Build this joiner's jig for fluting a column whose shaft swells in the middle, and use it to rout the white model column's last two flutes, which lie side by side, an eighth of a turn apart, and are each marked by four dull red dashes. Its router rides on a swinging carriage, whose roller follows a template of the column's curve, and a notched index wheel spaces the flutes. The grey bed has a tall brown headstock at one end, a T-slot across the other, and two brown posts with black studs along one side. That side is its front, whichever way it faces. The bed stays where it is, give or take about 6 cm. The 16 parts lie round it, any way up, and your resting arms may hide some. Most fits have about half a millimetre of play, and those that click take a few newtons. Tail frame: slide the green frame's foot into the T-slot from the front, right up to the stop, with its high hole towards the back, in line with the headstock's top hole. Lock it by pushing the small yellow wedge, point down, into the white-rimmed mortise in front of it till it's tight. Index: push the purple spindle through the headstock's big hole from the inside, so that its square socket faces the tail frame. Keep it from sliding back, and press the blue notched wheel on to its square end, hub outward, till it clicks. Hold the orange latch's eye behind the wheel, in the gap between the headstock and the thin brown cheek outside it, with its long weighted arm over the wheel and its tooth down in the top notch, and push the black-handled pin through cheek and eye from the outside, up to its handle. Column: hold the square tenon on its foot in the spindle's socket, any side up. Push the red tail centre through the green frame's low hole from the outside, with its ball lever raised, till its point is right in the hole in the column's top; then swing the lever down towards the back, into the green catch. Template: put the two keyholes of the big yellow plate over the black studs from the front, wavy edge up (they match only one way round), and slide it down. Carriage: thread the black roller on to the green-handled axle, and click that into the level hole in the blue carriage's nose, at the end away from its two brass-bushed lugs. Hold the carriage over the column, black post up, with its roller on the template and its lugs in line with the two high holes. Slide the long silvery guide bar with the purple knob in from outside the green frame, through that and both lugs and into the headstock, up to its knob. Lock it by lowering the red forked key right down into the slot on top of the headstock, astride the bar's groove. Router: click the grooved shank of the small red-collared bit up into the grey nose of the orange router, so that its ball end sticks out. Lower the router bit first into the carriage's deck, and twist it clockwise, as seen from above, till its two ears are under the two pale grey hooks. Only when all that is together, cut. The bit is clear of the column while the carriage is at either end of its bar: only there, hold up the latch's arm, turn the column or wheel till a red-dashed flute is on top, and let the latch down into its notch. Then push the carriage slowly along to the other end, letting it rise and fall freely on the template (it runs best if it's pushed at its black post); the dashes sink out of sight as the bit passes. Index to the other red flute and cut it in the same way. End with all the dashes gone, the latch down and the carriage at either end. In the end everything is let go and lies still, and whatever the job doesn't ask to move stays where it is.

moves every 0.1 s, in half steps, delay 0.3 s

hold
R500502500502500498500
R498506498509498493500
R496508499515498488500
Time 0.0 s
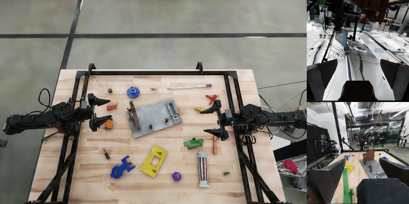C565 R551707321400501494494506600080 L449705337598495520481516597080

R496510499520496483500
R496514497526494480500
R496518497529492476500
R496520497529490476500
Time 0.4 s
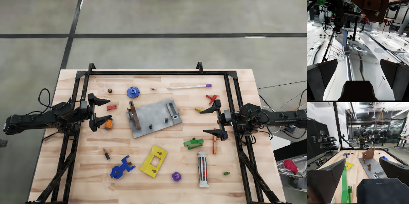C565 R551708322400507493493499600080 L449705337598495520481516597080

R496520497529488474500
R496518497529486474500
R497520496527484474500
R499522496527484474500
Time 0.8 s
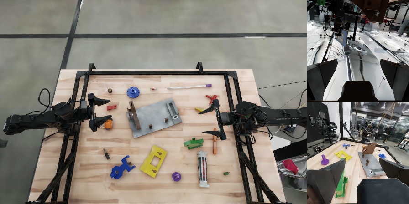C565 R550711321404525491486482597080 L449705337598495520481516597080

R499522496525482475500
R499520496525480475500
R499518496523478475500
R499518494521476473500
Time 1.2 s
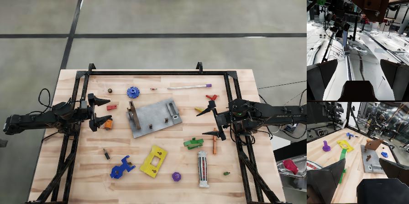C565 R550715320411544487471468590080 L449705337598495520481516597080

R501520496519476473500
R501520496517474476500
R503520496515472476500
R503518496513470476500
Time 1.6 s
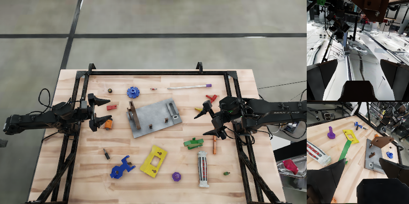C565 R550720319424562482451462579080 L449705337598495520481516597080

R501518496511468476500
R501520496509468477500
R503518494507468479500
R503520494505466479500
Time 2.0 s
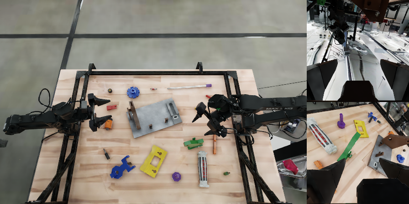C565 R551724319441577475430467563080 L449705337598495520481516597080

R503520494501466480500
R503522494499466480500
R501520494495464480500
R501522494493464481500
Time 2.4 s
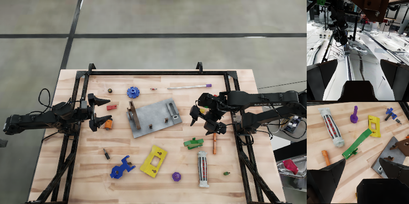C565 R552728317460585467413476544080 L449705337598495520481516597080

R501522494490464483500
R503522492486466484500
R501522492482468486500
R501522492482466486500
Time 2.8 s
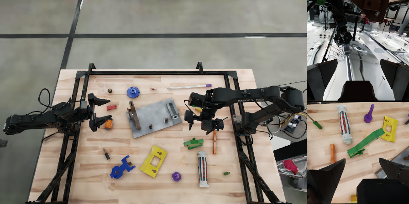C565 R552732316481588456403490521080 L449705337598495520481516597080

R501522494480468488500
R499522494479470491500
R499522494475474491500
R497520494477478493500
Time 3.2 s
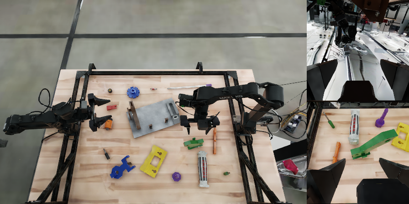C565 R552736315501582443400501499080 L449705337598495520481516597080

R497516496479484495500
R496512499484488498500
R498512498488492500500
R497510496488492500500
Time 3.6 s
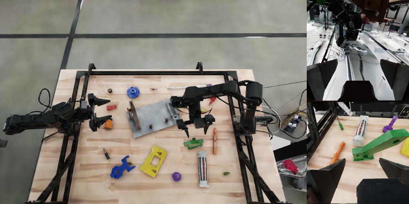C565 R552740314516572432402505482080 L449705337598495520481516597080

R498510498488492498500
R498508498488494498500
R498508498490494499500
R498504498494496501500
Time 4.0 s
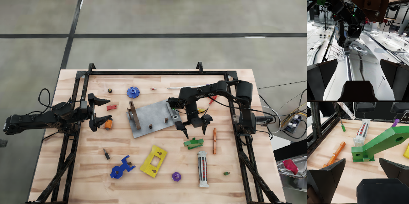C565 R552743313521565427403504476080 L449705337598495520481516597080

hold
hold
hold
hold
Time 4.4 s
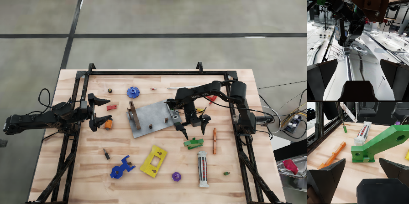C565 R552744313524560424404503472080 L449705337598495520481516597080

R500512488500502502500
R499522480
R501524478500502502500
R498516486
R502510488
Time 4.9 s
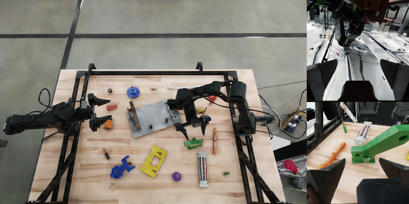C565 R552745312523560424404502472080 L449705337598495520481516597080

R502508488
R502510488
R503508490
R503506492
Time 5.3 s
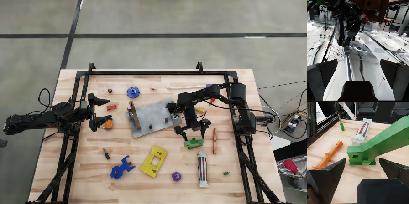C565 R552749308522561424404501473080 L449705337598495520481516597080

R503506492
R501506492
R503506492
R501502496500500500460
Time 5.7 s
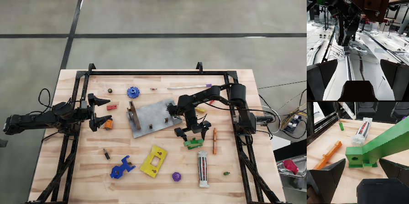C565 R552750307522561424404501473080 L449705337598495520481516597080

R500500500498500500460
R500500500500500500460
R500500500500500500460
R500500500500500500460
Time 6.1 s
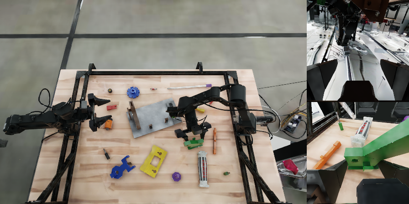C565 R553751305522561424404501473067 L449705337598495520481516597080

R500500500500500500460
hold
hold
hold
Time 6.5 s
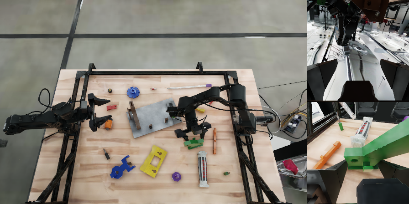C565 R553751305522561424404501473066 L449705337598495520481516597080

hold
R500494500
R500486500
R498468500
R500454502500502500490
R495454507506510499490
R493462511510516499490
R486478518514524498490
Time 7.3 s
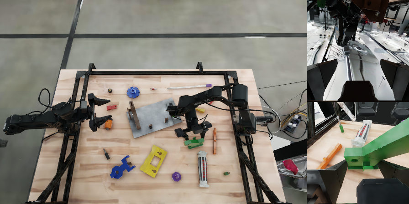C565 R552747305522561424404501473066 L449705337598495520481516597080

R483492522518530498490
R483498524518534498490
R481498525516538498490
R481498525514538500490
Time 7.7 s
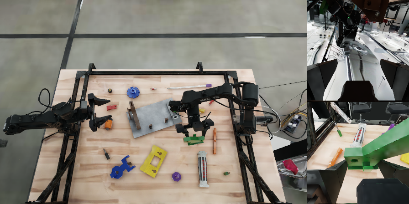C565 R551740308513566426401504486066 L449705337598495520481516597080

R479498525512536502490
R479498525510538503490
R479498523508538503490
R479498525506540503490
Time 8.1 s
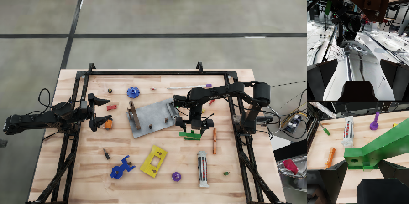C565 R547740313496575434401505512066 L449705337598495520481516597080

R481496523504540503490
R481496525503540506490
R481498523501540506490
R481498523499540506490
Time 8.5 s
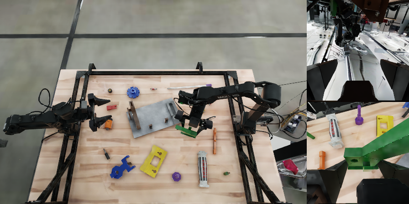C565 R543740318478579442408502538066 L449705337598495520481516597080

R481498523497538506490
R481496523495538509490
R481496525493538509490
R481496525491538511490
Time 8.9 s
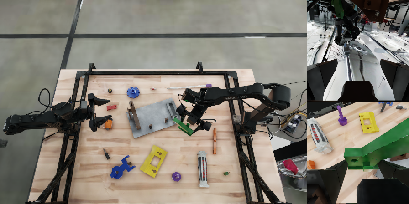C565 R539740322460578452422499562066 L449705337598495520481516597080

R481498523489538511490
R481496523489536511490
R483494522488536514490
R486496520488532514490
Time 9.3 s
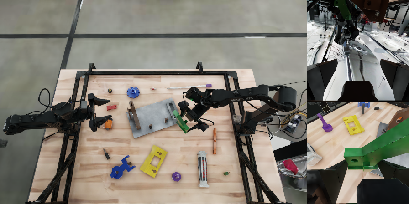C565 R535740327444573462441497581066 L449705337598495520481516597080

R488498518487526512490
R491508511493516507490
R497518504497506504490
R498520502
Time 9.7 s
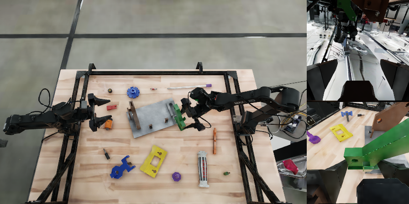C565 R532740331430565471463500593066 L449705337598495520481516597080

R498516502
R498510500
R500510500500502500490
R500510500
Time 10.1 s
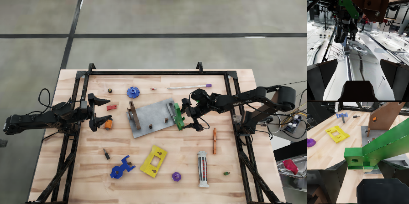C565 R531743333427562473467502594066 L449705337598495520481516597080

R498510502
R498508502
R498506500500502502490
hold
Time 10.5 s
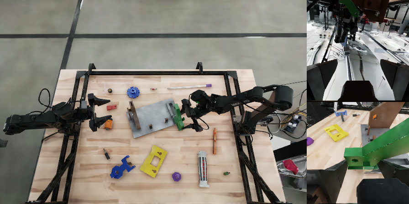C565 R531745333426563474468502595066 L449705337598495520481516597080

hold
hold
hold
R498500502
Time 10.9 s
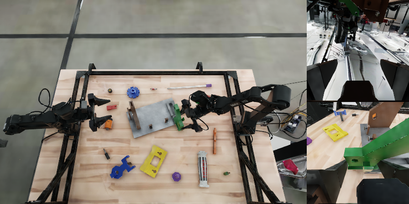C565 R531746333426562475469502595066 L449705337598495520481516597080

R497502506498498502490
R495502509
R495502509
R497500508
R497500508
R497500508
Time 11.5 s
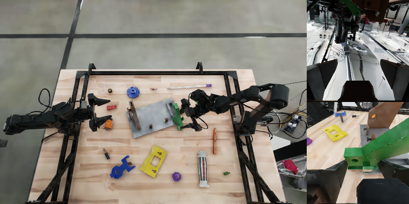C565 R530746334425561473468502595066 L449705337598495520481516597080

R497502508
R497502508
R499502506
R499500506
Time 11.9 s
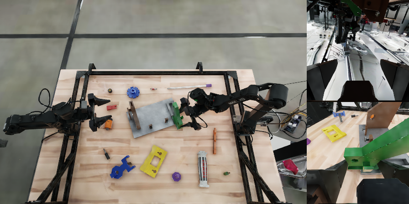C565 R529746335425561473468502595066 L449705337598495520481516597080

R500500500
R500500500
hold
hold
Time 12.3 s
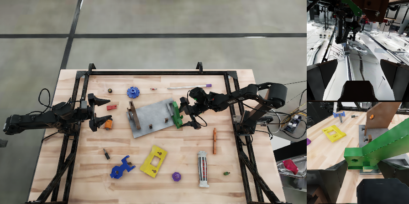C565 R529746336425561472467503594066 L449705337598495520481516597080

hold
hold
hold
R499500504500500500514
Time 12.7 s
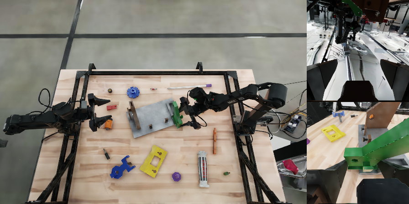C565 R529746336425561473468502595066 L449705337598495520481516597080

R497500508500500500508
R496500513500500500506
R499500506
R499500504
R499500508
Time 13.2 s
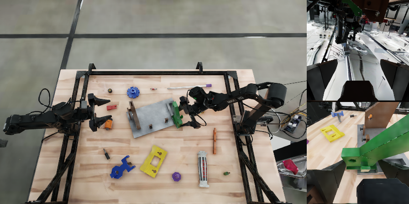C565 R529746337425561473468502595074 L449705337598495520481516597080

R497500510
R497500510
R499500504
R499500504
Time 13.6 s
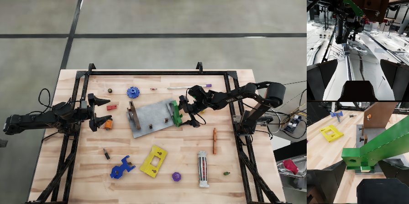C565 R528746339425561473468502595073 L449705337598495520481516597080

R497500508
R495498511
R497498510
R499500506
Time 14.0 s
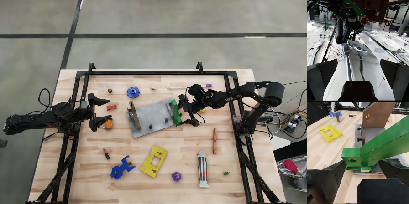C565 R528746340425561473468502595073 L449705337598495520481516597080

R499502504
R497500508
R497498510
R497500508
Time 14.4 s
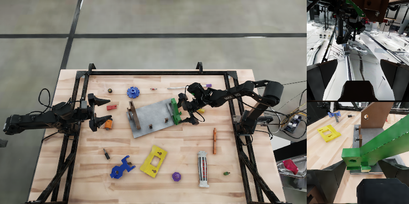C565 R527746342425561473468503595073 L449705337598495520481516597080

R499502506
R497500506
R499500508
R497498508
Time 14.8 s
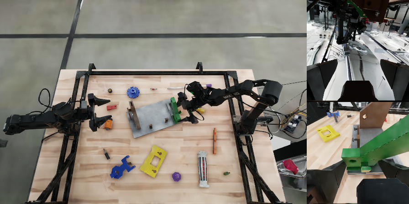C565 R527746343425561473468503595073 L449705337598495520481516597080

R497500508
R497500506
R499498508
R497498508
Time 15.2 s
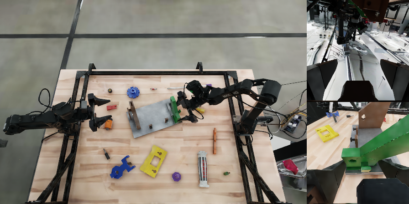C565 R526746345425561473468503595073 L449705337598495520481516597080

R497500510
R497500508
R499500504
R499500506
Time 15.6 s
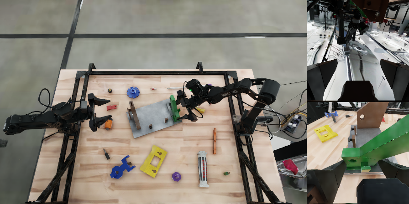C565 R526746347425561473468503595073 L449705337598495520481516597080

R497500508502500500500
R495500511
R497500508
R499500504
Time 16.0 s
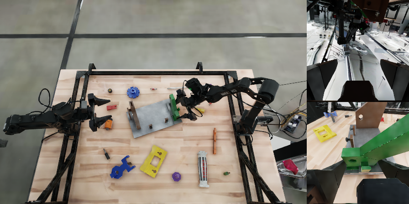C565 R525746348425561473468503595073 L449705337598495520481516597080

R499498506
R497500508
R497500510
R497500510
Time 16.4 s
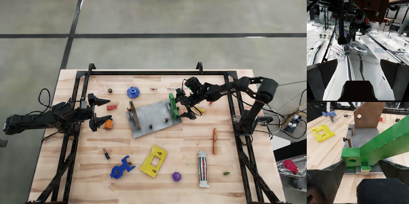C565 R525746350425561474468502595073 L449705337598495520481516597080

R499498506
R499500504
R497500508
R497500510
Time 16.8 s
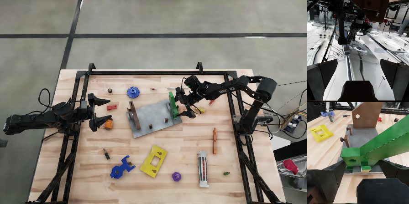C565 R524746351425561474468502595073 L449705337598495520481516597080

R497500510
R499500506
R499500506
R499500506
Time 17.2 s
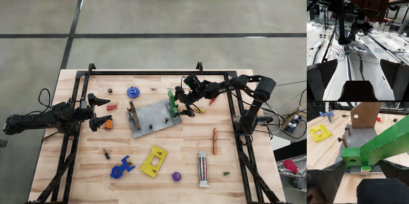C565 R523746353425561474468502595073 L449705337598495520481516597080

R497500508
R499500506
R501500504
hold
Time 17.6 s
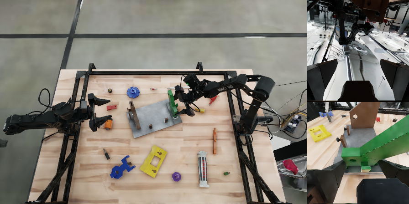C565 R523746354425561473468503595073 L449705337598495520481516597080

hold
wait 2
R500500502500500500460
R500500500500500500460
R498500502500500500511
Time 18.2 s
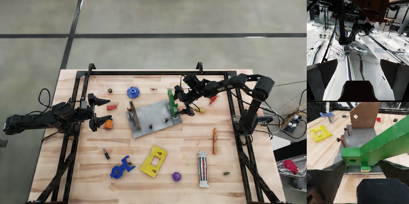C565 R523746354426561472467503594074 L449705337598495520481516597080

R500500500500500500511
R501498504502500500509
R504498501
R514490502
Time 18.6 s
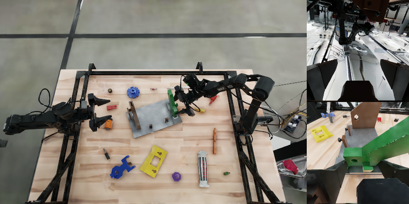C565 R523746354426561472467503594071 L449705337598495520481516597080

R523484505
R537482505499504496500
R547480506499508494500
R559488500496514488500
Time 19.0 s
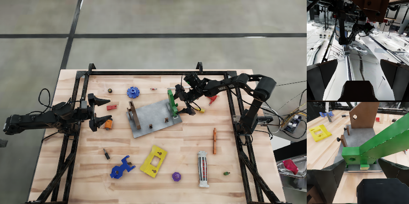C565 R525745355426561473467502595076 L449705337598495520481516597080

R562494496498520482500
R565502491497526478500
R565508489497530478500
R567512487497532478500
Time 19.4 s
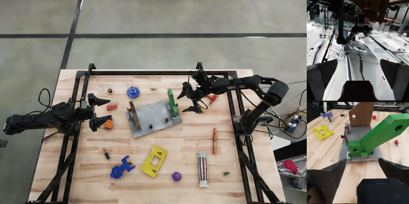C565 R534741356428565478475504597076 L449705337598495520481516597080

R569512487499532478500
R567510487499532480500
R565510487500532482500
R539506491499518490500
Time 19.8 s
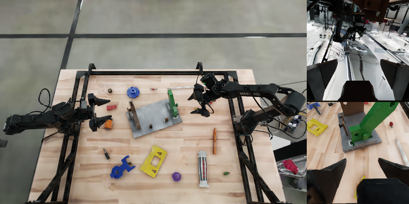C565 R548742355435576492496507600076 L449705337598495520481516597080

R533506492501516492460
R535504493501518492460
R529506492501514492467
R526506495501512494487
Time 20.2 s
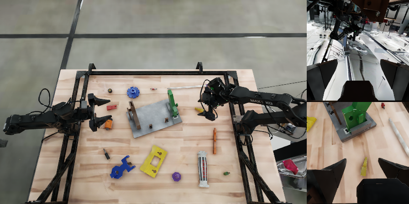C565 R559743353443582504515506599070 L449705337598495520481516597080

R523504493501510494500
R524504495501510494500
R520504495499510496500
R516504496500508498500
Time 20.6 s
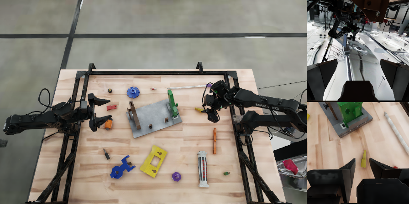C565 R564744352448585510524503597031 L449705337598495520481516597080

R512502496500506498500
R510502497500504498500
R509502495500504498500
R509504495500504498500
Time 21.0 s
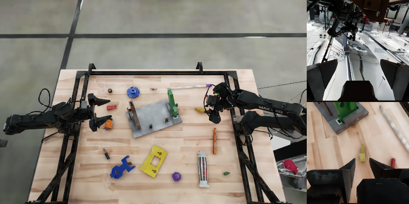C565 R568745352452586515531501595031 L449705337598495520481516597080

R510504497500504498500
R506502497
hold
hold
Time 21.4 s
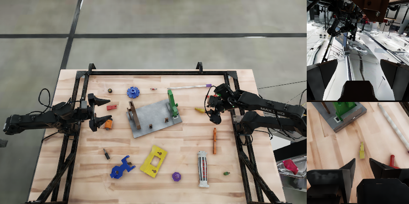C565 R570745352453587517534500594031 L449705337598495520481516597080

hold
hold
R492514501
R486526504498498500500
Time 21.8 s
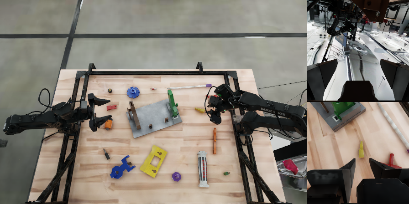C565 R571745352454587517535500594031 L449705337598495520481516597080

R485526506
R487522506500496500500
R488518502
R492514501
R494510501
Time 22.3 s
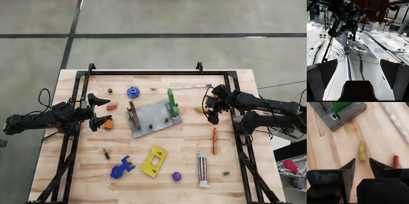C565 R568749352454587516534501594031 L449705337598495520481516597080

R494510503
R494510501
R494508501498498500500
R494508501
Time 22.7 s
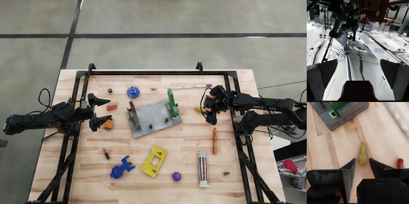C565 R566752353453587515532501595031 L449705337598495520481516597080

R498506502
R498502500500498500469
R500502498500498498469
R500500498500500500482
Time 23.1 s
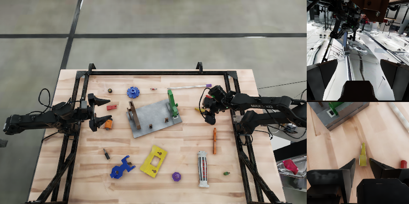C565 R565753353453587515532501595031 L449705337598495520481516597080

R500500500500500500486
R500500500500500500486
R500500500500500500486
hold
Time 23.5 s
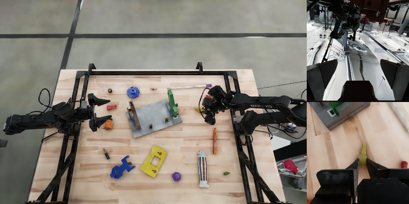C565 R565753353453587514532501595015 L449705337598495520481516597080

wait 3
L502498500
R500498500 L502496500498500500500
R500494500 L508486503492502501500
R500490500 L517476504486504502500
R498490500 L514476502488504502500
R498488500 L516478502488502502500
R498486500 L519480506488502502500
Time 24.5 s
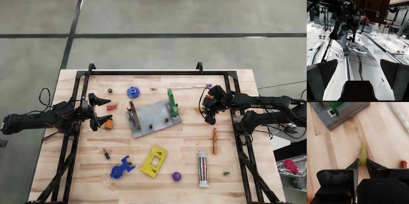C565 R566753353454587514532501595015 L450704337598498519481520596080

R500484500 L521476505486504502500
R498484500 L521476505486504502500
R498486502 L519480504488502502500
R494474501 L536470509478504505500
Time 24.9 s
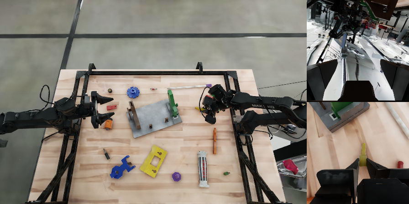C565 R565750353454587514532501595015 L453700338598501518483528594080

R490460499502500502490 L554458515467506506500
R478450499506500501490 L561452516461506507500
R472450500506500501490 L560454514461504507500
R472460500506500501490 L544466512471502506500
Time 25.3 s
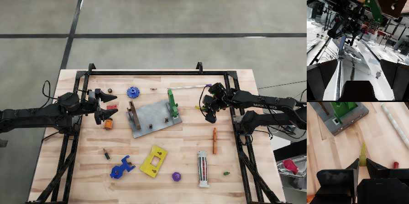C565 R564746353453587514531501595015 L459696340599506515484540590080

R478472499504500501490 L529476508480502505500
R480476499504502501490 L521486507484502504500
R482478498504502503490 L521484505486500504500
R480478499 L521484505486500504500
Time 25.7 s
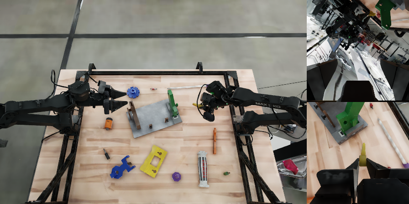C565 R559737353452586518531498595015 L470689342598515510483560578080

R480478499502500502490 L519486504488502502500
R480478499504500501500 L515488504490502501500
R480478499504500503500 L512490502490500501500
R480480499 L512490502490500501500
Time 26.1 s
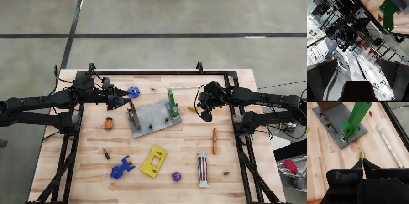C565 R555733353451585520531495595000 L473687343598519508481566572080

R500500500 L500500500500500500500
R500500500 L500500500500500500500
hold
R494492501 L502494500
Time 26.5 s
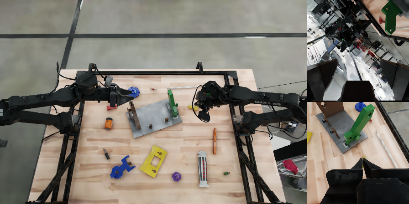C565 R551729353450583522531494595000 L475686343598520507480571568080

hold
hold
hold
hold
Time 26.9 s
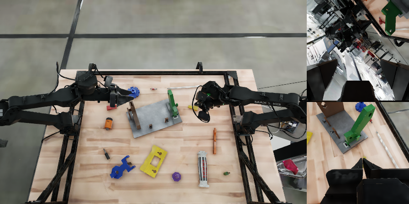C565 R551729352450584522531494595000 L475686343598521507480571568080

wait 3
R502502500500500500531
R500502500500500500531
R500500500500500500523
R500500500500500500505
hold
hold
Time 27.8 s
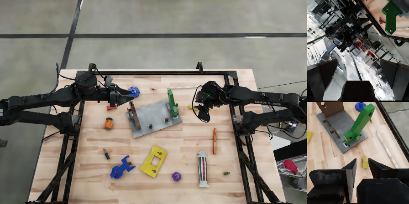C565 R551730352450584522531494595028 L475686343598520507481571568080

hold
R502502500500500500511
R504506501500500500511
R519530508496500497507
R532546514493500495500
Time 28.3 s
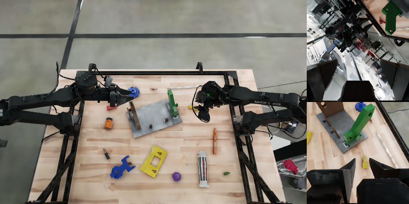C565 R551730352450584522531494595033 L475686343598520507480571568080

R534548514493498495500
R526540511494498497500
R517528506
R515522504
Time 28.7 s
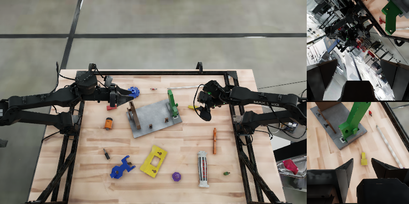C565 R556735354452585520532496595041 L475686343598520507480571568080

R513520504498500498500
R513516506
R508514503498500498500
R508512503
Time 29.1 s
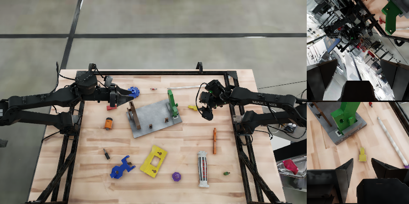C565 R559741356452586517531499595041 L475686343598520507480571568080

R506510501498498500500
R506510501
R506510501
R506510503498500498500
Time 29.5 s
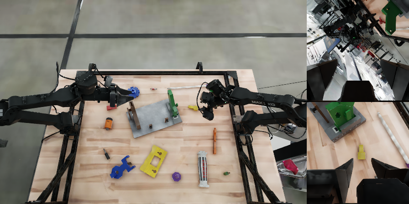C565 R561743356453587516531500595041 L475686343598520507480571568080

R504508501
R502504502
hold
hold
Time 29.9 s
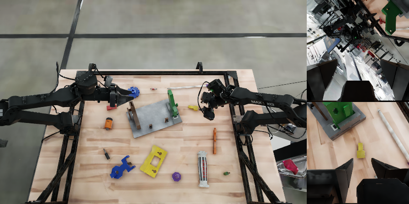C565 R562745357453587515531501595041 L475686343598520507480571568080

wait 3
R492514501
R486526504
R482526502
R486522502500502500500
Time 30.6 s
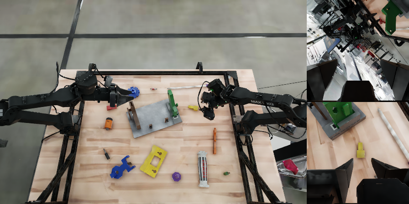C565 R562746357453587514531501595041 L475686343598520507480571568080

R490518503
R492514503
R494510503
R494508501
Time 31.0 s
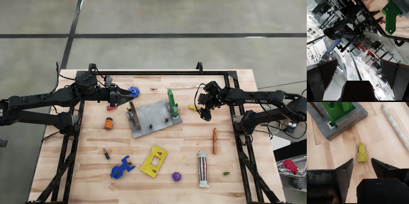C565 R559751357453587514531501595041 L475686343598520507480571568080

R494508501
R496510501
R496510503
R496506503
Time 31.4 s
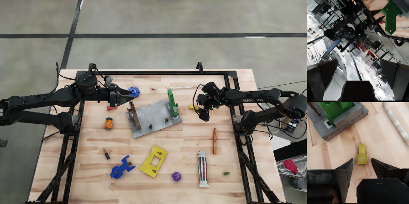C565 R558753358453587514531501595041 L475686343598520507480571568080

R498502500500502500460
R500500500500502500460
R500500500500500500472
R500500500500500500475
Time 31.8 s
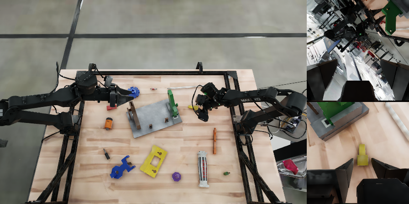C565 R557754358453587514531501595035 L475686343598520507480571568080

R500500500500500500475
R500500500500500500475
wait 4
R500494500
R500488500
R498468500
R498452500502498500490
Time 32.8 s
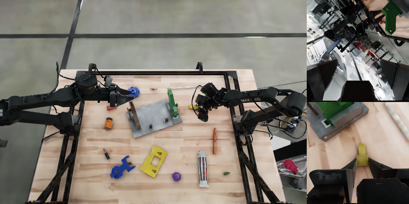C565 R557754358453587514532501595026 L475686343598520507480571568080

R497450496507494495490
R495454495511488491490
R489470491516482484490
R487482490518478482490
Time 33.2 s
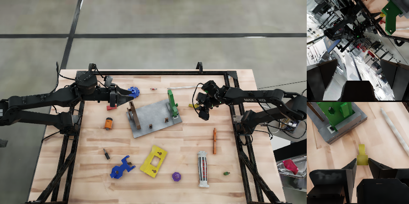C565 R557748358454587515531500595026 L475686343598520507480571568080

R486490488519474479490
R487492492521474479490
R487494490521472479490
R487496492521472479490
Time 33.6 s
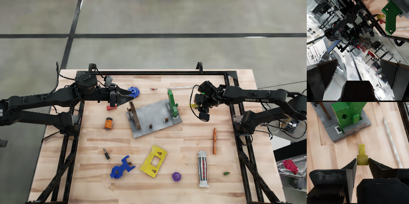C565 R555742356461590519517487598026 L475686343598520507480571568080

R487496492519472479490
R487496490519472479490
R487496490521472479490
R487498492521474479490
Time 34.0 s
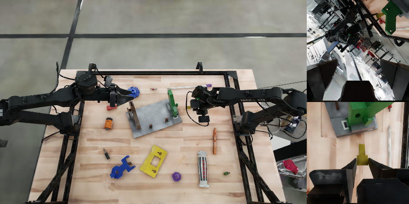C565 R553741354470592525495472596026 L475686343598520507480571568080

R485496492519474479490
R485496490519472479490
R485496490522472481490
R487496492522472481490
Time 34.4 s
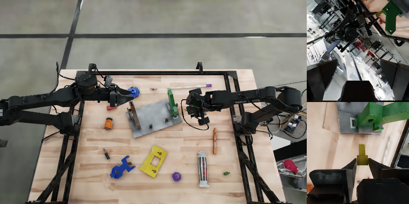C565 R550741353478592533472462588026 L475686343598520507480571568080

R485496492519472479490
R485494490519472479490
R485494490521472479490
R485496490522472481490
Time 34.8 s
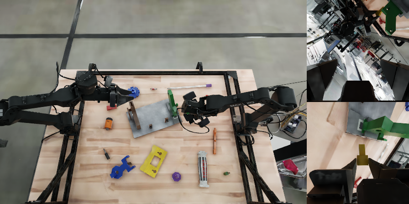C565 R547740351483589542449456574026 L475686343598520507480571568080

R485496492522474481490
R485494492522474481490
R487494492521474479490
R489494491521472479490
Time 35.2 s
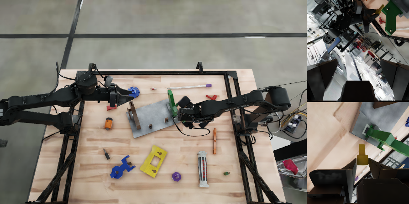C565 R544739349486585551430455555026 L475686343598520507480571568080

R487494494521472479490
R487494496521474479490
R487492494521474479490
R487492492522474481490
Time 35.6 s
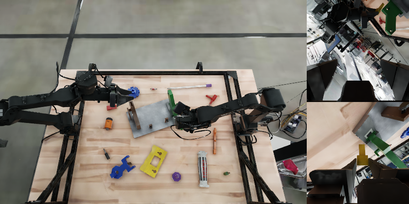C565 R542738348487578561415460534026 L475686343598520507480571568080

R484494488524474481490
R482492488524474481490
R480494485524474481490
R480494483524472481490
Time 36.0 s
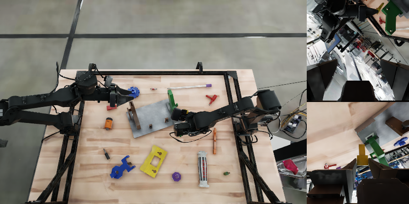C565 R539736346485571569406469512026 L475686343598520507480571568080

R477494481524472483490
R477494481524474483490
R476498485522476485490
R475502491522478485490
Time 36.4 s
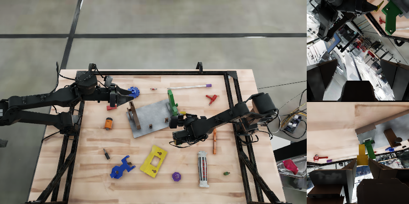C565 R535735343480561577402482489026 L475686343598520507480571568080

R485504496513488490490
R490504503507494495490
R489506506506496499490
R491506507504496497490
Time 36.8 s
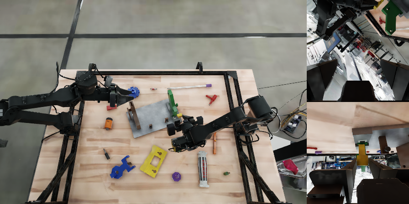C565 R530735341473552581404496471026 L475686343598520507480571568080

R495504507
R497504508
R497504508
R497504508
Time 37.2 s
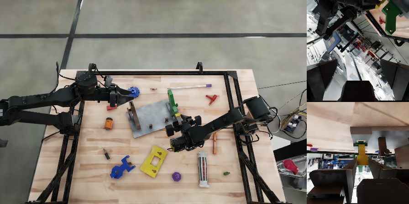C565 R528736342471550582405499468026 L475686343598520507480571568080

R497504510
R497504508502500500490
R499502504
hold
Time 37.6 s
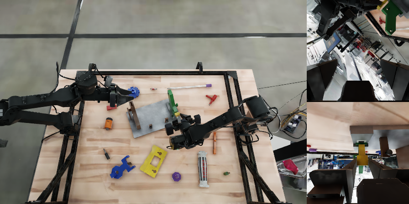C565 R528737343471550582405498468026 L475686343598520507480571568080

hold
hold
hold
R500504500
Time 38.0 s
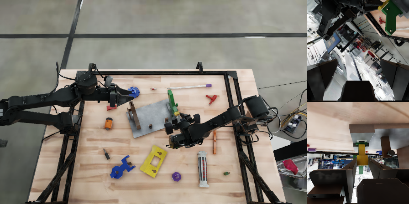C565 R528737344472549582405499468026 L475686343598520507480571568080

R500508500502498502490
R500510500
R498510500504500501490
R498508500
R500506500
R500508502
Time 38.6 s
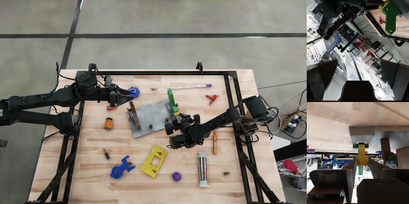C565 R528739344470548583406498467026 L475686343598520507480571568080

R500512502
R500516502
R500516500
R500512500
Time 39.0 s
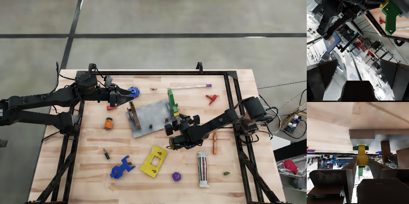C565 R528740344470547583406499467026 L475686343598520507480571568080

R500508502
R500510502
R500510500
R500508500
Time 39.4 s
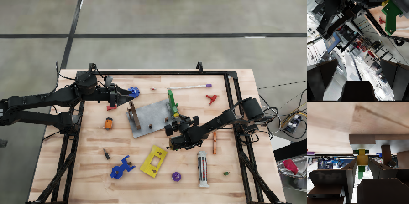C565 R528743344470547583406499467026 L475686343598520507480571568080

R500510502
R500512502
R500508502
R500508502
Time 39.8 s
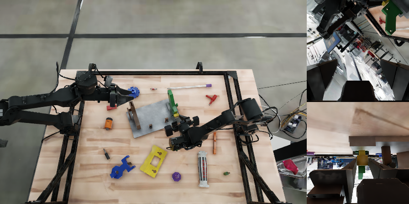C565 R528744344470546584406499467026 L475686343598520507480571568080

R500506502
R500506502
R500506502
R502506502
R502506502
R500508502
R500506502
R502506502
R500506502
R500506502
R502508500
R500506502
R500506502
R500502500500500500490 L502504502498500502463
R500496498 L501506504498500502463
R500500500500500500514 L501512510495498509475
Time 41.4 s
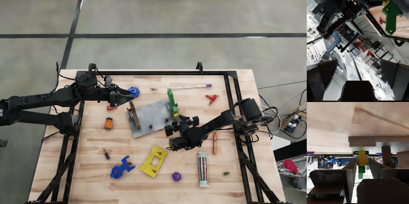C565 R527744344470545584406498467026 L475686343598520507480571568080

R500502498500500500513 L500520516492498513493
R500502498500500502511 L500518516492498513500
R500500498 L500520514490498513500
L498520516490496513500
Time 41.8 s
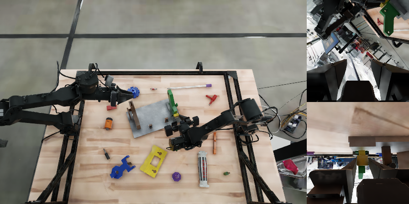C565 R527744344470545584406498467031 L476687345597524507477571566044

R500498498 L498522516488496516500
R504492487 L496522517488496516500
R507486479 L496522517486496516500
R507484475 L496524519486496516500
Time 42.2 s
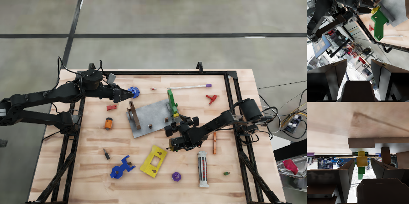C565 R527744344470545584406498467037 L475692348594534507468573560043

R505484477 L496522519486496514500
R501480480498500500500 L496520517487496512500
R500476482 L496516513489498511500
R498478484 L497514510491498509500
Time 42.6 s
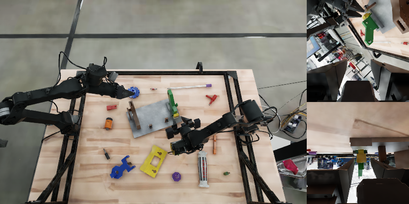C565 R529742340470545584406498467037 L474696351589545506458575552043

R493480491496502499500 L497514510491498509500
R485478496 L498516512489496509500
R484480498 L498512512491496509500
R480482501496500499540 L497512510491496509500
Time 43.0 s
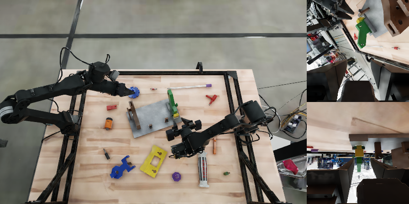C565 R528738337470546584406498467037 L473700354585552504452575546043

R478484503494500497540 L497512510491498509500
R477486507496502497530 L497514510491498507500
R482490504498502498510 L499508508495498505500
R482492504496500499500 L499510508493496505500
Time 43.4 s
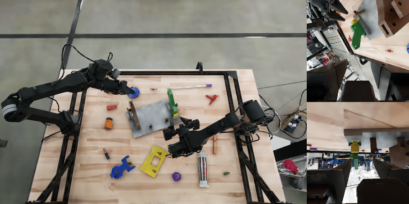C565 R525734336471549582405498468059 L472702356581558503445574539043

R479492507 L497510510491496507500
R473490510496500499500 L495514511489496509500
R473490510496502499500 L497512510489496509500
R477492507494502499500 L499512510491498507500
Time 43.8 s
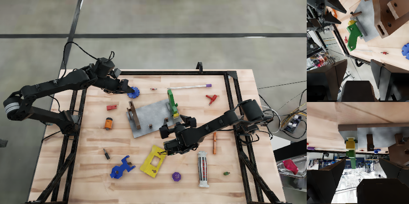C565 R521732338472552581405499469079 L472705358579562502441574534043

R477492507 L497512510491498507500
R475492509496500499500 L497512510491496507500
R473492512496500499500 L498514512491496507500
R473492512496500499500 L498514512489496508500
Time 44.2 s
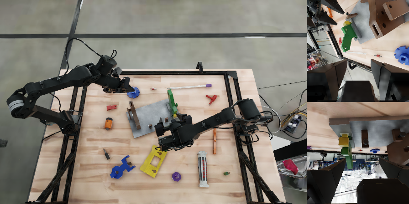C565 R516730339474555580405499470079 L471707360575567499436572527043

R477492511496500499500 L497512508491496507500
R479492511496500499500 L497512508491496507500
R478490513496498499500 L497512510489496508500
R476490513496498499500 L498512512489494508500
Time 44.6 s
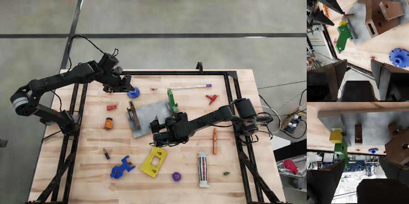C565 R510729341474557578405499470079 L470710362571570496432570521043

R476490513 L497514510489496508500
R478492513496500499500 L499512510491496507500
R479492513 L497512510489496508500
R480488515496498499500 L497514510489496508500
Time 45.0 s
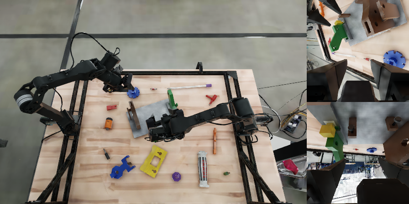C565 R506727344475560576405499469079 L470713364567574493427567513043

R478490515 L498514512489494508500
R476490515496498501500 L498514512489494508500
R481492513 L497510508491496505500
R483490512 L497512510489496506500
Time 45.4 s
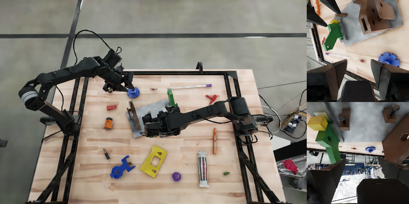C565 R502725347475562574405499468079 L469715366563577490423564506043

R482490516498500500500 L498516514485494508500
R480490517496498501500 L498520514481492511500
R485494512 L497514510487494508500
R487494510 L498514512487494508500
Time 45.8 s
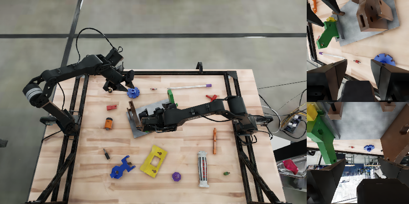C565 R498724350474563573405499468079 L468718368560579486420560498043

R487492510498498500500 L498516516485494508500
R486492514 L496520517481492511500
R489494511 L496520517481492511500
R491496507 L496522519481490511500
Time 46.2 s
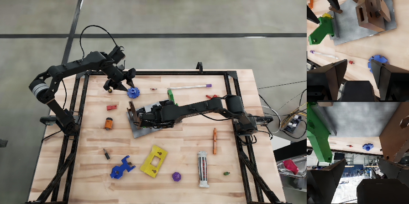C565 R495722352474565572406498467079 L468721371556581480417555488043

R493496507498500500500 L496522519481490509500
R495496507 L494520519481490509500
R495496505 L496520517481490511500
R495496505 L496520517481490511500
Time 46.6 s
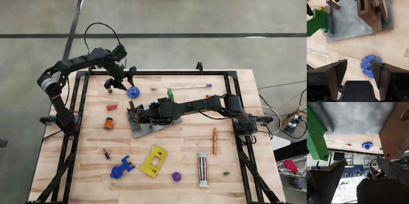C565 R492721354473565571406498467079 L467726374551581473414546476043

R495498505 L496520517481490509500
R496498503498498500500 L496522519481490509500
R497498504 L496520519481490509500
R498498502 L496518517481490509500
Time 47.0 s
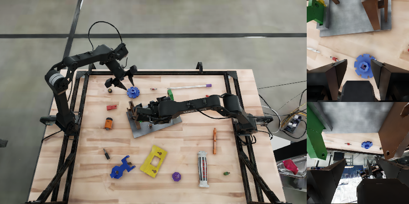C565 R491720355473566571406497467079 L466730377548581466414536464043

R498498502 L496516515483492506500
R498500502 L496516513485492506500
L499510508490494503500
L499510508490496503500
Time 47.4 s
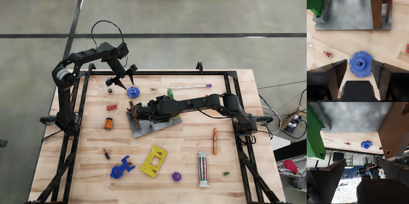C565 R491720356473566570406497466079 L465734381546579458415525455043

L499510508489494506500
L497512510489494506500
L497510508491494505500
L499508508490496503500
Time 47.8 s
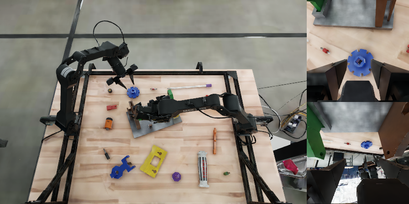C565 R491720356473566570406497466079 L465736383545577454416519449043

L499508506490496503500
L499504504494496501500
L499504504496496503500
L499506504494496503500
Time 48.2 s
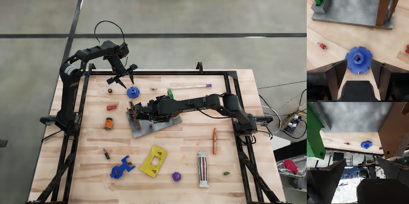C565 R491720356473566570406497466079 L464738384544575450417512445043

L499506506494496503500
L499508506494496503500
L499508506494498503500
L499506506492498501500
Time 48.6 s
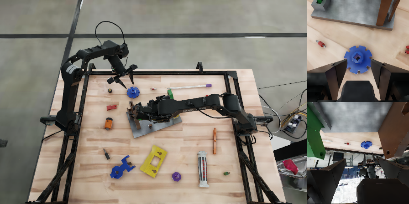C565 R491720356473566570406497466079 L464740385544574449419509443043

L499506506492496501500
L499506506494496503500
L499506506494496503500
L499506504494496503500
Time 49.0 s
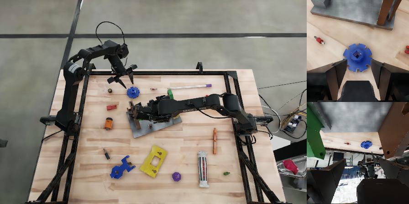C565 R491720356473566570406497466079 L464741386544572446420504440043

L499504504
hold
hold
hold
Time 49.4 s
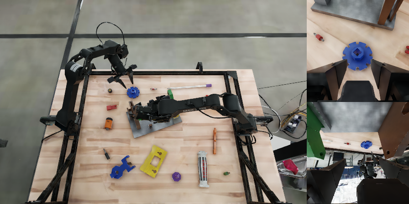C565 R491720356473566570406497466079 L463743387544570445421501438043

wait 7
L505506495
L509512491
L509514489
L507512489
L507510491
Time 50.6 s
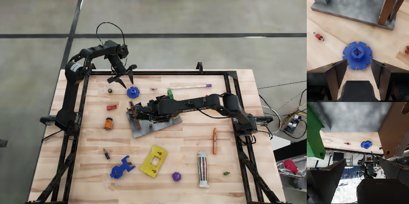C565 R491720356473566570406497466079 L464743387544570444421500438043

L505508493
L505508493
L505508493
L505508495
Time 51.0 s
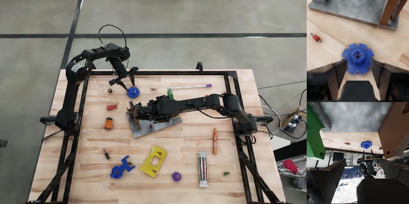C565 R491720356473566570406497466079 L465746385544571445421501438043

L505506495
L503506494
L503506494
L503508494
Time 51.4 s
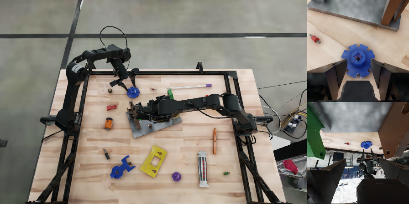C565 R491720356473566570406497466079 L466747384544571445421501438043

L503506496
L503506496
L503508496
L505508493
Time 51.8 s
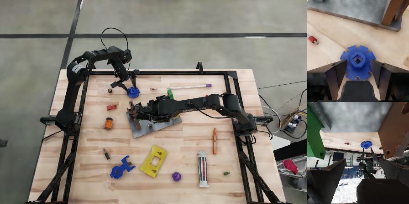C565 R491720356473566570406497466079 L467749383544571445421501438043

L503504496
L502502498498500498460
L500500500498500498460
L498500500500500500470
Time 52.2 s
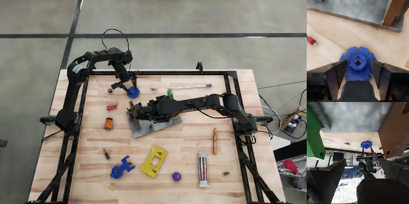C565 R491720356473566570406497466079 L468750382544571445421501438043

L500500502500500500472
L500500500500498500472
L500500500500500500472
hold
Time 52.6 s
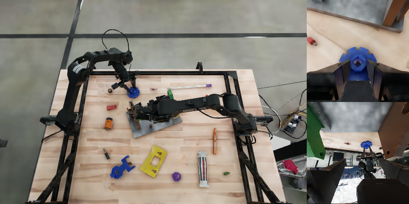C565 R491720356473566570406497466079 L468750382545570444422500438028

hold
hold
hold
hold
R501500496498500502500
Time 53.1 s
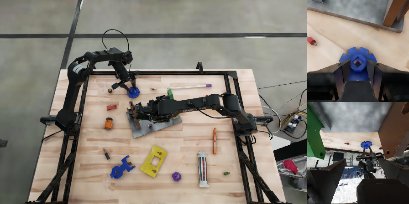C565 R491720356473566570406497466079 L468750382545570444422500438028

R501498492495500505500
R505500477483500510500
R508500467476500515500
R512502456468500518500
R516506452464500519500
R518506449464500519500
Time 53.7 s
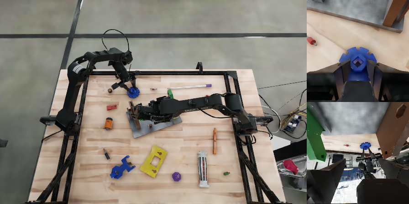C565 R492720354470570565406491467079 L468750382545570444422500438028

R517508447464500519500
R517510447462500517500
R517510445462500515500
R517512445461500513500
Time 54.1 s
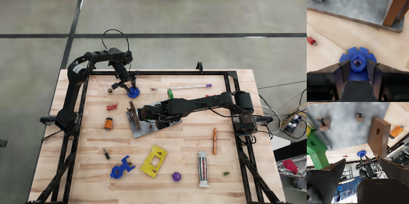C565 R495721344461579547408471472079 L468750382545570444422500438028

R519514447461500513500
R519514445459500511500
R519514443459500511500
R519512443459500509500
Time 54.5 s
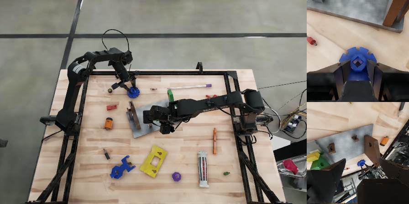C565 R498723333453584526412456483079 L468750382545570444422500438028

R519512443459498507500
R519510445458498505500
R519510445458496503500
R521510445460496501500
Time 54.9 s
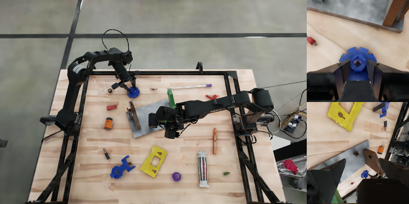C565 R502726322446584503416447498079 L468750382545570444422500438028

R521510445460496501500
R521508443460496499500
R521510443459494497500
R523510443459494495500
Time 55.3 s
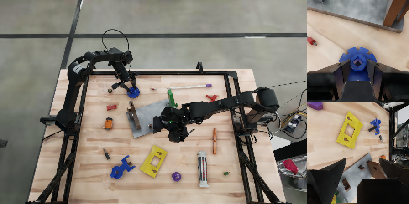C565 R506728311445580478417446512079 L468750382545570444422500438028

R521510443459492495500
R521510443459490493500
R523510443461490493500
R522512441462488489500
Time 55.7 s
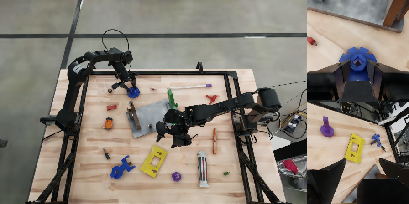C565 R510730299447572455415453525079 L468750382545570444422500438028

R522514441462488489500
R523516443462486487500
R523516445464484485500
R523514445466482484500
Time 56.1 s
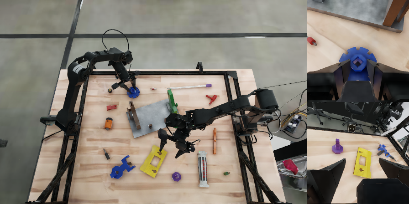C565 R514732287454559434411465531079 L468750382545570444422500438028

R523516447470484486500
R514510466481490490500
R512508472485490490460
R514510472485488490460
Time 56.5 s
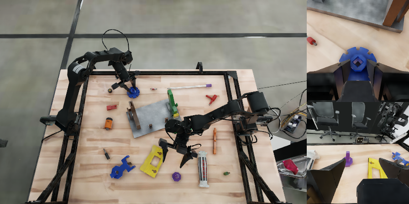C565 R519735276467544417406482528079 L468750382545570444422500438028

R513508476487490492467
R510506481489492493487
R508506481491494493500
R508506483491494493500
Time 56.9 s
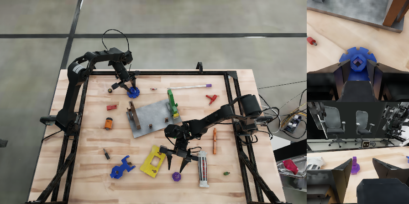C565 R522737270476536410403492523042 L468750382545570444422500438028

R506504487493494495500
R505502489496494497500
R505502489496496497500
R505504489496496497500
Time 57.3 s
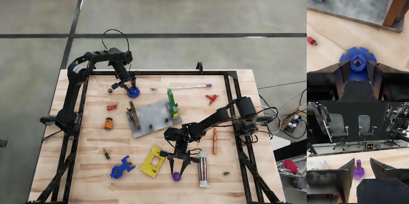C565 R523738266481531407402497519034 L468750382545570444422500438028

R505504491496496497500
R505502491496496497500
R503502496
hold
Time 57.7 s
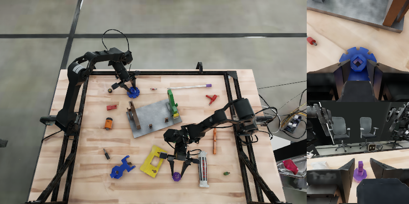C565 R524738264484528405401500516034 L468750382545570444422500438028

hold
hold
L500494500
L500490500
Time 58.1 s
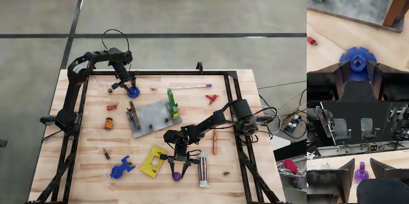C565 R525738263486526405401501515034 L468750382545570444422500438028

L500476500
L500462500
L500456500
L500458500
L498472500
L500484502
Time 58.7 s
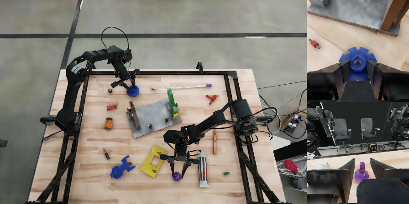C565 R525738263486526405401501515034 L468745382544570444422500438028

L500494500
hold
hold
hold
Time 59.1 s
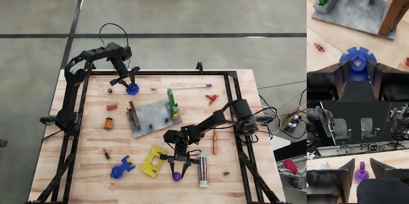C565 R525738263486526405401501515034 L468740382544570444422500438028

hold
R498516500
R500530498500498500500
R500534500
R500528500
R500522500500498500500
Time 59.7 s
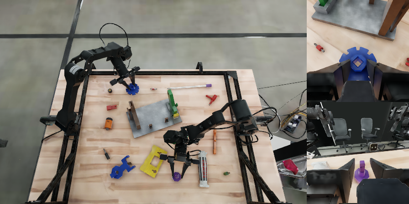C565 R525740263486527405401502515034 L468740382544570444422500438028

R500518500
R500514500
R500512500
R500510498
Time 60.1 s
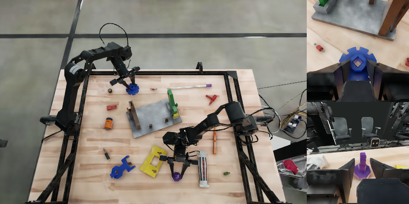C565 R525746263487527404401501513034 L468740382544570444422500438028

R500512500
R500510500
R500508500
R500504500500498500466
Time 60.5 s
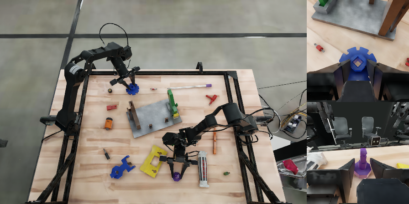C565 R525748263488526404401501513034 L468740382544570444422500438028

R500504500500498500466
R500502500500500500479
R502502500500500500483
R502502502500500500483
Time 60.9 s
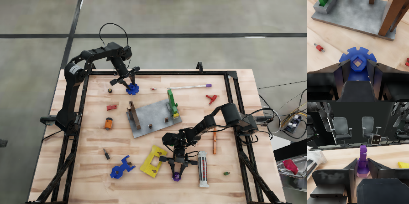C565 R525749263488526404401501513020 L468740382544570444422500438028

R500502502500500500483
hold
hold
hold
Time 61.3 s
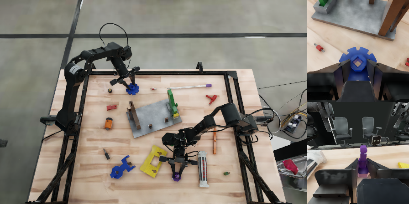C565 R525749263488526404401501512017 L468740382544570444422500438028

hold
R500496498
R500492500
R500482500
R500468500502502500490
R499460504506504499490
R497458508508506497490
R494470515516510496490
R493480521524514495490
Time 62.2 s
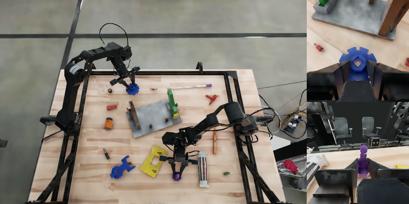C565 R525745263488527405401501513018 L468740382544570444422500438028

R493494527532516496490
R496502531536516495490
R498506533537514493490
R500506534537514493490
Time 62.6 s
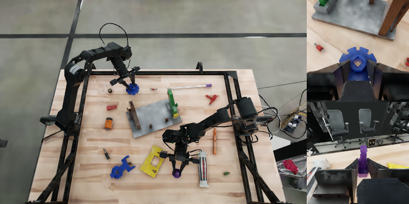C565 R524740267482540410402502520017 L468740382544570444422500438028

R500504534540510495490
R500506534540508495490
R500504534539506493490
R502502532540504495490
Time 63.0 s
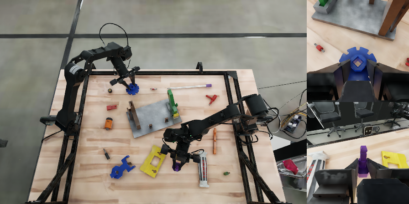C565 R524742274477563426404500529018 L468740382544570444422500438028

R502502532540502495490
R500502534540502495490
R500502534540500495490
R500502532542498495490
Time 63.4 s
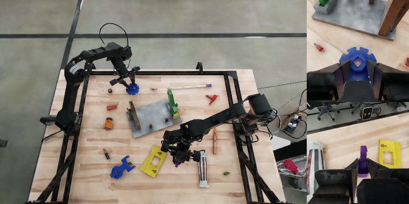C565 R525743281479582447405496531017 L468740382544570444422500438028

R502504532541494493490
R502502534539494493490
R502502532540494495490
R500500530540492495490
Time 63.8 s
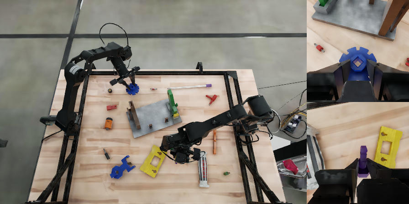C565 R525744288484595472404491528017 L468740382544570444422500438028

R500502532539490493490
R500500532539490493490
R502500532539490493490
R502500530537488493490
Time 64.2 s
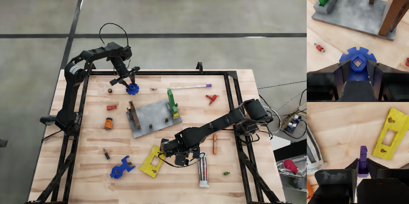C565 R526744295489599499402489519018 L468740382544570444422500438028

R500500530537486493490
R500500530537486493490
R500498528537486493490
R501500524533486492490
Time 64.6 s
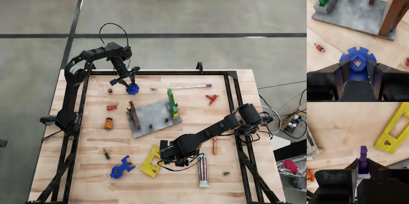C565 R526744301494597524401492508018 L468740382544570444422500438028

R499504520527488492490
R498510514522490495490
R497518506512494498490
R498524502
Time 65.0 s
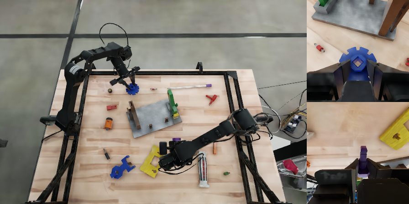C565 R526745307495589546400497496018 L468740382544570444422500438028

R498522500
R498518500
R500512500
R500510500
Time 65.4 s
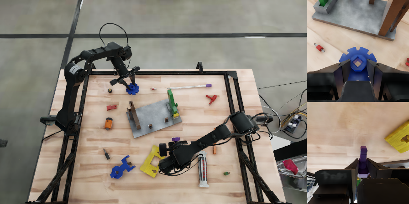C565 R526748308495585552400499492018 L468740382544570444422500438028

R498510500502500500490
R498510500
R498508498
R498508498
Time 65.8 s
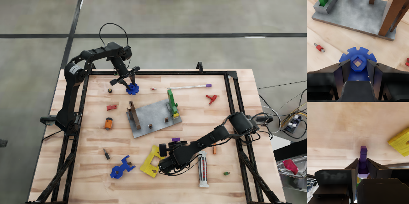C565 R526751308495585553400499492018 L468740382544570444422500438028

R500504498
hold
hold
hold
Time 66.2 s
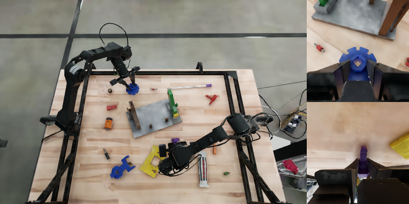C565 R526753309495584553400500491018 L468740382544570444422500438028

R500498500500500500514
R500498500500500500513
R500500500500500500511
hold
hold
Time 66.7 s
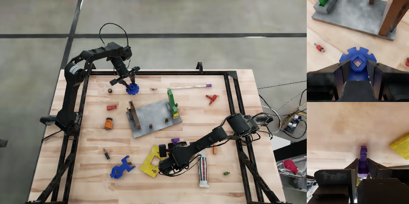C565 R526753308495585553400500491023 L468740382544570444422500438028

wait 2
R500498498
R499494496
R501484492
R502476486
R502468484494500497500
R504466483489502495500
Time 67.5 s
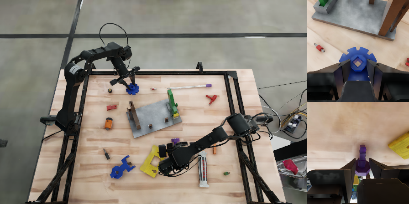C565 R526752308495584553400499491029 L468740382544570444422500438028

R503472496481504492500
R503478504476504489500
R500486512468504488528
R498490514464502489528
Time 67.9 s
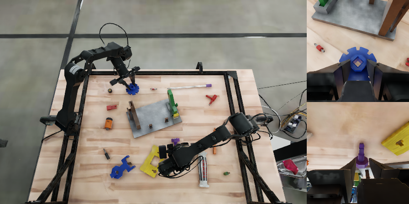C565 R526746305497587549400501493029 L468740382544570444422500438028

R498494516462502491517
R498492518461500495500
R498492518461500497500
R496492517462500501500
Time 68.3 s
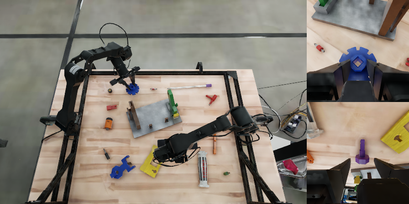C565 R526744307506596529400508495056 L468740382544570444422500438028

R498494514466498502500
R500494512472498504500
R499496508484498502500
R499498506486500504500
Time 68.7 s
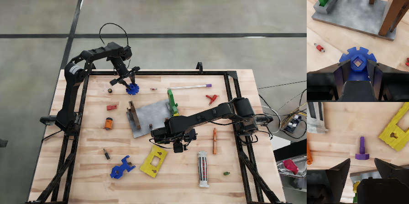C565 R526742311508600502401508494057 L468740382544570444422500438028

R499498506487500506500
R499496508485500506500
R499496508484498504500
R499494506484498504500
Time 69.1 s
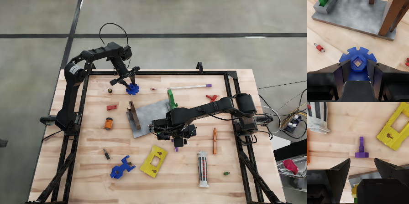C565 R526742312505599490400504493057 L468740382544570444422500438028

R501498504490498503500
R500498502
hold
hold
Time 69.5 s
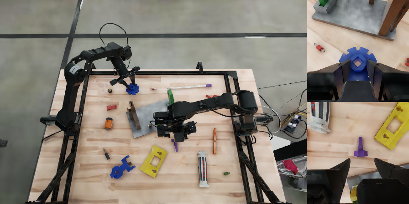C565 R525741314502598479400500492057 L468740382544570444422500438028

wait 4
R500516498
R501530496
R501534494
R501528494
R499520494
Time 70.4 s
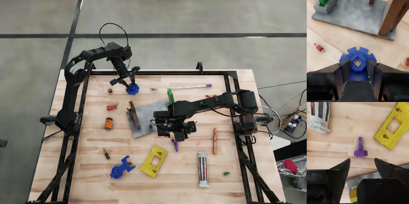C565 R525742314501598478400499491057 L468740382544570444422500438028

R501516496500502500500
R502514498
R502514498
R500512498
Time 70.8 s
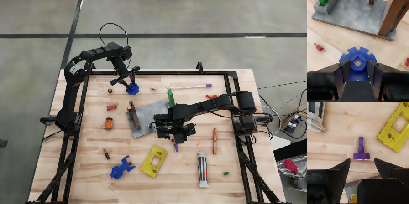C565 R525747313501598478400499491057 L468740382544570444422500438028

R502510498
R502510498
R500508498
R502506498500500498460
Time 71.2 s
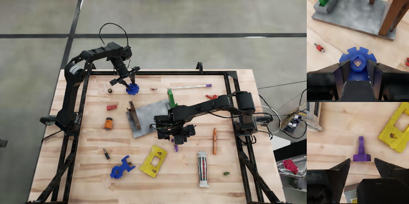C565 R526750312501598478400499492057 L468740382544570444422500438028

R502502500500500498460
R500500500500500500460
R502500500500500500460
R502500500500500500460
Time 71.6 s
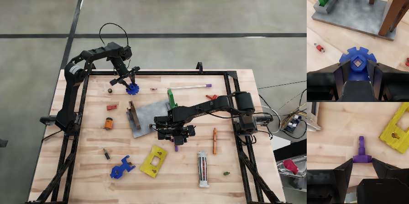C565 R526751312501598478400500492043 L468740382544570444422500438028

R500500500500500500460
hold
hold
hold
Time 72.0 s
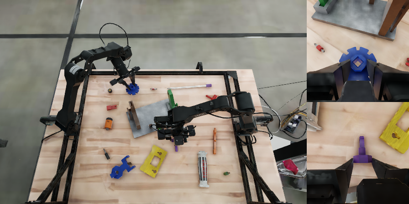C565 R526751312501598478400500492042 L468740382544570444422500438028

hold
R500498500 L496496497502502502490
R500496500 L491492493504504503490
R500492500 L486486488507508505490
R500488500 L486482484509510507490
R500486500 L485482480509512509490
R498488500 L486486484509510507490
R498476500 L483482476515516508490
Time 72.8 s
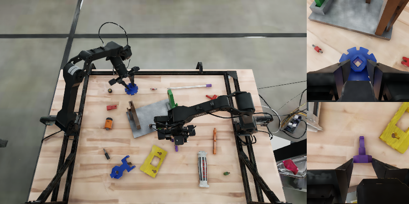C565 R526750312502598478400500492042 L466738380541573445419500441028

R498466500 L479476466521524509490
R497460504500506502490 L481474462526530511490
R493462507498510502490 L483478466527530509490
R487466510498516502490 L485476466527530507490
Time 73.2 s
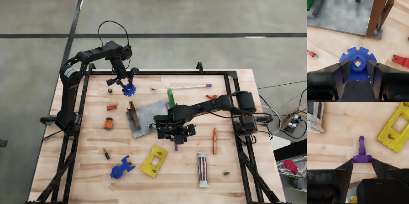C565 R525746312501598478400499492042 L463734376531580448414501450028

R485468512498518502490 L483478466527528507490
R485476512498518502490 L484480472523524505490
R487484512498516502490 L489482475519520504490
R487486510499516504490 L489484479515518504490
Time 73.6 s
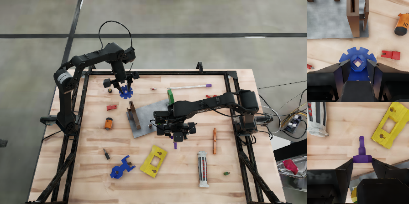C565 R524739313499598478400499500042 L460729369516590459405503470028

R491488507498510502490 L492488485510514503490
R489490508498510502490 L490490485508514503490
R487488508498512502490 L490486483510514503490
R487488510498514502490 L487484478512516502490
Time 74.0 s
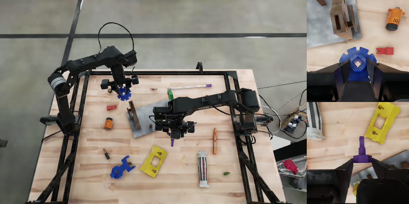C565 R521736316495597478401497511042 L458725364509595469401504485028

R489490509498512502490 L490488483510514503490
R487492512498514502490 L490490483508514503490
R483492512499520504490 L487488479508518503490
R482490515497522504490 L485486478511520505490
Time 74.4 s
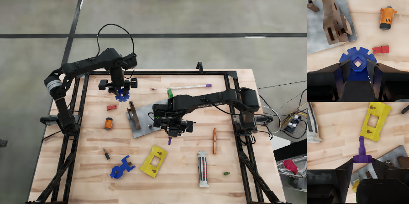C565 R519734317491597478402496520042 L456722360505597475400503495028

R485492512496518503490 L487490481508516503490
R484494514496518503490 L489492481510518503490
R480494517497522504490 L489492479514524502490
R478496519495526505490 L491494477517530504490
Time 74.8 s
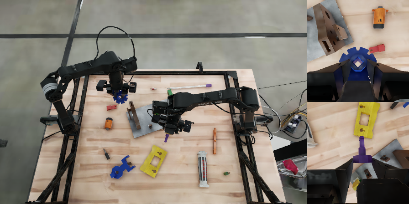C565 R516733320486597478406494532042 L454719357500598481400501508028

R478498517495526505490 L495498478517532504490
R478500519495526505490 L499502476516534502490
R478502519495526505490 L501504476516536502490
R478504517495524505490 L503506477518536500490
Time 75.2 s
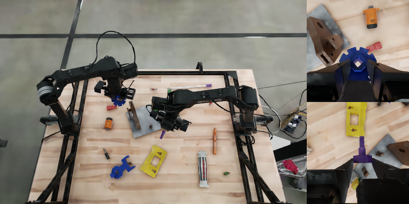C565 R512732323480596478412493546042 L452718352495599490403498525028

R478502517495524505490 L505506477520536499490
R480502519492524503490 L505508475520534499490
R479502521493526505490 L503508475522532501490
R478504519493524505490 L503510477524532501490
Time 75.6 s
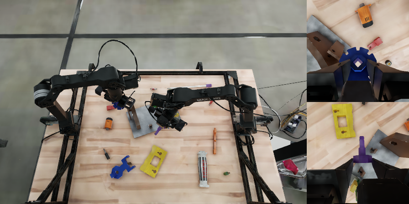C565 R508733326473594479422492562042 L452719348494600503413493548028

R478504519493524505490 L503512477524530499490
R478506517492524503490 L503516477526528499490
R478506519491524505490 L501516480528528498490
R478508519491524505490 L502518482528526500490
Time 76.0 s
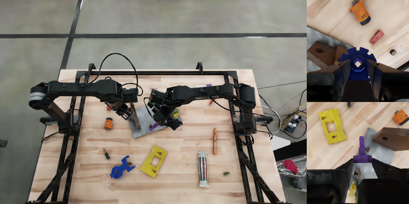C565 R504733330467592480434492575042 L453720343497598519426485566028

R482512516493522505490 L502518484528524500490
R484512514494518503490 L502520484526524501490
R483512512494516503490 L502522484522524501490
R485510512494514503490 L506520483520522501490
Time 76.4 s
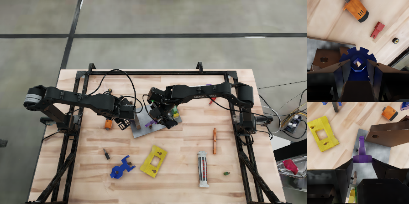C565 R499735334461590481447495585042 L453724339503593537440472575028

R487510510495512505490 L506520483520522501490
R493510509496510503490 L508522485520522499490
R493510507496508503490 L508524485520522499490
R493506507496508503490 L508522485520520497490
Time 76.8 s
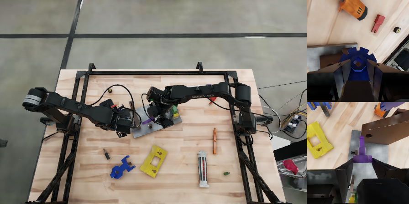C565 R496738336457589483457497590042 L454728336510586550453460579028

R495508505496506501490 L506520487518518496490
R496506503498506500490 L507518489516516496490
R498502502 L503512494510510499490
R498502502 L503510496510508497490
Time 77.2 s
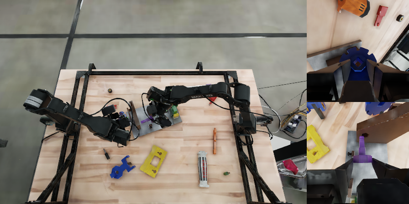C565 R495739338454587483463498593042 L455732333520578559465449579028

R497504504498502500490 L505512493512510496490
R496502503498504502490 L505516491512512496490
R496504503 L505514493510510497490
L502508498508506497490
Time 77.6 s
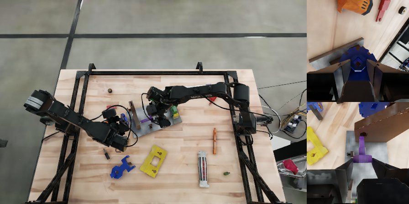C565 R495740338454587484465499594042 L457734332526573563470444577028

R498500502498502500490 L502506498508506497490
L501510496508508497490
L503510494507508495490
L501508496508506497490
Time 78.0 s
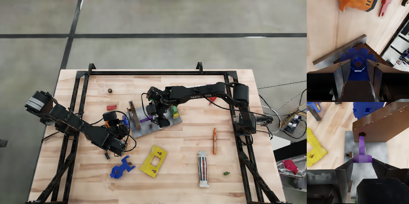C565 R494741338453587484467500594042 L458736330533568566473440576028

L502508498508506497490
R498500500 L501508496507506495490
L502506498506504497490
L502506498506504497490
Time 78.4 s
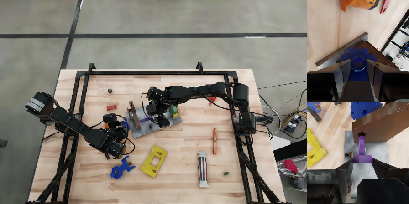C565 R494741339453587484468500595042 L458738329538564567476437574028

L501508496507506495490
L501508496509508493490
L501508496509506495490
L501508496509506495490
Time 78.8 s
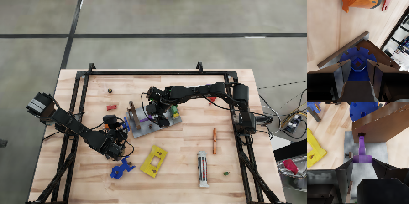C565 R494741339453587484468500595042 L459739329542560568477435572028

L501508496509506495490
L502506498505504495490
hold
hold
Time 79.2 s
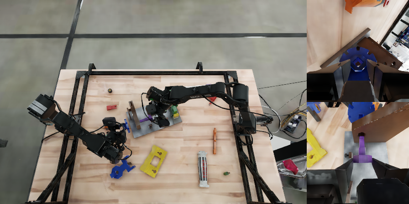C565 R494741339453587484468500595042 L459741328548554569478431569028

hold
hold
hold
R498500498
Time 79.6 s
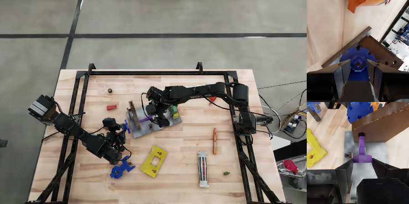C565 R494741339453587484468500595042 L459741327550552569478431568028

R494500499500502502490
R492498497
R490500497
R494500499
R494500497498500500490
R492500497
R494500499
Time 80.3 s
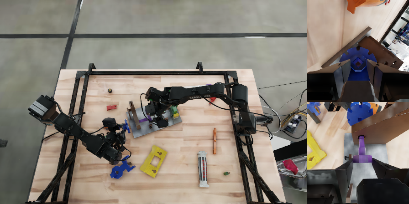C565 R492741338452586484468500595042 L459741327550552569478430568028

R496500497498500502490
R494498497
R496500499
hold
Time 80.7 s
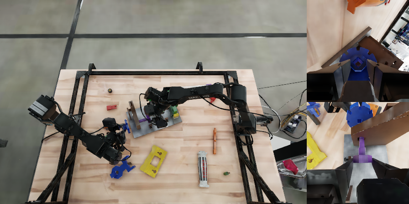C565 R491741338452586483469501595042 L459741327550552569478430568028

hold
hold
hold
R496500499
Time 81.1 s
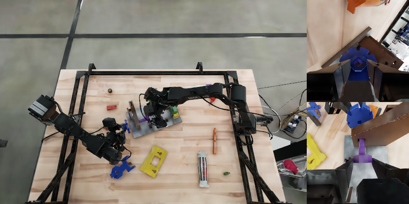C565 R490741338451585483469501595042 L459741327550552569478430568028

R492500497
R490500497
R491500495
R492498497
R491500495
R490500497
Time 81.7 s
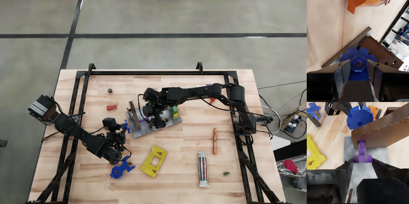C565 R489741337451585483469501595042 L459741327550552569478430568028

R490500497
R490500497
R489498495
R492500497
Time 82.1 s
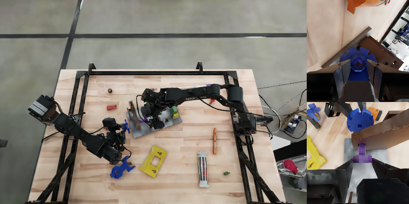C565 R487741336451585483469501595042 L459741327550552569478430568028

R492498497
R490498497
R489500495
R490500497
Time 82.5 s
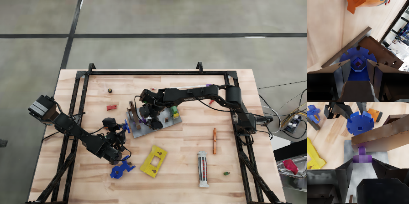C565 R485741336451585483469501595042 L459741327550552569478430568028

R492500497
R492498497
R491498495
R490498497
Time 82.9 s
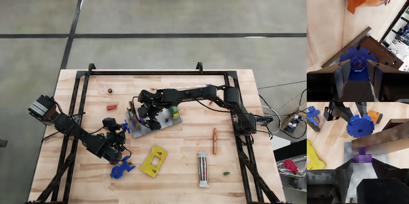C565 R483741335451585483469501595042 L459741327550552569478430568028

R490498497
R490500497
R492500497
R494498497
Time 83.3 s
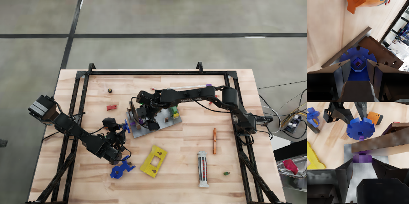C565 R481741334451586483469501595042 L459741327550552569478430568028

R496498499
hold
hold
hold
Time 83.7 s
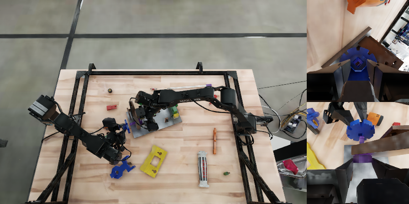C565 R481741334452586483469501595042 L459741327550552569478430568028

L501496504
L503494506502498498490
L505496505
L506498503
L508498503
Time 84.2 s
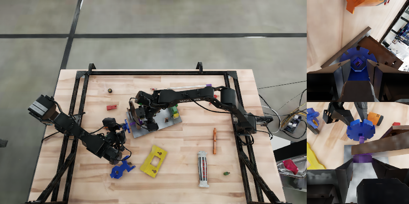C565 R481741334452586483469501595042 L459741328550552570478430568028

L511498505
L510500503
L508500503
L508500503
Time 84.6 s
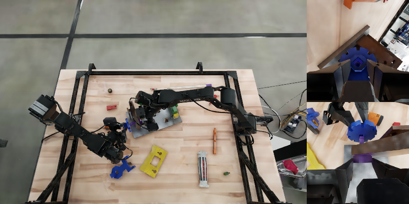C565 R481741334452586483469501595042 L461740329550551570476430567028

L511500505
L513500504
L511500505
L509500505
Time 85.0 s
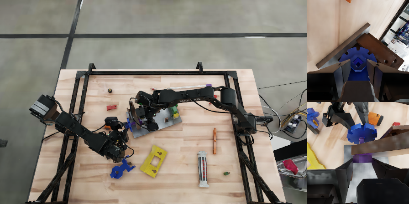C565 R481741334452586483469501595042 L463740329550551570476430567028

L508498503
L508498503
L508500503
L508500503
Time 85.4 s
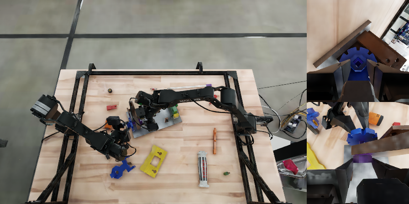C565 R481741334452586483469501595042 L465740330550551570476430568028

L506500503
R496500499 L508500503
R494500499 L509500505
R494498499 L506500503
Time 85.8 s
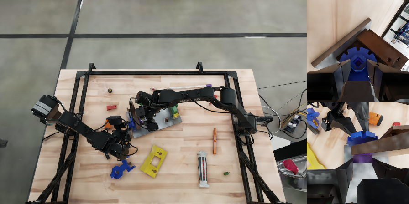C565 R481741334452586483469501595042 L466740331550551570477430568028

R492498497 L504500501
R492498497 L504500503
R492498499 L506500503
R494498499 L506500503
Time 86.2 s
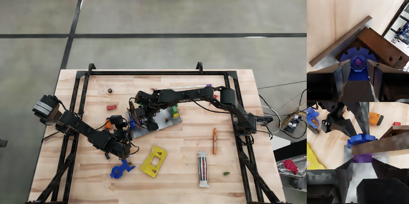C565 R480741334452586483469501595042 L468740331550551570477430568028

R496498499 L506500501
R496498499 L504500501
R500500500500500500490 L500500500
hold
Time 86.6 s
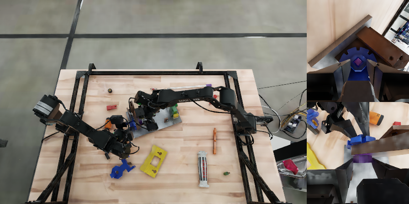C565 R480741334453587483469502595042 L468740331550551570477429567028

R496498499
R496498499
L500500500500502500490
L500500498
L500500500500500500514
L502500500500500500511
L502500500500500500510
hold
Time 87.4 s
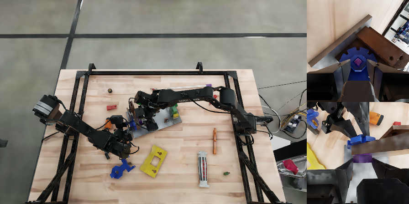C565 R480741334453587483469502595042 L468741331550551570478429567028

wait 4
L500500498
L497498496
L493494491
L490492487
L490488483
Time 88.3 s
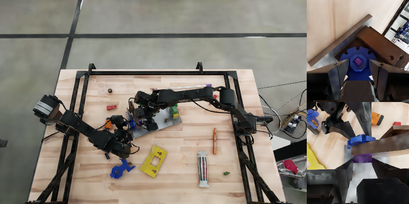C565 R480741334453587483469502595042 L468740331550551570478429567038

L488484483
L490472483
L490464483
L490460485
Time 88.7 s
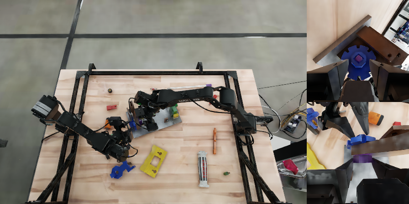C565 R480741334453587483469502595042 L466739329550551570478429567038

L489458489
L493470493
L497484496
L500494500
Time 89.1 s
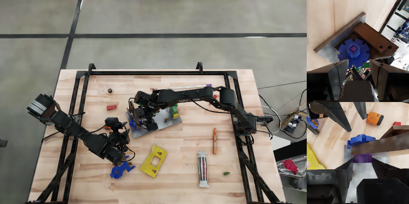C565 R480741334453587483469502595042 L464732325550551570478429567038

hold
hold
hold
hold
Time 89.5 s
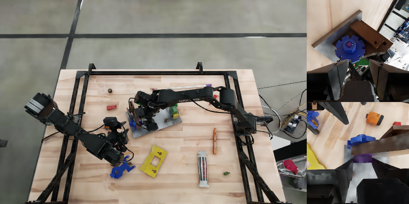C565 R480741334453587483469502595042 L464729325550551570478429567038

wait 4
R498498500
R500498500
R500500502500500500514
R500502502500500500513
R498498500500500500512
hold
R500496502
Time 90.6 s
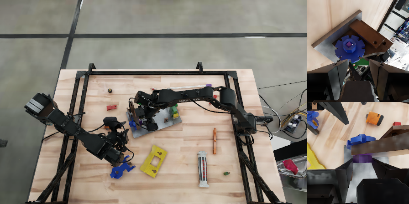C565 R480741334452586483469501595047 L464729325550551570478429567038

R504496501
R512486502
R519474504
R528466500502496500500
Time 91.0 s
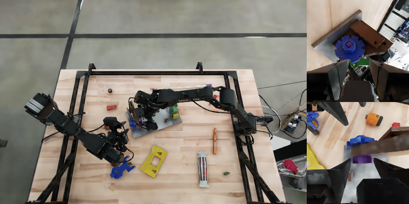C565 R480741334452586483469501595053 L464729325550551570478429567038

R540466495504490497500
R552476483505484495500
R557484476505478495500
R562494468507474493506
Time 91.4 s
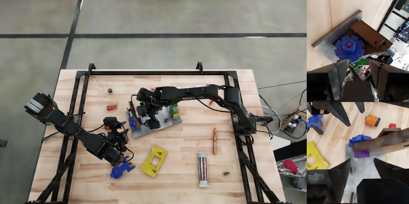C565 R484735335453587483468501595053 L464729325550551570478429567038

R564498463507472493506
R541500476506482497500
R541500476506482497500
R553500471505476495500
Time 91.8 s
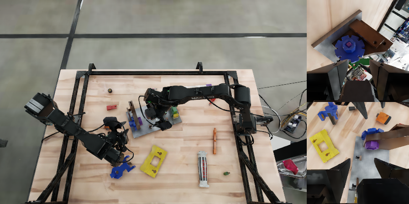C565 R496732330459589480453499588057 L464729325550551570477429567038

R539500477505482495500
R541502476505480495500
R553500471505476495500
R539500477504482497500
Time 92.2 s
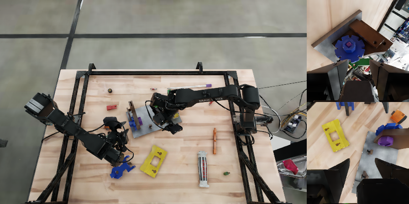C565 R505732324465591477441497580059 L464728325550551570477429567038

R541500474504482497500
R553502471505478495500
R539502477504482497500
R542504478504480497500
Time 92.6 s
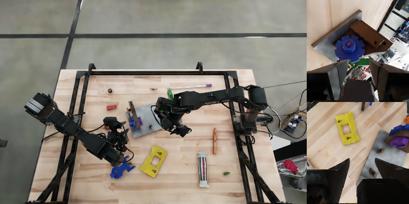C565 R514732320470592475430497572059 L464728325550550570477429567038

R555504471505476495500
R541502476505482495500
R539504477504480497500
R553508473503476496500
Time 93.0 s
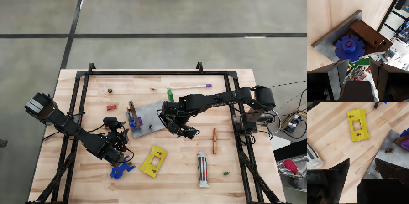C565 R523732315476593474421497561059 L464728325550550570477429567038

R541506476503482496500
R541506476504480497500
R553510471504476497500
R539508477504482497500
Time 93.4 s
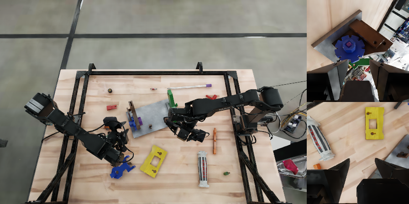C565 R532733309483595473412497548059 L464728325550550570477429567038

R538512479503482496500
R549516471503476496500
R558524466503472496500
R549522473504476497500
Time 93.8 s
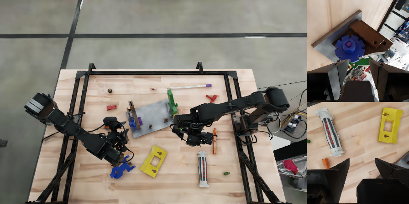C565 R540734305488595473407498536059 L464728325550550570477429567038

R538518481504482497500
R528512484502488498500
R523512489502490498500
R521512491502490498500
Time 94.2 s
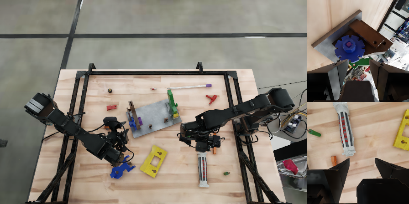C565 R550738299495596474402500520059 L464728325550550570477429567038

R517510492502492500500
R513506494500494500500
R511504494500496500500
R510504497500496500500
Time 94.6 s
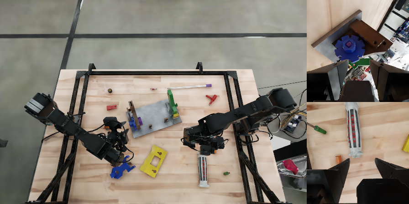C565 R555740297498597474401502513059 L464728325550550570477429567038

R507504495500496500500
R508504497502496500500
R508504497502496500500
R506504497
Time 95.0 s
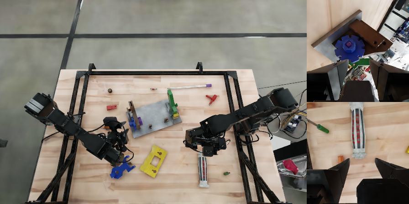C565 R557741296499597474400501510059 L464728325550550570477429567038

R504502497
hold
hold
hold
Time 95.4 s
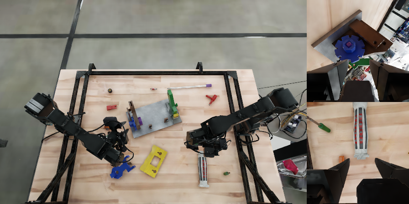C565 R559742296500597475400502508059 L464728325550550570477429567038

hold
R500516498500498498500
R499530494
R499532492
R499524494
R501520496
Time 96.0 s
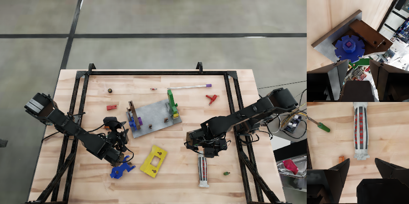C565 R559744295500597475400502507059 L464728325550550570477429567038

R499516496
R499514496
R499510496
R502510498
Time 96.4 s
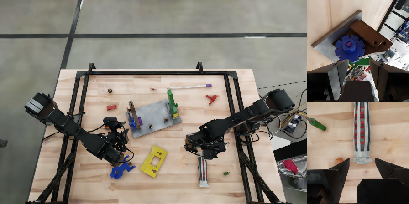C565 R559749294500597475400502506059 L464728325550550570477429567038

R502510498
R500510498
R500508498
R500504500502500500460
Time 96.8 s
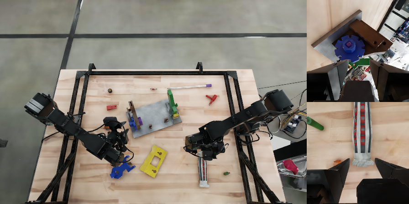C565 R559751294500597475400502506059 L464728325550550570477429567038

R500502500502500500460
R500500500500500500460
R500500500500500500460
R500500500500500500460
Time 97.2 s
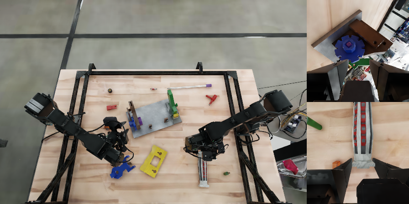C565 R559752293501597475400502506045 L464728325550550570477429567038

R500500500500500500460
hold
hold
hold
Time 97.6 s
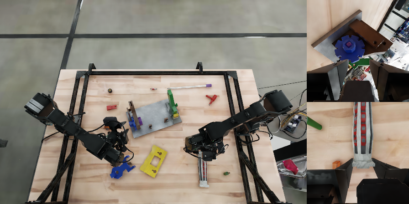C565 R559752293501597476400502506042 L464728325550550570477429567038

hold
R500494500 L502500500498498500513
R500488500 L504498499498498498513
R498478500 L506494499497496494508
R498472500 L508492499495496493500
R498468500 L508490501495494491500
R500476500 L508492501495496493500
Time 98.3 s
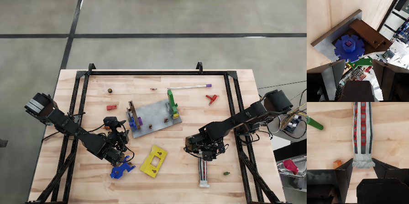C565 R559751293501597476400503507042 L464728325550551570476430567050

R494474503502510500490 L514486500492492489500
R491468505502518502490 L520478499487488481500
R485476508504526501490 L522476499485486478500
R481488509504530501490 L522478501487486479500
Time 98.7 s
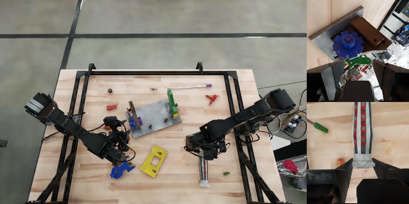C565 R558745294501597476400503507042 L466726325550550570470434569051

R483496506503524504490 L516484500492490485500
R485498508503524504490 L516484500492490485500
R481498511503528504490 L518480500489490481500
R483498508502524502490 L516482500492492485500
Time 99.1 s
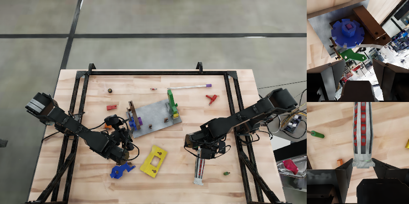C565 R556742295496598480403501525042 L470722325551549571455445570051

R483498508501526504490 L516484500492492485500
R481496509501530506490 L520480497489490481500
R485496508501526504490 L516484498492490483500
R483496508501526504490 L516482500492490483500
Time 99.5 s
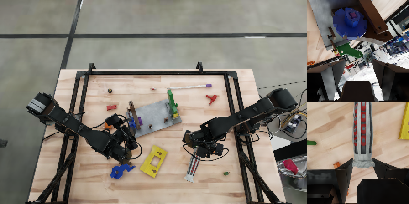C565 R552742297490598483409498541042 L473719324552547571445455570051

R481498509501528506490 L516482500491490481500
R483498508501524506490 L514482500492492483500
R485498510501526504490 L516484498492490483500
R481498511501528506490 L520480499489490481500
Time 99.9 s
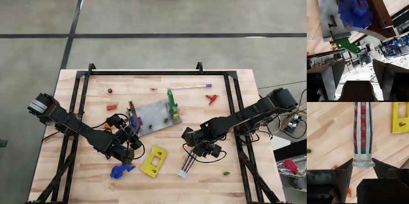C565 R549741299485598486418495557042 L477716324552545572435466568051

R485498508499524504490 L514484498492492485500
R485498510499526506490 L514484500492490483500
R483498510499530506490 L518482502489488479500
R485496508499524506490 L516486500490492483500
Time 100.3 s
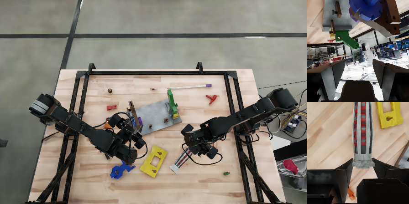C565 R546741301479597491431491572042 L480712324553543573427479565051

R485496510499524506490 L516484500492492485500
R481498511499528508490 L518482500490490483500
R485498508499524506490 L516484502490492485500
R485496510497526508490 L517486504490490485500
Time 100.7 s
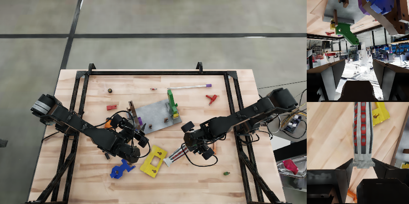C565 R543741303473596495445489583042 L483710324553541574421491561051

R483496512497528508490 L518484502490490483500
R485498508497522506490 L516486500490492485500
R483496510497524508490 L516484502490492485500
R483496512497528510490 L519482504488490483500
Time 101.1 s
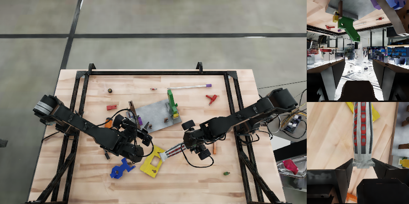C565 R540741304468595500460487591042 L487706324553540575417504556051

R485496510497524510490 L514486502490490485500
R485498512497526510490 L517488504490490485500
R484496514498528512490 L521484505487490481500
R487496512497522508490 L515488504490492485500
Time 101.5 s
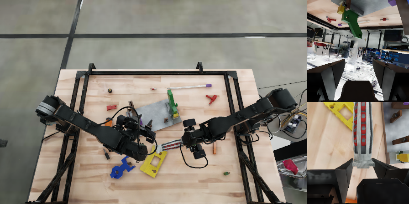C565 R537740307463593505479487597042 L490703325552539576415518549051

R485498512497524510490 L512492502491492489500
R482498516496530513490 L515490504490492487500
R480498519494536517490 L515492504490492487500
R480496517492536517490 L513498504492492489500
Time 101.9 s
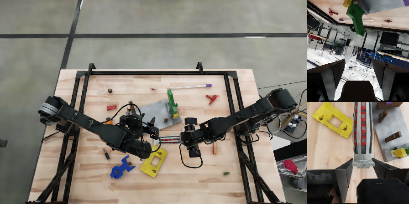C565 R534740309458590510496487599042 L494701326551539577414530542051

R481498513490534517490 L510500503493494491500
R481496511490534517490 L508502503495494491500
R479496509488534520490 L508504503495494493500
R477494507486532520490 L508506501495494495500
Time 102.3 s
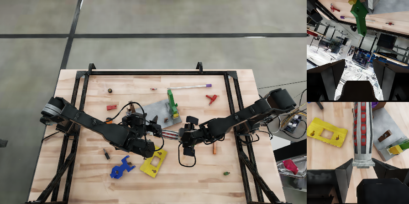C565 R530739312451585518521491597042 L496700326550539577415539536051

R476492505485530522490 L506506503497494494500
R474492505485530524490 L506506501497496494500
R473490508487528524490 L504506501497496496500
R472486506487524526490 L504506503497496496500
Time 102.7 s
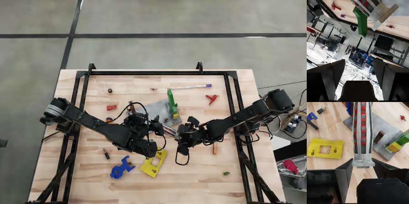C565 R526739314445580524543503590042 L498701327549539578416544531051

R482490502492514517490 L502504502
R482488502494514517490 L502506500498498498500
R478484503492516519490 L502506502498498498500
R478484503490514519490 L504504501
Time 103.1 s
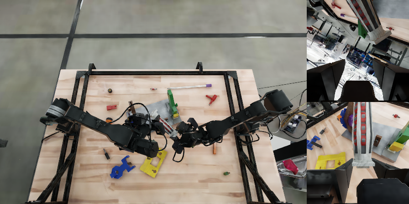C565 R521737315437572528557519580042 L499702327548539579417548528051

R480484503491514521490 L502506502498498498500
R480482503493514521490 L502506502497498496500
R478482503493514521490 L504506501
R480480503494512519490 L502506502498498498500
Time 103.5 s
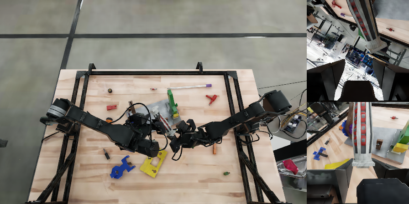C565 R517734316431566531561530573042 L499702327548539579417549526051

R482482500494510519490 L502506500
R486482500494510517490 L502504502500498498500
R488484502494508515490 L502504502
R492490501497506510490
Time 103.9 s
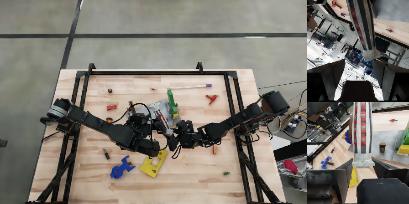C565 R513731316425557535562542566042 L499703328548539579417551525051

R492492501497504510490
R492490501497504510490 L502502500500498500500
R492488501495506511490
R492488501495506509490 L502502500
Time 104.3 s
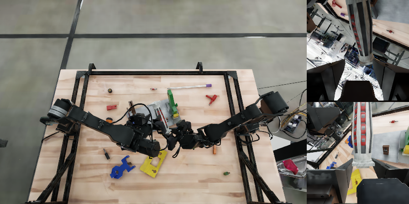C565 R510729316422551537561549562042 L500704328548538579418552524051

R492490501497504508490 L500502500
R492490499499504508490 L500502500
R494490499497504508490 L500502500498498500500
R496492501497504506490 L500502500
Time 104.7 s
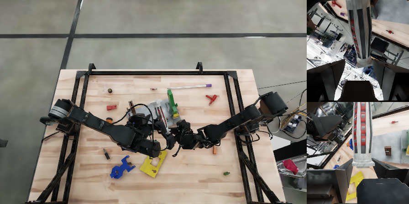C565 R509727317420547538560555558042 L500704328547538580418552523051

R496494501497504506490
R496492499497504506490
R494490499497504508490
R494488499497504508490 L500500500
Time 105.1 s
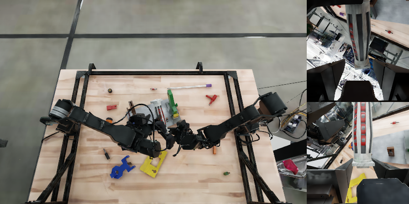C565 R508725316419543540559559556042 L500704328546539580418552522051

R494490501497504508490
R494490501497504508490 L500500500
R496492501499502506490
R498494500
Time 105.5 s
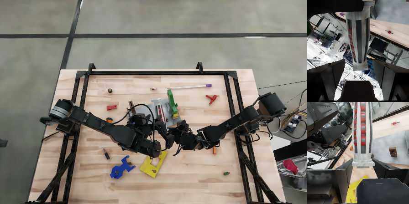C565 R506723317418540542557563553042 L500704328546539580418552522051

hold
hold
hold
L503502504500500498500
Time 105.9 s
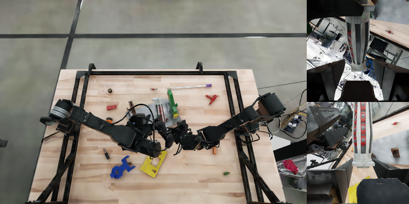C565 R506722317417537542556565551042 L500704328546539580418552522051

L505504507501500496500
L508506513
L508506517499502496500
L508506517
L508506515499502496500
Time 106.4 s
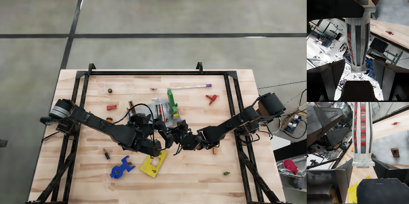C565 R506722317417537542556565551042 L501705329547538580418553522051

L508504513
L506504511
L505504509502500498500
L505506509
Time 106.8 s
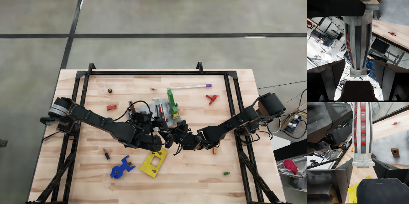C565 R506722317417537542556565551042 L502707332549537579420555523051

L505504509
L503502510
L505504507
L505504507500502498500
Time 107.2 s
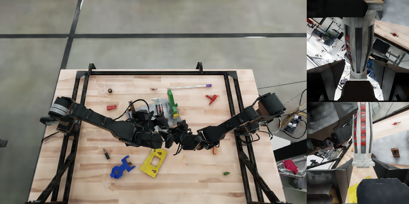C565 R506722317417537542556565552042 L504707334549536579421556524051

L503504510
L505504507
L505502507
L503504508502500498500
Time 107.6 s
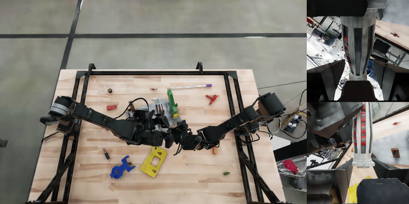C565 R506722317417537542556565552042 L505708335550536579421557524051

L505504507
L505506507
L501500506500500500460
L500500502500500500460
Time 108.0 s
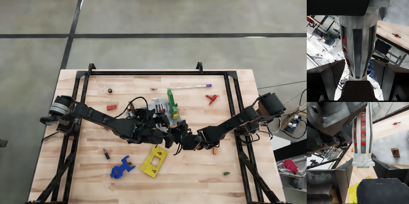C565 R506722317417537542556565552042 L505709337551535579422558524051

L500500500500500500461
L500500500500500500462
L500500500500500500462
hold
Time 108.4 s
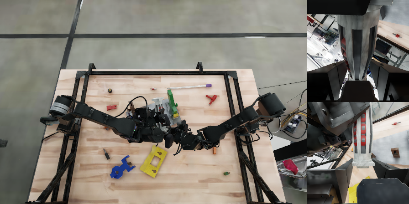C565 R506722317417537542556565552042 L506709338551535579422558524039

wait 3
R500500500500502500514
R500500500498500502514
R500500500500500500512
hold
hold
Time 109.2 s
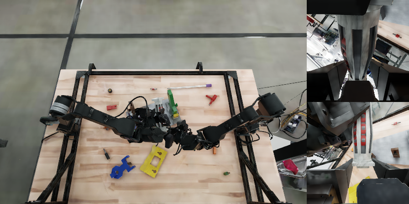C565 R506722317417537542556565551047 L506709338551535579422558524039

hold
hold
R506500497
R511496494
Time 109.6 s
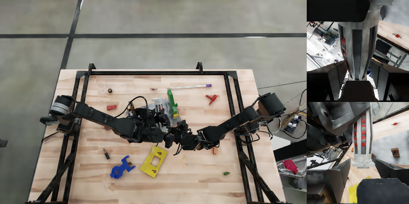C565 R506722317417537542556565551054 L506709338551535579422558524039

R528490486
R544484478
R554482481499502496500
R557484486499504494500
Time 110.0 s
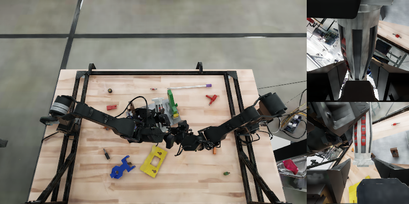C565 R507721316417537542556565552054 L506709338551535579422558524039

R556498511498508484500
R553508531497512478500
R551512548497516474500
R549512552496518472500
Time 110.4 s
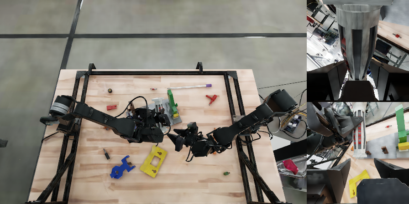C565 R518718313419540544559563551054 L506709338551535579422558524039

R530508532498512482500
R530508532496512482500
R542508543493514479500
R533506534496510484500
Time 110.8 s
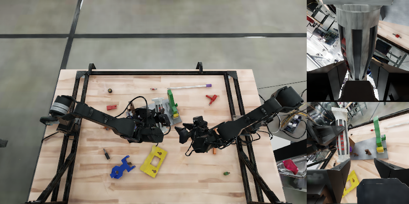C565 R528720322433553551574553542054 L506709338551535579422558524039

R533510534494512483500
R540510541489516479500
R531506534492512483500
R534508532492512485500
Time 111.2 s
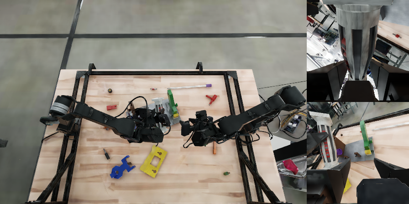C565 R534721328443562554582546534054 L506709338551535579422558524039

R542510541487516481500
R530508532490514485500
R530510532488514485500
R540510541484518484500
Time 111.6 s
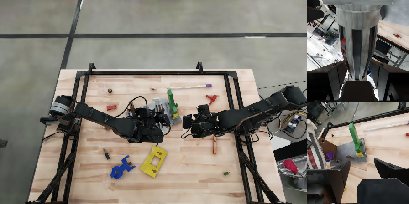C565 R541722336457572555590537522054 L506709338551535579422558524039

R532508532488514487500
R532510530486514488500
R542512541482518486500
R534510532484514488500
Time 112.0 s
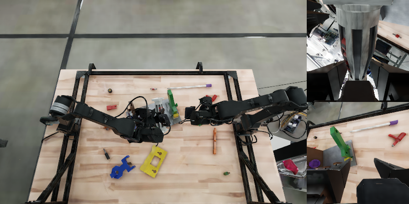C565 R550725343473581552596527508054 L506709338551535579422558524039

R532512528483514490500
R540514541478520489500
R532510532485516490500
R532512528483514490500
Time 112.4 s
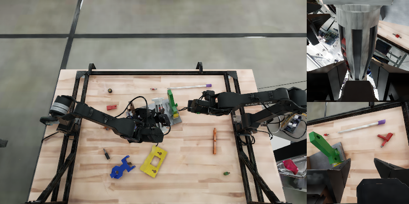C565 R557727350485588545598519496054 L506709338551535579422558524039

R541514539477522491500
R551520550471528492500
R548522544471524494500
R546524546471526496500
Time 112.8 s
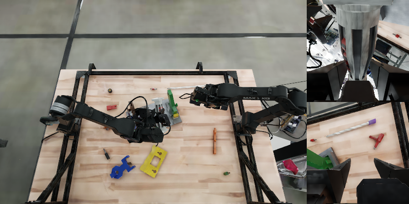C565 R564729357496594534597511480054 L506709338551535579422558525039

R546528546471528496500
R544530547472526500500
R540528541474524501500
R525518525484516500500
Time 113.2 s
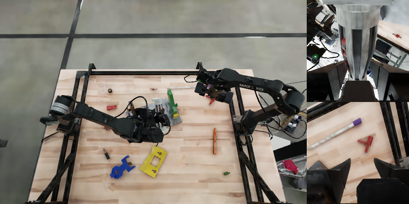C565 R574734366505599513592501461054 L506709338551535579422558524039

R518516518488512502481
R521518519488512502481
R520514517488512502488
R516512512490508501500
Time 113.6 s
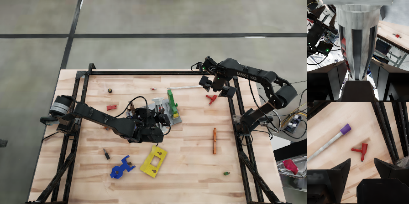C565 R580739372506600498585494448051 L506709338551535579422558525039

R515510510492508503500
R513510510492506503500
R511508507494506501500
R507506507496504501500
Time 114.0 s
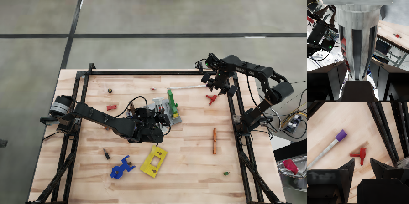C565 R584741375504599490581491442036 L506709338551535579422558525039

R507506505496504501500
R507504505496504503500
R507504505496504503500
R507504505496504501500
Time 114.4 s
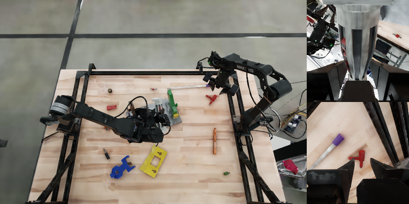C565 R586743377502599486579490439036 L506709338551535579422558524039

R504504501
hold
hold
hold
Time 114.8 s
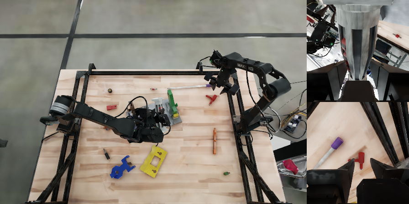C565 R587744378501599484577489437036 L506709338551535579422558525039

hold
R500516498
R499530496
R501534494
R501526496498498500500
R501520496
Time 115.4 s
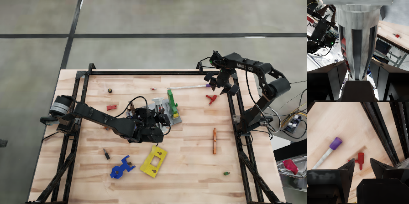C565 R588746377501599483577489437036 L506709338551535579422558525039

R499516496
R501514496
R500512498
R500512498
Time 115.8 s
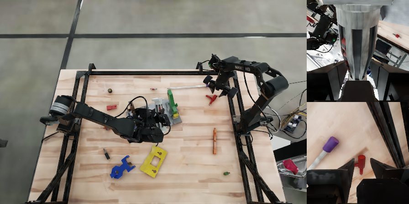C565 R588751376501598483578488438036 L506709338551535579422558525039

R502510498
R502510498
R500508498
R500504498500500500464
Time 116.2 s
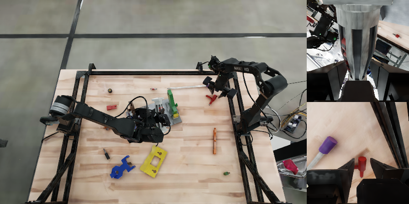C565 R588753376501599483578488438036 L506709338551535579422558525039

R500502498500500500464
R500500500500500500478
R502500500500500500481
R500500500500500500481
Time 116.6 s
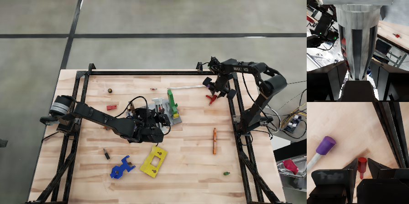C565 R588754376501599483578488438021 L506710338551535579422558525039

R500502498500500500481
hold
hold
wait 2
R500498500
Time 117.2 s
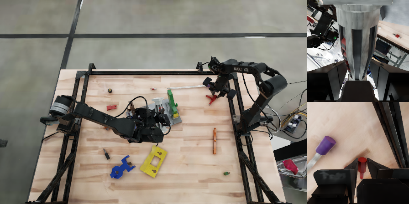C565 R588754376501599483578489438019 L506710338551535579422558525039

L500502500500502502490
R502492500 L502506502499506510490
R500486500 L503508504500508516490
R498478502 L504510503499512522490
R498472500 L505512505499516526490
R498478500 L504508503500512518490
R496478499503500504490 L504508501500512516490
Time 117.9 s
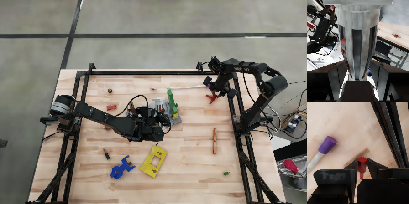C565 R588753376501599483578489438019 L506711338551539577419551528039

R494474497 L504508503498512518490
R490470497503502504490 L504510501499514522490
R494480497 L502504502500510514490
R490482497504502503490 L503506504500508512490
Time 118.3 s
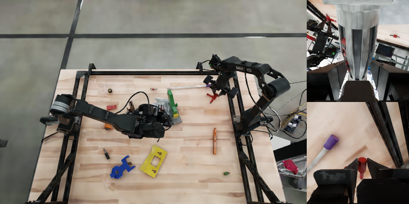C565 R587748376500599484578490438019 L506713339551547572415540534039

R485478496507502505490 L503508504498510514490
R483474492507502507490 L503510504498514516490
R485476492505504507490 L502508502498512516490
R485478492505504507490 L502508500498512514490
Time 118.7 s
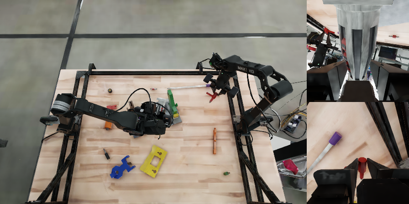C565 R585744375498599486577493437019 L507715340551554568414531540039

R481480490505504507490 L502508502498512514490
R480480488505504509490 L502508502498512514490
R480480488505504509490 L504506501500514514490
R487484492505502507490 L502506502499510510490
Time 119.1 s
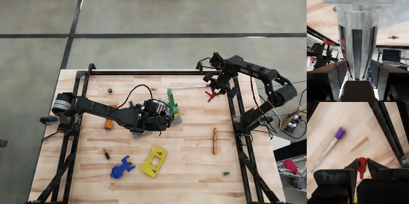C565 R582740373493599490576499435019 L507717340550560562414522547039

R485486490505502507490 L502506502499510510490
R482484486505502509490 L502506502498512512490
R478480485506504511490 L504506501498514512490
R480480486505504509490 L504508501498514512490
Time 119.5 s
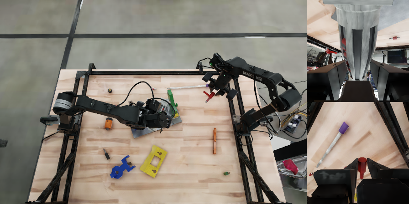C565 R579736371487599493574505433019 L507718341549565558417515553039

R487486490503502508490 L502506502499510508490
R487488490503502508490 L502506502497510510490
R482486486503504510490 L502508502498514512490
R478482485504504512490 L502508502496516513490
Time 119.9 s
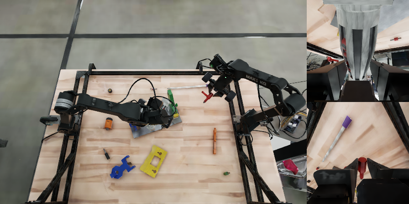C565 R575733369481598497572512432019 L507720341548571552420509560039

R480484485504504512490 L502508502498516512490
R480486485504502514490 L504510501496516513490
R480488485502502514490 L504510503496518513490
R478486485502502514490 L503510504496520515490
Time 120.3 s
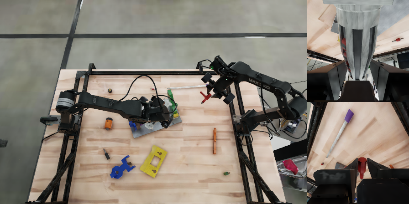C565 R571730366474597500569518430019 L508721342546576546426505567039

R482490488501502510490 L502508502497514510490
R480492486502502512490 L502508502495514511490
R478492487502502514490 L504510501495518511490
R474492485500502516490 L504510503494522513490
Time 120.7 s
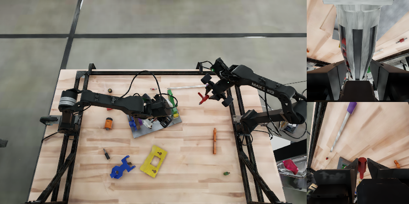C565 R567728363466594502566525430019 L508723342544581538434500575039

R482492488499502510490 L502508502495518509490
R482494488499500510490 L502506502495516507490
R476496489500500514490 L502512502495518509490
R472498488500500516490 L504510501493520509490
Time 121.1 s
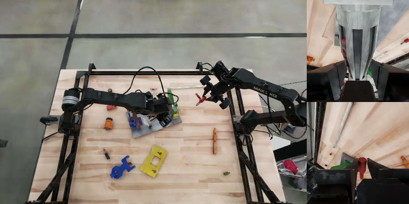C565 R563727360458591503562532429019 L508725343541586530443499582039

R481498490499500510490 L502508502497516506490
R481498490499500510490 L502506502497514504490
R476498487498500514490 L502510502497514504490
R472500486498500516490 L504512501495514505490
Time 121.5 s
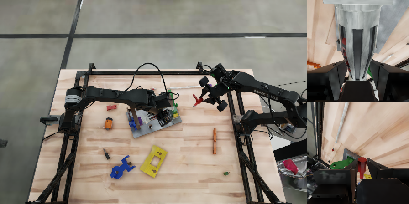C565 R558727358450587503559536428019 L509727343539589521453500588039

R472500488498500516490 L503512504495514505490
R474500487498500514490 L502512502495514505490
R476500485496498515490 L502514500498508502490
R476502483496498513490 L502516500
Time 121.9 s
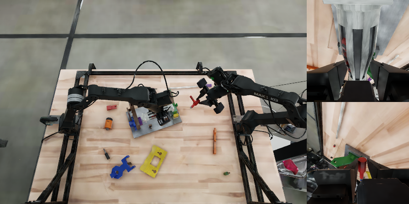C565 R553727356443582502556541428019 L509729344538591515461502592039

R478502485496498513490 L500516500
R480502486498498512490 L500514500
R482502488497498510490 L502512500500502500490
R482500488497498510490 L502512500
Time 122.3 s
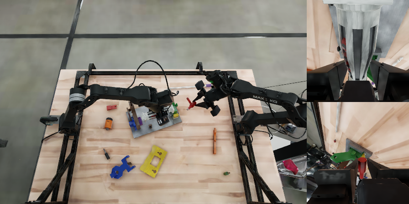C565 R548727353435576500552544427019 L509732344537592511466503594039

R489500493497500506490 L500506500
R491500493497500506490 L500508500
R493500491499498506490 L500512500
R493500491499498506490 L502514500
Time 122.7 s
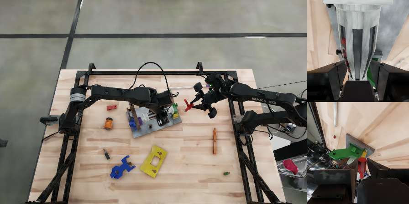C565 R545728351430571498549547426019 L509735344537592511466502594039

R493498491499498504490 L500514500
R493500491497498504490 L500512500
R493498493497498504490 L502508500
R495500493499498504490 L500510500
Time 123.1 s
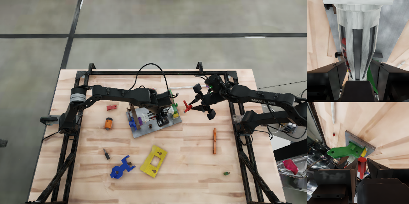C565 R543728349427569497548547426019 L509737344537592511466502594039

R495500495499500504490 L500510500
R493500493499500504490 L500510500
R493498493499498506490 L502510500
R493498493499498506490 L502510500
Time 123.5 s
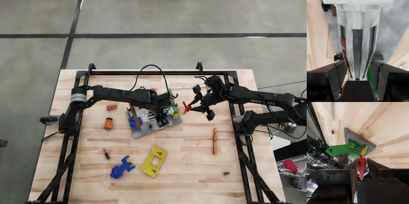C565 R542728348425566495548548426019 L509739344537592511466502594039

R495500495 L500510500
R493500495499498504490 L500510500
R493500493499498504490 L500510500
R495500495 L500508500
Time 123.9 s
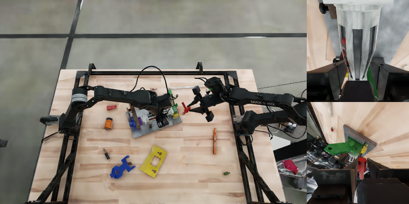C565 R541728346423564493546548426019 L509741344537592511466502594039

hold
hold
hold
hold
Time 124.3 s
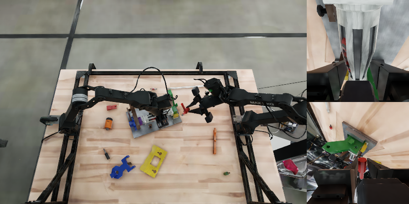C565 R540728345422562492546549426019 L509743344537592511466502594039

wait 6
L498498500
L496498497498500500490
L492498497
L491498495
L492500497498500498490
L494498497
L492500497
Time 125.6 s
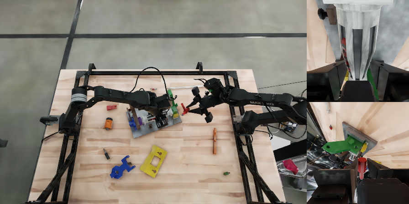C565 R540728345422562492546549426019 L508743344537592510466503594039

L494500499
hold
hold
hold
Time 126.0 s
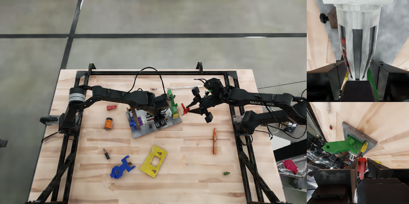C565 R540728345422562492546549426019 L507743343538592509466504594039

R502500502500502500490 L500500500
R502500502502504498490
R505506505509510489490
R507510509514514482490
R510510515519520479490
R512512517521522479490
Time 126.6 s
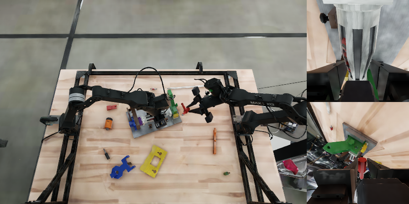C565 R540729345423563494546549426020 L507743343538592509466504594039

R514514514521524479490
R512514517524524481490
R512516517524526483490
R512516517524526485490
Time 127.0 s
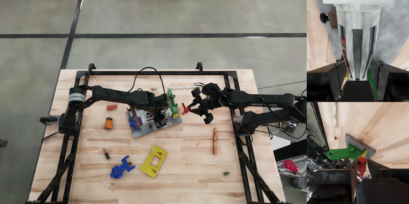C565 R542731348433573513544553427020 L507743343538592509466504594039

R507508509517516492490
R505508507517516494490
R505512509521518493490
R507508507518514496490
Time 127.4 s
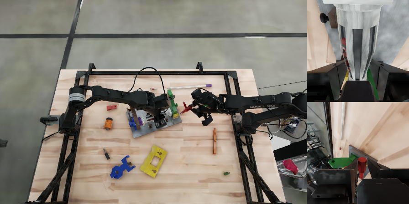C565 R545734351446576535539560430020 L507743343538592509466504594039

R507506507520516497490
R506510503522518499490
R506506503518516500490
R505506505519516504490
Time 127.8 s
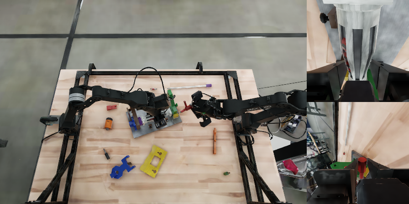C565 R546736353453573549535567434020 L507743343538592510466504594039

R503508504523518507490
R503504504517514506490
R499500506507508505490
R495502507502502502490
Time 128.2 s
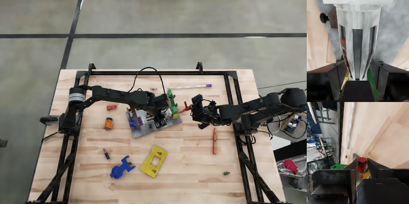C565 R547738354458565564528576441020 L507743343538592510466504594039

R495504507504502503490
R495502507504504503490
R497504508504504503490
R495502509504504503490
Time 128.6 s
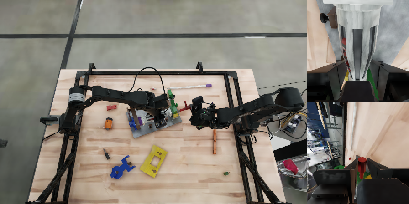C565 R546738355460559570522580445020 L507743343538592510466504594039

R495502507
R495502507504502503490
R495502509504504503490
R495504507504504503490
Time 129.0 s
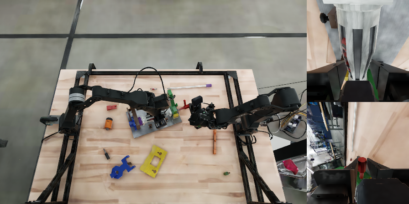C565 R545739356460557572519582446020 L507743343538592510466504594039

R499502504
hold
hold
hold
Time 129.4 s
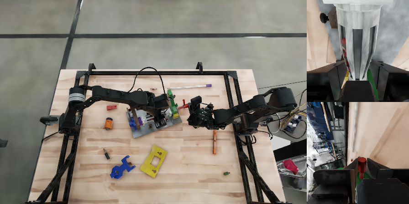C565 R544740358461554574517584448020 L507743343538592510466504594039

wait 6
R500502498
R498502498
R494502499
R490500497
R491500495
R494500497
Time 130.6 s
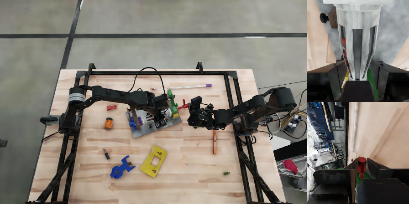C565 R544740358461554575517584449020 L507743343538592510466504594039

R494500499
R494500497
R491500495
R490500497
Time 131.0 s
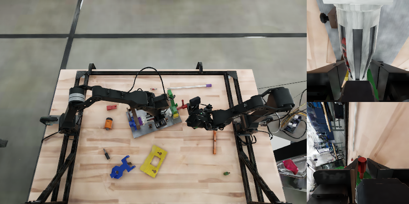C565 R543740357461554575517584449020 L507743343538592510466504594039

R492500497
R494500497
R496500499
hold
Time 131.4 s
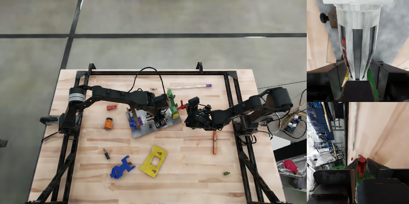C565 R541740357461554575517584449020 L507743343538592510466504594039

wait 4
R496500499
R492500497
R492500497
R494500497
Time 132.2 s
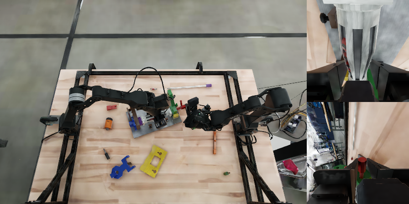C565 R540740356461554575517584449020 L507742343538592510466504594039

R492500497
R489500495
R492498497498500500490
R494500497
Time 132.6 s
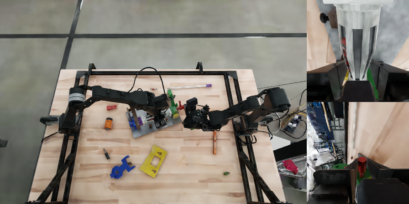C565 R539740356461554575517584449020 L507742343538592510466504594039

R492500497
R490500497
R492500497
R492500497
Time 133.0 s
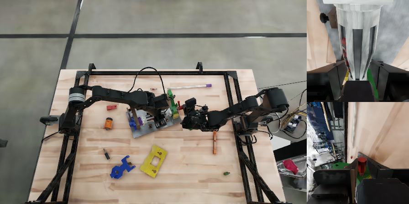C565 R537740355461554574517584448020 L507742343538592510466504594039

R492500497
R490500497
R492500497
R492500497
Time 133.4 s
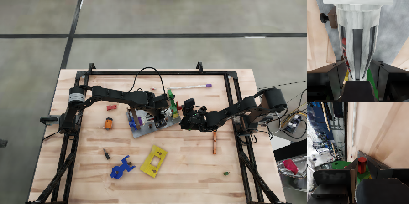C565 R535740355461554574517584448020 L507742343538592510466504594039

R490498497
R489500495
R496500499
hold
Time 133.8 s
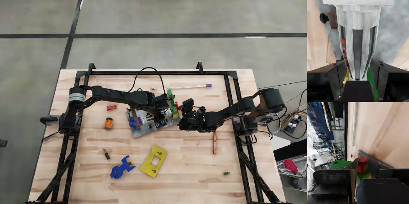C565 R534740354461554575518584448020 L507743343538592510466504594039

hold
hold
hold
hold
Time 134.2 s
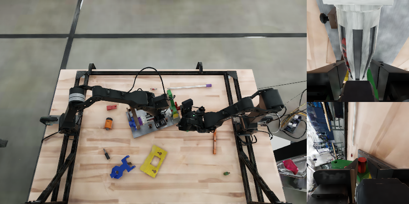C565 R533740354462554575518584449020 L507743343538592510466504594039

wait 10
R500500498494502501490
R500500498490502497490
R498498498477500493490
R498500500468498488490
R498498498464498489490
R500500498464498487490
R498500498464498489490
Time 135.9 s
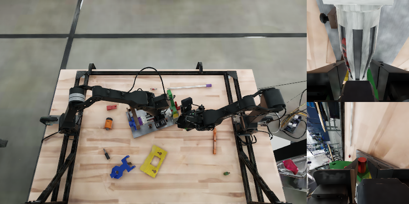C565 R534740354465563569520577440020 L507743343538592510466504594039

R498500498464498489490
R498500498479500493490
R498498498492500497490
hold
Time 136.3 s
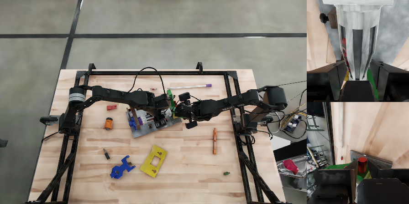C565 R534741354471581550526557422020 L507743343538592510466504594039

hold
hold
hold
L500502500492500497490
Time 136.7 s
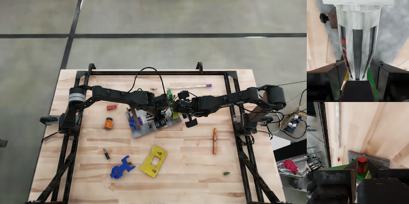C565 R534741354473585545527551419020 L507743343538592510466504594039

L500500500485500494490
L502500498475500491490
L502500498466502488490
R502502500496500499490 L500500498462502487490
R502502500492500497490 L500498498462502487490
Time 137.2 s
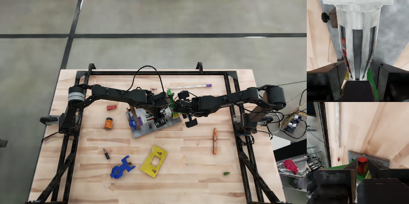C565 R534741354473585545527551419020 L507743343540591503466512593039

R500502500479498493490 L502500498464502489490
R500500500470498490490 L502498500464502489490
R500500500466498488490 L500498498462502487490
R500500498466500488490 L500498498462500487490
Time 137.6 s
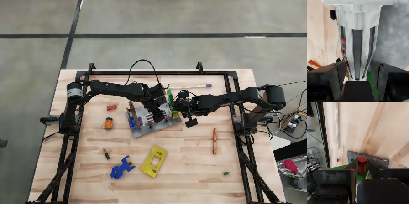C565 R534741354475588541528547416020 L507743342548585480468538587039

R500500498466498488490 L500498498462500487490
R502500498466498488490 L500498500464502487490
R502500500466498488490 L500498500473502491490
R500500498466498488490 L500498500483500494490
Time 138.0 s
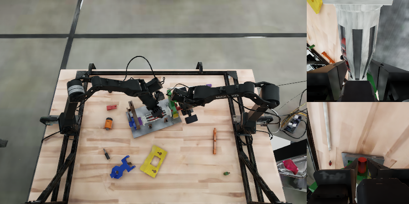C565 R534741353482596520530525408019 L507742342556573460473562574039

R500500500477500491490 L500498502492498497490
R500500500487500496490
hold
hold
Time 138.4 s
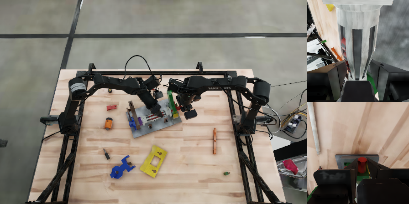C565 R534741353490599498532501405019 L507742341560562449477574563039

hold
hold
L500500500
R502500502
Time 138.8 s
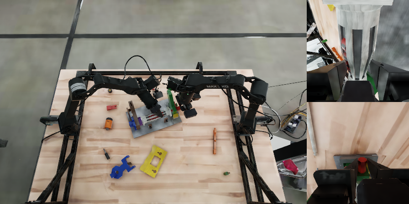C565 R534741353491599494531497405019 L507742341560561448477575562039

R502500502502500500514 L500502500500500500514
R500500502502500500513 L500500500500500500509
R502500500500500500511 L500500500500500500508
hold
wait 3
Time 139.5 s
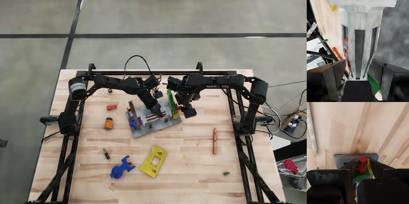C565 R534741353490599494532497405031 L507742341560561448476576561048

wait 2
R500494500 L498498502
R500488502 L495494505
R502478500 L489490509
R504472499 L486488514
R504470499500498500500 L483488512
R504476499 L487488510
R509482491502494498500 L489488509
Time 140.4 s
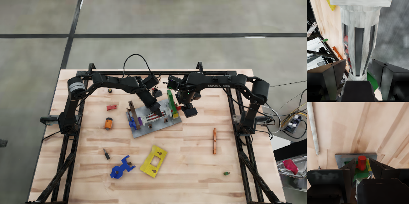C565 R534738353490599494531497405031 L506740342560561448476576561048

R514486484504490497500 L489488509
R517488478503486496500 L487486510
R512492486502490498500 L489488509
R514498484502490498500 L494494503
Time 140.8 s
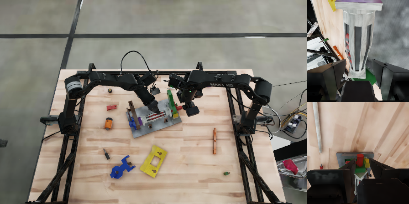C565 R536733352491599494534497406031 L503738345560561448476576561048

R515504480502488498500
R517506478503488496500 L498498500
R517506478503488496500
R519506477503486496500 L498498502
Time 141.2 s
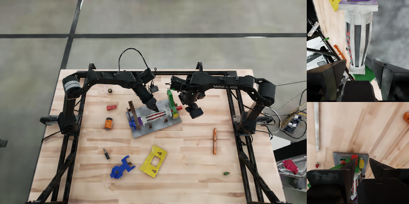C565 R539732348494600495541498409031 L502736346560561448476576561048

R510504487502492498500
R510504487502492498500
R516506482502490498500
R519508477501486496500
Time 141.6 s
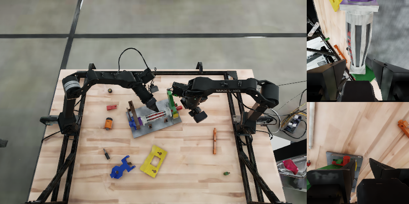C565 R542733344497600496549498413031 L502736346560561448476576561048

R519506477503486496500
R517506478504486497500
R512504486502492498500
R510504487502492498500
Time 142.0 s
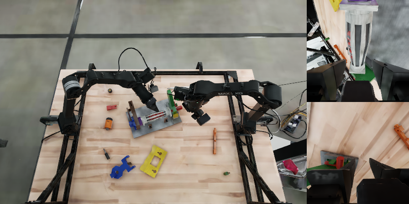C565 R545734340499600497555498417031 L502736346560561448476576561048

R514506482504488497500
R519508477503486496500
R519508477504486497500
R519506477504486497500
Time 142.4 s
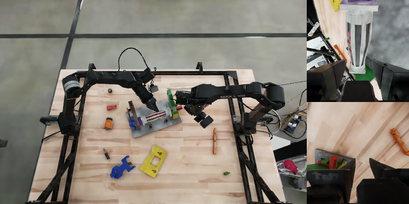C565 R548735337501600499561499421031 L502736346560561448476576561048

R512504484502492498500
R510504485502492498500
R514506482502490498500
R517506478504486497500
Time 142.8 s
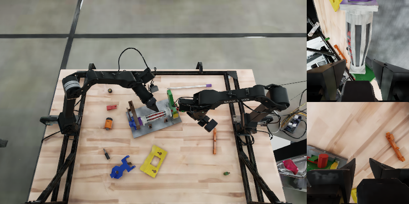C565 R552736333503600501568499427031 L502736346560561448476576561048

R517506480504486497500
R519506477504486497500
R514504486502492498500
R512506486504492497500
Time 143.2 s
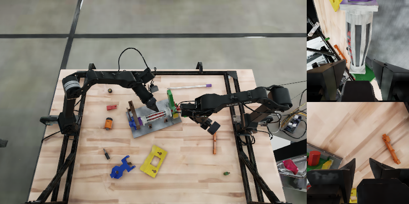C565 R555737329505600503574499432031 L502736346560561448476576561048

R514506482504488497500
R519506477504486497500
R517506478504486497500
R519506477504486497500
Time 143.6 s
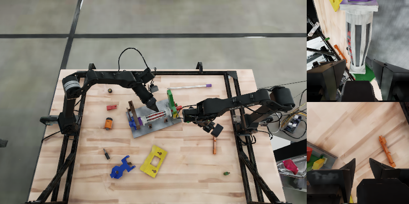C565 R558738326506600506579499438031 L502736346560561448476576561048

R512504484502492498500
R512504486502492500500
R516506482504488497500
R519508477504486497500
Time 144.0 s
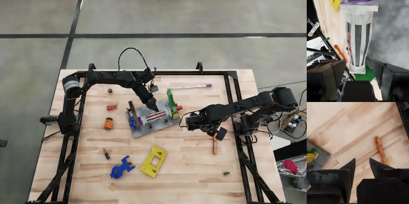C565 R561739321507599509584499446031 L502736346560561448476576561048

R517506478504488497500
R517506480504488499500
R512504486504490499500
R512504486504490497500
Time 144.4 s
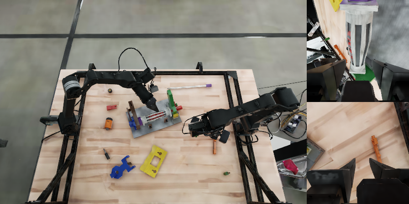C565 R564740318507599511588499453031 L502736346560561448476576561048

R516506482504488497500
R519506477504488497500
R517506480504488499500
R516506482504488499500
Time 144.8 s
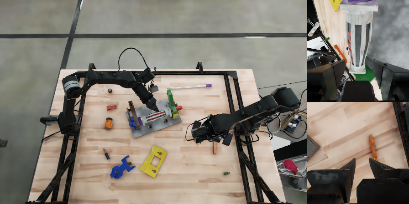C565 R567741314507599514592499460031 L502736346560561448476576561048

R514506484504490499494
R514504484504490497494
R512502486502492498500
R511504489502492500500
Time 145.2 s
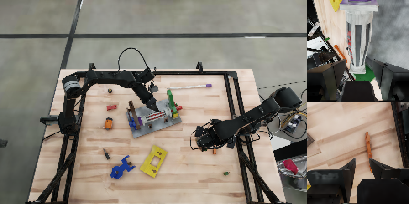C565 R570742311507598518595499468030 L502736346560561448476576561048

R511504491502494500500
R507502491
R507502493502496500500
R507502491502494500500
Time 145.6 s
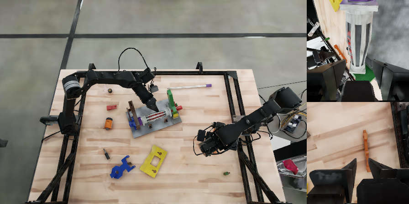C565 R573743308506598520596499473026 L502736346560561448476576561048

R507502493502494500500
R507502493502496500500
R507504493502496500500
R505502493502494500500
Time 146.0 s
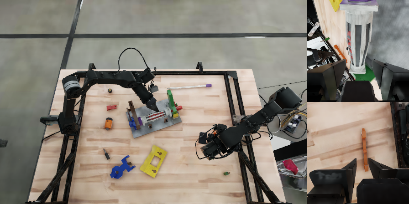C565 R574743306506598521597499477026 L502736346560561448476576561048

R505502493
R507502493502496500500
R507502493502496500500
R507502493502494500500
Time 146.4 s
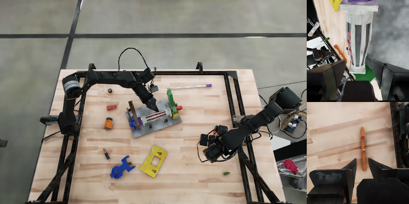C565 R575744305505597522598500480026 L502736346560561448476576561048

R507502493
R507502493500496500500
R504502497
hold
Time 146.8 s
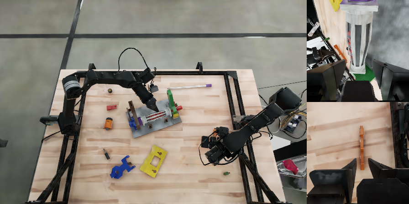C565 R577744304504597523599500483026 L502736346560561448476576561048

hold
hold
hold
R501516504
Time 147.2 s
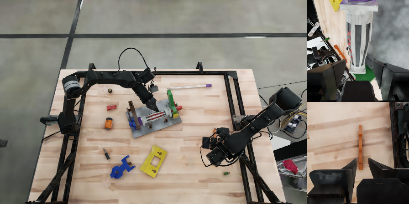C565 R577744303504597524599499484026 L502736346560561448476576561048

R501530506
R499532506
R499526506
R499520506
R499516504
R499514504
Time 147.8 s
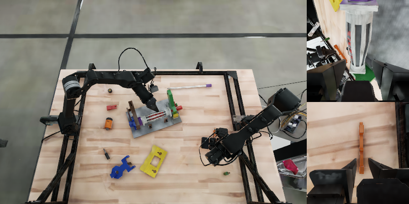C565 R577749304504597523599500484026 L502736346560561448476576561048

R500512502
R500510502
R500510502
R501510504
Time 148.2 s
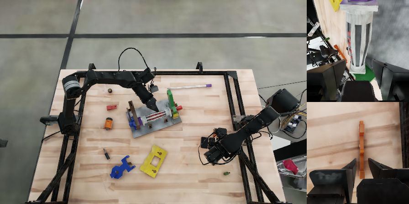C565 R578753305505597524599499484026 L502736346560561448476576561048

R498508502
R500504502500500500474
R500500500500500500474
R500500500500500500486
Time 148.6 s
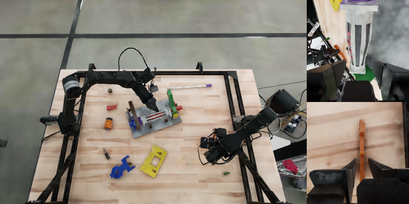C565 R578754306505597524599499484026 L502736346560561448476576561048

R498500500500500500492
R498500500500500500492
R500500500500500500492
hold
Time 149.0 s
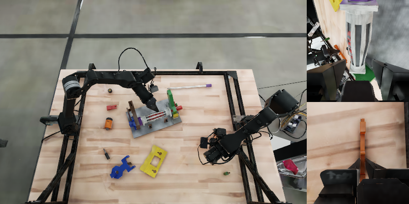C565 R577755306504597523599499484009 L502736346560561448476576561048

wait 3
R500494500 L502498500
R500488500 L502494500
R498478500 L506488501504498497500
R498472500 L508486501503496496500
R498470500 L508484501503496496500
R500476500500498502492 L506488503501496496500
R490466503497494508492 L512480500505492493500
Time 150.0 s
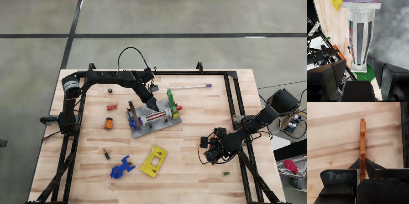C565 R577752306504597523599499484009 L502734346561561449477575562048

R480454505494492515492 L518470500507486489500
R467454508491488523492 L522466495504480487500
R459460511490484532492 L520468495502478488500
R465470511494486529492 L515474492501482490500
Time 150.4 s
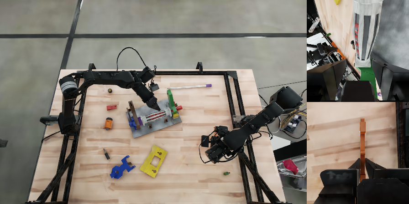C565 R576745306500598522599503486009 L504731347566559454478574563048

R473478508495490523492 L509482495501486490500
R479482507496492519492 L507486495499488492500
R479482507496494517492 L507488495499490492500
R471474510497490525492 L511478494496488488500
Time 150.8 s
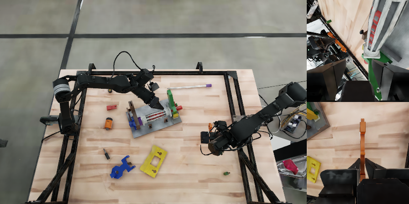C565 R569738308481597515598520495009 L508725345576555464475575562048

R459464513498488533492 L515472490494484485500
R454460516501486538492 L517466488489484481500
R453460514501488540492 L517464488487486479500
R455460514503492540492 L517462488487490478500
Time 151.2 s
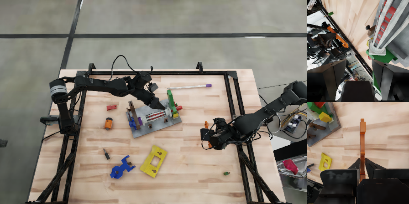C565 R563734309466593511594535500009 L510722344582549470476577559048

R456460516505494538492 L517460488487492479500
R456458516507494537492 L514462484485494480477
R456458516507496539492 L514462484483494478477
R454458516509498539492 L514462482483498478486
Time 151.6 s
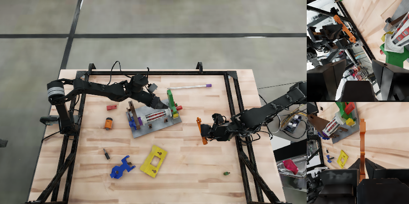C565 R554726312441580508581558508009 L514715342591534475482584551048

R454458516509500539492 L514464482485500478500
R456456516511502539492 L512466480485502480500
R456456516513504539492 L510468481485502480500
R465464513510504529492 L506476485488502483500
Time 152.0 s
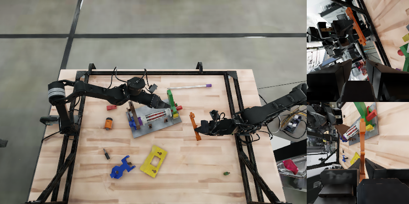C565 R544718315422561510562577513009 L518707338595517475494591541025

R475474509507504521492 L505486489491502489500
R481480507506504517492 L503490492493502493500
R481484509506504515492 L503490494495502493500
R485484506506502511492 L503490496495502493500
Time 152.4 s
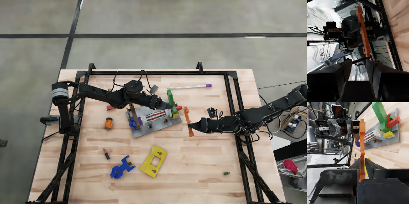C565 R536710318410540515543588519009 L520701335596503473507594533025

R487486506504502512492 L501494496496502497500
R489486506504504512492 L501494496497502496500
R489488506504504512492 L501496496
R488490504505504509492 L501496496498500498500
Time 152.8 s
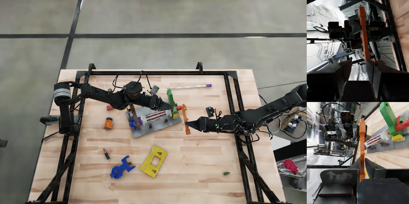C565 R532706319407531518534592521009 L520699334596497472511595530025

R490490503503504508492 L502498498498500498500
R491490505503504508492 L502498498
R493492505503502506492 L500496500498500498500
R492494503503502506492 L500496498
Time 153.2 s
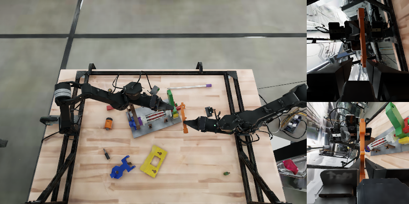C565 R530704320405523521528593522009 L521699333596496472513595529025

R494496503 L500498498498500498500
R494494503501502506492
R494492503503502506492
R495492505503504506492 L502502500
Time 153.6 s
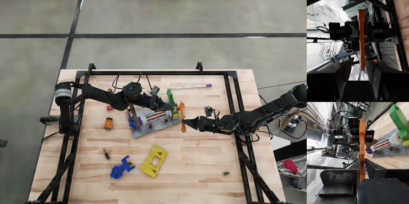C565 R528702321405519523524594524009 L521698333596494471514595527025

R497494504503504506492
R495494505503504508492 L502498500498502498500
R494494503503502506492
R495492505503502506492
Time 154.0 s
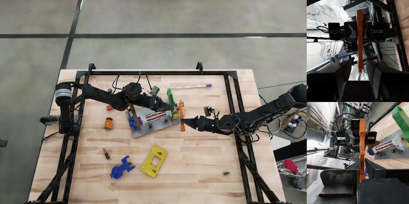C565 R527701321404515525521595525009 L521698332596494471514595527025

R495492505503504508492
R494494503501504506492
hold
hold
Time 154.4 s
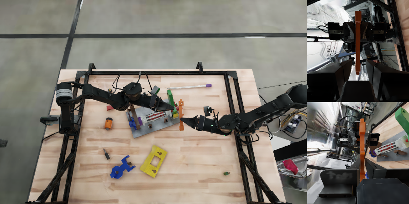C565 R526699322404510527517595526009 L521698333596493471515595526025

hold
hold
hold
hold
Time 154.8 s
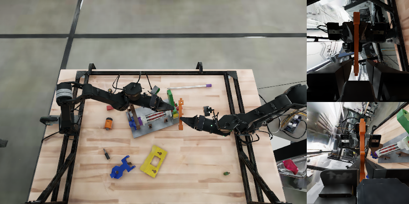C565 R525699323405508529516595526009 L521698333595493471515595526025

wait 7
L507498495
L514496496
L518496496
L516498496
L514498496
L514500496
L512500498
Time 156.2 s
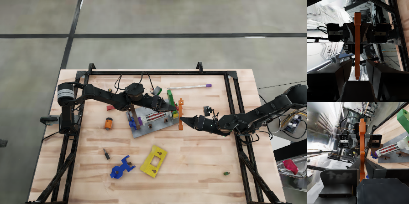C565 R525699323405508529516595526009 L523697331595493470515595526025

L510500499
L510500497
L512500496502500498500
L510498497
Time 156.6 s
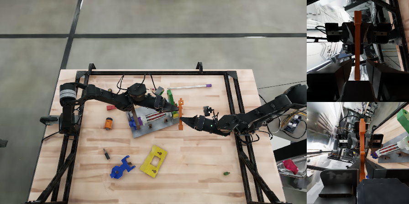C565 R525699323405508529516595526009 L526697331595493471515595526025

L510500497
L510498497
L510500499
L510498499
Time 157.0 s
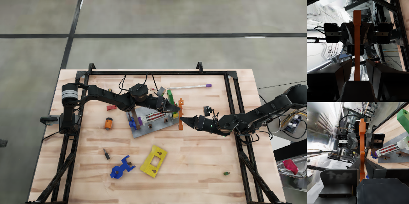C565 R525699323405508529516595526009 L528697330595492470516595527025

L510498497
L510500497
L506500497500502500474
L502500500500502500474
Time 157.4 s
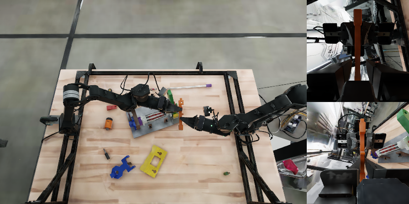C565 R525699323405508529516595526009 L530696330595492470516595527025

L500502498500500500486
L500500500500500500491
L500502500500500502491
L500500502500500500491
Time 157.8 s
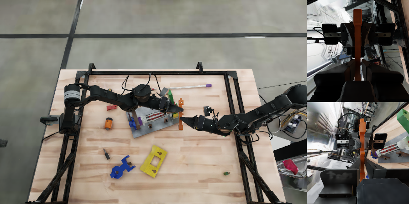C565 R525699323405508529516595526009 L531696329595492470516595527009

hold
hold
hold
hold
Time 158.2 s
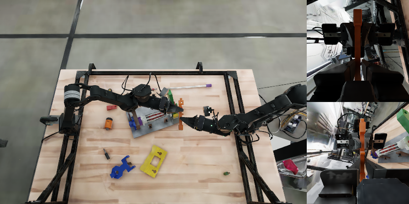C565 R525699323405508529516595526009 L531696329595492470516595527009

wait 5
R500500500500500500514
R500500500500500500513
R500500500500500500510
hold
hold
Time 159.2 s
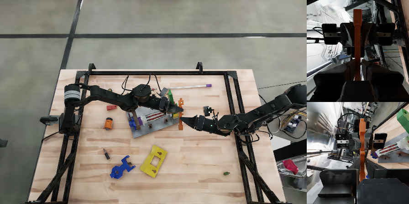C565 R525699323405508529516595526015 L531696330595492470516595527009

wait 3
R512500496
R523498493
R521502493
R522502495501502496500
R525504493501502494500
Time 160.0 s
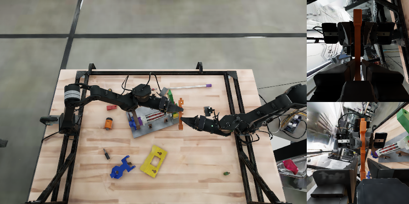C565 R527698322404507529515595526021 L531696330595492470516595527009

R527506490501502492500
R527506490501504492500
R521504493501502494500
R517506494504506487500 L500504500499500504491
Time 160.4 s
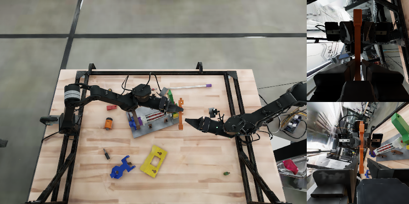C565 R532698320405510530518595527021 L531697330595492470516595527009

R517512492507510479500 L498504498495500507491
R519512487512510472500 L496510499490496515491
R517514490514510470500 L494516499485494522491
R510506487518508471512 L492522499482492529491
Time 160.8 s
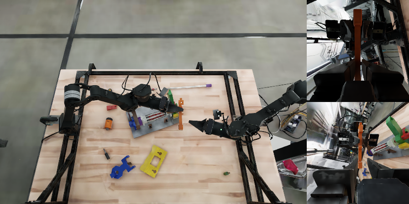C565 R536699318407516532526592529021 L531697330595493470515595526009

R506502485519504473512 L490524501482490529491
R503500492512502482508 L494514501486492520491
R497496494512502482500 L494512501488492518491
R493496493514500480500 L492512501488490520491
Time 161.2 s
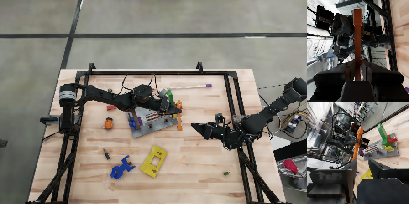C565 R539701316414529541545582536028 L529701329597506474498599516009

R495496495510500485500 L494508501492492515491
R496498497510500487500 L494508503490490513491
R491496495510498485500 L492508503490488513491
R493498495508498487500 L494506503491490511491
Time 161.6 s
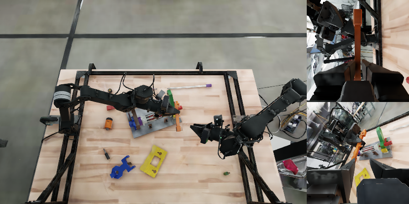C565 R538701315418537544555572542033 L527703329596517480484598508009

R494500499508500487500 L495510505493488511491
R494502499510502483500 L494506503493488511491
R492498501510502483500 L493506505491486511491
R496500499506500487500 L495504505493490509491
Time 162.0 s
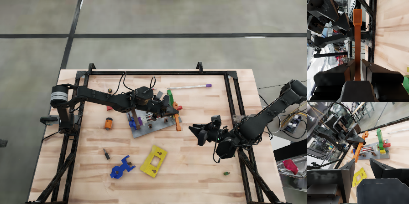C565 R537700314421541546561564547033 L526705330596524486475597500009

R496500501508502487500 L497506504493488507491
R496502503510502483500 L497506504491484507491
R496502503510504483500 L495506505491482509491
R498502502507502489500 L497502506495488507491
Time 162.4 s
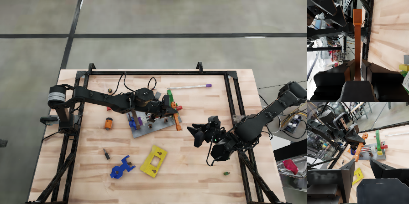C565 R536700314426546549568555549033 L525706331595531493469595494009

R498502500503502496500 L497500504493484505491
R498500500502500498500 L495502507489476506491
L493502507489468508491
L493500507493464507491
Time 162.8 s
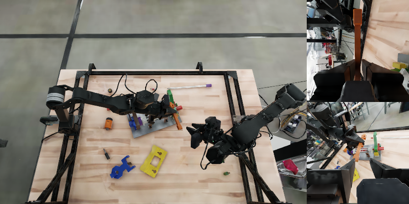C565 R535700314432550553573545551033 L524707332594535501465593486009

L495492505496464503491
L496490503498466500491
L498494502500480500491
L498500500500492502491
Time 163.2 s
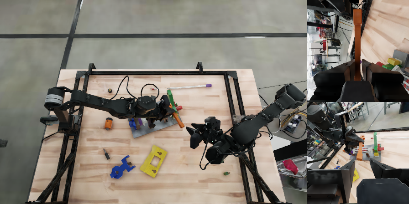C565 R535700314432550554573545551033 L523707333590540520466590474009

hold
hold
hold
hold
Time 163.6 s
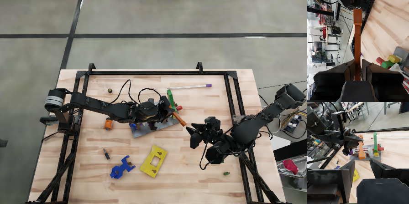C565 R535700314432550554573545551033 L522706333586540531469590470009

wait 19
R489508509
R480516519
R478518517
R483514512502498502500
R485510512
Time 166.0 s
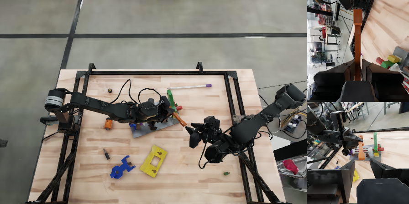C565 R534701315432550554574544551033 L522706333586540531469590470009

R489508509
R491506507
R493506507
R493508505
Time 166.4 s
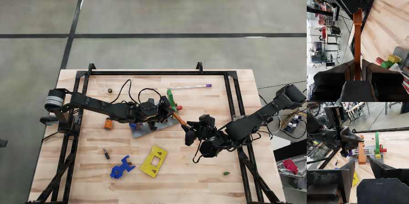C565 R530704318432549554573544552033 L522706333586540531469590470009

R493506505
R493506505
R495504505
R498502502500500500467
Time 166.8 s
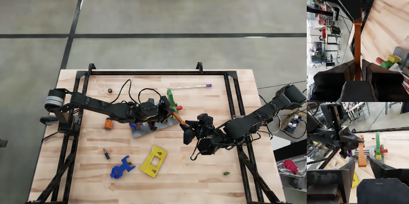C565 R529705319431550553573544552033 L522706333586540531469590470009

R500502500500500500467
R500502500500500500480
R500500500500500500482
R500502500500500500482
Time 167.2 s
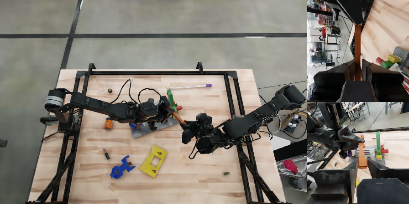C565 R528705320431550553573544552020 L522706333586540531469590470009

R500500500500500500482
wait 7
L500500500500500500514
L500498502500500500512
L500500500500500500510
hold
hold
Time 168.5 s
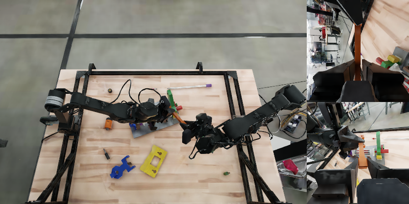C565 R528706320431550553573544552019 L522707333586540531469590470015

hold
L489496495
L479492493
L475490491
L475490491
L473490491
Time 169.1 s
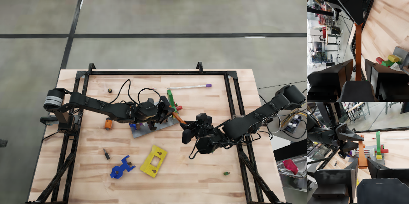C565 R528706320432550553573544552019 L521706332586540531469590470020

L477492493
L479498491498502502500
L479502491497502504500
L478510487495504509500
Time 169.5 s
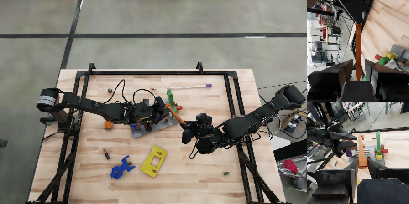C565 R528706320432550553573544552019 L516703331586540531469590470020

L478514485495504511500
L478518485495504511500
L480514485495504509500
L480514486495504511510
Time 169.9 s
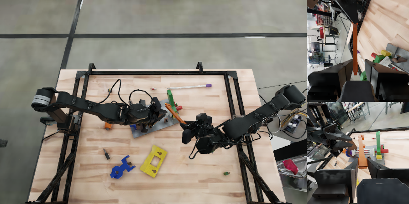C565 R528706320432550553573544552019 L512704328585544529465588468020

L478516487493504511510
L476516487493504511507
L478514485493504511500
L480514485495504511500
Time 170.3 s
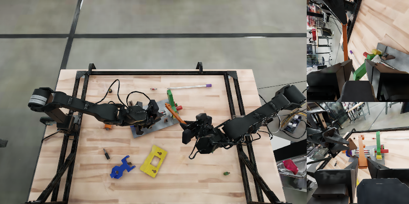C565 R528706320432550553573544552019 L507706326582551525458584466026

L480514488495502509500
L478514489495502511500
L476516485495502511500
L476516485495504511500
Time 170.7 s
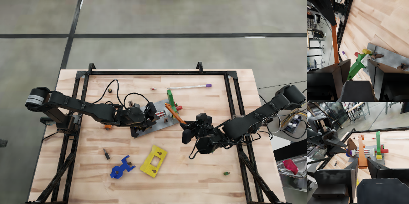C565 R528706320432550553573544552019 L503709323579558521451580464030

L478516487493504511500
L478516487493502511500
L480514488495502511500
L478512487497502510500
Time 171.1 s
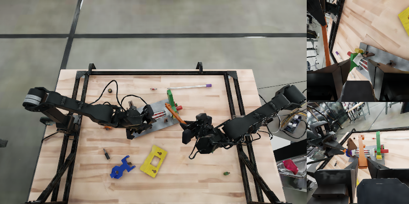C565 R528706320432550553573544552019 L498712320575564518445575462030

L478514487497502510500
L478514487495500511500
L478514487495500511500
L476514487496502513500
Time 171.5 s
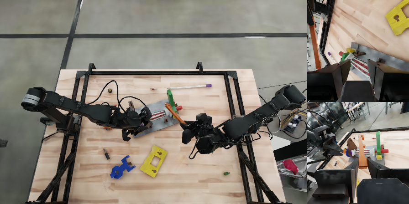C565 R528706320432550553573544552019 L494715317570570514439569461030

L476514485496502513500
L480512488497500510500
L480514486497500510500
L478514489497500510500
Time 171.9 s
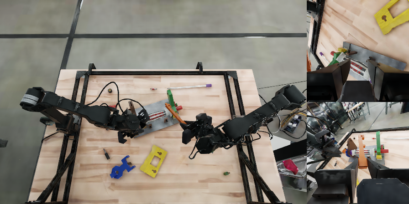C565 R528706320432550553573544552019 L489717315564576512434563459030

L478514487497502510500
L478514485495500511500
L476516485498500512500
L476516487498500512500
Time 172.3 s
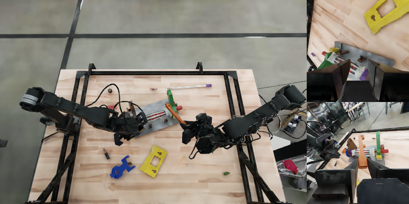C565 R528706320432550553573544552019 L485720312558581510429557458030

L478514489497500510500
L480512486497500510500
L478514485497500510500
L476516485498500512500
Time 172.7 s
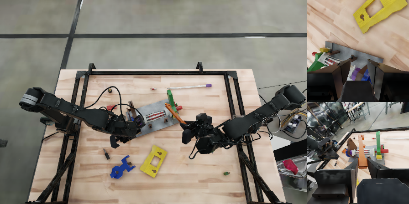C565 R528706320432550553573544552019 L480722309552585509425550457030

L476516487500500512500
L476514487500500512500
L478514487500500512500
L480514486499500510500
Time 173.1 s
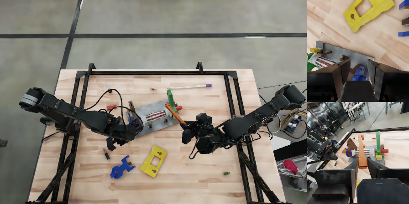C565 R528706320432550553573544552019 L475725307545589507421544456030

L478514487499498510500
L478514487500498512500
L476516487500498512500
L476516487500498512500
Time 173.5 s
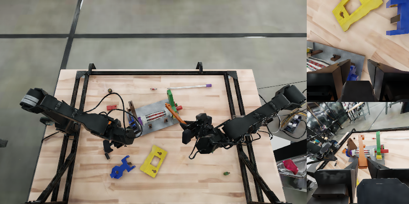C565 R528706320432550553573544552019 L471727304538592507418537456030

L476516487500500512500
L476516487500498514500
L478514487502500512500
L478512487501498510500
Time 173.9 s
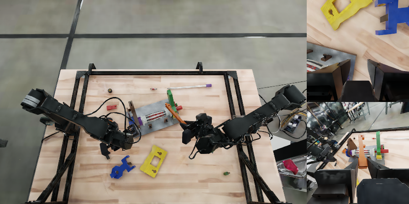C565 R528706320432550553573544552019 L466730302531595508416531455030

L478514487501498510500
L476516487502498512500
L476514487502498512500
L476514487502498512500
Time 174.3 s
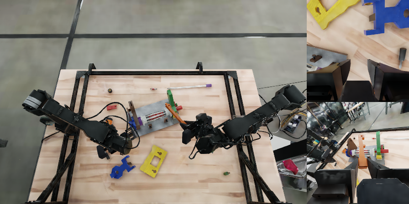C565 R528706320432550553573544552019 L462732299523597509415524454030

L478514485504498512500
L478514487502498512500
L478512487501498510500
L476514487504498512500
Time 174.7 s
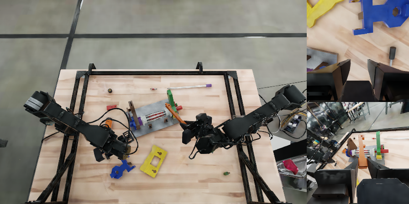C565 R528706320432550553573544552019 L457735296515598510413518453030

L476514487506498511500
L476514487504496512500
L478514489503496510500
L478512489503498510500
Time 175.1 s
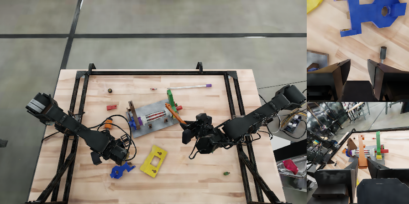C565 R528706320432550553573544552019 L452738293508599513413513452030

L483510490503498510500
L483510490503498508500
L483508492503498508500
L485508494503498506500
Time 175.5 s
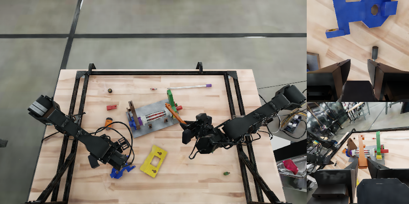C565 R528706320432550553573544552019 L448740291501599516413508451030

L487506494503500506500
L489506495503498506500
L489506493
L489506495503500504500
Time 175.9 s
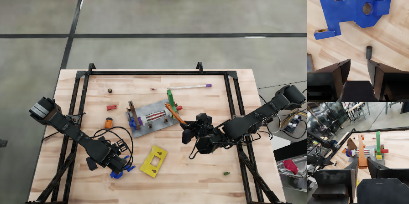C565 R528706320432550553573544552019 L445741290496598517414505450030

L491506495503500504500
L492506497503498504500
L491504495503498504500
L491504495
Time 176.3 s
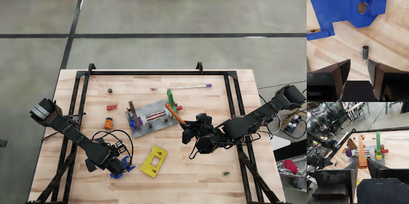C565 R528706320432550553573544552019 L443742289493598519414504450030

L492504497503500504500
L492504497503498504500
L491504495
L493504495501498504500
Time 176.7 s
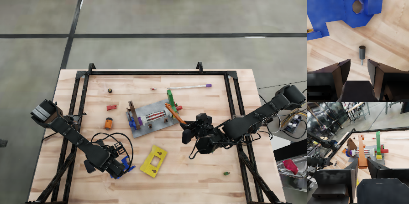C565 R528706320432550553573544552019 L441743288491597521414503449030

L492506497
L494504497503500504500
L496502499
hold
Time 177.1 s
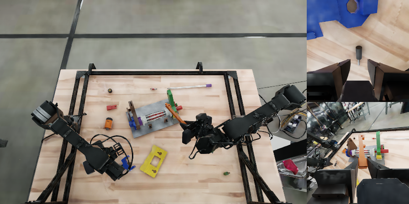C565 R528706320432550553573544552019 L440744287489597522414502448030

hold
hold
hold
L498510502
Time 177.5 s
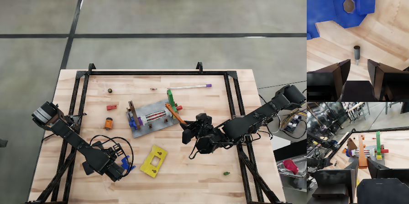C565 R528706320432550553573544552019 L439744287487597523414501448030

L499516504
L495520505
L496516503
L497516504
L499514504
L498512502
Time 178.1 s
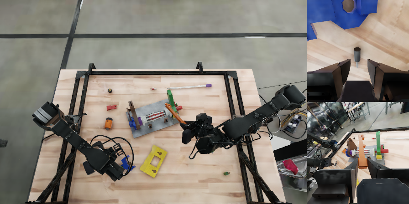C565 R528706320432550553573544552019 L438747288487597522415501448030

L498512502
L496510503
L498510502
L499510504
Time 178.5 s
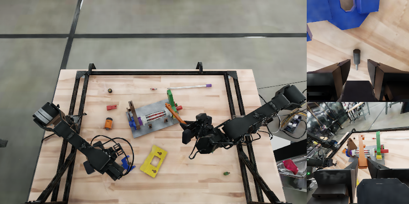C565 R528706320432550553573544552019 L438750288487597522415501448030

L498510502500498500500
L496510503
L496510503
L499512504
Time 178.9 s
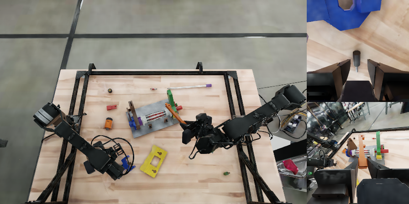C565 R528706320432550553573544552019 L438751289487597522415501448030

L499510504
L498510502
L498508500
L498504502500500500469
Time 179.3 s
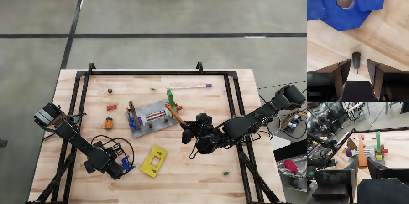C565 R528706320432550553573544552019 L437753289487597522415501447030

L498502502500500500469
L498500500500500502481
L500500500500500500486
L502500500500500500486
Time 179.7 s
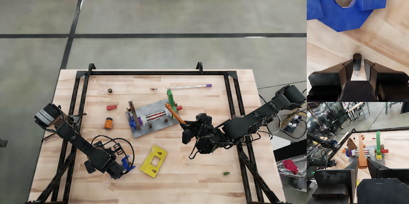C565 R528706320432550553573544552019 L437755290487597522415501447017

L500500500500500500486
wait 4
R496500501498500502490 L500488500
R492500501499502504490 L500476500
R490500499497502504490 L502470500
R494502499 L500482502
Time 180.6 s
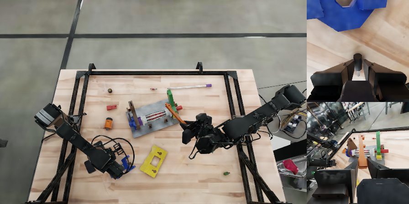C565 R528706320431550553573545552019 L437754290487597522415501447015

R492500499499502504490 L503482504500504500490
R488500500497502506490 L501476506500508500490
R486502498495504507490 L503470506498508500490
R488502500497504506490 L503474506498506500490
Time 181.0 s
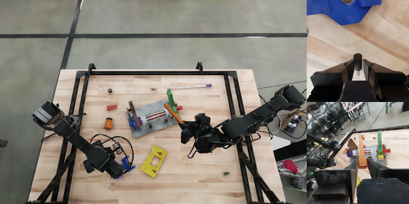C565 R527706320431549553572547551019 L437750290487597522415501447014

R484502500495504509490 L505476509498510500490
R480502499493504511490 L508476513498516500490
R478502499495504511490 L508474515498518498490
R484502498495504509490 L506480513498514500490
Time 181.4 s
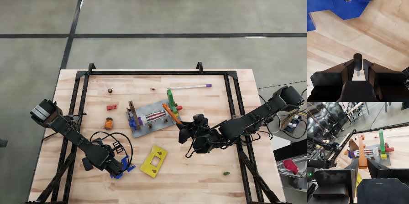C565 R524706320430547553571552548019 L438745291487597522412499452014

R482500500495504509490 L506482515498516500490
R478502501493506511490 L509482519498522500490
R474502499492506513490 L509482523498526500490
R482502498495504509490 L506488517500518500490
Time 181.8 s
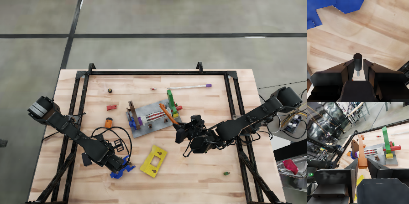C565 R520707319428544553569558545019 L439741293490597521408498462014

R482500500495504509490 L504486516500518498490
R478500501493504511490 L505484520498520498490
R474500499492506513490 L507482523498526500490
R482502498495504509490 L504488518500518502490
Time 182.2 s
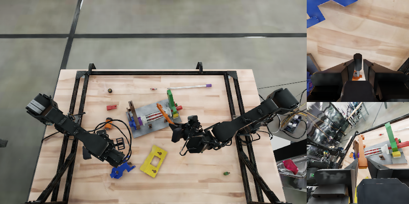C565 R516708319427542554566564539019 L440737297492598521403498476014

R482502500495504511490 L504488518500518500490
R476502501494506513490 L505486522500522498490
R474502499492506513490 L507484523500524498490
R472502500492506513490 L505486522500522500490
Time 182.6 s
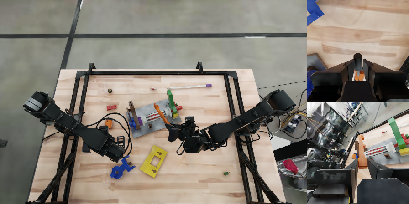C565 R511708319426539555562571535019 L441735301495598520401497490014

R472502500492506515490 L505488522502522500490
R472502502492506515490 L505488520502520500490
R472502500490506515490 L504490518502520500490
R472502500490506515490 L505492520500520500490
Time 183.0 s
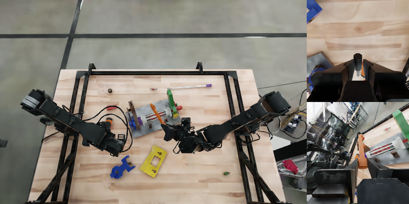C565 R506709319424535556556577529019 L442732305499598520400498505014

R474502499492504513490 L502492518502518500490
R474500499494504513490 L504492518502520500490
R472500500492506515490 L504494518502520502490
R474502499492506515490 L505494520502518500490
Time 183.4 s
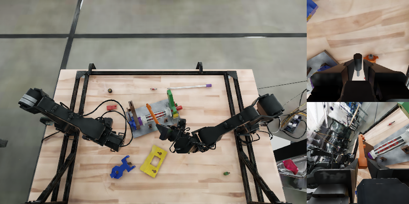C565 R500709319423530557549584522019 L443730309501598520402497520014

R472502500492506515490 L505494520504520499490
R472502500492506513490 L507496519504522499490
R474500501492506513490 L507496519504520501490
R474502499492504515490 L505498520504520501490
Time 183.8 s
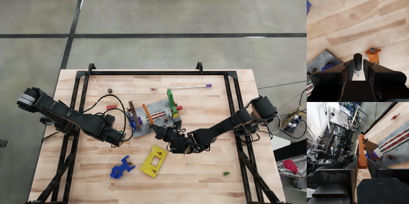C565 R495710319423526558541590516019 L444729313503598521405496532014

R472502500492504515490 L507498519504522499490
R474502499492504513490 L507498519504520499490
R472502500492506513490 L507498519504520501490
R472500500490506515490 L507500519504522501490
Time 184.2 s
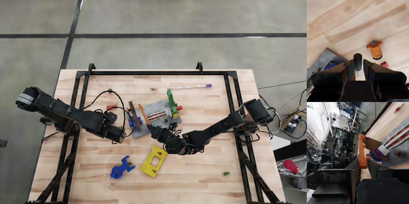C565 R489711319422521559533594510019 L445728317506597522411495546014

R474500499492506515490 L506502517504520501490
R474502499492504515490 L509502519504520501490
R472504500492504515490 L509502521506520501490
R474502501492504513490 L507502519506518501490
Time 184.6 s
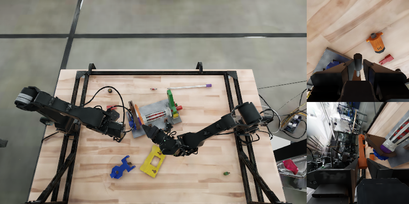C565 R484711319423518561524597503019 L446728320508597523419493559014

R474502499492504515490 L508502517506520501490
R476504499492506515490 L507504521506522501490
R476504501492506515490 L507504521506522501490
R480504501493504511490 L506502515504518501490
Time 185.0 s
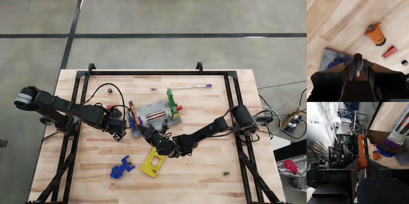C565 R478712318423513562515599497019 L448729324511596524428490569014

R484508502495502509490 L506502515504516503490
R488508502495502509490 L506502517506516503490
R492506501 L504502514504512501490
R496508501 L504502512504510501490
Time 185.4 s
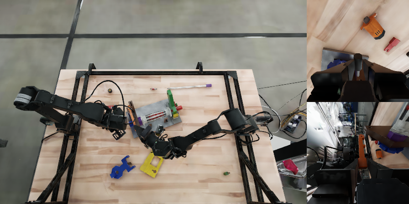C565 R474714319424510564506600492019 L449729328513596525438488578014

R500510502 L504502512504512501490
R500514502 L504504514504514501490
R501510504 L504504514504512501490
R500508502 L504502512504510501490
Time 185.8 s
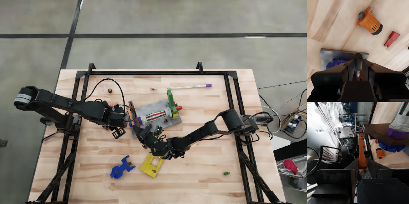C565 R473715319424508565503599490019 L450730331514595527446485583014

R500510502 L503502510504510501490
R500508502 L501502508504508501490
R502506500 L501502508504506501490
R502506500 L501502510504508501490
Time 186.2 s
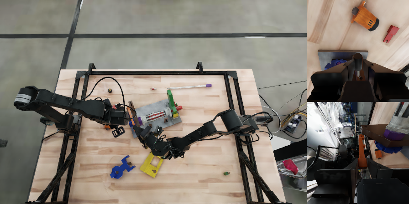C565 R473717320424508565503599490019 L451730333515595528453482586014

R500504502 L503502510504510501490
R500504502 L501502510503510504490
R500506500 L501500510502508502490
R500506500 L501500510504508501490
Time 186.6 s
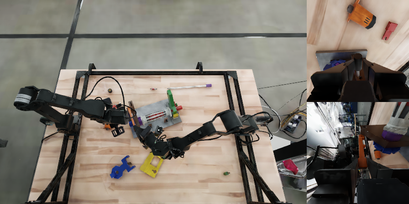C565 R473719320424508565503599490019 L451731335516594529458480589014

R502506502 L501502510504508501490
R502504502 L501502510504508501490
L501502508502506502490
hold
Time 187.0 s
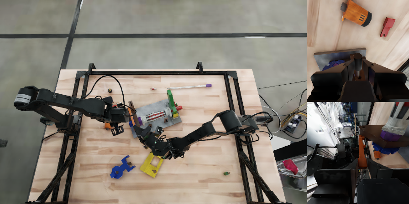C565 R473720320424508565503599490019 L451731337516594530464477591014

hold
hold
hold
hold
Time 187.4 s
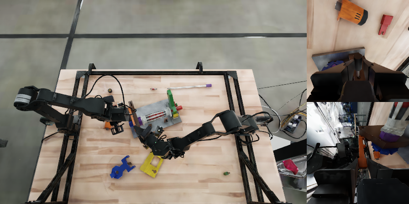C565 R473720320424508565503599490019 L452731338517594531468476592015

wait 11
R500502500
R500502500500502502490
R500508500
R500508502
R500510500
R500512500
R500510500
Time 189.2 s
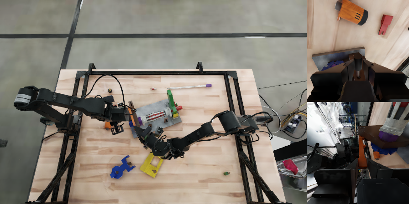C565 R473721320424508565502600490019 L452731338517594531468476591015

R500506502
R500506500
R500510500
R500510500
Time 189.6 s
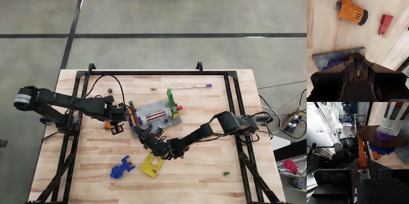C565 R473723320424508565502600490019 L452731338517594531468476591015

R500512500
R498510500
R500512500
R500510500
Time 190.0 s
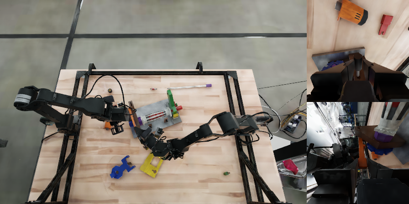C565 R473724320424508565502600490019 L452731338517594531468476591015

R500506500
hold
hold
hold
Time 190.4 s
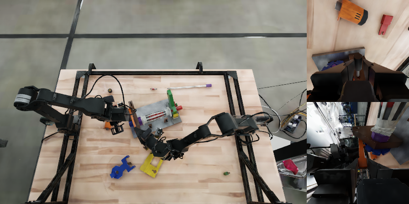C565 R473726320424508565502600490019 L452731338517594531468476591015

hold
L504500499
L506500501
L510498503
L511500505502500498490
L508500503
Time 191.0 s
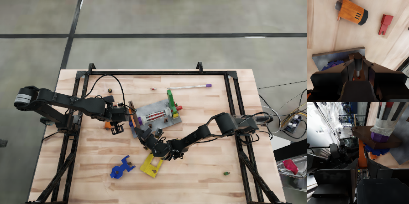C565 R473726320424508565502600490019 L452731338517594531468476591015

L506500503
L506500503
L508500503
L508500503
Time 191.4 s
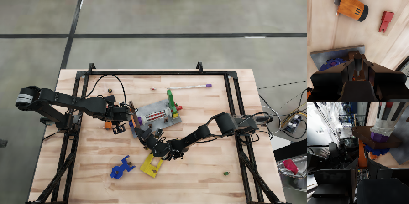C565 R473726320424508565502600490019 L454731339517593531467475591014

L506500503
L506498501
L508500501
L506500501
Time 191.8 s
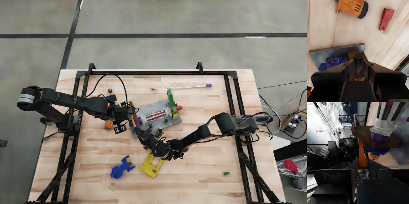C565 R473726320424508565502600490019 L455731339517593532467475591014

L500500500
hold
hold
hold
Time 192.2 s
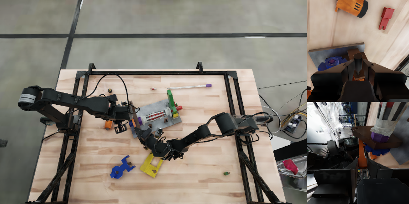C565 R473726320424508565502600490019 L455731340517593532467475591014

hold
L506500501
L508500503
L511500505
L508498503
L506500503
L508500503
L508498503
L508500503
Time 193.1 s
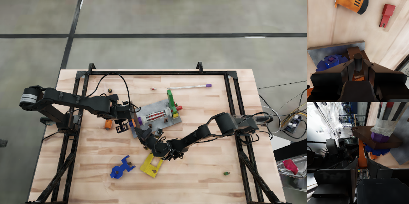C565 R473726320424508565502600490019 L457731340517593531467475591015

L506500503
L506500503
L508500503
L508500503
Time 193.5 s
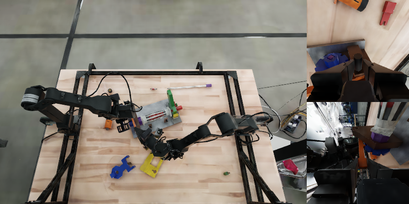C565 R473726320424508565502600490019 L459731341517593531467475591015

L504498503
L502498502
hold
hold
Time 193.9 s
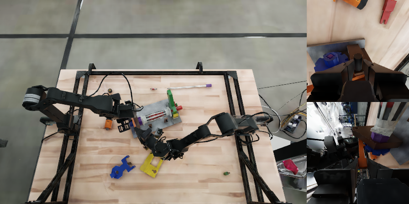C565 R473726320424508565502600490019 L459731341516594531468475591014

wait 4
R500506498506500503490
R500512498515500506490 L500500500
R502510500512500502514 L500500502500500500514
R500502500504500501511 L500500502500500500513
R498496498498500502509 L502498502500500500511
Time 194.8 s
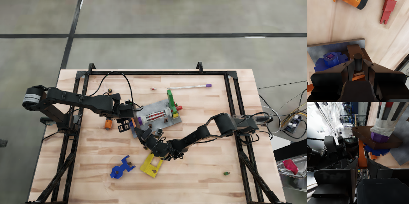C565 R473727320424505565500600493019 L459731341516594531468475591014

R500498500 L500500500
hold
hold
hold
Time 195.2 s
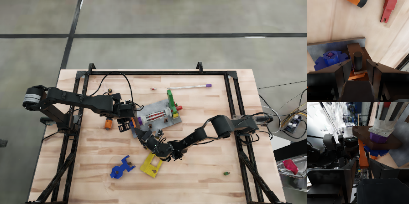C565 R473728320424502565499600497029 L460731341517593531468476591026

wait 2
R509498491 L497492496
R518498484 L495482495
R521498479 L497476492
R522500481 L497476492
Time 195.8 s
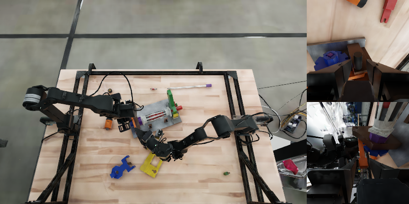C565 R474728320424502565499600497029 L460731341517594531468475591026

R518498484 L497480494
R523486479 L497474492
R531470476 L494466489
R525466479501500496500 L495474491
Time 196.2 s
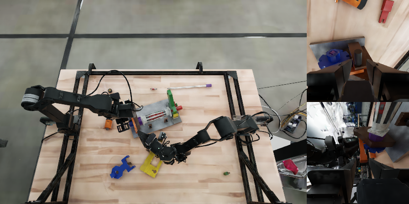C565 R478727316424501565499600497029 L459727340517594531468476592026

R517472488503498494500 L497488496
R511474492503498494500 L500494498
R507484493 L502496500
R505494493508494487500 L502498500
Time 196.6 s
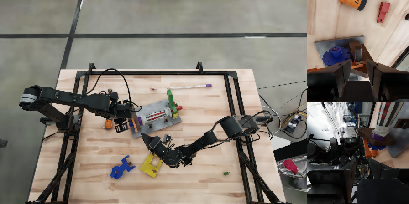C565 R482722312424502565500600498029 L458722338517594531468475592026

R507498489513488478500
R507504491516484470500
R507512489518484469500
R509518491518482467500
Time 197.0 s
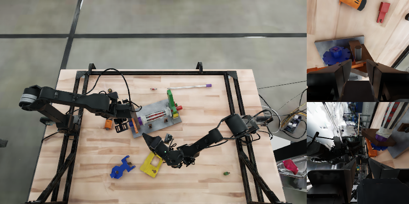C565 R484719310423504563507600501029 L458722338517594531468475592026

R509518491518482467500
R511518491516482468500
R511518491516484468500
R511518491516482468532
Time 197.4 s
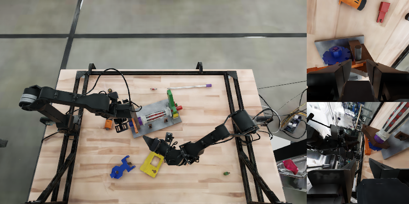C565 R486721308418515555527595515029 L458722338517594531468475591026

R511518491516482468532
R511518491514480468520
R511518491512480466500
R511518491512480466500
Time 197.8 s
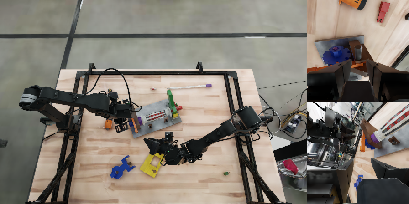C565 R488725306416529547545584529049 L458722338517594531468475591026

R511520491512480466500
R511520491512482466500
R511518491510480466500
R513518488508480467500
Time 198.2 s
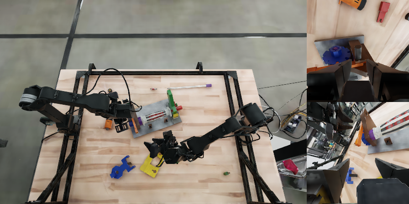C565 R491728304419545538558569543060 L458722338517594531468475591026

R513518490508480467500
R513516490506480467500
R513518490505480465500
R513518490503480465500
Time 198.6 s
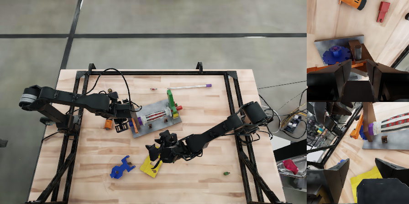C565 R493732302427561531566552555060 L458722338517594531468475591026

R515520490503480465500
R515518490502478466500
R515518490500480466500
R509510495499488480500
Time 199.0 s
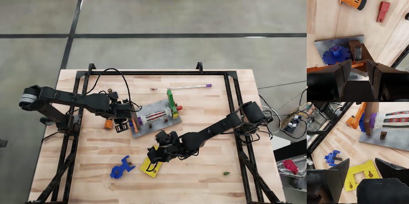C565 R496735301439576524568534565060 L458722338517594531468475591026

R509512495499488480500
R511514492499486476500
R509510493497488478500
R511512494497488478500
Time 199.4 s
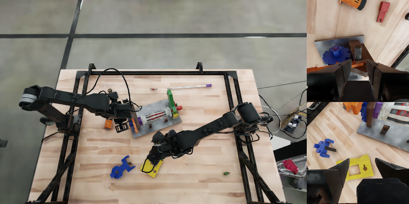C565 R499738299453586518566521573060 L458722338517594531468475591026

R507510495497490480500
R509512495497490480500
R507510495498492486500
R506508497498492486500
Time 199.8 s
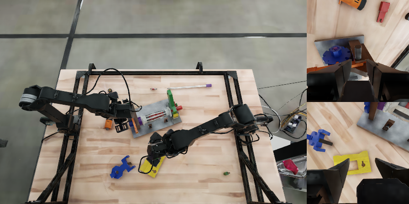C565 R501740298465593513562512577060 L458722338517594531468475591026

R507508495496492484500
R507508495496492484500
R507508495496492486500
R504506497497496490500
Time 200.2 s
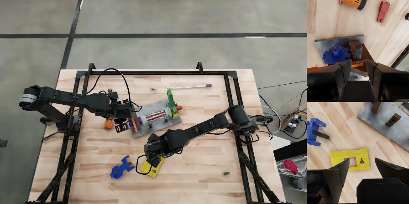C565 R502741297475596510558507581060 L458722338517594531468475591026

R506504497497496490500
R507506495496494488500
R507508495496492486500
R508506497496492484500
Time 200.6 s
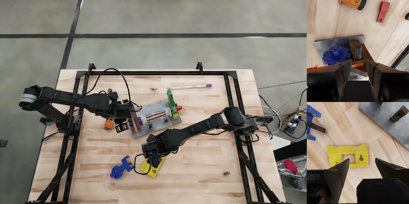C565 R504743296483598506555504583060 L458722338517594531468475591026

R510506497494494485500
R510506497494494487500
R510506497494494487500
R506504497497496492500
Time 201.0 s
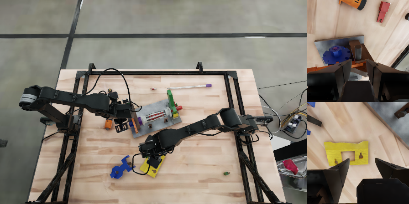C565 R505744295492600503552502585060 L458722338517594531468475591026

hold
hold
hold
hold
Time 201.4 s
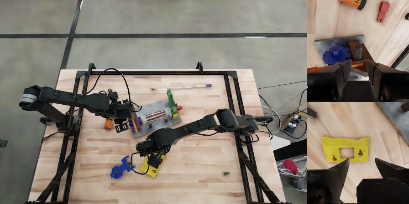C565 R507744294499600499549501587060 L458722338517594531468475591026

R500518500
R500530500
R500534500502502498500
R500526500
R500520500
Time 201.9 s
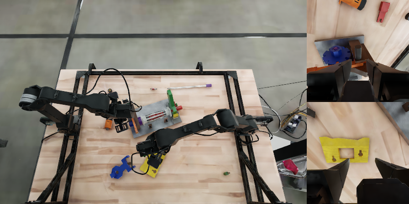C565 R507746295499600499549501587060 L458722338517594531468475591026

R500518500
R498514500
R500510500
R500510500
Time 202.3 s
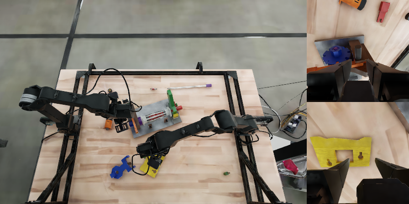C565 R507751294500600500550500587060 L458722338517594531468475591026

R500512500
R498512498
R500508500
R500504500500500500460
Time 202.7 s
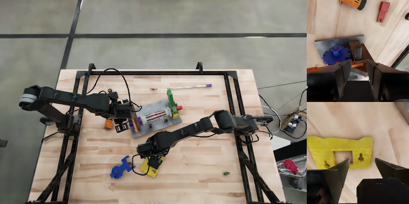C565 R507754295500600500550500587060 L458722338517594531468475591026

R500502500500500500460
R498498498500500500460
R498498498500500500460
R500500500500500500460
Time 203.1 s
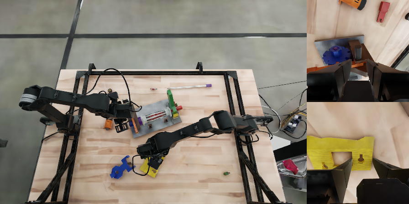C565 R507755294500600500550500587046 L458722338517594531468475591026

R500500500500500500460
hold
hold
hold
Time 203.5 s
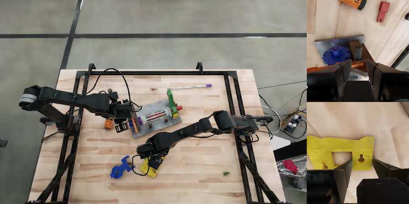C565 R507755294500600500550500587045 L458722338517594531468475591026

hold
R500494500 L502500500498498500500
R500486500 L504496499496496499500
R500478502 L506494497491494495500
R500472502 L507492495489492493500
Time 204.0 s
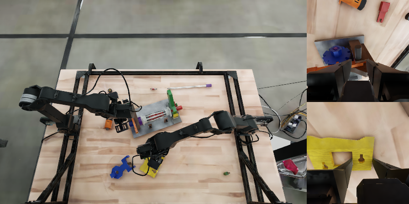C565 R507755294500600500550500587045 L458722338517594531468475591026

R500468502498500502490 L509492495489490493500
R500470502 L509492495489492493500
R499472504499498506490 L511492494487490494500
R495472507499494510490 L513490492485490492500
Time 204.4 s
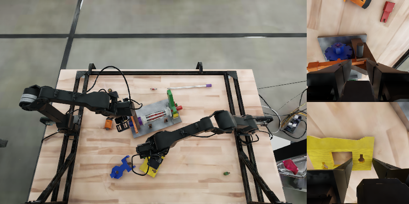C565 R507751294500600500550500587045 L460721337519595527463481591026

R493472511500494512490 L513488492485488492500
R493474511499496510490 L511490492485488492500
R492476513500498514490 L513488494485488492500
R488478516499498520490 L513488494483490492500
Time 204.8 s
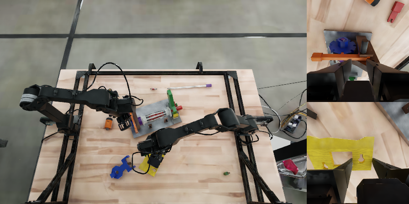C565 R506745295495600499548503588045 L462719336522596520456491589026

R488480520499498520490 L515488492483490492500
R488480518500500518490 L511490492485490494500
R490482519502504518490 L511490494485488494500
R491482521503508520490 L513488494485488492500
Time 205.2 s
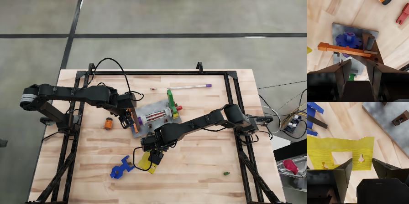C565 R504740298484599498546509588045 L465717335526596512448503586026

R491480521503508520490 L515488492483490492500
R489480522502508518490 L513490492485490494500
R491482521502510518490 L513488492485490494500
R491484523502512518490 L515488494483490492500
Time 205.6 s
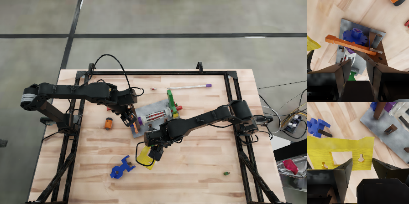C565 R502737302471596500547514587045 L467715333530595505442514580026

R491482523502514518490 L515488494481488492500
R492484519502512514490 L513490492483490494500
R494484519502512516490 L513488492485492494500
R495484523502514518490 L515488492483490494500
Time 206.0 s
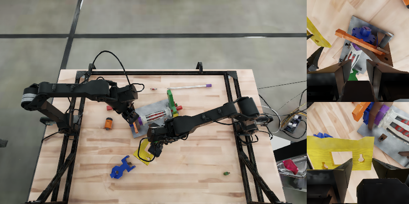C565 R499733306460591504551518584045 L470713332534594497437526573026

R493482525502516518490 L517486492481488492500
R494486519502512514490 L513490492485492494500
R495482525502518518490 L517486490479490493500
R497474535501524526490 L525478489470486490500
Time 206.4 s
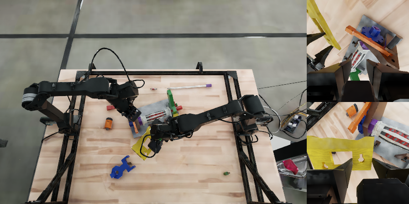C565 R498730311450586510556523580045 L473710330539591489434536565026

R498468543500530530490 L528472486464482489500
R500468542500530530490 L528474486464484489500
R501480526501520520490 L519482489477490493500
R502490516499512510490 L509492495487496496500
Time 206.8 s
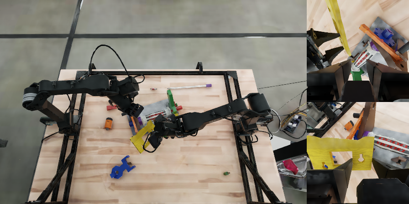C565 R497726317440578519563531572045 L477707328546586478430550551026

R503494510499506506490 L506496497494498499500
R503494508499506506490 L504496497494498499500
R501494508499506506490 L506496497494498499500
R501494508499506506490 L506496497494496499500
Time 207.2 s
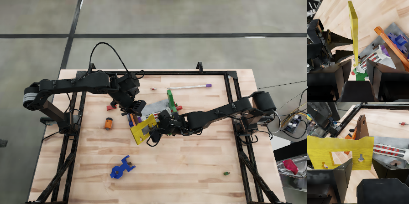C565 R497722321434570527567538564045 L481704327552580470430560539026

R501494508499506506490 L506494497494496499500
R501494508501506506490 L504496499494498499500
R503494506501506506490 L502498500
R503496508499506506490 L504498497494498499500
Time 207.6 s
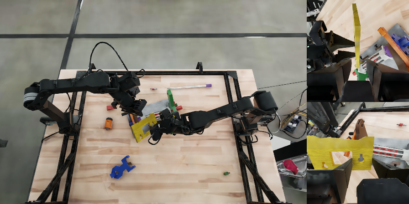C565 R497721323432567530568542561045 L482703326554578468430562535026

R501496504
R500498500
hold
hold
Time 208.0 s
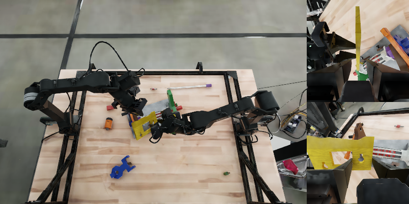C565 R497720324431564532568545558045 L483702326555576466430564532026

hold
L504506497
L507512495
L509514495
L509512495
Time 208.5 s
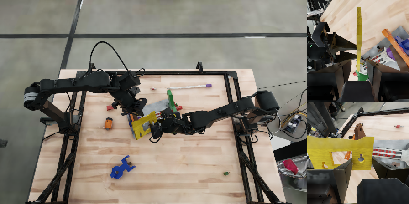C565 R497720324430564533568545557045 L483702326555576466430564531026

L509510495
L507510495
L505510495
L506510497
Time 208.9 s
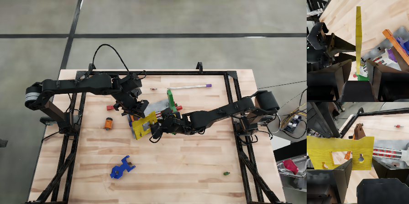C565 R497720324430564533568545557045 L485705324555576465430564531026

L506508497
L508508497
L506508497
L506508497
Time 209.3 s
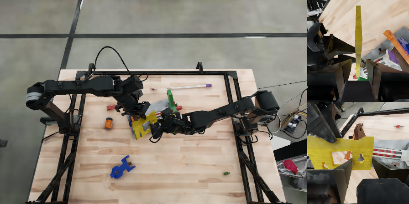C565 R497720324430564533568545557045 L486707324555576466430564531026

L506508497
L505508495
L505508495
L506508497500502500500
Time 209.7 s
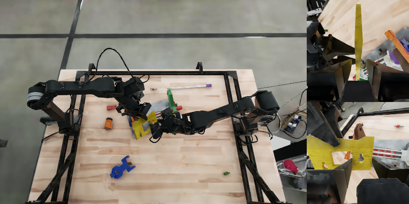C565 R497720324430564533568545557045 L487708323555576466430564531026

L506508497
L504506499
L502500500500500498473
L500500498500500500473
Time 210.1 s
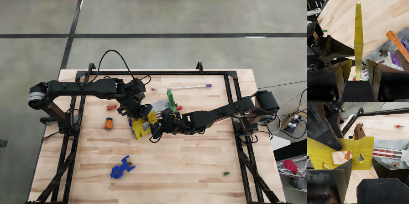C565 R497720324430564533568545557045 L488710322554576465430564532026

L500500500500500500485
L500500500500500500492
L500500500500498500492
L500500498500500500492
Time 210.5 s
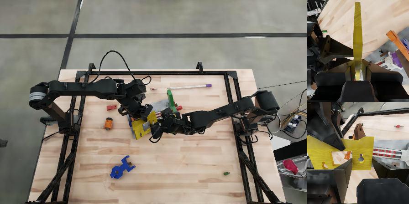C565 R497720324430564533568545557045 L488710322555576465430564532008

hold
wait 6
R500500500502500500514
R500500500500500500513
R500500500500500500511
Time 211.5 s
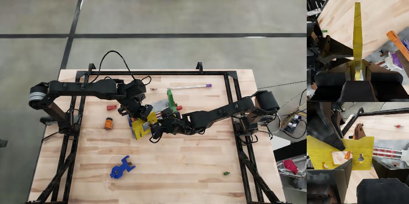C565 R497720324430564532568545558045 L488710322555576465430565532008

hold
hold
hold
hold
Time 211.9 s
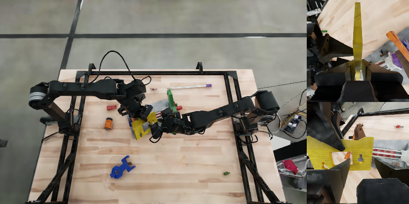C565 R497720324430564533568545557056 L488710322555576465430564532008

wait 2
R510494497
R519488493
R523484491
R523486489
R517490492
R521496493500498498500 L502502502502500500492
R525502493 L504502501506502499492
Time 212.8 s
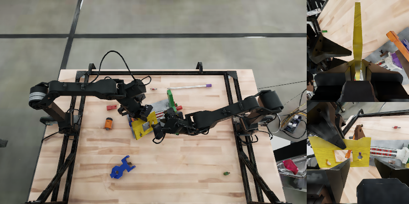C565 R500717323430564533568545558056 L488710322555576465430564532008

R522504495
R518510496502498498500 L506504501510504499492
R520516499 L510506501514508498492
R520520499504498497500 L514506500518508498492
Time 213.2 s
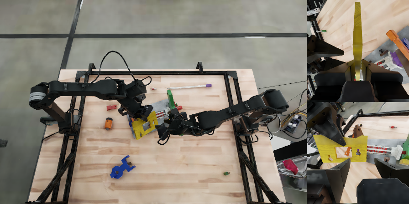C565 R505716322431564532568544558056 L489711322554577466431564534008

R518520500 L514506500518508500492
R518520500502498498500 L514508500520510499492
R518524500502496498500 L514508502520510497492
R512518500 L510506501516508498492
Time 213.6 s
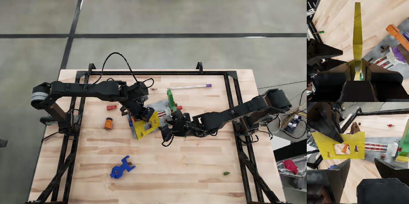C565 R508719322431565533568543559056 L491712323554579471433561543008

R512518498502498498523 L510506503516506500492
R516522500504498497523 L514506502518508500492
R518526500504498497514 L516508502520510499492
R514518500 L510506501516508500492
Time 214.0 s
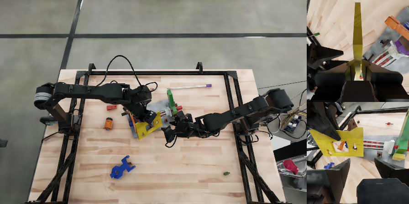C565 R512723322431565532568542561061 L493714323552582478437555554008

R514514500 L510506501516508500492
R516520500502498500500 L512508502518510500492
R518524500504496497500 L516510502520512499492
R512516500 L510506503514508500492
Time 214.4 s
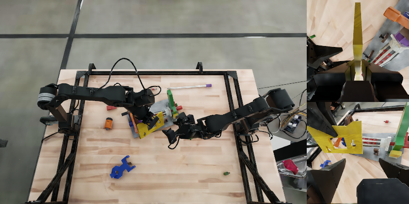C565 R515727322432565533568540562079 L495715323551585484441548565008

R512516500 L512504500516508500492
R516520500502498498500 L514506502522510499492
R516520500 L516508502522512501492
R516522500502498498500 L519510504525514503492
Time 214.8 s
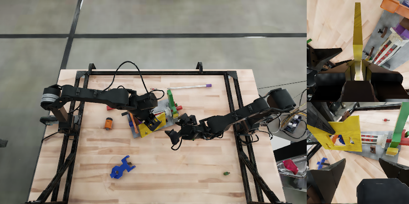C565 R518730322432565533567538564079 L498717324550586491446540574008

R516522502502498500500 L521512503529516502492
R512516500 L514510502520510501492
R510512501502498500500 L512510502518508500492
R510512499 L516514502520510499492
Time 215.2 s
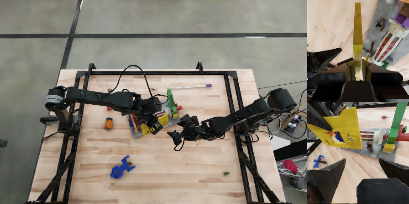C565 R521734322432566532567537565079 L501719325548587500453526584008

R512516498502498498500 L516520502518510502492
R510514501 L514522502514508502492
R508510501 L511520505512506500492
R506508501502498498500 L510520503510506501492
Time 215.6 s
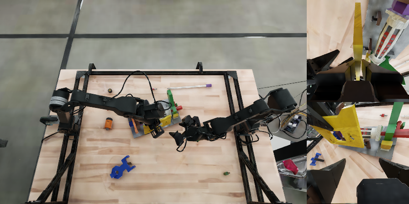C565 R523737322432566532566537566079 L504723325548587508460513591008

R506508499 L508518501508506501492
R506508499 L508516501508504501492
R506508499 L506514501508504501492
R502504500 L502514502
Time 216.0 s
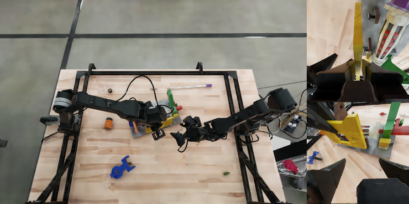C565 R525739322432566532566535567079 L506727326548587513464506593008

R502502500 L501512504
R502502500 L501510504
L500510502
R502502500 L500510502
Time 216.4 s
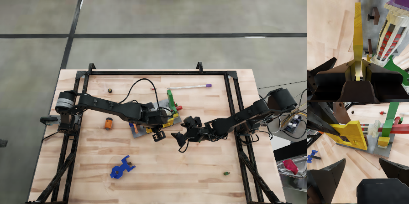C565 R526740322432566532565535567079 L506730326547587515467502594008

L500510502
L501510504
L500510502
R502502500 L500508502
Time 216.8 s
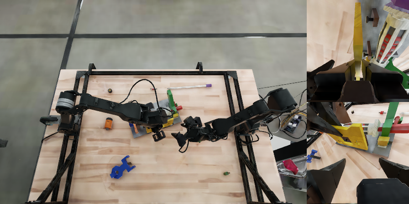C565 R526740322432566532565535567079 L506732327547587515466502594008

L500508502
L498510502
L498510502
R502502500 L500508502
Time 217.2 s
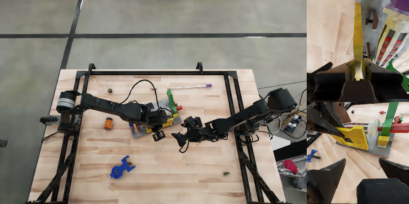C565 R526740322432566532565535567079 L506733327547587515466502594008

L500506500
hold
hold
hold
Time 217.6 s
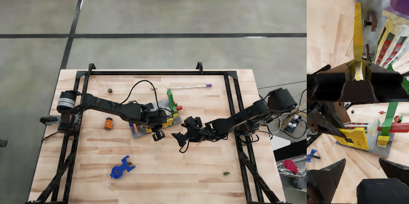C565 R527741322432566532565535567079 L506735328547587515466502594008

hold
L500498500502500500492
L503498504
L501498504
L499498508
L497500510502500500492
L497498510
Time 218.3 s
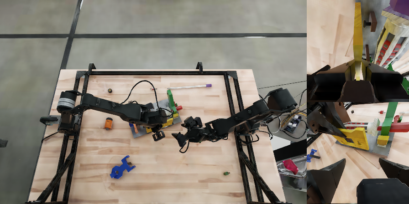C565 R527741322432566532565535567079 L506735328547587516467501594008

L499498506
L499498506
L499498506
L497498508
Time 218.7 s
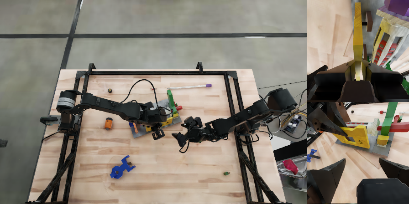C565 R527741322432566532565535567079 L506735330548586516467501594008

L495500511
L497500508
L497500508
L497500508
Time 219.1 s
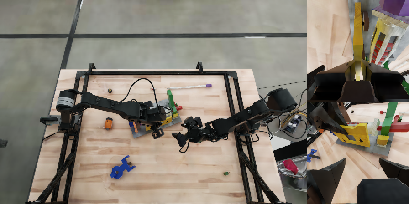C565 R527741322432566532565535567079 L505735331547587516467501594008

L499498506
hold
hold
hold
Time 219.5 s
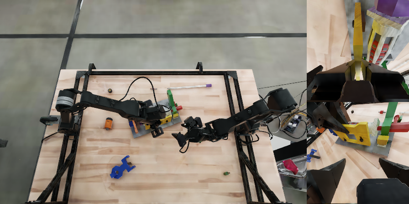C565 R527741322432566532565535567079 L505736332548587516467501594008

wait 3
L500504500
L500508500
L500510500
L500510498
L498512498
L497512496
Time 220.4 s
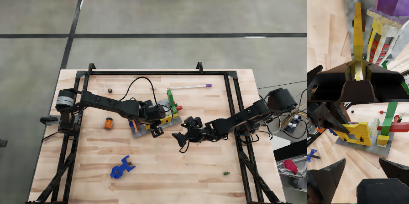C565 R527741322432566532565535567079 L505736332548586516467501594008

L500514498
L500512498
L499512496
L499510496
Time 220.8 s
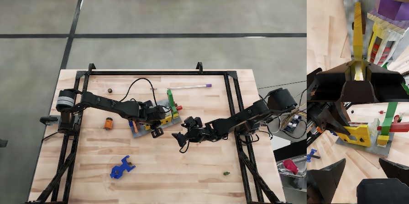C565 R527741322432566532565535567079 L505737332548586516467501594008

L498506498
L498506498
L500506498
L500506498
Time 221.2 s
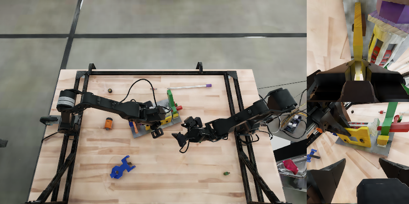C565 R527741322432566532565535567079 L505738332548586516467501594008

L498504498
L498506498
L500506498
L498504498
hold
L500504498
L500504498
hold
L498504498
hold
L500504498
L500502498
L500496498502502500492
L500498498502500500514
L500500500500500500512
L500500498498500500510
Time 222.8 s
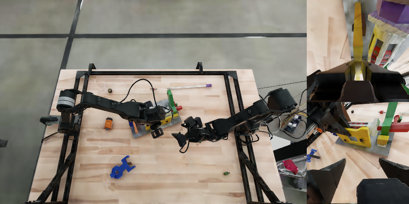C565 R527741322432566532565535567079 L505738332548586516467501594008

hold
hold
hold
hold
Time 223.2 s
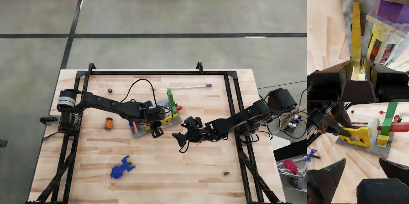C565 R527741322432566532565535567079 L505738333548586517467500594019

hold
L498494498
L496488499
L490464497
L481446494
L468432502499498496500
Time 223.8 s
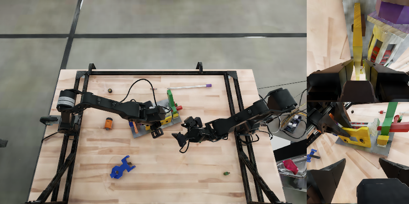C565 R527741322432566532565535567079 L505738332548586517467500594019

L457428512
L438428532495494495500
L423428544495492493500
L425440544495492493500
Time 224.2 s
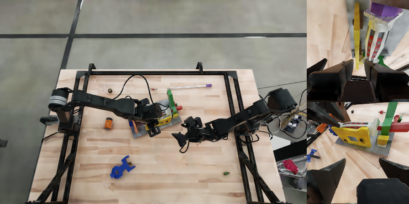C565 R527741322432566532565535567079 L500727332549586516467501594019

L435446539495494493500
L457468526497494496500
L478482513
L490494503
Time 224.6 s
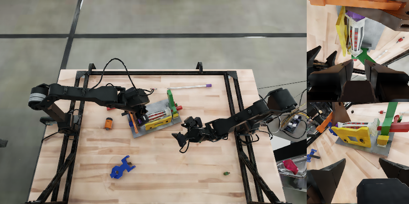C565 R527741322432566532565535567079 L487713340552583517461506592019

L496498501
hold
hold
hold
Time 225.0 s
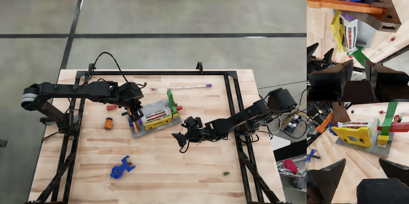C565 R527741322432566532565535567079 L483710342553583517460507591019

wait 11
R496500499502496500500
R491500493502494498500
R475496479504486497500
R460494469503478496500
R448492460505472495500
R444492455505468495500
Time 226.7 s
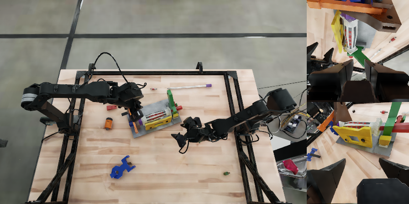C565 R525741321432566530564534569079 L483710342553583517460507591019

R443494453505468495500
R443492453506468497500
R443492453506466497500
R443492453508466499500
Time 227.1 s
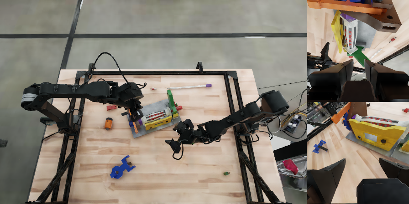C565 R515740313429568519550529581079 L483710342553583517460507591019

R443492453508466501500
R444492455508466501500
R442490455508466501500
R442490455508464503500
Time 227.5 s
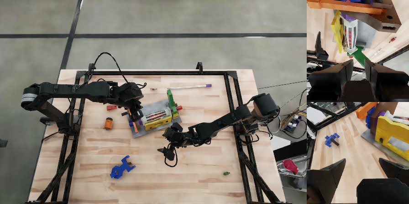C565 R504739304428569505530525592079 L483710342553583517460507591019

R442488455511464505500
R444488455513464504500
R442486457513464504500
R442486457513464506500
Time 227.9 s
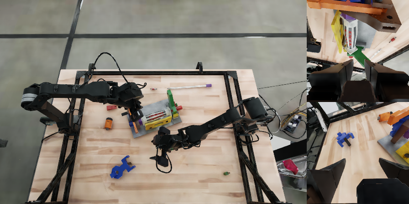C565 R492738294428569490507521598079 L483710342553583517460507591019

R442486461513464508500
R444486461513464508500
R445484469511466511500
R452484474508470511500
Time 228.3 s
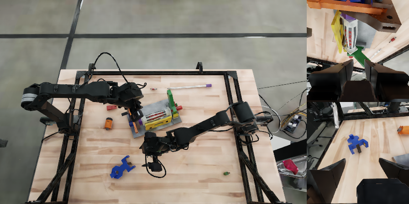C565 R481736286430568478481512597079 L483710342553583517460507591019

R468490484503480508500
R474492487501484508500
R475494491501484508500
R475492493501484508500
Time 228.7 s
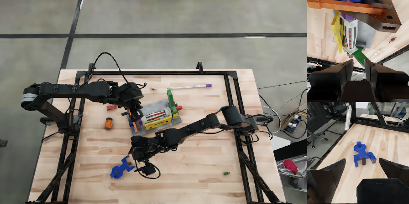C565 R471734280432565467460504591079 L483710342553583517460507591019

R481494494501488506500
R485498496501492506500
R487502496501492504500
R490502499501494504500
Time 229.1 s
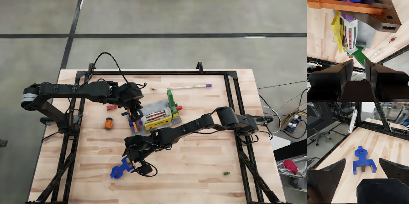C565 R466734278433562460450502587079 L483710342553583517460507591019

R492502501
R494506501
R494506501500498502500
R494506501500496502500
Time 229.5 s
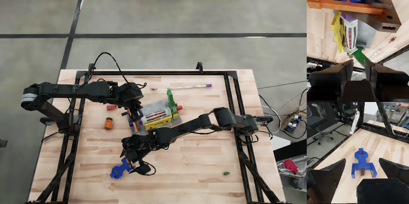C565 R464734278433561457446501584079 L483710342553583517460507591019

R496504503
hold
hold
hold
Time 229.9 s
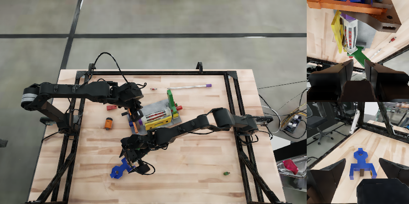C565 R463736278433560456445501584079 L483710342553583517460507591019

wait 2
R498516500
R498530500
R498534500
R500528500
R498518500498500502500
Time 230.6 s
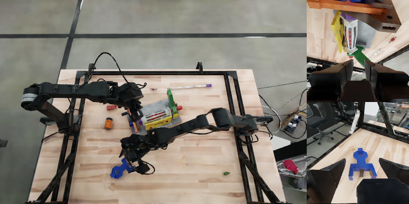C565 R462737278433560455445501583079 L483710342553583517460507591019

R500518500
R500514500
R500512500
R500512500
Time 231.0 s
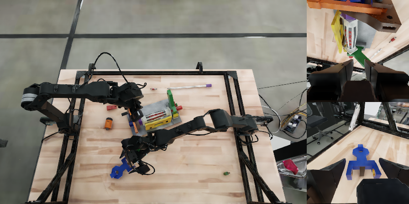C565 R462742278433559455445501583079 L483710342553583517460507591019

R500512500
R500512500
R500508500
R500504500500500500460
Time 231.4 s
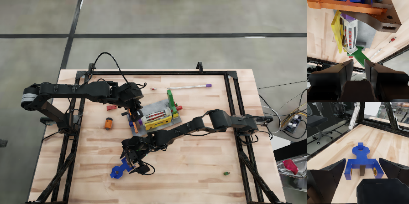C565 R462745278433559455445501583079 L483710342553583517460507591019

R500502500500500500460
R500502500500500500460
R500500500500500500460
R500500500500500500460
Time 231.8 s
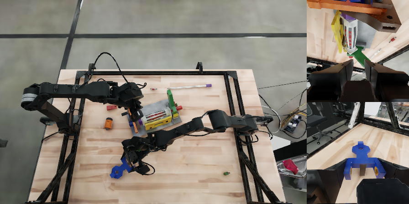C565 R462746278433559455445501583068 L483710342553583517460507591019

hold
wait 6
R500488500 L495502505498502500520
R502476500 L491504511498502500520
R500480500 L493504507498502500513
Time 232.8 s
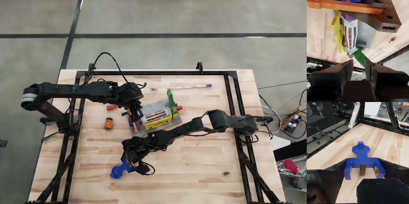C565 R462746278433559455445501583068 L483710342553583517460507591019

R500476502 L493504505
R502474502 L493504507
R504468501 L491506507500502502500
R503466504 L491504507
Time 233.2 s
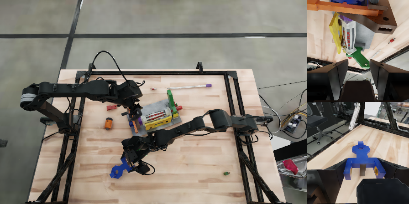C565 R462743278433559455445501583068 L481710344553583515461508592039

R503468504 L491504507
R504468503 L491506507498502502500
R502478502 L493504505
R506480503498502498490 L493504505
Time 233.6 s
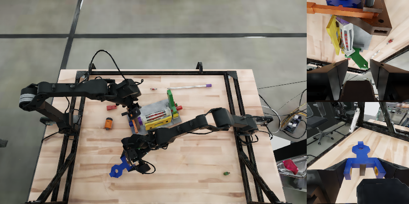C565 R463738279433559455445501583068 L480711345553584515461508592039

R509476507497504496490 L493504505
R511472509497502496490 L491506505498502500500
R511470509496502497490 L493504507
R511470509496504497490 L491504505498504500500
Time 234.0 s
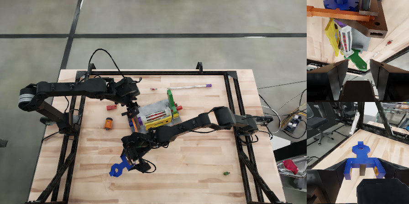C565 R464733279433560455445502584068 L478712346552584514462508592039

R515474510495506493490 L491504507
R518480514493508491490 L489506508
R518482514491508489490 L489506509498502500500
R514484514493508491490 L491504507
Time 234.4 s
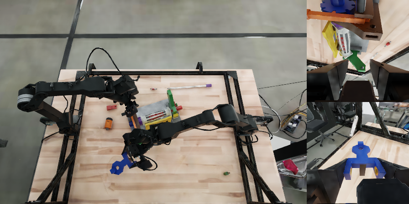C565 R466728281434560455448506585068 L476712348552584512463509593039

R516486514491510489490 L487506508498504502500
R520490517488514485490 L485508510
R518494516488512487490 L485506512498504500500
R518494516486514486490 L485508512
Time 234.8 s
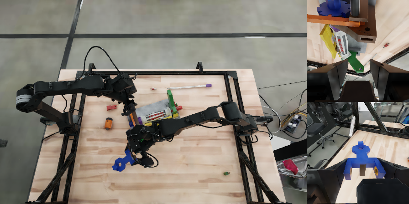C565 R469724284435563456454513588068 L474713350552584511464510593039

R520496517486516484490 L483508512498504498500
R516496512488512487490 L487508510
R516498512488512487490 L485506510500504500500
R518498518486516484490 L483506510498504500500
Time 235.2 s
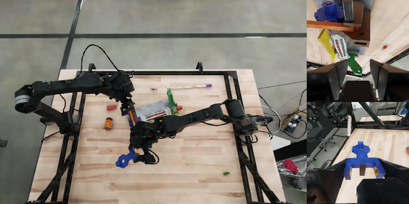C565 R473723287437565457464525590068 L471714352552585508466512593039

R516500512490512487490 L487506510
R516500514490514487490 L487506510498502498500
R520500514486516484490 L483510512500504498500
R515500510488512487490 L487506510
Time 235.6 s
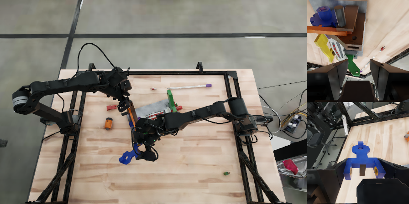C565 R477723290440568458478536591068 L468716354553585506468513594039

R516500512490514487490 L487506508500504498500
R520500515488516483490 L483506512497502496500
R516500512490512487490 L487506510
R514502514488514487490 L489506509500504498500
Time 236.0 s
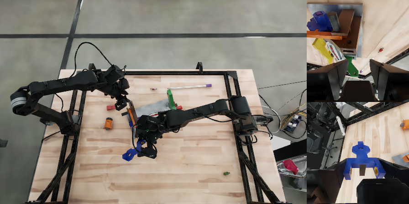C565 R480723293442570459490544589068 L466717356554584505470513595039

R520502514488518485490 L483510512500504498500
R515500508491514489490 L487508510
R515500510490514487490 L487508510500502498500
R520500515488516485490 L483508512499502496500
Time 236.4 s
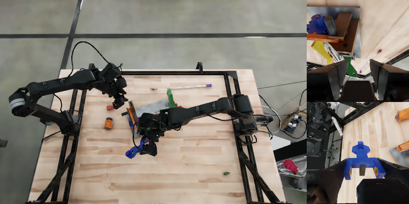C565 R483723295445573459503550586068 L463718358555583503472515595039

R516498512491514489490 L487506510
R515502510490516487490 L489506508499504496500
R522502511488518483490 L485510512
R517502510490514487490 L487508510
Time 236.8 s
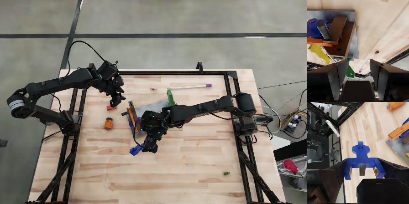C565 R487723298447575460519556581068 L460720361557582502473516595039

R518502512490514487490 L487508510499502496500
R522502513488516485490 L483508512499502494500
R517500508491514489490 L487506510
R515502508491516489490 L487506508501504496500
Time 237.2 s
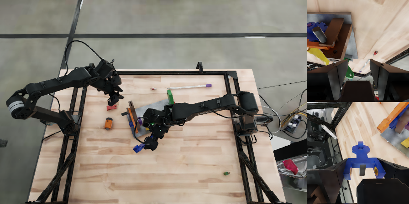C565 R491724300450577461532558574068 L457721363559581501475517595039

R521502509490518485490 L483510512
R517502508492514489490 L487508510
R517500510490514487490 L489508509501502496500
R522502511488518485490 L483510512501502494500
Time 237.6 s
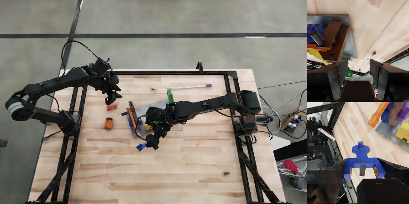C565 R494724301452579461545560566068 L455722365562579500477518596039

R517500508491514489490 L487508510
R517502508492516487490 L489508509501502496500
R521500509490518485490 L485510512501502494500
R517502508492514489490 L487508510
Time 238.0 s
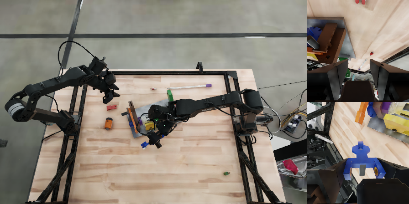C565 R498724304455581461558559556068 L452724367564577500479518596039

R517502508491516489490 L487508510501502496500
R523502509490520485490 L485510512501502494500
R517500506492514489490 L489508509
R519500508490516487490 L489508509501500496500
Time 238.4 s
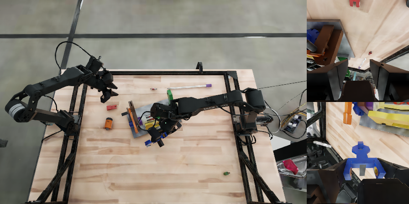C565 R502725305458582462569556546068 L449725369567575500480518596039

R524502511490520485490 L485510512503500494500
R517500508492514489490 L487510510
R517500506492514489490 L487508510501502496500
R523500507490520485490 L485512512503502494500
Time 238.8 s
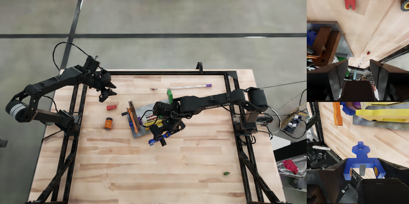C565 R506725307461584462578552534068 L447727371569572500481518597039

R517500506492516489490 L489510508
R519502508492516487490 L489510508503502496500
R523502507490518485490 L485512512503500496500
R519502506492514489490 L487510510
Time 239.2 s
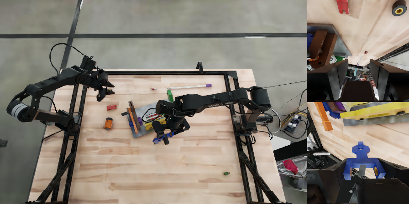C565 R510725308464585462587546520068 L444729374572569501483516597039

R519500506492516489490 L489508509503500496500
R523502507492520485490 L486512514503500494500
R519500506492516489490 L489510509501500494500
R519502506492518489490 L491510509503502494500
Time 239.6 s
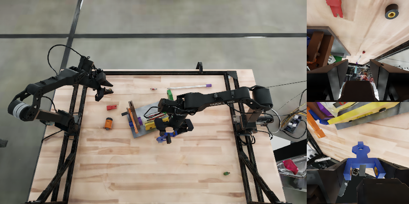C565 R514725310467586461592539508068 L442730376574567503483515597039

R523500507492520485490 L487514512503500494500
R517500504494514489490 L489510509
R519500504492516489490 L489510509503500496500
R525502505492520485490 L487516512505500495500
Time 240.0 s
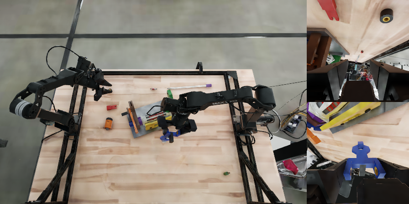C565 R518725311470587461595531495068 L440732378577564504484514598039

R519502506494516489490 L491512507
R519502506494518489490 L491512507503500496500
R523500507492520485490 L487514510503500494500
R519500504492516489490 L491510507
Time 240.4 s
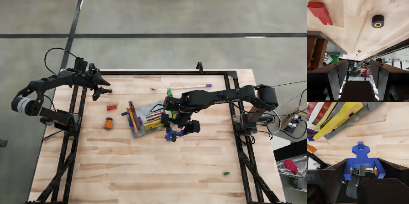C565 R522726312473588461596521481068 L437735380579561506484511598039

R519500504494516489490 L493510507
R523502503494518487490 L491512507504500497500
R519502504494516489490 L493510505
R517504504495516491490 L493510505503500496500
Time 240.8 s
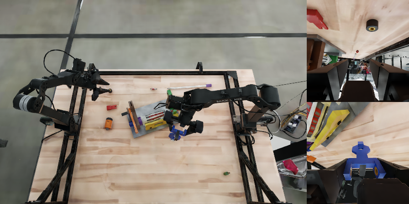C565 R526726313476589460594512469068 L435737382581558508484509598039

R516506502495514491490 L493512505503500496500
R512506502495510491490 L492508503
R506508501497506494490 L494506503
R504512501500504498490 L495506505502500498500
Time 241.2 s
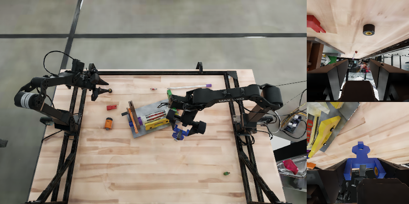C565 R530726314478589460591504459068 L434739383582556509483508598039

R504514499498504498490 L494506503
R502508500 L496504503
R502506500 L496506501502500498500
R500508500 L494506501503498496500
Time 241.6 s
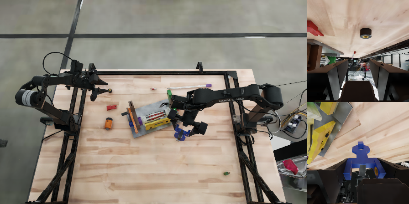C565 R531728314479589460589500454068 L433740384583555510483507598039

R500510500 L492508503
R500510500 L494508503502500498500
R500510500 L494506503502500498500
R498510500 L494506503504500497500
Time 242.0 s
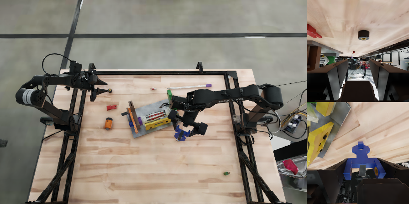C565 R531730314479589459588499453068 L431741385584553512483505598039

R498510500 L492508501
R500510500 L494508501502500498500
R500508500 L494506503504500497500
R500510500 L494506503503498496500
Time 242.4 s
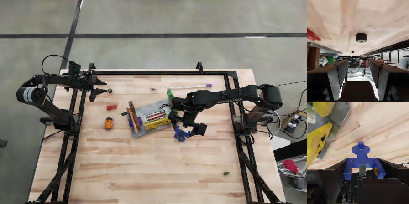C565 R531732314479589459588499453068 L430742385585552513482504598039

R500510500 L492508501
R500510500 L492508501
R500508500 L496506501502500498500
R502504500
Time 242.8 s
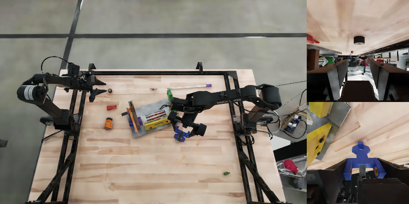C565 R531734314479589459588499453068 L429743386585550515482502598039

hold
hold
hold
hold
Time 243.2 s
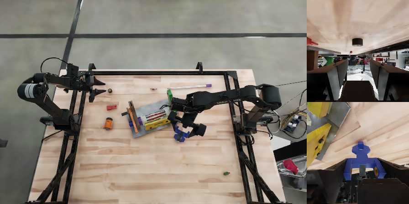C565 R531734314479589459588500453068 L428744386586549516481500598039

hold
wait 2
R502504500502500498514
R502504500502500498513
R500504500500500498511
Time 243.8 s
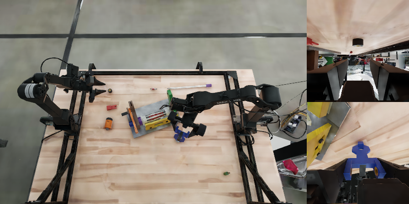C565 R531734314479589459588500453068 L428744386586549516481501598039

hold
hold
hold
hold
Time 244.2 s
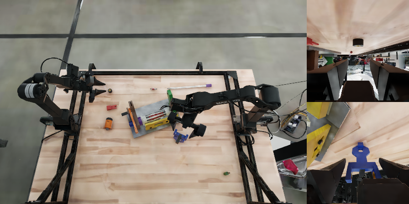C565 R531735314479589460588499453079 L428744386586549516481501598039

R502494502
R503488504
R506472511
R508456515
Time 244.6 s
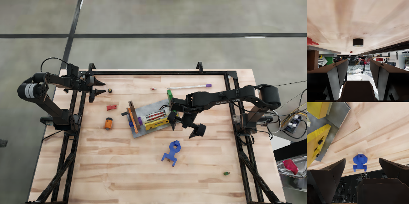C565 R531735314480589459588499453079 L428744386586549516481501598039

R512442513
R513438506500498502500
R523448493498494502500
R538464481494490503500
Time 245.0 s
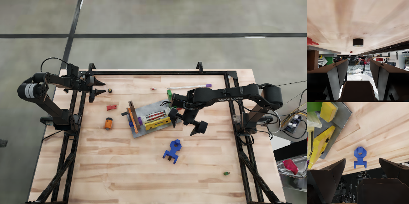C565 R532729316480589459588499453079 L428744386586549516481501598039

R550484469492486503500
R559498460492482503500
R561502458492482503500
R559506456490482503500
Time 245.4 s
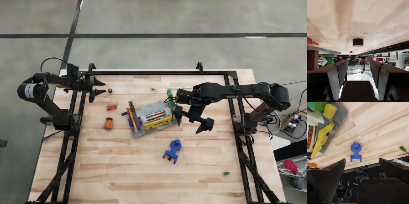C565 R538719314480588456590499457079 L428744386586549516481501598039

R559510456490482503500
R555518455490482503500
R553522455490482503500
R548528453490482503500
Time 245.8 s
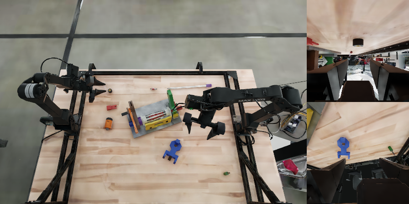C565 R550720306484584449595499468079 L428744386586549516481501598039

R546532452492482503500
R542538452492484501500
R540540452492484501500
R540540452492486501500
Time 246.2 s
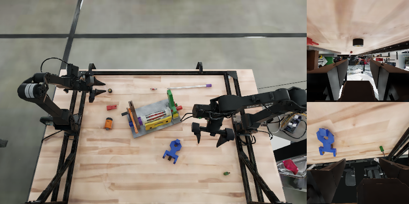C565 R561724296489581442598500481079 L428744386586549516481501598039

R542540454492486501500
R545540458490486499500
R543538462492486501500
R540534468494486499460
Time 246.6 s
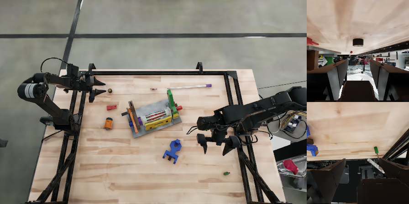C565 R569732287495577437600500491079 L428744386586549516481501598039

R535526475494488499460
R522518485496494499464
R521514489498494500484
R519512489498496500494
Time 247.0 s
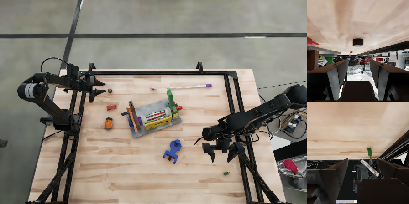C565 R577739280501574433600499500057 L428744386586549516481501598039

R519512491498496498500
R515510494498496498500
R513508494
R511508494498496500500
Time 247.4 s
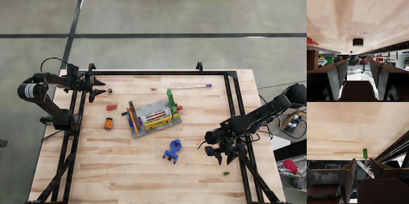C565 R582742278504573431600499505031 L428744386586549516481501598039

R510506497
R508506497
R507506495498498500500
R507506495
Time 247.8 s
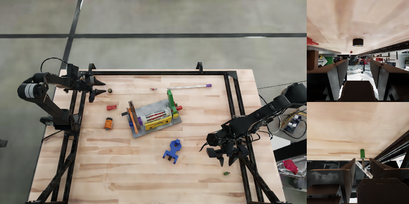C565 R584744276505572431600499507031 L428744386586549516481501598039

R506504499
R504502499
hold
hold
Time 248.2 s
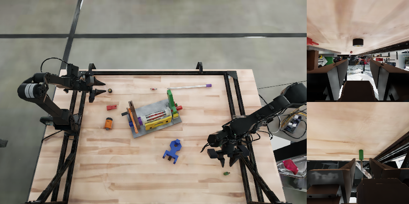C565 R586745276506571430600499508031 L428744386586549516481501598039

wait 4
R499506494 L504506499
R500510488 L508514501
R500512486 L510516501
R500512488 L508516501
R501510490500498498500 L506514501
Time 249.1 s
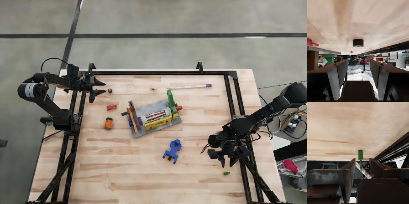C565 R586745275506571430600499508031 L429745386586548516482500598039

R501510490 L506512501
R501508490 L506510501
R499508492 L506510501
R499506494 L506510501
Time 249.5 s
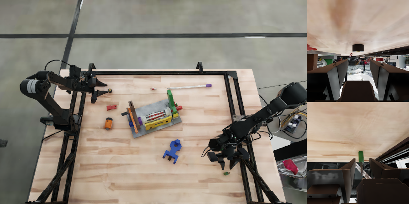C565 R586748273507571430600499508031 L430748386586548516482500598039

R501508494 L506510499
R501508492 L504508499
R501508494 L504508499
R499506492 L504508501
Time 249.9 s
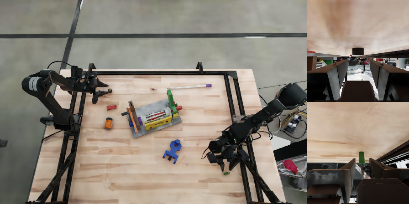C565 R586749271507571430600499509031 L431750387586548516482500598039

R501506494 L506510501
R501506492 L506510501
R499508492 L506508501
R500500500 L500500500
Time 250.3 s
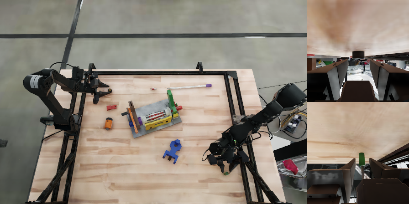C565 R586750270507571430600499509031 L432751387586548516482500598039

R500500500500500500500 L500500500
R495500511
R486480504494500503500
R490484503495500505500
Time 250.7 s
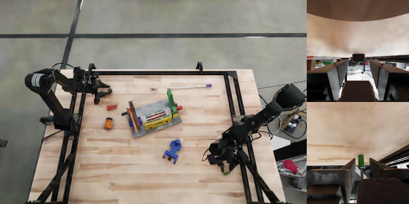C565 R587752271508573432600496508031 L433753387586549516482501598039

R498496502
hold
hold
hold
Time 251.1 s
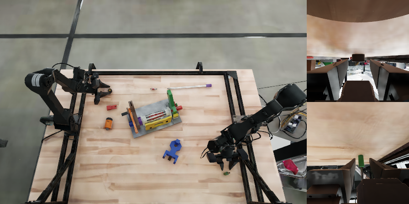C565 R586751273508572431600497508031 L433753387586549516482501598039

hold
R500496502500500500469
R501494504500500500469
R495484509500500500482
R494476513498498502500
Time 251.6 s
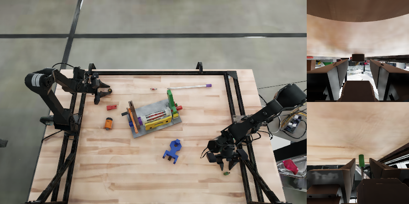C565 R586750272508572431600497508025 L433753387586549516482501598039

R492466515499494504500
R492462517501490504500
R489462511503480504500
R491468507504472503500
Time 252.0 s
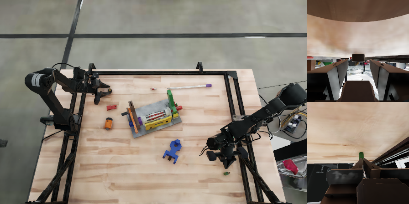C565 R585747274508571430600497509000 L433753387586549516482501598039

R490474499505466505500
R492480497506464503500
R493486495504462501500
R493488495502460500500
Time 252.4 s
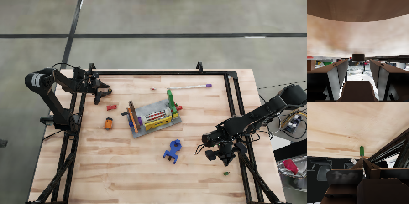C565 R583740276517573433597499524000 L433753387586549516482501598039

R491492493500460500531
R493498495500462498531
R493506495498466498523
R493510495496468499505
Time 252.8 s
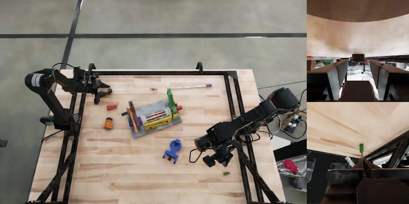C565 R582737275534574441587500549004 L433753387586549516482501598039

R493516495496476499500
R494516497496484499500
R498514498498490498500
R498510498498490500500
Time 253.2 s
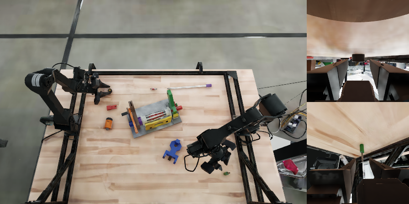C565 R580738274547572449573500568031 L433753387586549516482501598039

R498510500498492500500
R498510500498492498500
R498510498498492498500
R498508498498494500500
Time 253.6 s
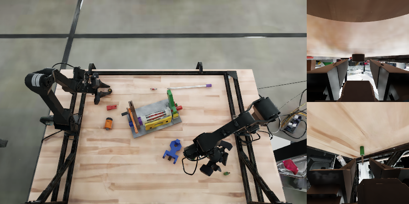C565 R580741274552570452568500574031 L433753387586549516482501598039

hold
hold
hold
hold
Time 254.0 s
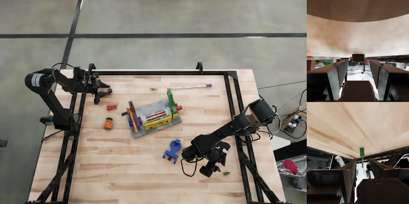C565 R580742274555569453564501577031 L433753387586549516482501598039

hold
R504506497502500500500 L500502500
R509512495 L502502502
R511514494502498500500 L502504500
R511514494
R509512493
R509514493502500500500
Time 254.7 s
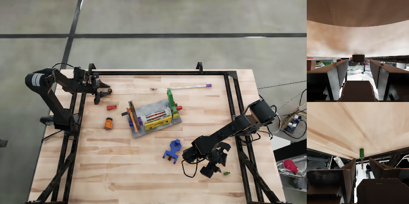C565 R581744273555570454564500577031 L433753387586549516482501598039

R509512493
R509510495
R507508495
R507508495
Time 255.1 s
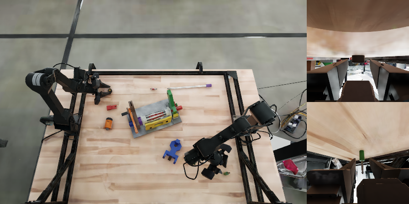C565 R583747272555570455563500577031 L433753387586549516482501598039

R505508495
R505508495
R505508495
R508508497
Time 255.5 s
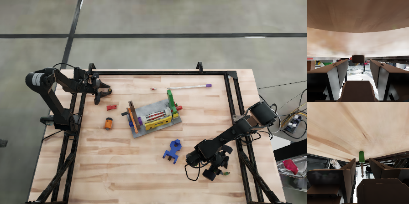C565 R584748271555570455563500577031 L433753387586549516482501598039

R505506495
R505506495502500500500
R505508495
R505508495
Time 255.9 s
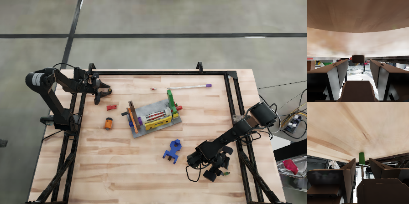C565 R585750270555570455563500577031 L433753387586549516482501598039

R506508497
R504506497
R504504497500500498469 L502500500500498500460
R502500500500500498469 L502500500500498500460
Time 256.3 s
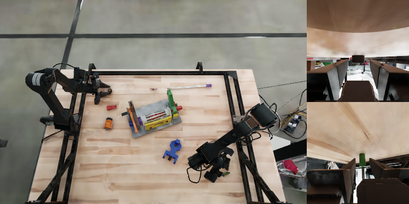C565 R586751269555571456563499577031 L433753387586549516482501598039

R500500500500500500482 L500500500500500500473
R500500500500500500486 L500500500500500500477
R500498498500500500486 L500500500500500500477
R500500500500500500486 L500500500500500500477
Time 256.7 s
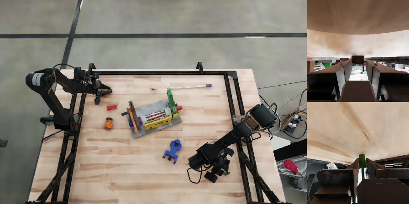C565 R587752269556570456563498577015 L433753387586549516481501598023

hold
hold
hold
hold
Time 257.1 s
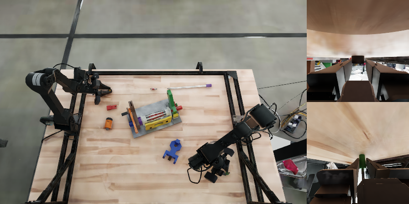C565 R587752269556570456563498577015 L433753387586549516481501598023

R500494500 L500494500
R500490500 L500488500
R500478500 L502466500
R498466500 L504448499
R488450500499500504490 L515430494508504503490
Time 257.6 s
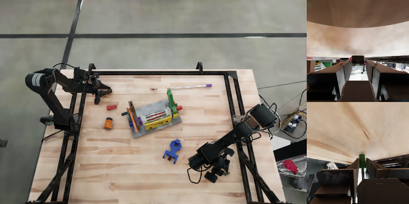C565 R587751269556570456563498577015 L433753387586549516481501598023

R482442498499500506490 L524420487513508508490
R461436497495500511490 L540418479524512511490
R447434499494500515490 L547422476530512510490
R456452500494500513490 L536450481523510507490
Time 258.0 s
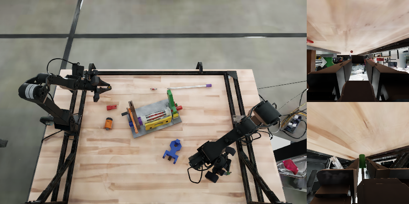C565 R585744269555571456564499577015 L435742387585550516483497599023

R470470502497500508490 L519474489515506504490
R478480503499500506490 L513488492510504503490
R480480503497500506490 L513486492512504502490
R480480503497500506490 L513486492512504502490
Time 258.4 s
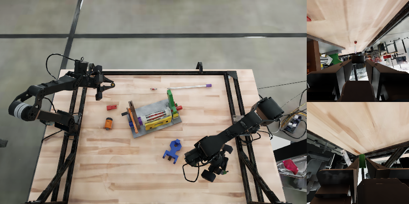C565 R577733268549573453563507577015 L443729383583552517492481598023

R478478501499500506490 L513486492510504503490
R480480501499500506490 L513488492508504501490
R482482504499500506490 L511490492510504501490
R483482506499500506490 L513488494512504500490
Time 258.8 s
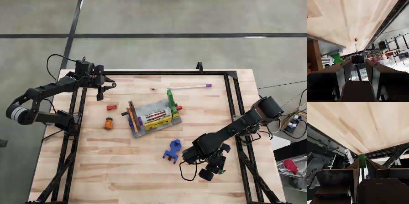C565 R573729269545575452563511577015 L445727382583552519495473596023

R479478507499500508490 L513488494512504500490
R479480507499500508490 L513488492510504501490
R479480507499500510490 L513490490510506503490
R480480505501500510490 L513488492512506502490
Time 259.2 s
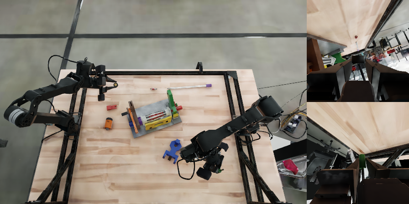C565 R569725269542576451563515577015 L448724380583552520498466594023

R484482504501502506490 L511490494510504501490
R483484506501502508490 L511490494510502501490
R481482511501500510490 L515488492512504500490
R479480511502500512490 L517486490514504500490
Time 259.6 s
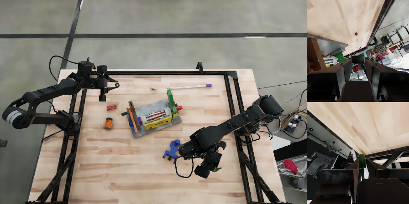C565 R565721270537579451561519577015 L451722379583551521502459591023

R479480511503500510490 L515488490512504500490
R477482511503502510490 L515488490512504500490
R481482509501500510490 L513488490512506500490
R470476518507502519490 L526476482522508497490
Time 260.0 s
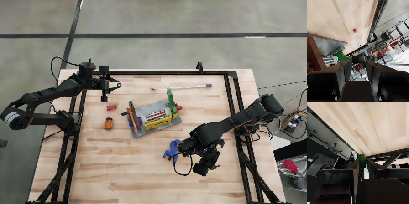C565 R561717272532581452560522577015 L454720377584549523505452587023

R455468528512504527490 L541464474534510496490
R461476527511506523490 L537468475530510496490
R474488520508504515490 L522478483520506497490
R483492512506504511490 L518482485514504498490
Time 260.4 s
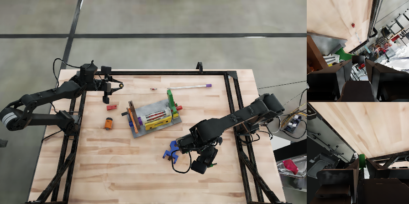C565 R555713275523586454559525577015 L458716375586546524509441580023

R481490513508504513490 L520482483514504496490
R479490513508504511490 L519480487516504496490
R489494508503502506490 L511488492510502499490
R491494507503502506490 L511490491510502499490
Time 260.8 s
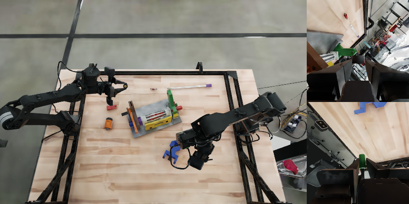C565 R550710279512590459558527577015 L464711371588540527511430570023

R487494510505504509490 L515484488512502496490
R483492512508506511490 L518480484514504496490
R481492513507504509490 L516480484514504496490
R483492510505504509490 L516480484514504496490
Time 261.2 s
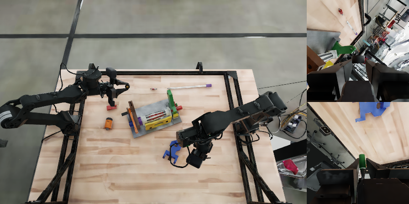C565 R547709281506592462558528577015 L467708369589537527512424564024

R485494508503504510490 L515484488512502496490
R487494510505504507490 L515484488511500494490
R487494510505504507490 L516484486511500494490
R485492510505504509490 L516484484512502496490
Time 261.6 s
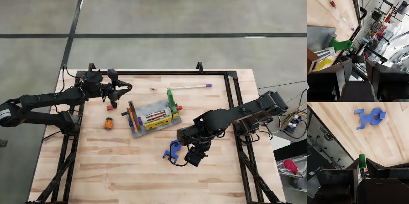C565 R544707283498594466558529576015 L470705366591532528511418556024

R487492510505506509490 L516482484512502496490
R485494510505506509490 L516480484511502494490
R485494510505504509490 L518482482511502494490
R491496507503502506490 L511488489508502497490
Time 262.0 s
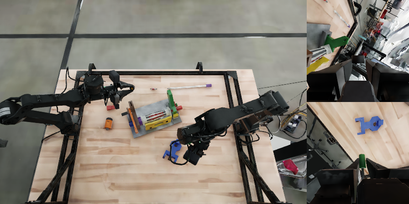C565 R541706285492595469558529576015 L473701363592527529509414549024

R491494507503504506490 L511488491508502497490
R489492508503504508490 L513484488509500495490
R489492508503506508490 L516482484511500494490
R487492508505506507490 L516480484511502492490
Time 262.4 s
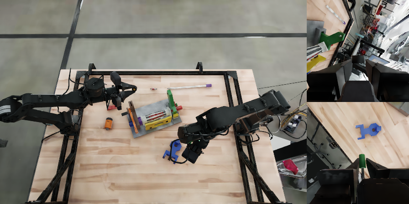C565 R539705287486595472559530575015 L476698360593522530507410543024

R487492508505504507490 L516480484509502493490
R487492510505504507490 L516480482509502493490
R489494508503504508490 L514484486509500495490
R489494508503506508490 L514482486507500495490
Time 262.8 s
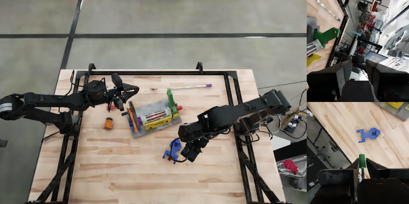C565 R536704288481595475560531574015 L480694357594516530504407536024

R489492508503506508490 L516480484507502493490
R489490509503506508490 L516480484507502493490
R489492509505506507490 L516480484509500493490
R489492508505506507490 L516480482509500493490
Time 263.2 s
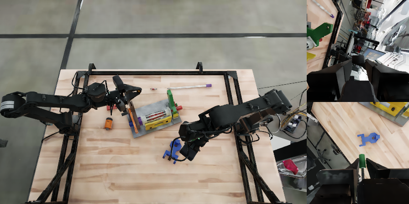C565 R534702290475594479560533573015 L483691354595510529501405531024

R487492510503506508490 L514480484507500493490
R489492509503504508490 L514482486507500493490
R487490510503506510490 L514484484507500493490
R485486512506508511490 L514482480505500493490
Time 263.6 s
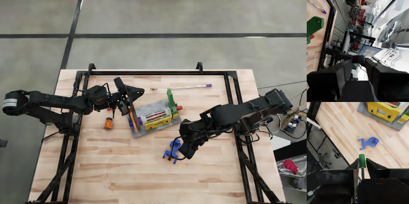C565 R532701292469594483561533572015 L486687350596503529496403525024

R484486514506510511490 L514480480505500493490
R484486514506510511490 L514482482505500493490
R487488510503506510490 L512488484505500495490
R487486510503508510490 L508492487503500496490
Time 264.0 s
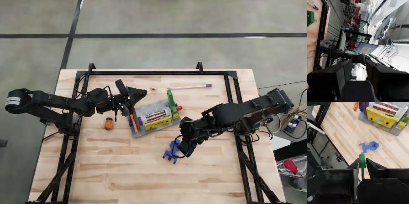C565 R529698294462592487562536570015 L489683347596498529491403521024

R484482514504510512490 L507492489
R482480518504512514490 L506490487501500496490
R484484514504510514490 L507492489
R486484516504512512490 L507494489
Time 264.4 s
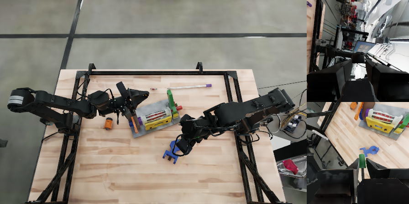C565 R526696296455589492563538568015 L491681344596493528488402518024

R486482516504512512490 L507494489502498498490
R484480518504514514490 L506494487
R488484516504510512490 L505496489
R488486516504512512490 L505494489502500498490
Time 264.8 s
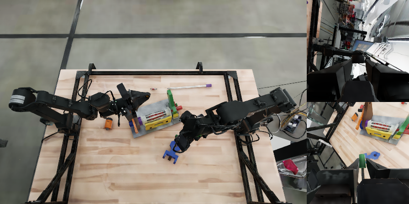C565 R523692300447585498565542564015 L493679341595491528486403517024

R488482518502514512490 L506496487
R485480520502514514490 L506496485502498498490
R490486513501510510490 L505496489
R490486515502512512490 L505496489
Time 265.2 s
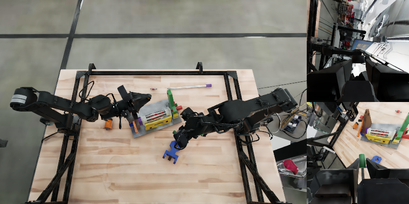C565 R520689303440580505566546560015 L494678339595490529484403516024

R490484519502514514490 L504496487500498498490
R488480520500516514490 L506496483
R492486513501512510490 L503496490
R494486515499512510490 L505496489
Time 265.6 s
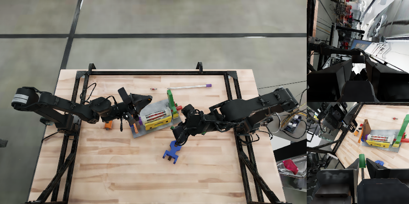C565 R517685306434574512567551555015 L495677336595488530483403515024

R492486519500514512490 L504498485502498498490
R491482521500516514490 L504496483
R494488515501512508490 L503498490
R496490513499510508490 L503498490
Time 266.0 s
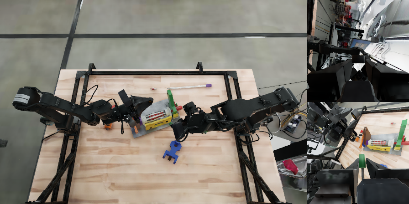C565 R516682310429568518567556549015 L496676334594487530482403515024

R494490515499512510490 L502498488
R494490515499512510490 L502498486
R494490515499512508490 L503500490
R497494510499508506490 L501502494
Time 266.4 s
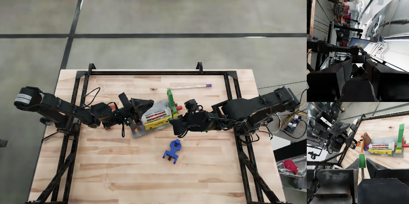C565 R514680313426563524567561544015 L496676331594486531481403514024

R497496508499508506490 L501500492500498500490
R497496510499510506490 L501498492
R498494512499510506490 L501500490
R497496510499508506490 L501500494
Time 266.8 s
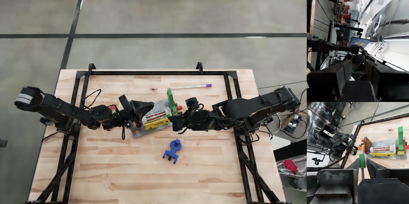C565 R513678316425559530566565539015 L496676329594486531481403514024

R497496510499508506490 L501500494
R499496510499508506490 L501500492500498498490
R499498506499506504490 L501500494
R499498506499506504490 L501500494
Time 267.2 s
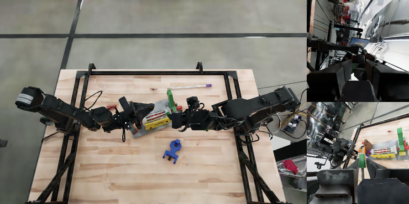C565 R512677318424556534565568534015 L497675327594486531481403514024

R499498508499506506490 L501500494
R497498510499508506490 L501500492
R497498510499508506490 L501500490
R499498510499508506490 L501500492
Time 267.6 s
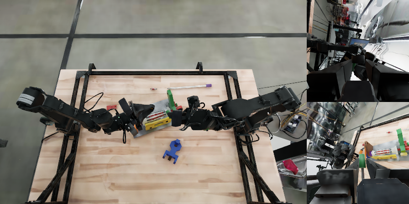C565 R512676319424553537564570531015 L497676326593485533480403514024

R499500510499508504490 L501500492
R499498510499508504490 L501500492
R499498506499506504490
hold
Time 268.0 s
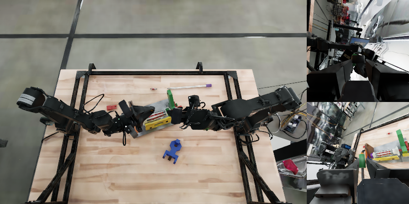C565 R512676321424550541563573527015 L497675324593485532480403514024

hold
hold
hold
hold
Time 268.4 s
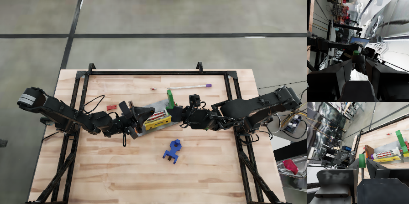C565 R512675322424549543562575524015 L497676323593485532480403514024

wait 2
R500500514499510506490 L500500488500498498490
R499502524496518515490 L501500480
R499502520496516513490 L500502484
R499504520496516513490 L500502486498498500490
R499506524494520513490 L502506482498496500490
R501508522495518511490 L502506484
R501508522496518513490 L502506488
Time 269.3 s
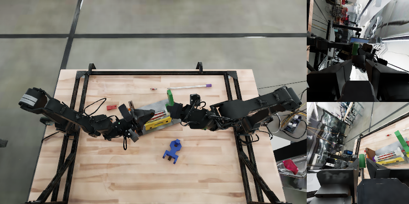C565 R511676326425544549558580517015 L497676320593484534479403513024

R501512524496518515490 L504510487
R501512522496516513490 L505510489
R501514522494518513490 L505510495500498498490
R501514522494520513490 L506512501
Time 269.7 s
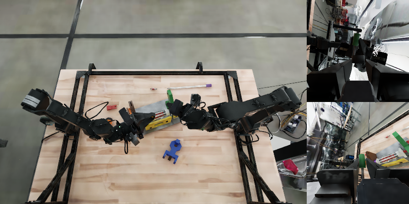C565 R512677331428539557553585507015 L498677317592484535478403513024

R501512522496518513490 L504512501
R501512522496516515490 L504510503
R501516522496518515490 L505510505
R501516522496516513490 L505510507
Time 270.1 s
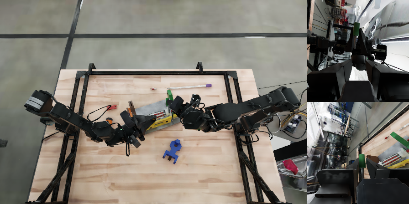C565 R512680335433535565544590497015 L499679316592483536477404513024

R499514520496516513490 L505508505
R494514519498514512490 L504508503
R494514517498512512490 L503506506
R495510511497508508490 L503504504
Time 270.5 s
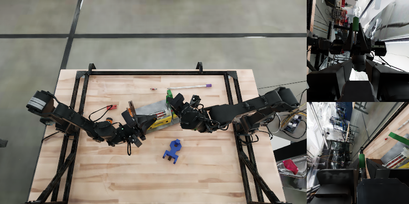C565 R512683340437531572535593490015 L500681317592483536477403513024

R493508509499506504490 L501504504
R489508509501506504490 L500506502
R489508509499506506490 L503506504
R489506508499504504490 L503504504
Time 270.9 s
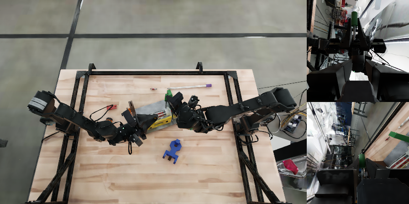C565 R511685343441528576528595487015 L500682318592483536477403513024

R495504505
R492502503 L500504502
R490504503 L503506506
R490504501 L503508506
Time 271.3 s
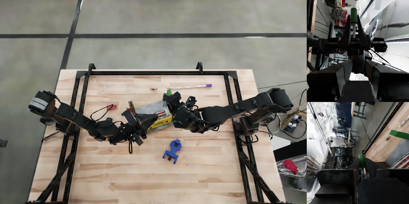C565 R509687344443527578525596485015 L500683319592484536478403513024

R490504501500502502490 L503506506
R490502501 L503506504
R490504503 L503506504
R490502501 L501506506
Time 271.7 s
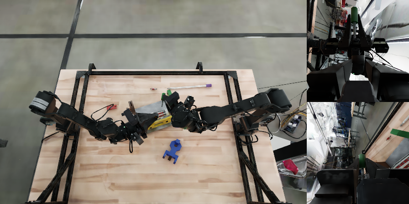C565 R507688345443527578525596485015 L501684320592484536477403513024

R490502501 L503506504
R490502501 L503506506
R490504501 L503506506
R490504503 L503506506
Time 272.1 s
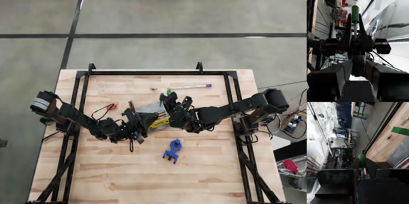C565 R506689345443526578524596485015 L501685321592484536478403513024

R490504503 L503506504
R494500501 L501504504
hold
hold
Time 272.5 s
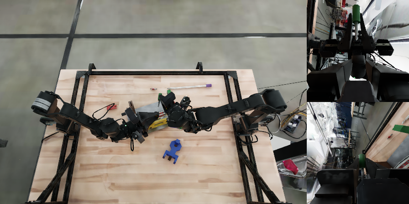C565 R504690346443526578524596485015 L502686322592484536478403513024

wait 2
L501502506
L501500510
L501502508
L501502506500502500490
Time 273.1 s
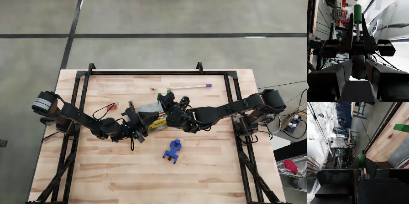C565 R503690346443526578524596485015 L502686323592484536478403513024

L501500508
L501500508500504498490
L501500510
L501502510
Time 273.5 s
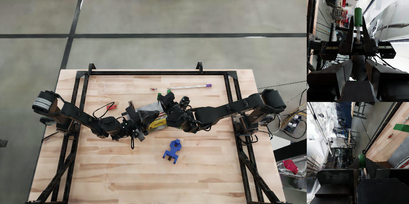C565 R503690346443526578524596485015 L502686324592484536478403513024

L501500510500502500490
L501500508
L501502506502502500490
L501502508
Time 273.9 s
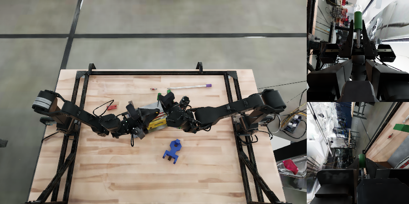C565 R503690346443526578524596485015 L502687327592483534477404514024

L501500510500504500490
L501502506
hold
hold
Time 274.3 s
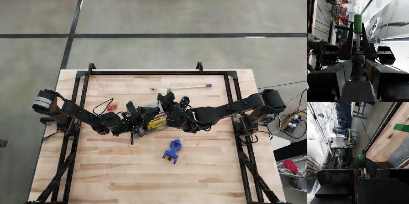C565 R503690346443526578524596485015 L502687328593483533477404514024

hold
hold
hold
L500498498500500500508
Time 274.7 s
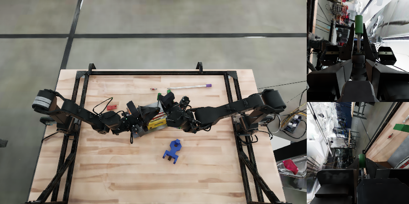C565 R503690346443526578524596485015 L503687328593483532478404515024

L499498496
L498498502
L501500506
L501502510
L503502510
L503502508
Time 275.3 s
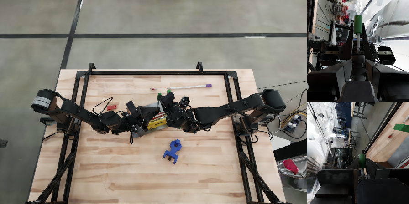C565 R503690346443526578524596485015 L502687329593483532478404515024

L501502506
L501500506
L503500506
L501500508
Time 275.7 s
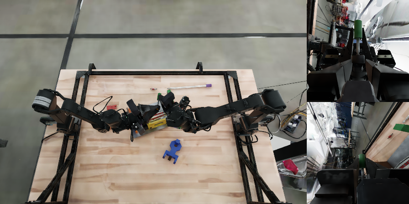C565 R503690346443526578524596485015 L503687330593483532478404515024

L501500510
L501500508
L503500506
L503502508
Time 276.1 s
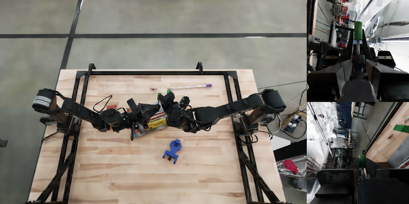C565 R503690346444526578524596485015 L503687332593483532478404515024

L501500510502500500500
L503500508
L501500506
L501500506
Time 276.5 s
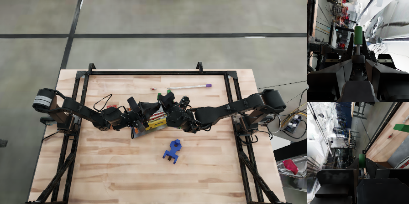C565 R503690346443526578524596485015 L503687333593484532478404515024

L503502508
L502502512
L502500512
L502502512
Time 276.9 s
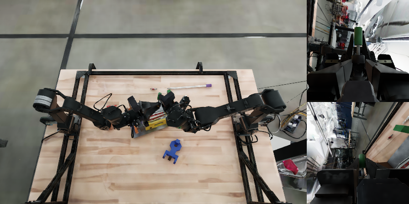C565 R504689346444526579524596485015 L503687334593483531478404515024

L503500510
L503502510
L501502506
hold
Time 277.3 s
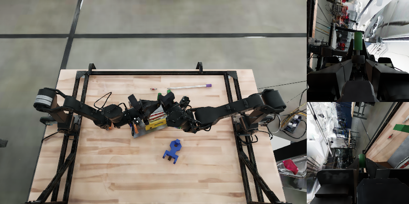C565 R503689346444526578524596485015 L504687336593483531478403514024

hold
hold
L500500500500500500490
L500500498
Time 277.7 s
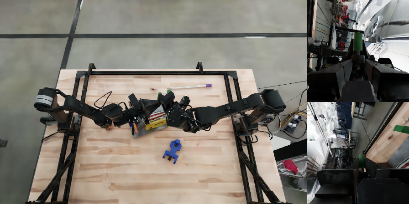C565 R504689346444526579524596485015 L504688337594483531478404514024

L502498498500500500514
L502498500500500500512
L500498500500500500509
R501500504
hold
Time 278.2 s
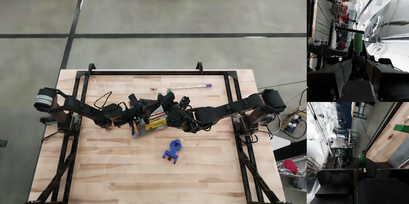C565 R503690345443526578524596485015 L504688337594483531478404514030

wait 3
L498502500
L498502498
L492502497
L487502494
L485504496
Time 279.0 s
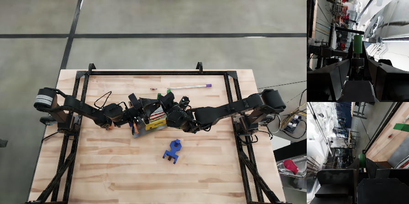C565 R503690345443526578524596485015 L504688337593483531478403514035

L485506494
R508510497499498494490 L487504496
R513520494499496490490 L489502495
R517528492496494486490 L489504495
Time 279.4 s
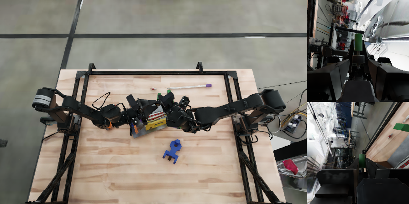C565 R503690345443526578524596485014 L501688336594483531478404515035

R515526490496494486490 L490504497
R513522490496494488490 L492502497
R515522492496496488490 L494502499
R517522492496496488490 L496502499
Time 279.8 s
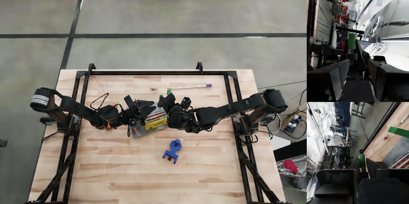C565 R506693345443531576531594485015 L499689335594483531478404515035

R517526490496496486490 L496500499
R517526492496494486490 L496500499
R517522492496494488490 L496502497
R517522492496496488490 L496502497
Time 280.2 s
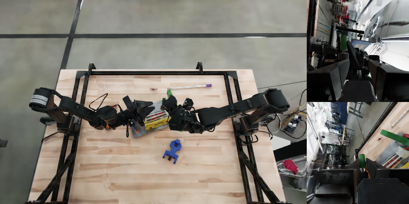C565 R509698343444538574539590483015 L498689335593483531478404515035

R517524492496496486490 L496502499
R519524489496496486490 L496500499
R519526489496496486490 L496502499
R517524492496498486490 L496502499
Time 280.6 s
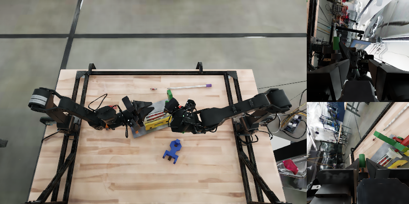C565 R513702341445544571548586483014 L497689335593483531478404515035

R517524492496498486490 L496502499
R517524492496496486490 L496502499
R517524492496496486490 L496502497
R519524491496498486490 L496500497
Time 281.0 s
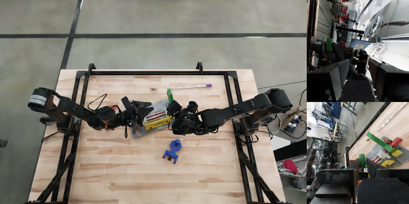C565 R516707340449551569556581482014 L497689334593483531478404515035

R517524492496498486490 L496502499
R517524492496498486490 L496502501
R519526491496498486490 L498502498
R519524491496500486490 L498500498
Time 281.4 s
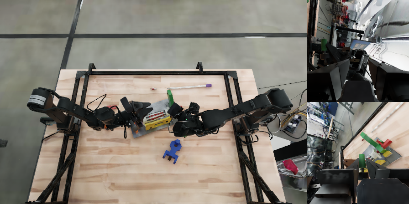C565 R520711338452558566564575481014 L496689334593483531478404515035

R519526491498500486490 L496502499
R517524492498498486490 L496502499
R519524491496498486490
R519524491496500486490
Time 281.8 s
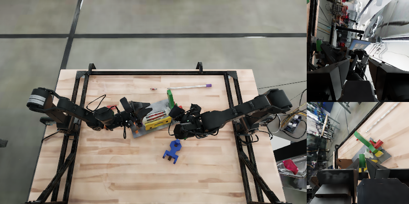C565 R524716337458563565571568480014 L495689334593483531478404515035

R519524491496500486490
R519524491496500486490
R517524492496500486490
R519526493498500486490
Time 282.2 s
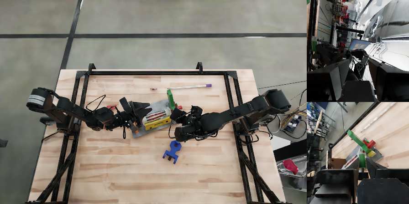C565 R528720335463568563577561479014 L495689334593483531478404515035

R519524491498500486490
R519522491498502484490
R519524491498502484490
R519524491496500486490
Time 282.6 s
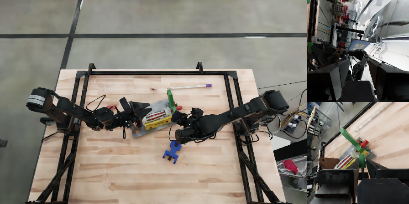C565 R532725334470573562582553478014 L495689334593483531478404515035

R519522491498500486490
R519524491498502486490
R519522491498502486490
R519524491498502486490
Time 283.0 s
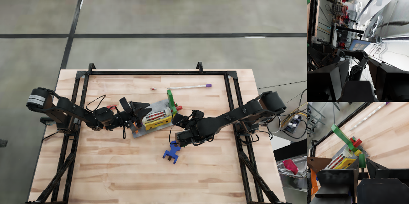C565 R535729332478576561587544477014 L495689334593483531478404515035

R519522491498502486490
R519522491498502486490
R519522491500502484490
R519524491500504484490
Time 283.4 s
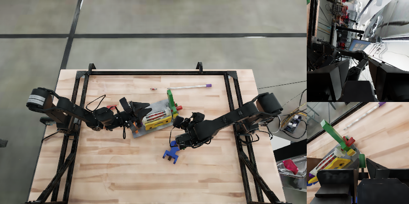C565 R539733331486578561590535475014 L495689334593483531478404515035

R519522491498504486490
R519522491498504486490
R521522493500502486490
R519522493500502486490
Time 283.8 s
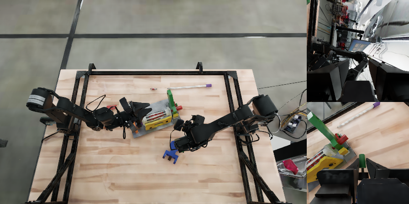C565 R543738329496580560593526473014 L495689334593483531478404515035

R517522494500504488490
R515522494501504490490
R511516494501502492490
R508514497499502494490
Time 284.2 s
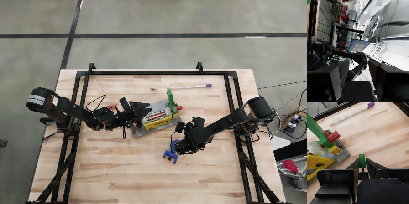C565 R547742328504580560594517471014 L495689334593483531478404515035

R506516497
R506516497499500496490
R506516499
R504512499
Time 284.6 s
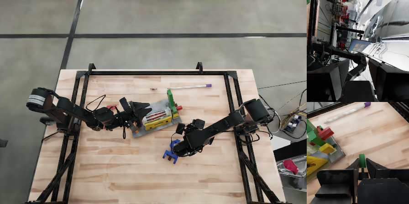C565 R549745327509579560594512470014 L495689334593483531478404515035

R502512500
R500512498
R500512500
R500510500
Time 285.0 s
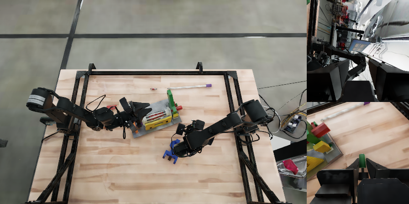C565 R550748327510579560595511469014 L495689334593483531478404515035

R502510500
R502510500
R502512500
R500512500
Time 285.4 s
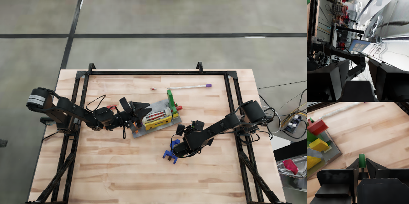C565 R550750327510579560595511470014 L495689334593483531478404515035

R500512500
R500510500
R502510500
R502510500
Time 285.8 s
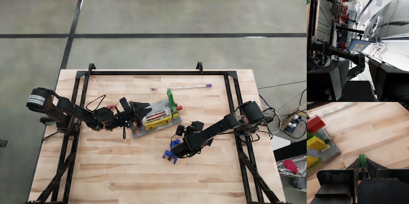C565 R550752327510579560595511470014 L495689334593483531478404515035

R502506500
hold
hold
hold
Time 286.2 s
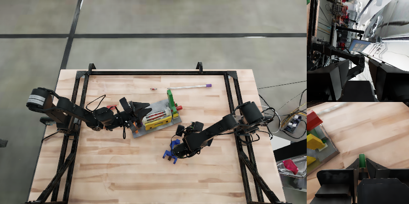C565 R550754327510579560595511470014 L495689334593483531478404515035

hold
R500502500500502500524
R500500498500502500524
R500500498500500498520
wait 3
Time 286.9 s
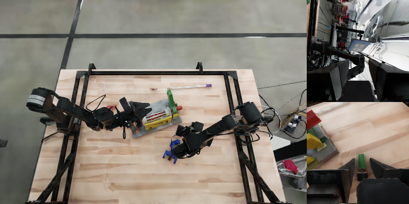C565 R550754327511579560595510469036 L495689334593483531478404514035

hold
R500498498
R497494496
R496484488
R495476480
R488468469494502503500
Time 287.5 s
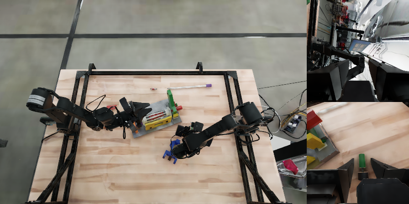C565 R550754326511579560595510469038 L495689334593483531478404514035

R481466464488504504500
R466470458480508505500
R458476455474510503500
R450482456468512504536
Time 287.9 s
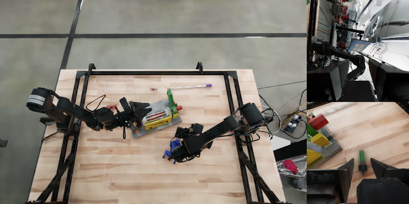C565 R548749322511580558594510468038 L495689334593483531478404514035

R448486456467510506536
R468492474480506505524
R471492478482504504505
R467494476480504503500
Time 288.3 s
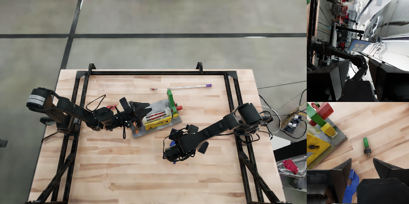C565 R539744313512590542591507459059 L495689334593483531478404514035

R464492474478506505500
R475494481484504504500
R480494485488502504500
R484496486490502501500
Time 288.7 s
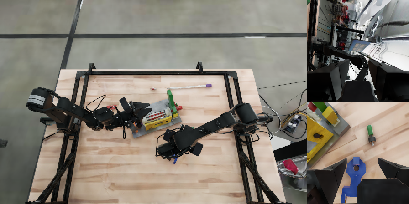C565 R532743308510595528589503455073 L495689334593483531478404514035

R487496490490502501500
R489498491492500503500
R489500493494500503500
R491498493496500501500
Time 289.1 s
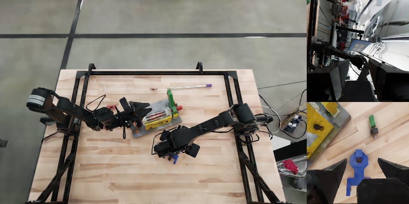C565 R528742304509598520588501453073 L495689334593483531478404514035

R491498493494502501500
R491498493494502501500
R491498495
R497500496
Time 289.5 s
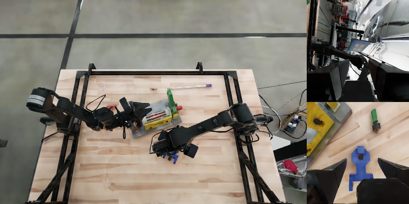C565 R526742303508599515588501453073 L495689334593483531478404514035

hold
hold
hold
hold
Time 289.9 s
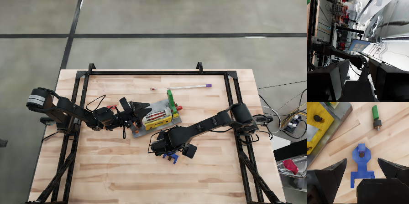C565 R525742302507599513588500452073 L495689334593483531478404514035

R502516502498500500500
R503530504
R503532504
R500526502
R502520502
R502516502
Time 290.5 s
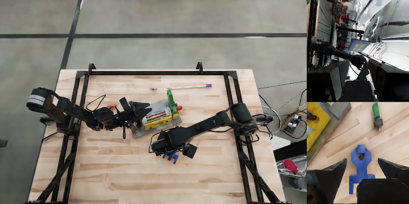C565 R525745303508599513588499452073 L495689334593483531478404514035

R500512502
R500510500
R500510502
R500510502500498500500
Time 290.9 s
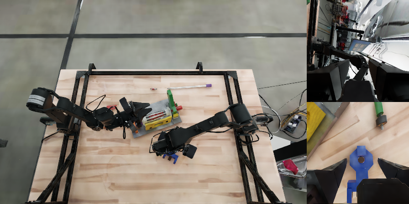C565 R526749303508599512588499452073 L495689334593483531478404514035

R500510500
R500508500
R500502502500500502460
R500500500500500502460
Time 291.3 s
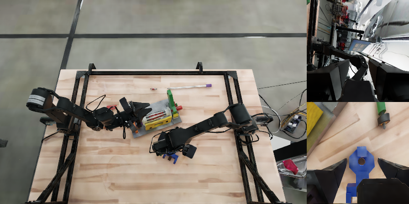C565 R526751303508599512588499452073 L495689334593483531478404514035

R500498500500500500460
R500498500500500500460
R498498500500500500460
R500500500500500500460
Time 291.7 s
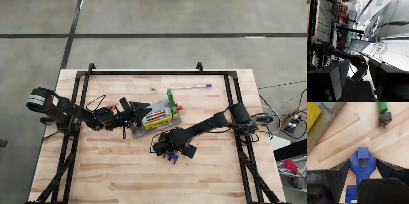C565 R527752304507599513588499453058 L495689334593483531478404514035

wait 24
L498500498
L496500497502502502500
L493504491503504506500
L490506487505504507500
R500488500 L488508483505506507500
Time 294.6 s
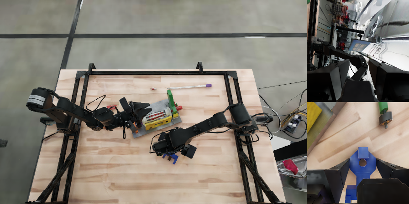C565 R526752303507599513588500453058 L495689333593483531478404514035

R500476500 L487508481505506507500
R498468500 L488506483505506507500
R498468500 L488506483507506507500
R500476500 L490506485505504505500
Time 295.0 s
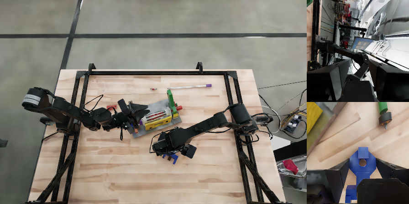C565 R526751303507599513588500453058 L493690331595486528482402512035

R496478503494504503490 L492506489503504506500
R492474503491506505490 L493504491
R491470505491506505490 L493504491503504504500
R494478503495504505490 L495504495
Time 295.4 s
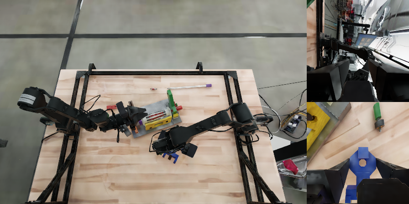C565 R526746304507599512588499452058 L491691328597490524487401509035

R489482508491508507490 L495502495503502504500
R483482510483512510490 L495504493
R481480513481512511490 L495504493503502504500
R483480510481512511490 L495504493
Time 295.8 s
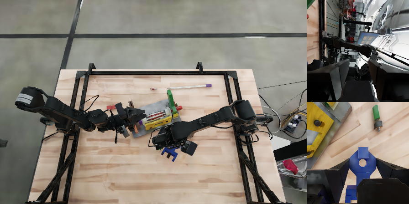C565 R525741304504600507586500449058 L489692327597491522489401508035

R483480510481512511490 L495502493502502502500
R482480515481512513490 L495504495502502502500
R487488508487506508490 L496504497
R487488508489506508490 L496502497502502502500
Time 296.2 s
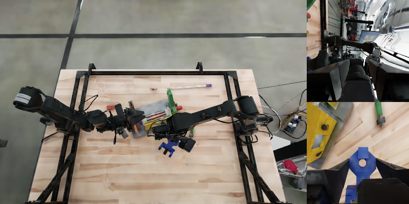C565 R521737307497600494581499442058 L489692325598493521492401507035

R485484508485508510490 L496502497
R481480513482510515490 L497502494503502504500
R487486508487508510490 L497502496
R487486508489506509490 L497502496
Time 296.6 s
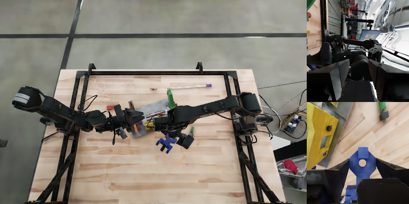C565 R518734309490598485578498437058 L488692325598494520492400506035

R485482508485508510490 L497502494500502500500
R482480515481508513490 L497502494500502502500
R487484510487506510490 L497500496
R487484510487506512490 L497502496502502502500
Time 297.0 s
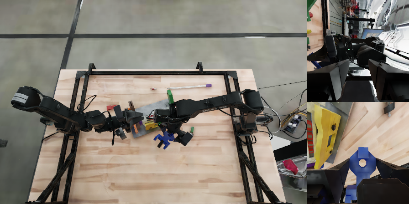C565 R515731310482595476574497433058 L487693324598495519494400505035

R483482510485506512490 L497502496
R479478513484508514490 L495502495502502502500
R485484508487506512490 L495502495
R485482508487506512490 L497502496
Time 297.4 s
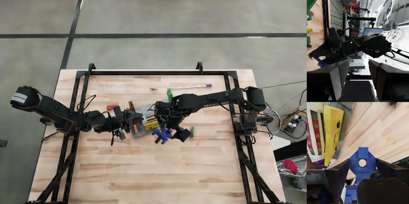C565 R512728313473591468571496429058 L487693323598496518495400504035

R483480512488504514490 L498502498500502502500
R482480515486506514490 L496502497
R485484510487504512490 L497502496502502502500
R485482510487504512490 L497502496
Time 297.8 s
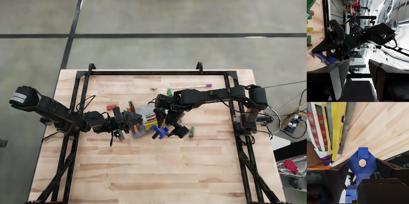C565 R508725315464585461567495426058 L486693322599497517496400503035

R483480512488504514490 L497502496
R483478512486504516490 L497504496500500502500
R485482512488504514490 L497502496
R491488507493502509490
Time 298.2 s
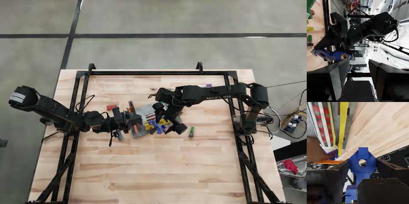C565 R505721317455577455565494424058 L486693322599497515497400502035

R491488507495502507490
R489488508493500509490
R489486508491500509490
R491488507493502509490 L500500500500502500500
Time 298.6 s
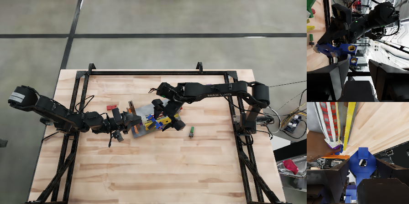C565 R502718319448570452564494423058 L485694321599498515498400502035

R491490507495502507490
R491490505495502507490 L498502500
R493490505495500507490
R495494505495500507490
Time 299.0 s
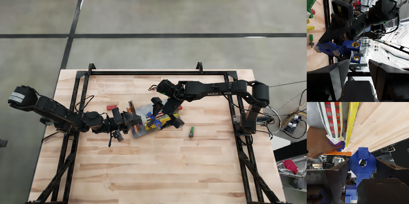C565 R500716321443565449563494423058 L485694321599498515498400502035

R497494504497500504490
R496494503497500504490
R495492505497500506490
R495492505497500506490
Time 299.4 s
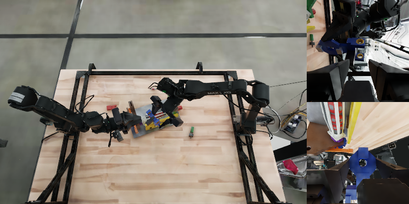C565 R498714322440560447563495422058 L485694321599498515498400502035

R495492505497500504490
R495492505495500505490
R495492505495500505490
R495492505497500506490
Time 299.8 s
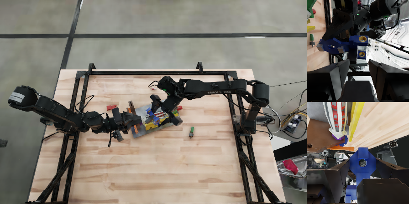C565 R497713323438557446563496422058 L485694321599498515498400502035

R497494504497500506490
R497494504
R498496502
hold
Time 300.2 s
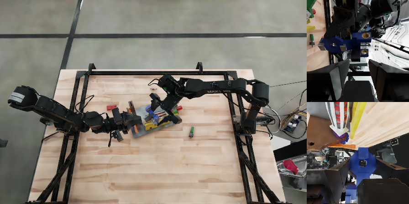C565 R496711324435553445563496422058 L485694321599498515498400502035

hold
hold
L508500501
L517498504
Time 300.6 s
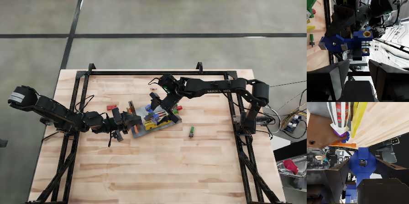C565 R496711324435552445563496422058 L485694321599498515498400502035

L519498504
L517498504
L515498504
L514498502
L512500500500500498500
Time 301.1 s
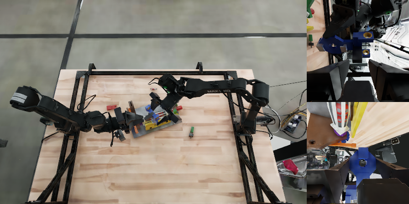C565 R496711324435552445563496422058 L488694321599498515498400502035

L512500500
L510498503
L510498503
L510500503
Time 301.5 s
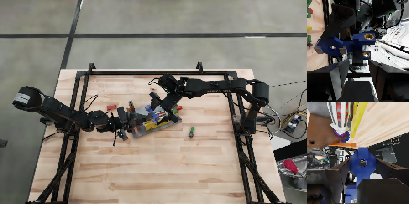C565 R496711324435552445563496422058 L490694322599498515497400502035

L510500501
L510498501502502498500
L512498500
L510500501
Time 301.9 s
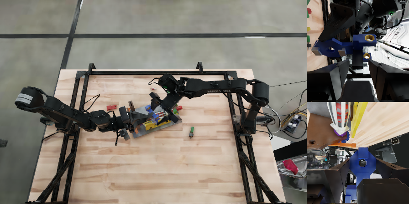C565 R496711324435552445563496422058 L492694322599498515497400502035

L510500503
L510500503
L508500501
L504498499500500500465
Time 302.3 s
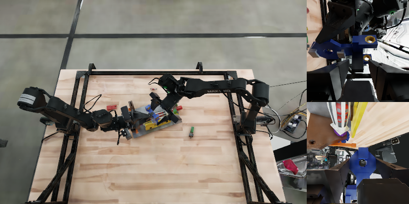C565 R496711324435552445563496422058 L494694323599497514496400502035

L500498500500500500465
L500500500500500500477
L500500500500500500480
L500500500500500500480
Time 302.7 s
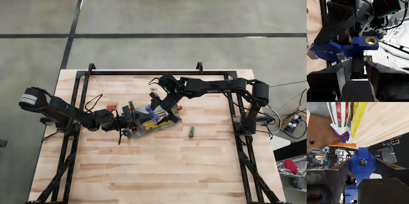C565 R496710324435551445563496422058 L495694323599497514496400502021

L500500500500500500480
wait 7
R498500500500500500514
R500500498500500500513
R500500500500500500511
hold
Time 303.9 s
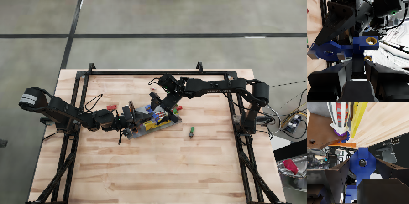C565 R496710324435551445563496422058 L495694323599497514496400502020

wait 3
R504496503
R509494507
R522488517
R534482526
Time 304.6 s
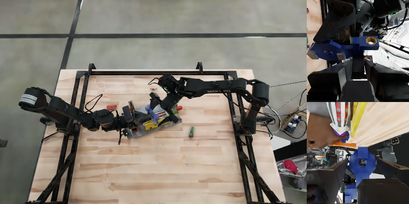C565 R496710324435551444563496422069 L495694323599497514497400502020

R546494524508498497500
R551510518513496494500
R555532507521492489500
R557544501523490489500
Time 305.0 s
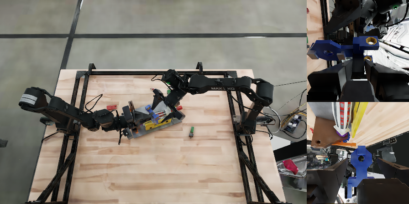C565 R501708328435552445563496422069 L495694323599497514497400502020

R558550498525488489500
R558550496522488487500
R536528499515492492500
R536530499513490492500
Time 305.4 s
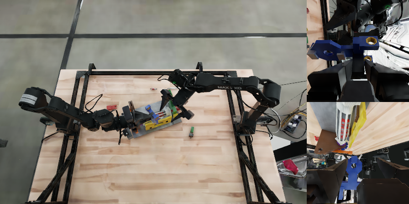C565 R512713329442563448568502426069 L495694323599497514497400502020

R548540498517486490500
R536530497513490492500
R534530498513488492500
R544542496517484488500
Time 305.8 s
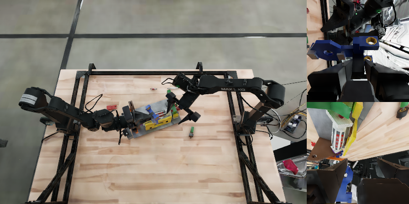C565 R521720329450572452573505432069 L495694323599497514497400502020

R534534498513488490500
R536534497513486490500
R544540496515482488500
R536534499511488491500
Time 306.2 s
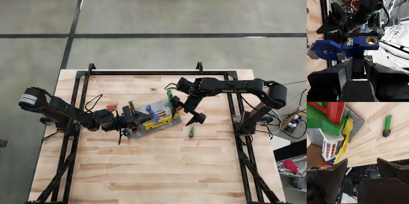C565 R530728328460580455580507441069 L495694323599497514497400502020

R530530500511486492500
R536534499511484491500
R530528498509486491500
R526524499507488493461
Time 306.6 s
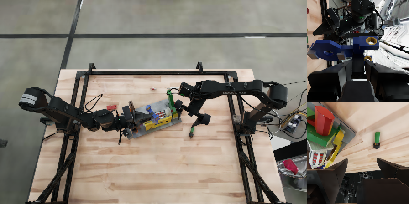C565 R537734328469585458586506450069 L495694323599497514497400502020

R526522499507488493461
R524520499507490493474
R518514500505490495493
R516514500505492495500
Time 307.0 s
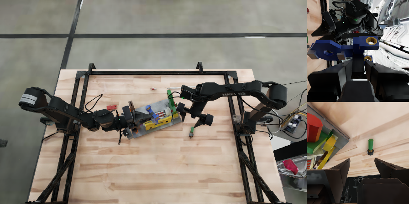C565 R543739327478589460591504458048 L495694323599497514497400502020

R516514500503492494500
R514510498503494496500
R512508498502494498500
R510508501502494498500
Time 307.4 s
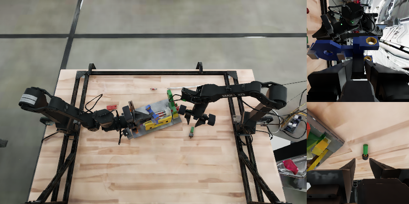C565 R547742327484591463594502465031 L495694323599497514497400502020

R508506501501496496500
R508506501504496497500
R508508501504496497500
R506506499
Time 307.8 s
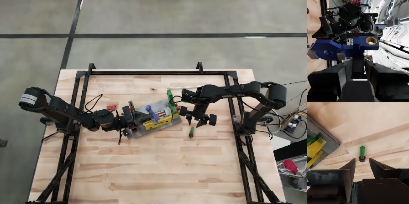C565 R549743327487592463595501469031 L495694323599497514497400502020

hold
hold
hold
hold
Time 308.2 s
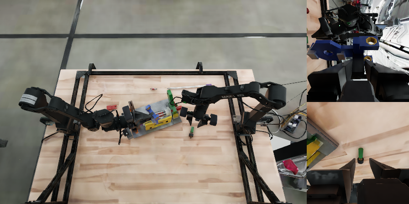C565 R550744327489593464596500471031 L495694323599497514497400502020

R497516496
R495528491
R495530491
R497524492
R497518494
R497516496
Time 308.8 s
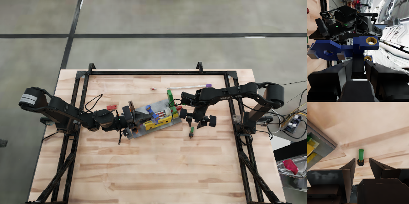C565 R550748326490593464596500471031 L495694323599497514497400502020

R497514496502498498500
R499512496
R498510498
R498510498
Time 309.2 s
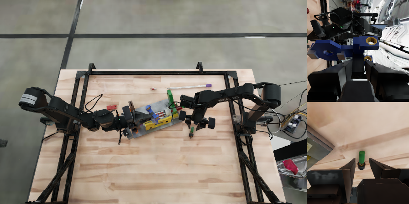C565 R550751325490593465596500471031 L495694323599497514497400502020

R497510496
R500506498
R500502500500500500469
R500502500500500500469
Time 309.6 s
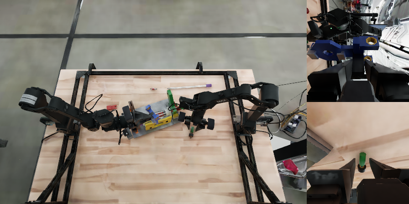C565 R549754324491593465596499472031 L495694323599497514497400502020

R500500500500500500481
R502500500500500500486
R500500500500500500486
R500500500500500500486
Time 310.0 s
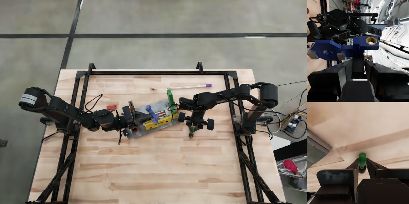C565 R549754324491593465596499472015 L495694323599497514497400502020

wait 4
R500494500 L502498498
R500488500 L504496497502502498490
R500478500 L507494495504506497490
R498472500 L509490493505508495490
R498470500 L509488491505508495490
R500476500 L507492493504506497490
R498474498504504503490 L509490493506506497490
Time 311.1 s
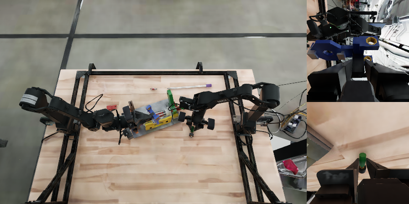C565 R549751324491593465596499472015 L496693322599496511495400500020

R496470499507506505490 L513486490509510495490
R496468499507506505490 L515484488509512493490
R496472499507506505490 L513486488509510495490
R492468497511512511490 L516482484513512492490
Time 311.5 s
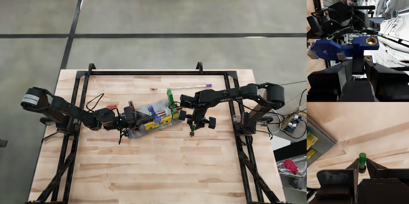C565 R549746324489594467596501471015 L498691320600493506493400497020

R487460496518520518490 L519476479517518490490
R487454494519524522490 L523472477519520487490
R487452496515526524490 L523470477520520485490
R489458495509522523490 L518476482519516487490
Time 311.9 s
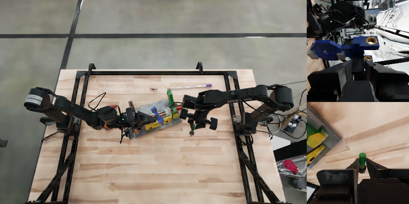C565 R548740323482595474593508465015 L501688318599488496488401490020

R491466495507518519490 L514480486515512490490
R493470495504516518490 L513484488511510492490
R496478497504512512490 L511488491509508493490
R498476498502512512490 L509486491509508493490
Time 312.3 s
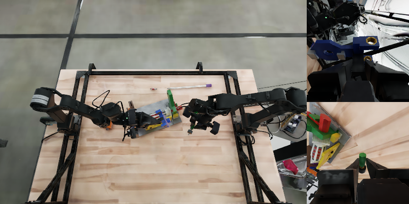C565 R545732323465593488584526452015 L505683313596481481477405481020

R497472496500512516490 L511488489511508492490
R495468495500514518490 L513484488511510491490
R496476497500512514490 L511488491509508493490
R497474496500512514490 L511488491509508493490
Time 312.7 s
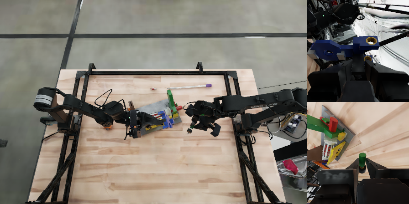C565 R544727322455589494577535446015 L507681311594478474472407477020

R499472496498512516490 L511486489511508491490
R499470494496512519490 L513484488513508490490
R499476496498510514490 L509486491511508492490
R500474498496512515490 L509486491511508492490
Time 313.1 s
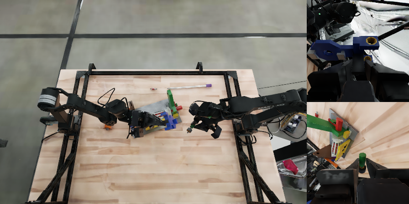C565 R543721321446584499568543440015 L510678309591475467465410473020

R501472496494512517490 L511488491511508492490
R501468496492514519490 L512484486513508490490
R501476496496510515490 L509488491509506491490
R502474498494510515490 L509490491509508493490
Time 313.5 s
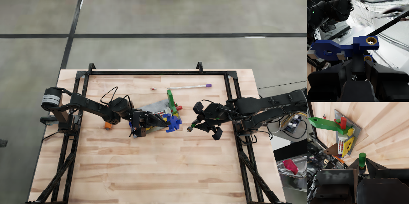C565 R543716320437578502558548434015 L512676307587473459459415468020

R503472496492510515490 L511488491511508491490
R503470496490510517490 L513484488513508488490
R504478497494508513490 L511490491511506492490
R504478499494508513490 L509490491509506493490
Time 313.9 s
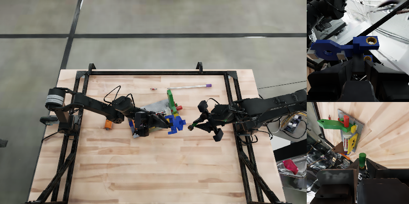C565 R543711320429570504547552428015 L514673305583471453452420465020

R506476497492510515490 L507490491509506493490
R506474497490510515490 L507490493509506493490
R504476499490508513490 L507490493509506493490
R502484500493504509490 L506494497505502495490
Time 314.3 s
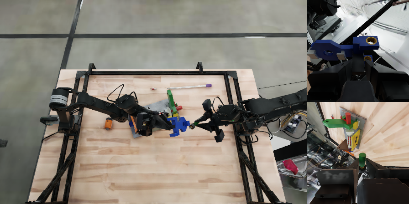C565 R544706319423563505537552423015 L516671303579470446445425462020

R504488497495504509490 L503496496504502497490
R504486499493506509490 L504496497502502498490
R504484499493506509490 L502496498503502496490
R504484499493504509490 L502498498
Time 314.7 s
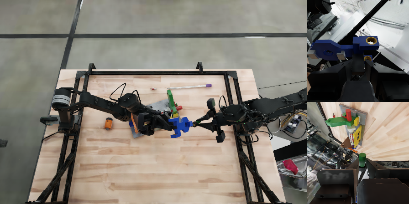C565 R544702319418557506529550419015 L517670302576470442441429460020

R504486499493504509490 L502494498504502497490
R504488499493504509490 L504496499
R504488499495504507490 L502498498
R502492500497502504490 L502498500502500498490
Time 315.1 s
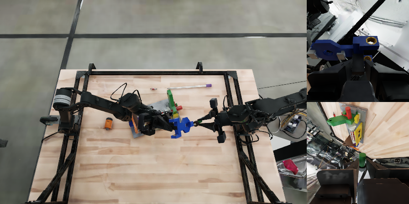C565 R545700318415552506523548416015 L517669301574469441439431460020

R502492500497502504490
R504488501495504507490
R504488499495504507490
R504488499495504507490
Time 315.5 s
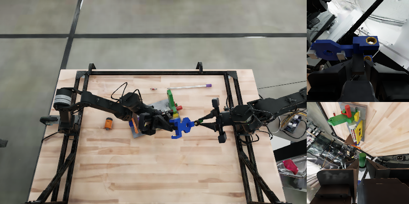C565 R546698318413549507520546414015 L518669301574470439439432460020

R504490499495502507490
R504490499495502507490
R504488501493504507490
R504488501493504507490
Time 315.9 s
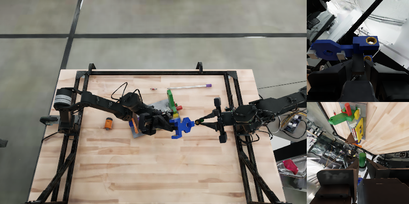C565 R546696318411545507516544412015 L518669301573469439438433459020

R502494502
hold
hold
hold
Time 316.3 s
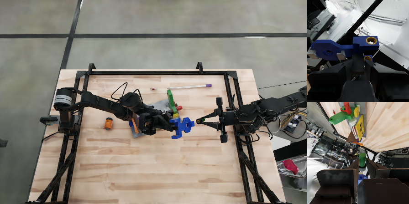C565 R547694318410542508512541410015 L518669301573469439438433459020

hold
R496496497
R494492497
R485484492500498502490
R478478489501498504490
R483482490
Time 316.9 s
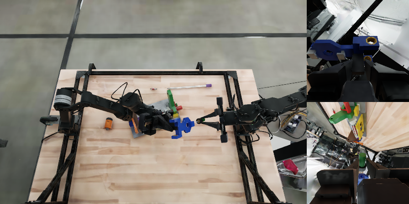C565 R547693318409541507511541409015 L518669301573469439438433459020

R489490495502500502490
R496498499
hold
hold
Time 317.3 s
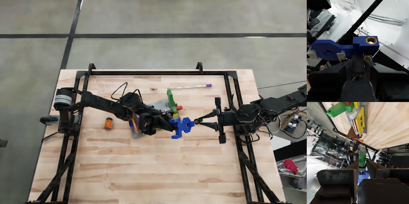C565 R543690316408540507511541410015 L518669301573469439438433459020

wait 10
R500500498
R499502496
R497500496
R496498497
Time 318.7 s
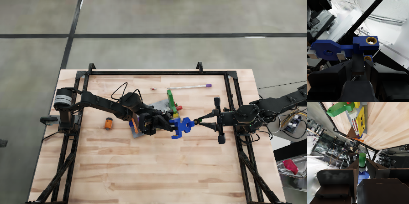C565 R543690316408539507511542410015 L518669301573469439438433459020

R493494495
R493492495
R494494497
R496494499
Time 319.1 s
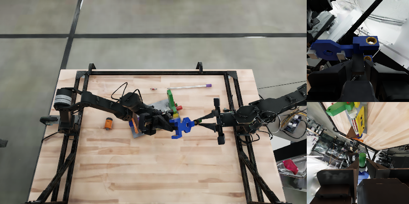C565 R542689315408540507511543410015 L518669301573469439438433459020

R494492497
R493494495
R496496497
R496494499 L504502501
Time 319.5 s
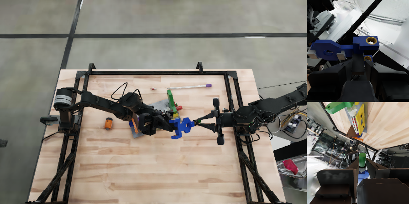C565 R541688315408540507512543410015 L517669300573469439438433459020

R496494497 L504500501
R494494497 L502502502
R496496497 L502502502
R496498499 L504504503
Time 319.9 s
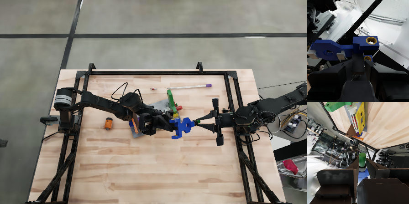C565 R540687314408539507511542410015 L518669301573470439438433459020

R496498499 L507506505
R498498498 L504504503
R496496499 L506506503
R494492497 L507506505
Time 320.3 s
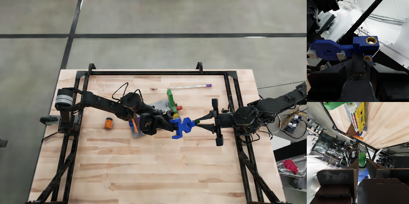C565 R539686313408539507512543410015 L518669301573469439438433459020

R493490495 L507506505
R493490495 L507506505
R496494497 L505508505
R496494499 L505508505
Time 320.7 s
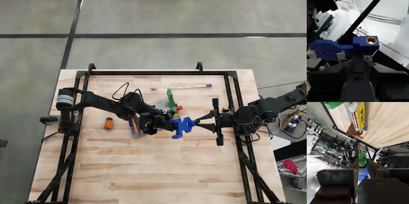C565 R539685313408539507511543410015 L518669301572468438436435460020

R498496500 L507510505
R498496500 L507508505
R498496500 L505508505
R498496498 L507508505
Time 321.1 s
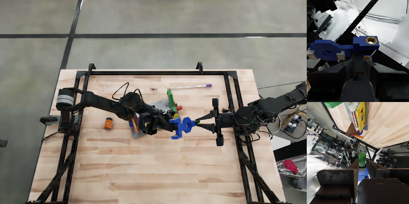C565 R539684313408539507511543410015 L518668300571468437435435460020

R498496498 L507510505
R498496498 L507510505
R498496500 L505508505
R498496500 L505508505
L502504500500500500490
R500496498 L497496496502502498490
R500498498498500500520
R500498500500500500520 L502504500
R502496500500500502516 L504504501
R506500499
R516496500
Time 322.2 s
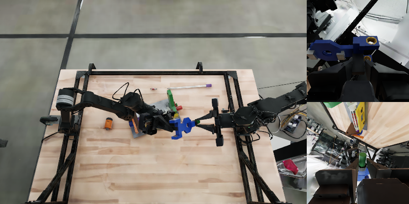C565 R538685313408540507511542410024 L518669300571468437436435460020

R524492499500500498500
R520494499
R519496506501502496500
R523498509505502495500
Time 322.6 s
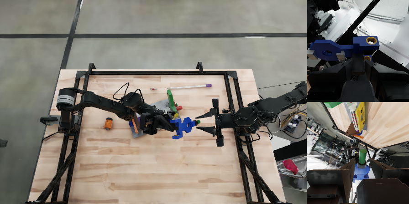C565 R540684313408540507512543410033 L518669301572469438436434460020

R528498512505502493500
R519498508
R512502515503504496500
R513506521507504491500
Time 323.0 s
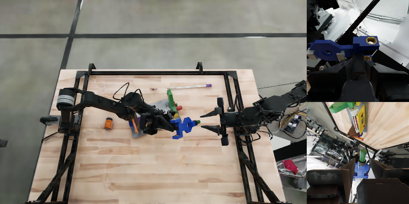C565 R544683314410542509512544411033 L519669301571468438436434460020

R516508526509506489500
R516508526509506489500
R510504515505502495500
R508506515505502493500
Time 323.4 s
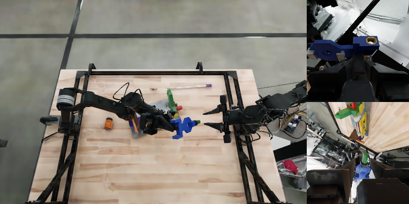C565 R547684317412546513512547412033 L519669301571468438436434460020

R509510521505504491500
R510514527507506489500
R509514525507504489500
R509512525507504489500
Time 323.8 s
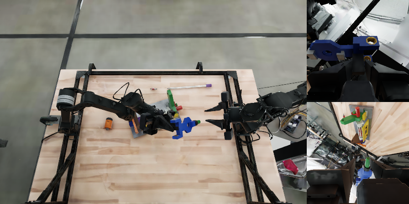C565 R550685321415550517512550414033 L519669301571468438436434460020

R509514525506504487500
R511514525504504487500
R511514525505504489500
R509516523505504489500
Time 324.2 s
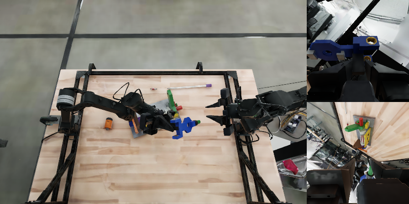C565 R552687326420555522513552416033 L519669301571468438436434460020

R509516525506506487500
R509518523504504487500
R509516523503504490500
R509518523503504490500
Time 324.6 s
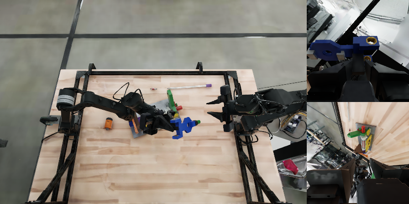C565 R554690332425560526514554417033 L519669301571468438436434460020

R511518523502504488500
R511518525502504488500
R509518523503504490500
R509518521501504490500
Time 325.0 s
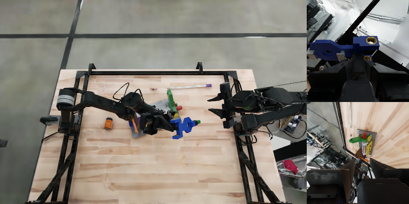C565 R556692336430564530515555418033 L519669301571468438436434460020

R511520521500504488500
R509518523500504488500
R509518523501502490500
R509520523501502490500
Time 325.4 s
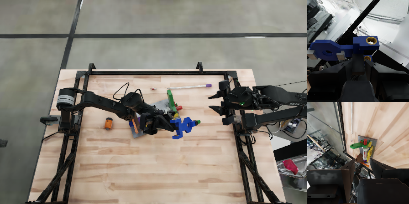C565 R558696341436569533516555418033 L519669301571468438436434460020

R511520521499502490500
R509520519499504490500
R509520521499504490500
R509520521498502488500
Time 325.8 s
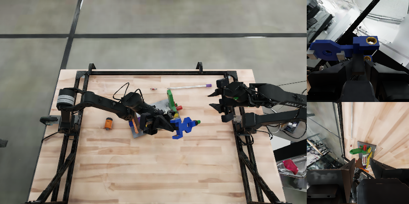C565 R560700346443575534520553417033 L519669301571468438436434460020

R509520523499502490500
R509520521499504490500
R508516517499504492500
R508516517497502492500
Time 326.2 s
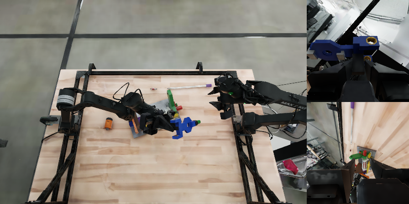C565 R562704350449579534521550416033 L519669301571468438436434460020

R509520519495502493500
R509520519495502493500
R509520519495504493500
R509520523497504492500
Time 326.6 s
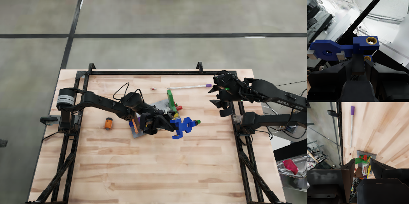C565 R564707354454582534522548415033 L519669301571468438436434460020

R511520521497502490500
R511520521495502491500
R506514515497502494500
R506514517496504497500
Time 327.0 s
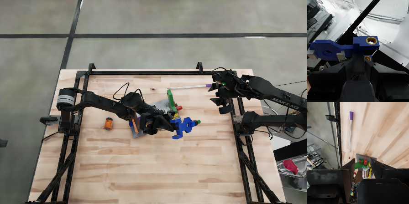C565 R565711358460585533522544413033 L519669301571468438436434460020

R509518519495502495500
R511522523495504493500
R509520519493502493500
R509520521493504493500
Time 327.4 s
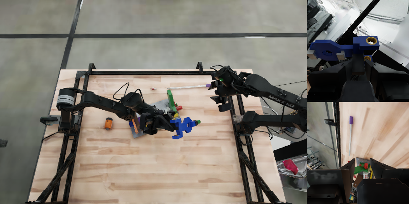C565 R567714362464588531522540411033 L519669301571468438436434460020

R509518521495502495500
R509520521495502495500
R508514517495502495500
R508514515494502497500
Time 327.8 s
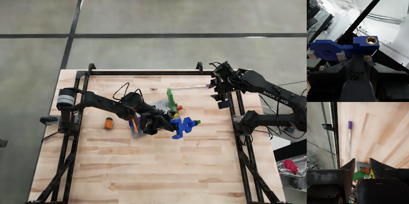C565 R569718366468591527522535409033 L519669301571468438436434460020

R506516517494504497500
R509520521494504497500
R509520521494504497500
R509518521494504497500
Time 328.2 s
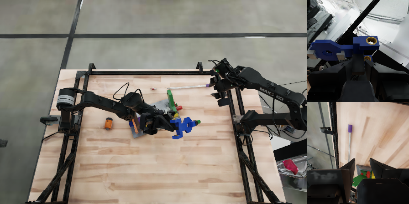C565 R570721369471593525521531407033 L519669301571468438436434460020

R509520519492502497500
R509520521494502497500
R506514517496502497500
R506514515494502497500
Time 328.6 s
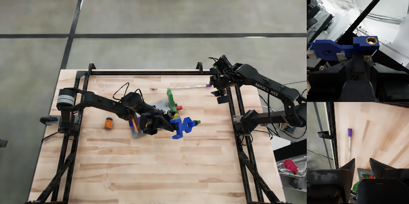C565 R572725373474594521519526405033 L519669301571468438436434460020

R509516519492504499500
R511518521492504499500
R509518521492504499500
R509518521494504499500
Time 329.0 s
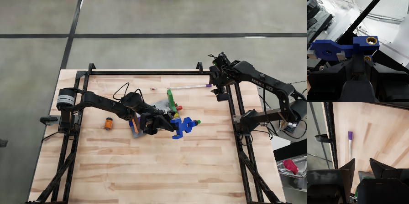C565 R574728377476596517518522404033 L519669301571468438436434460020

R509518521494504499500
R509518521492504499500
R506514515494502499500
R506514515494502499500
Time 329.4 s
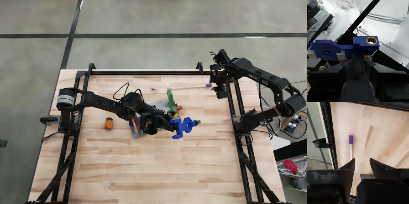C565 R576732381477597513515516403033 L519669301571468438436434460020

R506516517494502501500
R509518519494504501500
R508518517494504501500
R508516517494504501500
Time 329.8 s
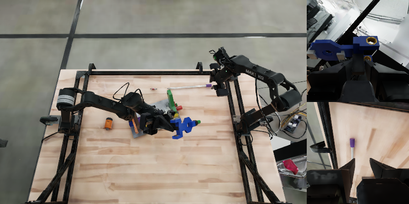C565 R577735385478597509513512402033 L519669301571468438436434460020

R506514515494502501500
R506512513494502501500
R506512511
R506510511496502501500
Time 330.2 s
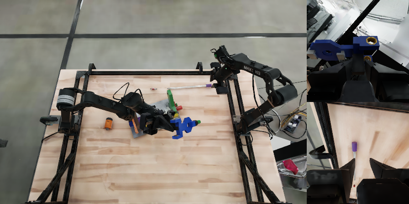C565 R579738388477597505510508401033 L519669301571468438436434460020

R503510508
R503506504496502501500
R503506504
R503506506
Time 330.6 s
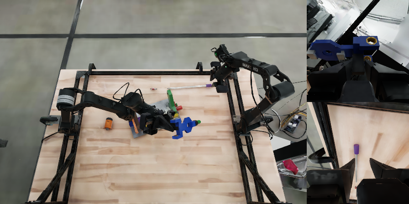C565 R580741390477597503509505401033 L519669301571468438436434460020

R503508506496502501500
R505506505
R505506505
R505508505498500500500
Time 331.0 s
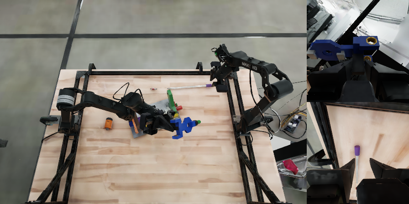C565 R580742391477597501508503400033 L519669301571468438436434460020

R503506506
R503508506496502501500
R503508506
R503506506
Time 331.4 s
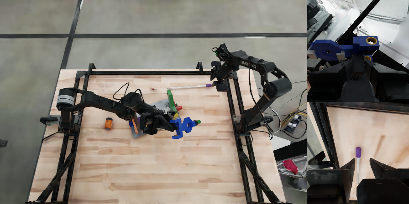C565 R581743393477597500507502400033 L519669301571468438436434460020

R505506505498502502500
R503506506
R502504502
hold
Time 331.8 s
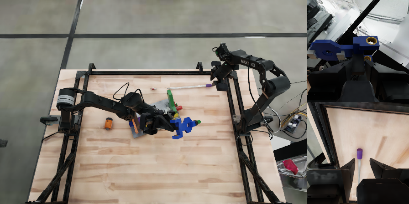C565 R582744394476597499506500400033 L519669301571468438436434460020

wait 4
R496514501
R492526501
R490528501
R492522501
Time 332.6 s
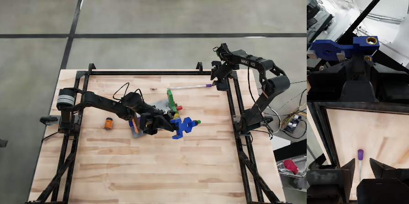C565 R582745394475597498506500400033 L519669301571468438436434460020

R494518501
R496514501
R496512501
R496510501
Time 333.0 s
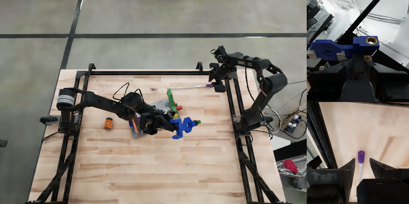C565 R580750394475597498506500400033 L519669301571468438436434460020

R496510501
R498510502
R498510500
R500506500498500500467
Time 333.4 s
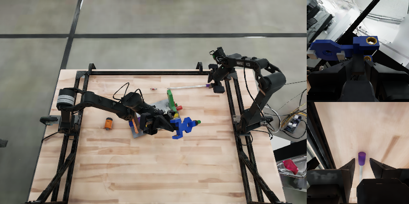C565 R579753395475597498506500400033 L519669301571468438436434460020

R500502498498500500467
R500500500500500500480
R500500500500500500483
R500500500500500500483
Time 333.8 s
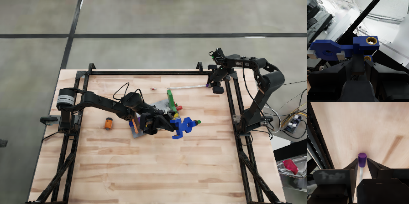C565 R579754395475597498506499400019 L519669301571468438436434460020

R500500500500500500483
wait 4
R500498500 L500500502498500502490
L500504502
R500492500 L499506504495500509490
R500486502 L499510508492498513490
R498476502 L500514512486498520490
R498472500 L498518514485498522490
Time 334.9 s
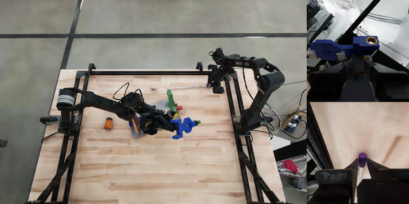C565 R579754394475597497506499400018 L518670301572469438437433460020

R498478500 L497512510488500516490
R498478498500502502490 L497510510490500515490
R497474496500504502490 L498512512488498518490
R497470496500506502490 L498516512486498520490
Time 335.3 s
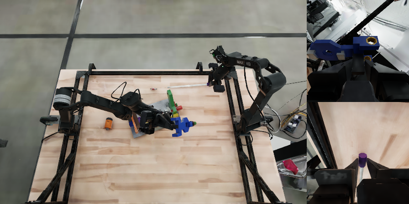C565 R579750395475597497506499400018 L518672303576473441447423466020

R495470493499508504490 L500516512485498520490
R493470493499508506490 L498514514486498518490
R493470491499508506490 L498514512486500518490
R493480495501506504490 L499510508490500513490
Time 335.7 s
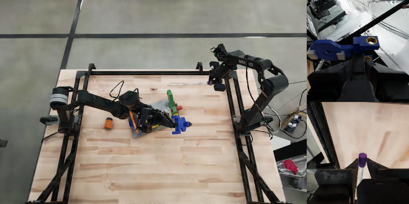C565 R579745394474597498503499400018 L518675306580478445457414472020

R493482491499508504490 L499510506490500513490
R490478487497510506490 L499512508488498516490
R488474485497512508490 L499516510488498518490
R491482489499508506490 L499512508490498513490
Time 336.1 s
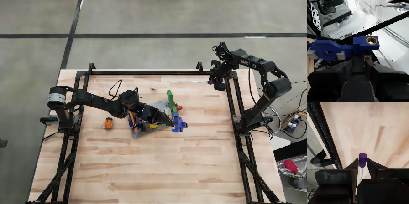C565 R577740393471596499498498400018 L518677308583482447467408479020

R492482489499508508490 L497512508490498513490
R490478485497510508490 L499512508490498513490
R488476483497510508490 L499514508488500516490
R490478487497510508490 L499512506490500513490
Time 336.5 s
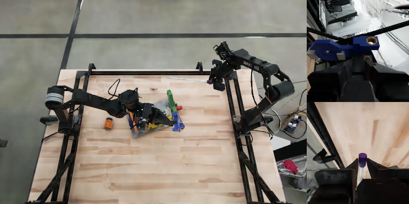C565 R576736390467594500491497400018 L517680309585487449476404485020

R490478487497508508490 L499512506490498513490
R488478485497508508490 L497512506490498513490
R488476483497510508490 L497514508488498516490
R488476483495510509490 L499512506488498514490
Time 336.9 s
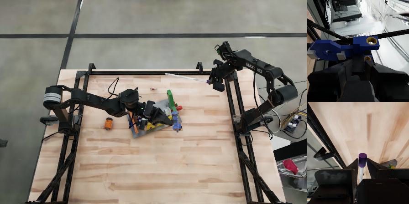C565 R573732388462592501484494401018 L517682311587491451486401493020

R492484489497506506490 L499508504493498509490
R492482489499504506490 L499508506493498509490
R490480485499504508490 L499510506491498511490
R488476483497506508490 L499512506489498511490
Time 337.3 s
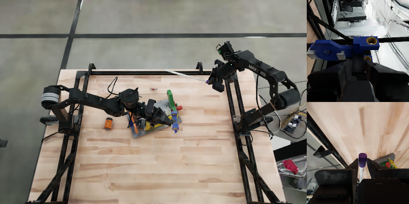C565 R571728385457590501478491403018 L517684312588496453495400500020

R487476481495506509490 L497510506489498511490
R490478485497506508490 L497508504491498511490
R490478485499504508490 L499510506491498511490
R490478483499504508490 L499510506491498509490
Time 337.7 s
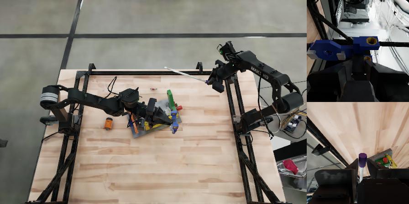C565 R569724382453588502475489404018 L516686313589499455502400506020

R487478481499502508490 L497512506491498511490
R487478481497502508490 L497510504491498511490
R489478481497502508490 L499510506491498511490
R492484489499502506490 L499506506493498507490
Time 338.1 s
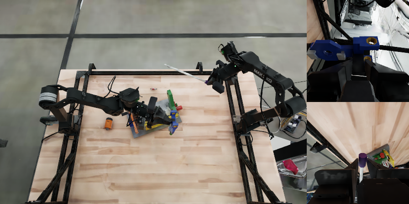C565 R567719380448585503473486405018 L516688314590503456509401511020

R492484489501500506490 L499506506493498507490
R490480485501500508490 L497508504493498509490
R488476483501498510490 L497510504491496511490
R487478481499498508490 L497510506489496511490
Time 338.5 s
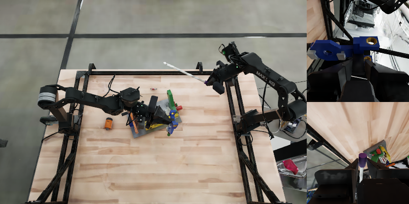C565 R565716377444583502472484405018 L516690316590507457515403517020

R488476483499498508490 L497510506489496511490
R492484489 L499508504495498507490
R492484489501498506490 L499508504495498507490
R488480485503498508490 L497508506491498509490
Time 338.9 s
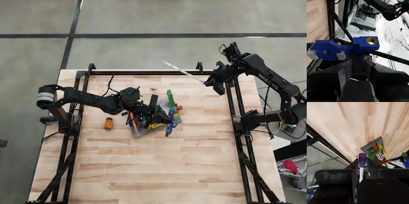C565 R563712374439580502474482405018 L515692317591510459521405523020

R485476482503496510490 L497512506489496511490
R487478481501496510490 L497512506489496511490
R490480485503496508490 L497508508491496511490
R488480485503494508490 L497510508491496511490
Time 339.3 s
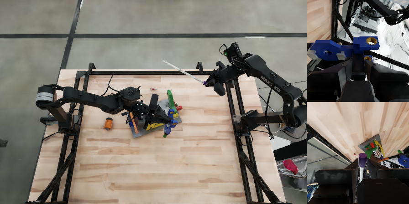C565 R561708371436577502476482405018 L515693318591513460526408528020

R488478483503494510490 L497508508491494511490
R487476481503494510490 L497510506491494511490
R487476481505492509490 L497510508491494511490
R488480485505494505490 L497508506493496509490
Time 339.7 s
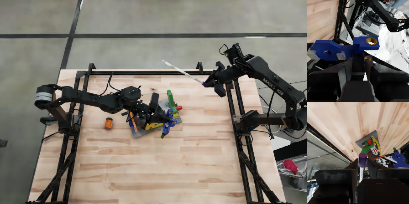C565 R559704368432573501480482404018 L514695319591518462532412534020

R490482485505494507490 L497506506491496509490
R489480481503492508490 L497508508491494511490
R487480479503492510490 L497508510491492511490
R487478479505492509490 L497508510491492511490
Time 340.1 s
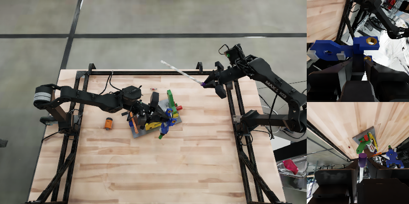C565 R556700365428569500485484402018 L513697321591523464537416540020

R492484485505496505490 L497506508493494509490
R492488485503496506490 L497506508491494511490
R489486479503492506490 L495506511491492511490
R489486475505490507490 L496508513490490513490
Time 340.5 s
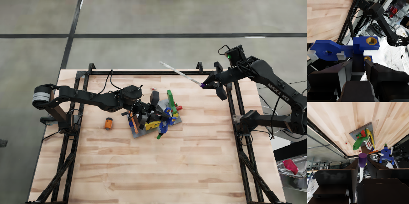C565 R554696361424565498490486401018 L513699323591528468541421547020

R489486477505492507490 L496508513491492511490
R489492477503492506490 L496508515490490513490
R488494473505492505490 L496508517488488516490
R488496471505492505490 L496506519488486518490
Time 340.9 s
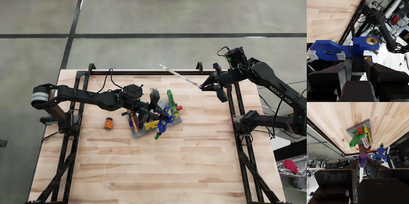C565 R552694357421562496496489401018 L512700325590533471544428553020

R494498483503494504490 L497504510493492511490
R494504485502494502490 L495506511491490511490
R493506477504492501490 L494506517488486516490
R493504477504492501490 L494504517488486516490
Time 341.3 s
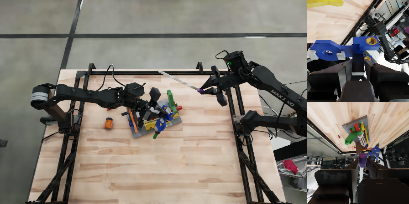C565 R550692353419559494501491400018 L511702328588541476546436562020

R495506480502494502490 L494508519484484518490
R495510478502494500490 L495510523483480520490
R497512476 L495512527481476523490
R497510480 L494514529479474525490
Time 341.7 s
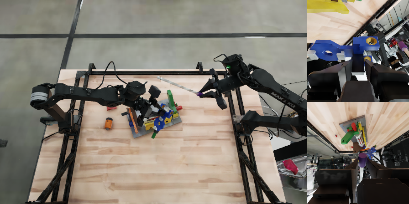C565 R548694349419558491507493400018 L510703331586548481546446570020

R500506486498498500490 L494512529479474523490
R500506488 L495510527481474521490
R501506490 L497512527481472521490
R501506490500498498490 L496512529481472521490
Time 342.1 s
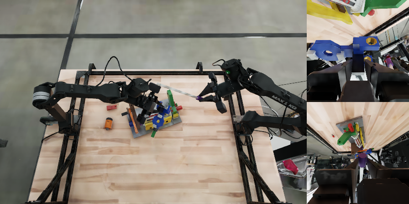C565 R548696345420559489509494401018 L508705336580559488540462583020

R501504494 L496514529483472520490
R501502494 L498512529482472518490
R501504494498500500490 L497512525482472516490
R501502494 L497512527484472516490
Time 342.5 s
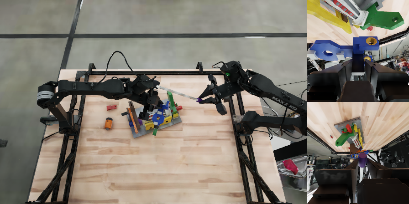C565 R548697343420559488510493401018 L507707342573568495527478594020

R501502494 L499512526486472514490
R501500496 L499510524487474512490
L500508512491484509490
R500502498498500498490 L500506512493486507490
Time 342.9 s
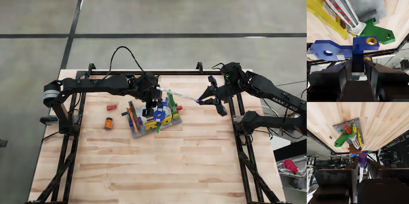C565 R548698342420559487510492401018 L507710347565576500510491599020

L500508516493484507490
L500510516491482507490
L500506512495488505490
L499504510495490505490
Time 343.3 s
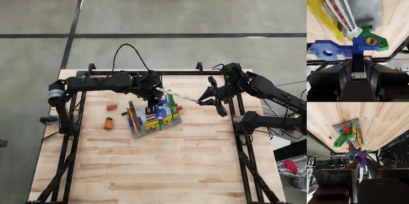C565 R548698341421559487510492401018 L507711350560580504498497600020

L501506510495488505490
L500508512495488505490
L501506510495488505490
L501506510495490505490
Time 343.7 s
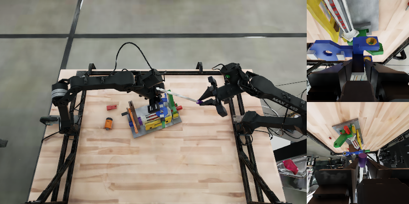C565 R548698341421560487510492401018 L507712353556582506489500599020

L499504508495490505490
L499504506496494503490
L501504506498494502490
L501506508498492502490
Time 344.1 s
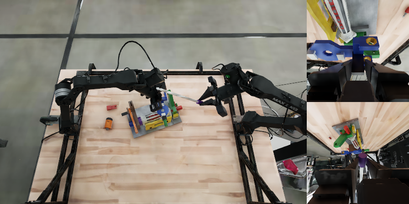C565 R548698341421560487510492401018 L507713355553584508481503598020

L499506508496490503490
L499506508497490504490
L501506508497490504490
L501504510496490503490
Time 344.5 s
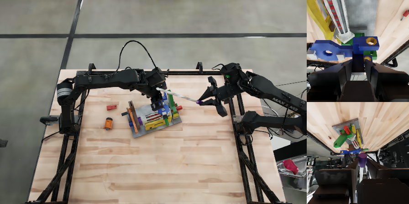C565 R548698341421560487510492401018 L507714356551585509476504597020

L499506510496490503490
L501506508496492503490
L501502504
hold
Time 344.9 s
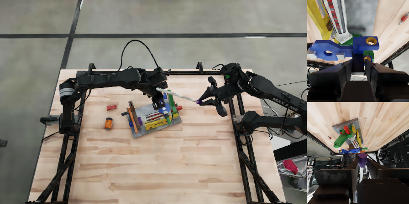C565 R548698341421560487510492401018 L507715358549587511469506595020

hold
hold
hold
L498504500
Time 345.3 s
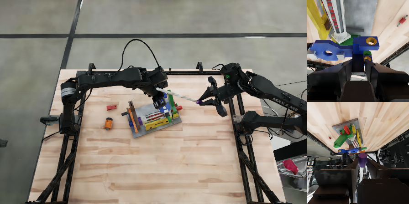C565 R548698341421560487510492401018 L507716359547587511466506594020

L500508500
L500510500
L500508500500502498490
L498508500
L500506500
L500506500
L500508502
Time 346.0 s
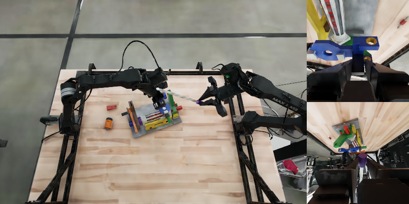C565 R548698341421560487510492401018 L507718358548587511467507594020

L500510500
L500510500
L500506500
L500504500
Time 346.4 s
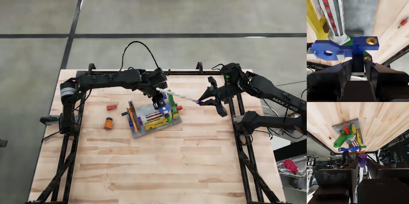C565 R548698341421560487510492401018 L507719359548587511467507594020

L500508500
L500512500
L500510500
L500508500
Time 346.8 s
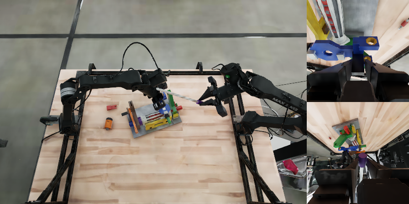C565 R548698341421560487510492401018 L507720359548587511467507594020

L500508500
L500508500
L500510500
L500506500
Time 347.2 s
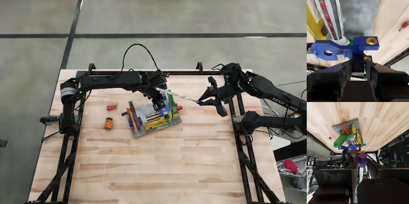C565 R548698341421560487510492401018 L507722359548587511467507594020

hold
hold
hold
R504502503502498498490
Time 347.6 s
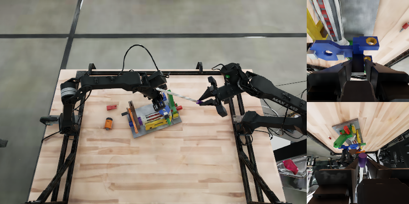C565 R548698341421560487510492401018 L507723359548587511467507594020

R509502511501498494490
R523502525500496488490
R537502537500494482490
R541498551500492484490
R540492557502490488490
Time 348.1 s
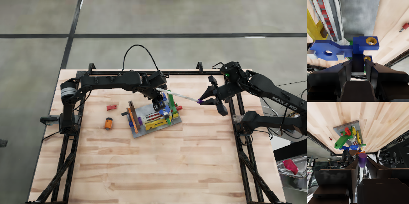C565 R550698343423562486511491401018 L507723359548587511467507594020

R523494537501494494490
R519496538504494497490
R521498556504496499490
R526506571
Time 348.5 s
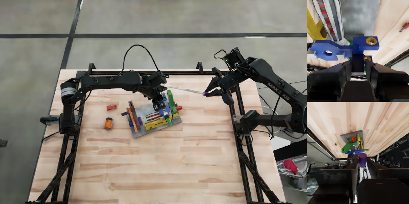C565 R557698352430569482516490402018 L507723359548587511467507594020

R521514570500500500490
R512510543
R517518536496504497490
R524528545495506493490
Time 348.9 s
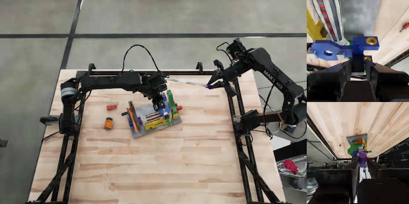C565 R562698363431570481518491402018 L507723359548587511467507594020

R519522536495504495490
R522526531498502488490
R535536536499502478490
R528526527500502484490
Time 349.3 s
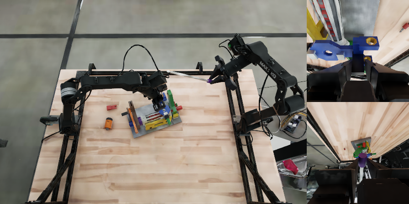C565 R565703372432571481515487402018 L507723359548587511467507594020

R529528524502498482490
R538538529503498475490
R529530522501500480490
R527532523505496479490
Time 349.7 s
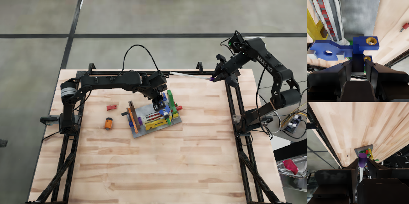C565 R571708377441578481513485402018 L507723359548587511467507594020

R528536527507492479490
R523530519506494483490
R516526518508492485490
R511528519510490487490
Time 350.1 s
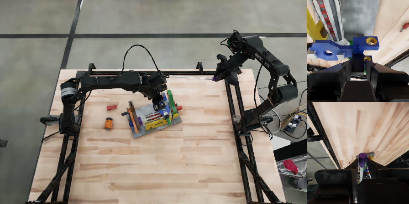C565 R577715382453586481513485402018 L507723359548587511467507594020

R510526517509490489490
R508522515509490491490
R502518512509490493490
R501514510509492493490
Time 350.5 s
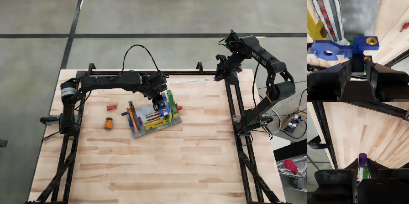C565 R581721386464592484518490402018 L507723359548587511467507594020

R499512510507492495490
R497510506505492495490
R497510506507490495490
R497510506508492497490
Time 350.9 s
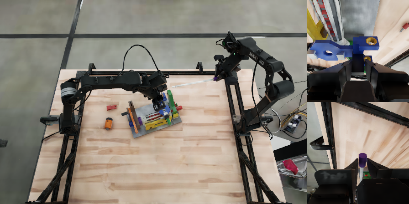C565 R581724388469594487523494403018 L507723359548587511467507594020

R499510506506494497490
R499508504506494497490
R499506504504494497490
R498504502
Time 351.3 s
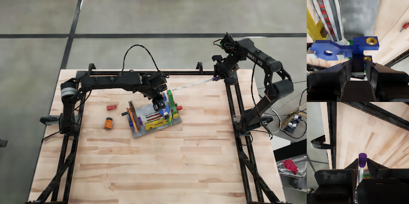C565 R581726389472595489529498404018 L507723359548587511467507594020

hold
hold
hold
hold
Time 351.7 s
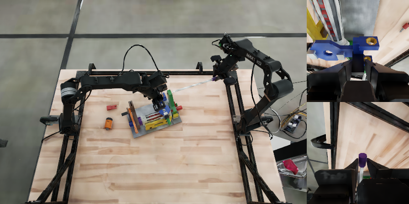C565 R580727390474596490532499405018 L507723359548587511467507594020

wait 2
R498500500
R494500499
R492500497
R490502497502500498490
R494502497
R496502497
R494500497
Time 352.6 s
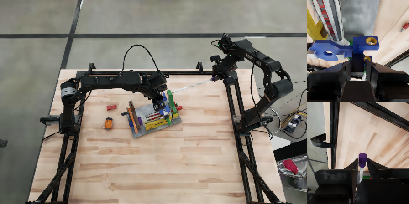C565 R579727389474596491532499405018 L507723359548587511467507594020

R492498497
R492500497
R492500497
R492500497
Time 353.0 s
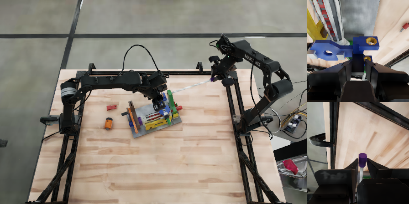C565 R578728389475596491532500405018 L507723359548587511467507594020

R496500499
hold
hold
hold
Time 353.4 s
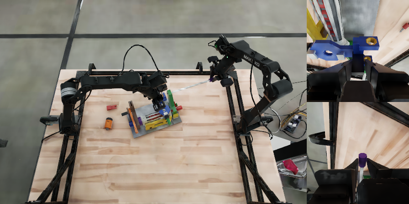C565 R576728388475596491532500405018 L507723359548587511467507594020

R494500497
R487500496
R483500494
R481500494
R481500492
R481500492
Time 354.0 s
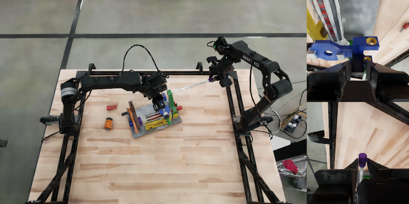C565 R575727388475596491532500405018 L507723359548587511467507594020

R489500495
R490500497
R485500496
R481500494
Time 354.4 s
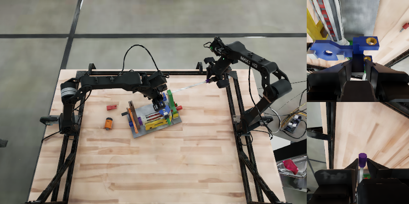C565 R571728387475596491532500405018 L507723359548587511467507594020

R481500492
R483500494
R479500493
R481500492498498502490
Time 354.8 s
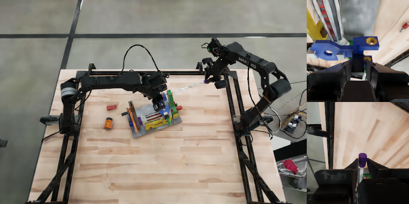C565 R569728386475597492532500405018 L507723359548587511467507594020

R481500494
R481500492
R479498493
R481500492
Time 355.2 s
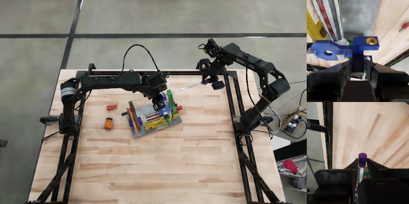C565 R565728384475596491532500405018 L507723359548587511467507594020

R481500492
R487500496
R487500496
R483500496
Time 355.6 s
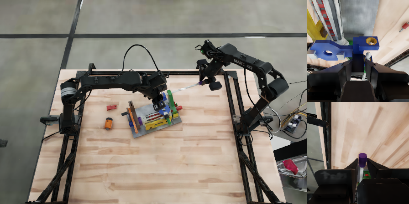C565 R561728383475596491532500405018 L507723359548587511467507594020

R481498492
R483498494
R487500496
R490502497
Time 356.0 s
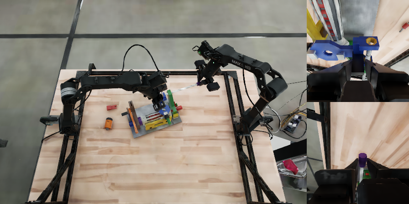C565 R558728382475596491533500405018 L507723359548587511467507594020

R490498497
R489500495
R491500495
R492500497
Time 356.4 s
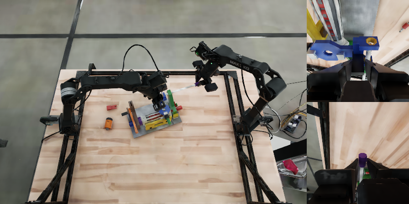C565 R556728381475596491533500406018 L507723359548587511467507594020

R489500495
R492500497
R496500499
R496500499
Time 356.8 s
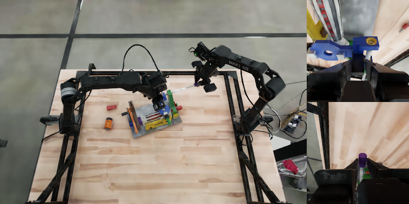C565 R555728381476597492532500405018 L507723359548587511467507594020

R496500497
R496500499
R496500499
R496500499
R496498499
R496498499
R492500497 L487500496
R487500496 L477502493
R487498496 L479502493
R483498494 L479502493
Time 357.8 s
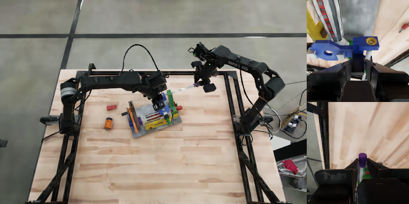C565 R554728381476597492532500405018 L506723359548587511467507594020

R475498491 L479502491
R472498490 L477502491
R472500490 L477502493
R472500490 L477502493
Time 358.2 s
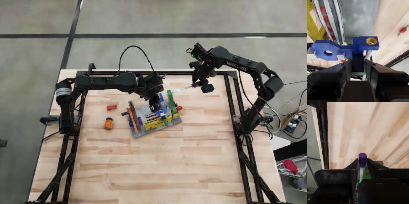C565 R551728380475597491533500406018 L502723357548587511467507594020

R470498490 L477502491
R481498494 L485502496
R481500492 L485502496
R477498491 L483500494
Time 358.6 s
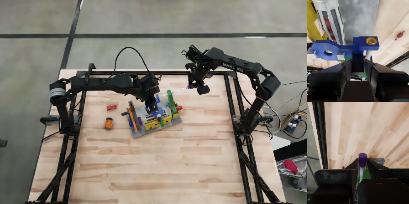C565 R546728378476597492533500405018 L498723356548587511467507594020

R470498490 L479500493
R479500493 L487500496
R481500492 L489500495
R479498491500500500490 L487500494
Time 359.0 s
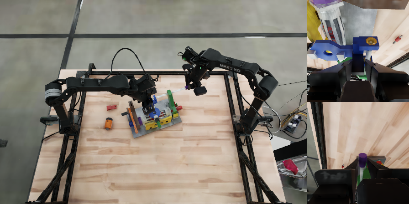C565 R542728376476597492532500405018 L494723354548587511467507594020

R475498491 L485500494
R477498493 L487500496
R483500494 L492500497
R483500492 L492500497
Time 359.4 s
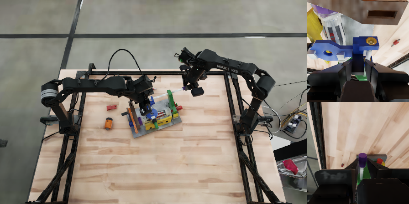C565 R539728375477597492532500405018 L491723353547587511467506594020

R483500492 L491498495
R481498492 L491498495
R483498494 L494498497
R483500494 L494498497
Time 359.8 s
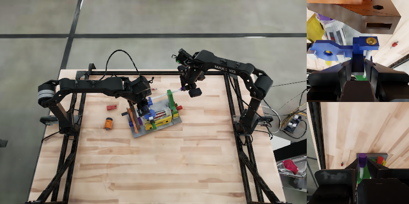C565 R536728375478597493532500405018 L488724352547587511467506594020

R485500492 L496498499
R485498494 L496498499
R487500494 L494498497
R489500495 L494498497
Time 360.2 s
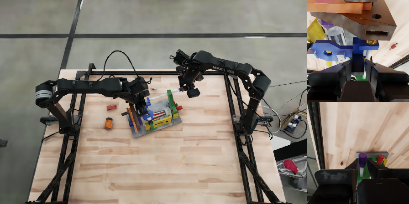C565 R534728374478597493532500405018 L486724352547588511467506594020

R489500495 L494498499
R496498499 L492500497
R496500499 L489500495
L489502495
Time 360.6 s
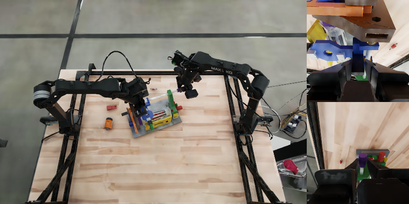C565 R531728373477597492532500405018 L486723351548587511467507594020

R498500500 L489500495
L492500497
L496500499
hold
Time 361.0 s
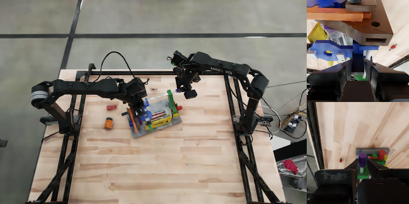C565 R530727372475597492533500405018 L484723351549587511467507594020

hold
hold
R496500499 L498500500
R492500497
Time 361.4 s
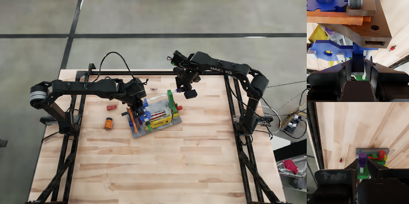C565 R530727372476597491532500405018 L483723350548587511467507594020

R492500497
R492500497 L500498500
R490498497 L498498500
R490500497 L498500498
R491500495
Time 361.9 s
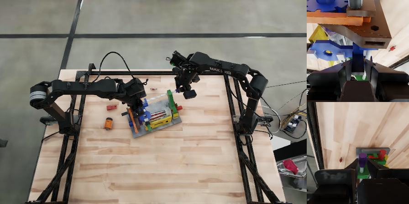C565 R529727372476597492533500405018 L483723350548587511467507594020

R491500495
R490498497
R490500497 L498500500
R490500497
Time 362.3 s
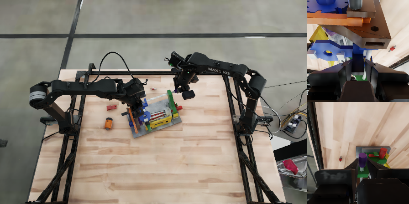C565 R528727371476597492532500405018 L483723350548587511467507594020

R492500497 L498502498498500502490
R490498497
R489500495
R489500495
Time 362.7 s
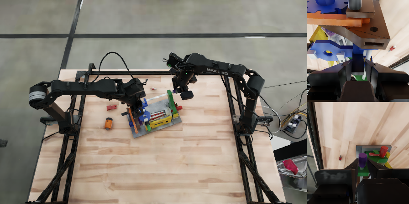C565 R526727371476597492532500405018 L482723350548587511467507594020

R490500497
R490500497 L498502500
R492500497
R494500497
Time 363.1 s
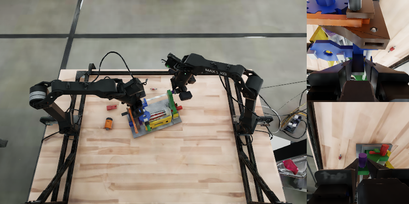C565 R524728370477597492532500405018 L482723350548587511467507594020

R496500499
hold
hold
hold
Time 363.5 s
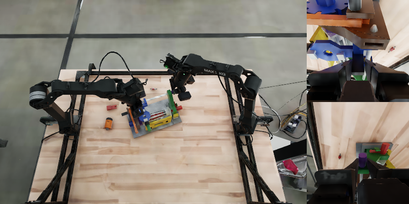C565 R523727370477597492532500405018 L482723350548587511467507594020

R500500500 L500500500500500500514
L500500500500500500512
R500500500500500500514 L500500500500500500510
R502500502500500500513
R500500500500500500511 L498496500
L498494498
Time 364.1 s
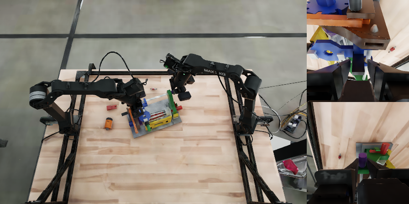C565 R523727370477597492532500405018 L482723350548587510467507594030

R502498500 L496482499
R502496502 L492474499
R500496502 L492476499
R502490500 L490478499
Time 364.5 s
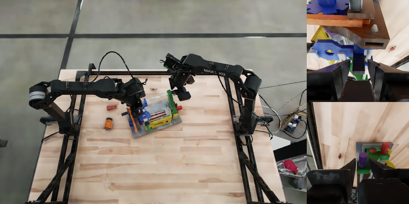C565 R523728370477597492532500405029 L482722350548587510467507594031

R504486499 L490476499498496500500
R506484501 L488470498
R502486502 L490476499
R504480501 L488482500496492499500
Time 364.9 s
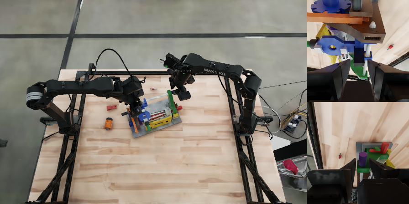C565 R523726370477597492532500405029 L480718349548587510467507594031

R508474501 L484486502492486499500
R506472501 L482486502492484499500
R506476501 L480496503488478498500
R506478503 L478502505483472496500
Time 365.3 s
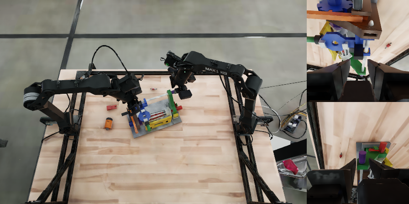C565 R524723370477597492532500405029 L478713349548587510463509592031

R504484501 L476508505479466497511
R502492500 L476510505479464497511
R502496500 L474512503477464497507
L474512505477466497500
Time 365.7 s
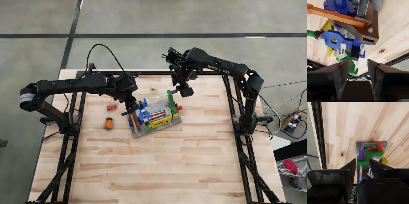C565 R525719371477597492532500405029 L474713350547587511448518583033

L476510505479466495500
L476510505481464496500
L476510505479464497500
L476510505479464497500
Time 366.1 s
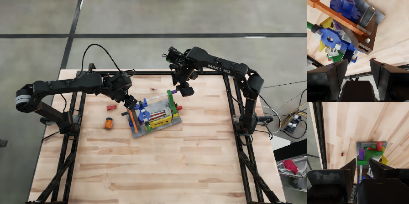C565 R525718371477597492532500405029 L469715350546588510430530565041

L474512505479464497500
L474512503479466497500
L476512505479466495500
L476512505479464495500
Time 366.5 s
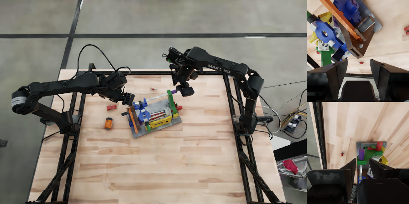C565 R525718371477597492532500405029 L464717351546588510417538540041

L476512505479464497500
L476512505479464497500
L476512505479466497500
L474514505481466494500
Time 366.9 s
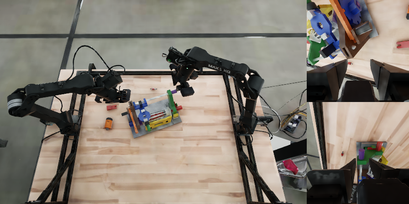C565 R525718371477597492532500405029 L459719352546588510411545513041

L476512505481464494500
L476514505479464497500
L476514505479464497500
L474514505479466495500
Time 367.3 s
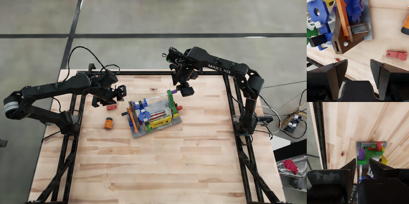C565 R525718371477597492532500405029 L455722352546588509413547485041

L474514505481464494500
L476514505481464496500
L476516503479466497500
L476516505479466495500
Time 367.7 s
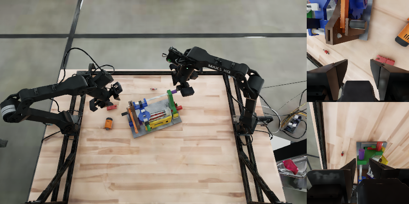C565 R525718371477597492532500405029 L450724353546588509421545458041

L476516505481466494500
L476516505481466496500
L477516507481466496500
L478518505481466494500
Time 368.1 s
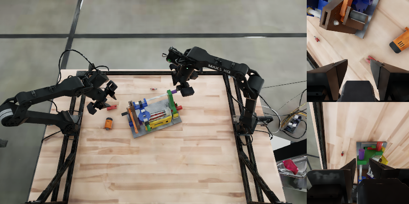C565 R525718371477597492532500405029 L445727354546588509436540434041

L478520505481468494500
L478520505481468496500
L481518507483470496500
L480520505485472496500
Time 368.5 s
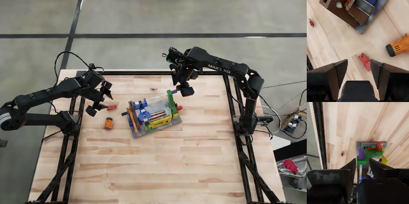C565 R525718371477597492532500405029 L441730355546588509455532417041

L483520506485474496500
L484520504486476498500
L490510503492486497500
L490510501492486497500
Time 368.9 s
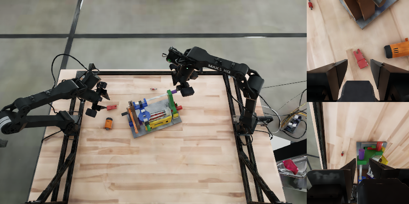C565 R525718371477597492532500405029 L437734356547588509474523406041

L490512503492484497500
L488516504492484499500
L492510503494488499500
L492508501494490499500
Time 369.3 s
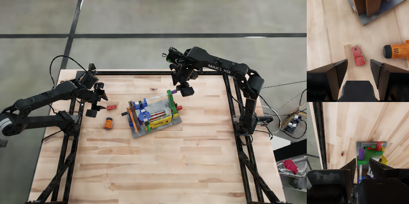C565 R525718371477597492532500405029 L435737356547588508486517402041

L492508501494488497500
L492510501494488497500
L492510501494490499500
L494508501494490499500
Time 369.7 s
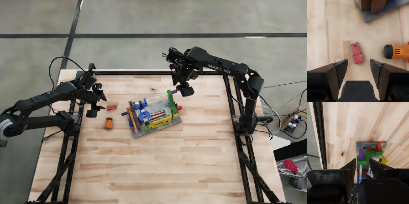C565 R525718371477597492532500405029 L433739356547588508495512401041

L494508501496490499500
L496506501496492499500
L496506501496494499500
L494506501496492499500
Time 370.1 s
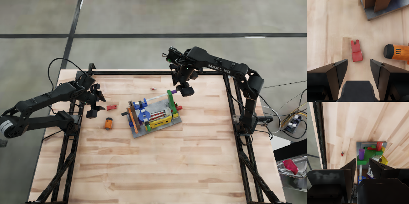C565 R525718371477597492532500405029 L432741357548587508502508400041

L494508501496490499500
L494508501496490499500
L494508501494492499500
L492508501494492499500
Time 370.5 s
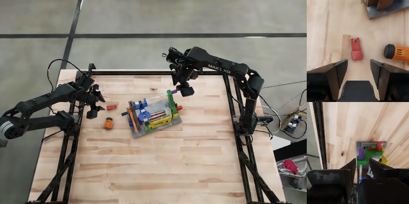C565 R525718371477597492532500405029 L431742357548587508508505400041

L494508501494490499500
L494508501496490499500
L496504501
hold
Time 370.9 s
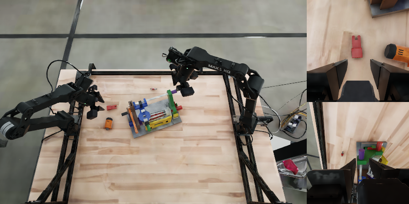C565 R525718371477597492532500405029 L430743357548587508514502401041

hold
hold
L504506499
L508514501
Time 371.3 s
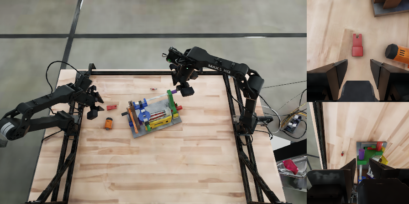C565 R525718371477597492532500405029 L429744357549587509518500402041

L510516501
L508514503
L508514501
L508512501
L506512501
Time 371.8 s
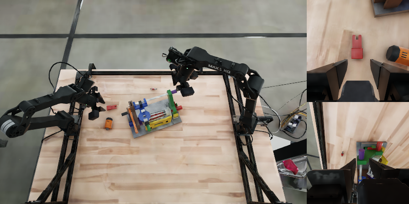C565 R525718371477597492532500405029 L431746357549587509517500402041

L504510501
L504508501
L506508501
L506510501
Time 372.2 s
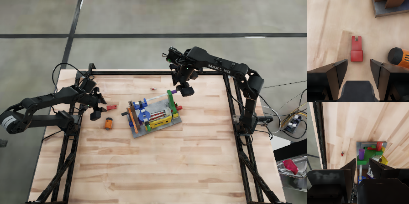C565 R525718371477597492532500405029 L432749357549587509517500402041

L504510501
L504508501
L504508499
L504508501
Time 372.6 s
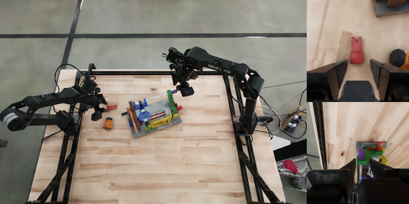C565 R525718371477597492532500405029 L433751357549587509517500402041

L504510501
L506510501
L504506501
L500502500498500500460
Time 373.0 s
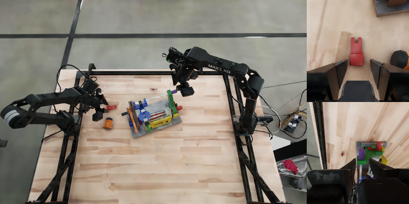C565 R525718371477597492532500405029 L434752357549587509517500402041

L500500500500500500460
L500500500500500500471
L500502500500500500475
L500500502500500500475
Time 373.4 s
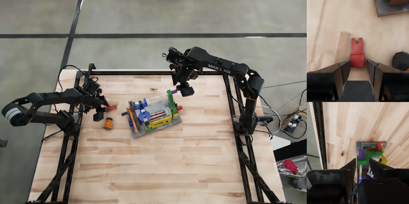C565 R525718371477597492532500405029 L435753357548587509518500402027

L500500500500500500475
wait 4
R498498500500500500540 L500496500
R496498499500500500540 L500494500
R492494497500500502537 L500484500
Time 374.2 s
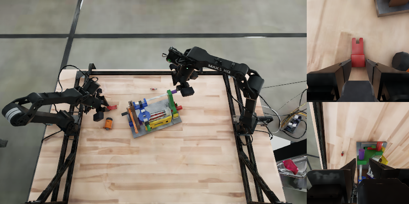C565 R525718371477597492532500405029 L435753358549587509518500402025

R485490496501500504518 L502472502
R488490498503500506507 L502476500
R477482495501502508500 L502466502504504499490
R466472490502502512500 L504452501506508501490
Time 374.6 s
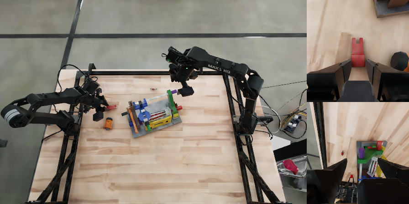C565 R524717370476597492532501405075 L435751357549587509518500402025

R454460484502504516500 L508446501512516500490
R451458482502504518500 L512450500518522502490
R449458482503502520500 L514456500522528501490
R449464480501502520500 L516458500524530501490
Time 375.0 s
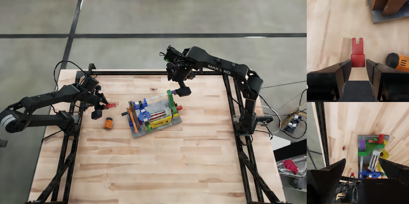C565 R519713369470595494531504405079 L435744357548587509514503401025

R458476485500502514500 L514468498520524501490
R468484488499502510500 L512474496516520502490
R475488491499500510500 L508478497514518502490
R479492493499500508500 L506480499512514500490
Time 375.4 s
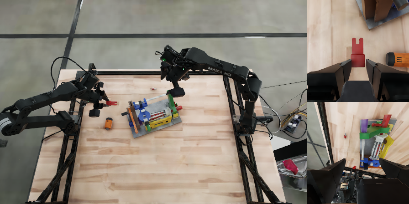C565 R509705365458590496528509405079 L438736357550586512494517402025

R477494493499502508500 L508480499514516500490
R475496491499502508500 L510478497514518500490
R471496492499500510500 L510476497516518500490
R481498494499500506500 L506484499512512500490
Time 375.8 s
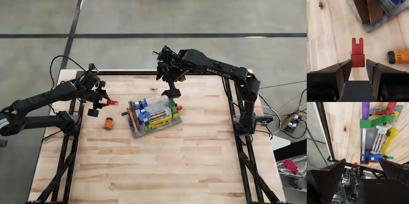C565 R503703364452588496527511404079 L439732357551585514482526405025

R481500494499500506500 L506484499512512502490
R475504493499500508500 L510480499514518502490
R470504490499500510500 L510478497518522500490
R470504490497500510500 L512478496520524499490
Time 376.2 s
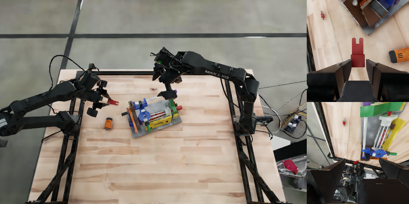C565 R499703362447585496526512404079 L441728356552584516472534410025

R472506490497500510500 L512478496520524501490
R479506495499500508500 L512480498516518502490
R481506494499500508500 L512480496520520501490
R479506493497500508500 L514478496524526501490
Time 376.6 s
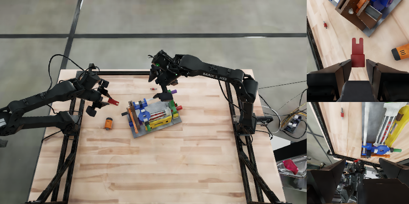C565 R493704361441581495525513404079 L443725355554582517459544420025

R479508493497500506500 L516476496529530502490
R483506494499500506500 L516474496529530502490
R487506496501500506500 L516476496527528503490
R487506496 L516478498527528503490
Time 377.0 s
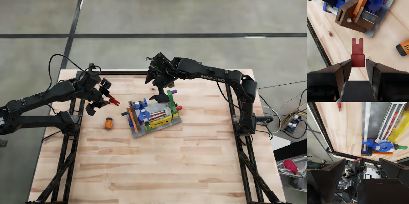C565 R489705359437577494524513404079 L445721355556580520446554436025

R489502495499500504500 L518480496529530502490
R491502495 L516480496529528502490
R492502499498500502500 L516480496529528502490
R494504499498500502500 L516480496529528502490
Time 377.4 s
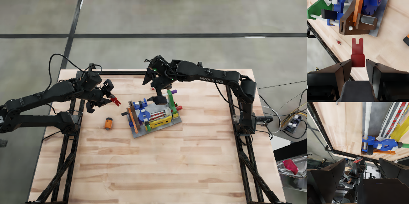C565 R486706358434575494524514404079 L448717354559577522434563459025

R494502497 L518482496531528502490
R496502497500500502500 L518482498531528504490
R496502497 L518482498531528504490
R496502499498500502500 L516484496529528502490
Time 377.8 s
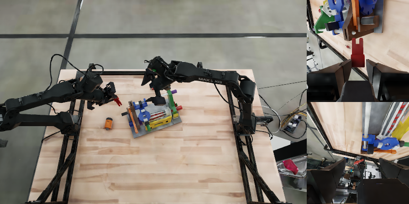C565 R485707358433574493524513404079 L451714353563574524427567486025

L516486496529526502490
L518486496531526502490
L518486496531526504490
L518488496531526504490
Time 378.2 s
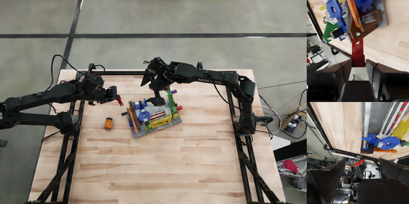C565 R484707357432573493524513404079 L454711353567570526426565515025

L518488496531526502490
L518490496533524502490
L518492496533524504490
L516494496531524504490
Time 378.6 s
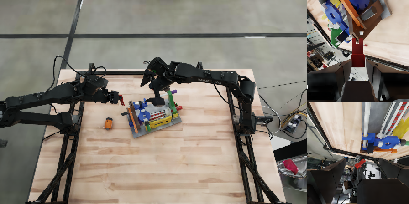C565 R484707357432573493524513404079 L457709352570566527430558541025

L516498496529524504490
L516498496529522502490
L510500499518512500490
L510500499516510500490
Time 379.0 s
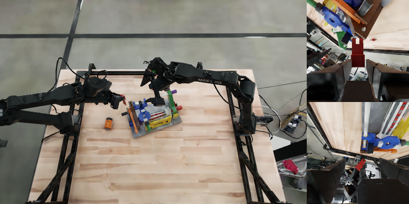C565 R484707357432573493524513404079 L461708352574561528438545564025

L512502498518512502490
L508502499514510502490
L508500497512510500490
L508502499514510500490
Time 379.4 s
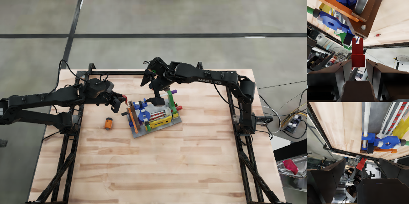C565 R484707357432573493524513404079 L463708351576558528445535576025

L510502499516510502490
L506502499512508502490
L506502497512508500490
L506504497514510500490
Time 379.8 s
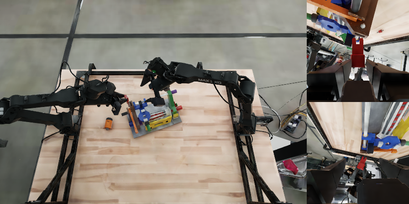C565 R484707357432573493524513404079 L465708351578556528452526583025

L508504499518510502490
L510504497516510502490
L510506497516510502490
L508504497518512500490
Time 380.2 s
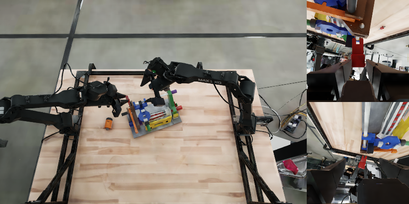C565 R484707357432573493524513404079 L466709351580554528457518589025

L508504497520512501490
L508502499518510502490
L506502497508506501490
hold
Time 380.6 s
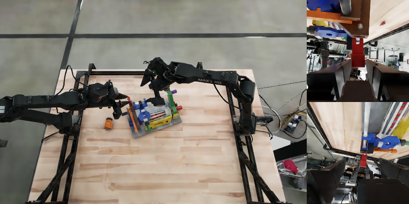C565 R484707357432573493524513404079 L468710350581551528464506593025

hold
hold
hold
L500498500502500498490
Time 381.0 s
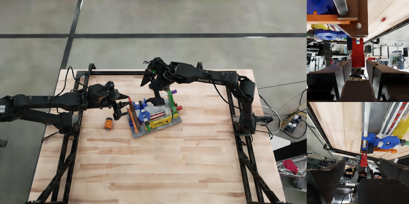C565 R484707357432573493524513404079 L468710350582550528468500595025

L500496502
L500502502
L500506502
L500510500
L500510500
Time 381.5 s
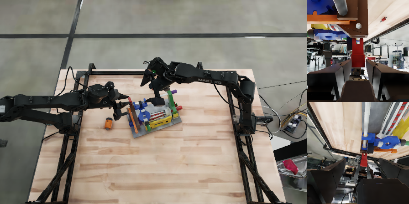C565 R484707357432573493524513404079 L469710350582550528468501595025

L500508500
L500506500
L500506500
L500508500
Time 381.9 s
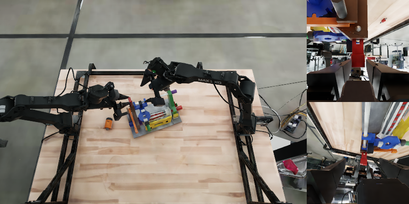C565 R484707357432573493524513404079 L468712350582549528468501595025

L500510500
L500512500
L500508500
L500508500
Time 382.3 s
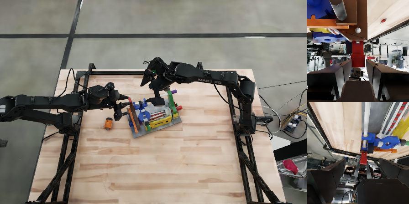C565 R484707357432573493524513404079 L468713351582549528467500594025

L500508500
L500512500
L500512500
L500508500
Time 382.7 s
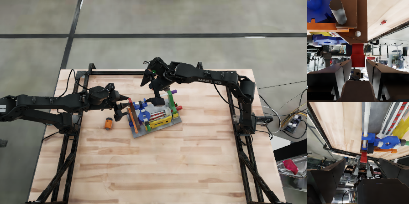C565 R484707357432573493524513404079 L468714351582549528467500594025

L500506500
L500510500
L500512500
L500510500
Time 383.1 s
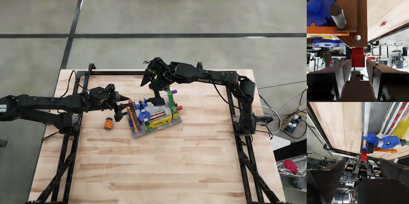C565 R484707357432573493524513404079 L468716351582549528467500594025

L500506500
L500508500
L500510500
L498512500
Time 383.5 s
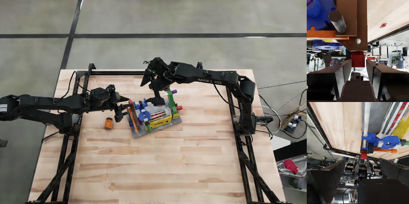C565 R484707357432573493524513404079 L468718351582549528467500594026

L498510500
L500508500
L500506500
L498506498
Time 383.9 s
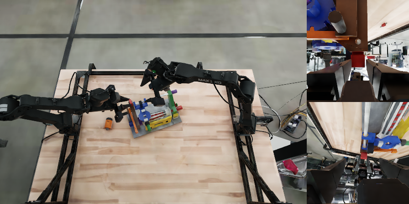C565 R484707357432573493524513404079 L469718351583548529467501594026

L498504498
L500506500
L500506500
L498506500
L498504498
L498504498
L500506500
L500502500
L500498500500500500490
L500498500502500498514
L500502500500500500512
L500502500500500500511
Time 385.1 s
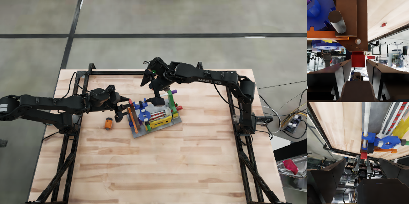C565 R484707357432573493524513404079 L469718351583548529467500594026

hold
hold
hold
hold
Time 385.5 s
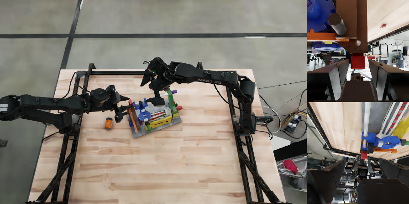C565 R484707357432573493524513404079 L469719351583548528467500595037

L490494497
L479490493
L475486491
L475488491
L475486491
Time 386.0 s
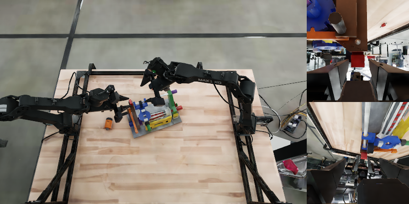C565 R484707357432573493524513404079 L467718350583548528467500595037

L479488493
L481496490494498503500
L483500490489496506500
L482510488481492509500
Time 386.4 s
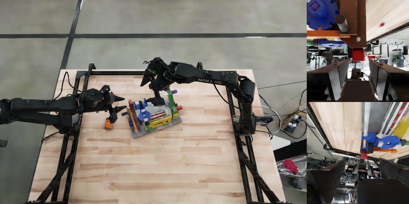C565 R484707357432573493524513404079 L463715348583548528468500595037

L484518488477490511500
L484522488475488511500
L484520488473488512500
L484522488476486513512
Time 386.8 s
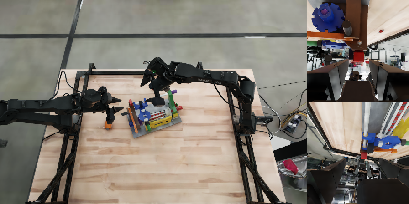C565 R484707357432573493524513404079 L459716346580554527464507593037

L484522488476486513512
L484522486478486515508
L482520488478484515500
L482522486480484515500
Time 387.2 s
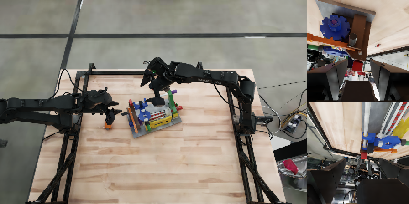C565 R484707357432573493524513404079 L455720344572565524454519587044

L482522488482484515500
L484522488482484515500
L484522488482482515500
L484522488484480514500
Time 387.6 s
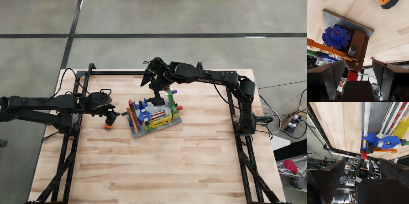C565 R484707357432573493524513404079 L452724341562575521442526578049

L484522488486480514500
L482522488488480516500
L482520486488480516500
L482520488490480515500
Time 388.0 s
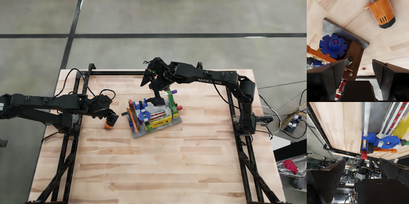C565 R484707357432573493524513404079 L448729338551584519430528566049

L484522488492478513500
L484522488492478513500
L484520488492480513500
L485518490494482515500
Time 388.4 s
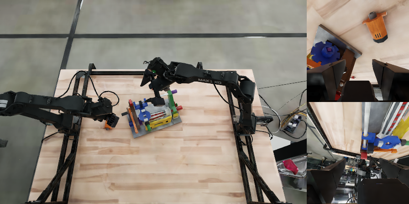C565 R484707357432573493524513404079 L444733335539590519419524553049

L487516490498484512500
L487514492497484510500
L493508495499490506500
L496508497499490504500
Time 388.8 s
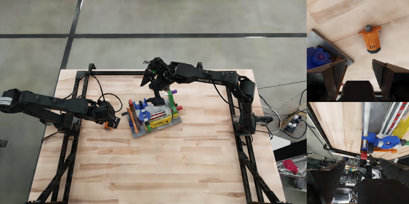C565 R484707357432573493524513404079 L441736333527594520410518541049

L493510495499490506500
L491512495499488508500
L491510495501490508500
L493508495501490504500
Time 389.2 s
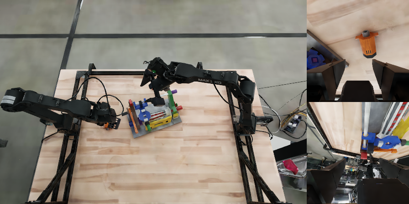C565 R484707357432573493524513404079 L439738332521595521407513533049

L493508495501490504500
L496506497501494504500
L496504499501496504500
L496504497501494504500
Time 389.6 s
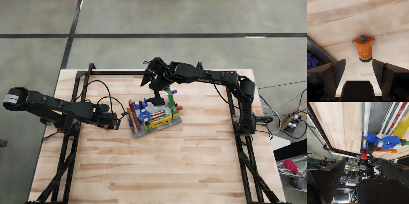C565 R484707357432573493524513404079 L438740331515596522404509526049

L496506497501492504500
L494508497501492504500
L494508497503492504500
L493508495503492506500
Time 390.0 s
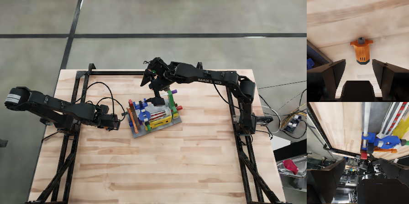C565 R484707357432573493524513404079 L436741330511597523403506522049

L493508495501492506500
L494506497501492504500
L494506497501492504500
L497504496
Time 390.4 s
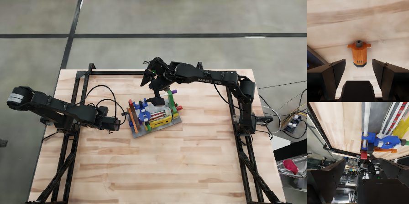C565 R484707357432573493524513404079 L435742329507597525401503516049

hold
hold
hold
hold
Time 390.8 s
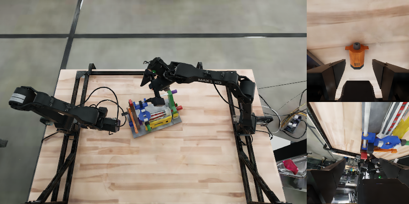C565 R484707357432573493524513404079 L434743329503597526401500511049

L501506504
L501514506
L501518506
L501518504
L499516504
L499514504
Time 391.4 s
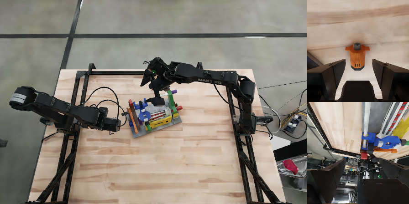C565 R484707357432573493524513404079 L434745329504597526401501512049

L501512504
L501510504
L500510502
L498510502502502500500
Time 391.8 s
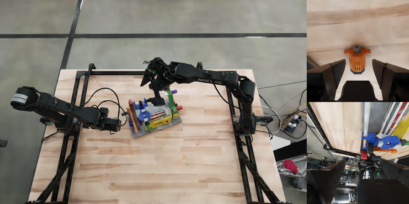C565 R484707357432573493524513404079 L434748330504597526401501512049

L501510504
L501510504
L498512502
L498510502
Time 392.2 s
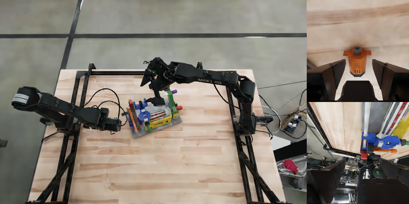C565 R484707357432573493524513404079 L435750330504596526401501512049

L501510504
L501510504
L501510504
L498506502
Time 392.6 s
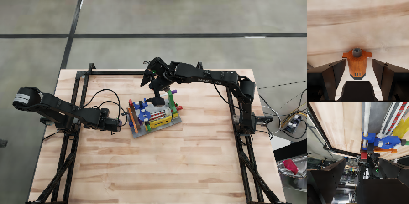C565 R484707357432573493524513404079 L435752331504596526401501513049

L498504500500500500460
L500502500500500500460
L500500500500500500463
L500500500500500500466
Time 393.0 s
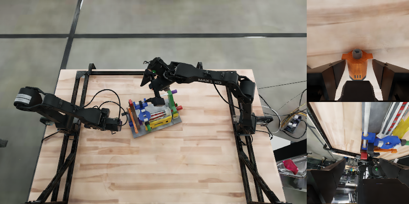C565 R484707357432573493524513404079 L435753332504596526401501513043

L500500500500500500466
L500500500500500500466
hold
hold
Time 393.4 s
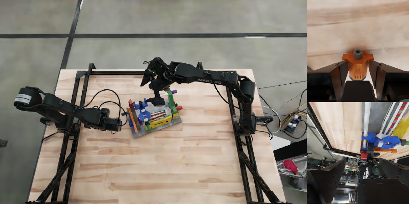C565 R484707357432573493524513404079 L434753332504596526401501513034

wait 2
R498498500504500501500
R498498498506498503500
R499496496515494506500
R499494496524492511500
R499492492528488514500
R499492492532488514500
R499490490534488514500
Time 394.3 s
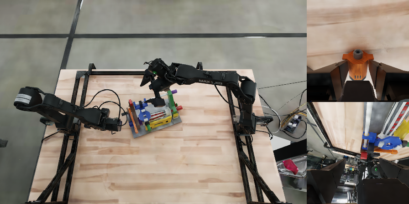C565 R483707356430571496526520405079 L434753332504596526401501513034

R501490490536490513500
R501490492536490515500 L500494500
R501490492536490515500 L500488500
R501490492528492512500 L500478500
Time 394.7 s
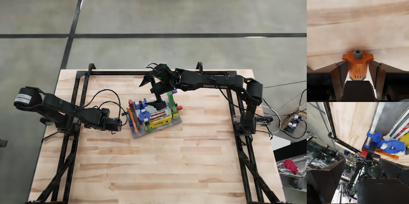C565 R483705355423564504531543415079 L434753332504596526401501513034

R501492494521496509500 L502472500
R501494496519498508500 L504468499
R499494496519496506500 L502470500
R499496496515498504500 L504472501497502496490
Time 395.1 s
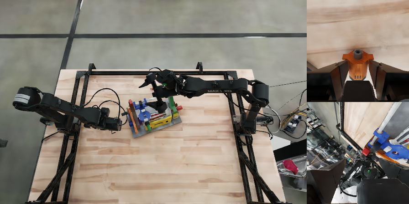C565 R483703353417554511532563429079 L435750332504596526401501513034

R501496496513498504500 L508472501496502497490
R502496498513498504500 L510472501496502497490
R500496498513498504500 L510470501496502497490
R500496498513498506500 L508472503496504497490
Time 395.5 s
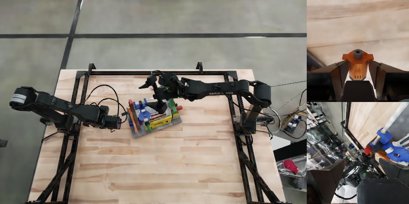C565 R483702352414550515531571437079 L436745332505597525401502513034

R499496496511500507500 L510472501496504497490
R502496498508500503500 L506480499
R502496498508500503500 L506480501497502496490
R502498498508500503500 L510478503495504495490
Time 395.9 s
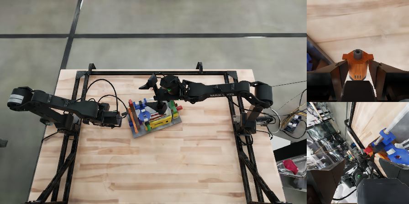C565 R483701351412545517529577444079 L438739332508597522401504515034

R500498498508500503500 L515474504495504493490
R500496498511498505500 L515472504495506495490
R502496498511498505500 L512472502495506495490
R502496498511500505500 L512474502493504495490
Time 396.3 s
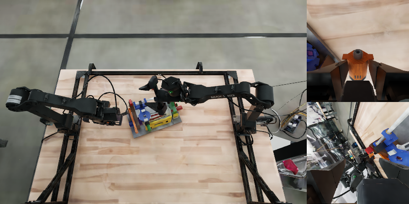C565 R483701351411542519527581448079 L440735332511597519402508517034

R502496498510500503500 L514474502493504493490
R500496498508500503500 L510480503495504495490
R500496498508500503470 L510480503497506494490
R501496496509500505470 L513478504497506492490
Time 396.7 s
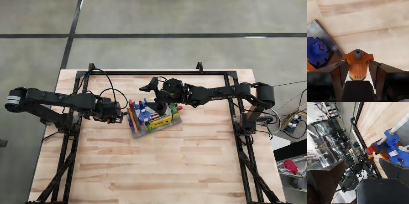C565 R483700350410538521526585454079 L443730333516598515403513519034

R501498496511500505482 L517474504495506491490
R502496498513500504500 L517474504495506491490
R499496496513500504500 L517474504495508491490
R499494496513500504500 L517474504495508491490
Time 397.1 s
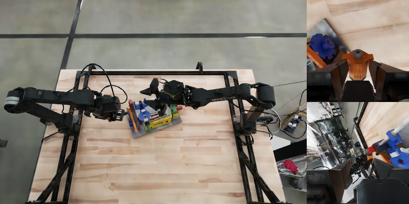C565 R483700350409535523524588460051 L445726334521597512404518522034

R502496498508500503500 L512478502497506492490
R502496498508500503500 L514480502497506492490
R502496498513502504500 L517480504497506490490
R502496498515502506500 L519478508498508488490
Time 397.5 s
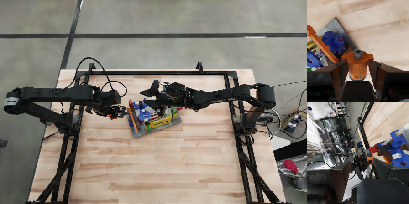C565 R483699349408530525521592468050 L449721334528596507407525526034

R501496496513502504500 L521476505498510488490
R499496496513500504500 L521476503496508488490
R500498498511502505500 L517480504497506490490
R501496496513502504500 L517482504499506490490
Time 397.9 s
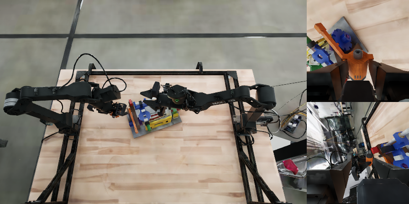C565 R483697348407525527518595475050 L453717335534594504410532530034

R501496496513502504500 L519480506500508488490
R501496496515502504500 L521478505500510486490
R501494496515502506500 L521478503498510486490
R501494496515502506500 L521476503498508488490
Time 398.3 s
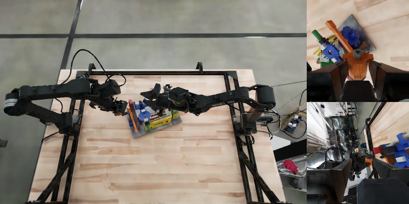C565 R483697347407520530515597483050 L456713336541591500414539533034

R502498498508502503500 L512484502499506492490
R502498498508504503500 L515484504501506492490
R501498496513504504500 L519482504502508488490
R501494494515504506500 L521478505502508486490
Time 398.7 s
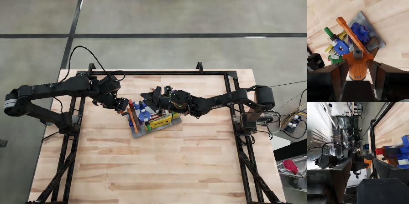C565 R483695346406513532511599493050 L460709337549587497420546538034

R501494494515504506500 L521478505502508486490
R501496496513504504500 L519478504502508488490
R502498498511504505500 L519480504502508488490
R503496496510502503500 L517482504503508490490
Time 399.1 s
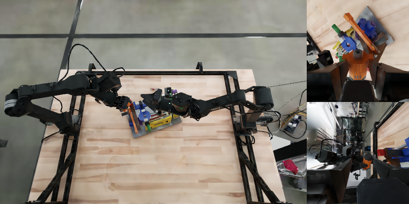C565 R483694346406507534508600501050 L464706338555583495426552542034

R503498496508502503500 L515486504503506490490
R501498496506502503500 L512486502503506492490
R502496500506504503500 L510490503503506492490
R502500498506504501500 L510488503503506494490
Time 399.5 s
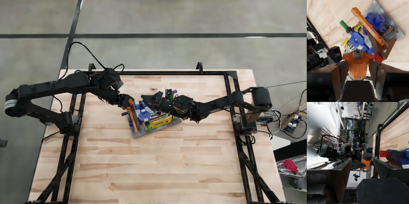C565 R483694345407502536505599509050 L468703339562578493432557547034

L508490503501504494490
R502500498504502501500 L508490501501504494490
L504494501
L504494501501502496490
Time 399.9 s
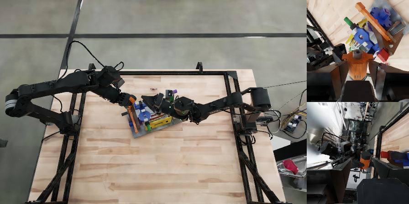C565 R484693344407499538504599513050 L470700340566575492438560550034

R500500500 L506492501501502496490
R502502500502500500500 L506494501501502496490
R500498500 L506492503501502496490
R500500500 L506492501501504496490
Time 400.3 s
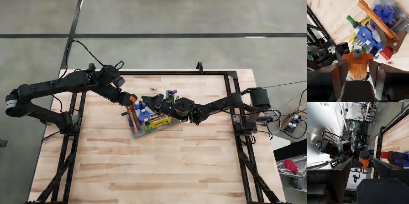C565 R484693344408498538503599514050 L472699340568573492440561552034

R500498500502502502500 L506492501503504496490
L506492501503504494490
R502500498 L506494501501502494490
R502498498502500500500 L506492501501502494490
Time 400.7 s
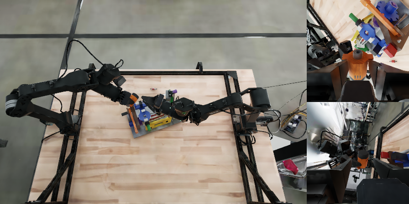C565 R484693344408497538503599515050 L473698341570571491443563554034

L506492501
L502496502
hold
hold
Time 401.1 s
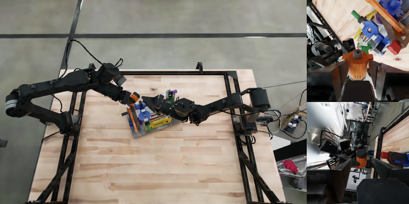C565 R484693344408497539503599516050 L475696341573568491447564555034

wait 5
R485498508
R474496514502502502500
R472498514
R477500509
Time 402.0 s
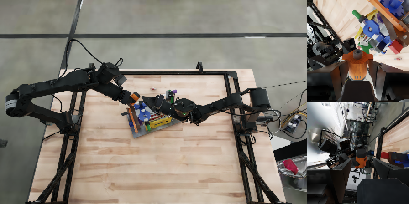C565 R484692344408496539503599516050 L475696341573568491447564555034

R483498506
R487500506
R489500506
R489502506
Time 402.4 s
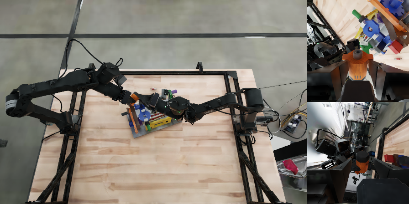C565 R479692346408495540502598517050 L475696341573568491447564555034

R490500503
R490500503
R490500503500502500500
R492500503
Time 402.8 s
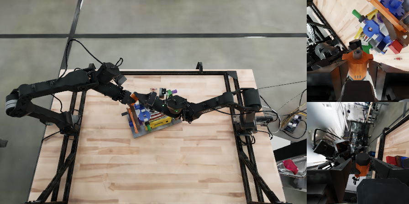C565 R476692347408495540503598517050 L475696341573568491447564555034

R496500501500500500460
R500500498500500500460
R500502498500500500463
R500500500500500500467
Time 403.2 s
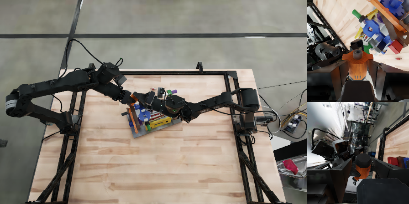C565 R475692348409495541503598517044 L475696341573568491447564555034

R500500500500500500467
R500500500500500500467
hold
hold
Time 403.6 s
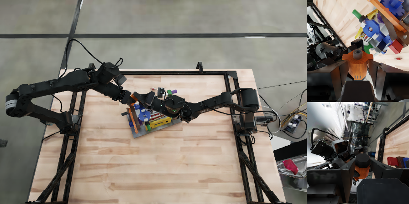C565 R475692348409495541503598517034 L475696341573568491447564555034

hold
hold
L502500500502502500514
L500500500502502500512
L500502500500500500511
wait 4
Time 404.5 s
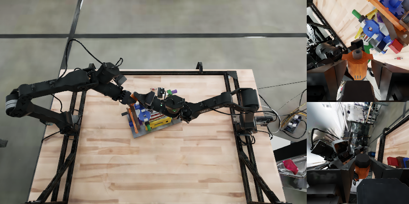C565 R475692348409495541503598517034 L475696341573568491448564556045

L496496501
L490492501
L477474507
L463462509502500500500
L462454519510504499500
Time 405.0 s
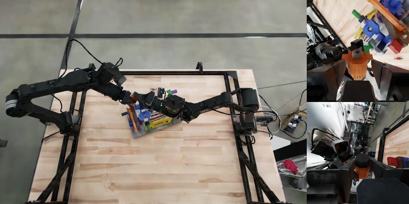C565 R475692348409495541503598517034 L474696341573568491447564556045

L467454528514506498500
L484466530516506500500
L495478527514506500500
L501488522512504500500
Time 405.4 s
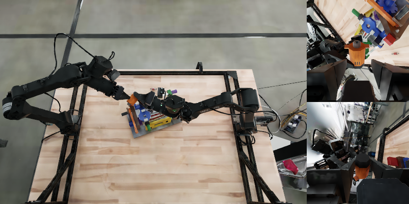C565 R475692348409495541503598517034 L468688344573568492448562559045

L505496524510504503500
L507502525511506507500
L508502527511504507500
L506506528509504509500
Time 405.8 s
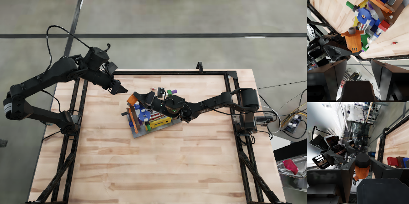C565 R475692348409495541503598517034 L467684349573568495451557566045

L508512527508504511500
L505514526508504511500
L505516524507504509500
L505518522505506509500
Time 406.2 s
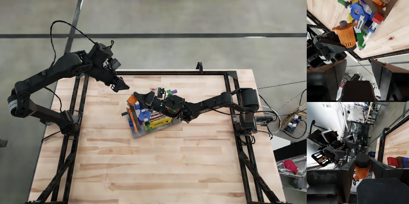C565 R475692348409495541503598517034 L468685355569572497451550571045

L505518524506506511500
L505520524506506511500
L505520524506506511500
L505518522505504509500
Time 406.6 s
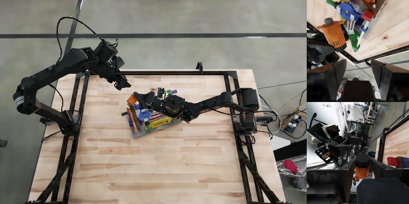C565 R475692348409495541503598517034 L469688359563577498450543575045

L507516521505504507500
L509516523505506505500
L509518523505508505500
L509518523507506505500
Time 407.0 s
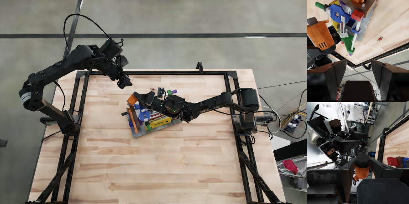C565 R475692348409495541503598517034 L470692364558582498450537578045

L511518521507506505500
L509518523507506505500
L509518523505506505500
L509514521504506503500
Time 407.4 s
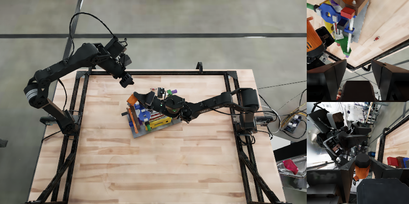C565 R475692348409495541503598517034 L471696368554584498453533582045

L511516519504506503500
L511520519504506503500
L511522521504506503500
L511520521504508503500
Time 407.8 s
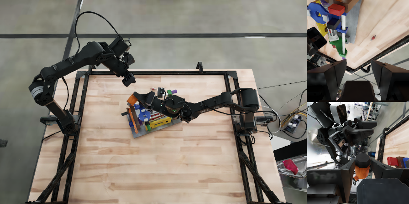C565 R475692348409495541503598517034 L473699372552586499455528585045

L509518519504508503500
L510520515504510503500
L509524511504510503500
L509526511504512503500
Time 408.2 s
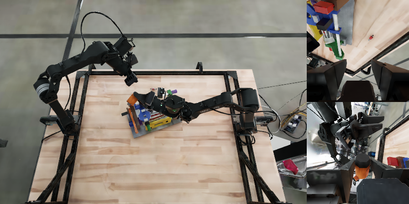C565 R475692348409495541503598517034 L475704376549587498459525588045

L511526511504512503500
L511524511504512503500
L509524509504512503500
L509526509504510503500
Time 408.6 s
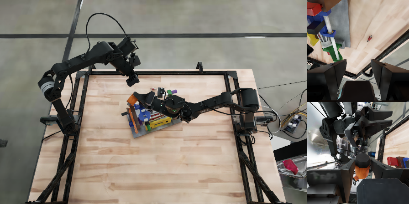C565 R475692348409495541503598517034 L477708378547588497465522591045

L511528509504510501500
L509528511504510501500
L509528509504512503500
L509528509503512504500
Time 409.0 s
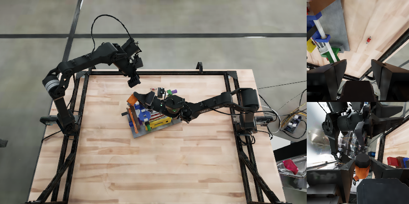C565 R475692348409495541503598517034 L478714380545589496472519594045

L509524509502510502500
L511522509504508499500
L511526509504506499500
L511530507504506499500
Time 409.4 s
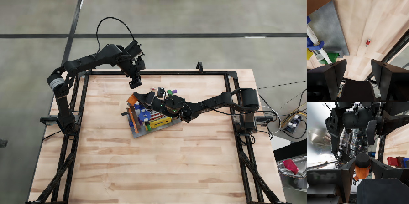C565 R475692348409495541503598517034 L480719382543590494479517596045

L511528507504508499500
L509528509504508499500
L509526509504508499500
L511528509504506499500
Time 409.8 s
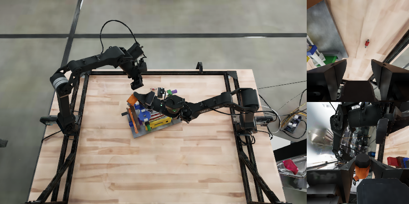C565 R475692348409495541503598517034 L482724383543590494484514598045

L511524507504506499500
L511524507504506497500
L511524509505506495500
L511526511505504495500
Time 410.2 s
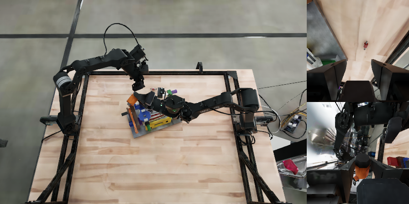C565 R475692348409495541503598517034 L484730385544590494489512599045

L511524509506504497500
L509520507504504497500
L509518507504504497500
L507518507504504497500
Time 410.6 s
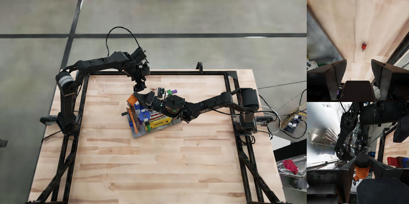C565 R475692348409495541503598517034 L486735386546589495493509599045

L507516505
L505514505502502498500
L506512503502502498500
L506512503504502497500
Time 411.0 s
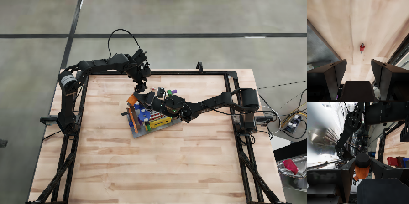C565 R475692348409495541503598517034 L488738388547588496496507600045

L504508501
L504506503502502498483
L504508503502502500483
L503510504502502500490
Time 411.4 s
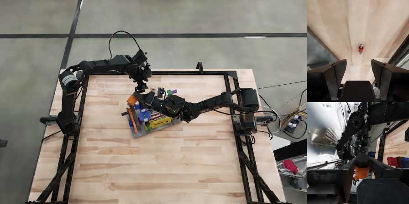C565 R475692348409495541503598517034 L489740388549587497497505600045

L504510503
L504510503502502498500
L504508503
L504508503502502498500
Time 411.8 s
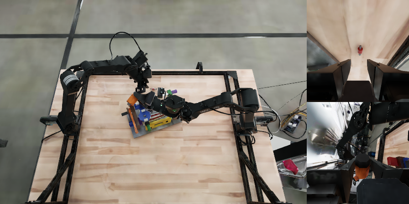C565 R475692348409495541503598517034 L489742389549587497498504600029

L504510503
L504508503504502497500
L504508503
L502506502
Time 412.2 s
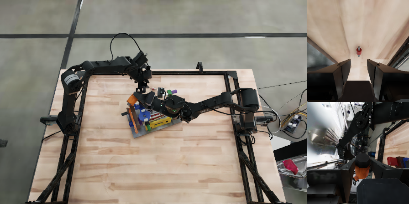C565 R475692348409495541503598517034 L490744390550587498499503600029

hold
hold
hold
L504506499
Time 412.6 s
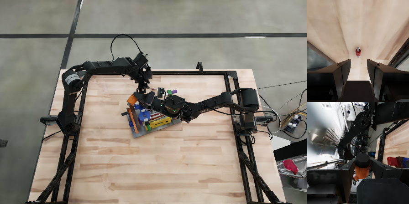C565 R475692348409495541503598517034 L491745390551586498500502600029

L508512501
L510516501
L510514501
L508512501
L508512501
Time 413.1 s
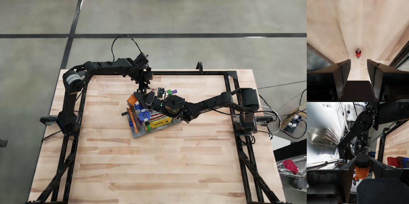C565 R475692348409495541503598517034 L492747390551586498501502600029

L506510501
L506510499
L506508501
L506508501
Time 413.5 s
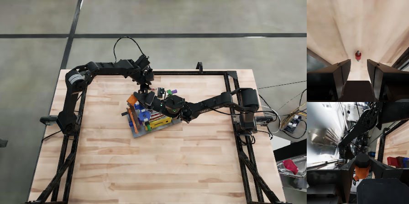C565 R475692348409495541503598517034 L493749390551586498501502600029

L506508501
L504510501
L506508501
L506508501
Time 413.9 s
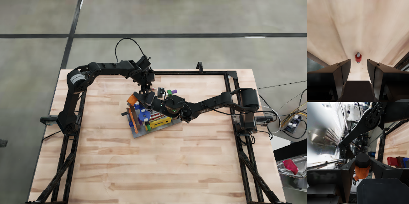C565 R475692348409495541503598517034 L494751390551586498501502600029

L506506501
L504508499
L506508499
L504506499
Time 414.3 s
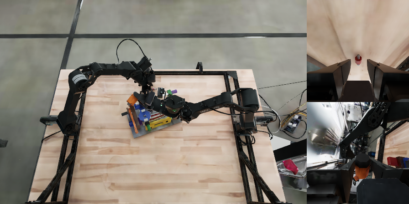C565 R475692348409495541503598517034 L495753390551586498501502600029

L502502502500498500470
L500500500500498500470
L500500500500500500483
L500500500500500500488
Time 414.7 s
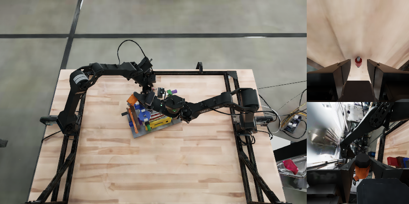C565 R475692348409495541503598517034 L496754390551586498501501600023

L500500500500500500488
L500500500500500500488
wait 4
L500488500
L498476500
L500472500
L498474498500500498490
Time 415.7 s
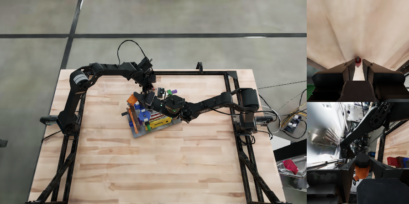C565 R475692348409495541503598517034 L496754390551586499500502600012

R500498502 L494472497499500496490
L492470497
R500500502502502500490 L494470497499500496490
L496474497
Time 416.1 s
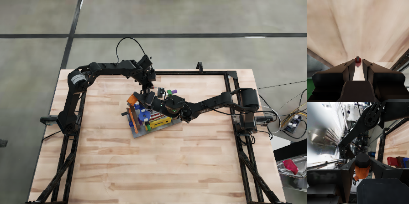C565 R475692348409496541503598517034 L496749390551586499500501600012

R500496502502502500490 L491476495501500494490
R501494506502504500490 L487476494501500492490
R501494506504506499490 L485474494499500492490
R501494506504506501490 L487472494499500492490
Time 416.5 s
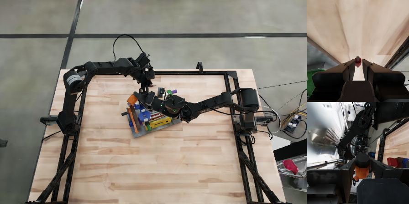C565 R475692348409495541503598518034 L494743389553585499500501600012

R501494506504504501490 L487474494501500494490
R503494506504504499490 L487474492501500494490
R501496504 L489480495501500494490
R501492506504504499490 L489480493501500492490
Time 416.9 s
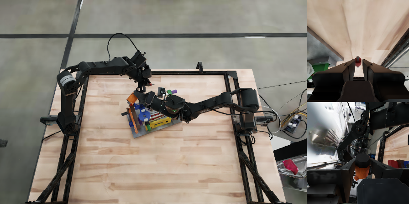C565 R475691349411494544504598521034 L492738388558582499500501600012

R503490508506506501490 L485478492501500492490
R503490510506510501490 L483476492501500492490
R503490510506508499490 L483476492501500492490
R503492510506508499490 L485476492501500492490
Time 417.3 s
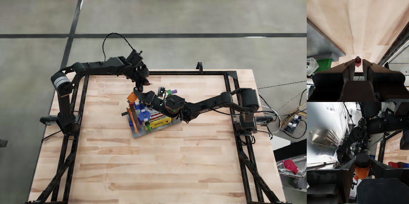C565 R475690350412493546505597523034 L489734387562579500500500600012

R503490508506508499490 L483476492501500492490
R501490508506508499490 L483476490501500490490
R501492508504506499490 L487482492499500492490
R501494506504506499490 L489482493499500494490
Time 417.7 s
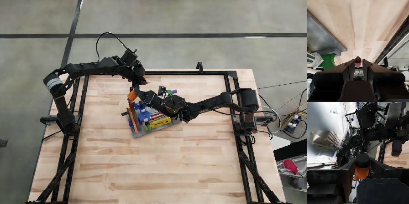C565 R476688352414491551506596528034 L486729386566575501499500600012

R503492508504506499490 L487478492501500494490
R504492512506508499490 L483478490503500492490
R503490510506508499490 L483476492503500492490
R504488512506510499490 L483476492501500492490
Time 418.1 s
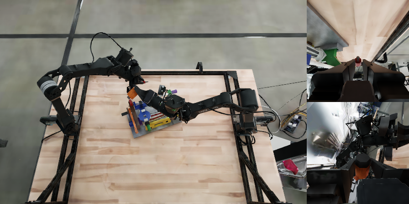C565 R476687354417490554508595530034 L483725384570572501499500600012

R504492512506510499490 L483476492501500492490
R503490510506508499490 L483478490501502492490
R501492506504506499490 L485480492501502492490
R501494506504506499490 L487484494501500494490
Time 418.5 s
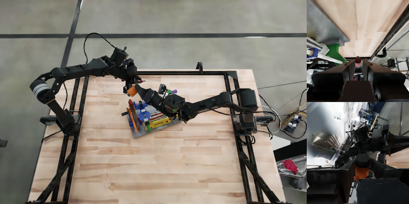C565 R477685356420488559511593534034 L480720383574568502499498600012

R503494508504508499490 L489484495503500494490
R503494508504508497490 L489484493503500494490
R501494506502506500490 L489484493
R501492506502504500490 L491486495501500496490
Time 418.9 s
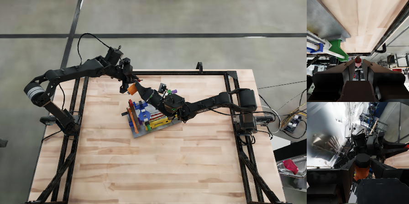C565 R478684358423486562513592537034 L477717381577564502499498600012

R501496506502504500490 L493490495
R501494504502504500490 L491490495499502496490
R501494504 L492490497
R503496504502504500490 L494492497501500496490
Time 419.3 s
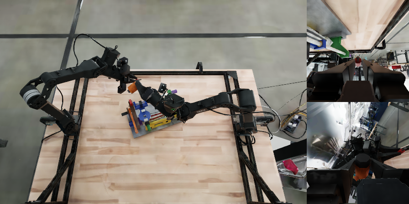C565 R478683359425486565515591538034 L476714380579561503499496600012

R503496504 L496492497
R501494504502504500490 L496492497
R501496504 L494490497502500498490
R501498504502502498490 L494492497501500496490
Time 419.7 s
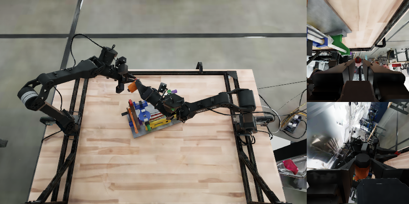C565 R478682359427485566517591539034 L474712380581559503499496600012

R500498502502504498490 L494492497
R501496504 L496492497
R503496504502504500490 L496490497499502496490
R503496504 L496490497
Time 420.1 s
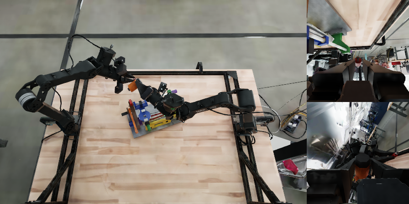C565 R478682360428485567518590540034 L473710379582558504499495600012

R501498504502502500490 L496492497502502498490
L496496499
hold
hold
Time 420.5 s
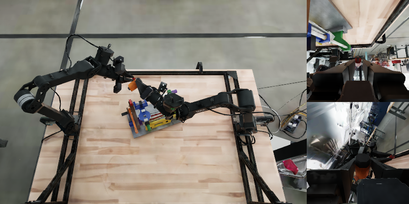C565 R479681361429484569519589540034 L472709379583556503499496600012

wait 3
R503496506502506500490 L493492495499500496490
R503492508504510497490 L487482492503500494490
R504492512505512495490 L483478490503500492490
R504492512505510495490 L483476492503500492490
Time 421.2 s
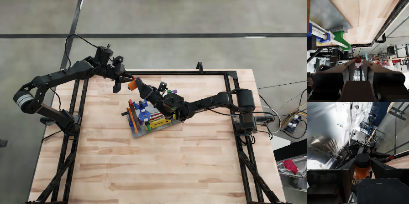C565 R479681361430484569520589541034 L472708379583556503500495600012

R503494510506510497490 L483478492503500492490
R504494512504512497490 L483478490503500492490
R503496510504510497490 L485484492501502494490
R506494513503512496490 L487484492501502496490
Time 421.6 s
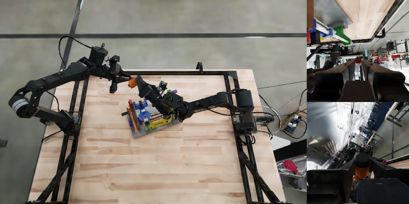C565 R479679363434483574525587542034 L469704377586551505499492600012

R506496515503514496490 L487484492503502496490
R504494516505514495490 L487482494503500494490
R504496514505512495490 L489484493501500494490
R504496512503510496490 L489486495501500496490
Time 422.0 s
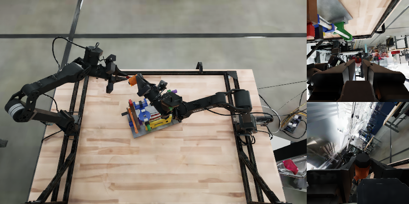C565 R480678365440482578530585543034 L466700376588547505499491600012

R503498508502508498490 L494492497
R503500510502508498490 L496498499
R504502512501510496490 L498498498
R504502514501512494490 L498496498500500498490
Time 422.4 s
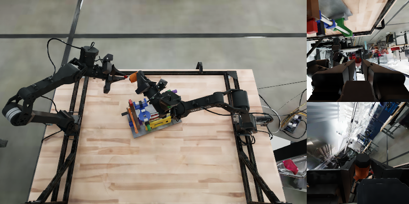C565 R481677368446481582536583542034 L464697375590544506499489599012

R506502511503512494490 L497496496
R503502510503510496490 L498496498
R503502508502508498490
R503504508500508498490
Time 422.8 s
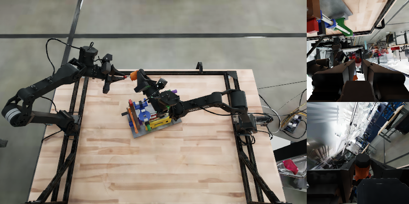C565 R482677370452482586541582541034 L463696374590543505499489599012

R503506508501508496490
R503506510501508496490
R503506508501508496490
R503506508499508496490
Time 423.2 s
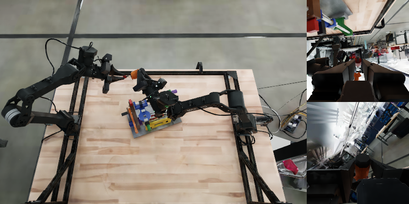C565 R483678372456481588545580539034 L463696374590543506499489599012

R503506508499506496490
R503506508502506498490
R503506510502508498490
R501504506500506498490
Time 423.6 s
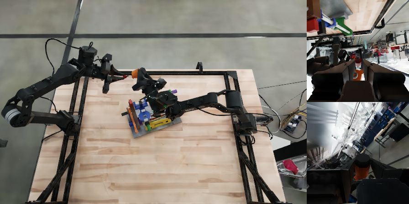C565 R483679374461482590549579537034 L463696374590543506499489599012

hold
hold
hold
hold
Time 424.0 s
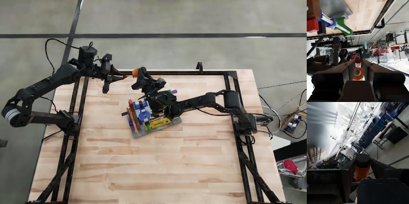C565 R484680375464482592552577536034 L463696374590543506499489599012

hold
L502496500
L506496499500500498490
L516488498
L524484497500500498490
L520486497
L512492500
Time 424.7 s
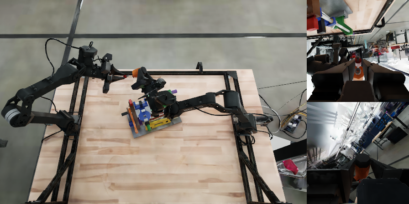C565 R484680375464482592552577536034 L464695374591542505499489599012

L506498499
hold
hold
hold
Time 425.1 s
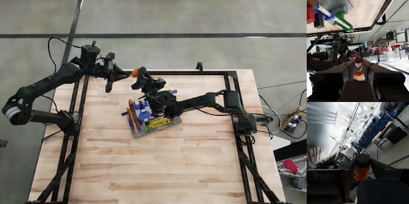C565 R484680375464482592552577536034 L467693374591541505499489599012

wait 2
L498502502
L500504502
L504502501
L506496499500502498490
L508494499
L508492501
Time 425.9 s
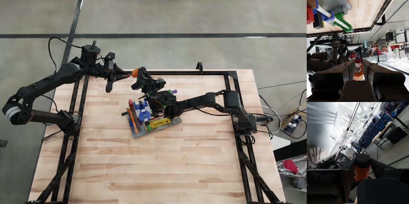C565 R484680375464482592552577536034 L467693374591542506499489599012

L506494499
L504496499
L504496499
L506494501
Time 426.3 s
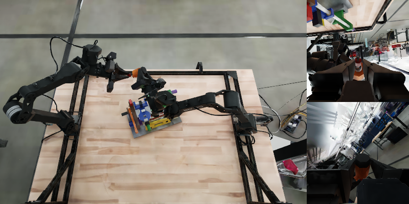C565 R484680375464482592552577536034 L469692374591541505500489599012

R498502500 L508492501
R496502499 L508492499
L506494501
R496500501 L506496501
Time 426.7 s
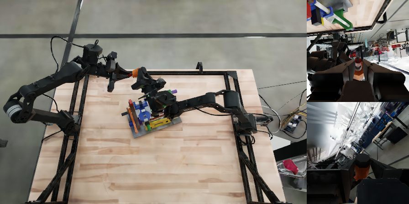C565 R484680375464482592552577536034 L470691374591541505500489599012

R494504501 L506494501
R494504501 L508492499
R494500501 L508492499
R496502499 L508492499
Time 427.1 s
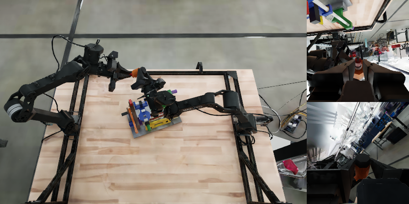C565 R483680376465482592553577535034 L471691374591541505500489599012

R496502497 L510492497
R496500497 L507492495
R496502497 L505494495
R494500497 L503494496
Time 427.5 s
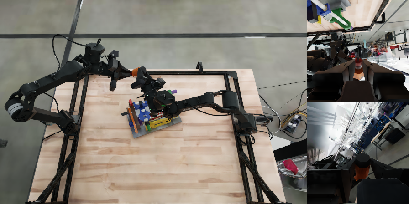C565 R484680376467483593553578533034 L472690375590543506498489599012

R494502497 L503494496
R493502495 L503494496
R493502495 L503494496
R494502497 L503494496
R494500497 L503494496
R493502495 L503494496
R493500495 L503494496
R493502495 L503494496
R494502497 L503494496
R493502495 L503494496
R493502495 L502496498
R493500495 L502496500502500498490
R494502497 L500498500500500500514
R493504495 L500500500500500500513
R493504495 L502498500500502498510
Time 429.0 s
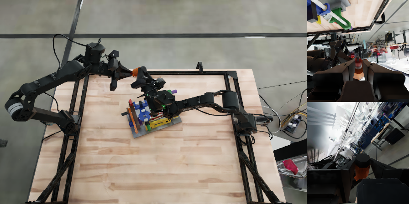C565 R484680376467483593553578533034 L472690375590543507498489599012

hold
L498500500
hold
hold
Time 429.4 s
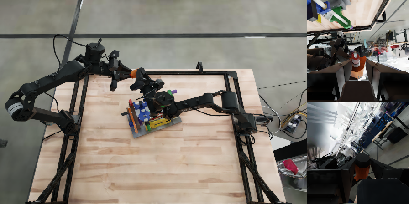C565 R482681375464482592553577535034 L473690374591542506499489599024

L496496501
L494496501
L492496499
R500498498 L492496499
R500496498502498500490 L490496499
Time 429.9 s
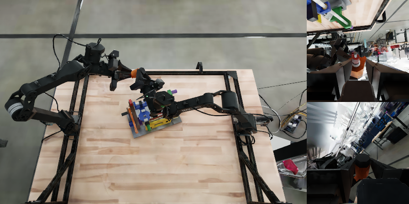C565 R482681375464482592553577535034 L472690374591542506499489599024

R501496490502488500490 L490496499
R502494484504482501490 L490496499
R505496477506474499490 L490496499
R506496471506468497490 L490496499
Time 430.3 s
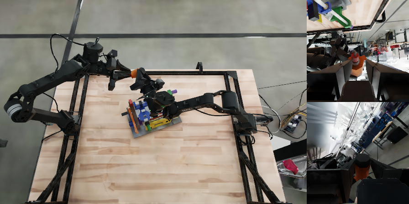C565 R482681375463482591552577537034 L471689374591541506498490599024

R506502469507466491490 L492498499
R506508471507466489490 L494496499502498502500
R506506483505478491490 L496498499
R504510483507480489490 L496498501
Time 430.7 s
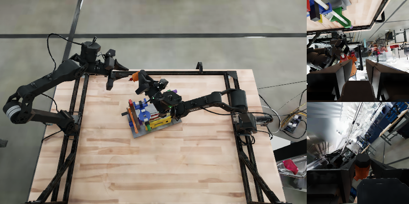C565 R483680370446480582545575548034 L469688374591541506498490599024

R503516479508476485490 L494498503
R502516484506480487490 L496498499
R500516484506480485490 L496498499
R502522482508478481490 L494496499
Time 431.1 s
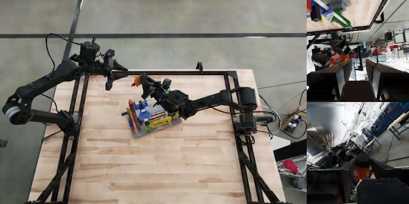C565 R485681366431482570541570558034 L468688374590542507498489599024

R500518486506482483490 L496498499
R498518484508480483490 L496498499
R500520482510476481490 L494496499
R500516486508482485490 L496498501
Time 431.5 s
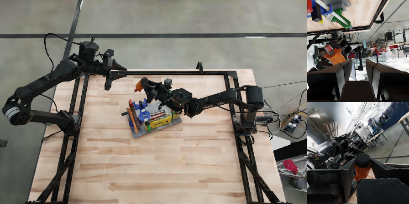C565 R485685363420488558539563567034 L467687374590542507498489599024

R498516484508480485490 L496498501
R497520480510476481490 L494496501
R498514484508482485490 L496498501
R496514484508482487490 L496498499
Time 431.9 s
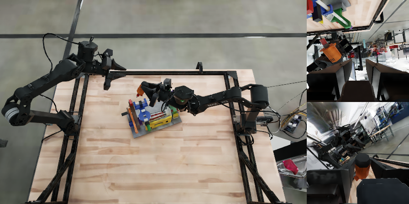C565 R485688359411495546535556575034 L466687374590542507497489599024

R496518482512476482490 L496496499
R495520476515468480490 L494496499
R494520472515466480490 L494498499
R495514474516466484490 L494498501
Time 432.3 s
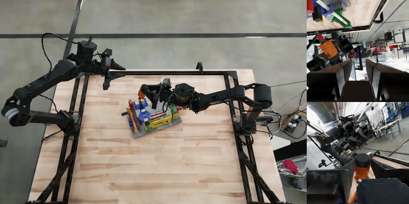C565 R484692356406502533530548582034 L465687374590542507498489599024

R492516473516466484490 L494498501
R495516474517466488490 L494498499
R495514474517466490490 L496496499
R495514474517466492490 L498496498
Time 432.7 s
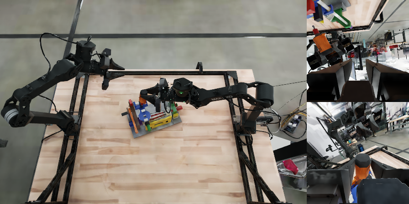C565 R484695351401513510514537592034 L464686374590542507498489599024

R497512476515468492490
R498512484511478494490
R498510484510480497490
R498510486510478499490
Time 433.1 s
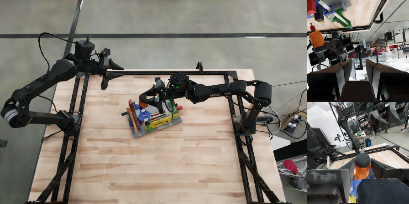C565 R483698346403520488494527596034 L464686374590542507498489599024

R500510484510476499490
R501506490506486501490
R499508490504488501490
R498510488506486501490
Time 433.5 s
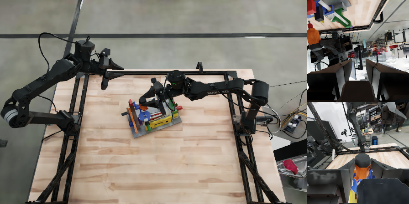C565 R483700342406523474479521595034 L464686374591542507498489599024

R500508488506484501490
R501506490506484501490
R499504494504490499490
R499506494504490501490
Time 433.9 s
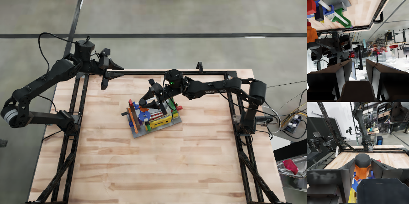C565 R483701340409523466469517594034 L464686374591542507498489599024

R501506494504488503490
R501508490504486501490
R501504492504488501490
R501506492504488501490
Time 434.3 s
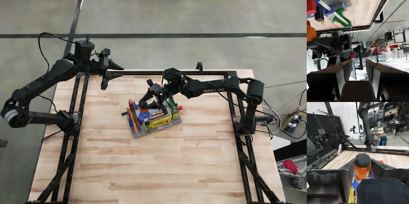C565 R483702339412523459461514591034 L464686374591542507498489599024

R501508492504488503490
R501506494505488505490
R501508492504486503490
R501506494504486503490
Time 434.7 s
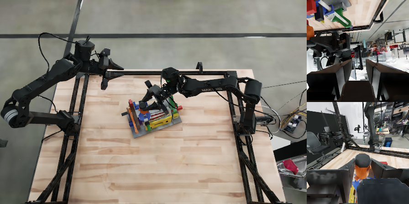C565 R483703337416523452453511588034 L464686374591542507498489599024

R501504494504490501490
hold
hold
hold
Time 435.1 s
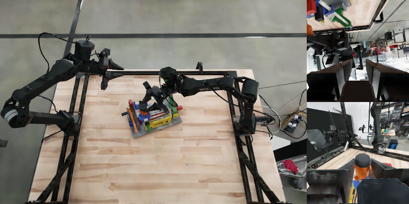C565 R483704336420522445445508583034 L464686374591542507498489599024

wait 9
R500504500
R500508500
R500510500498502502490
R500510500
R500506498
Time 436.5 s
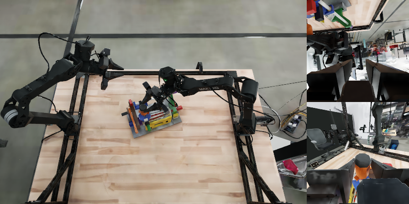C565 R483705335420523444444507583034 L464686374591542507498489599024

R500506498
R502506500
R502510498
R500510500
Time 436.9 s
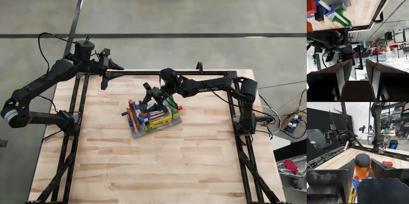C565 R483707336419521445445507583034 L464686374591542507498489599024

R500510498
R500510498
R500510500
R500512500
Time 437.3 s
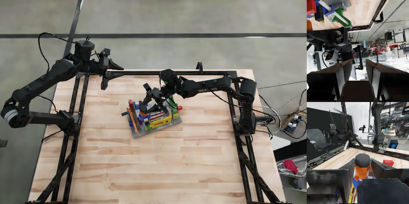C565 R483708335419521445445507583034 L464686374591542507498489599024

R500510500
R500510500
R502508498
R502510498
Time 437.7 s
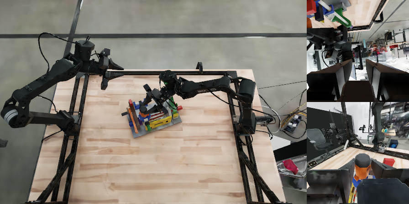C565 R483710335419521445445507583034 L464686374591542507498489599024

R500510498
R500508498
R500510500
R500512500
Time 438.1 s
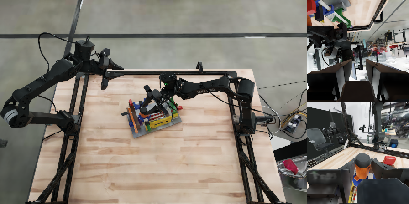C565 R484712335419521445445507583034 L464686374591542507498489599024

R500508500
R500510498
R502510500
R502508498
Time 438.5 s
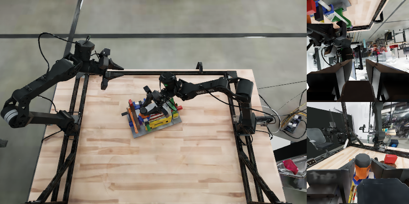C565 R483714335419521445445507583034 L464686374591542507498489599024

R500504498
hold
hold
hold
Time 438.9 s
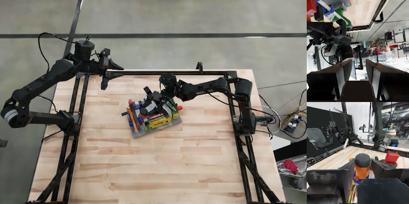C565 R484715335419521445445507583034 L464686374591542507498489599024

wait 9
R500500502498506500490
R499500506498512500490
R499500504498524500490
R498500502498534498490
R499500504500540498490
R499500504498540498490
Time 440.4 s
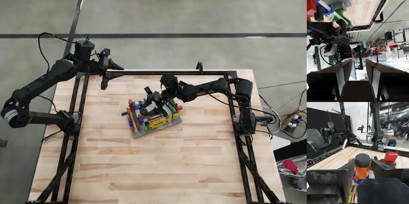C565 R483715335416520449449507586034 L464686374591542507498489599024

R501500504498538498490
R501500506498538498490
R501502506498540498490
R501502506498540498490
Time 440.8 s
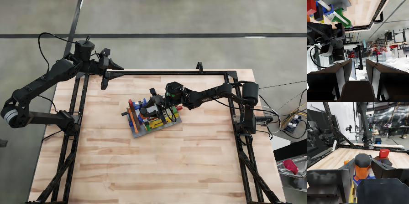C565 R483715336406522472473507596034 L464686374591542507498489599024

R501500504498540498490
R501502504497540496490
R503502504497538496490
R503500504498538498490
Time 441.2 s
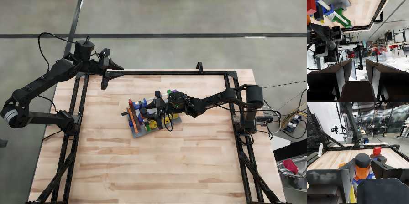C565 R483715336403523498500507600034 L464686374591542507498489599024

R503500506500540498490
R503502504497540496490
R503502504498530498490
R501500504500520500490
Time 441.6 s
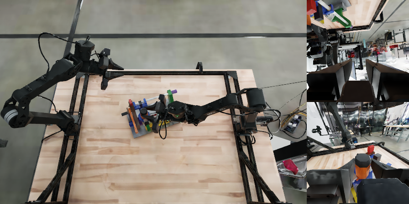C565 R483715337406525524527507596034 L464686374591542507498489599024

R500502502500508500490
hold
hold
hold
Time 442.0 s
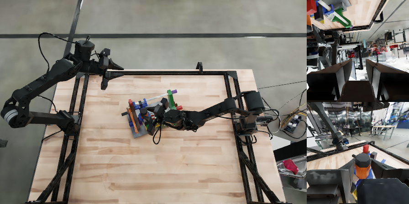C565 R483715338413525542544506589034 L464686374591542507498489599024

hold
L498500500498500500500
R500498502 L500504498496500501500
R500498500500500500514 L503506496493496505500
R500498498500500502513 L505510495487492508500
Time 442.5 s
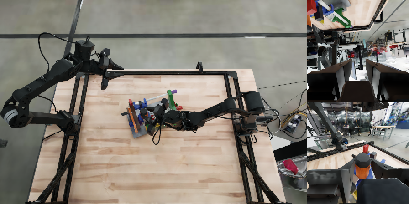C565 R483715338413525542545506589034 L463686374591542507498489599024

R500500498500500500511 L507516491481488511500
L509520489478486513500
R500494500 L510522485476484515500
R502494500 L510524485474484518500
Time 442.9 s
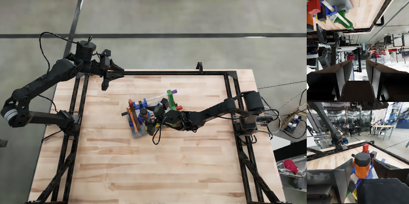C565 R484716338413526542545506589045 L464687373589546507495495600024

R506494497 L508524487476482517500
R509496495 L508526487478482517500
R517492490 L508524485480482517500
R522492487 L508522485482482516500
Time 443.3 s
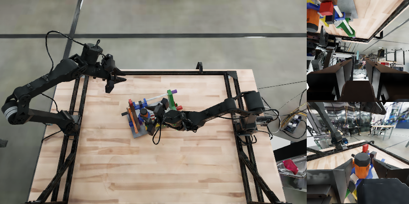C565 R484715338413526542545506589045 L466692369582557508484510598024

R517494490 L503514490489488511500
R515492488500498500500 L503512494491488509500
R518488485500496498500 L503512492491488509500
R522486481 L505516489489486511500
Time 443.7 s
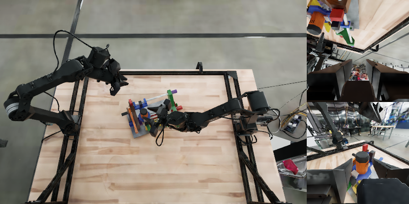C565 R487714336413526542545506589045 L467696366574567510470519594024

R515490488 L501512494493490507500
R510490487502496498500 L503510494495492507500
R512488484502494498500 L503512492495490509500
R515484480499492496500 L503512492493488509500
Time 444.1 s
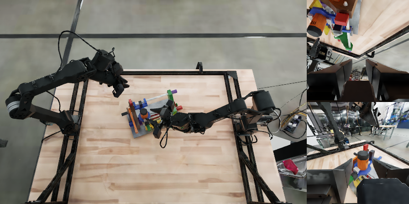C565 R490712333412526540543506590045 L467698364568572512461522590024

R514486480499494496500 L503512494493488507500
R514484480499494496500 L503510492495488509500
R513484478499492496500 L503510490495486509500
R513484476499492496500 L503512492495486509500
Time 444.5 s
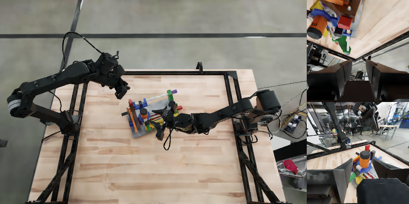C565 R493709330411528537540505592045 L468700362564576513454523586024

R511488478499492496500 L503510494497488508500
R511490476501492496500 L503510492497486508500
R511490474501490496500 L503510490497484508500
R512490472499490496500 L503512490497482508500
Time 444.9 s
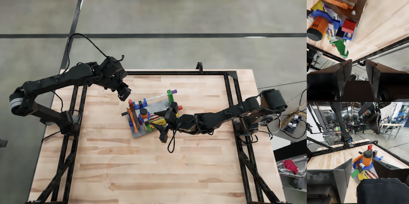C565 R495707325411530533536504593045 L468702360558580516446523581024

R510492481499492496500 L503508492499488506500
R510494481499492496500 L505510491501488506500
R511496476501490494500 L507510489501486508500
R512498472501490494500 L507512489501482508500
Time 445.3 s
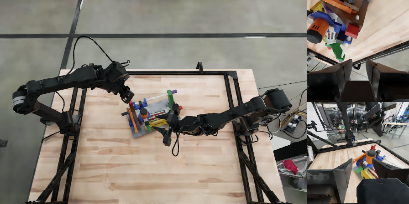C565 R497705320410533527530503595045 L469704358551584521437520575024

R509498479499492496500 L503508494501486504500
R510498481500492498500 L505506491503488504500
R511498478499490496500 L507508489503484504500
R512500472501490494500 L508510487505482505500
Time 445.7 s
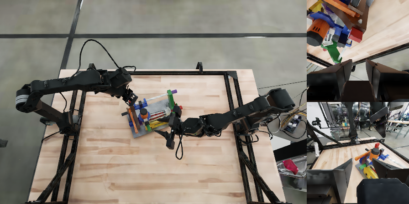C565 R500704316409536522524502597045 L470706356545586526429516569024

R508500481501494496500 L505506491503488504500
R508500481499494496500 L505504491504488501500
R511500478499492496500 L507504489506484501500
R513500474499490496500 L506506485508482501500
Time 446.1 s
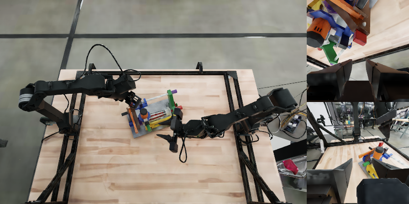C565 R502705311409539516518502598045 L471707354539586533422512561024

R513500474501490496500 L506506483510480501500
R512502472501488494500 L506506481512478498500
R508500481499492496500 L504504485510484499500
R508500483499494496500 L504506485510484497500
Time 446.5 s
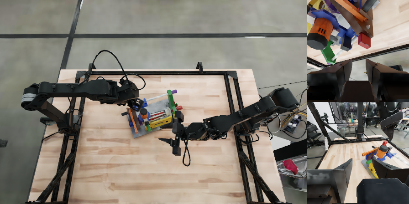C565 R504705307410541512513501599045 L472708351535584541416508554024

R510498481499494496500 L506510481514484496500
R510498483502492498500 L505514479513484494500
R508500485500494498500 L502516486512488496500
R505500489 L501512492506494499500
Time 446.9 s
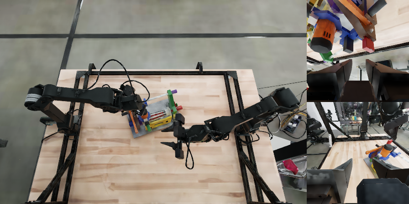C565 R505705303411545507508501600045 L473709348530580552411505544024

R505500491500496498500 L501512496504496497500
R503498494 L502516498
R505500489500496498500 L500518498504498499500
R505500491 L499518496504496499500
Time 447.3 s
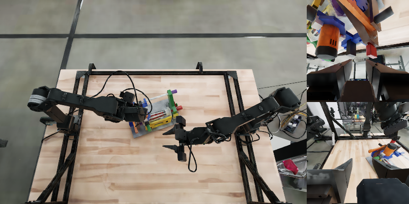C565 R507705300411546503504501600045 L474712345528575559408504538024

R503500494 L500512498
R503498494500496500500 L500512502
R503498494 L503510504
R503498494502496498500 L503512506
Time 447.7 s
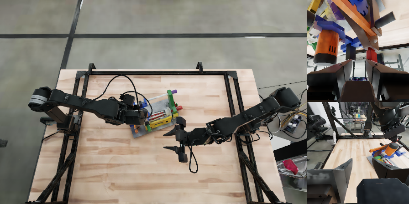C565 R508706298412547502502501600045 L474715344528574562407505537024

R503500496 L503510506502500500476
L503508506502500500476
L503510506500500500487
L503510508
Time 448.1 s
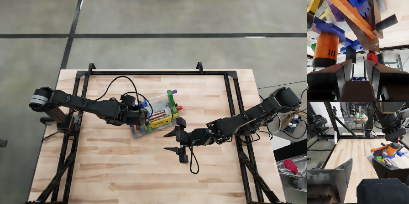C565 R508706297412548500501501600045 L474717345528573562407505536018

R502500498 L501508508
L503508506
L503510506
L503510506
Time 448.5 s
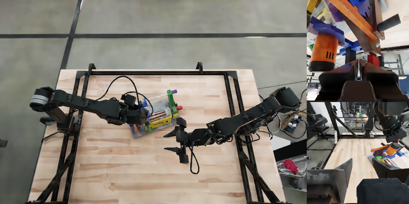C565 R508706297412548500500500600045 L475718346528573562407505536000

L501508508
R502500498 L503508508
L501506504
hold
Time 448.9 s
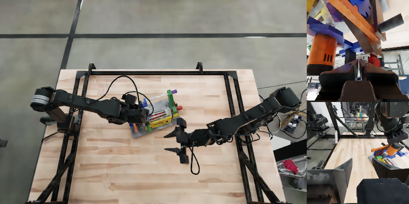C565 R508706297412548500500500600045 L475719347528573562407505536000

hold
hold
hold
L502502502
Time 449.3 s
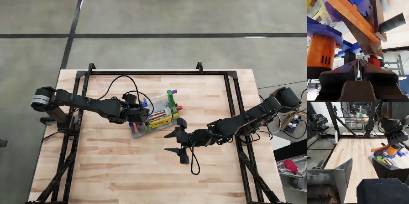C565 R509706297412548500500500600045 L476720348528573562407505536000

L506500503
L508500503502500500500
L510500503
L510500503
L508498503
L510498503
L510500503
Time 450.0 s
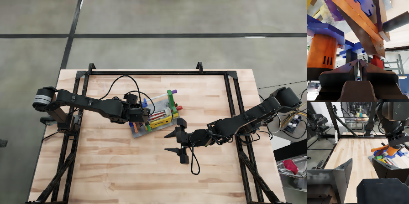C565 R509706297412548500500500600045 L477721349528573563407505536000

L511500505
L510500503
L510498503
L508498503
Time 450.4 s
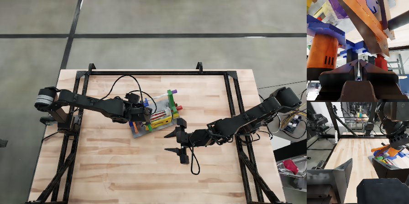C565 R509706297412548500500500600045 L479720349528573563407505536000

L509500505
L511500505
L506500501
L506498501
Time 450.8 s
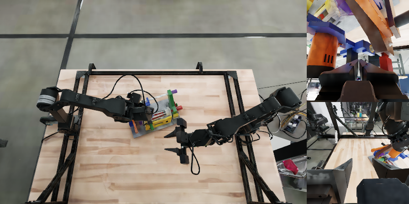C565 R509706297412548500500500600045 L481720350528573563407505536000

L508500503
L510500503
L508500503
L508500503
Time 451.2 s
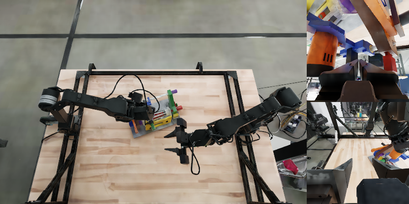C565 R509706297412548500500500600045 L482720350528573563407505536000

L510500503
L511500505
L510500503
L509500505
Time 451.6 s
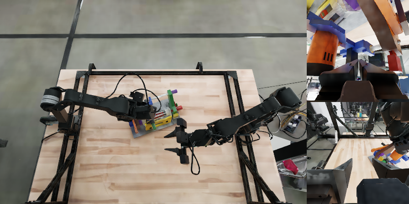C565 R509706297412548500500500600045 L484720351528573563407505536000

L510498503
L510498503
L510500503
L511500505
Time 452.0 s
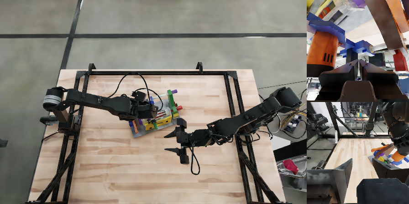C565 R509706296412548500500500600045 L486720352528573563407505536000

L510500503
L508500503
L508500503
L510500503
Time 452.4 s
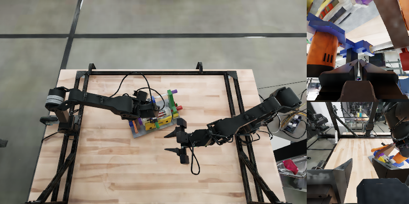C565 R509706296412548500500500600045 L488720352528573563407505536000

L510498503
L511498505
L511500505
L508500503
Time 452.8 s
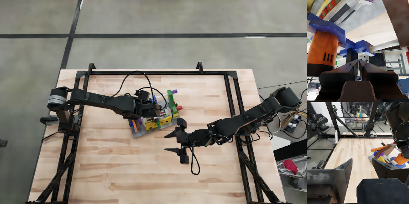C565 R509706296412548500500500600045 L490720353528573563407505536000

L510498503
L511500505
L509500505
L508500503
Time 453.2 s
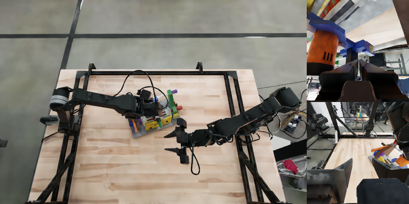C565 R509706296412548500500500600045 L492720354528573563407505536000

L510498503
L511498505
L509500505
L508500503
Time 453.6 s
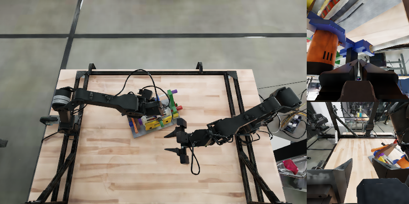C565 R509706296412548500500500600045 L494720354528573563407505536000

L510500501
L510498503
L510500503
L511498505
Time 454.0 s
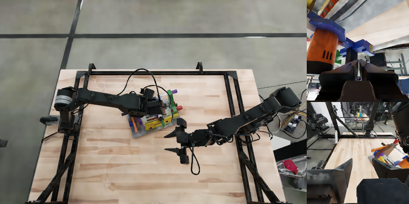C565 R509706296412548500500500600045 L495720355528573563407505536000

L510500503
L508498503
L508500503
L510500503
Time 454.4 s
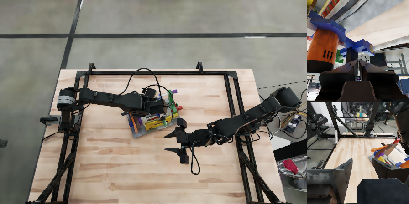C565 R509706296412548500500500600045 L497720356528573562407505536000

L511500505
L508500503
L508502503
L509500505
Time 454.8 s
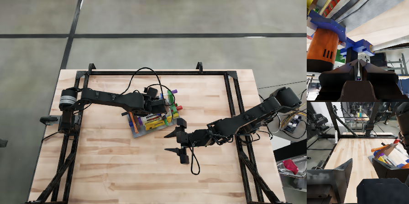C565 R509706296412548500500500600045 L499720356528573562407505536000

L511498505
L511498505
L510500503
L510500503
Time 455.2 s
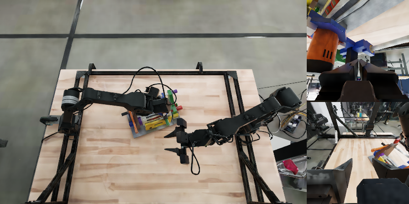C565 R509706296412548500500500600045 L501720357528573562407505536000

L510500503502500500500
L511500505
L509500505
L508498503
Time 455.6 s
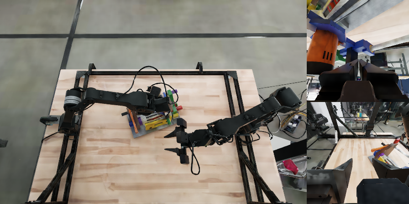C565 R509706296412548500500500600045 L503720358528573563407504536000

L510498503
L510500503
L508500503
L506500503
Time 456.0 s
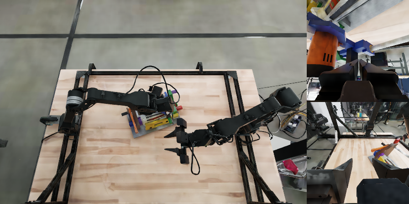C565 R509706296412548500500500600045 L505720358528572563407504536000

hold
hold
hold
hold
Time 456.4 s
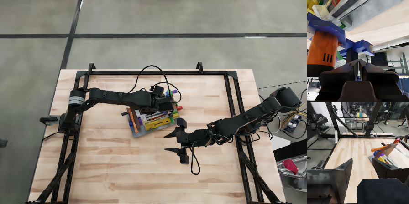C565 R509706296412548500500500600045 L506720359528572563407504536000

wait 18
L498500500
L498502498
L491496491
L488486483500502502500
L488484483
L486486484503504508500
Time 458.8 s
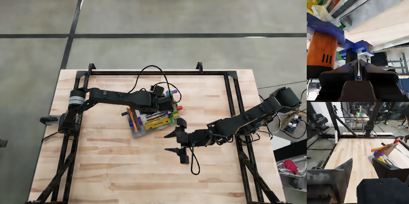C565 R509706296412548500500500600045 L506720359528572563407504536000

L482488482504508512500
L486488486504508512500
L484492488506512517500
L478494489509516525500
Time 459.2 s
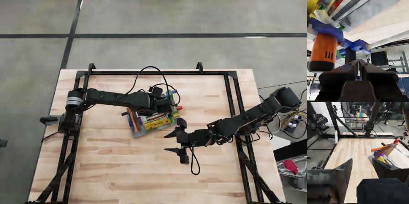C565 R509706297412548500500500600045 L503718356527573563408501538000

L474498489510520531540
L476496489510522533540
L477496491510522533534
L477496491510522531514
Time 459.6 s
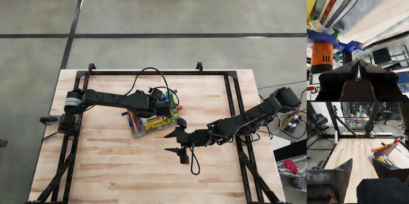C565 R509706297412548500500500600045 L499716353523573564413486547004

L476498489510524531500
L476500487510524531500
L476500487510524531500
L478500489510526531500
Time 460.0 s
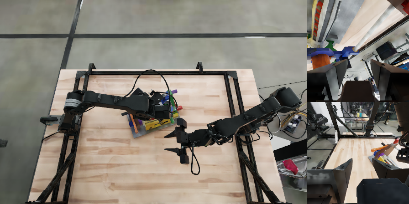C565 R509706297412548500500500600045 L495715352517574566427465558042

L480500488508526531500
L480502488510526529500
L480502488510528529500
L482502488510528529500
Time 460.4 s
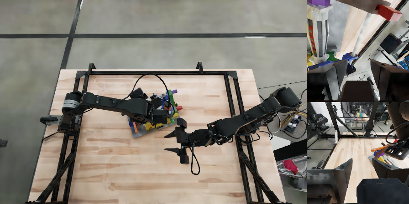C565 R509706297412548500500500600045 L491714350513573567448447567042

L482502486508528529500
L480504488508528529500
L480504488510528529500
L482502488510528529500
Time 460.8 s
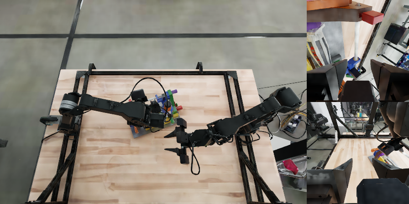C565 R509706297412548500500500600045 L487714348512571569473435571042

L482502488508526527500
L482502488507526525500
L489502493506518517500
L491504493504516516500
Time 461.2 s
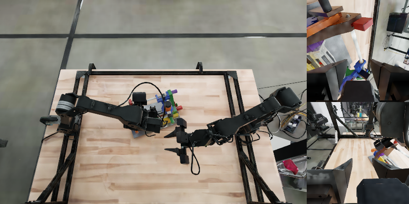C565 R509706297412548500500500600045 L484714345511570571501429570042

L489504491504516518500
L489502491506518517500
L489502493506516517500
L491502493504514516500
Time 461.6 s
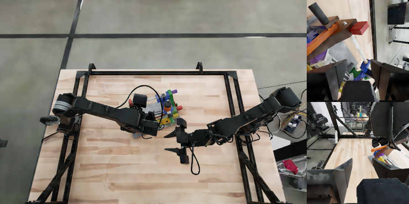C565 R509706297412548500500500600045 L481715344512569571519428567042

L491502493504514516500
L491502495504514514500
L491502495504514512500
L491504495504514512500
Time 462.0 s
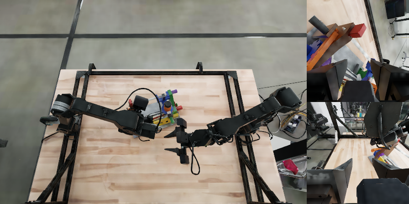C565 R509706297412548500500500600045 L480715343512568572535429561042

L491504493506514513500
L493502493506514515500
L491502493504514516500
L489504495504514516500
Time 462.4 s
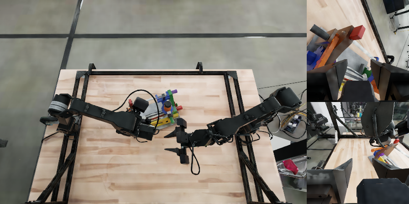C565 R509706297412548500500500600045 L478715342513568573547431556042

L491504495506514513500
L491504495504514514500
L496502497503508508500
hold
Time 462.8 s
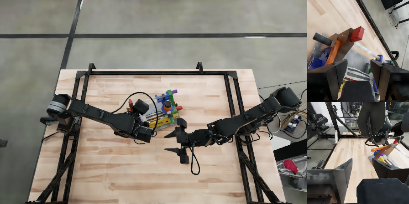C565 R509706297412548500500500600045 L477716341513567573559436548042

hold
hold
hold
hold
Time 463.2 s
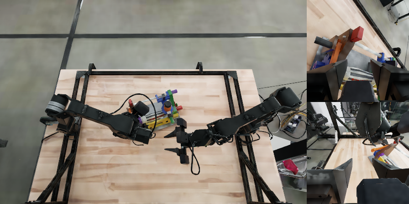C565 R509706297412548500500500600045 L476716340514566574564437544042

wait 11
L495500495504512512500
L489502491507522523500
R498500500 L485504490510528529500
R496500501502498500500 L487504490510528527500
R493506505510498503500 L487504492512528527500
R487508506517500506500 L487504492512528527500
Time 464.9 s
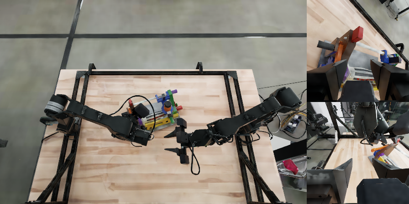C565 R509706296412548500500500600045 L475716339514565574574443535042

R481512509525500509500 L487506490510528527500
R477514511530500512500 L487504490510526527500
R485510508521500507500 L491502495506516517500
R487508508521500507500 L491504495506516517500
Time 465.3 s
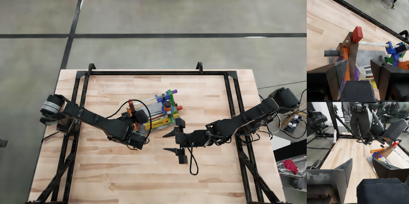C565 R507707297411545503499492600045 L472717337517563576589457516042

R481512511527502509500 L489504493509520521500
R483512510525502507500 L491504495506516517500
R485512510525502505500 L491504495506516517500
R481514513529504506500 L489506493509520521500
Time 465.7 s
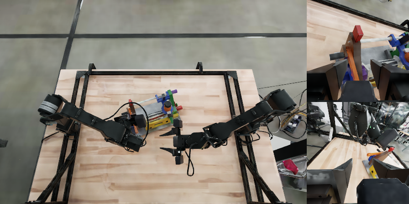C565 R503709299408539510500475597045 L470718336518562576595470502042

R485512510525502505500 L489504495507516519500
R485512512527504505500 L489504493507516519500
R481514513529506504500 L487504494507520521500
R485512510525504503500 L489504495506516517500
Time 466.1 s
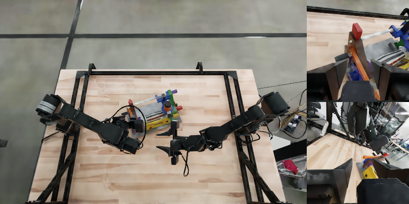C565 R500711302407532518502456590045 L469719334520561577598484488042

R485508510525504503500 L489504495507516519500
R481512511527506505500 L489506493507518519500
R483512510525506503500 L489506493506518517500
R483510512524508501500 L491506493509518519500
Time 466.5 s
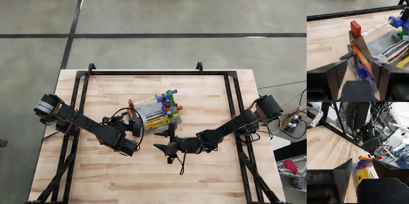C565 R497714304407526525505441581045 L467720333520561577597498476042

R481514513528510500500 L491506491509520519500
R483512510524508501500 L491504493506518517500
R483510510524508501500 L493506491506520517500
R479514513526510499500 L495506491506522517500
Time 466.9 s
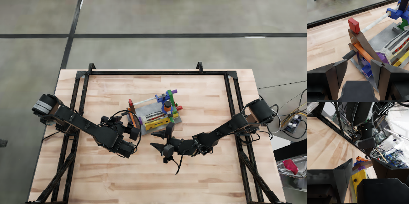C565 R493716306407520532509428569045 L465721332522560577593511465042

R483512510524508499500 L495506491506518515500
R483510510524510497500 L497506490508518515500
R481512513526512497500 L497506490508522517500
R483512512524512497500 L499508492508520515500
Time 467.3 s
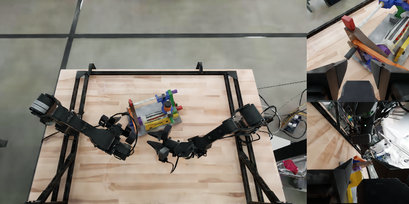C565 R490719308409513540512416553045 L463722330526559576584525452042

R483512512524512495488 L501508492508520515500
R479514511524512495488 L499508490510522515500
R483512510522510495492 L499508490508520515500
R485512512521510493500 L501510492510520515500
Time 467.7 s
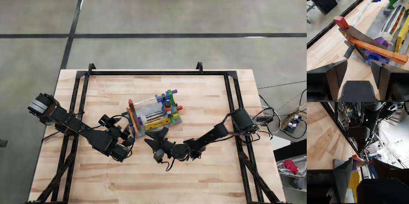C565 R486721310413508548513408538043 L463724328530559576574536443042

R483514512519512493500 L503512492510522513500
R485510508516510496500 L501512492508520511500
R489510508516510496500 L503512492509520511500
R489510508515510494500 L503514494512520513500
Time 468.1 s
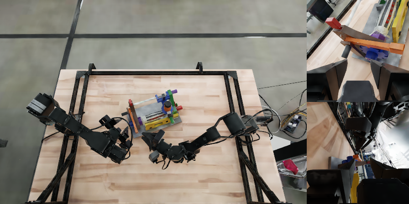C565 R483724312416503555511403522033 L463726326534557574561546436042

R493506507510508497500 L501508496509514509500
R495504505508506497500 L504508497507512507500
R494506503506504497500 L504512497507512505500
R493506505507506495500 L504514497507512507500
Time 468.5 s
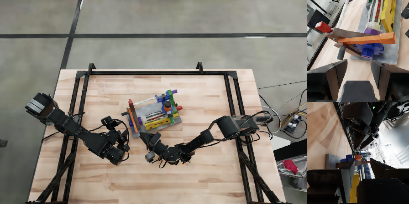C565 R481726314420500561508401510033 L463729325540556573547555431042

R493506505508506497500 L505512495507512507500
R495506505506504497500 L506512497507510507500
R498504502 L504508497504508503500
L502506500504506501500
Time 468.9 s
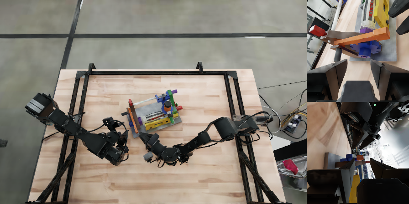C565 R479727315422499563506400505033 L464731324544554572539560430042

R498500502500502500500 L500508502504504503500
L502508502504506503500
L502508502504506503500
L502510502504506503500
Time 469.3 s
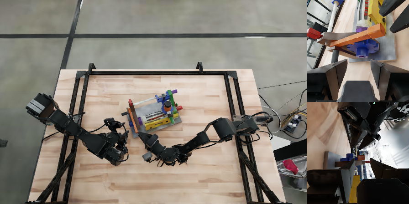C565 R479728315423498564505400503033 L465733324546553571534564431042

L504510499504504503500
L502510500506504503500
L502508500506506503500
L502508502504506503500
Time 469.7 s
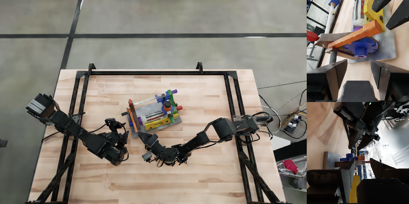C565 R479728315424498564505400503033 L465735324547552571529567431042

L502510502504506503500
L502506502
hold
hold
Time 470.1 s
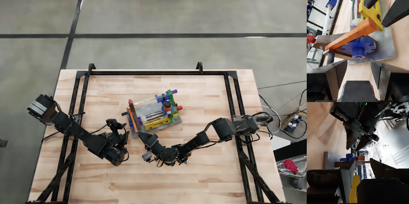C565 R479728315424498565505400503033 L465736324549551571525570433042

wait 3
R496500503502500500500 L503502504
R493502509 L507506509
R493502509 L509506511
R495500507 L508506511
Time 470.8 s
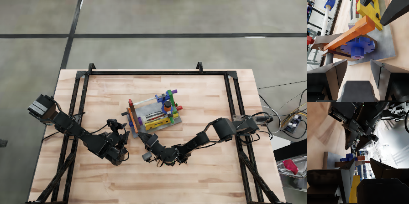C565 R479728315424498565505400503033 L466737325549550571524570433042

R495502507502502500500 L507506509
R495500505 L505506505
R495500505 L504504503
R495500507 L503502506
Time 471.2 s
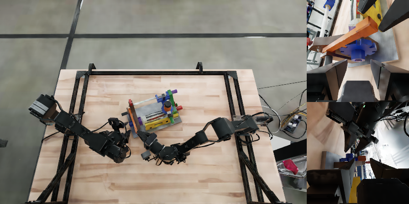C565 R477728317424498565505400502033 L467738327549550571524570433042

R493500507 L503502506
R493500507 L503502506
R493500507 L504504503
R493500505 L505504505
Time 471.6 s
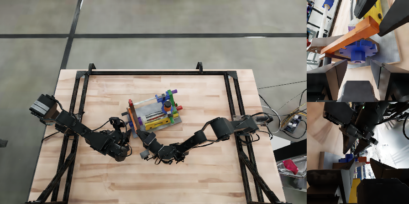C565 R476728318425497566504400501033 L468739328549550571524570433042

R493500507 L505504505
R493502507 L503504506
R493500507 L503504504
R493498507 L503502504
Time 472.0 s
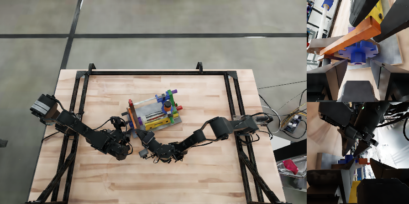C565 R475729320425498566504400501033 L469740329549550571524570433042

R495500505 L503502504
R498502502500500500467 L502502502500500500460
R500502500500500500467 L500502500500500500460
R500502500500500500480 L500500500500500500470
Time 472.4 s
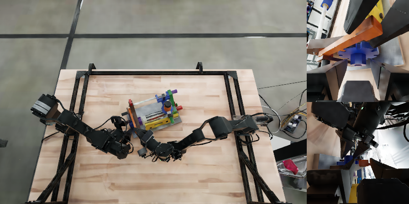C565 R474728321425498566504400501033 L469740329549550571524570433042

R500502500502500498482 L500498500500500500472
R500500500500500500482 L500500500500500500472
R500502500500500500482 L500500500500500500472
hold
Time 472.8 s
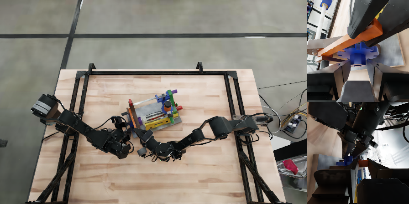C565 R473728321425497566505400501019 L469741330549551571524570433028

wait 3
R500494500494500497490
R498486500485500494490
R498480502479500495490
R499480504477500493490
R499482504479498493490
R501488504487500496490
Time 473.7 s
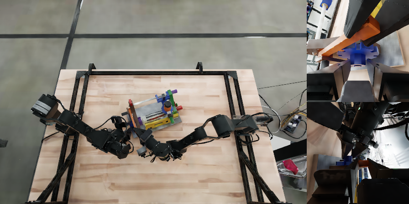C565 R473727321425504566501400507019 L469741330549551571524570433028

R500490502490500497490
R498488502487500496490
R498488500490500497490
R500496500 L500500500494500497490
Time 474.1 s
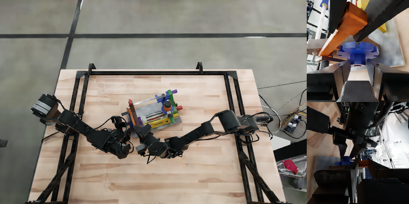C565 R473724322425514565498402519019 L469741330549551571524570433028

L500500500487500496490
L500500500475500493490
L502500500468500488490
L502502500464502487490
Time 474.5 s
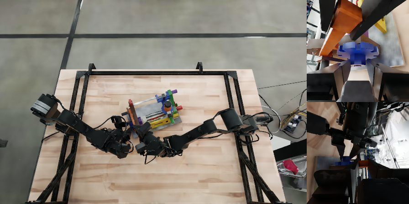C565 R473723322426519564496403524019 L469740330550552570525568431028

L502500500464502487490
L500500500464502489490
L500500500466502488490
L502500500466502488490
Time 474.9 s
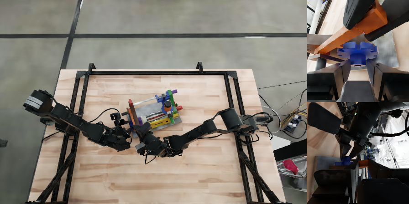C565 R473723322426519564496403524019 L469740329554562557529550418028

L502500500464500487490
L502500498464500487490
L500500500464502487490
L500500500473502491490
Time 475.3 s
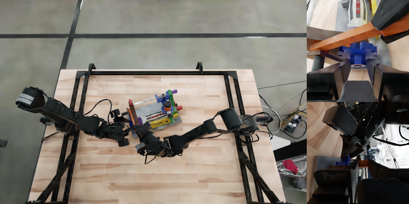C565 R473723322426519564496403524019 L469740329560569541532526409028

L500500500481500494490
R500504500504500501490 L500500500492500497490
R500506498508500503490
R502510498511500505490
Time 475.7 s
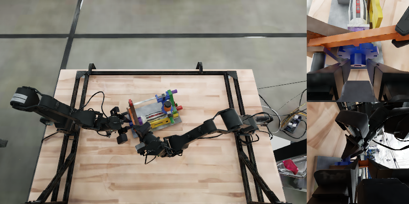C565 R473723322426519564496403524019 L470740329565572525533503406028

R502506500506500503490
R500504500506500503490
R500508500508500501490
R502510498510500503490
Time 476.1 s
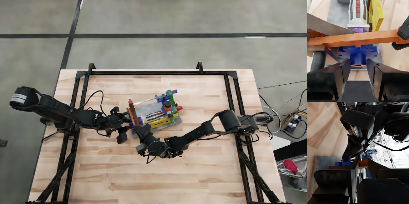C565 R473724322425514565498402519019 L470740329566572523534500406028

R502510498510500503490
R500510498511500505490
R500508500511502505490
R500506500506502501490
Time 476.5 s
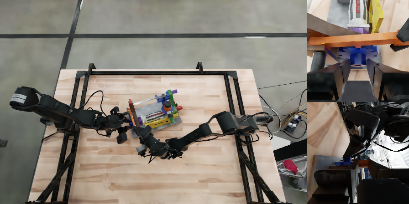C565 R473726321425509565500401514019 L470740329566572523534500406028

R502506500506500501490
R500504500506500503490
R500506500
hold
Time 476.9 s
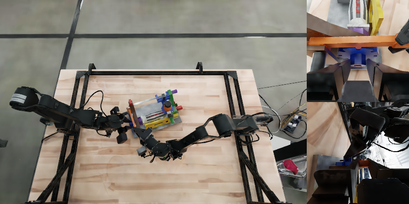C565 R473727321425504566502400508019 L470740329566572523534500406028

hold
hold
hold
hold
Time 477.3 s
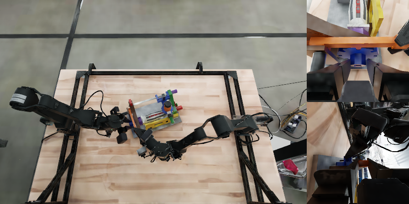C565 R473728321425501566503400505019 L470740329566572523534500406028

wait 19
L500502500500500500514
L500500500500500500511
R500500498502500502514 L500500500500500500510
R500502500504500501511
R500500500502500502509 L498498498
L498496498
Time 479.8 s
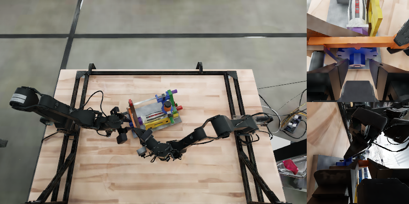C565 R473728321425501566503400505019 L470740329566572523533500406037

R505498495 L490490497
R513496490 L483482494
R517498488 L481478492
R517500488500500498500 L481478494
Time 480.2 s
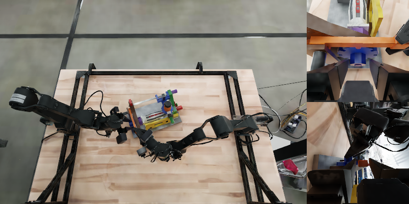C565 R473728321425500566503400504029 L469740329566572523533500406038

R513500490 L483482494
R517494494498498498500 L487488496
R522488495496496501500 L492490497
R526486497496496501500 L492490497
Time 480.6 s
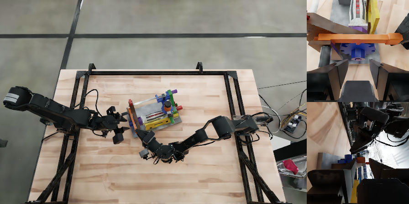C565 R476727318424500565503400504029 L465736328565572524533500406038

R524486497 L494490497
R518484502496494497500 L496494497
R515482508493492495500 L500496498
R516480514493492495500
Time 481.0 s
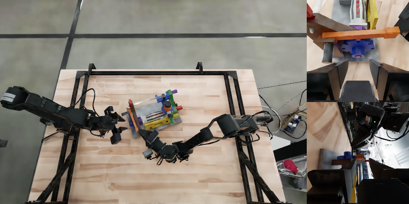C565 R480725318423502564502400507029 L463734327565572524533501406038

R516478512494492497500 L500498500
R514480512494494497500
R512482515491492495500
R508480517489490495500
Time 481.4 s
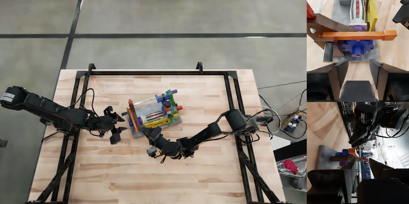C565 R484721319421508560499401512029 L463733327566572524533500406038

R509482519489488493500
R507482519489488493500
R506486515493492495500
R504488516491492493500
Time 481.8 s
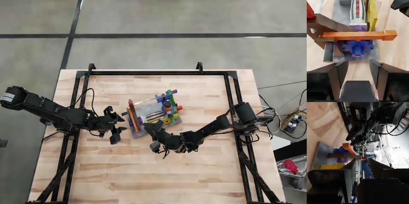C565 R486718323418515555494402519029 L463733327566572524533500406038

R504486518489490489500
R503482524486488488500
R502486518489490489500
R502486518489490489500
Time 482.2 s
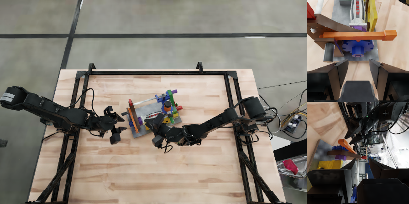C565 R487715326416524548488404525029 L463733327566572524533500406038

R505486522487490490500
R505486524486490488500
R503490520489494489500
R503490520489494489500
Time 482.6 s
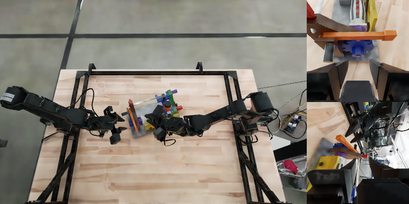C565 R488713330416536540477409534029 L463733327566572524533500406038

R507490521486494488500
R507488525486494488500
R505488522489496489500
R505490522487496490500
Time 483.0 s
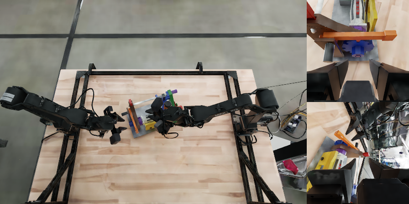C565 R490711335418547532468415542029 L463733327566572524533500406038

R507492523485498490500
R509492525485498490500
R507492525485498490500
R509494523485500492500
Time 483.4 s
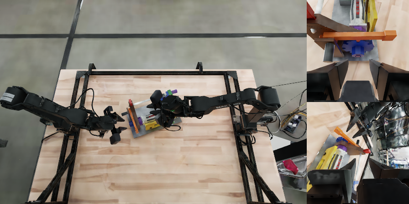C565 R492709339422557525460423550029 L463733327566572524533500406038

R509494525483502492500
R509496525483502490500
R507494525485502492500
R511500523485502492500
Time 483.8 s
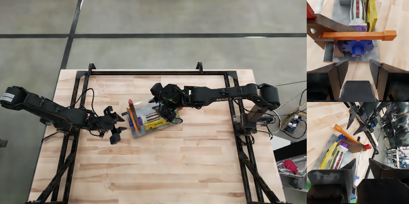C565 R494708344426565518455433559029 L463733327566572524533500406038

R513502522483504492500
R513502524481504492500
R509502521485504494500
R511506519485504494500
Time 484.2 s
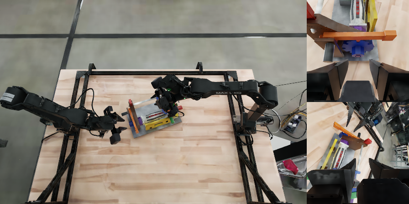C565 R497707349431572512453444569029 L463733327566572524533500406038

R514506516483506492500
R517506520483506492500
R512506517485504494500
R514508516485504496500
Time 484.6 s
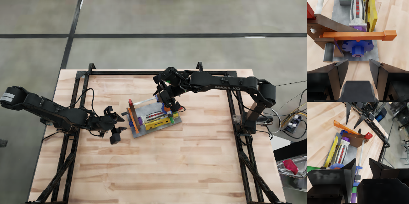C565 R500708353436577505454456577029 L463733327566572524533500406038

R516508518483506494500
R518510518483508492500
R516508514485506494500
R516510512485506496500
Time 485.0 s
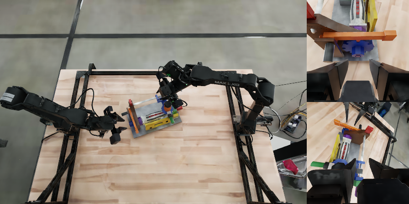C565 R504710356440580498456469584029 L463733327566572524533500406038

R518510512485506496500
R520512514485506494500
R518510514485506496500
R516512512487506496471
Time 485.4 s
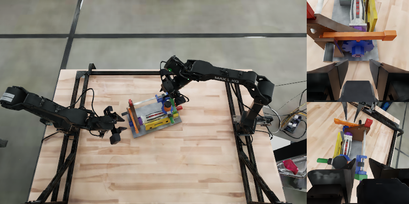C565 R509711358444582492460481590029 L463733327566572524533500406038

R513512508490504497471
R511512509492504497483
R511512509492502499500
R509510507494502499500
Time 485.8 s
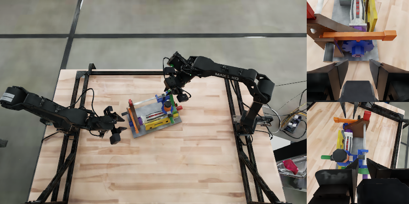C565 R513713360447584486464492593008 L463733327566572524533500406038

R505512505496502499500
R503514504496502501500
R501514504496502501500
R501510504
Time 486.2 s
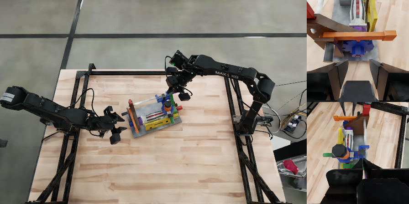C565 R516715362448584483467499594000 L463733327566572524533500406038

R499508504498500500500
R494508503
R492508503
R492508501
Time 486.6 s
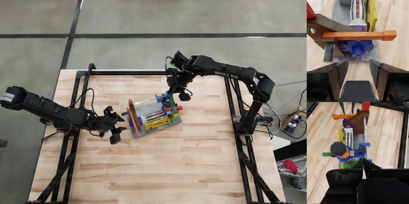C565 R517717362449584481469502595000 L463733327566572524533500406038

R492512499
R492508501
R492510501
R492510501
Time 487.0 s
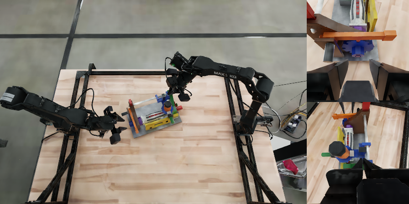C565 R516719361449583480469503595000 L463733327566572524533500406038

R490512501
R492510501
R492508501
R494504501
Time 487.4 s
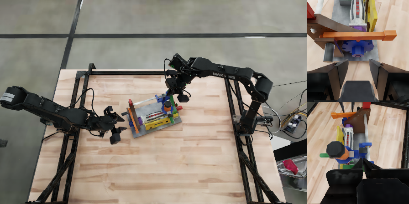C565 R515720361449584480469503595000 L463733327566572524533500406038

R496502503
R496502503
R496502503
hold
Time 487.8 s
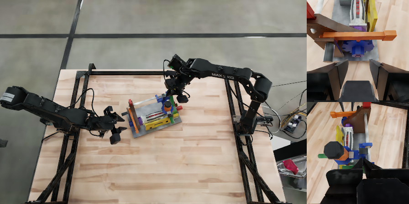C565 R515721361449584480469503595000 L463733327566572524533500406038

hold
hold
hold
R496500501
R494500499
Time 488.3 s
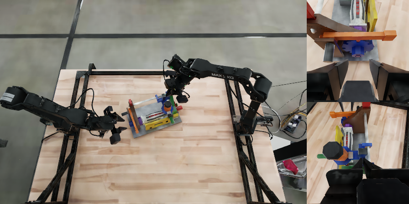C565 R514722361448583481469503595000 L463733327566572524533500406038

R492500499
R492500497498500500500
R490500497
R490500497
R489500495
R490500497
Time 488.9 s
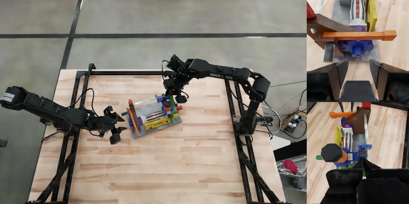C565 R513722361448583480468503595000 L463733327566572524533500406038

R492500497
R491500495
R489500495
R490500497
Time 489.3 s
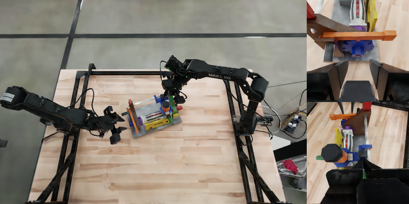C565 R511722360448583480468503595000 L463733327566572524533500406038

R490500497
R489500495
R489500495
R490500497
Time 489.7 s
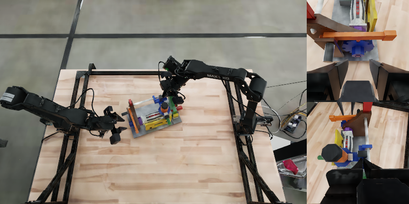C565 R509722359448583480468503595000 L463733327566572524533500406038

R490498497
R490500497
R489500495
R492500497
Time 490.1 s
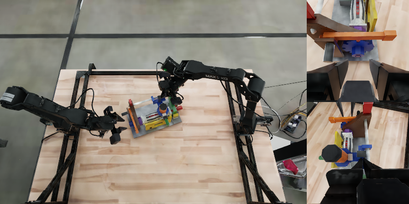C565 R507722359448583480468503595000 L463733327566572524533500406038

R490500497
R489498495
R489498495
R489498495
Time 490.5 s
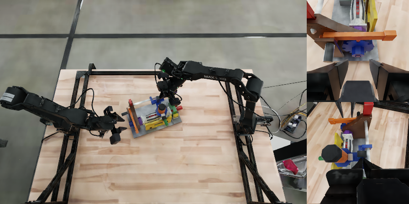C565 R505722358448583480468503595000 L463733327566572524533500406038

R490498497
R490498497
R492500497
R489500495
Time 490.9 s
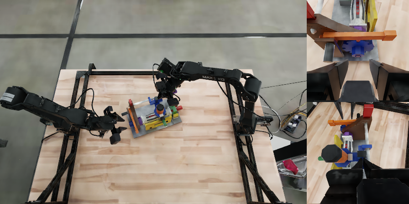C565 R503722357448583480468503595000 L463733327566572524533500406038

R490500497
R490498497
R492500497
R489500495
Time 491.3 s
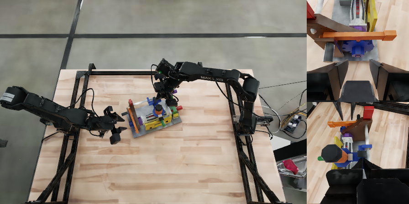C565 R501722357448583480468503595000 L463733327566572524533500406038

R489500495
R490500497
R492500497
R489498495
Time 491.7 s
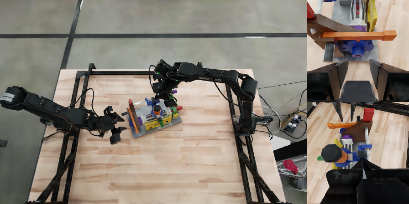C565 R500722356448583480468503595000 L463733327566572524533500406038

R489498495
R490500497
R491500495
R490500497
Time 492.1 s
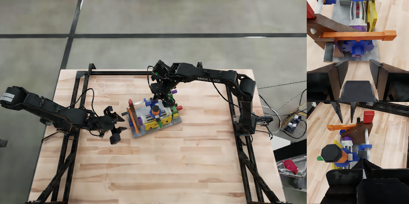C565 R498722355448583480468503595000 L463733327566572524533500406038

R490500497
R491500495
R491500495
R490498497
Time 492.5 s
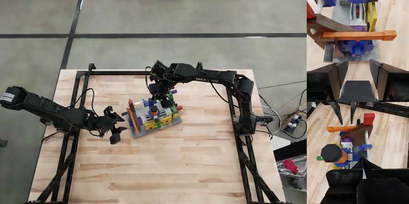C565 R496722355448583480468503595000 L463733327566572524533500406038

R490498497
R489500495
R490500497
R490500497
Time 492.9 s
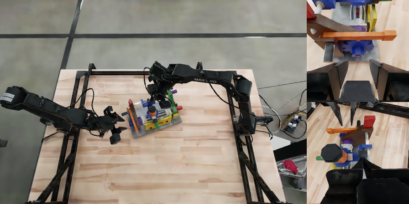C565 R494722354449583480468503595000 L463733327566572524533500406038

R489500495
R491500495
R492500497
R490500497
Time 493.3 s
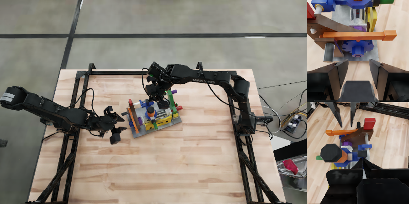C565 R492722354449583480468503595000 L463733327566572524533500406038

R490500497
R490498497
R492500497
R489500495
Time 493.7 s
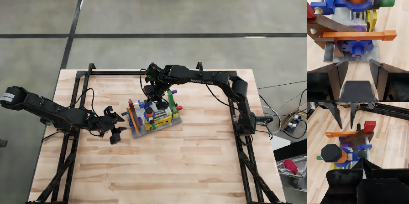C565 R490722353449583480468503595000 L463733327566572524533500406038

R489500495498500500500
R489498495
R492500497
R491500495
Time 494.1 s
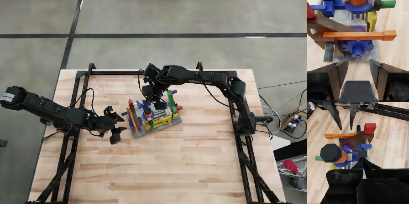C565 R488722352449584480468503595000 L463733327566572524533500406038

R489500495
R489498495
R489500495
R492500497
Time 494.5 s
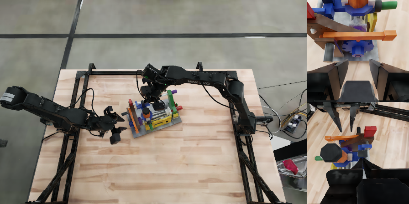C565 R486722352448583480468503595000 L463733327566572524533500406038

R492500497
R492500499
R494500499
hold
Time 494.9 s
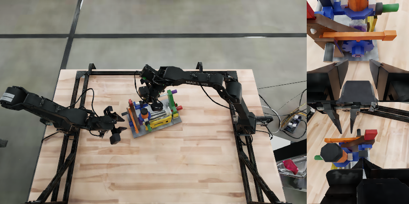C565 R484722351449583480468503595000 L463733327566572524533500406038

hold
hold
hold
R500500502 L500492500498500500521
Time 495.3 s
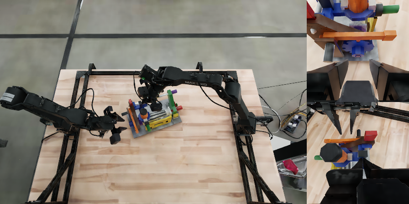C565 R484722351449583480468503595000 L463733327566572524533500406038

R502500502 L500484498496500501521
R504498501 L502476498494502501513
R506496503 L502472498492502503500
R506494503 L504470497492502503500
R504492503 L503470496492502501500
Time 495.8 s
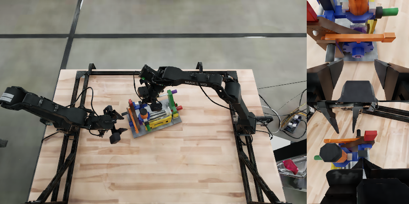C565 R484722351449583480468503595000 L463731327566572523534499406058

R504494501 L502476498
R510490499 L500476498494502501500
R516486500 L500474498494502503500
R518486500500500502500 L500470500494502503500
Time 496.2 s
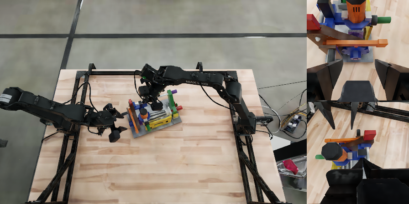C565 R485721351449583480469504595000 L464725326565574518533494406059

R518486500 L498470498494502501500
R514488500 L498476498
R516490498501500504500 L500486498496500501500
R519494491501500506500 L500492500
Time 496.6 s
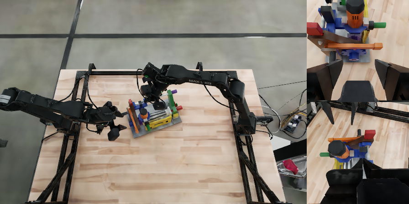C565 R487719351448583480469503595000 L464720326564575515532491406059

R521498491 L500492500
R517496492501500504500 L502494498498502500500
R515496494 L500494498
R513498492501500504500 L500496500
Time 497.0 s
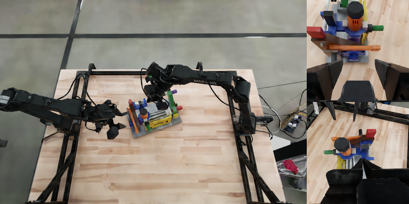C565 R491717350446582480469502595000 L464717326564576513532490406059

R511500492
R511500492501500504500
R511498494
R509498495499500504500
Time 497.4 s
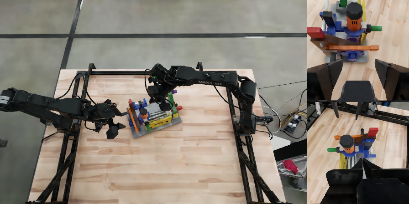C565 R493716349444581481468501595000 L464716326564576512532488406059

R507498495
R507500495500500502540
R508498497500500502540
R509500495500500502540
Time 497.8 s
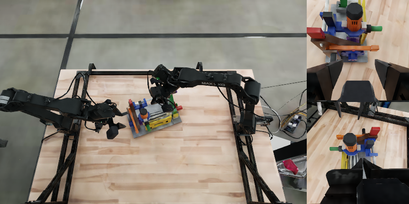C565 R495716348442579480468500595000 L464716326564576512532488406059

R509500495500500502530
R509500495500500502517
R507498495501500504507
R509500495
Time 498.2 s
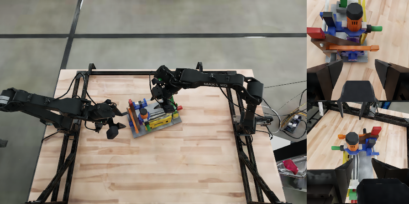C565 R497716347441578481468500595047 L464716326564576512532488406059

R510500497
R506500499
hold
hold
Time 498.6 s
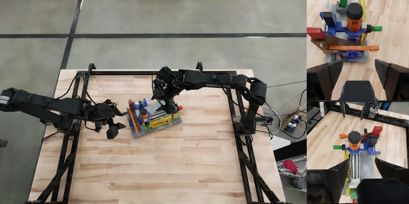C565 R498716346440577481468499595059 L464716326564576512532488406059

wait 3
R499500492502502500500
R498498486504504497500
R500498466513504494500
R499496450521506491500
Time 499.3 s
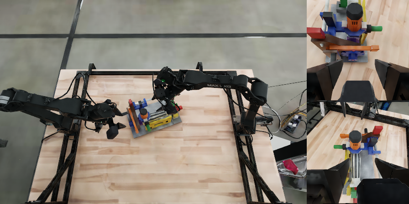C565 R499716345440577481469499595059 L464716326564576512532488406059

R498498436527510492500
R493500432530512496500
R489510433531512504500
R483516436530512510500
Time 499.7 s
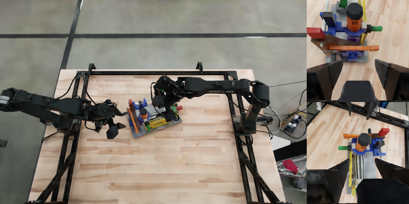C565 R498715337442581491471489595059 L464716326564576512532488406059

R484526438526512513500
R485524444522510513500
R491520465513506508500
R493516475511506509460
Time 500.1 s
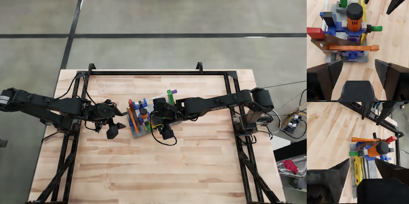C565 R496717324440579513479468592059 L464716326564576512532488406059

R492514473509506509460
R494514471509506509460
R495514480507504507473
R496516486507504505486
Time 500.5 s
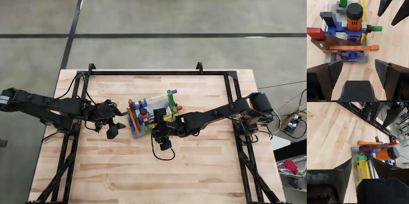C565 R494721316435572524485457589037 L464716326564576512532488406059

R497512490504502503500
R498510498
R499508504
R497510506
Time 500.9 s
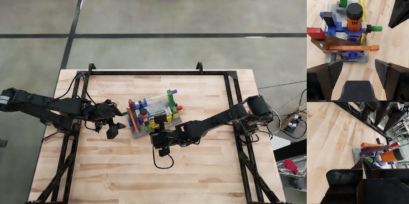C565 R493724312432567529490452587000 L464716326564576512532488406059

R497512506
R497510506
R499510504
R498506502
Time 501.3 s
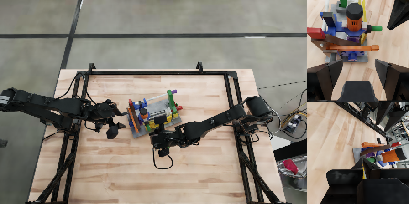C565 R492725313432567530491452587000 L464716326564576512532488406059

R500504502
hold
hold
hold
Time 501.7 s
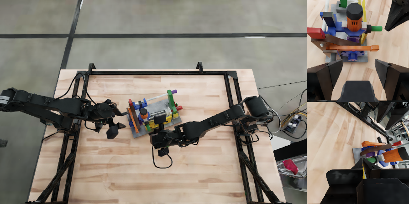C565 R492727314432567530491452587000 L464716326564576512532488406059

R499502504
R499502506
R497500508
R497500508
R497500508
R497502508
R495500509
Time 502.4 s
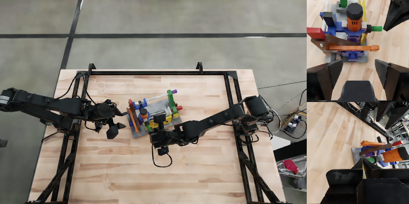C565 R492727315432567530491452587000 L464716326564576512532488406059

R497500510
R497500508
R497500510
R497500510
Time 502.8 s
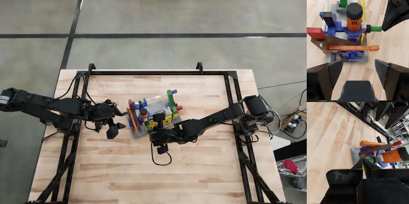C565 R491727316432567529490452587000 L464716326564576512532488406059

R499500508
R500500500500500500500
R500500500
R501500504
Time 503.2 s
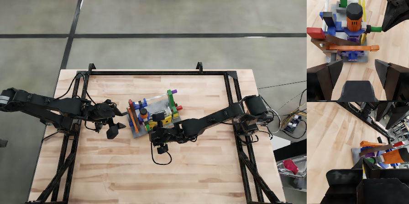C565 R491727316432568527489453587000 L464716326564576512532488406059

R499498504
R501498496
R502498488500498500500
R504494487
R509494491
R521476487
R530458482
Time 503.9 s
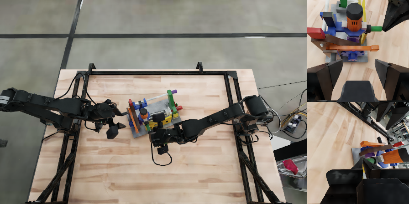C565 R491727315432567528488452587000 L464716326564576512532488406059

R534446483
R535442487
R524458495500500500540
R514474496500502500540
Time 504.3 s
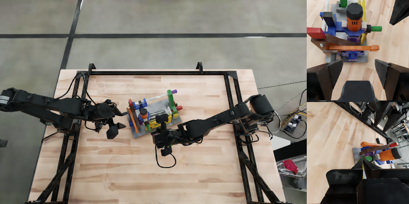C565 R496721312432567528488452587000 L464716326564576512532488406059

R506490497498500500540
R502496500500500500530
R500500500500500500517
R500502500500500500507
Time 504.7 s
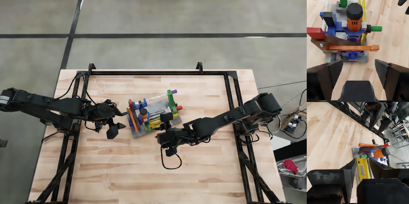C565 R500714311432567528488452587036 L464716326564576512532488406059

hold
hold
hold
hold
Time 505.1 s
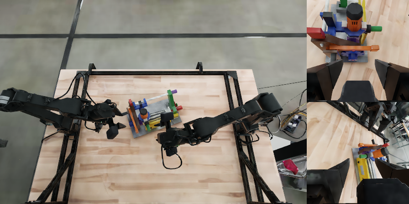C565 R500713311431567528489452587059 L464716326564576512532488406059

hold
hold
hold
hold
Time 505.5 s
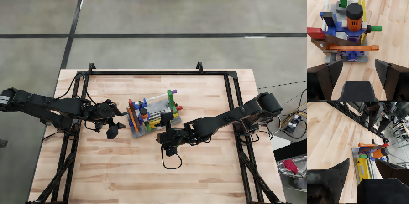C565 R500713311431567528489452587059 L464716326564576512532488406059

hold
hold
hold
hold
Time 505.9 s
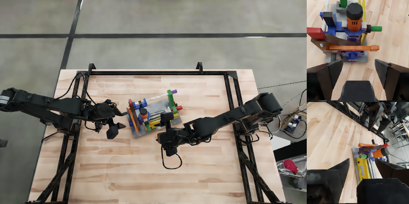C565 R500713311431567528489452587059 L464716326564576512532488406059

hold
hold
hold
hold
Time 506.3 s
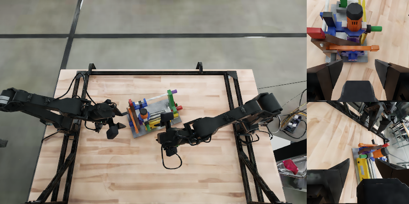C565 R500713311431567528489452587059 L464716326564576512532488406059

done
